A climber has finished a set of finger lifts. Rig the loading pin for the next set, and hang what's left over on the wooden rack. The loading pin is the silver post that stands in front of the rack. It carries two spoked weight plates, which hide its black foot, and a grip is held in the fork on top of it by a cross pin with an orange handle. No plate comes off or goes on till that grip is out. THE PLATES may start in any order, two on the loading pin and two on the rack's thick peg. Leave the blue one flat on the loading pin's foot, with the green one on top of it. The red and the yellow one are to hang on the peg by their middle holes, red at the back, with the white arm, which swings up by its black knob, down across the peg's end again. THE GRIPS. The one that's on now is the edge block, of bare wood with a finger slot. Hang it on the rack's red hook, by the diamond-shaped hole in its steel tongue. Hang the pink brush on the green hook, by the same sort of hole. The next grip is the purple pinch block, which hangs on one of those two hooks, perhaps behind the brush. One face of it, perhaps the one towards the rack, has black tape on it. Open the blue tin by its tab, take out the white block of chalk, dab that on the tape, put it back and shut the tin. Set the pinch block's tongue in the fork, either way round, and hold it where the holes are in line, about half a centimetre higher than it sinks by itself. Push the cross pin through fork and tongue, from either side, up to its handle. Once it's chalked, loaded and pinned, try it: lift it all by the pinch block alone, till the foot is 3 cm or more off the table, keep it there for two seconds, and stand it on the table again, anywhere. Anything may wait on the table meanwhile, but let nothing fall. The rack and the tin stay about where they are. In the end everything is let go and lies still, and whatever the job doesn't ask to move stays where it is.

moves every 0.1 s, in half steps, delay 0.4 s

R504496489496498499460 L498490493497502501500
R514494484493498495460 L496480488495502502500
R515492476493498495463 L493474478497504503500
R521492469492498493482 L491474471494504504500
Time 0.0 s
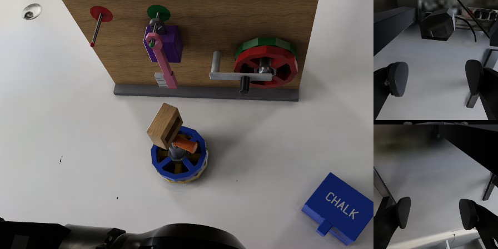C562 R484744259488594531403482517085e491640238 L410746252506599513400506501084e408643243

R521492469492498493493 L491474471492504504500
R521490471492498493500 L491474478494504504500
R521490471492496493500 L489474477496504505500
R523490472492496493500 L487474476494504504500e477480464
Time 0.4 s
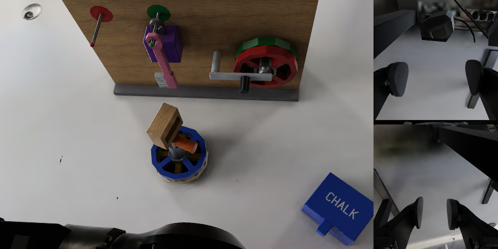C562 R484743256487596526403483516038e491640234 L410743251506599510400505503084e407641235

R520494479493498495500 L490482481495504502500e476486477
R519494481494498494500 L485480488
R520492479494498494500 L484476490501502504500
R519490475494496494500e522490480 L484470490
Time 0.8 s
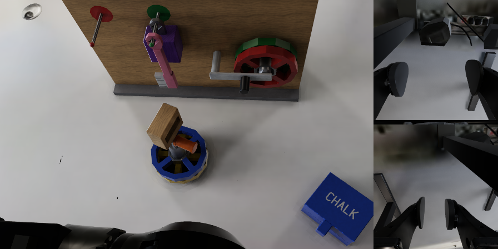C562 R486741250490597521402486515035e492638229 L409738247504600506400503505084e406637228

R521490471492496493500e524490479 L486470486499502504500
R523490472491494495500 L484470486
R522488474492496493500 L483472488499502502500e472478477
R522488474492496493500 L483472488499504502500e469478480
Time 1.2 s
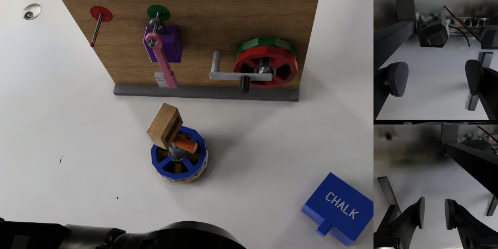C562 R488740246492598516402489515035e493637226 L408734246503600505400502507084e403634223

R518490472491496495500 L482470490499506504500
R517494483495496496500 L486480493
R530458475496496492500 L479446499508500501500
R544424460498494489500 L466406505517500500500
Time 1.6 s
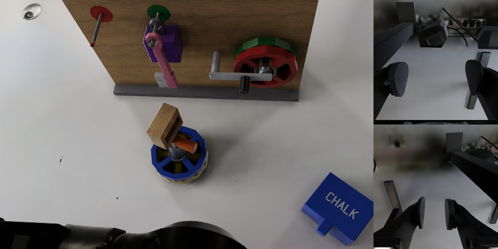C562 R490738241494599510401493513035e496635222 L407728244502600505400502508084e401630218

R551396463505496491500 L453380500521500501500
R551386469511498493500 L450378493518500502500
R549380488517500493500 L459380507523506500500
R546380489515500495500 L467380520528510499500
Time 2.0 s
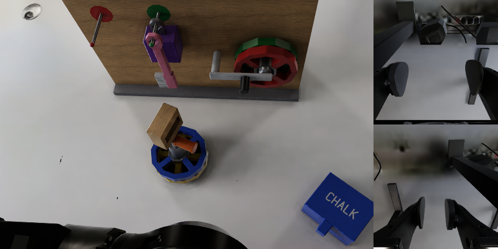C562 R493733238496600506401495511035e498631216 L405719245503600509401502510084e396624213

R544380496517496493500e545400444 L484402533530518498500
R544380507522494493500 L498424542530522498500
R530414511517494493500 L501456532522518499500
R521450507511494493500 L500474523515512501500
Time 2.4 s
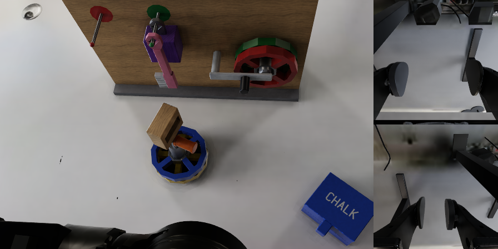C562 R500712236499599516401497510035e505616200 L398696248504597526401501511084e389607203

R512470513510494495500 L499486515510510501500
R514472522512494496500 L500486517511508500500
R515470522513494494500 L500486517509508499500
R514470522511494493500 L500486519511510500500
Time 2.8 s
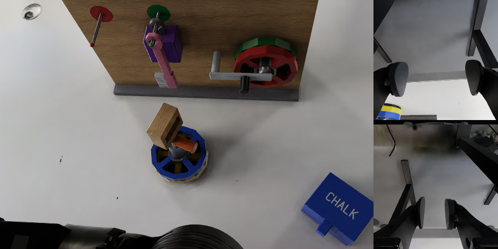C562 R506693237501596527400499507035e511601192 L398683255509590542402500522084e385597200

R512470521511496493500 L500486519510510501500
R510480519508496494500 L500490513506506502500
R513466541520490492500 L506476530517514500500
R513448566531484490500 L511462548529522497500
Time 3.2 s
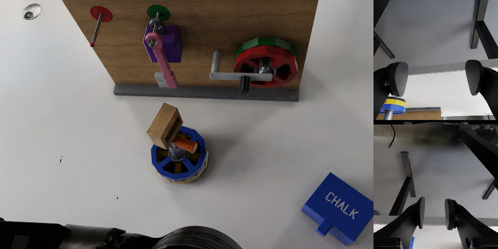C562 R507689240501594533400500504035e512598191 L399680258512587547404499527084e383596201

R512438581536480487500 L513452560535526497500
R510438580534480487500 L513452560534526499500
R509438582536480487500 L515452558534528499500
R509436582538480488500 L515452560535528497500
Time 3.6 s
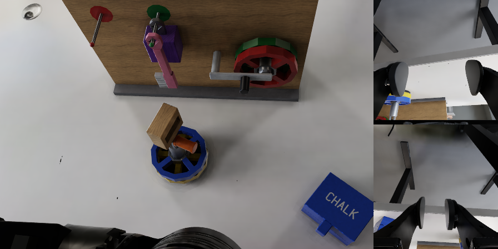C562 R507683246502590543400503500035e513595191 L401676263517582554406497534084e382596201

R509438582537480485500 L513450564535528497500e483518517
R509436582537480485500 L515450565537526498500e485522518
R508434586538480488500 L515450567539524499500
R509434588539480486500 L515452565537526498500
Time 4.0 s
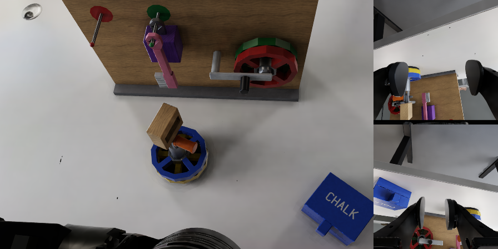C562 R508672261501578563401511489035e515594191 L404667274529568568413490548084e377596204

R509434590541480487500e514528520 L515450567537528498500
R507432589541480487500 L515448567537528498500
R508452560527488490500 L508468543523518500500
R505476529513494494500 L502488520510506501500e499514508
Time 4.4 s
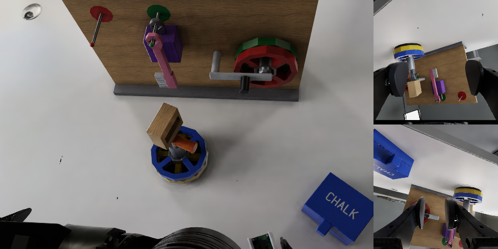C562 R509661274498562578404522480035e519594193 L408657285543550575421480558084e374599208

R502490511505498498500 L499498504e507508498
R503490510 L496498505
R503490510 L497500503
R503490510 L497500503
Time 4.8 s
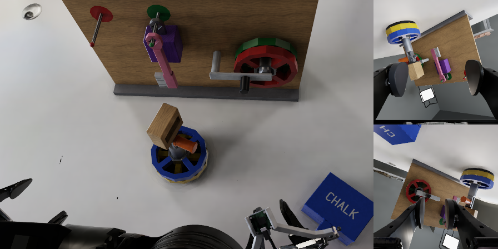C562 R510653286493547588408531476035e521598196 L411650294555535576430470564084e369603213

R503490510 L499500504
R503490510 L499500504
R502494507
R501496504
hold
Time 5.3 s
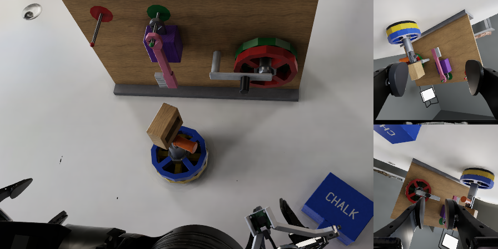C562 R510652287492546588408531476035e521598196 L411650294555535576430469564084e370603213

hold
L500498506506502502500e501506503
L505494515514504503500e504518506
L513492530525508502500e508534513
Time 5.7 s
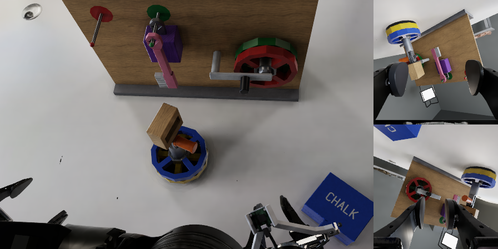C562 R510652288492545589408532476035e521599196 L411650294555535576430469564084e370604213

L521488543537510503500e513552524
L532484554547516504500e517566536
L546480556556522505500e521576548
L558476559563528507500e525582562
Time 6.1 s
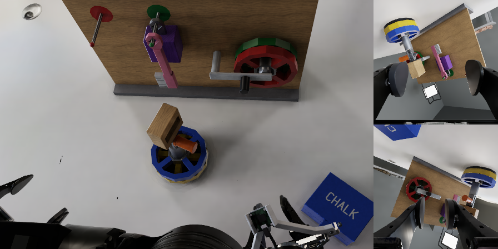C562 R510652288492545589408532476035e521599196 L412648296557530577432464564084e370606214

L571474557567534509500e528584576
L579474551566538511500e532580590
L586478545567544513500e533574599
L587484537566548517500e534564607
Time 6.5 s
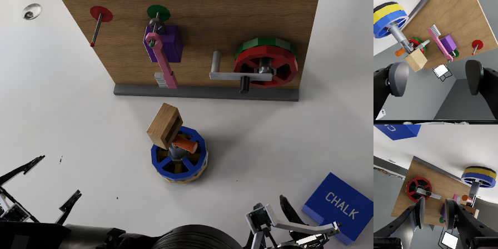C562 R510652288492545589408532476035e521599196 L419646304567507574443441558084e374618221

L584490532562548518500e533552611
L575496527557548520500e531538611
L564502523550548522500e529526605
L550506520543542522500e526516596
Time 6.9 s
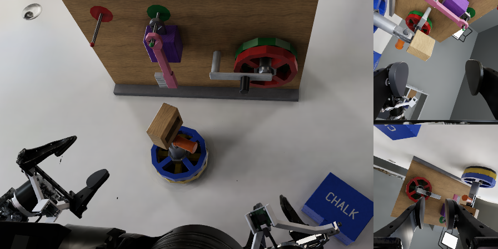C562 R510652288492545589409532476035e521599196 L435643310587487548465415539084e379632237

L538506520538534520500e523508580
L526506516528526516500e517504561
L515502512516516510500e510500537
L506500506508506503500e505500517
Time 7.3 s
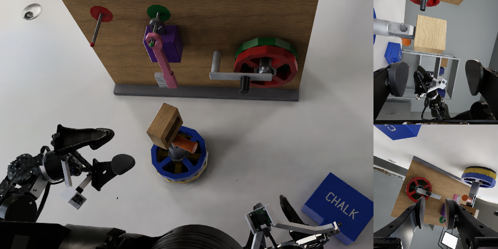C562 R510652288492545589409532476035e521599196 L449645313599490511489402513084e385639256

hold
hold
hold
hold
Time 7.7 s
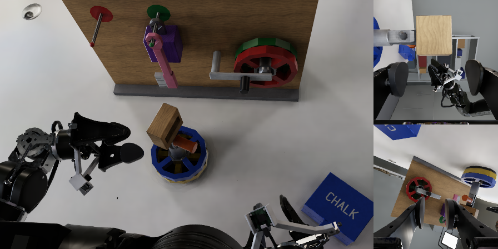C562 R510652288492545589409532476035e521599196 L453646315600499495499400498084e387640266

R493504502500498500500e497506501
R469512510499488497500e493524508
R440524521496476494500e485550518
R415532536494468492500e478574533
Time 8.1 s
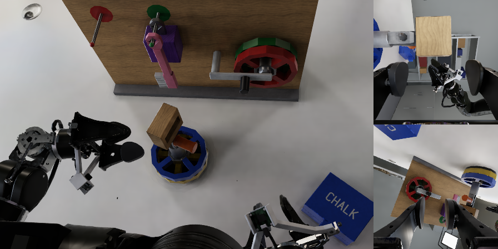C562 R510652288492545589409532476035e521599197 L453646315600499494499400497084e388640267

R402530550497462484500e473592548
R396520565502458477500e471600564
R401508575507458468500e470600579
R415494585513460462500e471592589
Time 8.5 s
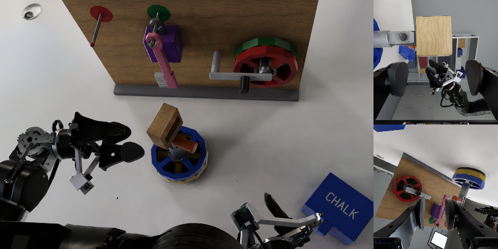C562 R502655290483548586414535463035e520605199 L453646315600499494499400497084e388640267

R430482585518464460500e473580594
R448472581520472462500e477564589
R464472566518482468500e480546574
R480478546513490481500e486528550
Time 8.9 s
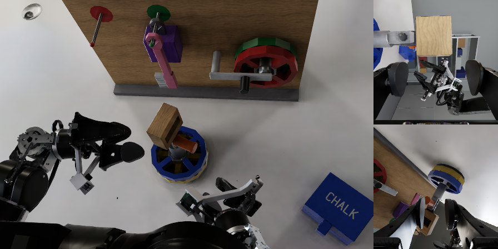C562 R484661299468555577438549439035e515621210 L453646315600499494499400497084e388640267

R488488521505496493500e494512523
R497498508
hold
hold
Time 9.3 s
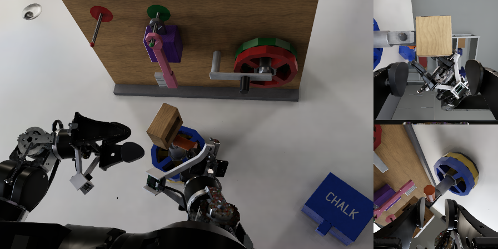C562 R475657312468555577464568436035e511632224 L453646315600499494499400497084e388640267

R497502497
R497502497
hold
hold
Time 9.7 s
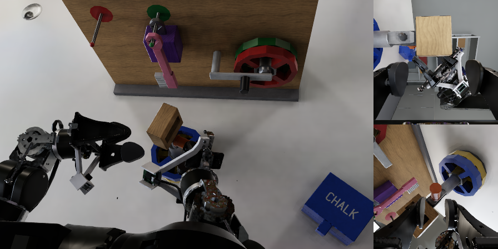C562 R474656314469555578466570437035e511633227 L453646315600499494499400497084e388640267

hold
R498506506 L511500500
R498508512 L519502500497502501500
R496510518 L523500500
R496510518503500499500e522500529 L521500501e496496511
R498508512e529496525 L515500501e490494511
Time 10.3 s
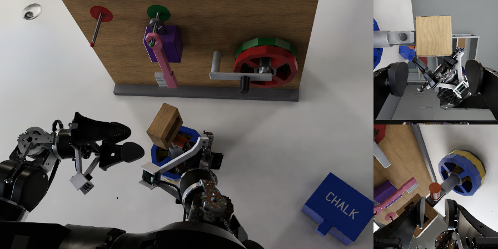C562 R474656314469555578466570437035e511634227 L453646315600500494499400497084e388640267

R503508510 L509500499
R504508512 L508500503
R502508511 L510500501
R500508511e514500520 L510500501
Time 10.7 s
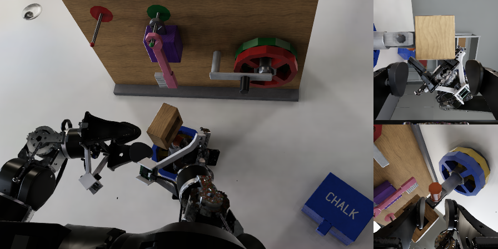C562 R472657317468554578465570437035e511634230 L458647314600499493499400498084e389641268

R499508508e516498521 L513498500
R501508509 L513498500
R504506508 L508498501
R504506508 L508498501e495498507
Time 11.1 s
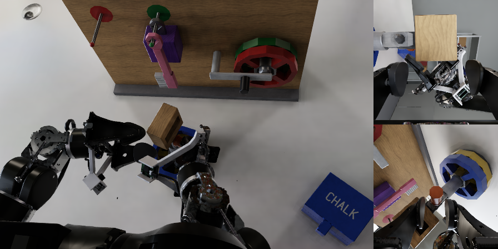C562 R472658318468554578466570437035e513634233 L460647314600500493500400498084e389640269

R502506507 L508500501e495496507
R502506507 L504500499
R500506506e510498514 L501498503
R501506504e510498514 L501498503
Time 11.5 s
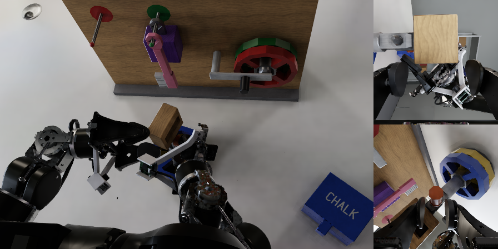C562 R472659319468554578467571437035e515634235 L462647314600500493500400498084e390641269

R502506505 L501500503
R506506506 L503500503
R504506506 L504498501
R502504505 L506498500
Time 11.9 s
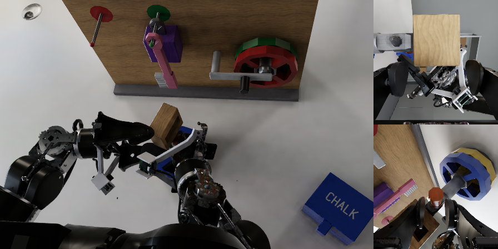C562 R471660320468554578466570437035e515635236 L463647314600500493500400499084e390641270

R501506504 L506500500
R501506504 L506500500
R501506504 L506500502
R501504504 L506498502
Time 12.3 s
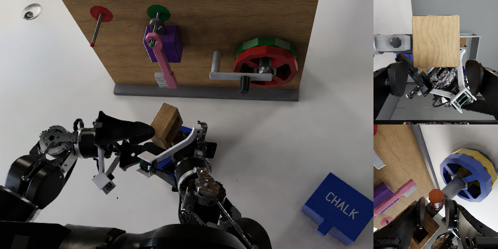C562 R472660321468554578467571437035e516634237 L464647314600500493500400498084e390641270

R500504506 L506498502
R501502504 L504500499
R501502504
Re507498509 Le492496506
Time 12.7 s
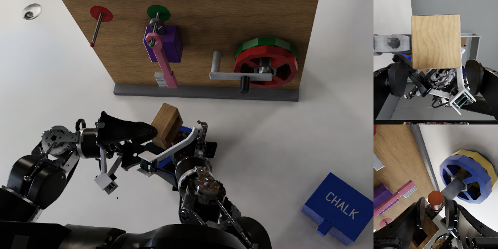C562 R472661321469555578467570437035e515635238 L465647314600500493500400498084e391641270

R501502503500502500465 L500500500499500502460e492496506
R504502501498500499465 L497500501499500502460
R506502502498500499479 L494500504499498502460
R506502502501502498482 L494500504499498502460
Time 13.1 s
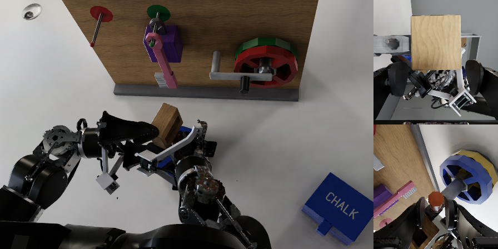C562 R471661322469554578467570437035e515635238 L466647314600500493500400498084e391641270

R506502502501502498482 L494500504499498502460
R506502502501500498482 L494502504499498502460
R506504502 L494502504
R506502502 L494502504
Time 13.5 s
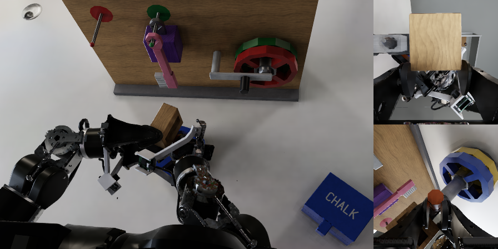C562 R471661322468554578466570437019e516635239 L467647314600500492499400498060e391641271

R506504500 L495502502
R506502502 L494502504
R506504500 L494502504
R506504502 L495502502
R506504502 L495502502
R506504500 L495504502
R506504500 L495504502
R506504502 L495502502
R506504502 L495502502
R506504500 L495502502
R506504500 L495504502
R506504502 L495504502
R506504502 L495502502
R506504500 L495502502
R506504502 L495502502
R506504502 L495502502
R506504502 L495502502
R506504502 L495502502
R506504502 L495504502
R506504502 L495504502
R504502499 L495502502
R504502499 L495502502
R504502499 L495502502
R515502495 L495502502
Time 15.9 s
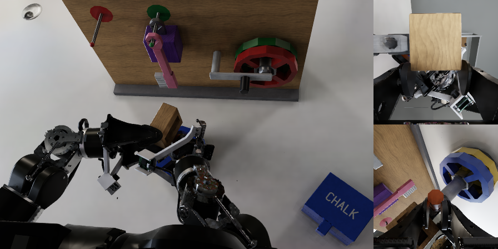C562 R471661322468554578466570437019e516635239 L466647314600500492500400498060e391641271

R526502488 L495500502
R526500488 L495500502
R531500485 L495502502
R531500483 L495502502
R529500485 L495502502
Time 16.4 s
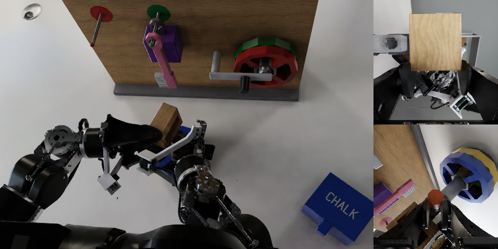C562 R471661322467554578467570437019e517634239 L466647314600500492500400499060e391641271

R529500485 L495502502
R529498483 L495502502
R529498483 L495502502
R537474473 L497474501
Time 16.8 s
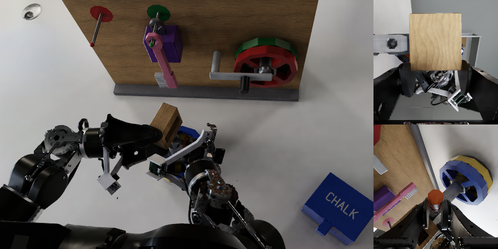C562 R476661319467554578467570437019e521631236 L466647314600500493500400499060e391641271

R552452465 L497448501
R539462473 L497442501
R514486484 L499452504
R494498492 L499460504
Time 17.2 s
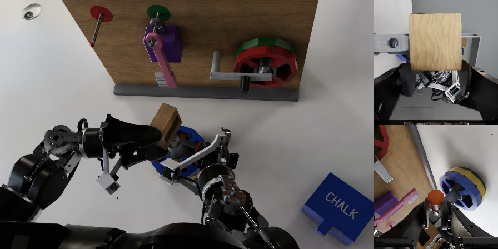C562 R482661317470555578467570437019e525628233 L466647314600501493501400500060e390640271

R491496497 L499460504
R491494497 L500466500
R491494497 L495470502486496493490
R492494497 L489474507469490491490
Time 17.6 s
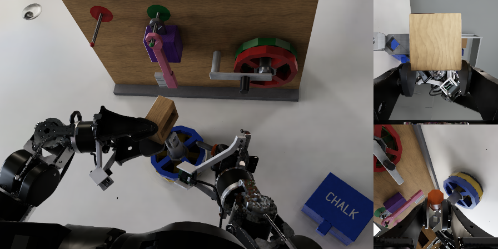C562 R489656313471555578467571437019e532621229 L466639314600502493502400500060e389640271

R492494497 L485480505463488491490
R491494497 L487484502463488491490
R491494497 L487484502463488491490
R492494497 L487484502463488491490
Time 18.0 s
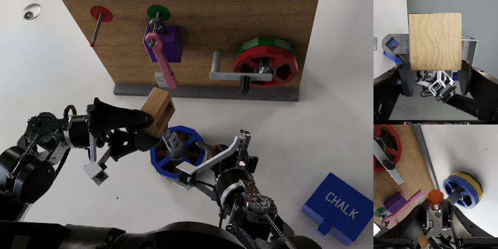C562 R489656313470555578467571437019e532621229 L465633315600500496501400507060e388639272

R492494497 L487484502463488491490
R491494497 L487482502463488489490
R491494497 L489480500464488487490e492498480
R492494497 L489480500462490487490e487496483
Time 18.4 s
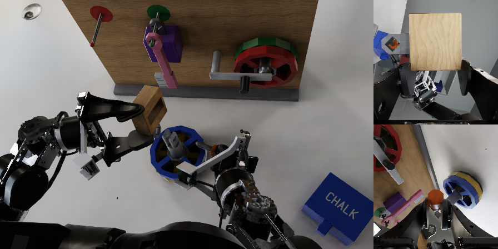C562 R489656313470555578467571437019e532621229 L462631317600497506495406533060e387640268

R492494497 L486486497462492493490
R492494497 L487486500462490493490
R492494497 L486482504463488489490
R492496497 L490478503464488487490e486494486
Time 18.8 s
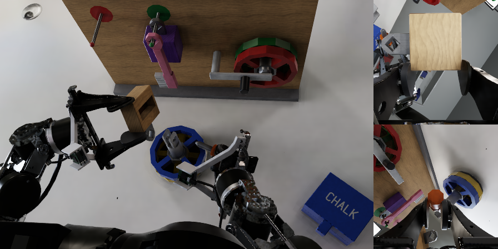C562 R489656313470555578467571437019e532621229 L459628319598495517486418556060e387640263

R492494497 L489480500463488489490e473488493
R494496498 L488484498467490492490
R494496498 L492490497479494495490
R494496498 L492488497481494493490e477488500
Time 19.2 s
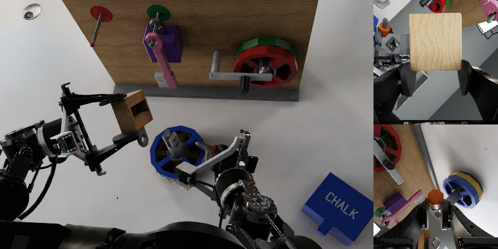C562 R489656313470555578467571437019e532621229 L456626320596498526478437574060e386640260

R494496498 L492486499475494491490e469484504
R494496498 L492490497477496494490
R496496501 L494490500480494495490
L494486500481494493490e468480508
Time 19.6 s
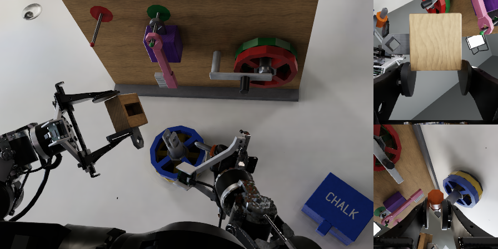C562 R489656313470555578467570437019e532621229 L454624321594501534470454584060e383639259

L493486502481494493490e457474514
L492494497484496498490
L494490500487496495490
L498486499487496493490e477484511
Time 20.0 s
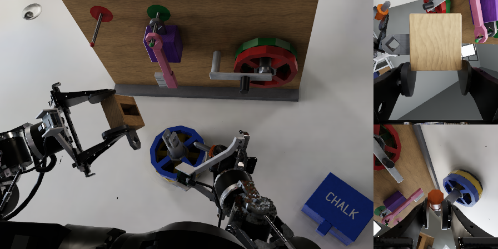C562 R488656313469555578467570437019e532621229 L452623322592503538465470588060e379637260

L497490501487496495490e476482513
L497492497488500498490
L497490501491498497490
L497488501491498495490
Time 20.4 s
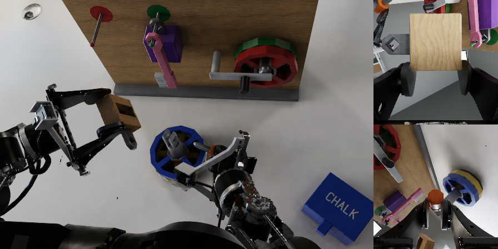C562 R488656313469555578467570437019e532621229 L451623322591507542460481590060e374633261

L500488500494498494490
L498488499495498496490
L497490501493496495490
L497488501491496495490
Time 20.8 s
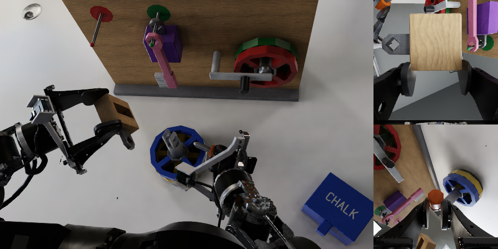C562 R488656313469555578467570437019e532621229 L450622322590510542459489590060e371631262

L497488501491496495490
L497488501491498495490
L497490503491496495490
L497488503491496495490
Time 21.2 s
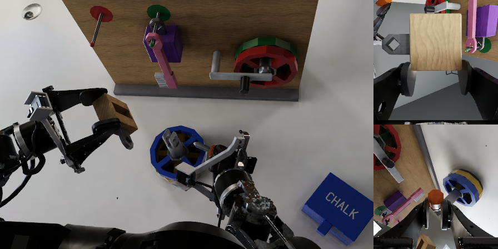C562 R488656313469555578467570437019e532621229 L449622323589511544457495590060e370630263

L497488501493498495490e491492507
L500490500
L500492500
L503492499
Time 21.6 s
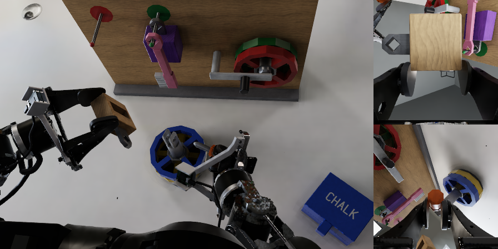C562 R488656313469555578467570437019e532621229 L449621323588513545454502589060e370630263

L503490499
L503490499
L503492499
L503492499
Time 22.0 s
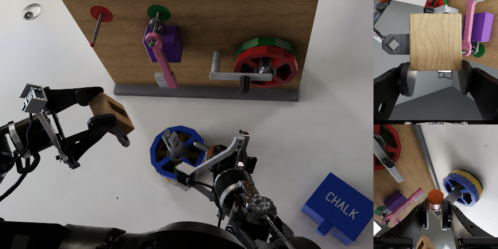C562 R488656313469555578467570437019e532621229 L448621324588514546453504588060e369629264

L503492499
L503492499
L503492499
L503492499
L503494499
L503496499
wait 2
L498496512497494497490e506506500
L487492538488482485490e526520499
L472490573475466470490e552538497
L454494600459452454490e579554494
L440506604445448440490e602560494
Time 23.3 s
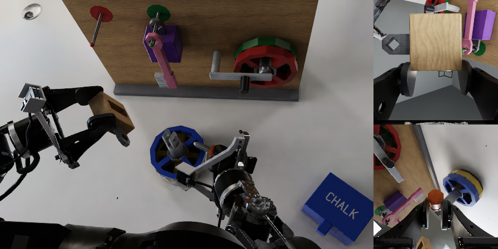C562 R488656313469555578467570437019e532621229 L448620324588513546453505588060e370630264

L433520593437450427490e620558491
L437538575431456414490e630548491
L450554550429466407490e635536490
L469560527436476405490e629522490
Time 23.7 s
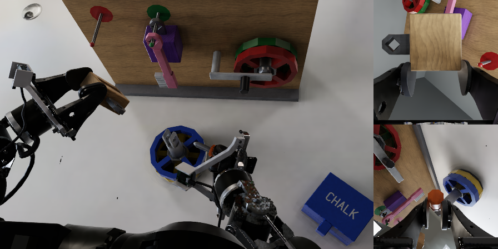C562 R488656313469555578467570437019e532621229 L441619338577507564438533571060e379636263

L486554510448484412490e615512492
L500542500463490430490e592502492
L506526496478496454490e559500495
L508512496491500478490e529498497
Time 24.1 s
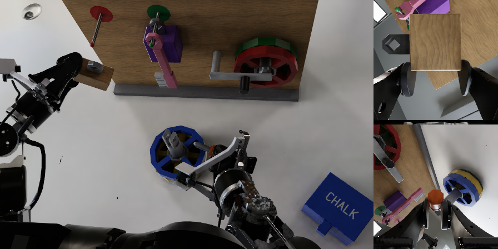C562 R488656313469555578467570437019e532621229 L428627352559505581459588524060e401644261

L505504498498500493490
hold
hold
hold
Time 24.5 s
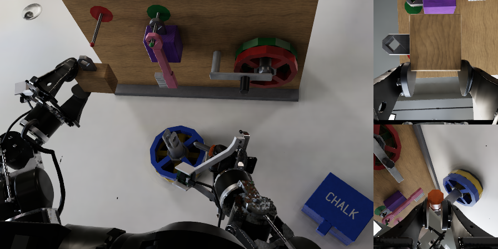C562 R488656313469555578467570437019e532621229 L427635352554502584497600500060e416645260

hold
hold
hold
hold
hold
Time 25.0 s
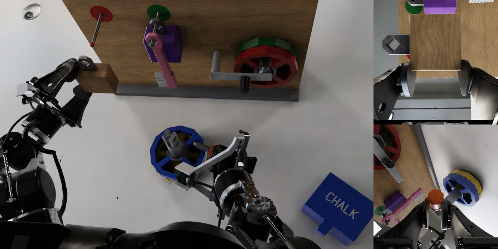C562 R488656313469555578467570437019e532621229 L427635352554501584499600500060e417645260

L502502511
L505502523
L506498530
L506494532
L505494534
L503496533
L503494533
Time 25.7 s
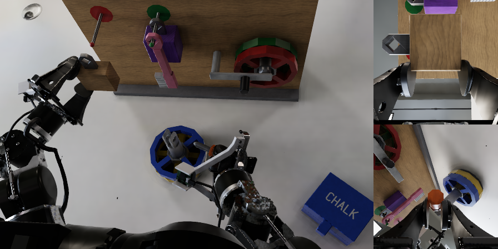C562 R488656313469555578467570437019e532621229 L428635354554501584499600500060e417645262

L503496533
L501494532
L501494522
L499496521
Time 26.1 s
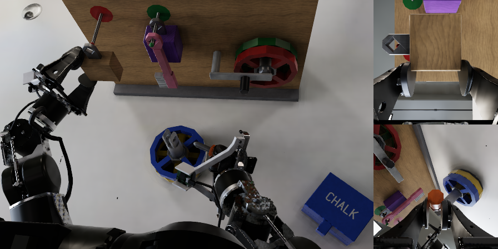C562 R488656313469555578467570437019e532621229 L429635360555500584500600500060e418644267

L499498521
L498494523
L499494521
L498496518
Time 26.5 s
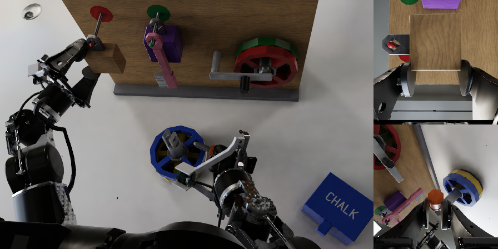C562 R488656313469555578467570437019e532621229 L430635364555500584500600499060e418644271

L498496518
L498498518
L498496516
L497496514
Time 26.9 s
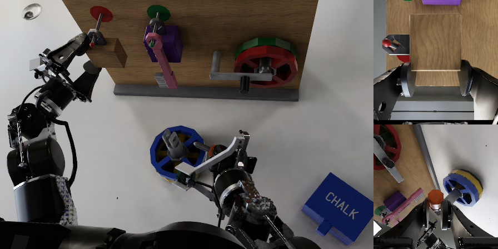C562 R488656313469555578467570437019e532621229 L430635367555500584500600499060e418643274

L497496514
L495496513
L496496511
L496498511e504496512
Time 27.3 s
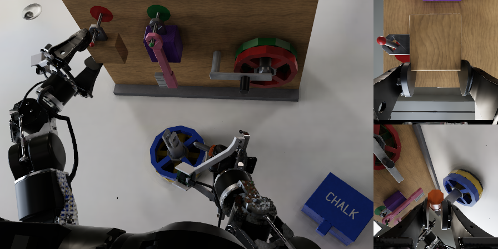C562 R488656313469555578467570437019e532621229 L431635370555500584500600500060e417643277

L497498509e506496513
L497496509
L502496507
L502498507
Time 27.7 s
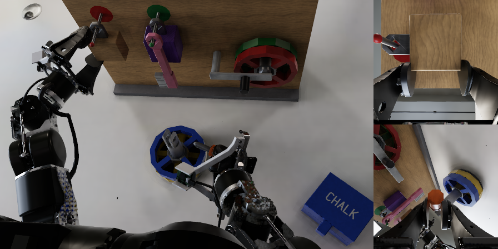C562 R488656313469555578467570437019e532621229 L431635372555500584500600500060e417642278

L502500507
L501500509
L501500509
L500498506
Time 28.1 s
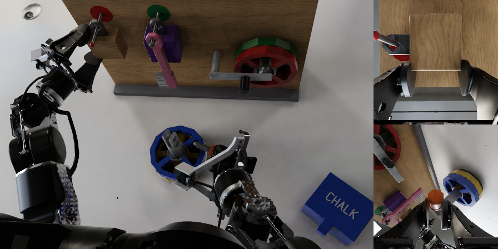C562 R488656313469555578467570437019e532621229 L430635373554500584499600500060e418642279

L500498506
L499500508
L499500508
L499498508
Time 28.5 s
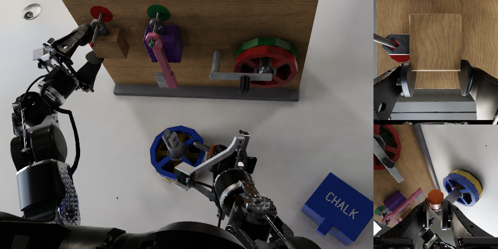C562 R488656313469555578467570437019e532621229 L431636374555500584499600500060e418641280

L498498506
L496496505
L497496503
L497498503
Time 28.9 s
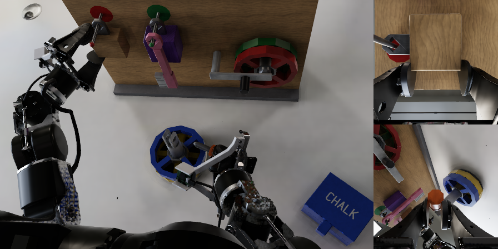C562 R488656313469555578467570437019e532621229 L431636374555500584499600500060e418641281

L497498503
L497498503
L497498503
hold
L497498503
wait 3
L499500502500500500524
L500500500500500500524
L500500500500500500521
hold
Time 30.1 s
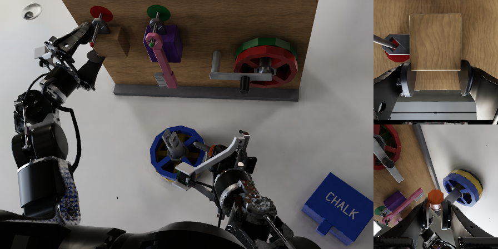C562 R488656313469555578467570437019e532621229 L431636375555500584499600500060e418641281

hold
hold
hold
L493502489
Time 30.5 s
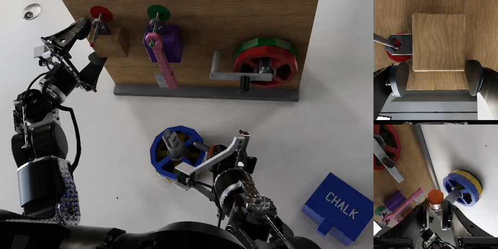C562 R488656313469555578467570437019e532621229 L431636375555500584499600501082e418641281

L486502478
L482502472
L481508470
L481508470
L481508470
L481506470
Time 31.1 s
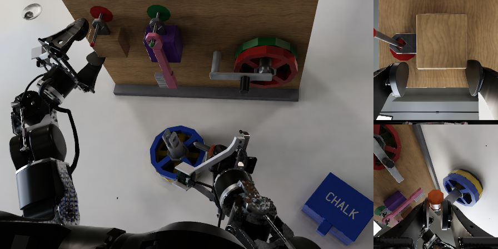C562 R488656313469555578467570437019e532621229 L430635373555499584499600502082e418642280

L481506470
L481484451504494506500
L483460433513488511500e519510439
L496454422521484514500e530508421
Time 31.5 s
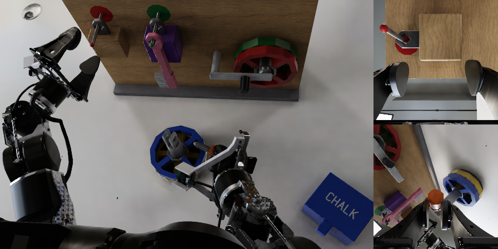C562 R488656313469555578467570437019e532621229 L426635368554499584499600501082e416643275

L508462422523482514500
L513466420522480516500
L513464420522480516500
L512484449512488508500e502496435
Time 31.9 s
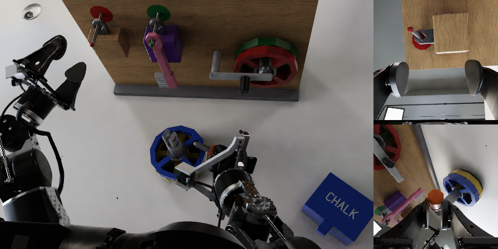C562 R488656313469555578467570437019e532621229 L422628359550495587494599509082e417644267

L508504477e490498467
L504510495
L501504498
L501504498
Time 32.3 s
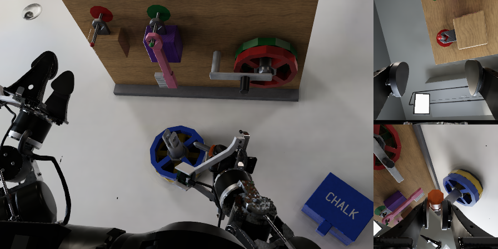C562 R488656313469555578467570437019e532621229 L423619345539484591481595525082e423644254

L501504498
L501504498
L501504498
L501504498
R506508502497504501490e497504501
R519526511489512502490e494510511
R540548520478522503490e490518522
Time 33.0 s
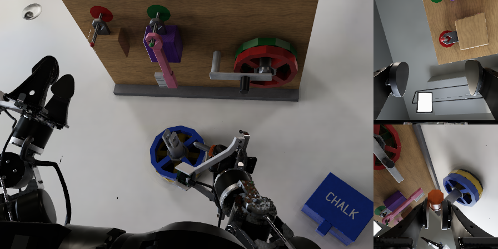C562 R488656313469555578467570437019e532621229 L424619344538484591479595525082e422644250

R558564533471532505490e485526535
R564572540465538509490e481530546
R562572541461540516490e478532556
R551566541460540522490e477530564
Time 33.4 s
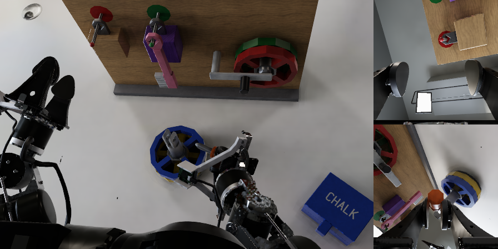C562 R490659313471559576462566435019e531622230 L424619344538485591479595525082e422644250

R537554540461538527490e476528568
R519542536464534530490e476524568
R504528535470528532490e477518564
R495516532475520529490e479512558
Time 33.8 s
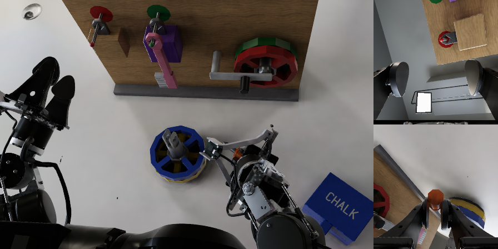C562 R501674317483577562441542431019e527627238 L424619344538485591480595525082e422644250

R490506528481514523490e483508547
R492500523490510516490e489504532
R497498514495504507490e495502515
R501500504
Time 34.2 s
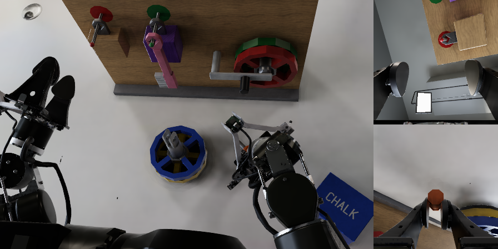C562 R504683322477587545422511439019e523631249 L424619344538485591480595524082e422644250

hold
hold
hold
hold
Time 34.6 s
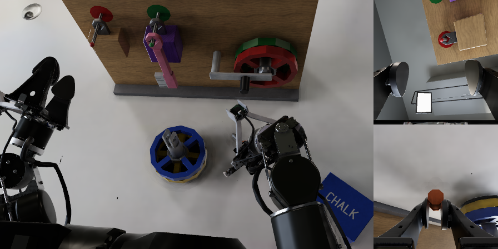C562 R502684324472587540418499443019e522632254 L424619344538485591480595525082e422644250

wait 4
R502504501
R502508501
R500510500
R499508502e516490502
R497508501e520488503
R503508499
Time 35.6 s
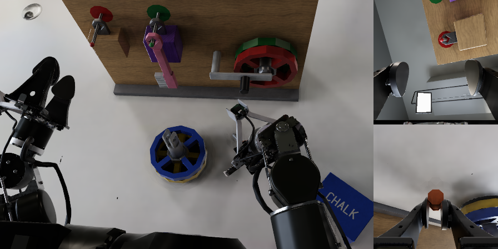C562 R503684324472587539418499443019e521632255 L424619344538485591480595525082e422644250

R506506500
R502506501
R502506501
R502506501e514490503
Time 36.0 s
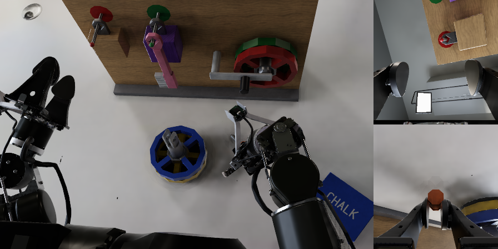C562 R502686325471587539418498443019e523632255 L424619344538485591480595525082e422644250

R500506500e516490503
R504506499
R504506499
R503506499
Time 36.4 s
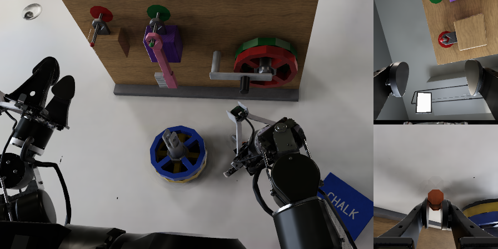C562 R502687325471587539418498443019e523631256 L424619344538485591480595525082e422644250

R503506499
R503506499
R500508500
R500508500
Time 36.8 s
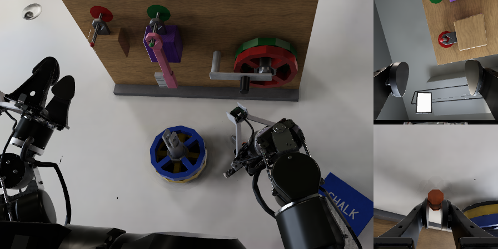C562 R502688325471587539418498443019e525630256 L424619344538485591480595525082e422644250

R501506498e512492502
R501506496e513492500
R502506494
R503506492
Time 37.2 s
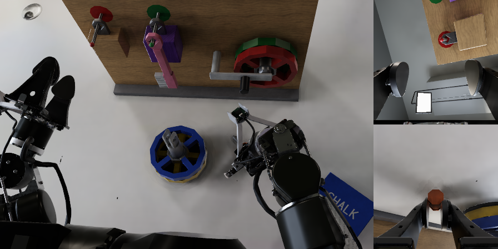C562 R502689325471587540418498443019e525630256 L424619344538485591480595525082e422644250

R503506492
R505506493
R505506493
R503506492
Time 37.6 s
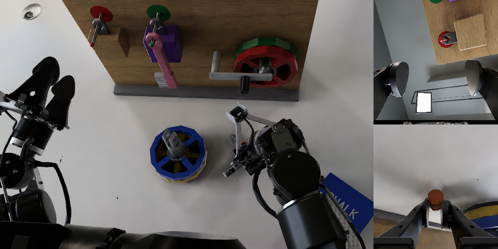C562 R502689326470586541418499443019e526630257 L424619344538485591480595525082e422644250

R503506492
R505506493
R505506493
R503506492
R503506492
R503506492
R505506493
R505506493
R502504494
R502504494
R504504495
R504504495
R504504495
R502504494
R502506494
R502504494
R502504494
R502504494
R503504497501500498537
R503504497501500498537
R501502496500500500530
R499502497500500500510
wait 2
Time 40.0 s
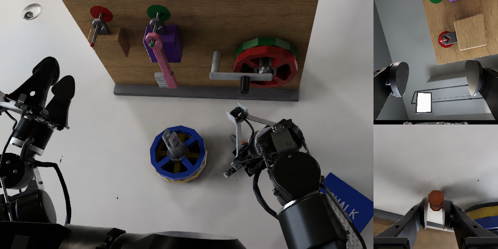C562 R502689326471587541418499443035e526629257 L424619344538485591480595525082e422644250

hold
R499476497
R498450499
R477430494504510499473
R457424489509522499473
R428432475510526501483
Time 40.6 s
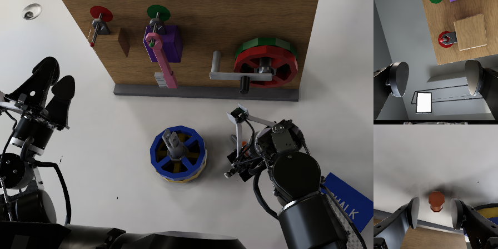C562 R502689325472587540418499443054e526629257 L424619344538485591480595525082e422644250

R416442468509528503500
R408442467511528504500
R406442467511528504500
R433464479506514506500
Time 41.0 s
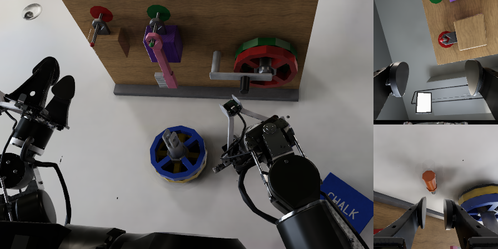C562 R498676324479587545412503453029e526630254 L424619344538485591480595525082e422644250

R463486491502502507500e489506502
R494498498e505498504
hold
R501496504
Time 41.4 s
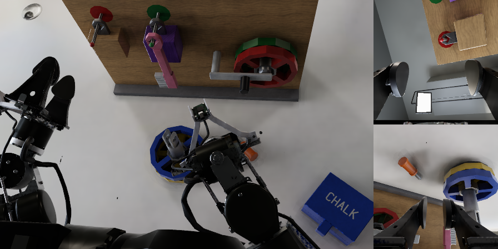C562 R484666318490583554404507472028e517635250 L424619344538485591480595525082e422644250

R501496504
R499496504
R501496504
R499496504
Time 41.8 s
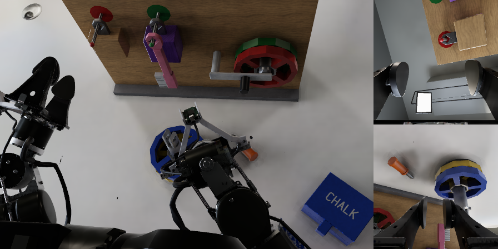C562 R481666317489583554404505473028e515636250 L424619344538485591480595525082e422644250

R501494504
R499494504
R501496504
R501496504
R501496504
R501494504
R499494504
R499496502
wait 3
R499496502
R495504509503506503500e496502499
R488520523509522510500e480508495
R483536536515538512500e461516490
R482548534518546510500e448520486
R484548522514542507500e448518484
R489538507509528503500e462512487
R492520499504512501500e480506491
R495510496
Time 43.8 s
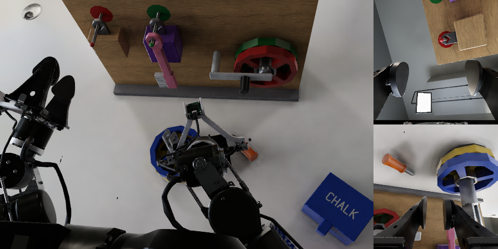C562 R481668324496577564400502492028e512637250 L424619344538485591480595524082e422644250

R499504497
R499504497
R499504497
R499504497
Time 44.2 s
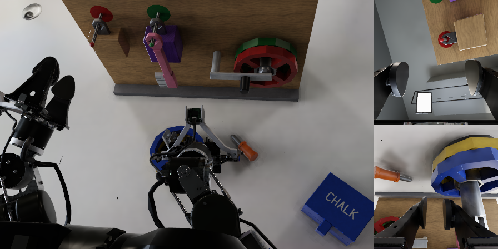C562 R479674326505573568400499509028e506639248 L424619344538485591480595524082e422644250

R499504497
R499504497
R499504497
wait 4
R500512500500498500500
R499524502
R500526500
R500526500e465506484
R498528499e462508480
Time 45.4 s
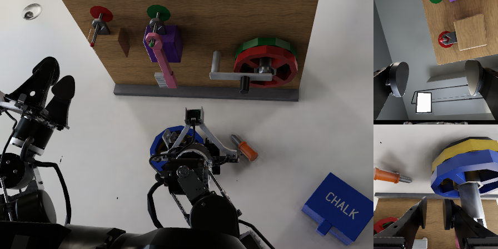C562 R479674326506572569400500509028e505639247 L424619344538485591480595524082e422644250

R498524495
R498512495
hold
R500500500500498500473
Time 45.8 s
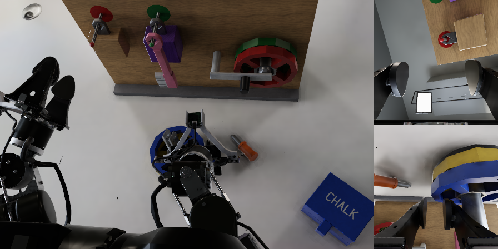C562 R479679327505572569400500507028e503640246 L424619344538485591480595524082e422644250

R500500500500498500473
R502500501500500500485
R502500501500500500486
R502500501500500500486
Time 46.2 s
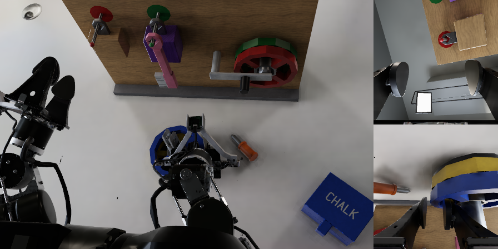C562 R479681326505573568400500508022e500640245 L424619344538485591480595524082e422644250

R501480504500494500490
R500460506500488500490
R500446511500484500490
R500436519504482501490
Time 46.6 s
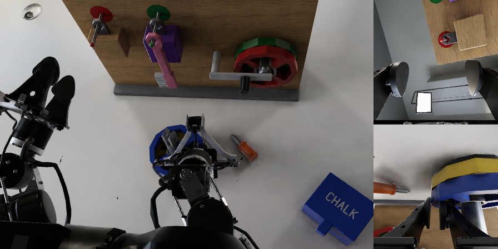C562 R479681326505573569400500507015e501640245 L424619344538485591480595524082e422644250

R498434523506482502490e519496524
R501434522506484500490e519496526
R501434522506486500490
R499432521508484501490
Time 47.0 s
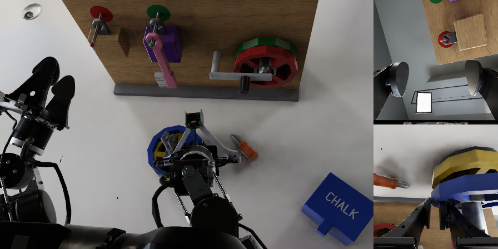C562 R478676325500575566400500501015e503640246 L424619344538485591480595524082e422644250

R501432522508482501490
R501432522506484500490
R503432522506484500490
R500428523508484501490
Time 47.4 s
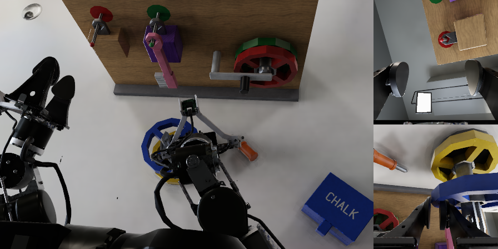C562 R478667327492575565401499489015e507639250 L424619344538485591480595524082e422644250

R521424520508486501490
R538420518508488501490e569460544
R571418515510496497490e595444531
R599420509508500494490
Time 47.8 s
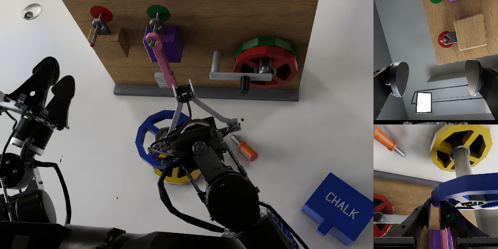C562 R477657328484576564403499478015e512637256 L424619344538485591480595524082e422644250

R608420506506502494490
R609420504506502494490e595420489
R568444505508502496490e567440492
R540468508509504493490
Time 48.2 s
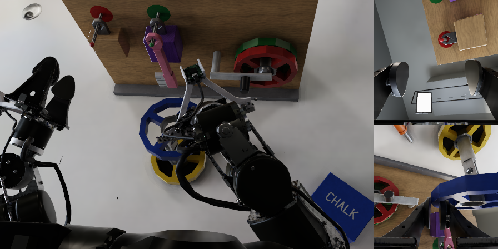C562 R484645329478575563405496471015e523630262 L424619344538485591480595524082e422644250

R506486506
R499488504
R498488506
R498488506
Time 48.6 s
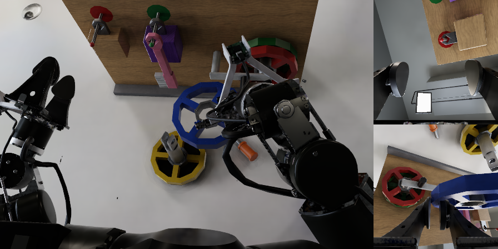C562 R500635329480575564404499472015e537620260 L424619344538485591480595524082e422644250

R501488504
R501488504
R499490504
R498490506
R499490504
R499490504
R499490504
R499490504
R499490504
R498488506
R499490504
R499492504
R499494502
R499494502
R499494502
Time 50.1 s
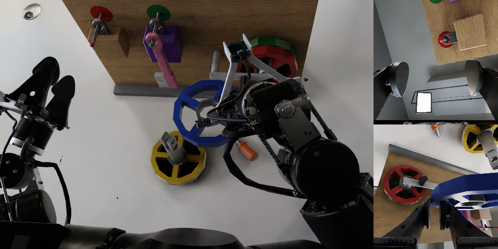C562 R500634329481574565404500472015e537619260 L424619344538485591480595524082e422644250

R501496503
R501496503
R501494503
R501496503
R502500505e500500500
R508512507503500499490e497504490
R515530512506498496490e493512476
R523554508506498494490e488518462
R523574500504498495490e484522448
R522594485502496494490e482522436
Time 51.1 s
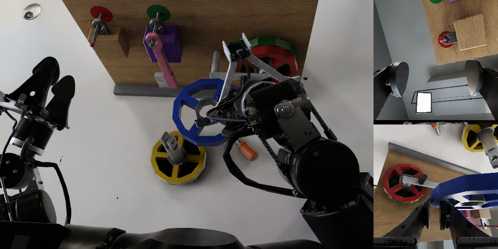C562 R500634330480573566404500471015e537619259 L424619344538485591480595524082e422644250

R520608469499492496490e478520429
R512618449494486498490e477516422
R504622429492484499490e475512419
R496618414489484502490e477504420
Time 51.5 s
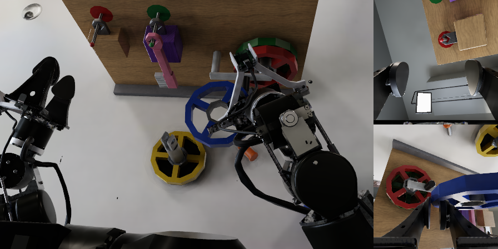C562 R504643332482568571405507469015e535622253 L424619344538485591480595524082e422644250

R488610400485482505490e478498424
R485596397484482509490e480494431
R483578403486486510490e481492440
R486558419488492509490e485492452
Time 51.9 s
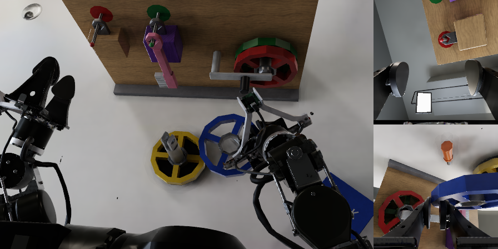C562 R506663324476568569410511458015e531625240 L424619344538485591480595524082e422644250

R490536445491496507490e490494469
R497516473494498504490e495498485
R501504492
hold
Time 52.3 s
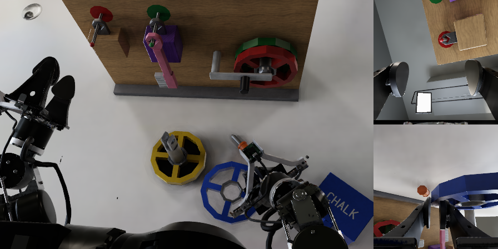C562 R503679307465572560415503447015e528624228 L424619344538485591480595524082e422644250

hold
hold
R500512500
R501524498499498502490
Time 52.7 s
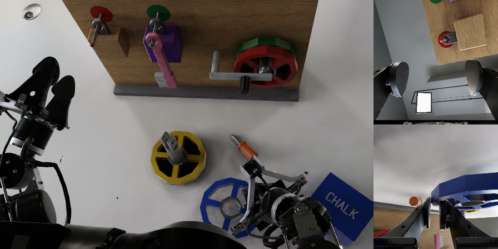C562 R502683302463573557416500446015e527623225 L424619344538485591480595524082e422644250

R499534496497496501490
R497532501499494502490
R496520505e515498518
R496508505e516494514
R499506497
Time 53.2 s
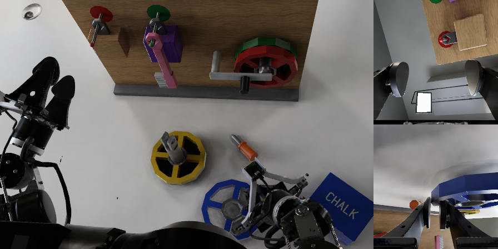C562 R503686301462573557416499445015e527624225 L424619344538485591480595524082e422644250

R504506495497500497514
R504506495497500497514
R501506496498500499512
R501506496
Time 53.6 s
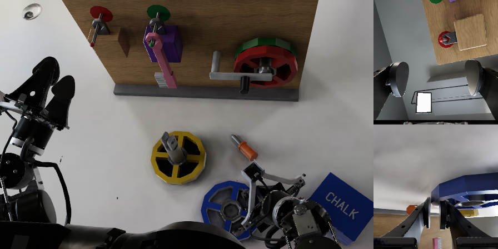C562 R502688302459571557418498443015e528624228 L424619344538485591480595524082e422644250

R501506496
R501504496
R501504496
R501480496
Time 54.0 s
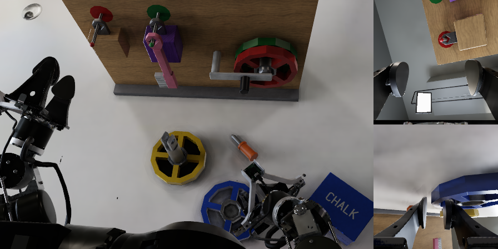C562 R502688302460572557417498444028e528624228 L424619344538485591480595524082e422644250

R501458498
R491442525
R484442545
R474438574
R471434589
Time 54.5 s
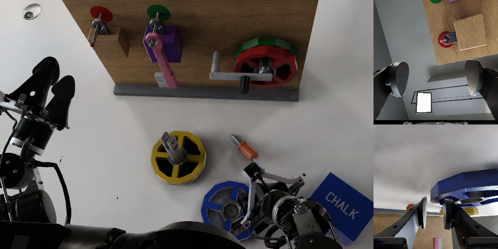C562 R501686302459571557417497444028e528624228 L424619344538485591480595524082e422644250

R479458560
R487478530
hold
R497504497
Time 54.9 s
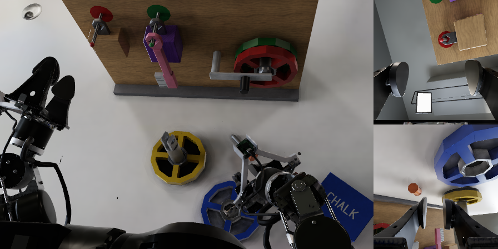C562 R499676310460573555417497444028e530624233 L424619344538485591480595524082e422644250

R499504497
R499504497
R499502497
R499502497
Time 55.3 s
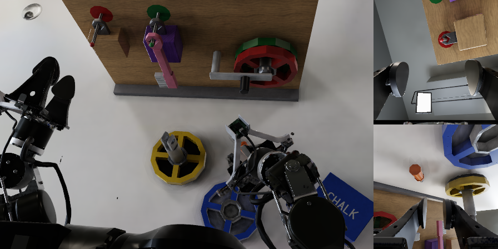C562 R497671316460572557418498443028e529626238 L424619344538485591480595524082e422644250

R499502497
hold
R499502497
hold
R490508509e492508512
R462526535498498499500e471528541
R424540566497496501500e444546576
R388536588500492500500e424550601
R378518593504488499500e423538604
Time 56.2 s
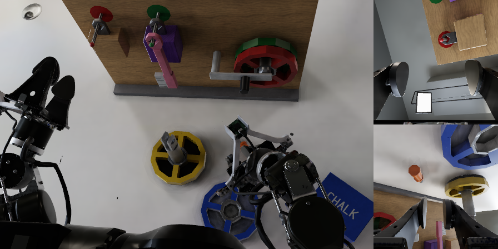C562 R496671316460572556418498443028e528627240 L424619344538485591480595524082e422644250

R405502570506488500500e442522581
R454494539504494499500e471508541
R491498514
R504504501
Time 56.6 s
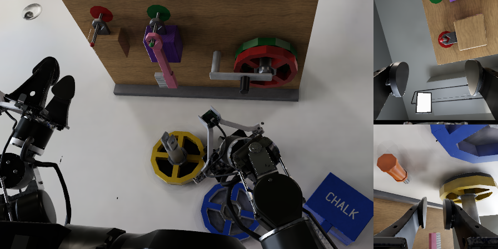C562 R482679327459574553420498440028e520633250 L424619344538485591480595524082e422644250

R504506499
R504506499
R504506499
R504506499
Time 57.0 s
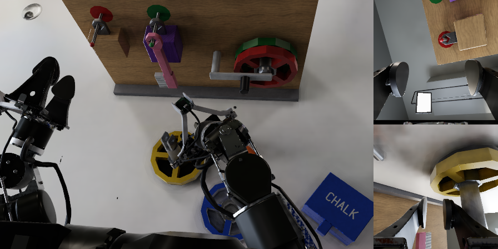C562 R472678334456572553423499437028e514636259 L424619344538485591480595524082e422644250

R504504499
R504502499
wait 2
R502514501
R500526500
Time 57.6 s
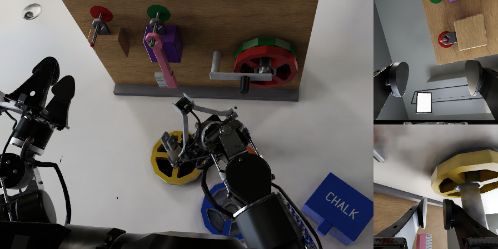C562 R473679334457573553422500437028e514636259 L424619344538485591480595524082e422644250

R501526498
R496526499
R497530497
R497524497
R497512497
R497504497
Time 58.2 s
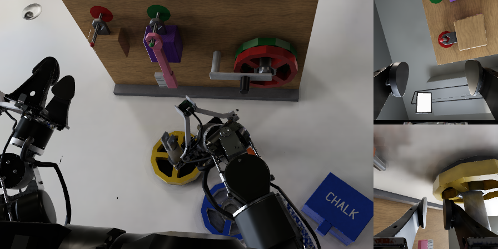C562 R474682334458573554422500438028e513636259 L424619344538485591480595524082e422644250

R498502499499498502472
R499502497499498502472
R500502500500500500485
R500502500500500500486
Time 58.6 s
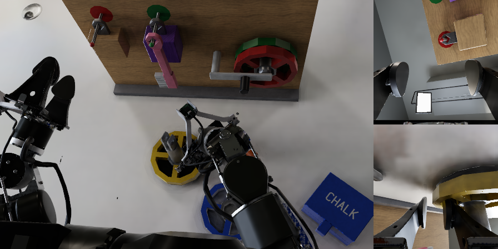C562 R474686334458573553422500438028e512636260 L424619344538485591480595524082e422644250

R500502500500500500486
hold
R500480500
R500460500
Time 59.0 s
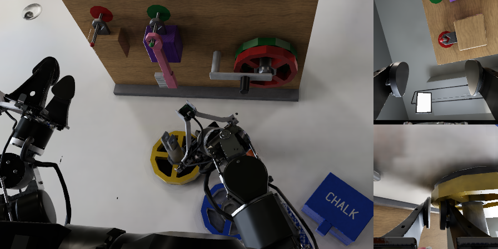C562 R473686334456573552423499436015e512636260 L424619344538485591480595524082e422644250

R497444503
R500440506
R500438506
R501436509
R499436508505500504490
R501436509506500502490
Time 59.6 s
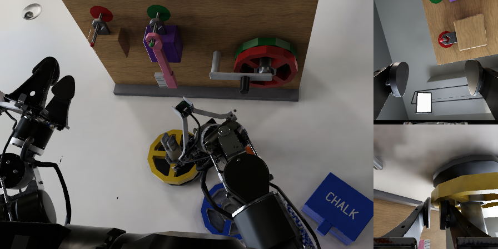C562 R473680332457575551423499436015e513636260 L424619344538485591480595524082e422644250

R501436509
R501436509506502502490
R499436508505502504490
R499436508
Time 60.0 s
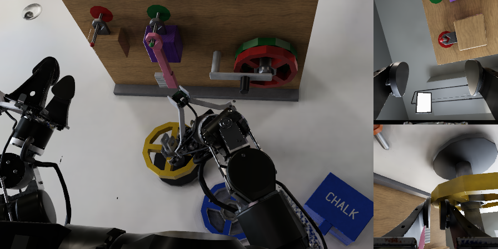C562 R473670332457575550423499436015e515635261 L424619344538485591480595524082e422644250

R501434509
R500434511506500502490
R511434493514500514490e543478492
R521432476521500524490e559476453
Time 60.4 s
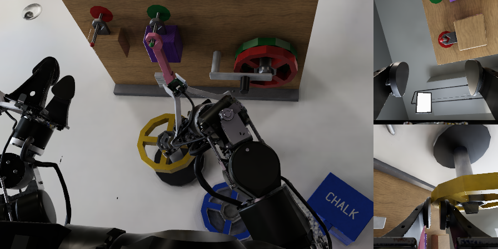C562 R473660332457575550423499437015e517634263 L424619344538485591480595524082e422644250

R542444460522502527490
R544460448520502528490
R540464442521500531490
R538466439519500530490
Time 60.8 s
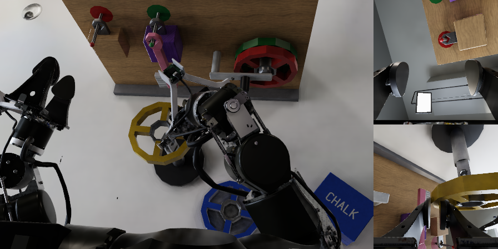C562 R473648332452569554423497436015e520631264 L424619344538485591480595524082e422644250

R539466437517502531490
R539464437518502534490
R538464439518500534490
R538464441516500533490
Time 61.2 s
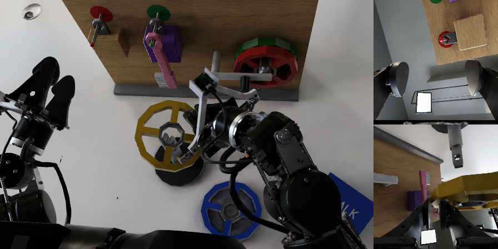C562 R480637324440547564424491435015e529627247 L424619344538485591480595524082e422644250

R526484462508504520490e507464445
R512498483499504508490e511474474
R503504492
R499496497
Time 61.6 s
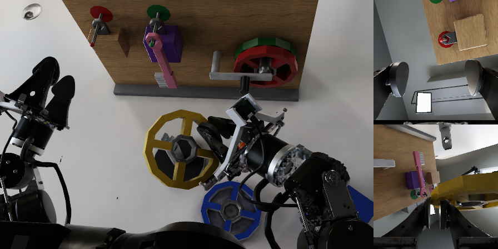C562 R486628314431522569428485432015e532621229 L424619344538485591480595524082e422644250

R499496497
R499496497
R500496500
R500494500
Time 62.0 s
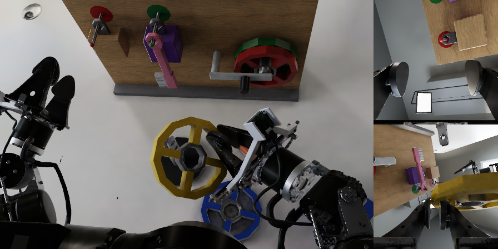C562 R489627311431518570428483433015e532617223 L424619344538485591480595524082e422644250

R498494499
R498496499
R500496500
R499496497
R499496497
R500494500
R500496500
R500494500
R500494500
R498494499
R498496499
R501496498
R501496498
R500496500
R498494499
R498494499
R500494500
R499498502e500500500
R501506509498500506490e502502507
R502518520495502509490e506506519
R505528534492504510490e510508533
R506538542488504509490e514508543
R510550550485504507490e517506555
R514558556485504505490e519504562
R520566558483506500490e521500567
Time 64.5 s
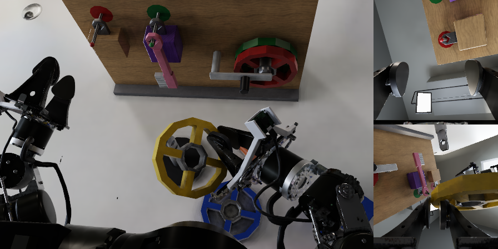C562 R489632312431520569428477434015e533618225 L424619344538485591480595524082e422644250

R528574559480508495490e522496571
R541576559480510491490e521490573
R556578558482512485490e523484574
R574572556485512478490e522478571
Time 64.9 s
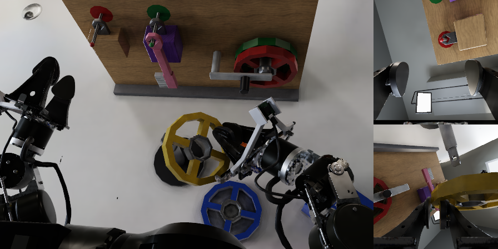C562 R491645320432528568427467441015e536619235 L424619344538485591480595524082e422644250

R590566553487514472490e520472569
R605554552490516469490e520468564
R617538548492518468490e517466559
R624524544495518466490e516464552
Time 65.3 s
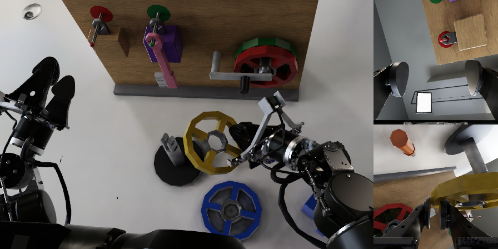C562 R499664328440545566420464452015e540617248 L424619344538485591480595524082e422644250

R624508539497516467490e514464545
R617496535500516470490e512468538
R601488531502514475490e509472529
R579484523502510482490e507478522
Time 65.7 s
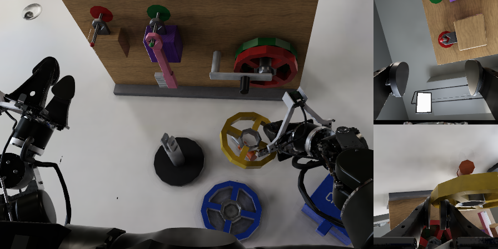C562 R519678334459564564409478464015e543612259 L424619344538485591480595524082e422644250

R548484519504506489490e504486512
R521486514505504498490e502492505
R505490510
R504492508
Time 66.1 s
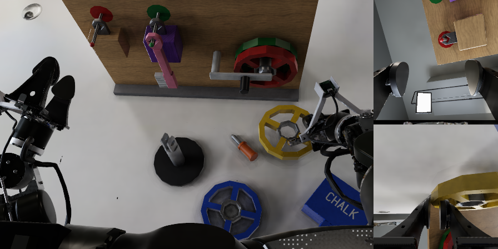C562 R539681338478573565404496472015e545607265 L424619344538485591480595524082e422644250

R504490508
R502492507
R500490506
R500492506
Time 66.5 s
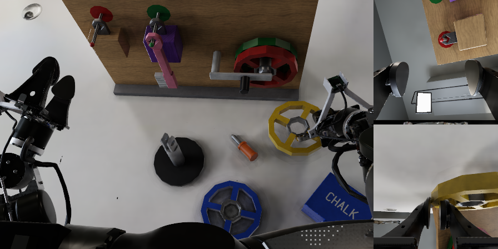C562 R543680339482574565403499474015e545606267 L424619344538485591480595524082e422644250

R502492505
R500492506
R500492506
R502492507
R500492506
R500492506
R500492506
R502492507
R502492507
R500492506
R500492506
R500492506
R500492506
R500492506
R500492506
R500492506
R502492507
R502494505
R501494504
R501494504
R501494504
R502506505
R502518505
R503528503500498500490
R492530504
R494530506
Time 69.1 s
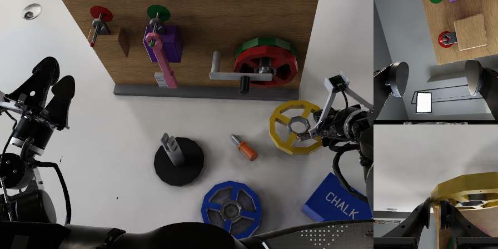C562 R544680339482573566403499474015e545606267 L424619344538485591480595524083e422644250

R495528509
R495518507
R494508506
R496498505
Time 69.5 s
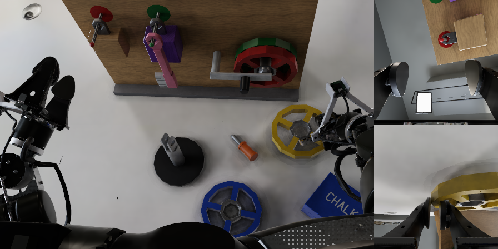C562 R545685339482574565403500474015e542609269 L424619344538485591480595524083e422644250

R499498504502498501514
R499498504502498501514
R499498504502500501511
hold
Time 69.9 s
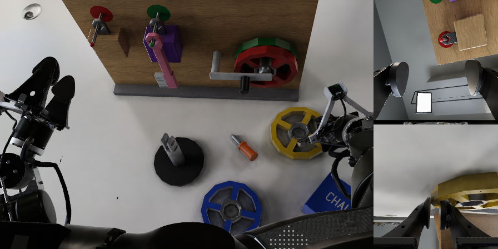C562 R545688340482573565403499474015e540611271 L424619344538485591480595524083e422644250

R496502499
R499502497
R497502497
R497480497
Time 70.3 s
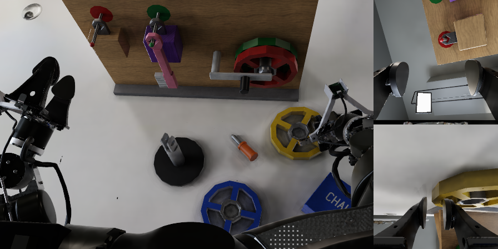C562 R545687340481573566404499474028e540611271 L424619344538485591480595524083e422644250

R497456497
R489440471
R483436445
R472442418
R472450405
R485472435
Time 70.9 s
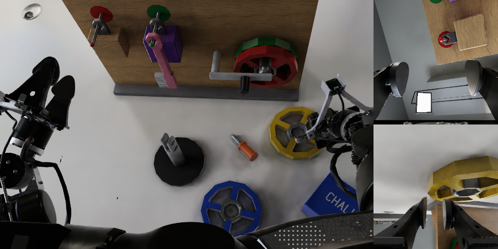C562 R542682341480572567404498473028e543608268 L424619344538485591480595524083e422644250

R499494468
R504504489
R498504493
R498504495
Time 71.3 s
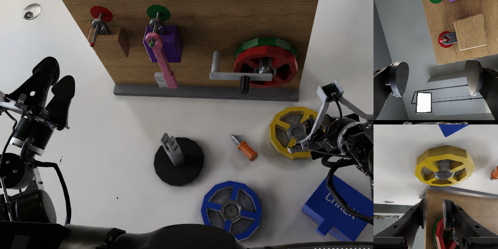C562 R537670329480571567404499473028e551597256 L424619344538485591480595524083e422644250

R498504495
R498504495
R498504495
R498504495
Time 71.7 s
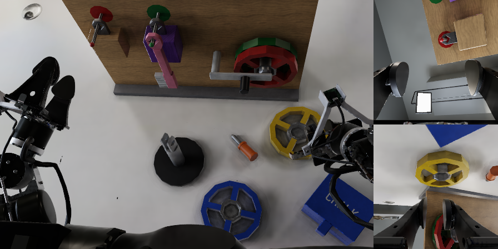C562 R537670327481572567404499473028e552595254 L424619344538485591480595524083e422644250

R498504495
R499504496
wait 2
R485512488498494499500e499506497
R444536461495484496500e493518489
R391560424493472495500e487534476
R349566394493464502500e481546464
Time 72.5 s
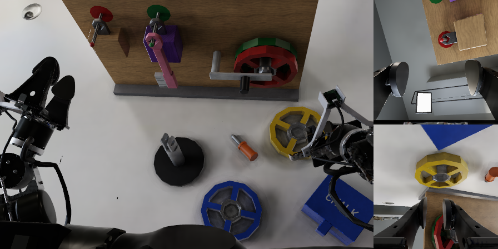C562 R537670327481572566404499473028e552596254 L424619344538485591480595524083e422644250

R340552382495464507500e479548452
R363528396499474508500e481538453
R407512427500484506500e485524465
R454506461499494504500e491512482
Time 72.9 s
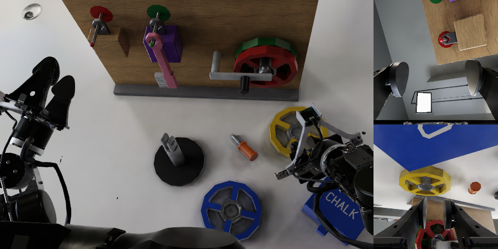C562 R525677319476574563408503461028e551599251 L424619344538485591480595524083e422644250

R489504488
hold
hold
hold
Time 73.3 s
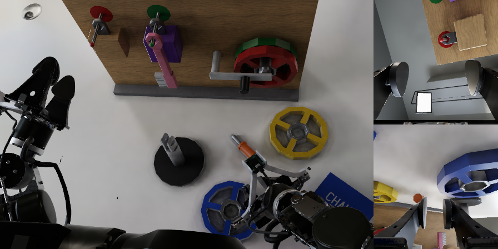C562 R503681303464573558415500447028e548605244 L424619344538485591480595524083e422644250

R497512501
R496524501
R498526499
R498528499
R497532497
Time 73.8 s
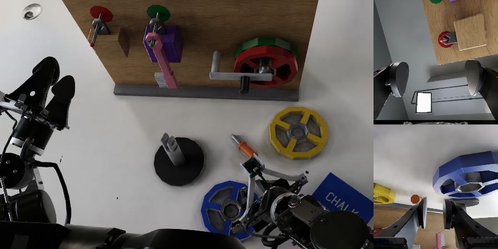C562 R502682302464573558415500447028e547606244 L424619344538485591480595524083e422644250

R497526497
R497512497
R499504497
R499502497499498502472
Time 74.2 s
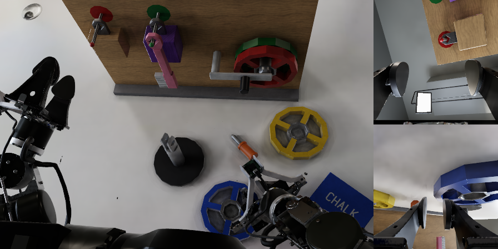C562 R503686303465573558415501448028e546609244 L424619344538485591480595524083e422644250

R499502497499498502472
R502502501500500500485
R502502501500500500486
R502502501500500500486
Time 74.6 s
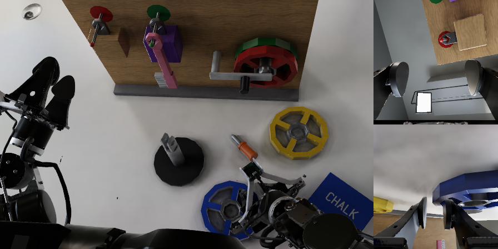C562 R502688302464573558415500447022e545610244 L424619344538485591480595524083e422644250

hold
R503482499
R503464499
R493434514
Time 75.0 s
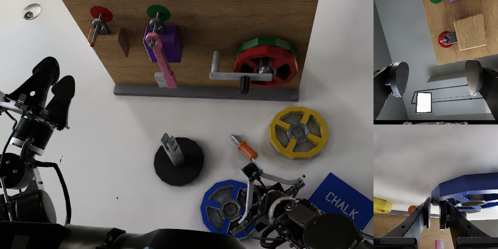C562 R502688302464573558415500447015e545610244 L424619344538485591480595524083e422644250

R488416534
R483400553
R481392565508500501490
R479390567508500501490
R477390566508498501490
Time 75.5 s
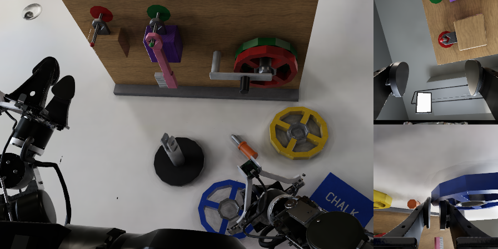C562 R501682301464575555415498447015e547607244 L424619344538485591480595524083e422644250

R478390569510498501490
R477388570510498501490
R476388568510498501490
R474384569510498501490
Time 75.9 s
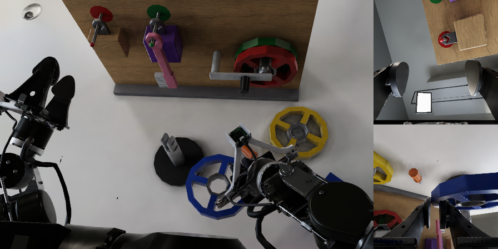C562 R497665310464576554415498447015e549602249 L424619344538485591480595524083e422644250

R480420550511498504490
R487456531511498504490
R495486509
R496492505
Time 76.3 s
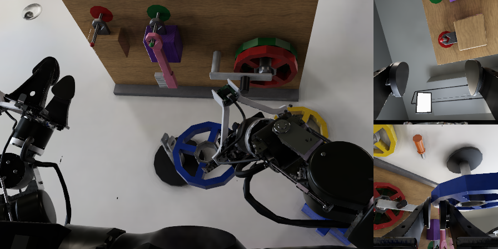C562 R494647320465577554415498447015e550601256 L424619344538485591480595524083e422644250

R496492505
R496492505
R496492505
R496492505
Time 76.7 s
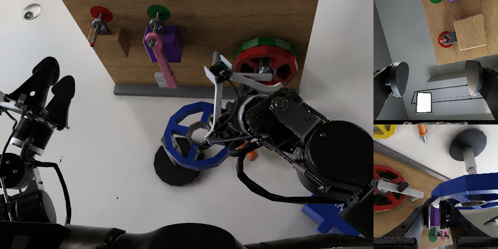C562 R493640324464574556415499447015e549601260 L424619344538485591480595524083e422644250

R496492505
R497496503
R497496501
hold
R487504508502496501490e494506511
R458522523501488504490e483520536
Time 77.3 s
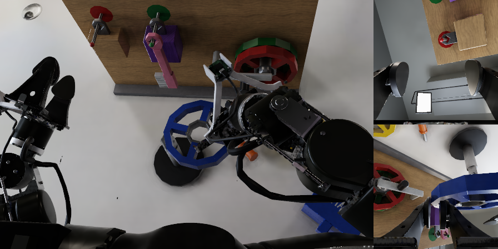C562 R493640325464574557415500447015e549601261 L424619344538485591480595524083e422644250

R424538541501478504490e465530570
R401544548503470503490e453530592
R397534544504466499490e450520593
R425520533505474498490e461510569
R463504521504488499490e479502535
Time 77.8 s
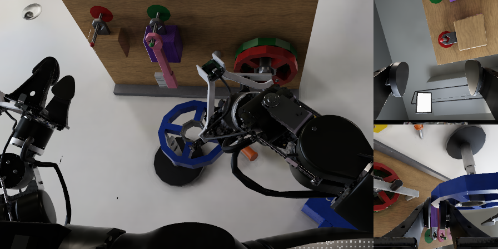C562 R488643327460574554418498443015e547603265 L424619344538485591480595524083e422644250

R488496511
R501500504
R503500503
R503500503
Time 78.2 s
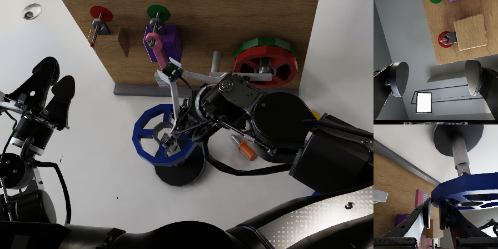C562 R472650333451573547430499429015e539607279 L424619344538485591480595524083e422644250

R503500503
R503502503
R503502503
R503502503
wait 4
R500512500
R500524500500498500490
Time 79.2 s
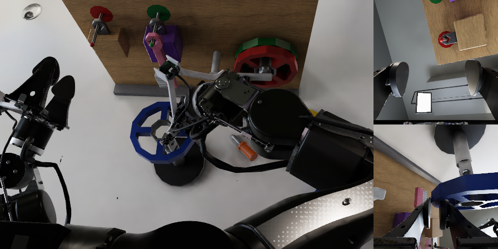C562 R471649334451573547430499428015e539607280 L424619344538485591480595524083e422644250

R499534496498496499490
R498536493
R498538493497496501490
R498538495
R501528496
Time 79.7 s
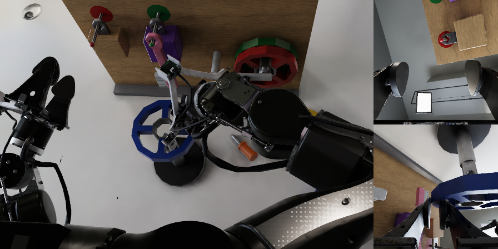C562 R472651335450572548431501428015e538607280 L424619344538485591480595524083e422644250

R499526496e491522490
R498528495e489524488
R498536495
R498536495
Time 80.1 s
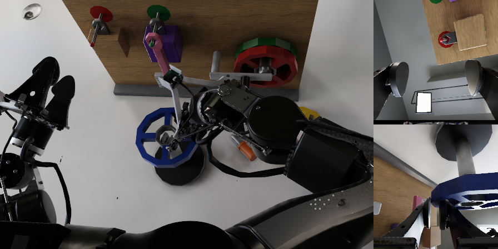C562 R471657334449573546433500426015e537609279 L424619344538485591480595524083e422644250

R496536494
R498536495
R498530493
R500530494
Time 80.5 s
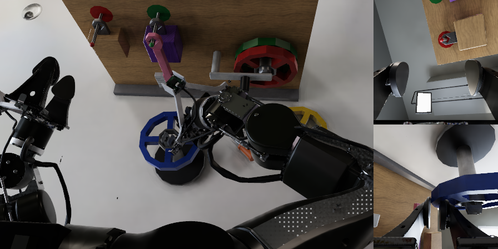C562 R472662335449573547433500426015e536612278 L424619344538485591480595524083e422644250

R498532495
R498536493
R498536493e485524488
R498536493e485524488
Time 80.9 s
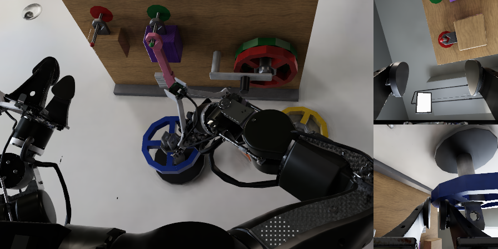C562 R471667335449572547433500426015e534614277 L424619344538485591480595524083e422644250

R496532492
R496528494
R496518494
R496518494
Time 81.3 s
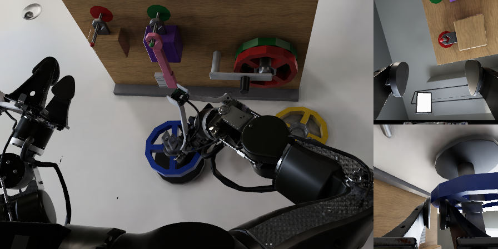C562 R472673335449573547433501426015e533617277 L424619344538485591480595524083e422644250

R496520492
R496522492
R496520492
R496520492
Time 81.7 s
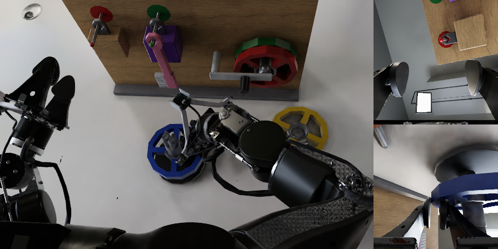C562 R472677335449572547432500426015e531619276 L424619344538485591480595524083e422644250

R496518492
R496516492
R496514492
R496514492
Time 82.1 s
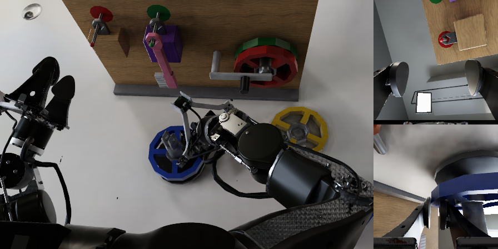C562 R472679335449572547432501426015e530620276 L424619344538485591480595524083e422644250

R498514493
R496514492
R496512492e491512490
R496512492e491512490
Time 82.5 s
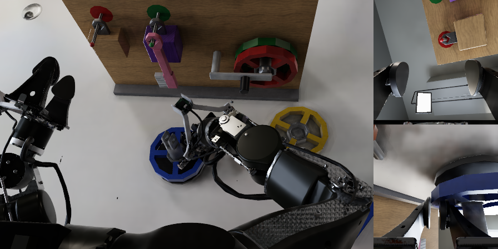C562 R472681335449572547432500426015e529621276 L424619344538485591480595524083e422644250

R498510493
R498510495
R497508497
R497508497
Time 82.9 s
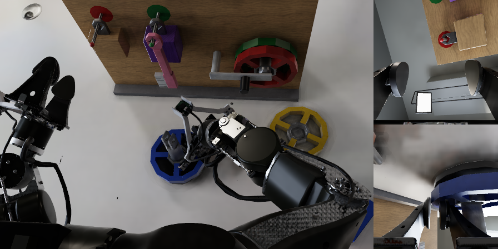C562 R472683335449572547433501426015e528622275 L424619344538485591480595524083e422644250

R498508495
R498508495
R496508494
R496508494
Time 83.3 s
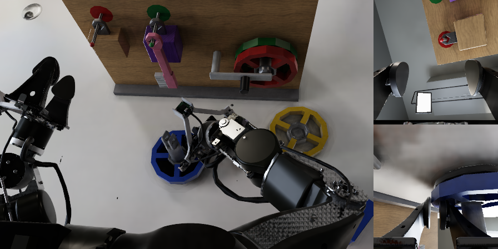C562 R472684335450573546433501426015e528623275 L424619344538485591480595524083e422644250

R496510492
R496510492
R498510493
R497508490
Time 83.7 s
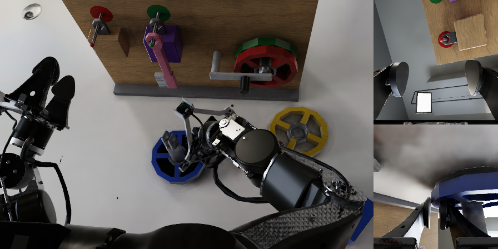C562 R472685335450573547433501426015e527623275 L424619344538485591480595524083e422644250

R497508490
R497508490
R499508491
R497508490
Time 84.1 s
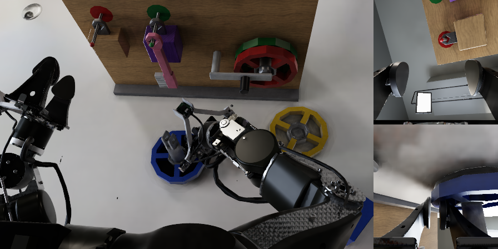C562 R471685335449572547433500426015e527623275 L424619344538485591480595524083e422644250

R497508490
R497508490
R499508491
R499508491
R499508491
R499508491
R499508491
R498506493
R498506493498498499514
R498506493498498499514
R500506494498500499512
R503504497
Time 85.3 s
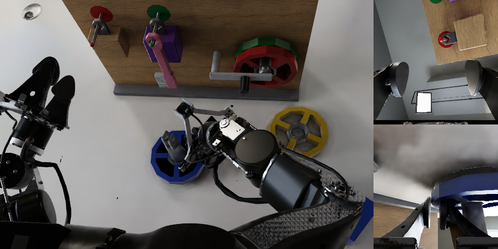C562 R471685335449572547433500426015e527623275 L424619344538485591480595524083e422644250

R503502497
hold
hold
R503476497
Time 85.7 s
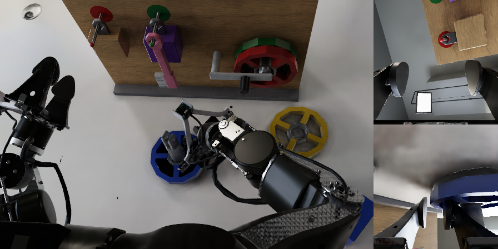C562 R471686335449572547433500426027e527623275 L424619344538485591480595524083e422644250

R503448497
R515438486501508515500
R532442482503516529500
R551460469502522530500
R556472460498522529500
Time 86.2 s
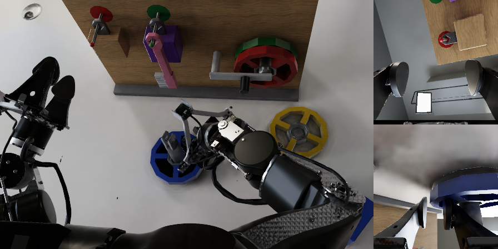C562 R471684333449573546432499426027e528623274 L424619344538485591480595524083e422644250

R553470459498522529500
R552468461500522530500
R535484472498512516500
R521500484
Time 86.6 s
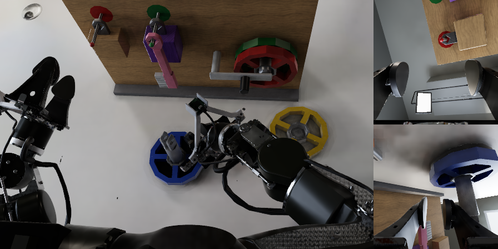C562 R475673330441561553426487434028e535619266 L424619344538485591480595524083e422644250

R505500498
hold
hold
hold
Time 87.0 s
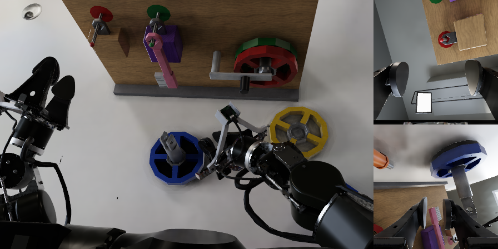C562 R482669325439552560422475442028e541615256 L424619344538485591480595524083e422644250

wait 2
R496494505501504503500e497504497
R486482516504512514500e488516492
R474464527506524530500e475532481
R470452536509536541500e463546468
R482446540510548550500e450554457
R506450536508558556500e439556445
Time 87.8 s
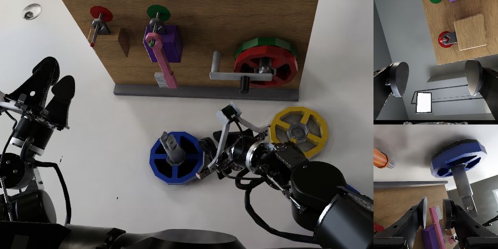C562 R482668326439551561422474443028e541616255 L424619344538485591480595524083e422644250

R536460525504564554500e432554434
R564478512499568551500e430546429
R580492496497566545500e432536429
R583506482496560537500e439524434
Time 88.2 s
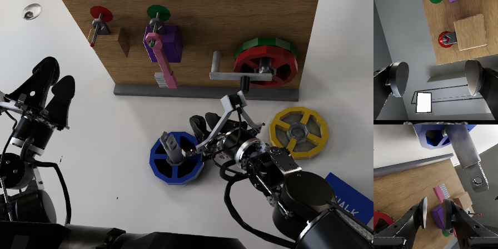C562 R480657335447529580419455463028e534623250 L424619344538485591480595524083e422644250

R573512475495548526500e449516446
R546512478495530515500e466508465
R519508488497514508500e484504484
R504502495
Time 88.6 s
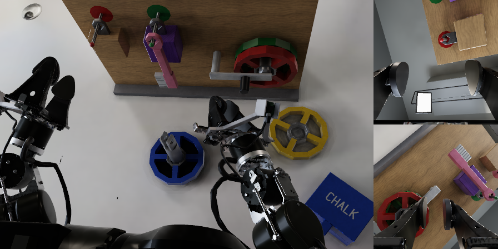C562 R493651338481516597429430497028e522631238 L424619344538485591480595524083e422644250

hold
hold
hold
hold
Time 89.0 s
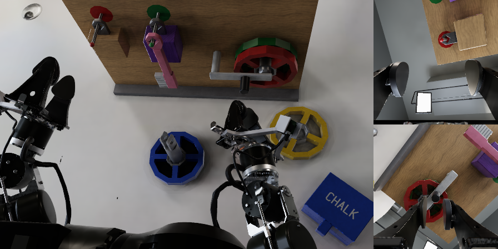C562 R501653335497517598436424511028e516633232 L424619344538485591480595524083e422644250

R502500513500500500510
R504500525500500500510
R505498527500500500506
R504496531e482514526
R503498533e477516528
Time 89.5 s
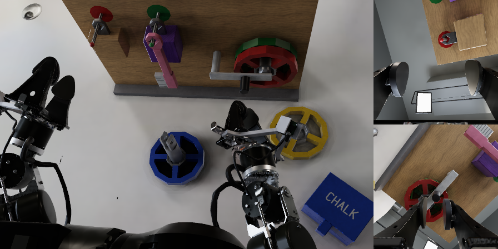C562 R502653335497517599436424511030e516633232 L424619344538485591480595524083e422644250

R506496530
R504496531
R505496534
R503496527
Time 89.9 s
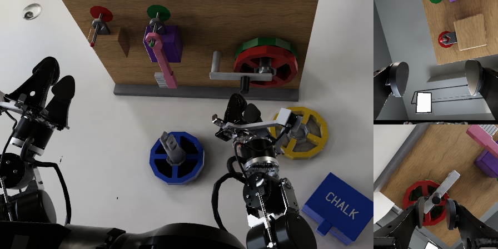C562 R502654339497518598437424512037e515634235 L424619344538485591480595524083e422644250

R501496526e483510524
R503498529e480510527
R504496525
R501494515
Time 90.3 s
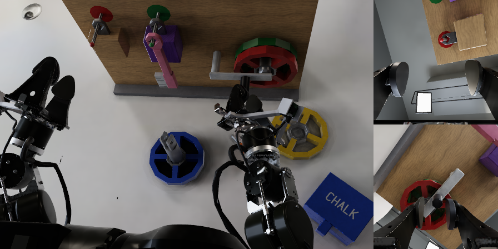C562 R504653344498518598437423512037e513636240 L424619344538485591480595524083e422644250

R500498506
R501500504501500498495
R501500504501500498495
R501498504500500500495
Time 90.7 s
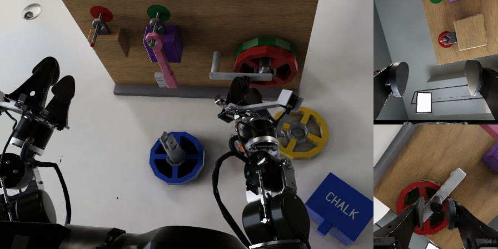C562 R504653348497517598437423512037e511637243 L424619344538485591480595524083e422644250

R501498504500500500495
R501498504501500498495
R501496504503500499495
R501498504503500499495
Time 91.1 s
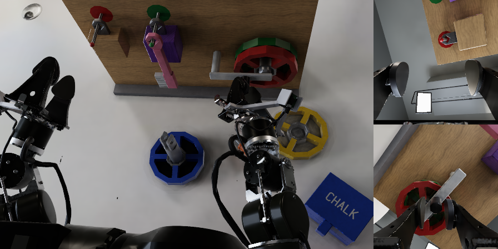C562 R504653348498517598437423512033e511637243 L424619344538485591480595524083e422644250

R501498504500500500495
R503498503500500500495
R501496503501500498495
R503496503501500498495
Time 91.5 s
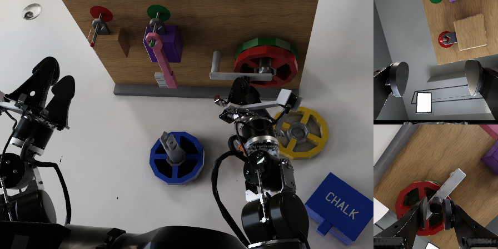C562 R503653348497517598437423512026e511637243 L424619344538485591480595524083e422644250

R501498504500500500495
R503498503500500500495
R503498503501500498495
R499476504502496484508
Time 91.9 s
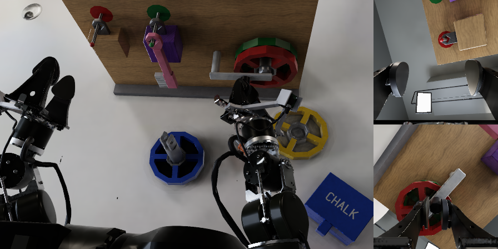C562 R503653348497517599437423511020e511637243 L424619344538485591480595524083e422644250

R494452504501494468500
R483438507503492461500
R471432509506490460500
R456436512508488460500
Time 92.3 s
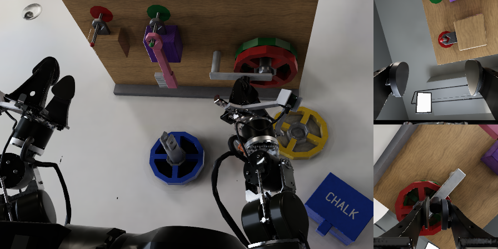C562 R503653348498517598436424512019e511637243 L424619344538485591480595524083e422644250

R444436514510486461500
R442450514508486471500
R442464514507486479500
R447476511504488482500
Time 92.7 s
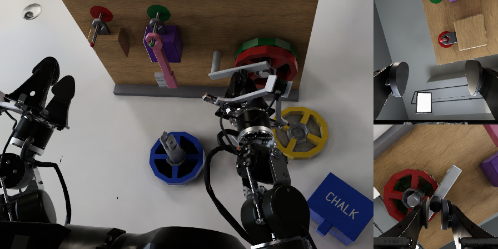C562 R502646348501521598418445513020e515636245 L424619344538485591480595524083e422644250

R451482508502488484500
R451488508502488484500
R452494509500490481500e478510520
R448498509500488481500e471512517
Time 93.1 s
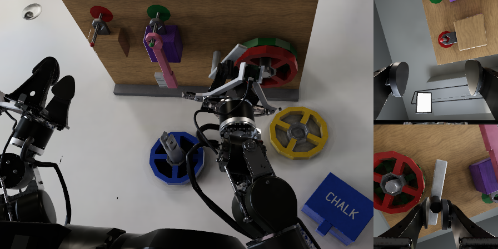C562 R496639350502518598407463508020e517635249 L424619344538485591480595524083e422644250

R446500509501488485500
R458500506500490494508
R469500504498492499500
R478500503497492501514
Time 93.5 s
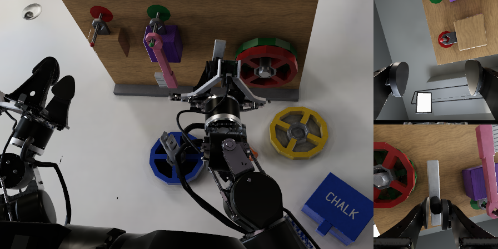C562 R491638351502517599403477506021e515636252 L424619344538485591480595524083e422644250

R480500502499492502512
R489500502499496502508
R495500502
R495500502
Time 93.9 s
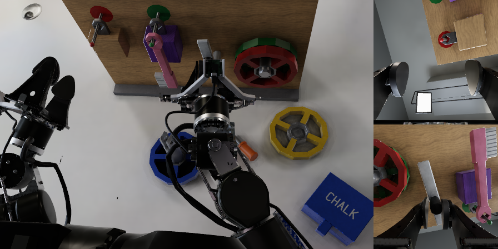C562 R487638351500516599402482503024e513637253 L424619344538485591480595524083e422644250

R496500501
R493498489
R493498478
R492500469
R489502466e480508461
R490504473e474510465
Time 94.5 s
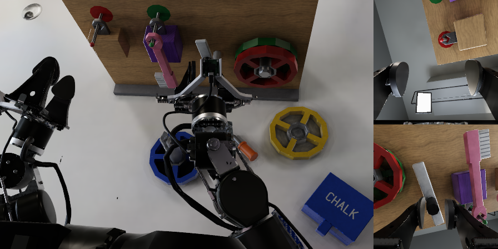C562 R485638351498517599402481502034e512637253 L424619344538485591480595524083e422644250

R499488461
R502470446
R516458438
R529460436e512488441
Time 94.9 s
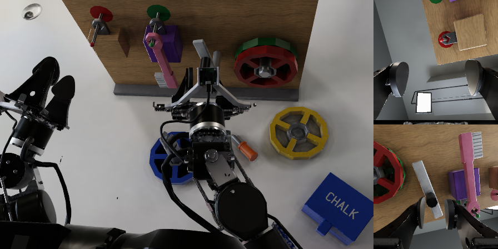C562 R484637347498516599402482501034e512637249 L424619344538485591480595524083e422644250

R525478460e502494458
R510496482
R501506496
hold
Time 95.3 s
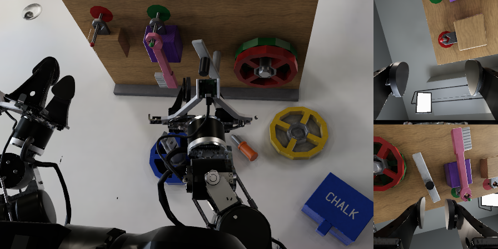C562 R485630337496516599402480500034e512637242 L424619344538485591480595524083e422644250

hold
R505502504500500494500e505498504
R518504515507502481500e518494510
R532504530515504463500e533490520
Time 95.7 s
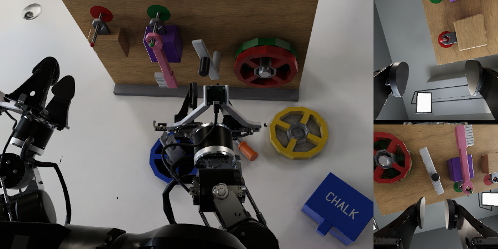C562 R487629333497516599402481500034e512636237 L424619344538485591480595524083e422644250

R544502545522504444500e550482532
R549494553530500428500e561474543
R548486555537494413500e571464546
R543488551538488403500e574456547
R536492542538480397500e575448546
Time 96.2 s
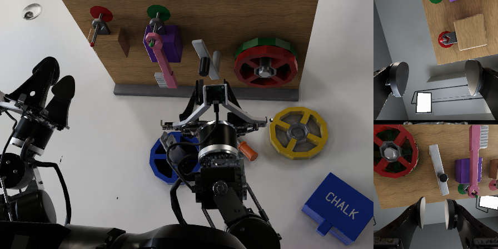C562 R491629337501510599400497502034e516634239 L424619344538485591480595524083e422644250

R531502532533472393500e572440542
R531518520526468395500e568436537
R537534509518466400500e561434530
R544544501510466410500e551438524
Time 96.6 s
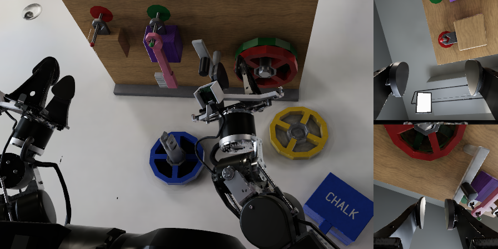C562 R498628346493485599415553502034e528628247 L424619344538485591480595524083e422644250

R551544495506472424500e540446518
R547536493502480441500e530456513
R534522495498488463500e519472507
R519506500499494485500e509486503
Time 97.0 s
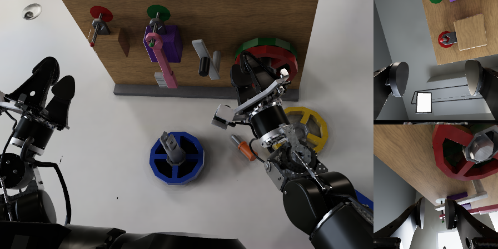C562 R503633348458485589467594500034e539618252 L424619344538485591480595524083e422644250

R508500503
R506498502
R504498501
R504498501
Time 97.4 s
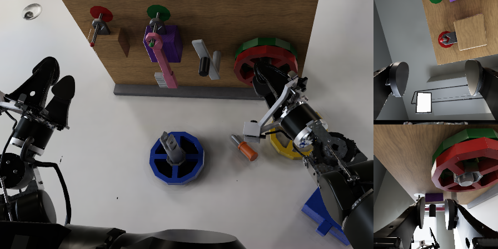C562 R509639346444501583500600499034e544611254 L424619344538485591480595524083e422644250

hold
hold
R503498503
R503498503
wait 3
R502500511501500498493
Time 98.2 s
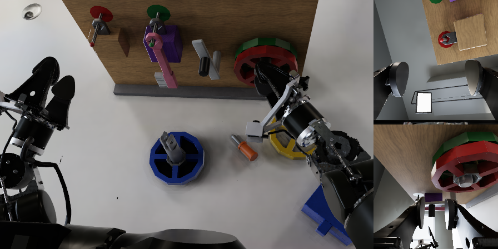C562 R510639346443501582501600499034e545610254 L424619344538485591480595524083e422644250

R504500525501500496493
R503498529501500496495
R498496529
R498498531
R499498527501500498500
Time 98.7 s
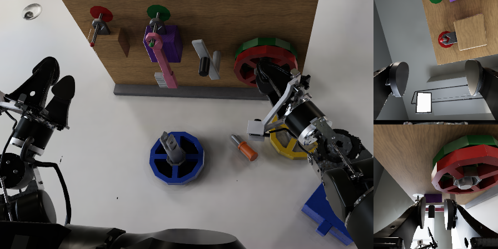C562 R511640347444502583502600499030e545610255 L424619344538485591480595524083e422644250

R499498527
R500498530
R498498523e487516512
R496496511e490512505
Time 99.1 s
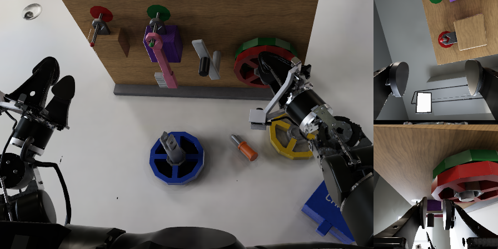C562 R512639352444503583504600499027e543612259 L424619344538485591480595524083e422644250

R497498503
R499506497497500501473
R499504497497500501473
R498500499502500501485
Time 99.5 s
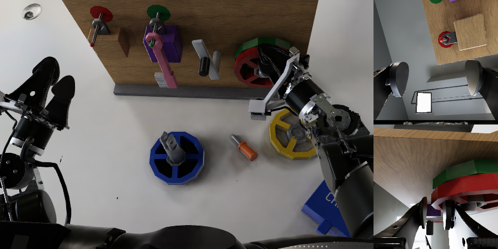C562 R512639357443503582505600499027e542613262 L424619344538485591480595524083e422644250

R498498499502500501485
R498498499502500501485
R498490495
R496482492
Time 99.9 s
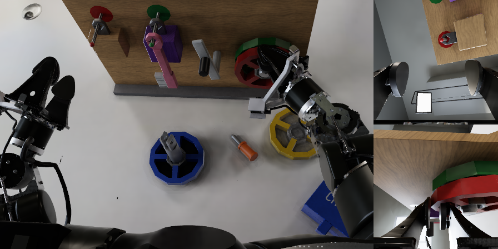C562 R512640357443504582505600498015e541613262 L424619344538485591480595524083e422644250

R494482481
R499486474
R498488470
R498492470
R497490473
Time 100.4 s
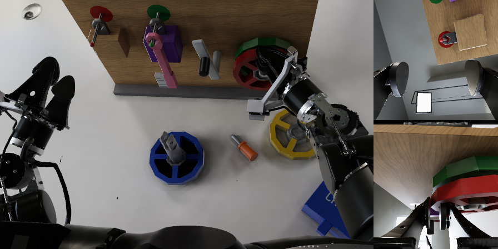C562 R511639356443505582504600497015e542613261 L424619344538485591480595524083e422644250

R503472461498508506490
R509454446493514513490
R517452445485518518490
R525464452481520519490
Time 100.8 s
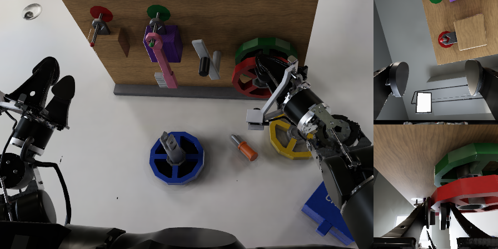C562 R510639350443505582504600497015e544610256 L424619344538485591480595524083e422644250

R528468457480522521490
R527466461480522521490
R525466460478522520490
R523464459478522520490
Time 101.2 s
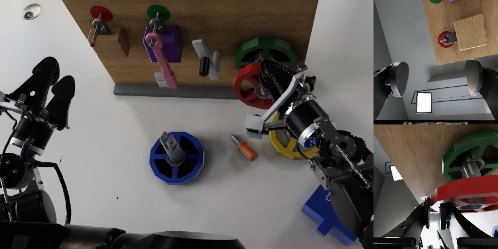C562 R513632342451507587494599489015e549603249 L424619344538485591480595524083e422644250

R513476475488512511490
R501486490
R498492499
R496492501
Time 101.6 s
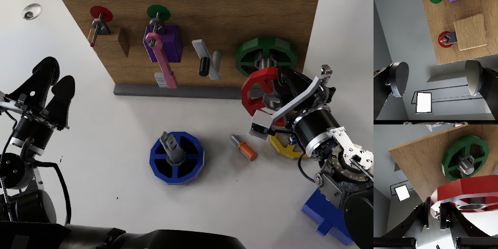C562 R518627335465514593475594476015e553592243 L424619344538485591480595524083e422644250

R497492501
R497492501
R497494501
R497494501
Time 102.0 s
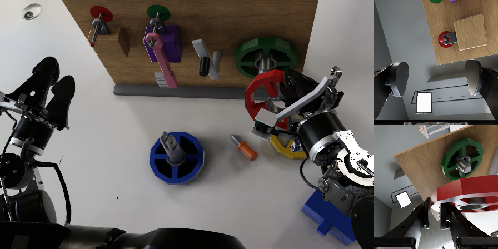C562 R520625332468518593473592473015e554586242 L424619344538485591480595524083e422644250

R497494501
R497494501
R497494501
R497494501
R500496500
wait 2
R504514499495504502490e498510499
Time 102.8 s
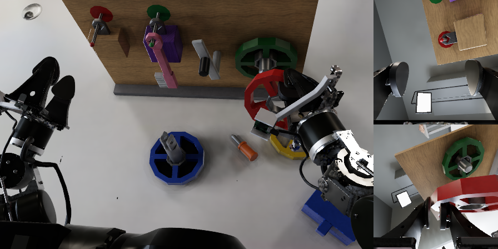C562 R520625332468517593472592473015e554586242 L424619344538485591480595524083e422644250

R511556498478514514490e493532495
R516614484455528531490e484562492
R509666463435536545490e472586484
R483694433422538558490e459600473
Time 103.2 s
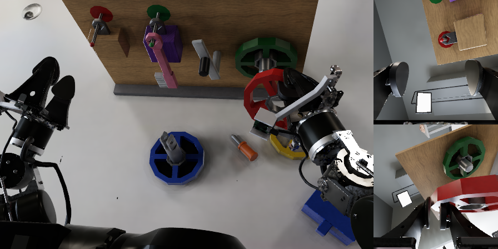C562 R520625332468517593472592474015e554587241 L424619344538485591480595524083e422644250

R450698406418536564490e445606464
R421676387421528568490e435598456
R405640386432522567490e434582453
R409598404448516556490e442560460
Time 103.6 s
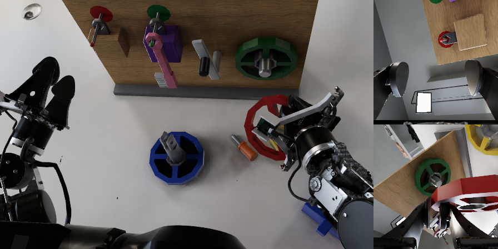C562 R522647328479542588447571454015e550597239 L424619344538485591480595524083e422644250

R433558436468510537490e459538473
R468524470486504516490e479518486
R489506490495500507490
R495502496
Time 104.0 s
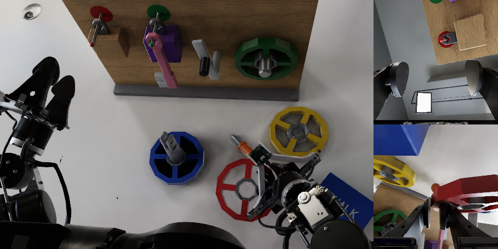C562 R508678308469571564418515444015e540613233 L424619344538485591480595524083e422644250

R495502496
R495502496
R495502496
R494502498
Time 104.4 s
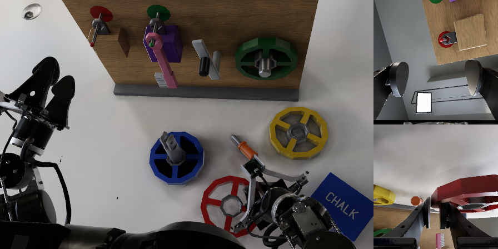C562 R503683302464573558416500447015e536617230 L424619344538485591480595524083e422644250

R494500498
R494500498
R495502496
R497502497
hold
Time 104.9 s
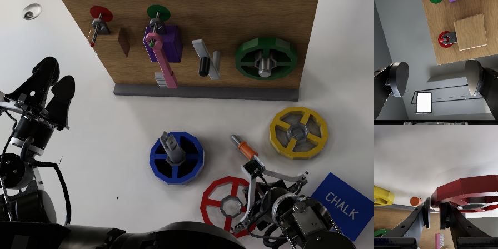C562 R502683302463573558416500446015e536617230 L424619344538485591480595524083e422644250

hold
R496500499
R494500498
R496500499
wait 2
R497502497
R497502497
hold
R499512497
R499520497
R499526497
R494522500
R495518502
R495518502
R497512503
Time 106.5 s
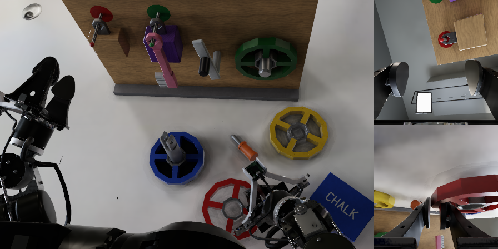C562 R503685301463573557416499446015e535618230 L424619344538485591480595524083e422644250

R497504503
R497502501
R497502501501500498514
R497502501501500498513
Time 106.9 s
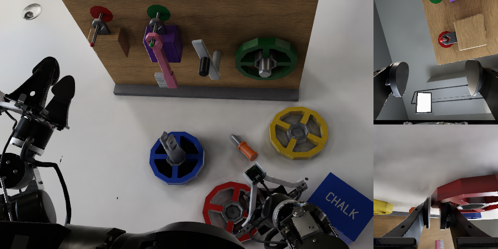C562 R503689301463573557416499446015e534620230 L424619344538485591480595524083e422644250

R496502501498498499511
R499504497
hold
R499504497
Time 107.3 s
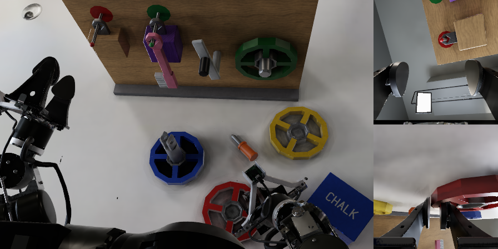C562 R503689301462572558416499446021e534620230 L424619344538485591480595524083e422644250

R499474497
R499446497
R501458498
R506488494
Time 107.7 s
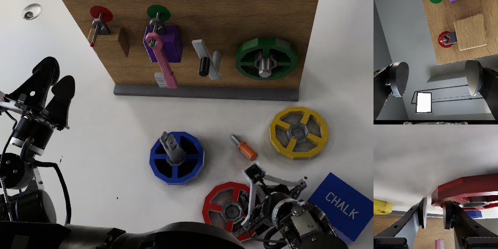C562 R502689302462572558416499446027e534620230 L424619344538485591480595524083e422644250

R505506491
R505504493
R502504494
R502504494
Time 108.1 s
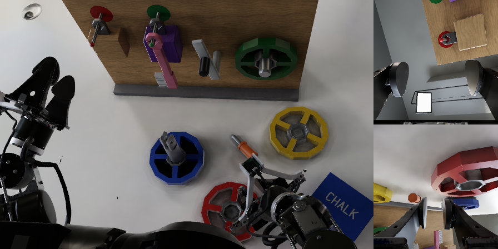C562 R501681302461572558416499445027e536617230 L424619344538485591480595524083e422644250

R504504495
R504504495
R504504495
R502504494
R502504494
R503504497
R503502497
R503502497
R501504496
R501504496
R501502496
R501502496
R501504496
R503502499
R501502498
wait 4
R502500501501500498500e500500500
R501498509505496493500e501502504
R502496518510488489500e502502511
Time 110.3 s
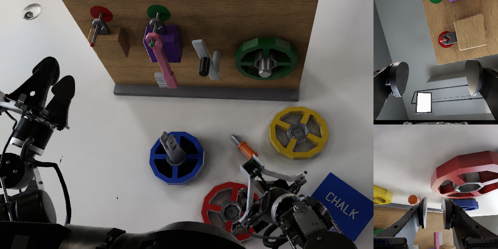C562 R502682302461572557416499445027e536617230 L424619344538485591480595524083e422644250

R500492530516482484500e506502519
R500486542520476479500e507504528
R501482551525472473500e509502535
R502476560530468468500e511502540
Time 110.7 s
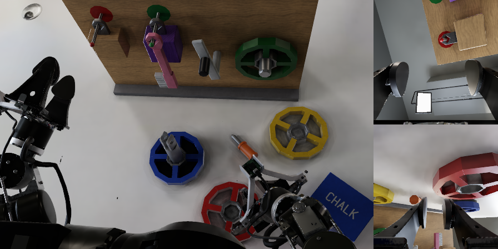C562 R502682302463573558417502444027e536617230 L424619344538485591480595524083e422644250

R500470566531464466500e512500544
R502464573534462463500e512498549
R501458577538458458500e514494551
R501456575537456456500e514492551
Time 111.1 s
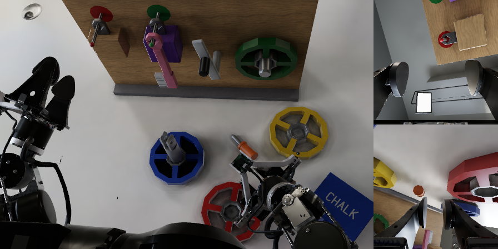C562 R502680309464571561430523433027e537618235 L424619344538485591480595524083e422644250

R499452574537456454500e513488553
R501448575538458452500e513486553
R499448570538458452500e514482551
R500446566537458449500e514480550
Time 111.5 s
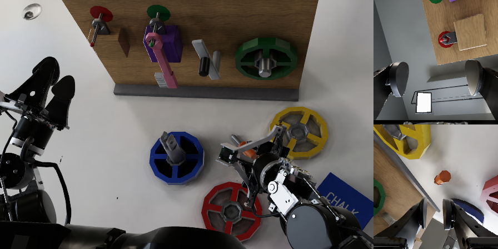C562 R502674322465565568460555427027e539617243 L424619344538485591480595524083e422644250

R501446562535460449500e513478547
R503446558532464450500e512476544
R503448552530466451500e511474542
R505452546529468453500e510474537
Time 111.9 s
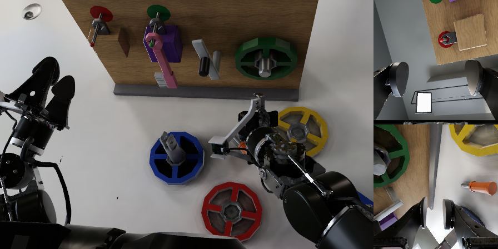C562 R501665335464559573504579438027e542615252 L424619344538485591480595524083e422644250

R506456542526472456500e510474533
R508462537522478461500e507476528
R506464530518482466500e507480524
R508472524514486471500e507482517
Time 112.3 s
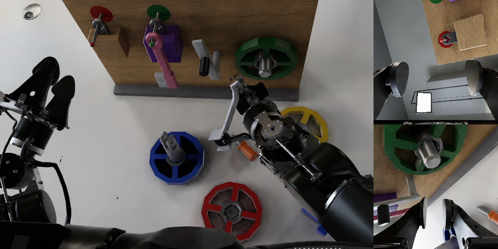C562 R501655344464554576544581463027e544611260 L424619344538485591480595524083e422644250

R507480517512490479500e504486514
R505488510507494487500e503490510
R504496506502498494500e501494504
R505498504
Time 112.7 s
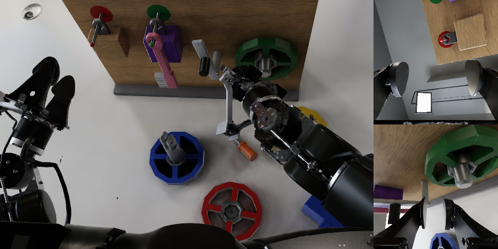C562 R501648350465552578568571483027e545607265 L424619344538485591480595524083e422644250

R504500501
R504502501
R504502501
R504502501
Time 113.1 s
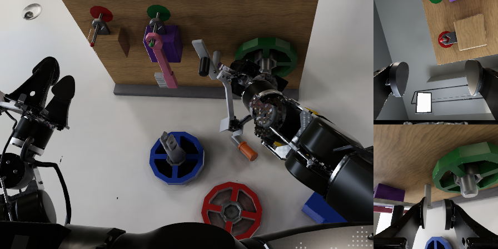C562 R501646352466551579573567488027e545606266 L424619344538485591480595524083e422644250

R504502501
R504502501
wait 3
R504500512
R505500523499500502500
R505498529
R499494532
R499494532
R499494527503498503500
R499496527
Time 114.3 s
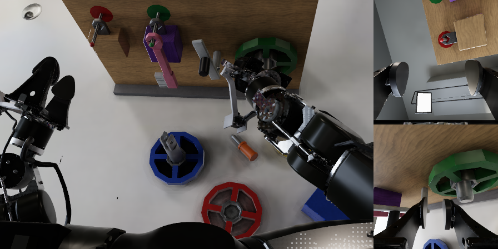C562 R504647354467552579574566487027e545606267 L424619344538485591480595524083e422644250

R500498530
R498496523
R498496512
R499498504
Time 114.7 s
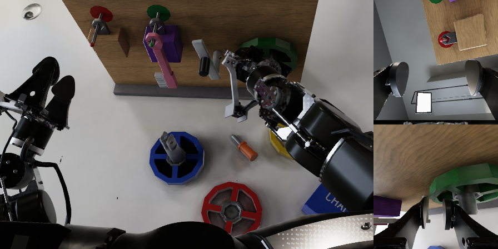C562 R504647360466551579573567488027e543606271 L424619344538485591480595524083e422644250

R501498503500502500473
R499498502500502500473
R499498502500500500485
R499498502500500500485
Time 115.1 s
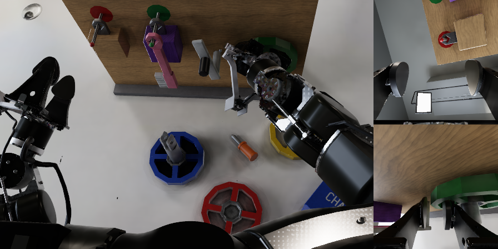C562 R504646363465551579573568489027e542607273 L424619344538485591480595524083e422644250

R499498502500502500485
R500490500
R498482495
R495484483
R493486476
R495490471
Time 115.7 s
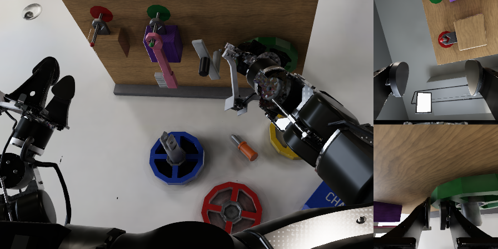C562 R504646363465551578573567488015e542606273 L424619344538485591480595524083e422644250

R496494469
R498494470
R497492471
R497492471
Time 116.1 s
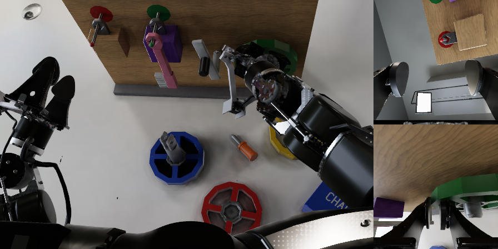C562 R503645359466552578573567487015e544605271 L424619344538485591480595524083e422644250

R495490471
R498492480
R495474471497504508490
R493454455493510513490
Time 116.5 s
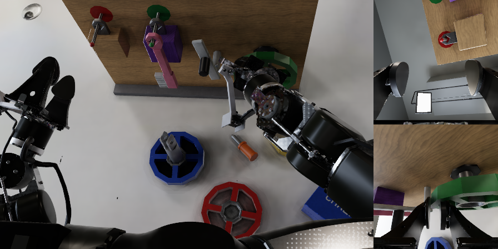C562 R502646353466553578573567487015e546605267 L424619344538485591480595524083e422644250

R490448456489512519490
R494456464484516522490
R495462471481518523490
R490460473481518523490
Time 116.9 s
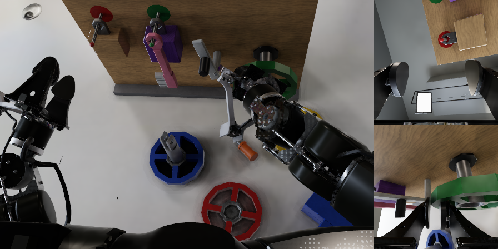C562 R501644347466555576571568483015e547603264 L424619344538485591480595524083e422644250

R490460473482518521490
R490458473484516522490e513468500
R490460473483516524490e514460503
R496458475483516519490
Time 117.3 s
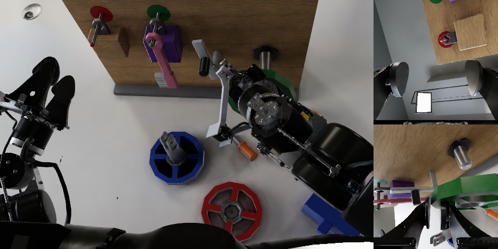C562 R500637339466561572557574465015e550600260 L424619344538485591480595524083e422644250

R497452480485518518490
R493454478484518522490
R492456476484516522490e511460500
R493458476484516522490e513452500
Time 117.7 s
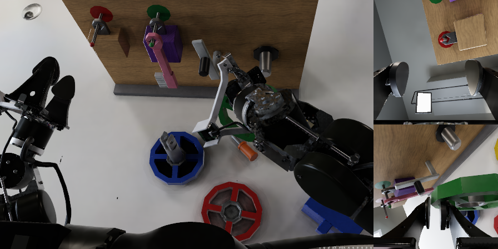C562 R498633332464567565540574445015e551596260 L424619344538485591480595524083e422644250

R500468489494510511490
R503478503
R501490503
R497494501
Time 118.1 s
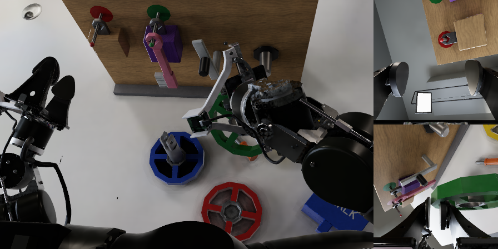C562 R496627326460571558520569430015e552591260 L424619344538485591480595524083e422644250

R497494501
R497494501
R497494501
R497494501
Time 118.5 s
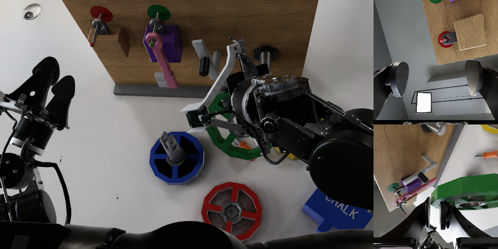C562 R496624325460571559516568429015e553588259 L424619344538485591480595524083e422644250

R497496501
R497496501
R497496501
R497496501
R497496501
R498496499
R498496499
R497496501
R497496501
hold
R500496500
hold
R497496501
R497496501
R497496501
hold
R498496499
R492498504499502504490e498504506
R481506512494510517490e495514515
R464514525488518534490e488526528
R452528534480528546490e482540540
R442544537471536553490e473550548
R435556534463542557490e466556554
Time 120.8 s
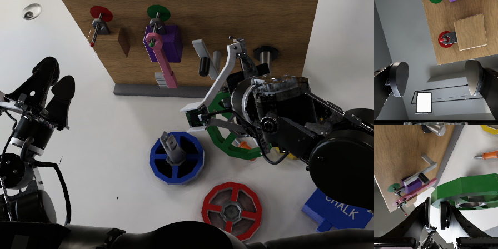C562 R496624326460570559514568428015e553588260 L424619344538485591480595524083e422644250

R432568525454544554490e460558554
R431574516449546548490e454558552
R434574506450542540490e452554547
R438568495453534532490e455546537
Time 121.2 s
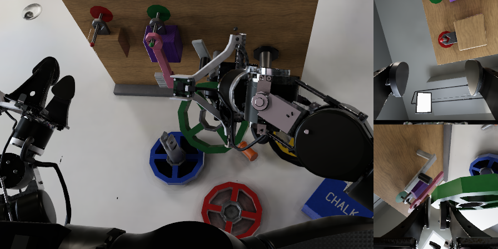C562 R487629333453565560476556421015e549595268 L424619344538485591480595524083e422644250

R448554490460526522490e462536529
R463534491474514514490e474524519
R477514494489504507490e487512508
R491504497
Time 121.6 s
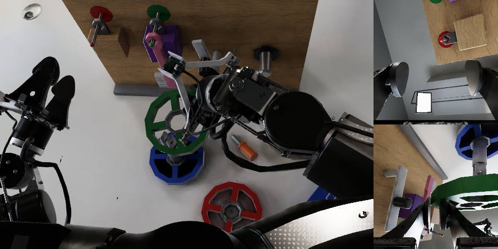C562 R477643336452569554438516423015e542604276 L424619344538485591480595524083e422644250

R495502496
R494500498
R494500498
R494502498
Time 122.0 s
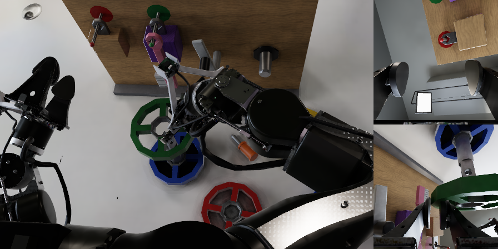C562 R471649335451573548430501428015e538608280 L424619344538485591480595524083e422644250

R497502497
R497500497
R496500499
R496500499
hold
R496500499
R496500499
R496500499
R496500499
R496500499
R496500499
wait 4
R500510500
R500522500
R501532496
R500536494
R500538494
R500532494
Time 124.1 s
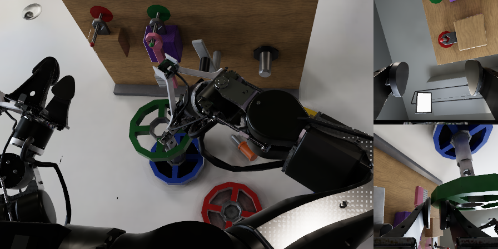C562 R471650335451572548430500429015e537609280 L424619344538485591480595524083e422644250

R500530494
R501530498
R499534497
R499536497
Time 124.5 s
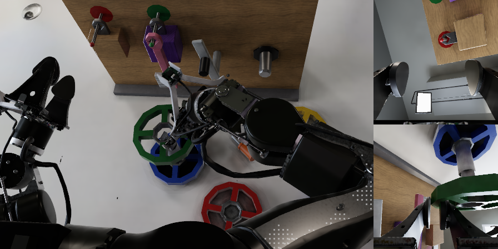C562 R471656335451573548430500429015e536611278 L424619344538485591480595524083e422644250

R499534497
R501530496
R499528496
R499532496
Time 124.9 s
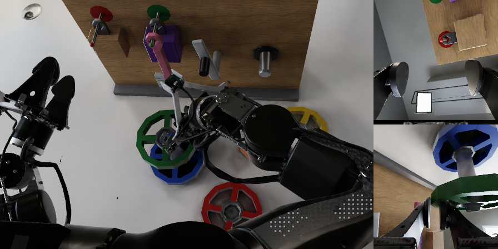C562 R471661335451573548430500429015e535613278 L424619344538485591480595524083e422644250

R499534497
R499532497
R499528497
R499524497e489516490
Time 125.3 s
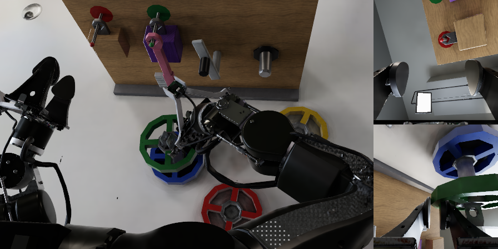C562 R471666335451573548430500429015e534615277 L424619344538485591480595524083e422644250

R499520497e491516490
R497518497
R499518497
R499516497
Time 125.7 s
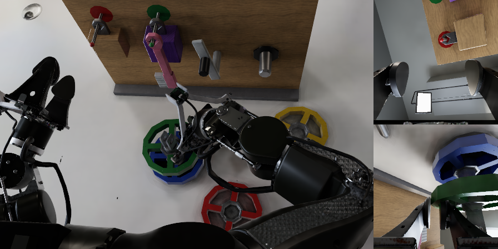C562 R471672335451573548430500429015e533617276 L424619344538485591480595524083e422644250

R499516497
R499514497
R499514496
R499512497
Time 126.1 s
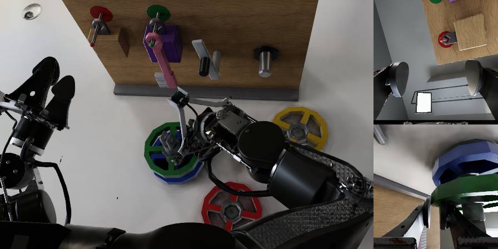C562 R471675335451573548430500429015e531619275 L424619344538485591480595524083e422644250

R497512497
R497512497
R499510497
R499508497
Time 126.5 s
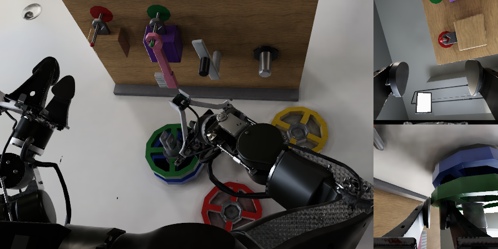C562 R471677335451573548430500429015e530620275 L424619344538485591480595524083e422644250

R499508497
R499508497
R499508497
R499506497
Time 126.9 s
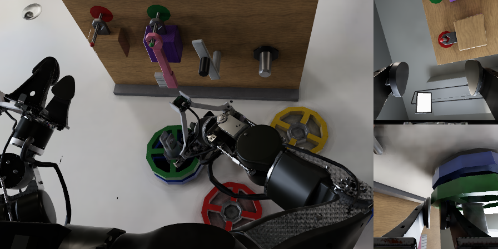C562 R471679335451573548430500429015e530621275 L424619344538485591480595524083e422644250

R499506497
R499506497
R499508497
R499508497
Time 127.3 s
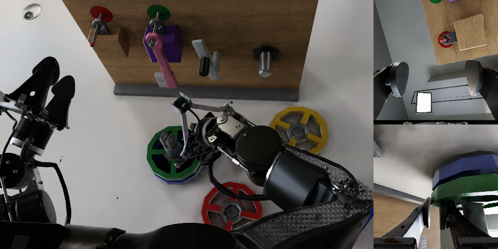C562 R471680335451573548430500429015e529621275 L424619344538485591480595524083e422644250

R499508497
R499508497e494508492
R499506497e496508492
R499506496
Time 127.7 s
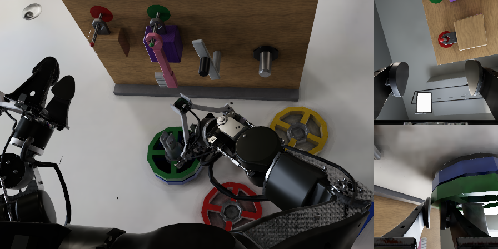C562 R471681335451573548430500429015e529621275 L424619344538485591480595524083e422644250

R498504495
R498504495
R498504495
R499506496
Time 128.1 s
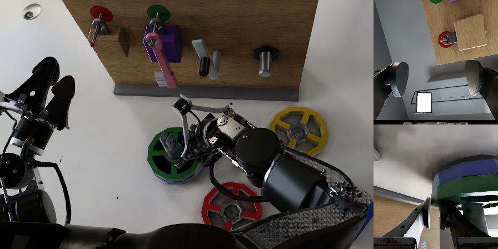C562 R471681335450572548430500428015e528622274 L424619344538485591480595524083e422644250

R499506496
R498504495
R498504495
R499504496500500500514
R499506496500500500513
R499506496498500499511
R501504496
R501504496
R503504497
R502480494
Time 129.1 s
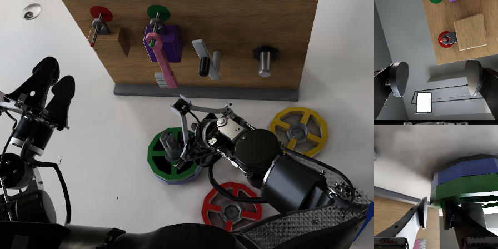C562 R470681335450572549430499429027e528622274 L424619344538485591480595524083e422644250

R504458495
R521440478
R543434462
R564438444
R576446436
R552472455
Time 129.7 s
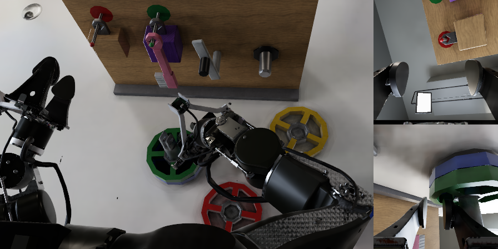C562 R470677333450572548430498429027e530621273 L424619344538485591480595524083e422644250

R529496478498500495500
R509504493
R505504493
R504502495
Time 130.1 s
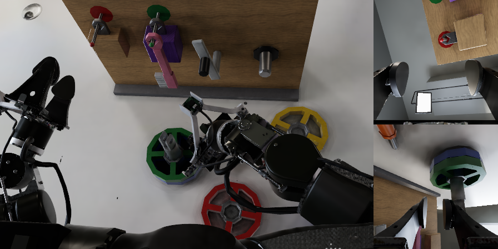C562 R479664325449571548430499428027e540613266 L424619344538485591480595524083e422644250

R504502495
R504502495
R504502495
R503502497
R503502497
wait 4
R510512491500504500500e502500488
R531536471497514501500e509498463
R560564443495524502500e515494433
R587582414494528500500e520484412
R601586394494528494500e521472410
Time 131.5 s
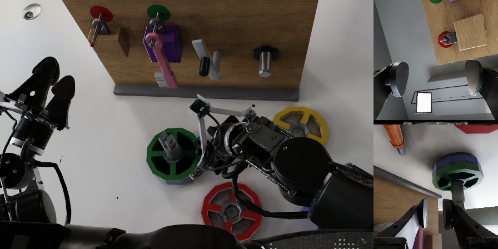C562 R481664323450572548430499429027e543611263 L424619344538485591480595524083e422644250

R593572393493520491500e518466424
R563548416493512491500e512474449
R534524457496506494500e506486477
R511508487
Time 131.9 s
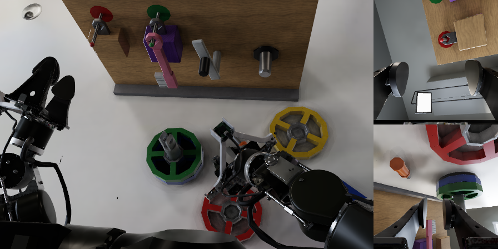C562 R491674314455570556420497439027e545610253 L424619344538485591480595524083e422644250

R506502500
R504502499
R504502499
R504502499
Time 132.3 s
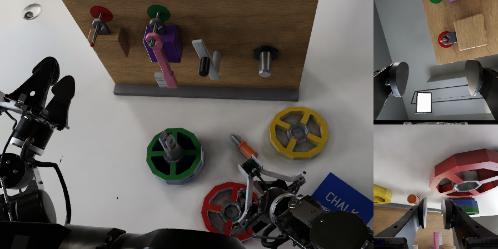C562 R501681301462573557416498446027e547606244 L424619344538485591480595524083e422644250

R504502501
R504502501
hold
R504502501
R504502501
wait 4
R497512501
R497524503500498500500
R494524500
R492524499
R493526502
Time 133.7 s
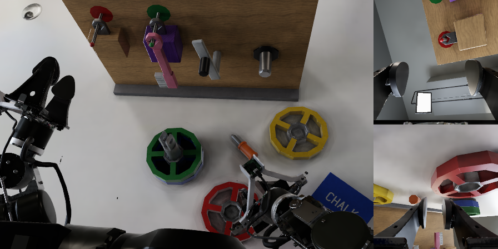C562 R502682301463573557416499446027e547606244 L424619344538485591480595524083e422644250

R496522501
R493508502
R495500502
R495500502502498501473
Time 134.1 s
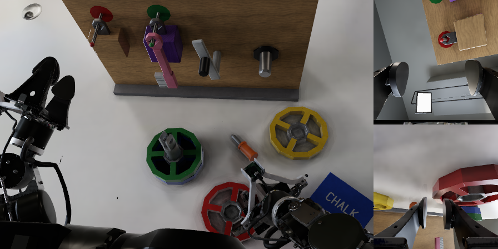C562 R503686301463573557416500446027e546608244 L424619344538485591480595524083e422644250

R496500501502498501473
R496500501500500500485
R496500501500500500486
R496500501499498502485
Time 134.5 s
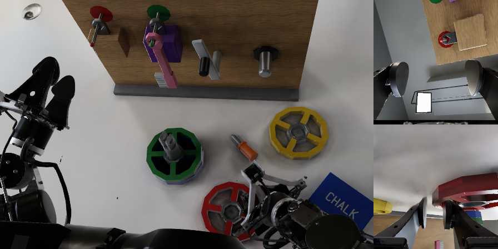C562 R502688301463573557416500446021e545610244 L424619344538485591480595524083e422644250

R496480501
R497462501
R494446511510494495490
R495440521519490488490
R493442527525488483490
R489444530526486481490
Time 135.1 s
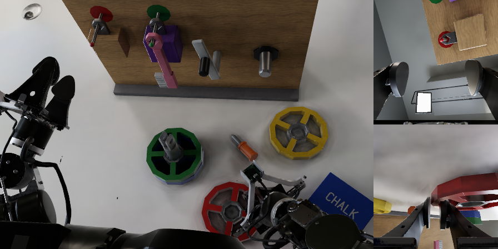C562 R502687301462574556417499445015e545609244 L424619344538485591480595524083e422644250

R489448530526484481490
R487448530527484484490
R490448528528484482490
R488448528526484481490
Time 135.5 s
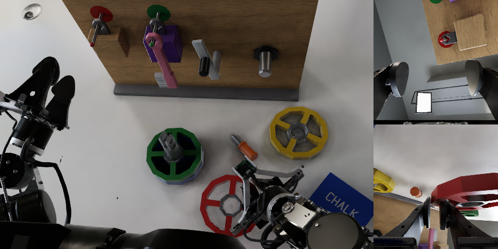C562 R502678304466571562421514440015e548605244 L424619344538485591480595524083e422644250

R491464520516490491490
R494482511507498498490
R496492505
R495492502
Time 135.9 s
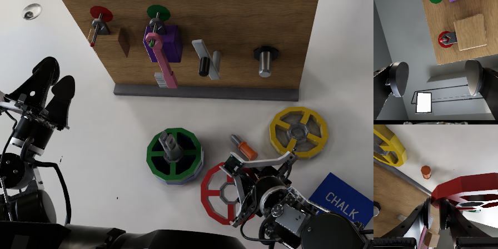C562 R501669309468564570431535437015e549603244 L424619344538485591480595524083e422644250

R492492504
R492492504
R494492504
R494492504
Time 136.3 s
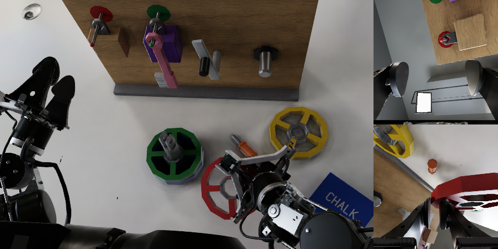C562 R501667311469562572434540437015e549602245 L424619344538485591480595524083e422644250

R494492504
R494492504
R494492504
R492492504
R494492504
R497494503
R497494503
R497496503
R495496502
R497494503
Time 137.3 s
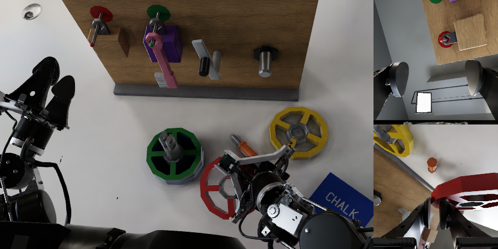C562 R500667311469562572434540437015e549602245 L424619344538485591480595524083e422644250

R497496501
R497496503
R497494503
R497496503
R497496503
R497496503
R497494503
R498494506504498499490e499500502
R502488518510494495490e501500504
R509480535520490490490e500500506
R516472552529488483490e500502511
R520464562538486477490e499504515
R519452572543482473490e498502516
R516448574547476470490e500504519
R515444573548474466490e499504521
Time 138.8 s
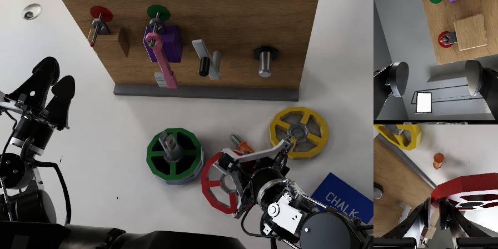C562 R501664314467557575440549437015e549602246 L424619344538485591480595524083e422644250

R513442570547474462490e498502523
R508440567548474460490e498502523
R507444560546472459490e498502525
R507448553542474460490e498500523
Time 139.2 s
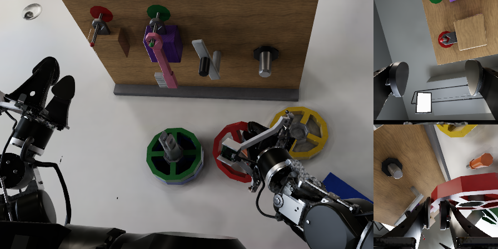C562 R504656327465541584461576447015e549603249 L424619344538485591480595524083e422644250

R507456547537476460490e498500523
R504460542532478464490e499500521
R504466535526482467490e498500518
R506472532523486472490e498498516
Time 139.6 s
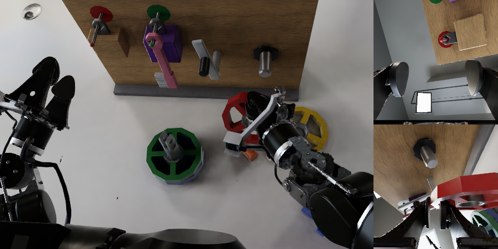C562 R506647338456526586495595468015e549603252 L424619344538485591480595524083e422644250

R507480524517490481490e500498513
R505484517512494489490e499500508
R501490509506498496490e499500504
R502490507
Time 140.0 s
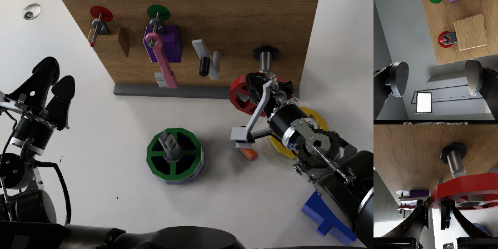C562 R506642344448523582523597488015e549603256 L424619344538485591480595524083e422644250

R502490507
R502490507
R504492506
R504492506
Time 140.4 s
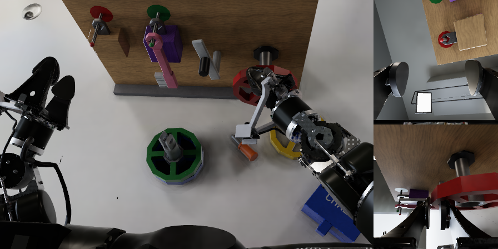C562 R506641346446523581531595494015e549603257 L424619344538485591480595524083e422644250

R502490505
R502490507
R502490507
R502490507
R502490505
R502492505
R502492505
R502492505
R502492505
R502492505
R502492505
R502492505
R502492505
R501494504
R501496503
R501496503
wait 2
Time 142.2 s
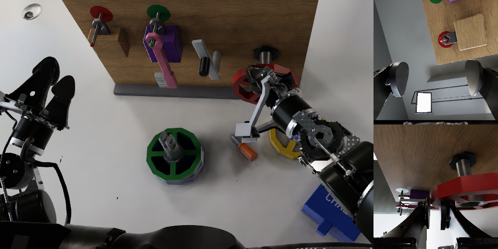C562 R506640346446522581530595494015e549603257 L424619344538485591480595524083e422644250

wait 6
R502500511
R505500523498502499490
R504500531
R500498523
R501500522
R501502522
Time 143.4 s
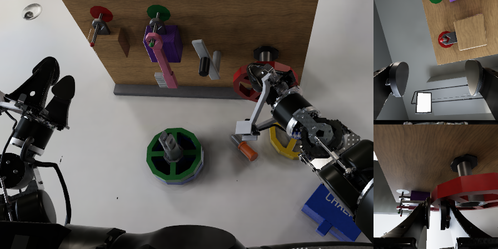C562 R507640348447522582531595495015e548603258 L424619344538485591480595524083e422644250

R503500522
R501498522
R500500519
R500500517
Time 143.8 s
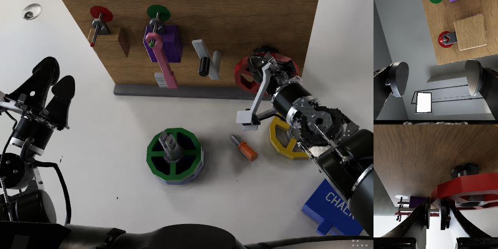C562 R508640352447522582531595494015e547604261 L424619344538485591480595524083e422644250

R499500515
R502500513
R500502513
R500502511
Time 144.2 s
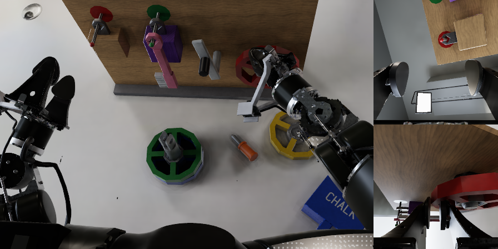C562 R508640356447522582531595494015e546606264 L424619344538485591480595524083e422644250

R499500510
R499500508
R499500508
R499502508
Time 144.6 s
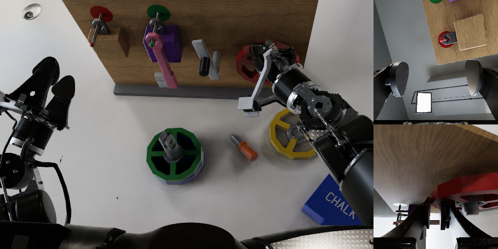C562 R509640358447522582531595494015e545606265 L424619344538485591480595524083e422644250

R500502506
R499502504
R499502504
R499504504
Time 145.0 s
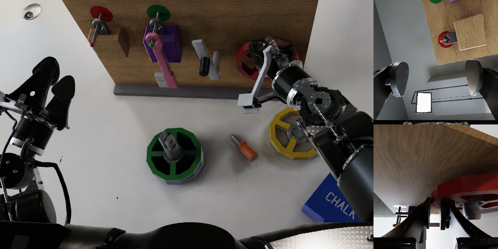C562 R509640360447522582531595494015e545607267 L424619344538485591480595524083e422644250

R499506502
R497506501
R497506501
R497508501
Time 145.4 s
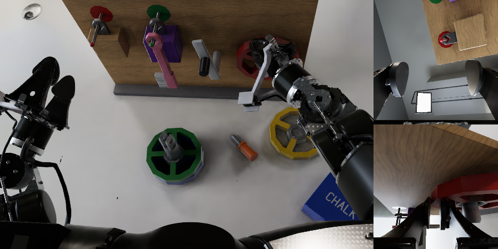C562 R509640361447522582531595494015e544607267 L424619344538485591480595524083e422644250

R499508502
R499508502
R499510502
R499510502
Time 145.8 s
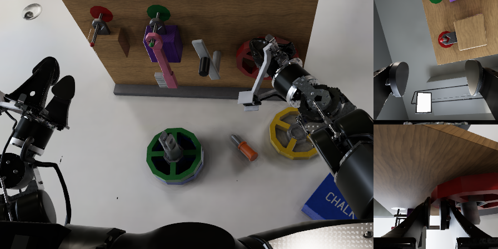C562 R509641362447522582531595494015e544607268 L424619344538485591480595524083e422644250

R499510502
R499510502
R499510502
R499510502
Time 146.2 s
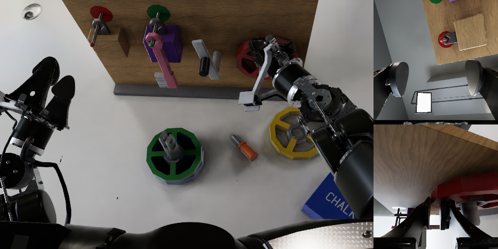C562 R509641362446521582531595495015e544608268 L424619344538485591480595524083e422644250

R499510502
R499510502
R499510502
R499510502
R499510502496502499516
R499510502496502499516
R497508501496500499514
R499512497
R499514496
R499516496
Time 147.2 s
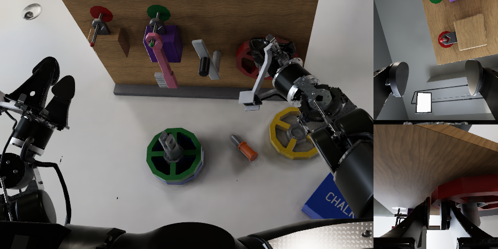C562 R509640362447521582530595496023e543608268 L424619344538485591480595524083e422644250

R498516495
R496514482
R494514470
R492514461
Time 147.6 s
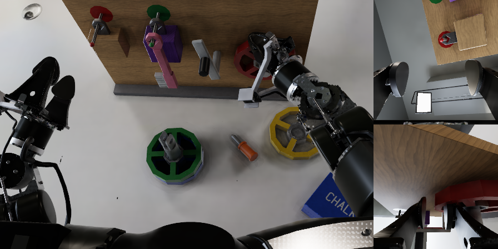C562 R509640363447520582530595496031e543608269 L424619344538485591480595524083e422644250

R496520456494500500500
R505506451489506502500
R512490447485512507500
R525484458481520510500
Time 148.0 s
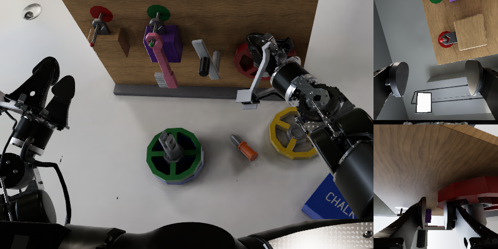C562 R508639361447519582530595497031e544607267 L424619344538485591480595524083e422644250

R534492470479524512500
R534496476478524514500
R533494478478524514500
R533494478478524514500
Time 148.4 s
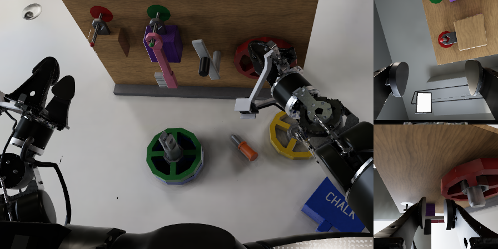C562 R509636355451520585525596491031e547604261 L424619344538485591480595524083e422644250

R531492477478522514500
R531492477478522514500
R533492480478524514500
R520500486485514507500
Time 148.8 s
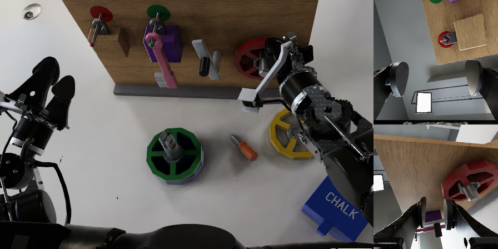C562 R516632352465526590512597477031e550599257 L424619344538485591480595524083e422644250

R504506489493502502500
R497512490
R496512492
R496512492
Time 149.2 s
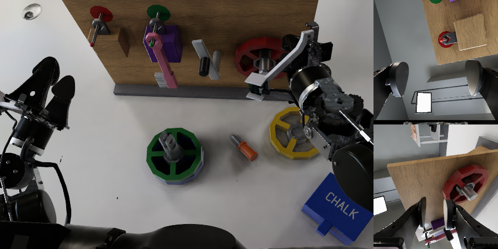C562 R523628349477534591497594465031e552594254 L424619344538485591480595524083e422644250

R496512492
R496512492
R496512492
R496512492
R498510493
R498508495
R498508495
R497508497
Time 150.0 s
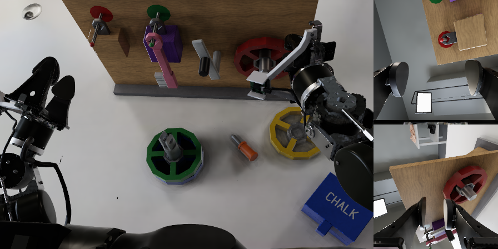C562 R524628349477534591497593464031e552594254 L424619344538485591480595524083e422644250

R499506497
R499506497
R499506497
R499506497
R499506497
R499506497
R499504497
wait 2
R504506499497502501500e499502502
R514520503492508506500e499506504
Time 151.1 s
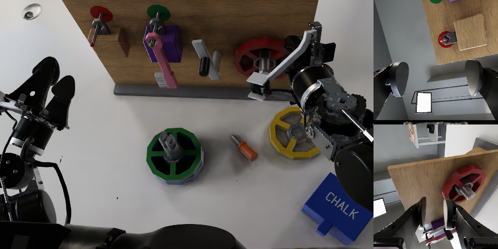C562 R523629349477535591497593463031e552594254 L424619344538485591480595524083e422644250

R530540506485516514500e495512507
R546558508478524520500e494518511
R555572507472530526500e491524514
R559584502468534531500e488528515
R558590497468538537500e487530519
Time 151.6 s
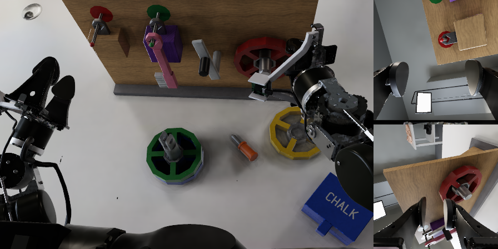C562 R525631348478538590493591460031e552594254 L424619344538485591480595524083e422644250

R552594491466542541500e484532520
R543594486467542546500e482534521
R533592484470542549500e480536521
R527584484472542549500e478536520
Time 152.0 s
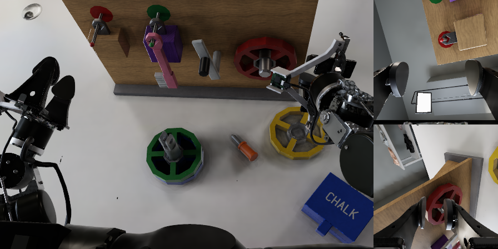C562 R535646348487553584466577446031e551598256 L424619344538485591480595524083e422644250

R517578483476540549500e478534520
R510566484481540546500e479530518
R505558485483536543500e479526516
R500548489487530538500e482524515
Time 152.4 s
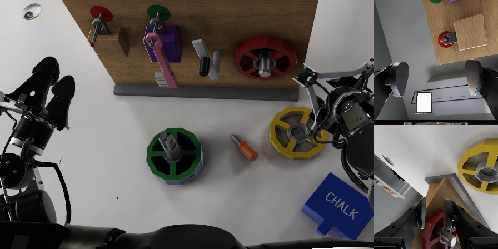C562 R543665344490568573430547447031e548604260 L424619344538485591480595524083e422644250

R500536494491526531500e483520513
R499524497496520522500e488514509
R500514500498512512500e492508506
R501508498498506506500e497504503
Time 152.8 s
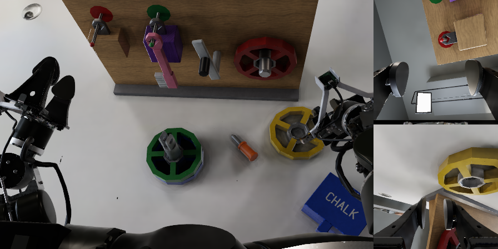C562 R544677340485573567408514463031e544609263 L424619344538485591480595524083e422644250

R500502500
hold
hold
hold
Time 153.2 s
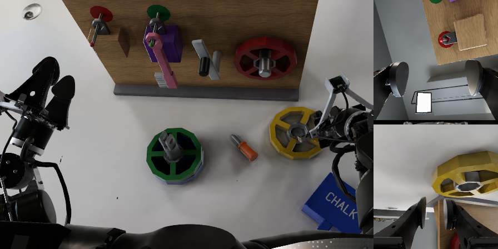C562 R544681340483572567403501474031e542612264 L424619344538485591480595524083e422644250

R501514503498498499500
R501526504498496499500
R497524509
R493520513
R497524509
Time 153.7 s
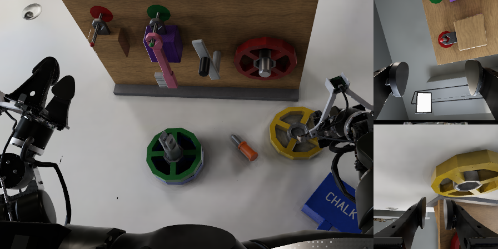C562 R544681339482573566403500475031e542612265 L424619344538485591480595524083e422644250

R498520506
R495510507
R494502504
R495500502500496500469
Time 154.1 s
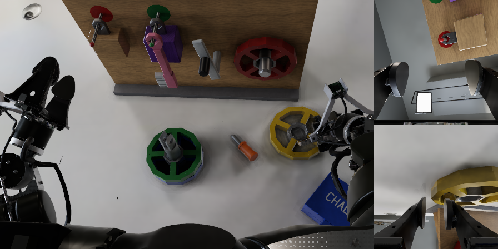C562 R545687339482573565404499474031e539614267 L424619344538485591480595524083e422644250

R497500503500496500469
R501498504501498498482
R501498504501500498485
R499498504501500498485
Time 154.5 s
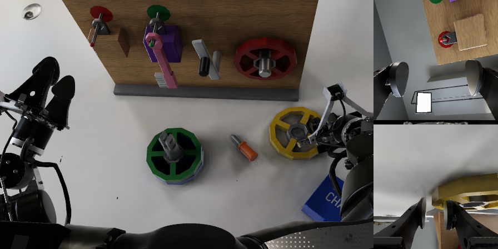C562 R544689340481573566404499474024e538616269 L424619344538485591480595524083e422644250

R499498504502500501485
R497476503
R499452504501498498490
R492436499509490486490
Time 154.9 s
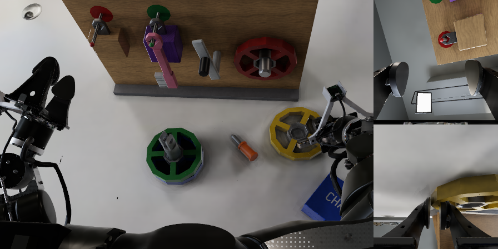C562 R544689340481573565404499473016e538615269 L424619344538485591480595524083e422644250

R494434494516484474490
R484438484514480471490e541452455
R482448479511478468490e535454461
R479448480512476466490
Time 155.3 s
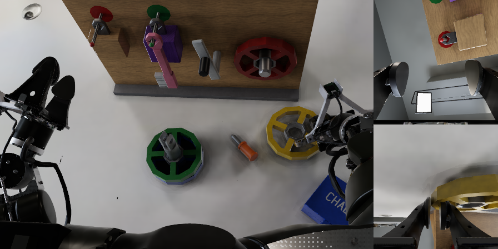C562 R542685339481574564404501471016e540613267 L424619344538485591480595524083e422644250

R481446483515478469490
R479446482515478469490
R481448481513478469490
R479446482513478469490
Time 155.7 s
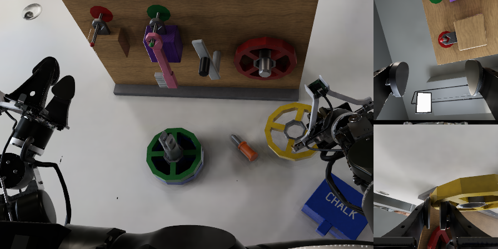C562 R540674337487571569411523460016e547606259 L424619344538485591480595524083e422644250

R478446484514478467490
R478446484514478467490
R477446486513480469490
R477446486515480469490
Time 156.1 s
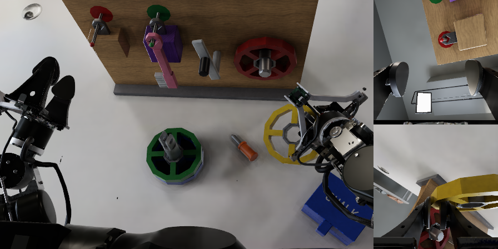C562 R536665334492567574426545451016e550599254 L424619344538485591480595524083e422644250

R477446486515478469490
R486466491509486482490
R497484497505496493490
R502492501
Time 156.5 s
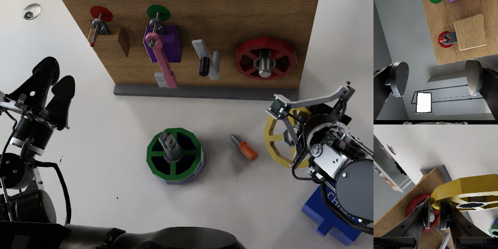C562 R532655331496562578446565446016e553594251 L424619344538485591480595524083e422644250

R499492502
R499492504
R499492504
R499492504
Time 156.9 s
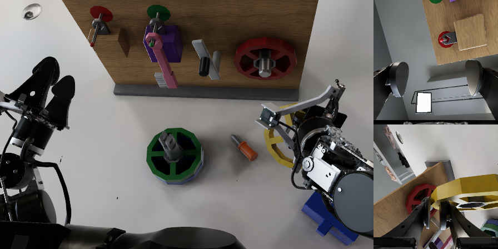C562 R530651329496559580458572445015e553591249 L424619344538485591480595524083e422644250

R499492504
R499492504
R499492504
R499492504
R499492504
R499494504
R501496503
hold
R501496504503498499490e500500500
R498490512508494496490e500502500
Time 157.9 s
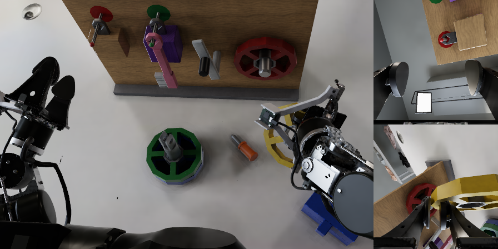C562 R530650329496559581458572445015e553591249 L424619344538485591480595524083e422644250

R494482523516488491490e497508501
R489476532524482487490e497512503
R483474536529476483490e496516505
R472472537533470480490e494520506
R465472532533466478490e494522506
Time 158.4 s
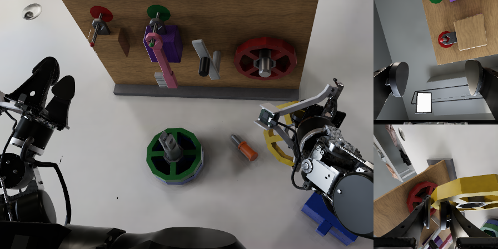C562 R529649330495556583462575446015e553591249 L424619344538485591480595524083e422644250

R458474528531464477490e494524506
R454478522532462475490e491524507
R449484514530462475490e491524507
R449492505526462475490e492524506
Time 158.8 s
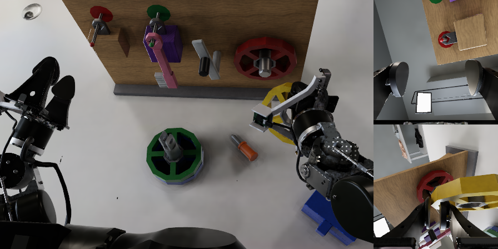C562 R525643337485540591483589458015e553593250 L424619344538485591480595524083e422644250

R451498500521464476490e492522506
R456502497519468477490e492520506
R463506496515474482490e494516504
R474506495511480487490e494514504
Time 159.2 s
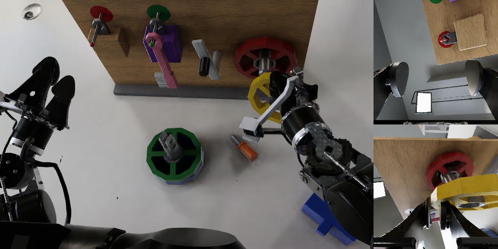C562 R515639341465525590510597477015e551597251 L424619344538485591480595524083e422644250

R486504497507488492490e497508503
R496500501e497504501
R501498504
hold
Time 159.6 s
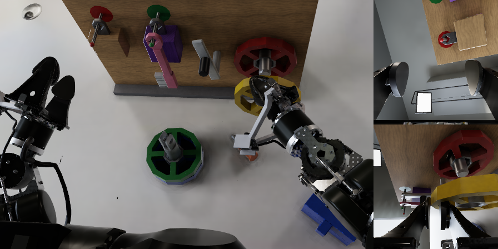C562 R507639339449522583528596492015e550600252 L424619344538485591480595524083e422644250

R501498504
R499496504
R501496503
R501498503
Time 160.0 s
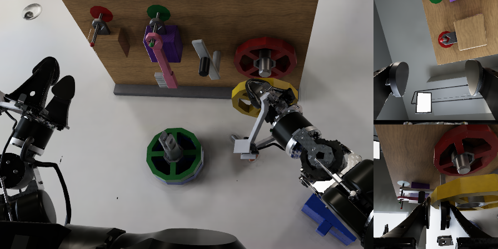C562 R506640339447522582531595494015e550601252 L424619344538485591480595524083e422644250

R501498503
R501496504
R501496504
R501496504
R501496503
R501498503
hold
R501496503
R501496503
R501496503
R501496503
R501496503
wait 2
R504498514
R504500525
R505498534
R504492537
R504490537500502500490
R504492535
R502490524
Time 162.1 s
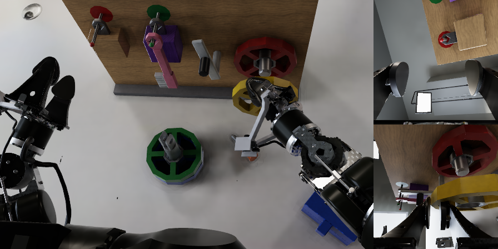C562 R506641341446523581531595494015e549602253 L424619344538485591480595524083e422644250

R503492522
R503494522
R503494527
R504492525
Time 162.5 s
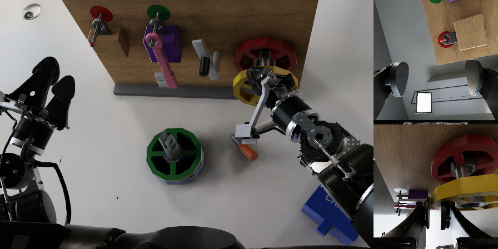C562 R507641346447523581531595493015e548604256 L424619344538485591480595524083e422644250

R503492522
R503492520
R502494520
R502494518
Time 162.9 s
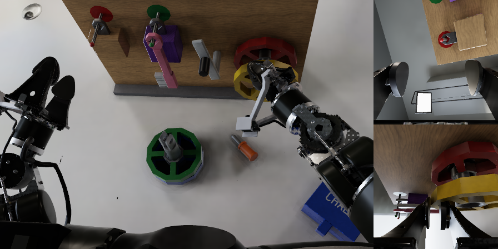C562 R507641349447523581531595493015e547605258 L424619344538485591480595524083e422644250

R502494518
R503494516
R504496514
R502496513
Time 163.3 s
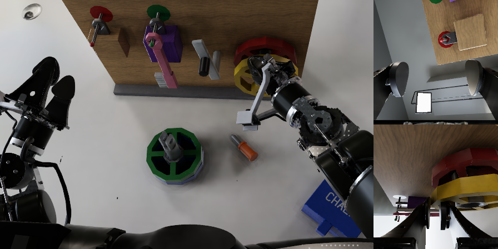C562 R507641352447523581531595494015e546606260 L424619344538485591480595524083e422644250

R502496511
R502496511
R502496511
R503496510
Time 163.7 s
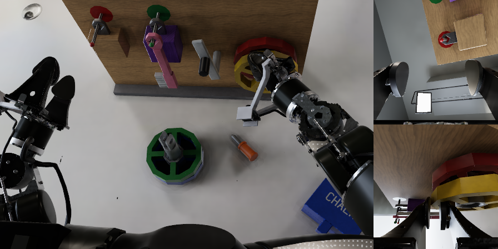C562 R508641354447523582531595494015e546607262 L424619344538485591480595524083e422644250

R502500507
R502500507
R502502507
R502504507
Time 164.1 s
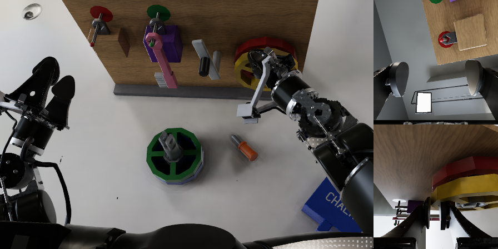C562 R508641355447523582531595494015e545607263 L424619344538485591480595524083e422644250

R502506505
R502506505
R502508505
R502510505
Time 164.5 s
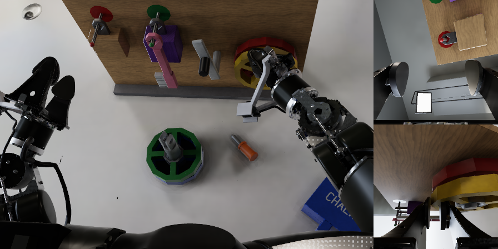C562 R508641356447522582531595495015e545608263 L424619344538485591480595524083e422644250

R503510503
R501508503
R502508501
R502508501
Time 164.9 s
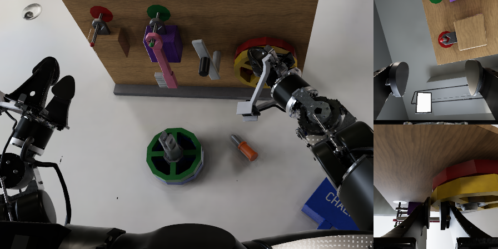C562 R508641357447521582530595495015e545608264 L424619344538485591480595524083e422644250

R502508501
R502508501
R502508501
R502508501
R503506499
R503506499
R501506498
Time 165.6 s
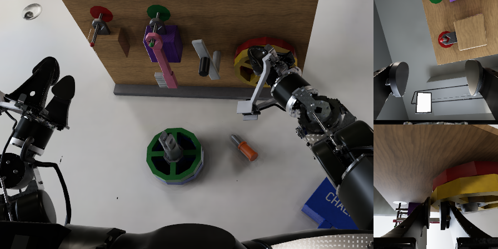C562 R508641357447520582530595496015e544608264 L424619344538485591480595524083e422644250

R501506498
R501506498
R501506498
R501506498
R503504499
R500504500498500499516
R500504500498500499516
R501504498498500499514
R501504498
R501504498
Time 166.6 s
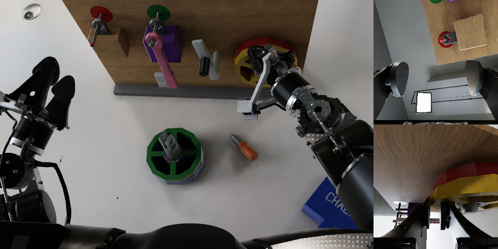C562 R508641357447521582530595495016e544608264 L424619344538485591480595524083e422644250

R501504498
R503504499
R500504487
R498504476
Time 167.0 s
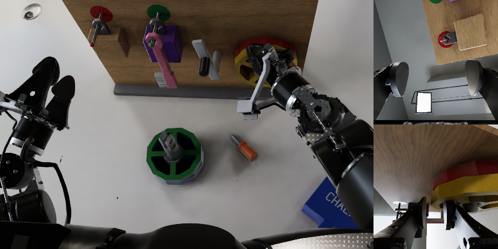C562 R508641358446521582530595495030e544608264 L424619344538485591480595524083e422644250

R495504466
R494502462
R488484449500502513500
R482466436498506525500
R477464439496508535500
R480468448497510537500
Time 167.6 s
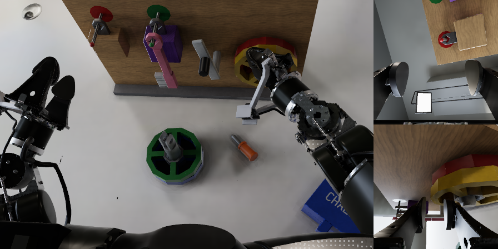C562 R508641354447522582531595494031e546607262 L424619344538485591480595524083e422644250

R480472455497512539500
R480472455496512541500
R480472455498512542500
R480472455498512542500
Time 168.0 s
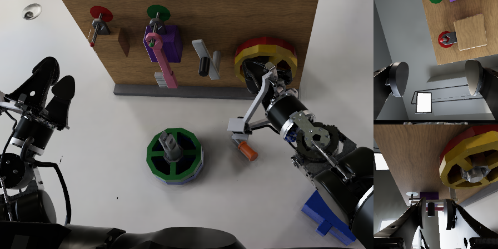C562 R504636345449514585514599492031e548604254 L424619344538485591480595524083e422644250

R485484469498508525500
R493496485497502509500
R501498496
R501494498
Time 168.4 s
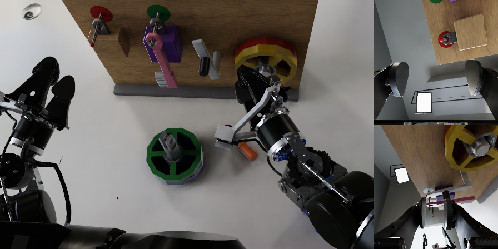C562 R501630337455501589486599491031e549604249 L424619344538485591480595524083e422644250

R501494498
R500494500
R498494499
R499494497
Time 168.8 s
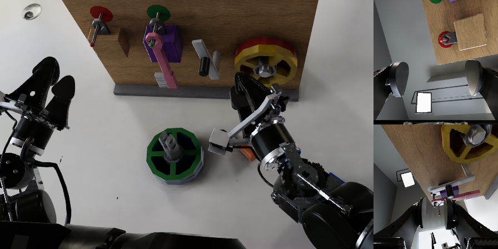C562 R500629335457500590479597490031e549604247 L424619344538485591480595524083e422644250

R499494497
R498494499
R498494499
R499494497
R499494497
R498494499
R498494499
R499494497
R499494497
R498494499
R498494499
R499494497
R499494497
R498494499
R498494499
R499494497
R499494497
R497492501502502507500e496506499
R491492507498508523500e487524500
R482492515492516546500e473550499
R472496520487524567500e455574497
R466504518482528583500e435590492
R463514515475530595500e419596484
R461520508470530602500e402596478
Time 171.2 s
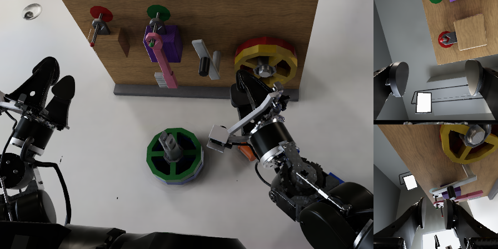C562 R500629336461498592470595490031e547607247 L424619344538485591480595524083e422644250

R458526498468528603500e391586472
R457528491469526601500e388574469
R459526485471522594500e390558468
R463520485477516579500e402542470
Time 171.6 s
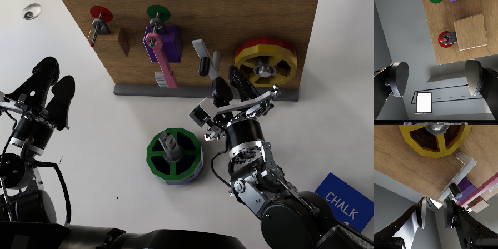C562 R495631340482497598423562488031e535622246 L424619344538485591480595524083e422644250

R471514486482512562500e422528475
R482508490490510539500e448514484
R492500493496506518500e475506491
R499498496500502506500
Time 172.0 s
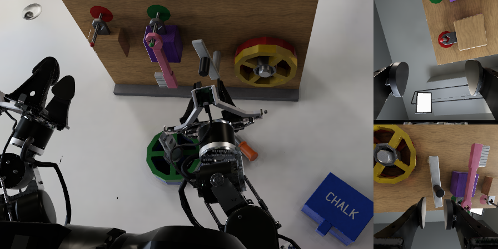C562 R487636339495512599400502495031e516635241 L424619344538485591480595524083e422644250

R503496499
R505498498
R504498499
R504498499
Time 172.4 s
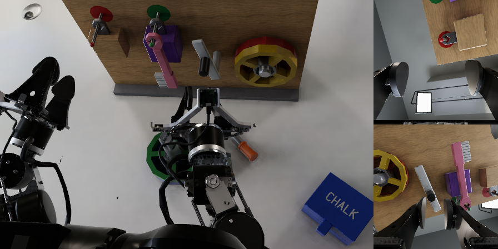C562 R483638338496517598402479500031e507638239 L424619344538485591480595524083e422644250

R503498499
R503498499
R503498499
R503498499
R503498499
R503496499
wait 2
R505498510500502500507
R505498523500502500507
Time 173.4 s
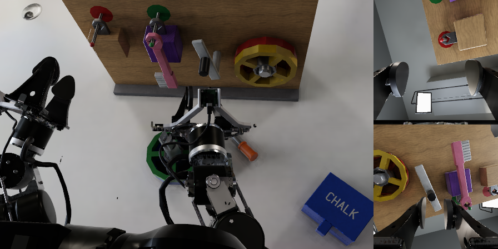C562 R483638338496517598402479500031e507638239 L424619344538485591480595524083e422644250

R505498527500500500505
R506496530
R510496533
R506496530
R506496530
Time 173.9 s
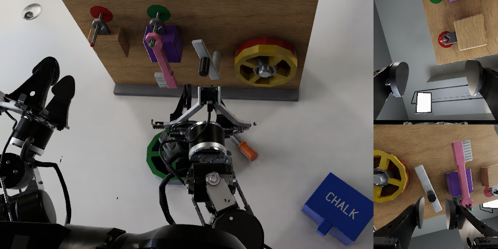C562 R483638339496517598402479500037e507638240 L424619344538485591480595524083e422644250

R506496532
R506496525
R504494525
R505498529
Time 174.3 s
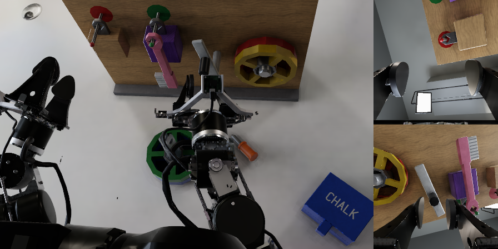C562 R485638344497517598402479500038e507639245 L424619344538485591480595524083e422644250

R504496525
R504494514
R501496504
R501500503500502500495
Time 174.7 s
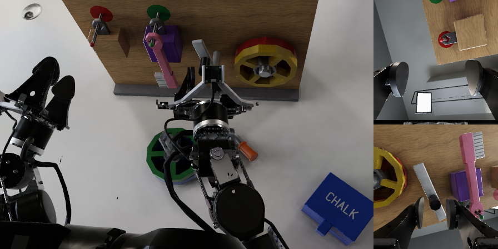C562 R485638349497517598402479500038e507639249 L424619344538485591480595524083e422644250

R501500503500502500495
R501500503500500500495
R501500503500500500495
R503500503500500500495
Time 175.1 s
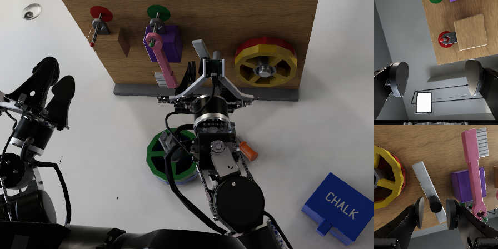C562 R485638351497517599402479500037e507639251 L424619344538485591480595524083e422644250

R504500501501502498495
R504500501501502498495
R501500503500500500495
R501498503500500500495
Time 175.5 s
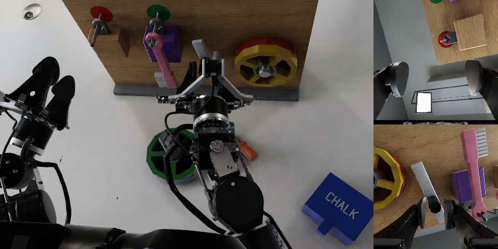C562 R485638351497517598402478500030e506639251 L424619344538485591480595524083e422644250

R501498503500500500495
R499498502500500500495
R499498502500500500495
R499498502500500500495
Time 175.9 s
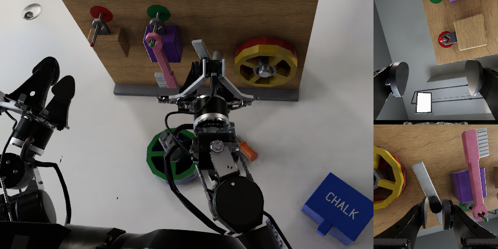C562 R486638351497517599402478501024e506639251 L424619344538485591480595524083e422644250

R513498500500500506508
R524498498501502515500
R533500497500504519500
R539498497500506519500
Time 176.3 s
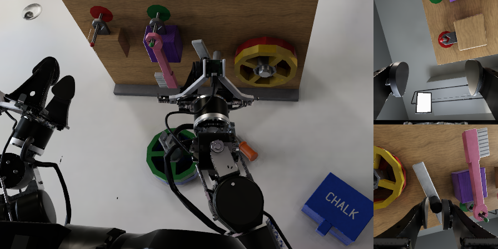C562 R486638351497517599402478501023e506639251 L424619344538485591480595524083e422644250

R530498498501506509500
R533504497501506509500
R535510497499506515500
R542514496498508516500
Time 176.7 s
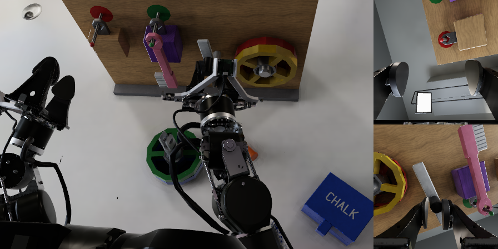C562 R488637351494517598406466500023e506639250 L424619344538485591480595524083e422644250

R546518495498510516500
R535516496497508509500
R529522495497506509500
R525526496497504516500
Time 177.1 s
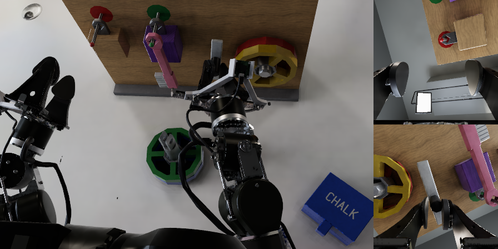C562 R491637350494516599410456501022e507639248 L424619344538485591480595524083e422644250

R532534494496506518500
R532536494493506519500
R523528495494506511500
R517528495496506511500
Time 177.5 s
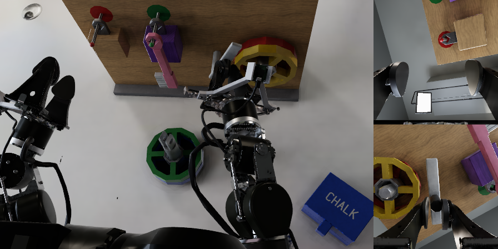C562 R496639350495514599415448503021e507639246 L424619344538485591480595524083e422644250

R514532496497504516500
R517542495495506521500
R518542496495506520500
R510530495495504513500
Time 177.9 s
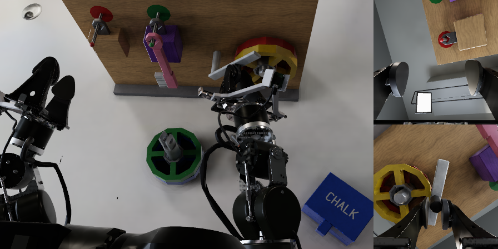C562 R501642349496515599421439506021e506639245 L424619344538485591480595524083e422644250

R508530496493504513500
R503534497497504516500
R505542498495504520500
R503542497495504521500
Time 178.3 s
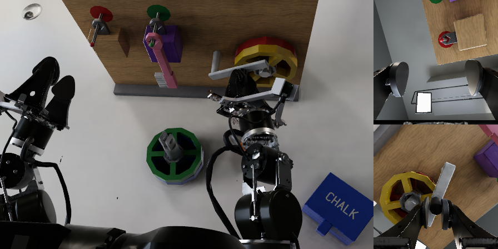C562 R503647349496514599429430508021e505639244 L424619344538485591480595524083e422644250

R505530498495504513500
R503516499496502505500
R503510499
R503510499496502499514
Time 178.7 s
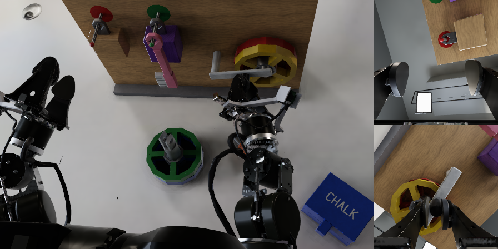C562 R503652349496515599438422509021e503640244 L424619344538485591480595524083e422644250

R503510499496502499513
R503506499498500499508
R500504500
R502504501
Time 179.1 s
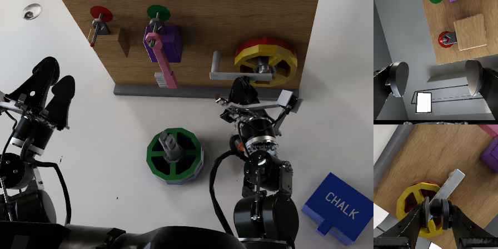C562 R503654349497515599441420510024e502640245 L424619344538485591480595524083e422644250

R503504499
R500502487
R498502476
R499502468
R497502467
R499502474e511494474
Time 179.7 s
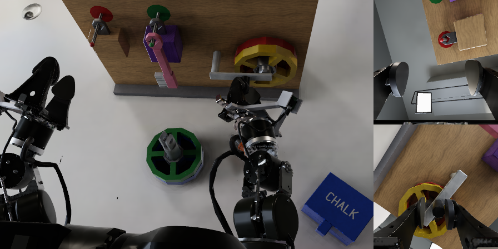C562 R503655349497516599441420511034e502640244 L424619344538485591480595524083e422644250

R480480472497498490500e513492469
R459460465494492481500
R438448472495484473500
R431454484492482469500
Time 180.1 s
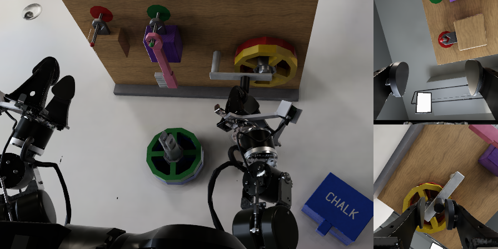C562 R502655344497516599441420512034e502639239 L424619344538485591480595524083e422644250

R428452494492482468500
R427448497495482466500
R427442502497480467500
R427442502497480467500
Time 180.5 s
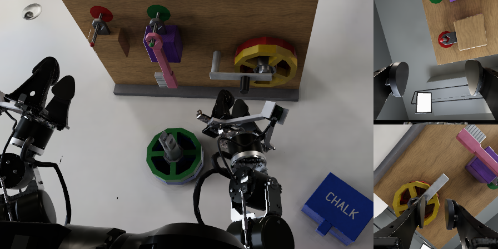C562 R495649338495522598430429512034e503638235 L424619344538485591480595524083e422644250

R429438503499482468500
R427438504499480468500e480510576
R453454507502486482500e476508549
R478470507505496498500
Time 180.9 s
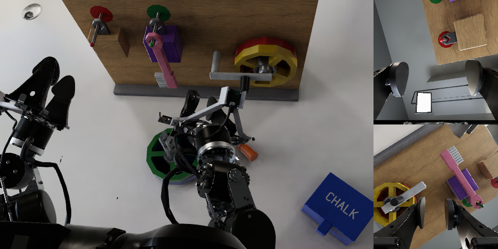C562 R481642337490531595415448508034e505639239 L424619344538485591480595524083e422644250

R497490503
R497496501
R497496501
R497496501
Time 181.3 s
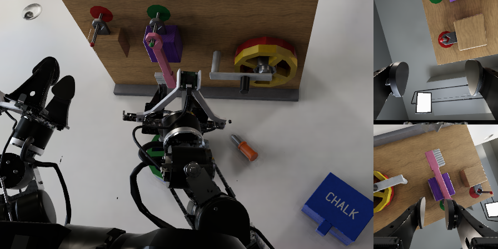C562 R471634337487535593407464501034e503640249 L424619344538485591480595524083e422644250

hold
R499496502
R499496502
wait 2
R501500504501502498500e497500503
R498504516503506491500e484504509
R497510533509510480500e469506517
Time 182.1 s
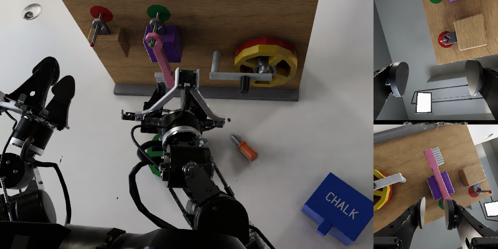C562 R471633337487535593407464500034e503640250 L424619344538485591480595524083e422644250

R487512542512512472500e456506523
R478506545513512469500e448506528
R468496544516508467500e444504531
R463490540518506468500e448502528
R462488531514504473500e458500523
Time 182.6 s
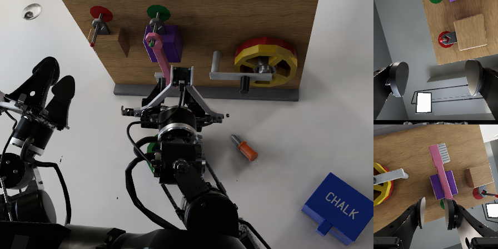C562 R472634341496532595403474504034e500640252 L424619344538485591480595524083e422644250

R470490519508500484500e471498517
R484494509505500493500e487500508
R495498502
hold
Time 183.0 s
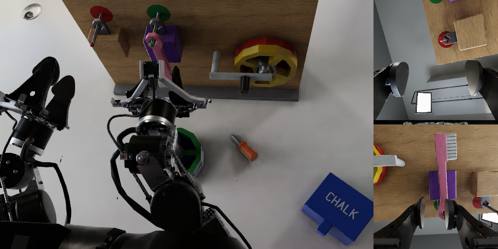C562 R468633348508521598400497509034e491641256 L424619344538485591480595524083e422644250

hold
hold
R500502513
R501504526
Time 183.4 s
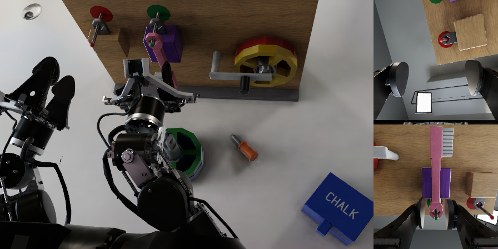C562 R465632350509517598400502509034e488641258 L424619344538485591480595524083e422644250

R503502522
R507500524
R505504527
R506504530
R504502531
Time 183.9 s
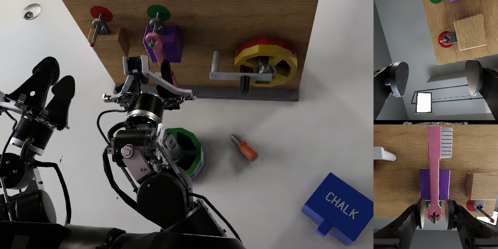C562 R464633352509517598400503509034e488641260 L424619344538485591480595524083e422644250

R503500520
R503498510
R503498503500500500466
R502500501500500500466
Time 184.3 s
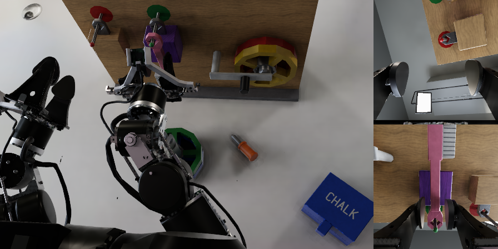C562 R465634357509517598400502509034e488640263 L424619344538485591480595524083e422644250

R502500501500500500480
R502502501500500500484
R502502501500500500484
R502502501500500500484
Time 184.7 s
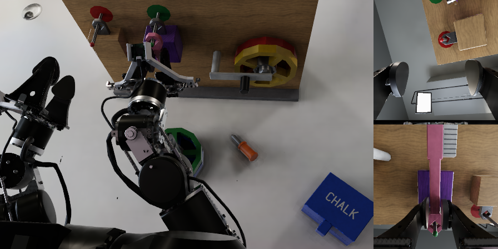C562 R465634359509517598400503509019e488640265 L424619344538485591480595524083e422644250

R501496492
R499492485
R498492476
R496498469
R494502464
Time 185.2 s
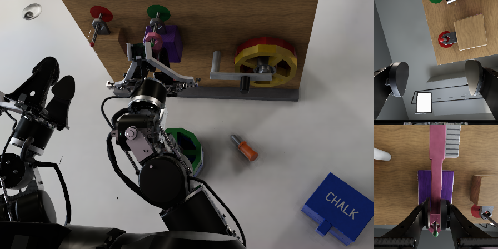C562 R465633359509517598400503509016e488640265 L424619344538485591480595524083e422644250

R495502466
R516476461500496500490
R539450456502492501490
R571434468506490500490
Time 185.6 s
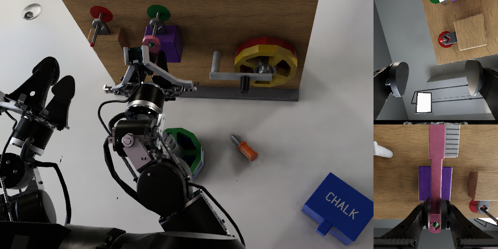C562 R464632355509517598400503509016e488640263 L424619344538485591480595524083e422644250

R593438484507488498490
R606438493508488496490
R608430496510488495490
R571450497508494494490
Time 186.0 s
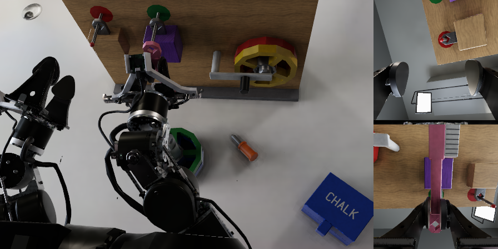C562 R467626348504516599400501504016e493640259 L424619344538485591480595524083e422644250

R536476500505500493490
R504494499
R501496498
R501496498
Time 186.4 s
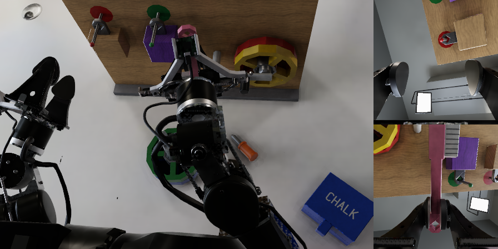C562 R485616346495514599400500495016e509637259 L424619344538485591480595524083e422644250

R501496498
R499496497
R501496498
hold
L514506509498504495500e496502505
L546526527489512483500e490504518
L588556544475522474500e479506529
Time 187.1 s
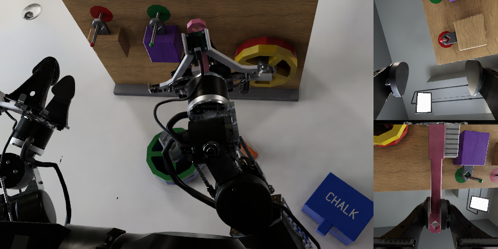C562 R487614346495513599400502495016e513636259 L424619344538485591480595524083e422644250

L616576545466528475500e473506539
L614582532465528484500e473504539
L579562517475520493500e481502529
L533528508489508500500e490502516
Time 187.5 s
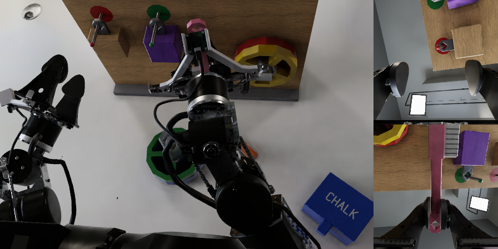C562 R487614346495513599400502495016e513636259 L430623347541487590488597520083e421644251

L507504505
hold
hold
hold
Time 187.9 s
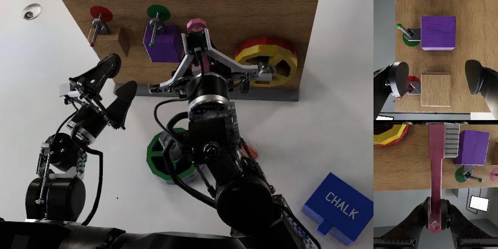C562 R487614346495513599400502495016e513636259 L448637352554499584500600500083e417645256

L504500512
L512500521
L518498528
L513496517
L515496518
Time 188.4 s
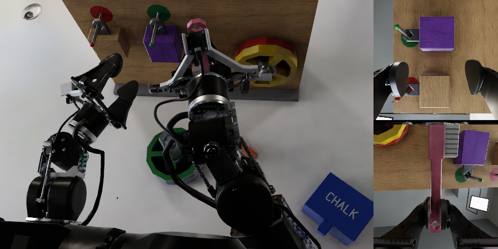C562 R487614346495513599400502495016e513636259 L448637352553500585500600500083e417645257

L518498521
L522496527
L517494519
L515496518
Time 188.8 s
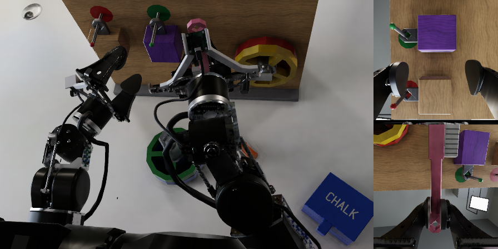C562 R487614346495513599400502495016e513636259 L450637356553500585499600500083e418645261

L516498521
L520496522
L521494524
L520496526
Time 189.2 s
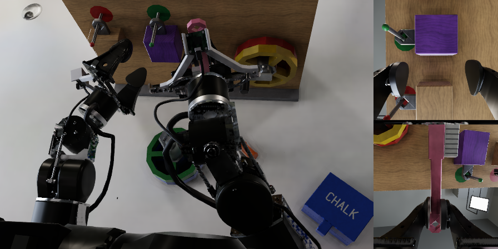C562 R487614346495513599400502495016e513636259 L453637360553501585499600500083e419645265

L518494521
L520494522
L521494524
L518494521
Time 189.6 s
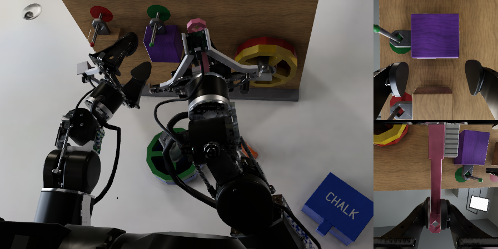C562 R487614346495513599400502495016e513636259 L455638364553501585499600499083e421644269

L513492511
L508496503
L506498500502500501460
L504498499502498501460
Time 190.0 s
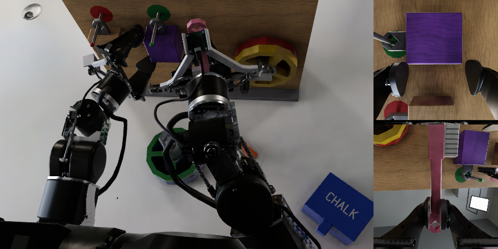C562 R487614346495513599400502495016e513636259 L458638369553501585499600499083e422643273

L504498499500500500460
L507498498501500498460
L507498498501500498460
L507498498501502498460
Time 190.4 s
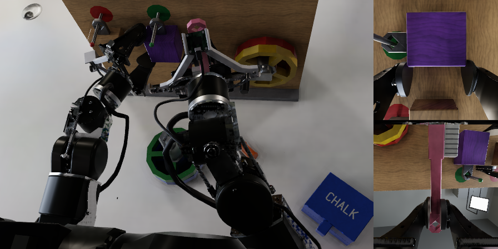C562 R487614346495513599400502495016e513636259 L458637370553501585499600500069e423642275

L506490489
L504484482
L504486472
L501490466
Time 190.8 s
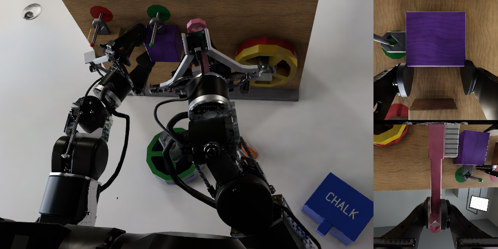C562 R487614346495513599400502495016e513636259 L458637370552501585499600500068e423642274

L500494464
L500496464
L501494468e487506472
L501496468e484506473
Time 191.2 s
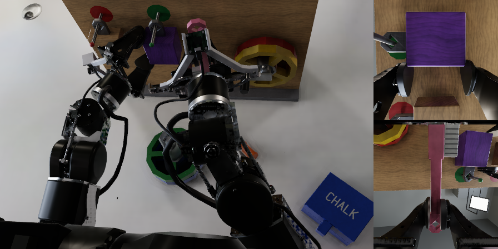C562 R487614346495513599400502495016e513636259 L458636367552502585498600499068e423643272

L497496467
L497494467
L497494465
L499496468
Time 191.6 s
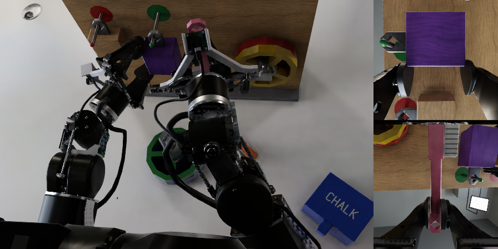C562 R487614346495513599400502495016e513636259 L458637361553502585498600499068e422644266

L492474451506500502490
L486452431513500507490
L481452447526498511490e458502458
L476474471532498518490e446502479
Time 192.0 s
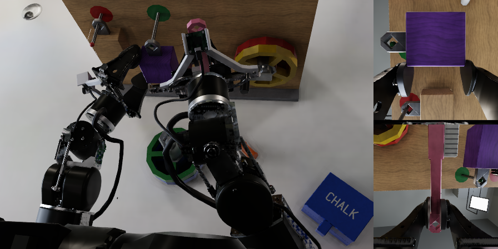C562 R487614346495513599400502495016e513636259 L457636356552502585498600499068e420645261

L473484486536498523490
L475482487536496523490
L477484488535496521490
L477484488535498521490e449496499
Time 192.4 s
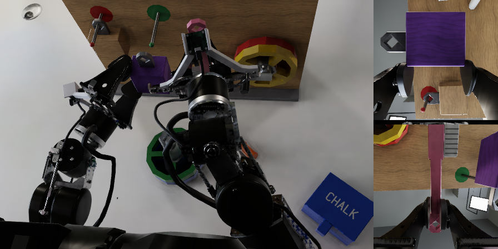C562 R487614346495513599400502495016e513636259 L454629346552495586493599510068e416645253

L474484489536498523490e446494504
L475482487536498523490
L475482487537496522490
L474482489537496522490
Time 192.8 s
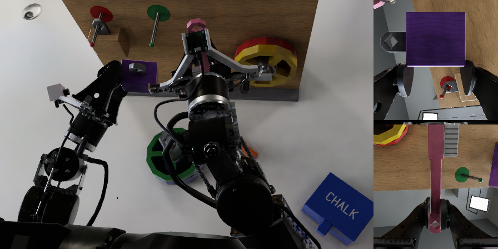C562 R487614346495513599400502495016e513636259 L449625344551481584478591534068e408645252

L474484491534496523490
L472480490535496521490
L472480488537496522490
L472480490537496522490
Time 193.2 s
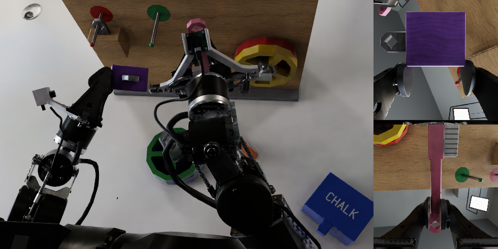C562 R487614346495513599400502495016e513636259 L445622342553469579463575555068e400644253

L474480491535496521490e457488514
L471478492538496520490e451486519
L474478489539498522490
L476480489536498523490
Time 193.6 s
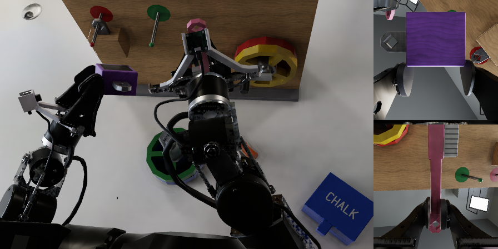C562 R487614346495513599400502495016e513636259 L441619339557460571451553569068e395643254

L474476491537496522490e452480521
L471476492538496520490e443474524
L474480491536498523490
L475480491536496523490
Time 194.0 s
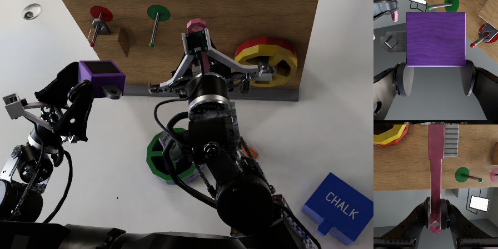C562 R487614346495513599400502495016e513636259 L436616337563452562443526578068e387640256

L473478493537496522490
L471476492538496520490e451468525
L471476492538496520490e446462526
L474480491536498523490
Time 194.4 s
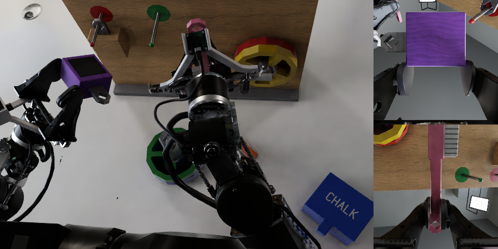C562 R487614346495513599400502495016e513636259 L431613335569448551440497580068e379636260

L473478493536496523490
L472476494537494522490
L470474494540494520490
L471476492539496522490
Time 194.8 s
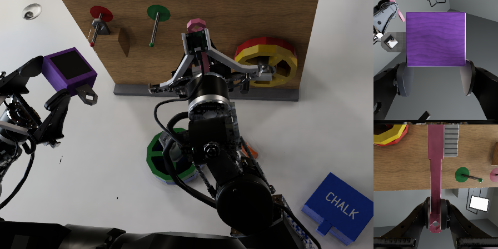C562 R487614346495513599400502495016e513636259 L427609333576447539440469574068e372632263

L480482497523498512490
L489488500509498503490
L497494501
L498494499
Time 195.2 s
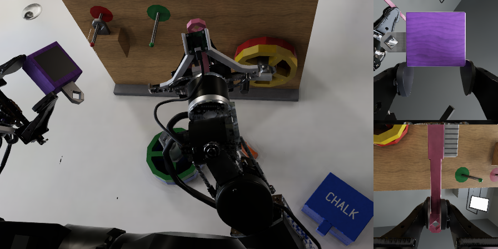C562 R487614346495513599400502495016e513636259 L422607331583451528446443562068e367628265

L498494499
L498494499
L498494499
L498494499
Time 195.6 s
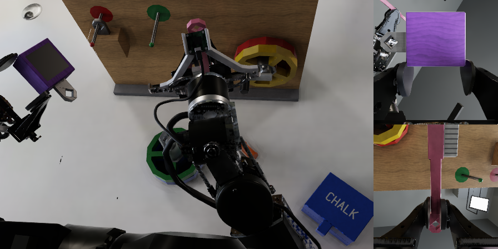C562 R487614346495513599400502495016e513636259 L421606331585453526448437557068e365626266

L498496499
L498496499
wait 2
R495508502499502502490e492504499
R485530505497508503490e473510497
R466556507492512504490e450518493
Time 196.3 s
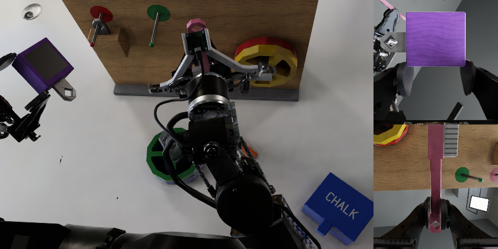C562 R487614346495513599400502495016e512636259 L421605330584453526447437557068e365626266

R439580504487514506490e428524487
R418584497488514504490e412524484
R404574490491510501490e409518483
R400554484494508500490e413512482
R413536482497506501490e427508485
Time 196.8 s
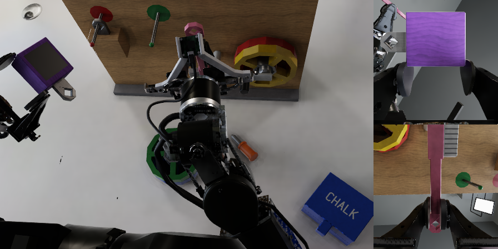C562 R484619348502513599400503502016e507638258 L420605330584453526447437557068e365626266

R437520486e450504486
R469512491e475502491
R489506494
R497504497
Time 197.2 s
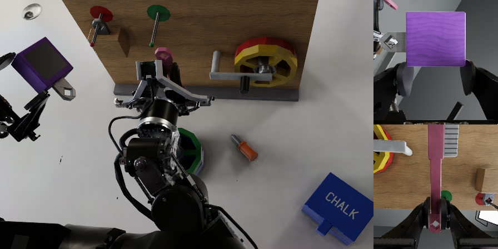C562 R469630346511517598401504511016e493641256 L420605331584453525447437557068e365626266

R495504496
R495504496
R495506496
R495506496
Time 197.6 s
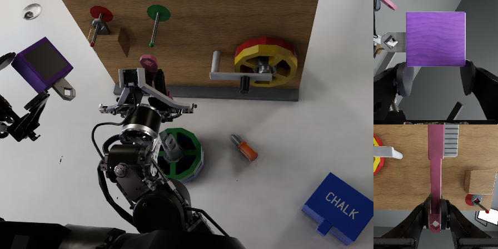C562 R464631345511517598401503511016e488641255 L420605331584453526447437557068e365626266

R495504496
R496504499
R496504499
R495504496
R495504496
R496504499
R496506499
R496504499
R497504497
R495504496
R494504498
R494506498
R497504497
R497504497
R497504497
R497506497
R497506497
R496504499
R496504499
R499504510
R498504523
R500502530
R501496526
R502496524
R502498524e489498513
R504496525e488498515
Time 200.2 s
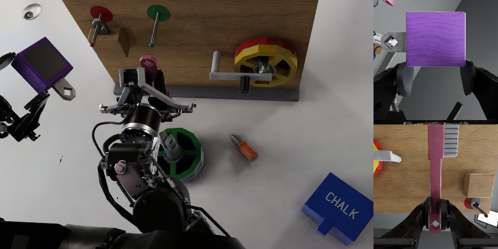C562 R464633347511518598401503511016e488641256 L420605331584453526447437557068e365626266

R503496522
R502496520
R502496520
R500496517
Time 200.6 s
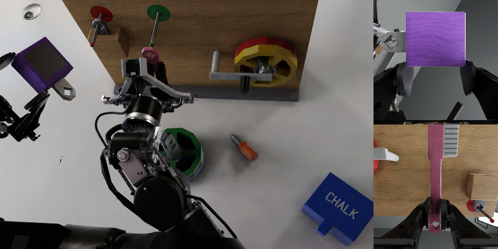C562 R464633351511518598401503511016e487641259 L420605331584453526447437557068e365626266

R501498515
R501498515
R501498515
R500498513
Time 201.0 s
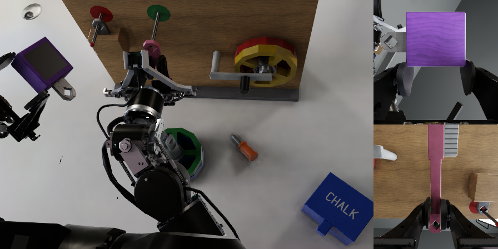C562 R465633354512518598401503511016e487640262 L420605331584453526447437557068e365626266

R500498511
R500498511
R500498511
R499498510
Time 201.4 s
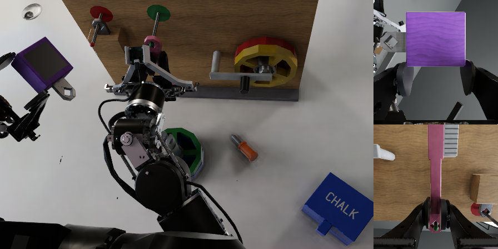C562 R465633357512518598401503511016e487640264 L420605331584453526447437557068e365626266

R499498508
R500498506
R500498506
R500500506
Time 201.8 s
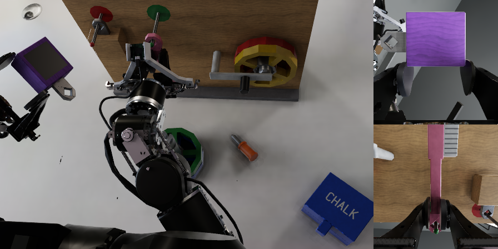C562 R465633358512518598401503511016e487640265 L420605331584453526447437557068e365626266

R499500508
R499502508
R499500508
R500500506
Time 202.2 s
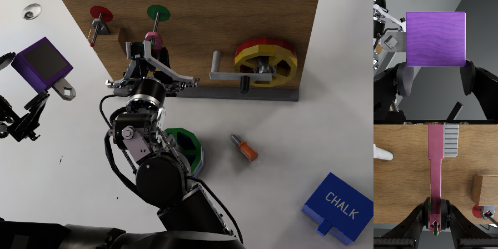C562 R465633359512518598401503511016e487640265 L420605331584453526447437557068e365626266

R500502506
R500502506
R500502506
R499504504
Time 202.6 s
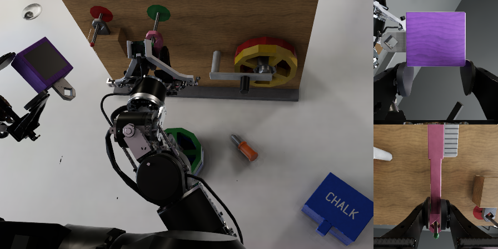C562 R466634360512518598401503511016e487640266 L420605331584453526447437557068e365626266

R499502504
hold
hold
hold
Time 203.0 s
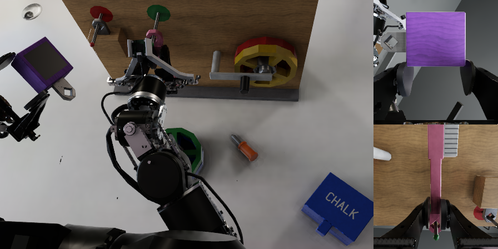C562 R466633360512517598401503511016e487639266 L420605331584453526447437557068e365626266

hold
hold
R498502499498500499530
R498502499500500500530
R498502499500500500524
R500500500500500500505
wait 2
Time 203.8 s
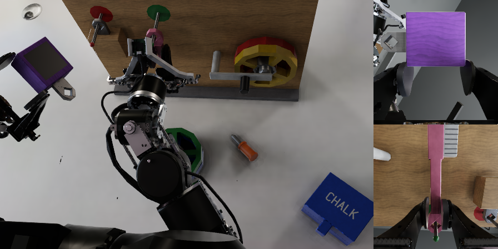C562 R466634361512517598401503511030e486639267 L420605331584453526447437557068e365626266

hold
R498498487
R498494476
R498494470
R495484460497488503493
R498470453497478508493
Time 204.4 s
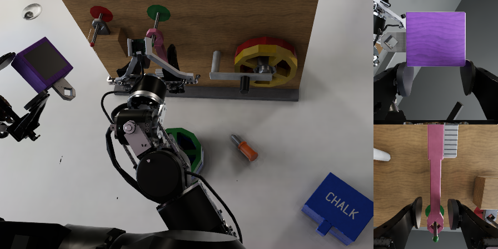C562 R466634361512517598401503511044e486639266 L420605331584453526447437557068e365626266

R506470458499470508500
R511484468497466509500
R520490473497466509500
R521488476499468510500e588484491
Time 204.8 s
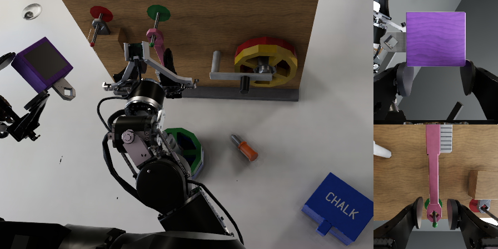C562 R464630355506518598400500506040e488640264 L420605331584453526447437557068e365626266

R521488476499468510500e586480490
R521488478497466508500
R520486490501482503500
R517492500
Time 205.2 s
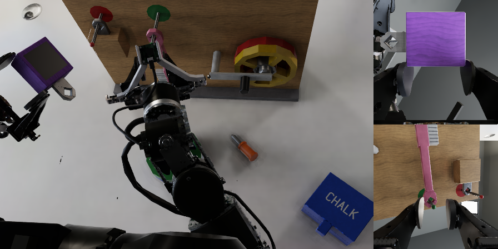C562 R463626349479519596402490481038e500639261 L420605331584453526447437557068e365626266

R504496499
R500496500
R500496500
R500496500
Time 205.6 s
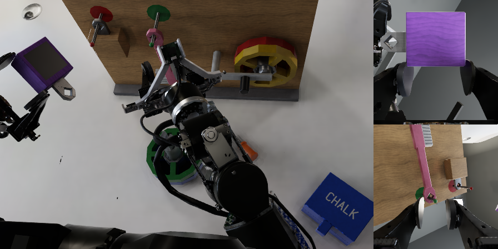C562 R466625346462520590408484464038e511637260 L420605331584453526447437557068e365626266

R501496498
R503496499
hold
R504516499496498494500e507498498
R517566495481490481500e521492495
R543630487461484465500e539484491
R580680471445482453500e554476485
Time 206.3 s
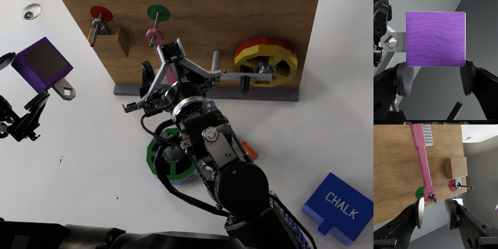C562 R466625346462520590408485464038e512636260 L420605331584453526447437557068e365626266

R614698447436482448500e562470481
R641688425433484449500e562466480
R650658413436486454500e558466480
R634618414445490464500e546470482
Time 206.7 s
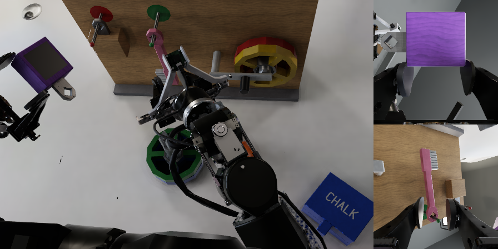C562 R470640344457539582410492457038e516635259 L420605331584453526447437557068e365626266

R593568440466496477500e530480487
R545530469484500490500e513490492
R514512486494502498500
R503506491
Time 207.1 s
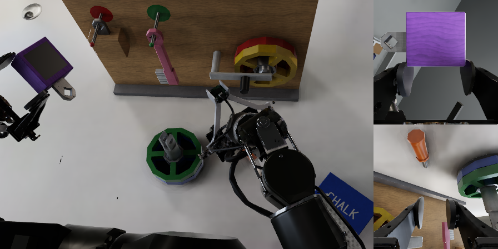C562 R494673330468579551415500447038e526629256 L420605331584453526447437557068e365626266

R503506492
R503506492
R502506494
R503506492
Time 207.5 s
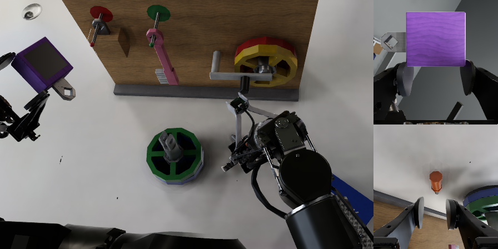C562 R502678325473586543416500446038e530627255 L420605331584453526447437557068e365626266

R505506493
R504504495
R502506494
R502506494
R502504494
R504504495
R504504495
R502504494
R502504494
R502504494
R504504495
R502504494
R502504494
R502504494
R502504494
R501504496
R501504496
R501502496
R501502496
R501514498
R498526499
R498528499498498499500
R492530499
R495530502
R495522502
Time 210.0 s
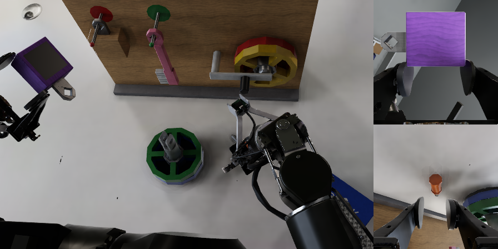C562 R503680325473587542415500447038e529627255 L420605331584453526447437557068e365626266

R494520504
R493524508
R494520504
R495508502
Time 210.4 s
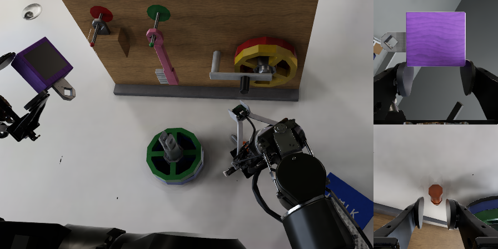C562 R503685324473587541416499446038e528628255 L420605331584453526447437557068e365626266

R499500504
R499500504501500498462
R499500504501500498462
R497500503500498500476
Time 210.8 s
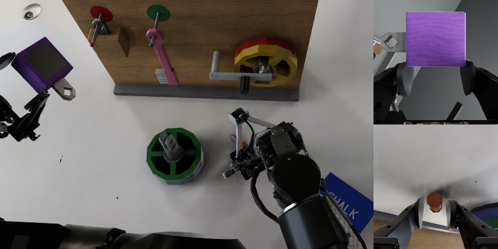C562 R502689325473587541416499446038e526629256 L420605331584453526447437557068e365626266

R497498503500498500479
R499500504500500500479
R497500501501500498479
R495470496504496495490
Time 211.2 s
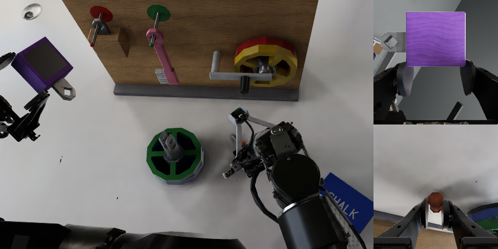C562 R502689325473587541416499446022e526629256 L420605331584453526447437557068e365626266

R491440490508492490490
R485442482516486484490
R487464472518484479490
R484480462517482476490
R479482459514480477490
R479480459514482477490
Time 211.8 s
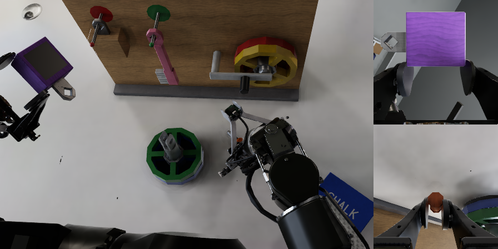C562 R500682325475586544418506443022e527629255 L420605331584453526447437557068e365626266

R478480460517482476490
R477480462516482478490
R476480460514482477490
R486490474509488486490
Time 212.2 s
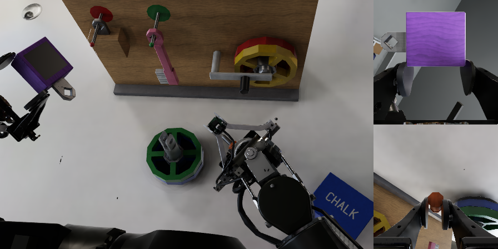C562 R498676320484583553427526437022e529628248 L420605331584453526447437557068e365626266

R489498483501494496490
R500500494
hold
hold
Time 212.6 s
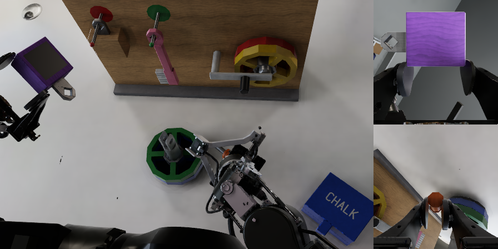C562 R495672314490579561440544433022e530627243 L420605331584453526447437557068e365626266

hold
R496496501504496499490e503496497
R490486505517488495490e512490491
R477470505532476494490e520480486
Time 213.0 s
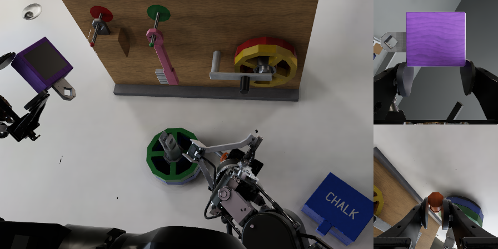C562 R494672313490579561441545433022e530626242 L420605331584453526447437557068e365626266

R463458497538464494490e528474482
R454456486538458494490e528470482
R454460481531462496490e524474485
R465474479520474498490e516482491
R483488488508488501490e508490494
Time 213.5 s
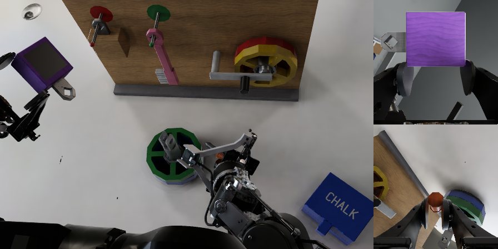C562 R491667315485568571450557435022e532624241 L420605331584453526447437557068e365626266

R496498494
hold
hold
hold
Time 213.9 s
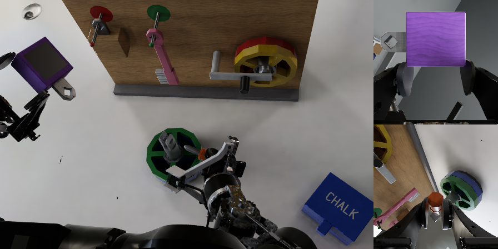C562 R484660313471554579465571438022e536620238 L420605331584453526447437557068e365626266

L509506499501500503490e501500503
L532520499504502512490e504502508
L561540496508504524490e506502519
L586552490516506533490e510504527
L602560481525508538490e513504534
L607562472535510540490e515502541
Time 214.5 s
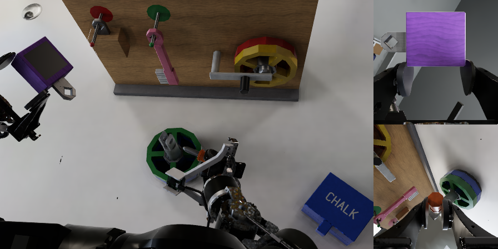C562 R484660313470554579466571438022e536620238 L421606331585454525448435556068e366626267

L606558463542514538490e516500546
L600552457546518533490e517498548
L589542453548520525490e518496546
L574532452548520519490e514496543
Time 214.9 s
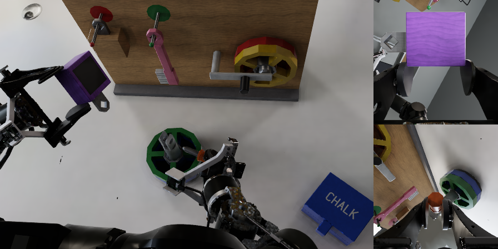C562 R484660313470554579466571438022e536620238 L438618328595474518468418547068e367626272

L560522455542518513490e513494536
L543514462533516508490e511496529
L528506476522510504490e509498518
L514498490510504501490e506500508
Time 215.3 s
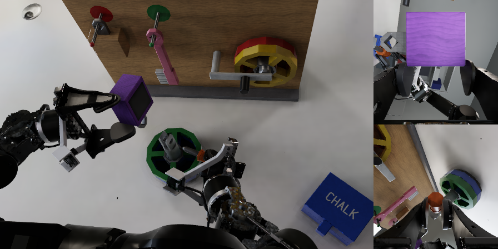C562 R484660313470554579466571438022e536620238 L455630319600494502494402521068e369626279

L507496498
L504496499
L504498499
L504498501
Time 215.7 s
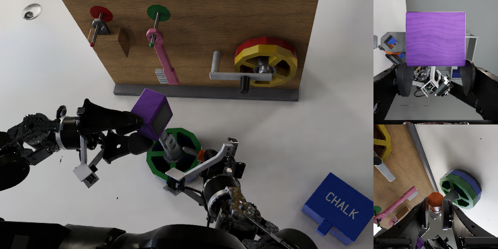C562 R484660313470554579466571438022e536620238 L462633313600501492501400502068e371625284

L504498501
L504498501
L504498501
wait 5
R495500502 L500508500
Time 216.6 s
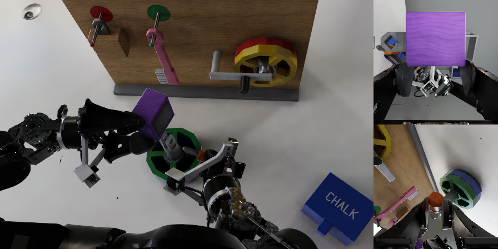C562 R484660313470554579466571438022e536620238 L463633313600500491501400501068e371625284

R490500505 L501518498
R488500509 L501524498
R488500509 L501524496498502499490
R492498510 L500522494
R494498511 L500520494
R494498511 L500520494
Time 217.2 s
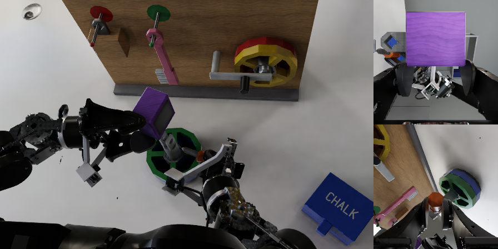C562 R483660312469554578466570438022e536620238 L463634314600500492500400500068e372625284

R495498509 L500520494
R495500509 L500520494
R495500507 L500518494
R497500508 L499514496
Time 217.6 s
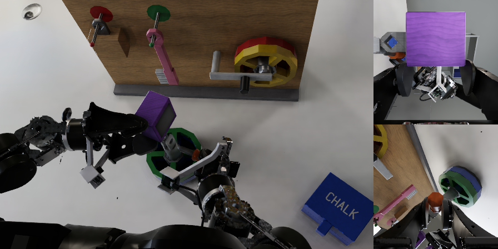C562 R481660313469554578465570438022e534622239 L463637314600500492500400500068e373626284

R497500508 L499514496
R497500508 L499514496
R497500508 L500514494
R499502508 L498512493
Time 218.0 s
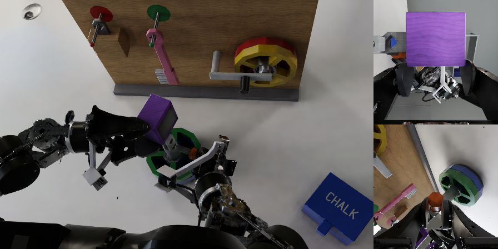C562 R480660314469554578465570438022e534623239 L463639314600499491499400500068e374627284

R499502508 L498512495
R500502506 L498512495
R500500506 L499512496
R500500506 L500512494
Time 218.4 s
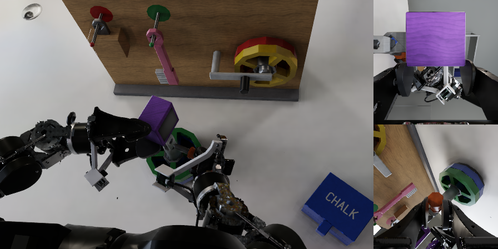C562 R479660314469554578465570438022e533623240 L463641314600499492499400500068e374628284

R500500506 L500510494
R498502506 L499510496
R498502506 L499512496
R500500506 L499512496
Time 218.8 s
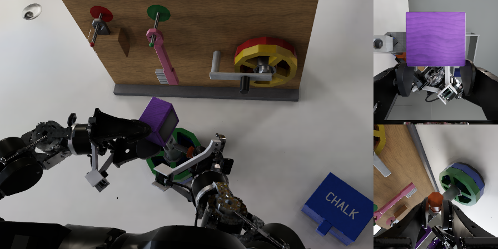C562 R478660315469554578465570438022e532624240 L463642314600499491499400500068e374628284

R500500506 L498512493
R500500506 L498510493
R497500508 L498510495
R500502506 L499508496
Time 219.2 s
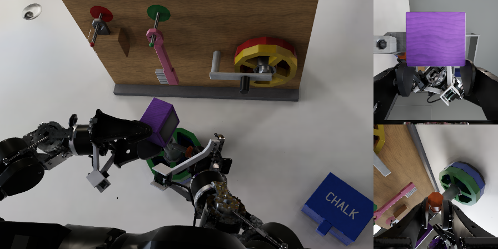C562 R478660315469554578465570438022e532624240 L463643314600499491499400500068e375628284

R500502506 L499508496
R502502505 L499506496
R502500505 L498506493
R502500505 L498506495
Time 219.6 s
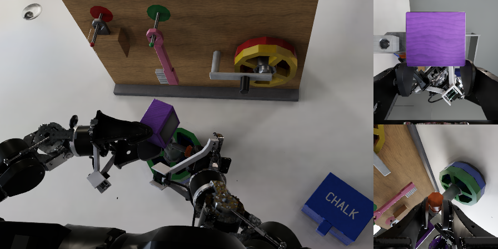C562 R477660315469554578465570438022e532625241 L463644314600499491499400500068e375628283

R502500505 L498506495
R502500505 L498506495
R502500505 L499506496
L497506497
L498506495
L498506495
L497506497
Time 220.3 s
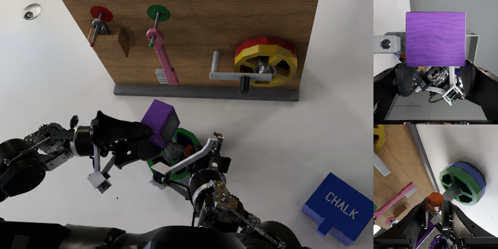C562 R478660315469554578465570438022e532625241 L463644314600499491499400500068e375629283

L497506497
L497506497
L498506495
L498506495
L499506497
L499506497
L499504497
L499504497
L499504497
L499504497
L499502496
L499502496
L499504497
R492500504 L498506495
R484500509 L498506495
R480498510 L498506495
R481498510 L498506495
R481498510 L498504495
R480496510 L498504495
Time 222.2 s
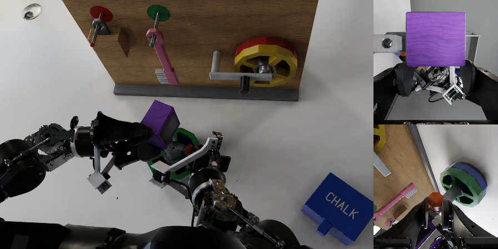C562 R477660316470554578466571438022e531626242 L463645313600500491500400500068e375629283

R483496507 L498504495
R483498507 L497504497
R483498507 L497504497
R485498505
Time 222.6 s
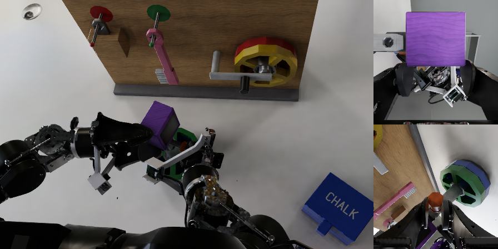C562 R475660318471555578466571438022e528628244 L463645313600500491500400500068e375629283

R488498504
R488498504
R488498504
R490498503
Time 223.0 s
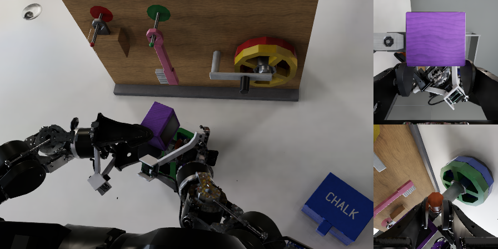C562 R472661319470554579466571438022e526630245 L463645313600500491500400500068e375629283

R490498503
R492498504
R492498504
R492498504
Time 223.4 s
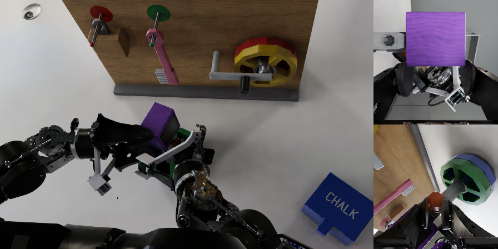C562 R471661320470554579466571438022e525631246 L463645313600500491500400501068e375629283

R492498504
R492498504
R492498504
R492498504
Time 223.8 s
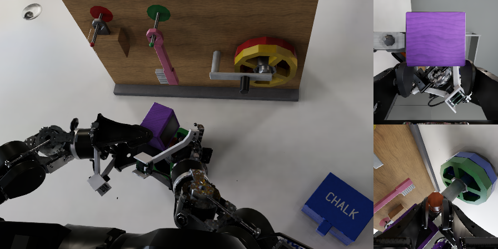C562 R470661320470554578466570438022e524631247 L463645313600500491500400501068e375629283

R490496503
R490496503
R490498503
R490496505
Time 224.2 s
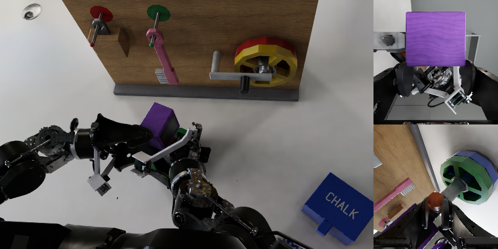C562 R469661321470555578466570438022e523632247 L463645313600500491500400501068e375629283

R490496503
R491498501
R491498501
R491498501
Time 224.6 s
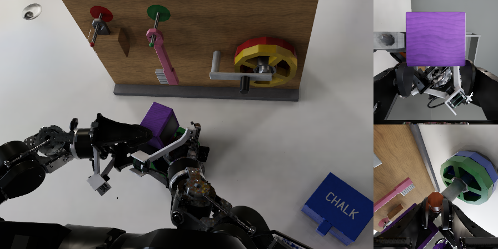C562 R469661321471555579466571438022e522632247 L463645313600500492500400501068e375629283

R491498501
R491498501
R492498499
R492498499
R492498499501500503514
R492498499501500503509
R492498499499498502507
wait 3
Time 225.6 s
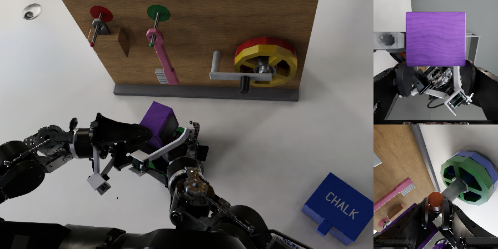C562 R468661322471554579466571439027e522632248 L462645313600500492500400501068e375629283

R509498493
R519498488
R519498488
R524484462
R526466439
R548448436
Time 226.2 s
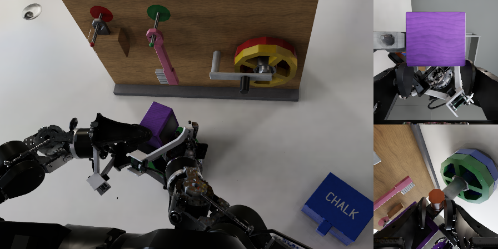C562 R468660321470554579466571438030e522632247 L462645313600500492500400501068e375629283

R567436447
R570444465495504513500
R559462476491504526500
R557474482489502530500
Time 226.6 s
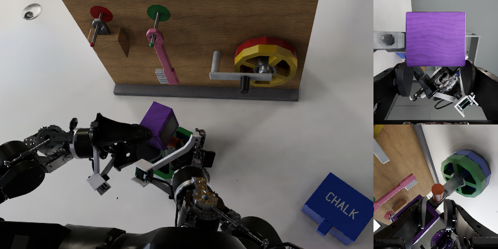C562 R472655315469553579466571438030e528627243 L462645313600500492500400501068e375629283

R557472484490502528500
R559474483488504528500
R557476482486504527500
R559480483486502527500
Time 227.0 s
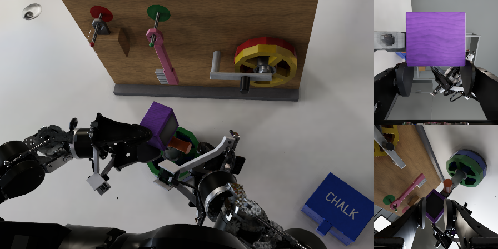C562 R482645309462551577454562437030e541613237 L462645313600500492500400501068e375629283

R558480480486502527500
R560482481485502524500
R556484479484500526500
R537496485490498511500
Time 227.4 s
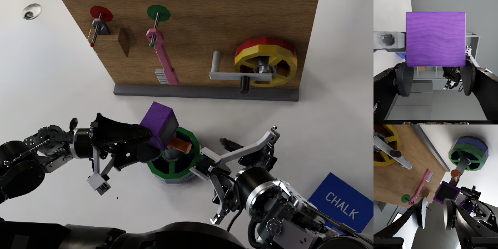C562 R490637307451544576438544435030e551591236 L462645313600500492500400501068e375629283

R519510488491498497500
R503508492
R500504494
R499504496
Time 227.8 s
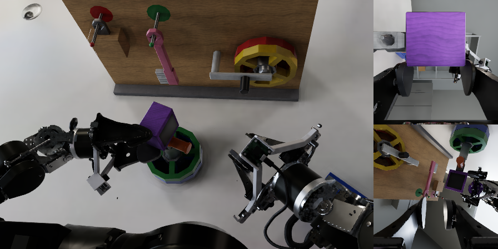C562 R500631306444536575429526434030e555569243 L462645313600500492500400501068e375629283

R501504496
R501504496
R499504496
R501504496
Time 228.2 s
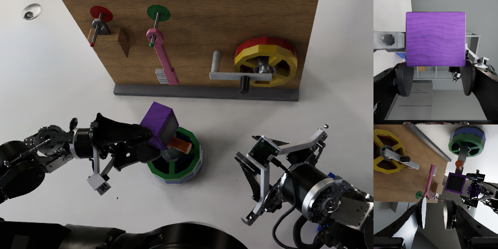C562 R501632305444539573430525433030e555565245 L462645313600500492500400501068e375629283

R501504496
R499502496
R501502496
R499502497
R499504497
hold
R501502498
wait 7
R502502501501504503500e501506496
R510502508506512508500e502520488
R524506517509524516500e502540475
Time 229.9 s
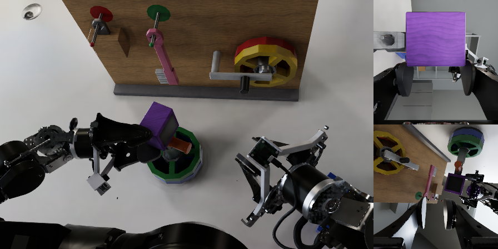C562 R501632304444539573430524433030e555565245 L462645313600500492500400501068e375629283

R539514522513538524500e500560464
R551516529520548528500e495580454
R563526524522556529500e486594442
R576548501517566531500e475602432
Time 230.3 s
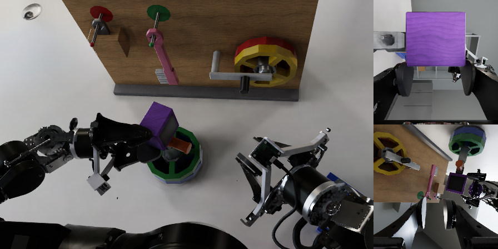C562 R502633305446537576426522437030e555568244 L462645313600500492500400501068e375629283

R578568477513572530500e461608429
R576576459514574526500e447608428
R568588439509576522500e432606427
R553596421504574518500e421600430
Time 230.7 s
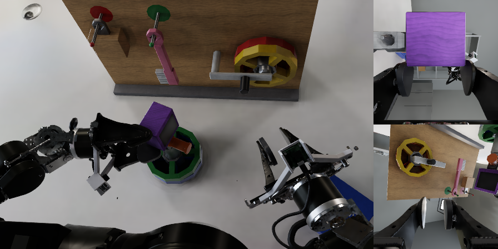C562 R514635310470517594406514468030e553581235 L462645313600500492500400501068e375629283

R533598408500570513500e412590437
R512596400494564511500e407578444
R492588402491556507500e408564453
R479574410490548505500e414552461
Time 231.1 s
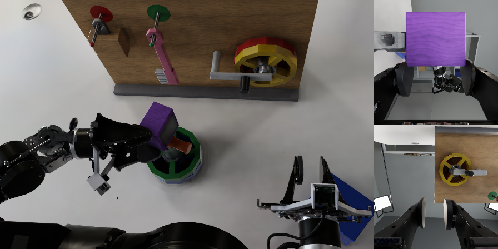C562 R530649303518506598402500518030e543600223 L462645313600500492500400501068e375629283

R472562422488538504500e425540472
R472546441490526503500e442526479
R479528463493516502500e462516487
R489514483496506501500e481506493
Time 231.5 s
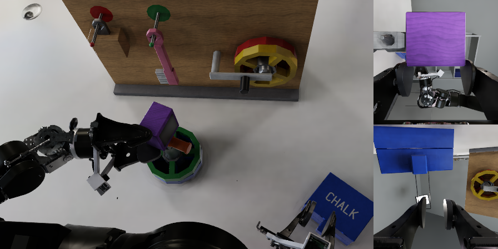C562 R534665285556510582417497556030e528614213 L462645313600500492500400501068e375629283

R495504496
hold
hold
hold
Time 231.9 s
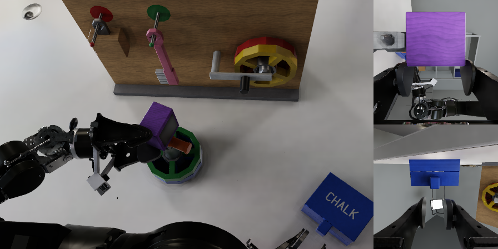C562 R530672275568515571428499569030e518619209 L462645313600500492500400501068e375629283

R504508506500500500508
R511516512500500500508
R516518521500500500505
R512508521e481512500
R514508520e475512498
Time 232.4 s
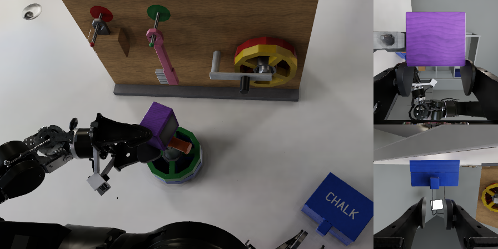C562 R530673274568515571428500569032e518619209 L462645313600500492500400501068e375629283

R517512517
R515520512
R514514520
R517514525
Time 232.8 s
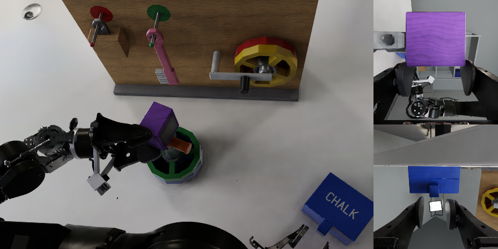C562 R532675278568515572427500568038e517621210 L462645313600500492500400501068e375629283

R515512522e485516512
R509504516e485512505
R504500508
R501500504502502501462
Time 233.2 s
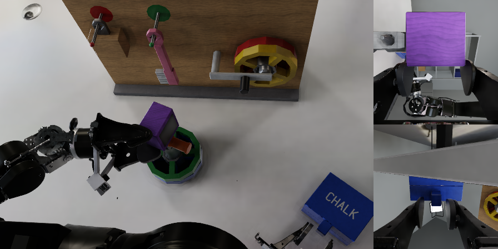C562 R535679279568516571427501569038e515623211 L462645313600500492500400501068e375629283

R501500504502500501462
R500498506502500501476
R500498506502500501482
R500498506500500500482
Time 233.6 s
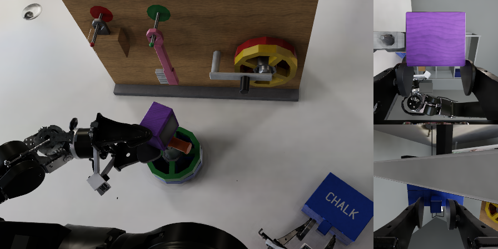C562 R536680281568516571428500569031e514624212 L462645313600500492500400501068e375629283

R501500504500500500482
R500500506494500506490
R502500507486500514490
R504492508482498521490
R504484501477498522490
R504482499475498523490e534462482
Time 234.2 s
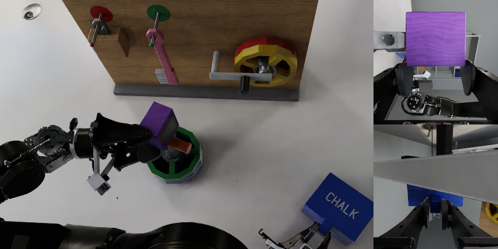C562 R536680281569516571428500569018e514624212 L462645313600500492500400501068e375629283

R504482499474498525490e515466476
R505482498476500526490
R503482497476500526490
R503482499474500525490e480492478
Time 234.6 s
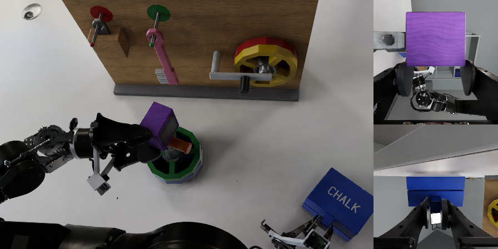C562 R537677283566531569428500569018e520619211 L462645313600500492500400501068e375629283

R503482499474502525490e485498488
R504484499474502525490
R505484504474500525490
R507486509474500527490e521506524
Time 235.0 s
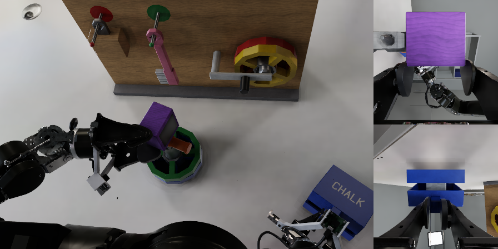C562 R539672285558551563426500568018e521615207 L462645313600500492500400501068e375629283

R509486512474500527490
R510486514474500525490
R512486515474500525490e542504549
R514486515474500525490
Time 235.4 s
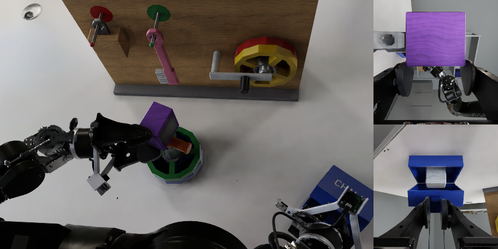C562 R540668286549569553426500567018e522614208 L462645313600500492500400501068e375629283

R515488518474500527490
R514490520472500526490
R514490520472500526490e542494568
R513492517472500526490e537492568
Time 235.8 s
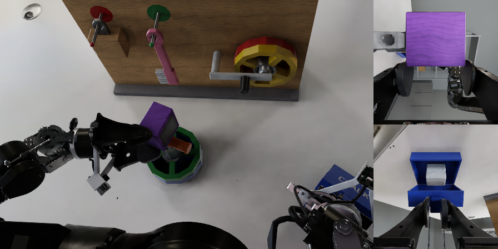C562 R542665288536584540426500567018e529615215 L462645313600500492500400501068e375629283

R515494518472500526490
R514498520470498525490
R512498519469500527490
R503502510481500519490e526474547
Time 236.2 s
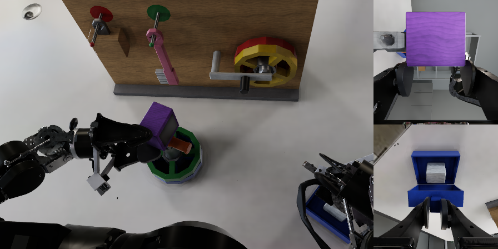C562 R546663291522595524426500567018e539612227 L462645313600500492500400501068e375629283

R496502501490500509490e515480518
R492504493494500504540
R492504493497500503540
R494504498499500502536
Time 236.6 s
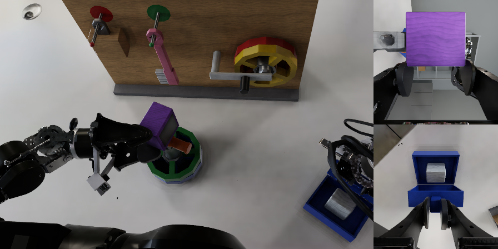C562 R549662295507599508426500567018e545609239 L462645313600500492500400501068e375629283

R497502501499500502515
hold
hold
hold
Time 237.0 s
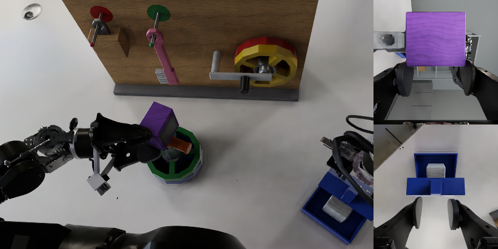C562 R549662294504600505425500567051e546607241 L462645313600500492500400501068e375629283

hold
R489496494506498496500
R482496485512494489500
R479496476513492488500
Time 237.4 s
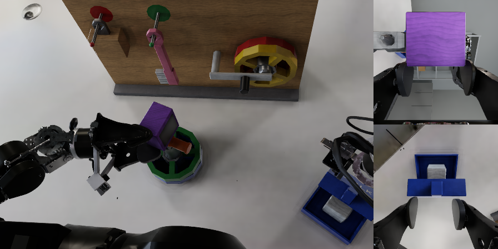C562 R549662294504600504426500567059e546607240 L462645313600500492500400501068e375629283

R481502470510494491500e500480453
R484502473510496491500e499480460
R487500472506494489500
R487498476507496492500
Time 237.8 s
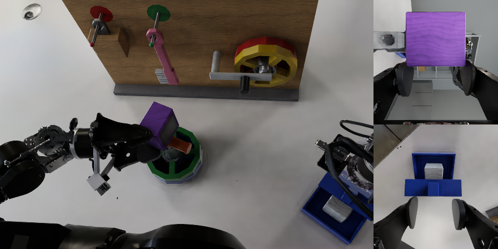C562 R546661294507599510424499565059e546606237 L462645313600500492500400501068e375629283

R488498481507496492500
R490500481506496494500
R489498483506496494500
R492498487504498495500
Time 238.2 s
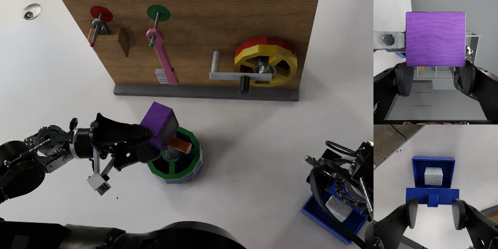C562 R543661290513598518422498563059e545604230 L462645313600500492500400501068e375629283

R491500488504498495500e481518481
R494498492506498494500e477522481
R488498492505498498500
R490498492503498497500
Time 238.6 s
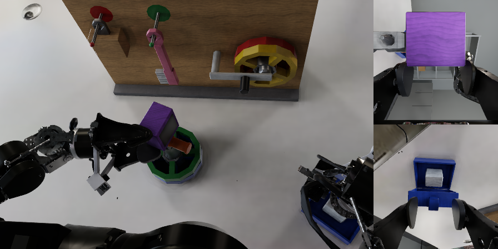C562 R541661288516596522421499561059e543605225 L462645313600500492500400501068e375629283

R494498494503498497500
R496498494505498498500e478518484
R498498495506500496500e476522483
R492500493
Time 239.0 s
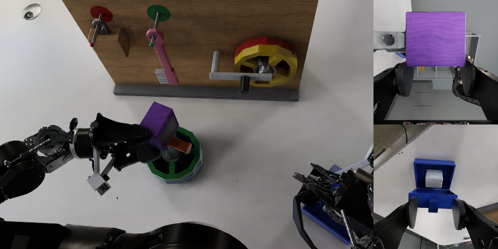C562 R540661286519595525420499561059e540607222 L462645313600500492500400501068e375629283

R492498493503498499500
R496496494
R498496495503498497500e481514489
R499498496504498495500e479518488
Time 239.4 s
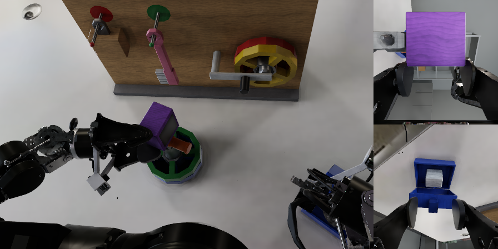C562 R539660286520594528420499560059e537609220 L462645313600500492500400501068e375629283

R495500496
R495498496503500497500
R496496494
R496496494503498497500
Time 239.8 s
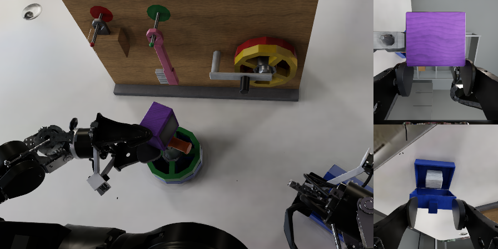C562 R539660285522593530419500559059e535611218 L462645313600500492500400501068e375629283

R499496497e479514488
R499496497e477518492
R496498499
R501494504
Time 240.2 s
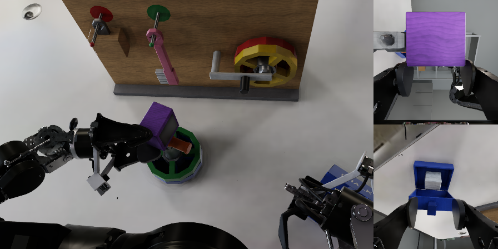C562 R538660284522593531419500559059e533612217 L462645313600500492500400501068e375629283

R502494505
R501496504
R501496504
R501496503
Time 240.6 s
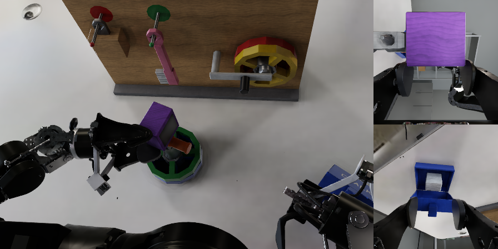C562 R537661283522592531419500559059e530614215 L462645313600500492500400501068e375629283

R501496503
R501496503
R501496503
R501496503
R501496503
R501496503
R501496503
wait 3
R499510497512502491500
R498522495522502485500
R490528486516504491500
R488532481512506491500e418530467
R490530486515504488500e413530469
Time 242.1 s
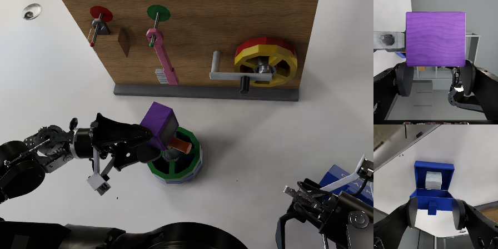C562 R538660284525591534419500558059e529615215 L462645313600500492500400501068e375629283

R486530486517506493500
R493530485513506492500
R496530486512506491500
R494530487512504491500
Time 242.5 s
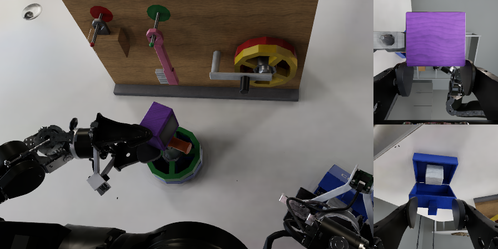C562 R538663285535582546419501558059e518619209 L462645313600500492500400501068e375629283

R496526488508504494500
R496526488506504496500
R498522493508502494500
R496522494508502494500
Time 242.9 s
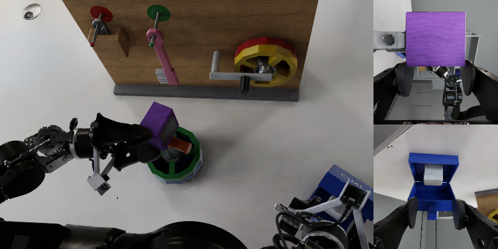C562 R538666284542572555421500561059e506621205 L462645313600500492500400501068e375629283

R498522493506502496500
R498520493503502497500
R498518493503502497500
R497514497503500497500
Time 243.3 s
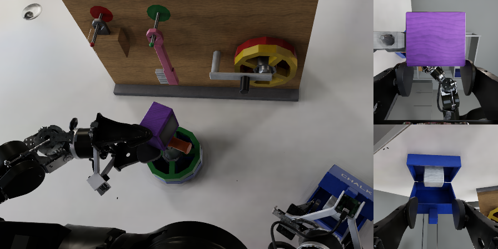C562 R539669284547565560421500562059e501622204 L462645313600500492500400501068e375629283

R497514497503500497500
R497514497505502498500
R497514497
R497514497503500499500e505496498
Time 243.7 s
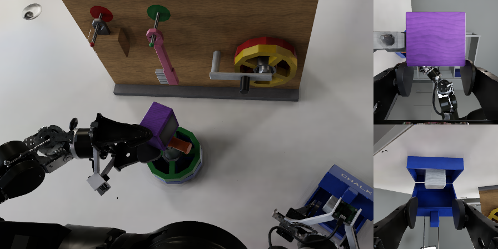C562 R539671284550560562422500563059e498623204 L462645313600500492500400501068e375629283

R496512499e508496496
R497514497503500499500
R501510496
R499512496503502499500
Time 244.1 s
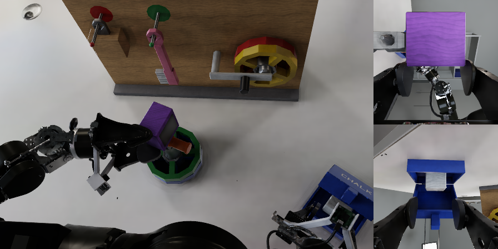C562 R539672284552557564422500563059e496623204 L462645313600500492500400501068e375629283

R497510497503502497500
R497514497e505498498
R496512499503500499500e509496499
R498510499503500499500
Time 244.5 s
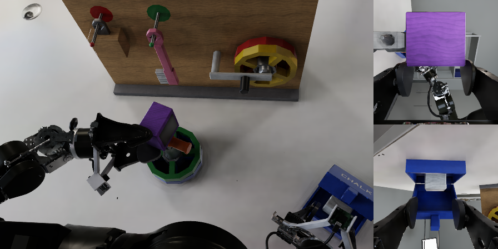C562 R540673285553554565422500563059e497623204 L462645313600500492500400501068e375629283

R501510498503500499500
R499510497
R497508497
R496506499
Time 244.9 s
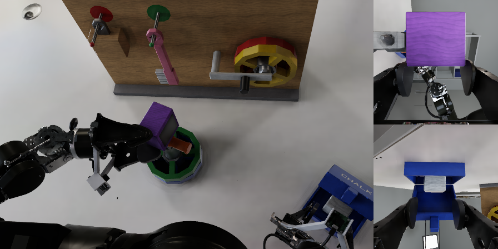C562 R539674285555551567423500563059e496623204 L462645313600500492500400501068e375629283

R498506499
R496506499
R496504499
R498504499
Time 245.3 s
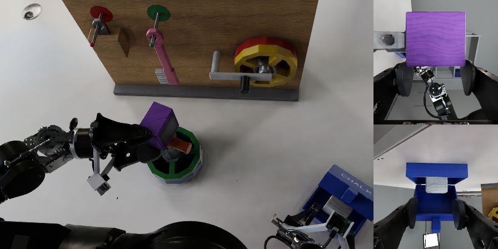C562 R540675284555550567423500564059e497623204 L462645313600500492500400501068e375629283

R498504499
R496504499
R496504499
R497504501
R498504499
R498504499
R496504499
R496504499
R496504499
R498504499
R498504499
R498504499
R498504499
R498504499
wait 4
R504508508501504498500
R509516516501508498500
R510516519500508500500
R512514521
R514516520
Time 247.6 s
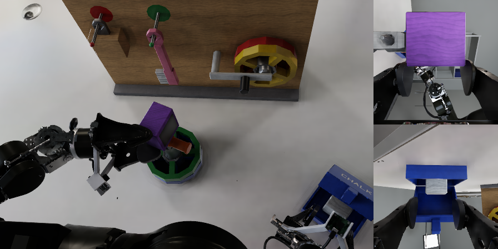C562 R540675284555550567423500564059e497623204 L462645313600500492500400501068e375629283

R512514513
R514512515e523506514
R516514516e524508517
R514510515
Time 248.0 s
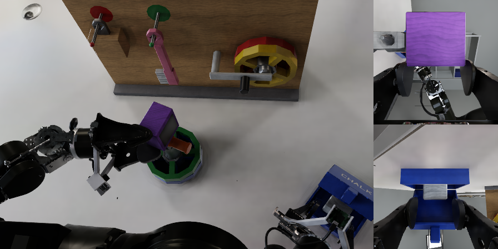C562 R542679287558550565426500567059e497626208 L462645313600500492500400501068e375629283

R507502509
R503498503
R502498501500500500460
R502498501501500498460
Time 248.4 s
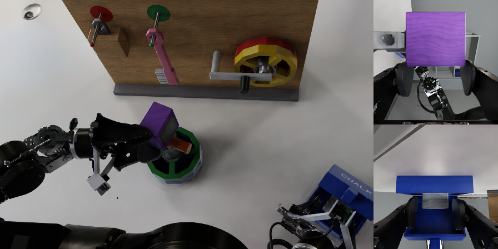C562 R544682290558551564426500567059e499628211 L462645313600500492500400501068e375629283

R502498501501500498460
R502500501500500500460
R502500501500500500460
R502500501500500500460
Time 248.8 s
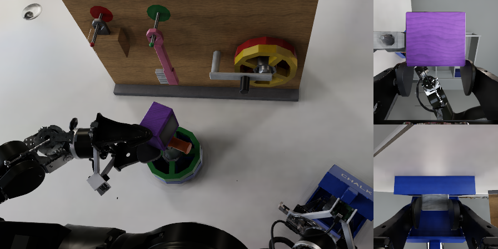C562 R544682290558550564426500567045e500629212 L462645313600500492500400501068e375629283

R499488497
R498478495
R489462488
R482458472
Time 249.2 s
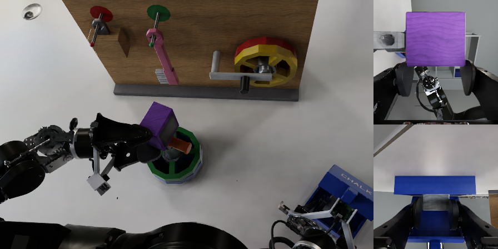C562 R544682290558550564426500567044e500629212 L462645313600500492500400501068e375629283

R478470473
R476486477
R482496485
R479496488
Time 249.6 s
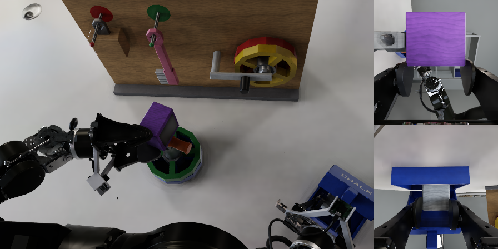C562 R542677290557550565425498566044e499627210 L462645313600500492500400501068e375629283

R475494487
R478496490
R483496494496488492490
R487492500493474485490
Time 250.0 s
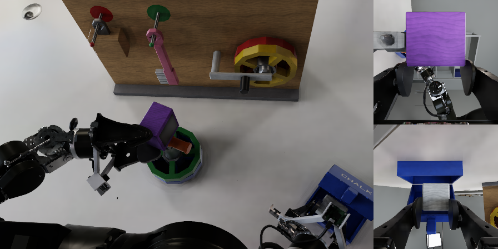C562 R539674287558549565425499567044e497625206 L462645313600500492500400501068e375629283

R487492500491466482490e545472482
R491490501490466481490e552470484
R489490500488464481490
R487492500490464481490
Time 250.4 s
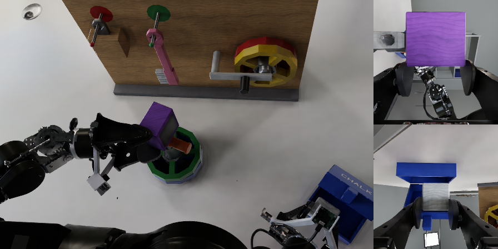C562 R535674287556549567423502563044e496623204 L462645313600500492500400501068e375629283

R487490500490464481490
R487490500490464481490
R487490502490464481490
R487490502492464480490
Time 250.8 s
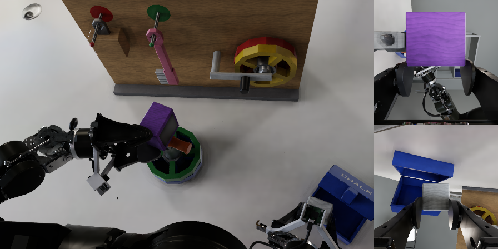C562 R533672287545547576411515544044e504619202 L462645313600500492500400501068e375629283

R486490504492464480490
R487492502491466482490
R492492499493478489490
R494492500495480490490
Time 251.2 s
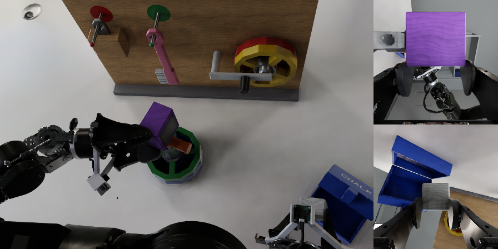C562 R530671288532548582406528520044e512615201 L462645313600500492500400501068e375629283

R489492500494476487490
R491494501494476487490
R491492501495478490490
R491494501495480490490
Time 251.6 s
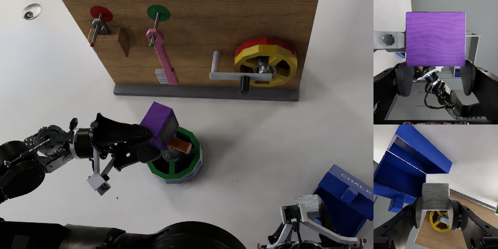C562 R528670289521549585407537501044e518611202 L462645313600500492500400501068e375629283

R489492500495480490490
R491494501496482492490
R494494500496484492490
R494496500496486492490
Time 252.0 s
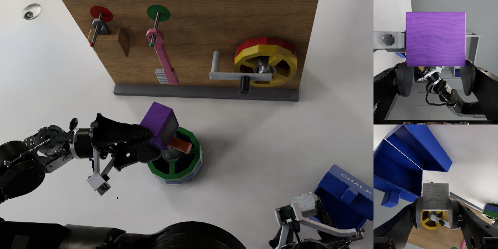C562 R527669289512551585411544487044e523608203 L462645313600500492500400501068e375629283

R492496499496486492490
R492496499496486494490e522484510
R494496500496488494490e524484511
R494496500496488494490
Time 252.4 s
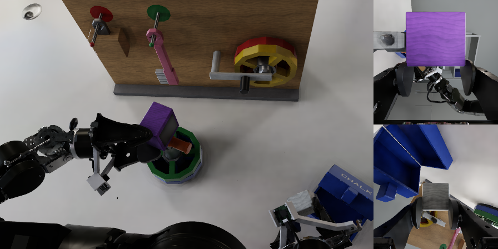C562 R526668290506552585416548476044e526606204 L462645313600500492500400501068e375629283

R494494500498488493490
R494494500496488492490
R494496498496488494490
R494496500496486492490
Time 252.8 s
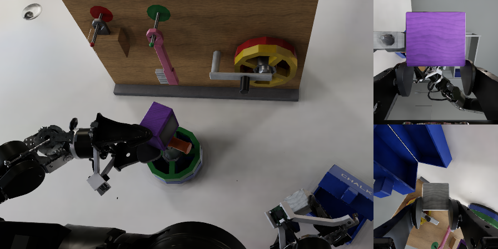C562 R524668290500554584420550468044e530604206 L462645313600500492500400501068e375629283

R494496498496486492490
R492496499498488495490
R494496498499492497490
R496498499
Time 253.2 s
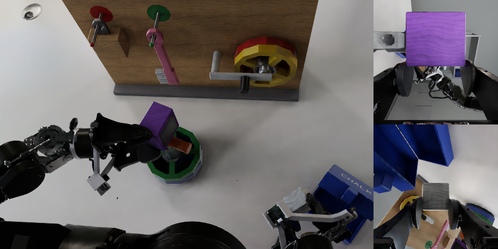C562 R524667290497556583424553462044e532602207 L462645313600500492500400501068e375629283

hold
hold
hold
hold
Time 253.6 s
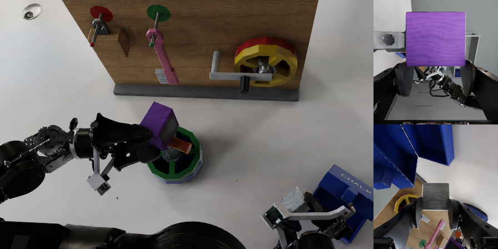C562 R523667290494557582428554457044e534601208 L462645313600500492500400501068e375629283

hold
R492496504503496499490e498502499
R476486521512486496490e498512506
R451472542524474493490e496524511
R425458563535462491490e495536521
R405444570544452490490e494546530
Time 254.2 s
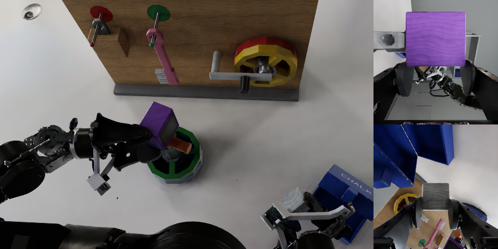C562 R523667290493557582429555456044e534601208 L462645313600500492500400501068e375629283

R391436570548446489490e494550536
R387434562550444486490e492550540
R387436549548444485490e493548544
R394440535546448484490e494544542
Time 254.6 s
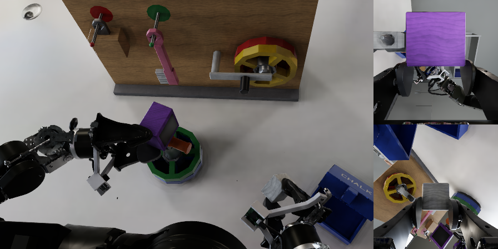C562 R512662297477544587443566451044e534605211 L462645313600500492500400501068e375629283

R409450523539456486490e494536540
R431462516531466490490e494528534
R457474513522480493490e496520524
R483486511510492497490e498510512
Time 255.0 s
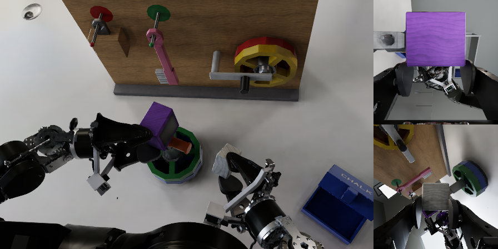C562 R489651306446523581471585457044e533613217 L462645313600500492500400501068e375629283

R495492507
R500492506
R500494506
R501494504
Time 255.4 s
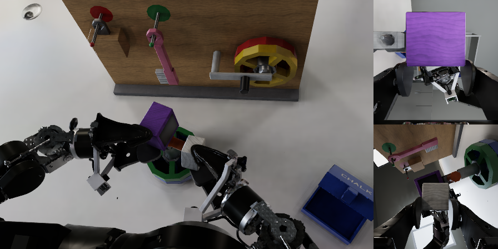C562 R478646308431514571486593467044e532617222 L462645313600500492500400501068e375629283

R501494504
R501496504
R501496504
R501496504
R501496504
R501496504
R501496504
R501496504
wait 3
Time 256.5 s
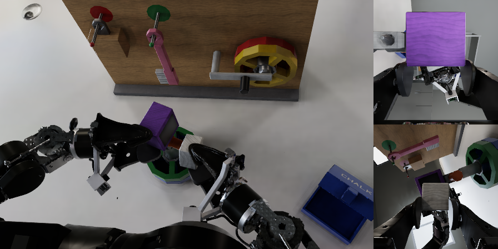C562 R477645308430514570486594467044e532618223 L462645313600500492500400501068e375629283

hold
R494500504
R487500508
R481500510
R480500508
R482500509
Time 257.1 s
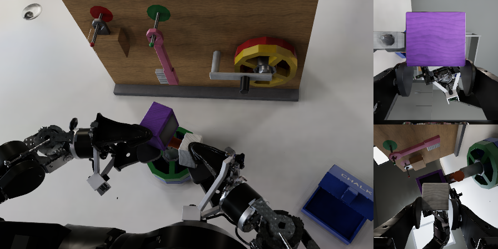C562 R477645309430513570485594468044e532618223 L462645313600500492500400501068e375629283

R485500507
R487500506
R488500504
R488500504
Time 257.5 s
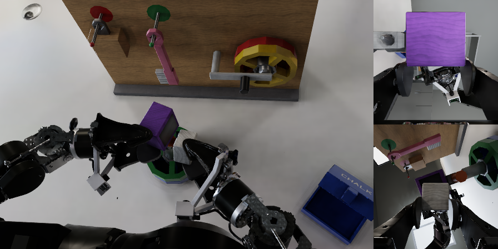C562 R474644311430513571485594468044e530620224 L462645313600500492500400501068e375629283

R490500505
R490500505
R490502503
R491502501
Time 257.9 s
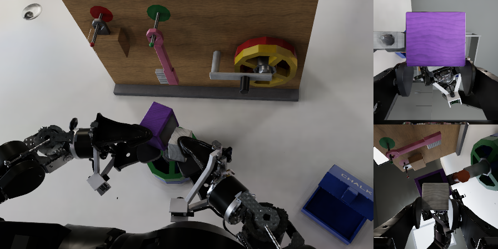C562 R472644312430513571485594468044e529622225 L462645313600500492500400501068e375629283

R493502502
R493502502
R493502502
R493502502
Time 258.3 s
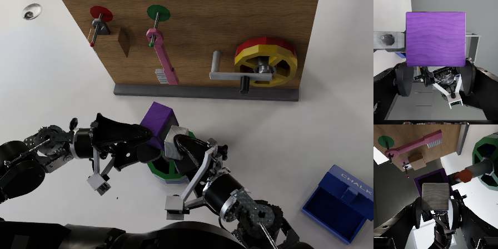C562 R470644313430513571485594468044e528623226 L462645313600500492500400501068e375629283

R493502502
R495502502
R493502502
R491502501
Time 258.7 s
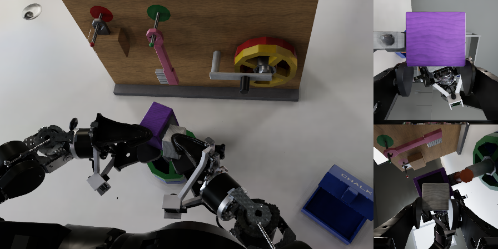C562 R469644313430513571485594468044e527624227 L462645313600500492500400501068e375629283

R491500501
R491500501 L501498496
R489500500 L501498496
R489502500 L501498496
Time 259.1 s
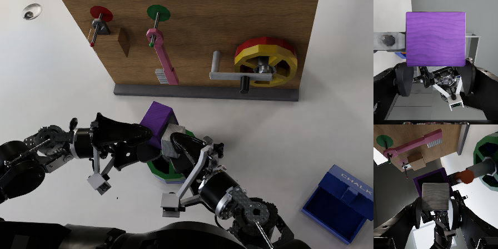C562 R469644314431513571485594468044e527625227 L462645313600500492500400501068e375629283

R490500499 L502498494
R491500497 L503498492
R491502497 L503498492
R491502497 L503498492
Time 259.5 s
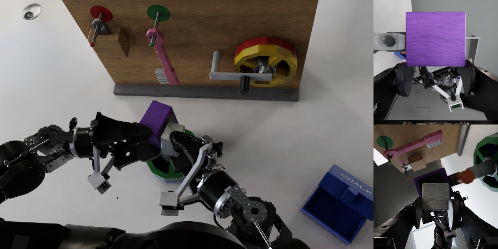C562 R469644314431513572485594468044e526625228 L462645314600500493500400501068e375629283

R491500497 L503498492
R491502497 L503498492
R491502497 L503498492
R491500497 L503498492
R498500493 L503498492
R506502489 L503498492
R509502486 L503498492
R508504488 L502500494
R510504489
R514504490
R514506490 L499500504
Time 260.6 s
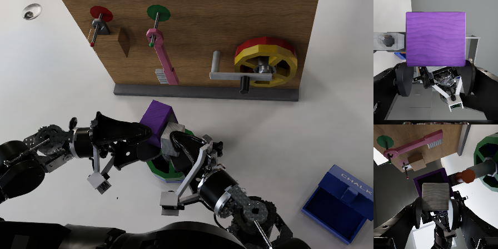C562 R469644314431513571485594469044e527625228 L462645314600500493500400501068e375629283

R514506490 L498502506
R514506490 L499500504
R513508492 L498500506
R512508491 L498500506
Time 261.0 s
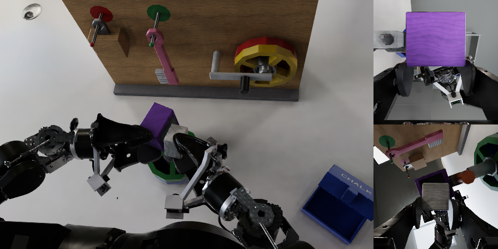C562 R471644313430512571485594469044e528623226 L463645312600500491500400500068e375629283

R509508493 L498500506
R511510493 L499500504
R511508493 L499502504
R511508493 L498500506
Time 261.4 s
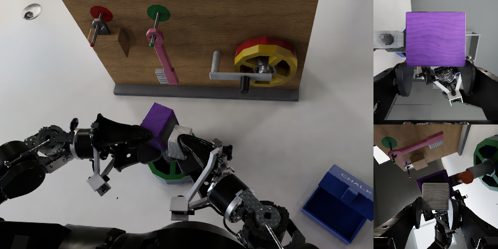C562 R473643312430512571485594469044e529622226 L463645312600500491500400500068e375629283

R509508493 L498500506
R507508492498498499490 L498500506
R509508493 L499502504
R508508494 L499500504
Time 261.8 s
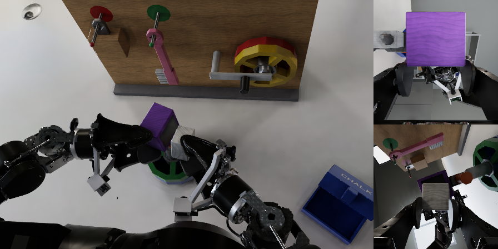C562 R474643312430512571485594469044e530621225 L463645312600500491500400500068e375629283

R508510494 L499500504
R508508494 L498500506
R511508493 L498500506
R509508493 L499500504
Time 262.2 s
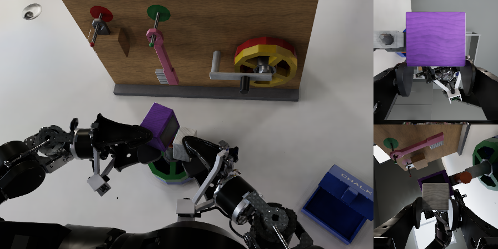C562 R475643311430512570485594469044e531620225 L463645312600500491500400500068e375629283

R509510493 L499502504
R506508494 L499502504
R506508496 L498502506
R504508495 L498500506
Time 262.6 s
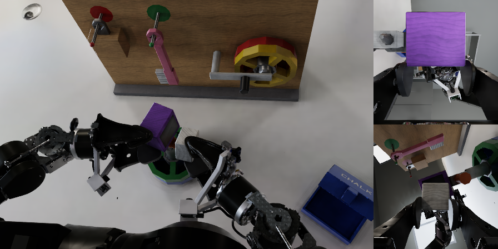C562 R476643311430511570485594469044e531619225 L463645312600500491500400500068e375629283

R504508495 L498500506
R504508495 L499502504
R503508497 L499502504
R503506497 L499500504
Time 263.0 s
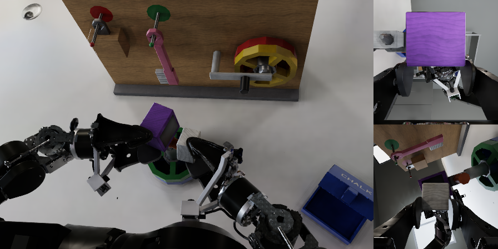C562 R476643311430512570485594469044e532619224 L463645312600500491500400500068e375629283

R503504497 L498500506
R503504497 L498500506
R501504496 L499500504
R501504498 L499502504
R501504498 L499502504
R501504498 L498500506
R501504498 L499500504
R501504498 L499500504
L499500504
L499500504
L498500506
L499500504
L499502504
L499502504
L499500504
L499500504
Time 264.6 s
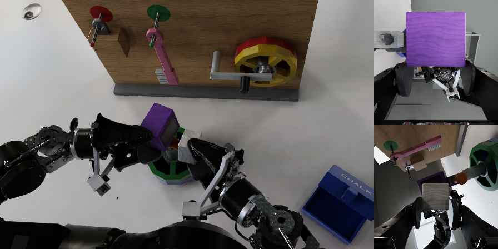C562 R477644310430513570485594468044e532619224 L463645312600500491500400500068e375629283

L499500504
L499500504
L499500504
R510504501495506502490e499498496 L499500504
R539514510485522507490e490498481
R577532510470544513490e477498462
R613552499456562516490e464496445
R631570472448570520490e454490431
R639578443444574521490e449482427
R634578416444570521490e449474427
R615564403452562517490e453470435
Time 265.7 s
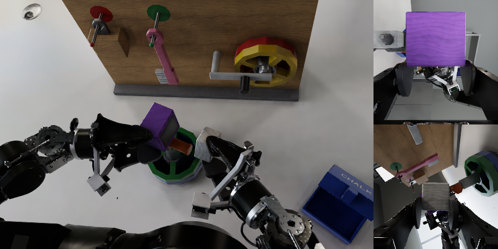C562 R487648312443519580473587460044e529618220 L463645312600500491500400500068e375629283

R588548406461550514490e461472448
R551530433474530508490e474480465
R522514467488512504490e486490485
R506504489
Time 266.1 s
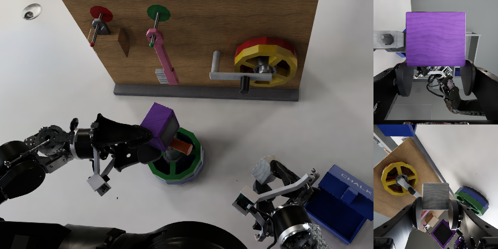C562 R513661301480544587440565453044e521615208 L463645312600500491500400501068e375629283

hold
hold
hold
hold
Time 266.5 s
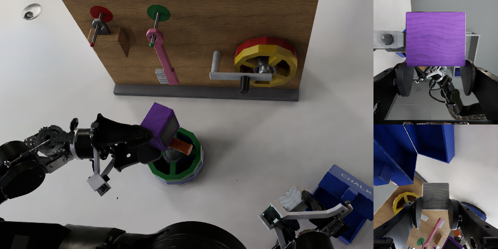C562 R522667291492557582430555455044e517612202 L463645312600500491500400501068e375629283

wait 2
R504502499502514505490
R510506497506528513490
R514508496509536518490
R515508495509538518490
R516506497509536516490
R513506500509536516490
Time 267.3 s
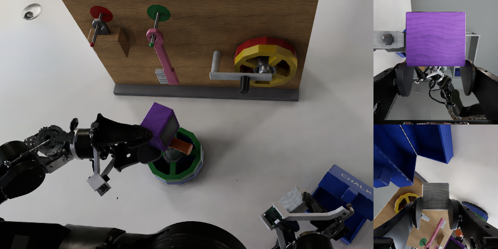C562 R523667290495556583425553460044e515612201 L463645313600500491500400501068e375629283

R515506501509536516490
R515506501511536517490
R515506499509536516490
R515508501509536518490
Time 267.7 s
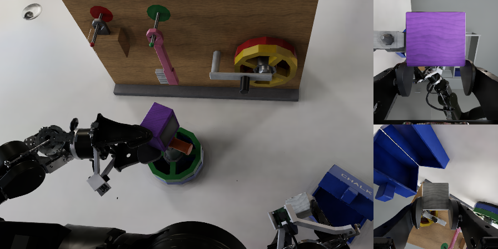C562 R525669289509552585412545482044e506615200 L463645313600500491500400501068e375629283

R513506500510536519490
R513506500511536517490
R513506500509536516490
R512506502509536518490e488512511
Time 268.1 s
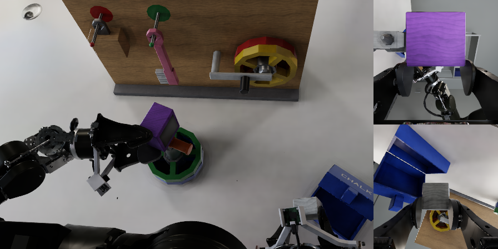C562 R528670288524549584406535506044e498619200 L463645313600500491500400501068e375629283

R514504503510534519490e497510509
R508506503509530518490
R509506503509532516490
R508506503511534517490e491514514
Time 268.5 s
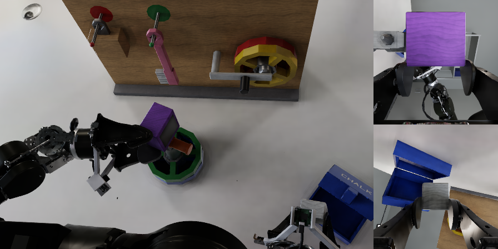C562 R531671286539547579408522532044e490622202 L463645313600500491500400501068e375629283

R511506504511534517490e502512513
R509508505509530516490
R517504512505518510490
R522504516502506505490e535508510
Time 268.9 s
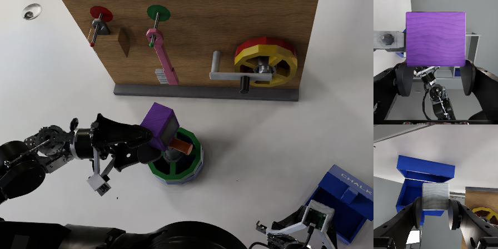C562 R534673285552549570417510555044e488624204 L463645313600500491500400501068e375629283

R530502517e550504507
R531502520
R522510521
R516518521
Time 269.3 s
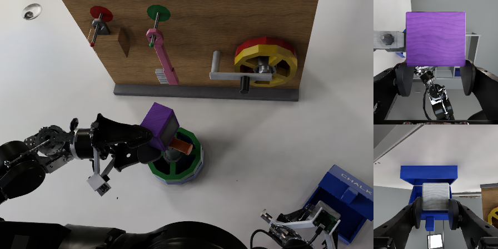C562 R536675285559551562427500569044e487626207 L463645313600500491500400501068e375629283

R512518521
R511518523e526510518
R511520523e528510518
R510520520
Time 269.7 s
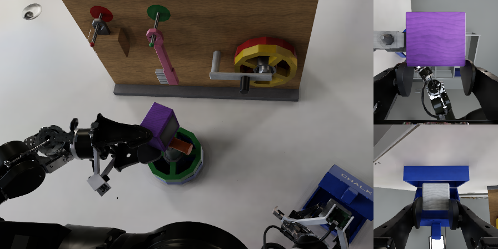C562 R541677286559551562428500569044e494627208 L463645313600500491500400501068e375629283

R507510517
R500502513
R497502509502498501517
R495502507501498503517
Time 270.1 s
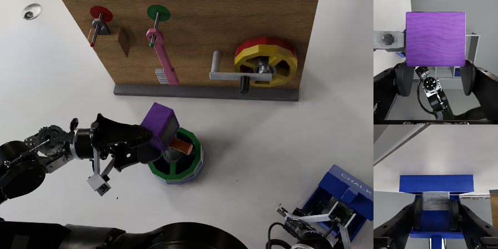C562 R544682288560551562428500569044e497629211 L463645313600500491500400501068e375629283

R495502507499498502515
R497500508
R497500508
R497498508
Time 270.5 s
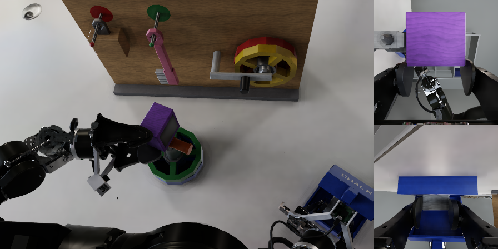C562 R545682289560550562428500569051e497629212 L463645313600500491500400501068e375629283

R497498508
R474470482499498502500
R450440457496498505500
R457438459484498516500
R476454472470498525500
R495448496472496526500
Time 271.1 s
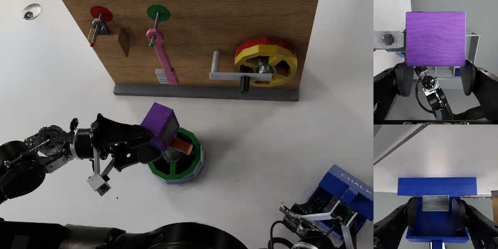C562 R544681289560550563428499569060e497628211 L463645313600500491500400501068e375629283

R504438508475496523500
R505440510473496522500e569504533
R507440517475494523500e570510548
R514452526489496513500
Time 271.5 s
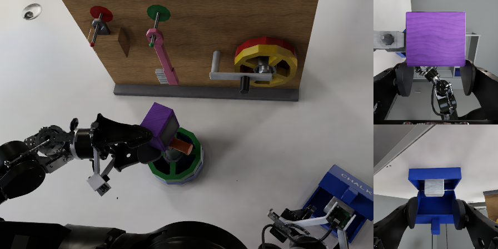C562 R537673282551567554428499570060e500623205 L463645313600500491500400501068e375629283

R517468529497496503500
R510484520497498503500e513516530
R507488517496500505500e505518529
R509490516
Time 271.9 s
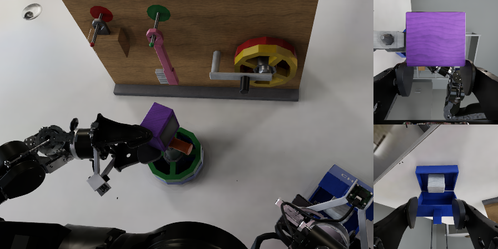C562 R537664281537585539427500569060e512622209 L463645313600500491500400501068e375629283

R507492515499500502500
R507492511497500503500
R509492512
R507492511499500502500
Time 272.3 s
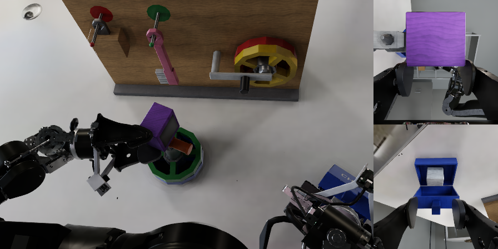C562 R539661284534587536427500568060e516624214 L463645313600500491500400501068e375629283

R506494508499500504500
R506494508
R506494508497500501500
R504494508
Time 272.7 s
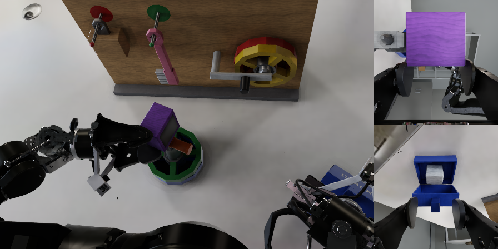C562 R540660285532588535427500568060e519624217 L463645313600500491500400501068e375629283

R506494508
R504496508497498501500
R502496507
R503494510499500504500
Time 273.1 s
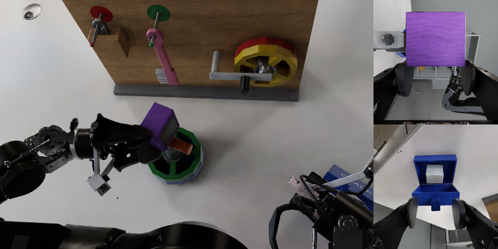C562 R540660285531589533427500569060e520624218 L463645313600500491500400501068e375629283

R500496506
R502494507497500501500
R502496507e523488508
R504496508e523486506
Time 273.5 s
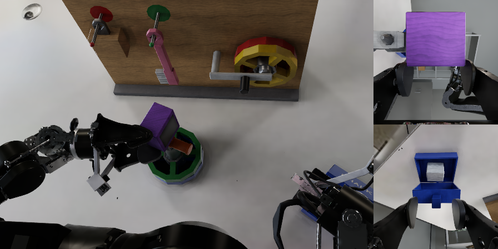C562 R541659286530590532427500568060e522624220 L463645313600500491500400501068e375629283

R502498505
hold
hold
hold
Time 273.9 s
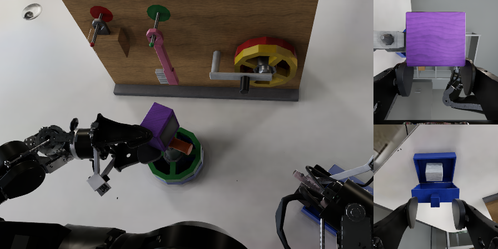C562 R541658287529591531428500569060e524623221 L463645313600500491500400501068e375629283

hold
R505510504500498500490
R508520507503496499490
R509526510502498501494
R506528513
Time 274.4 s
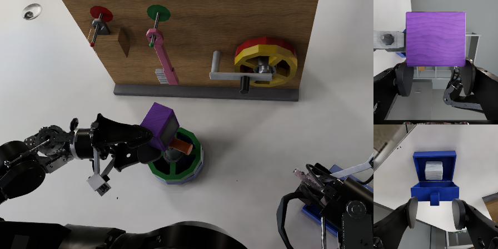C562 R542658287529590531427500569060e526622221 L463645313600500491500400501068e375629283

R506520513
R501508509
R498502506
R496500505500500500460
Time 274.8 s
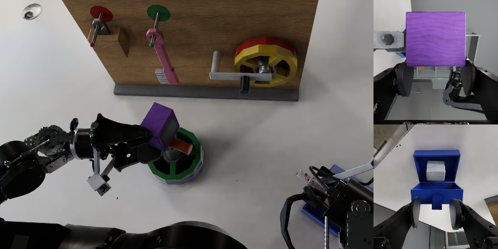C562 R544662288530590531427501568050e525623221 L463645313600500491500400501068e375629283

R497500503500500500460
R499500504502498501463
R499498502502500501482
R499500502500500500482
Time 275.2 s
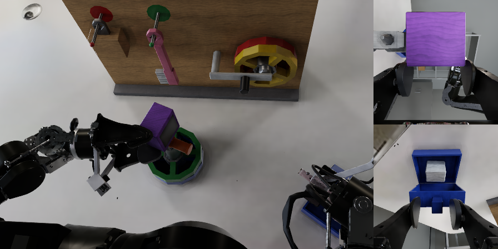C562 R545664289529590531427500568044e525624222 L463645313600500491500400501068e375629283

R499500502500500500482
R493504495512500491490
R487510489521500482490
R481512481518500485490
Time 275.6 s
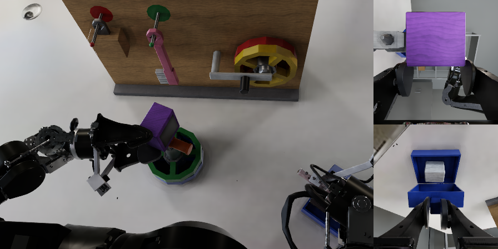C562 R544664290529590532426500568018e524624222 L463645313600500491500400501068e375629283

R479516476518502485490
R481516476522502480490e401514457
R482516479518502485490e408512466
R481520476517504487490
R486518480521502482490
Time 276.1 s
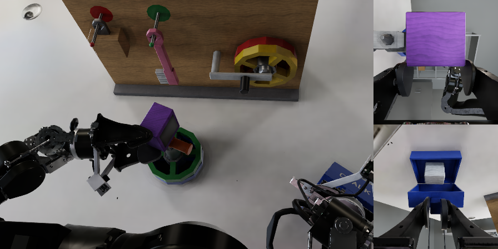C562 R543665289538582542426500567018e515626216 L463645313600500491500400501068e375629283

R486518480516502484490
R482524479515502486490
R483526481519500481490
R485524482516502484490e478482477
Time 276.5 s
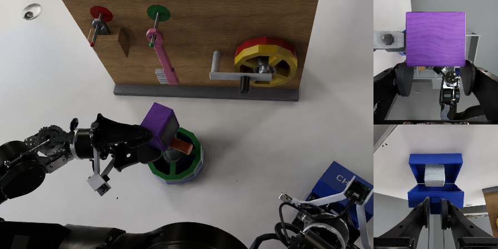C562 R541667287548569554426499567018e500627210 L463645313600500491500400501068e375629283

R485526482515502486490e490484481
R486526485519498481490
R490522486517500483490
R489526488516502484490
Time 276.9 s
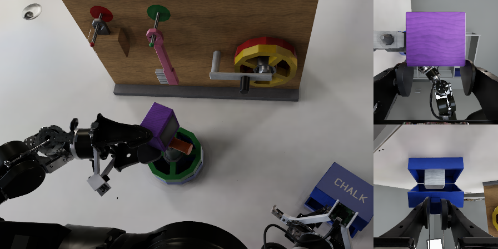C562 R539671285557554562426499568018e490625206 L463645313600500491500400501068e375629283

R490526492521500482490e503508510
R491524495518500485490e516508508
R492524499516498484490
R499522502523500478490
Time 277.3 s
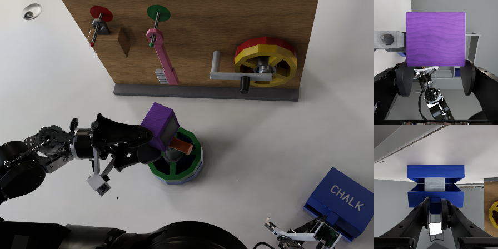C562 R538675282563538568427500568018e487624205 L463645313600500491500400501068e375629283

R499520504521500482490
R497512508511500493490e510514519
R499504508e513504505
R497502508500498500533
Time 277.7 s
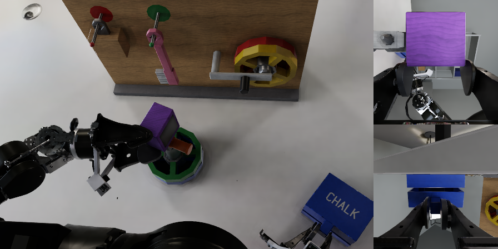C562 R536679280566521572426500568018e488626206 L463645313600500491500400501068e375629283

R498502506500500500533
R498502506499500502526
R499500504500500500507
R499500504
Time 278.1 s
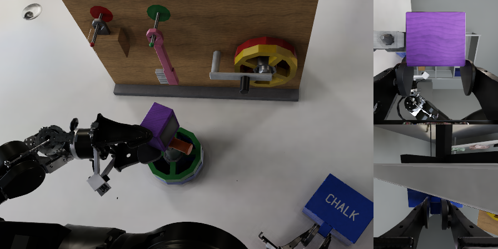C562 R536681280568512573427500568021e488629210 L463645313600500491500400501068e375629283

R499498504
R499498504
R489466494
R480432484
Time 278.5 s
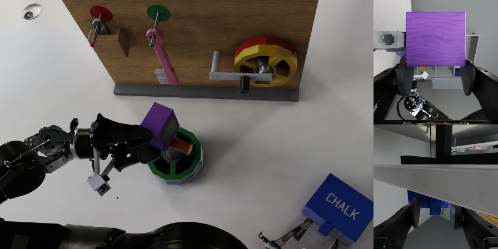C562 R536681280568512573427500568049e488628210 L463645313600500491500400501068e375629283

R470416470
R462424457e501432430
R475456470e510452455
R486484486
R499496496
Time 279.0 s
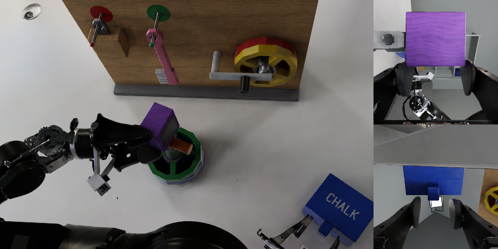C562 R535673280568510573427500568049e487625206 L463645313600500491500400501068e375629283

R500496500
hold
hold
L500476500
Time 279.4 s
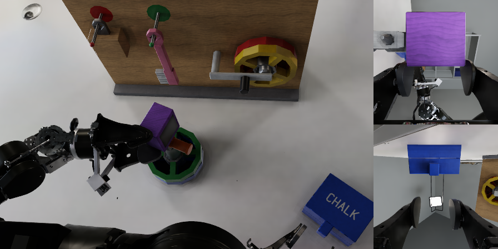C562 R531666275568512573427500568049e487618198 L463645313600500491500400501068e375629283

L500452500
L498434499
L501414504505500491490
L504396512510498484490
L505392510510498482490
L503420510510500484490
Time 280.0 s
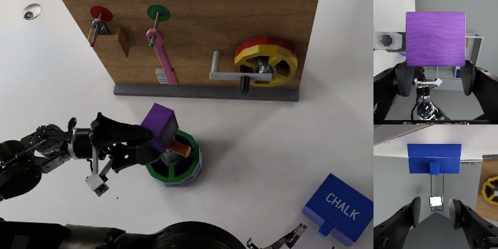C562 R530665275568512573427500568049e487618198 L462644311599505491506400504068e373627283

L502448507509500486490
L502466507506500489490
L502466505506500489490
L503464503507500487490
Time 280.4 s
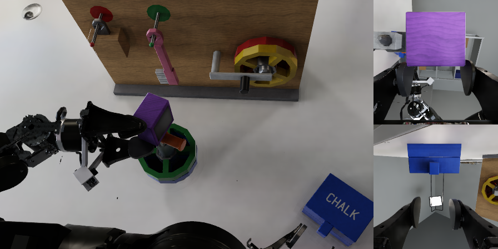C562 R530665275568512573427500568049e487618198 L462633312600505492505400504068e370624284

L503464503507500487490
L505464504507500487490
L505464504507500487490
L503464503507502487490
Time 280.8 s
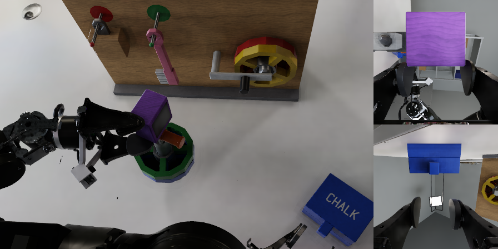C562 R530665275568512573427500568049e487618198 L462632312600506492506400504068e370624284

L503464503507502487490
L505464504507500487490
L504464506507500487490
L503464503507500487490
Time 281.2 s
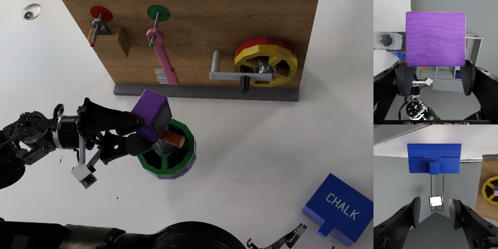C562 R530665275568512573427500568049e487618198 L462632312600506492506400504068e370623284

L505464504507500487490
L505464504507500487490
L503464503507502487490
L503464503507502487490
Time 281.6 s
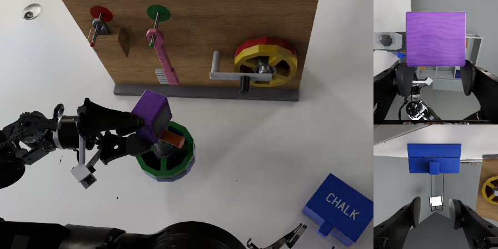C562 R530665275568512573427500568049e487618198 L462632312599506492506400504068e370623284

L505464504507500487490
L504464506507500487490
L505464504507500487490
L505464504507500487490
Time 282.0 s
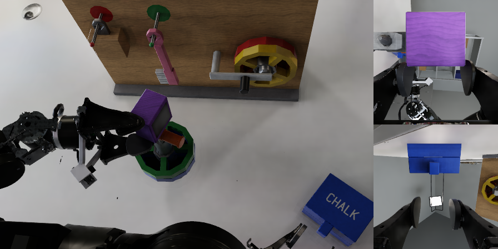C562 R530665275568512573427500568049e487618198 L462632312599506492506400504068e370623284

L505464504507502486490
L503464503507502486490
L504464506507500487490
L504464506507500486490
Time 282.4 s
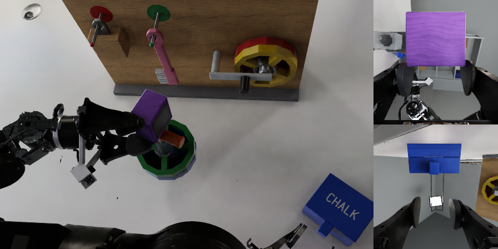C562 R530665275568512573427500568049e487618198 L462632312599506492506400504068e370623284

L505464504507500486490
L505464504507500486490
L505464504507500487490
L505464504507500487490
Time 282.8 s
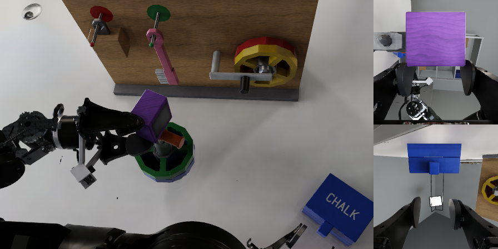C562 R530665275568512573427500568049e487618198 L462632312599506492506400504068e370623284

L505464504507500487490
L505464504507502487490
L505464504507502487490
L503468503507500487490
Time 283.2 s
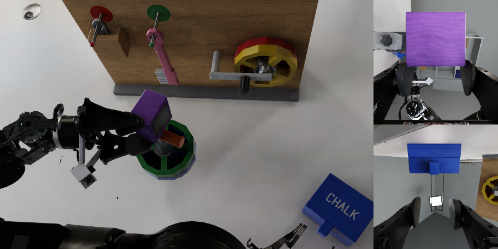C562 R530665275568512573427500568049e487618198 L462632312599506492506400504068e370623284

L503472503504500489490
L504472501504500489490
L504476501503500491490
L504476501503500491490
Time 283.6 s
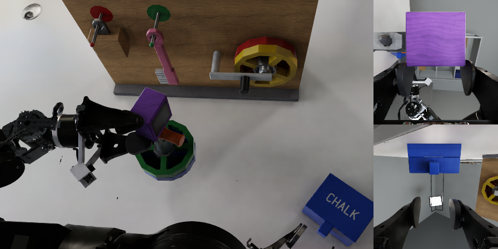C562 R530665275568512573427500568049e487618198 L462631312600505492505400503068e370623285

L504476501503500491490
L504476501503500491490
L504476501503500491490
L504476501503500491490
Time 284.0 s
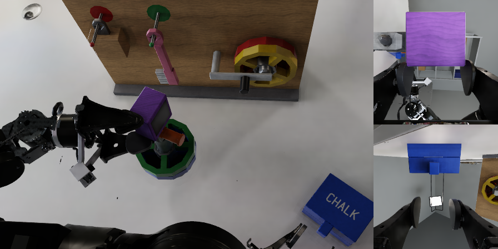C562 R530665275568512573427500568049e487618198 L462631312600504492505400503068e370623285

L504476501503500491490
L502480501503500491490
L502488501502500494490
L502494501
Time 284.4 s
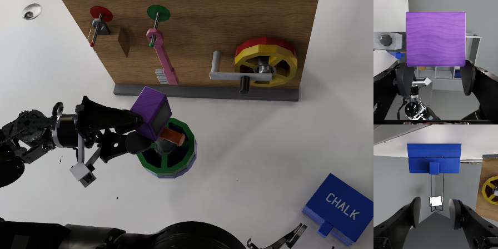C562 R530665275568512573427500568049e487618198 L462630312600504492504400503068e370623285

L502496501
L502496501
L502496501
L502496501
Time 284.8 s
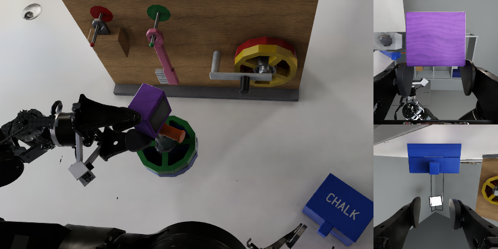C562 R530665275568512573427500568049e487618198 L462628312600501492501400501068e370623285

L502496501
L502496501
hold
hold
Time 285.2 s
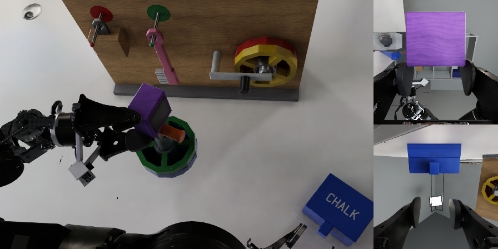C562 R530665275568512573427500568049e487618198 L463628312600501492501400501068e370623285

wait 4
L500512500
L500524500
L501536498
L500542494
L500540494
L500534494
L502530494
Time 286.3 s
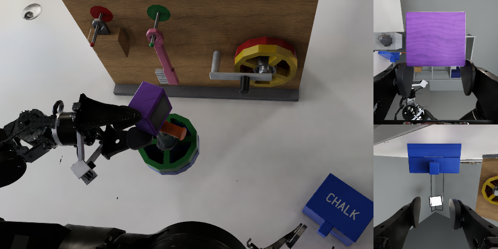C562 R530665275568512573427500568049e487618198 L463629313600499493499400500068e370624285

L502528494
L501526492
L501526492
L501524492
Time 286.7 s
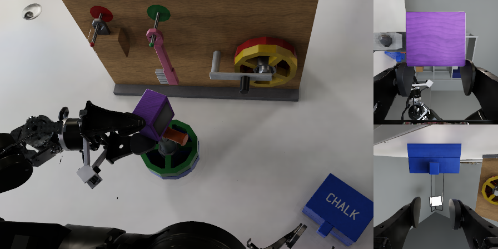C562 R531665275568512573427500568049e487618198 L462635313600499493499400501068e372626284

L501524492
L501520492
L501520492
L501518492
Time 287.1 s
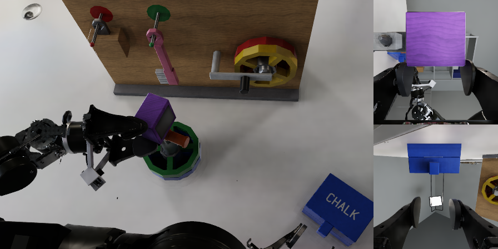C562 R531665275568512573427500568049e487618198 L463638313600499493499400501068e373627283

L501518492
L501516492
L501516492
L501514492
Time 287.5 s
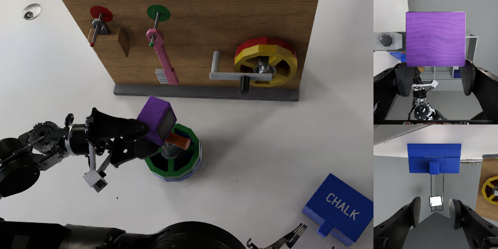C562 R531665275568512573427500568049e487618198 L462641313600499493499400501068e373627283

L501514492
L501514492
L501514492
L501514492
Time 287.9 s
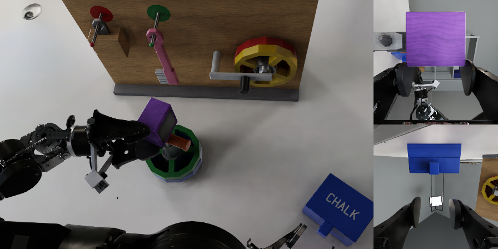C562 R531665275568512573427500568049e487618198 L462642313600499493499400501068e374628283

L501514492
L501514492
L501514492
L501514492
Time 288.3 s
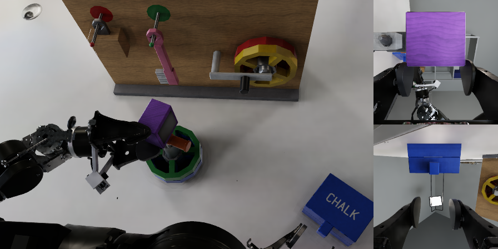C562 R531665275568512573427500568049e487618198 L462643314600499493499400501068e374628283

L501514490
L501514490
L501514492
L501514492
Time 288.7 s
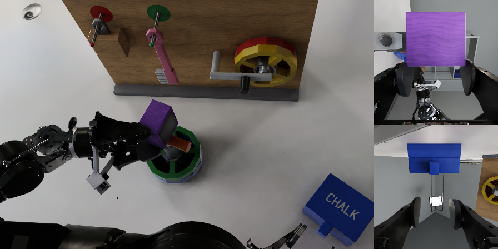C562 R531665275568512573427500568049e487618198 L462644314600499493499400500068e375629283

L499514491
L499514491
L499514491
L499514491
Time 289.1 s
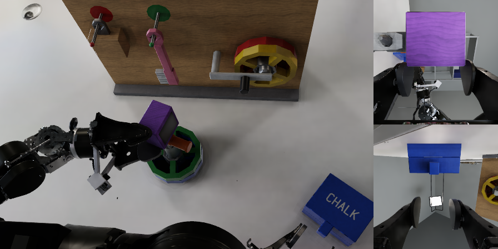C562 R531665275568512573427500568049e487618198 L463645314600498493498400500068e375629283

L499514491
L499512491
L499512491
L500512494
L500512494
L500512494
L500512494
L500512494
L500510494
L499510496
L499508497
L499508497
L499508497
L499508497
L499508497
L499506497
L499506497
L499504497
L499504497
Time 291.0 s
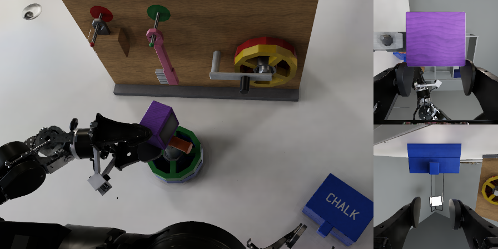C562 R531665275568512573427500568049e487618198 L463645313600498493498400500068e375629283

L499504497
L498504499499502502516
L498504499499502502516
L498504499499500502514
L499504504
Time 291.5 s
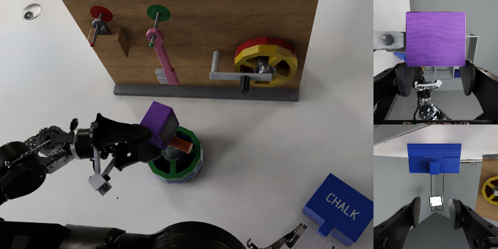C562 R531665275568512573427500568049e487618198 L463645313600499493499400500068e375629283

L497504503
L496506505
L496506505
L483508507
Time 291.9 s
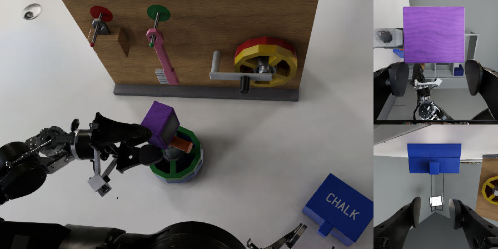C562 R531665275568512573427500568049e487618198 L463645312600498491498400500082e375629283

L472506507
L463508508
L458510511
L458510511
L458510511
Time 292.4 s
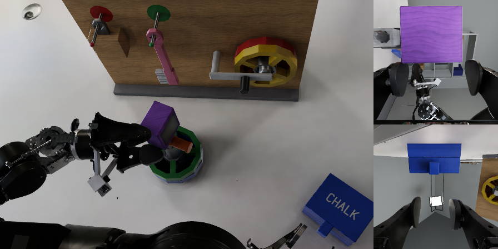C562 R531665275568512573427500568049e487618198 L463644312600497490497400500082e375629282

L463510510498496506500
L463508510498496506500
L461504509
L458504511
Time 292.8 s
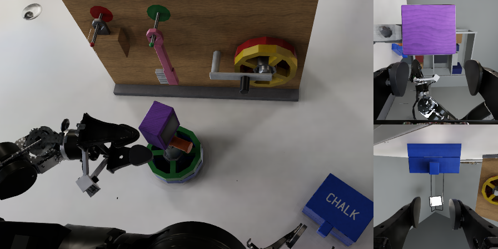C562 R531665275568512573427500568049e487618198 L457644312599496490496400500082e372627282

L456504510501496504500
L458504511501496504500
L460504511498496506500
L464504511498496506500
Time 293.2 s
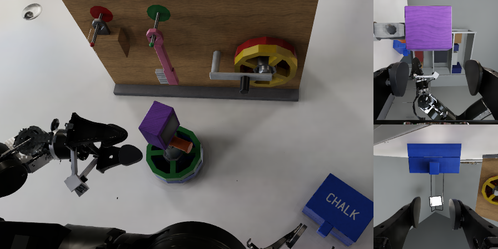C562 R531665275568512573427500568049e487618198 L452643312599497489497400500082e369625281

L473504510498496506500e492498487
L476504508e494500487
L476504507
L475506504
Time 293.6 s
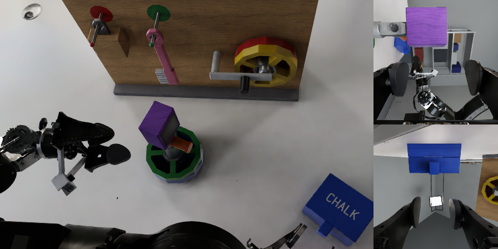C562 R531665275568512573427500568049e487618198 L447642313599497489497400500082e366622280

L472504507
L473504510
L476504508
L478504509
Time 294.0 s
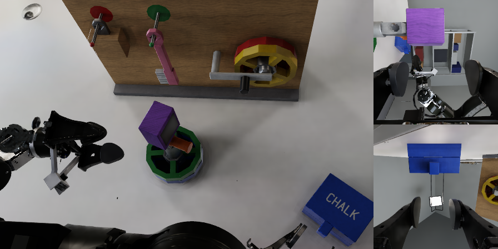C562 R531665275568512573427500568049e487618198 L444641313599497490497400500082e365622278

L478504507
L480504508
L480504508e498502489
L480504508e498502489
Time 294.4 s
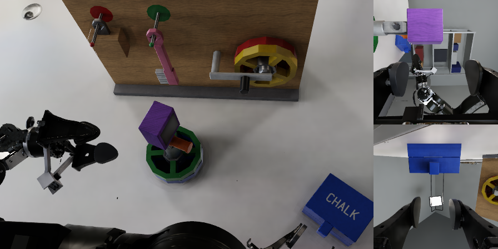C562 R531665275568512573427500568049e487618198 L441641313599497490497400500082e364621278

L483506507
L488508504
L488506504
L487506506
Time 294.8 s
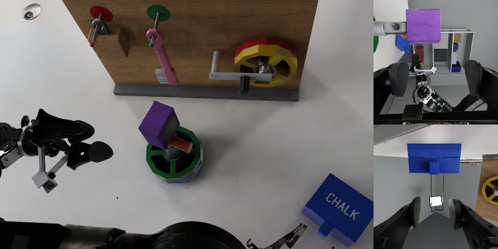C562 R531665275568512573427500568049e487618198 L439640314599497490497400499082e363620277

L485504505
L485504507
L483504507
L485504507
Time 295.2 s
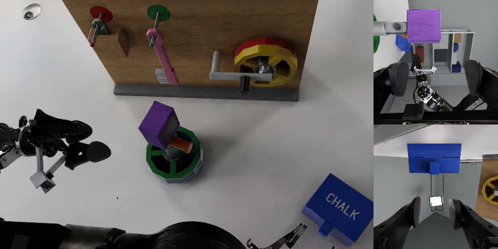C562 R531665275568512573427500568049e487618198 L438640314599497490497400500082e363621276

L485506507e499502491
L485506507e499504491
L485506505
L489506502
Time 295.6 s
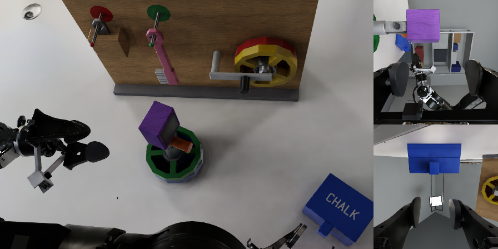C562 R531665275568512573427500568049e487618198 L437640314599497490497400500082e363620276

L490506503
L492506504
L492506506
L492506506
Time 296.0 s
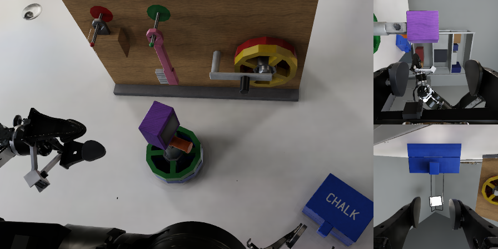C562 R531665275568512573427500568049e487618198 L436639314599497490497400499082e363621275

L492506506
L492506506
L492506506
L492506506
L494506504
L495504502
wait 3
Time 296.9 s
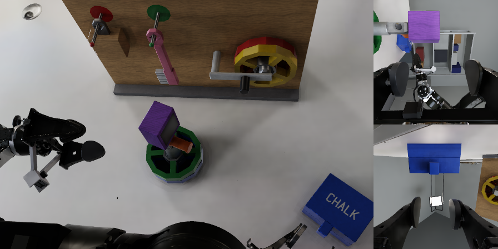C562 R531665275568512573427500568049e487618198 L435640314600498491498400500082e363621275

hold
hold
hold
hold
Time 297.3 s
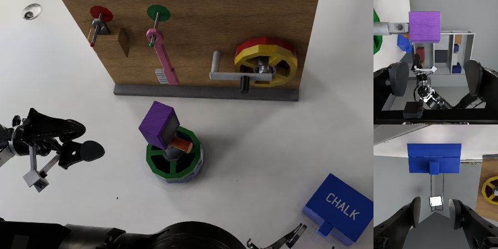C562 R531665275568512573427500568049e487618198 L435640315600498491498400500082e362620275

hold
hold
hold
hold
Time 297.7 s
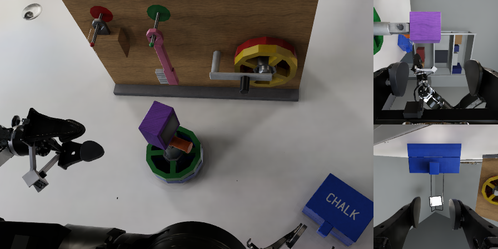C562 R531665275568512573427500568049e487618198 L435640315600499491499400500082e362620275

hold
hold
hold
hold
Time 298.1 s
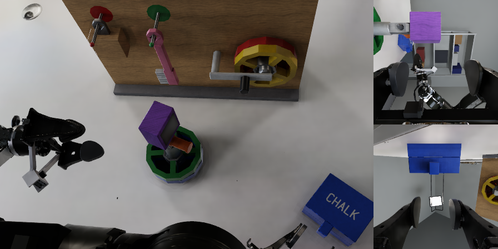C562 R531665275568512573427500568049e487618198 L435640315600499491499400500082e362620275

done
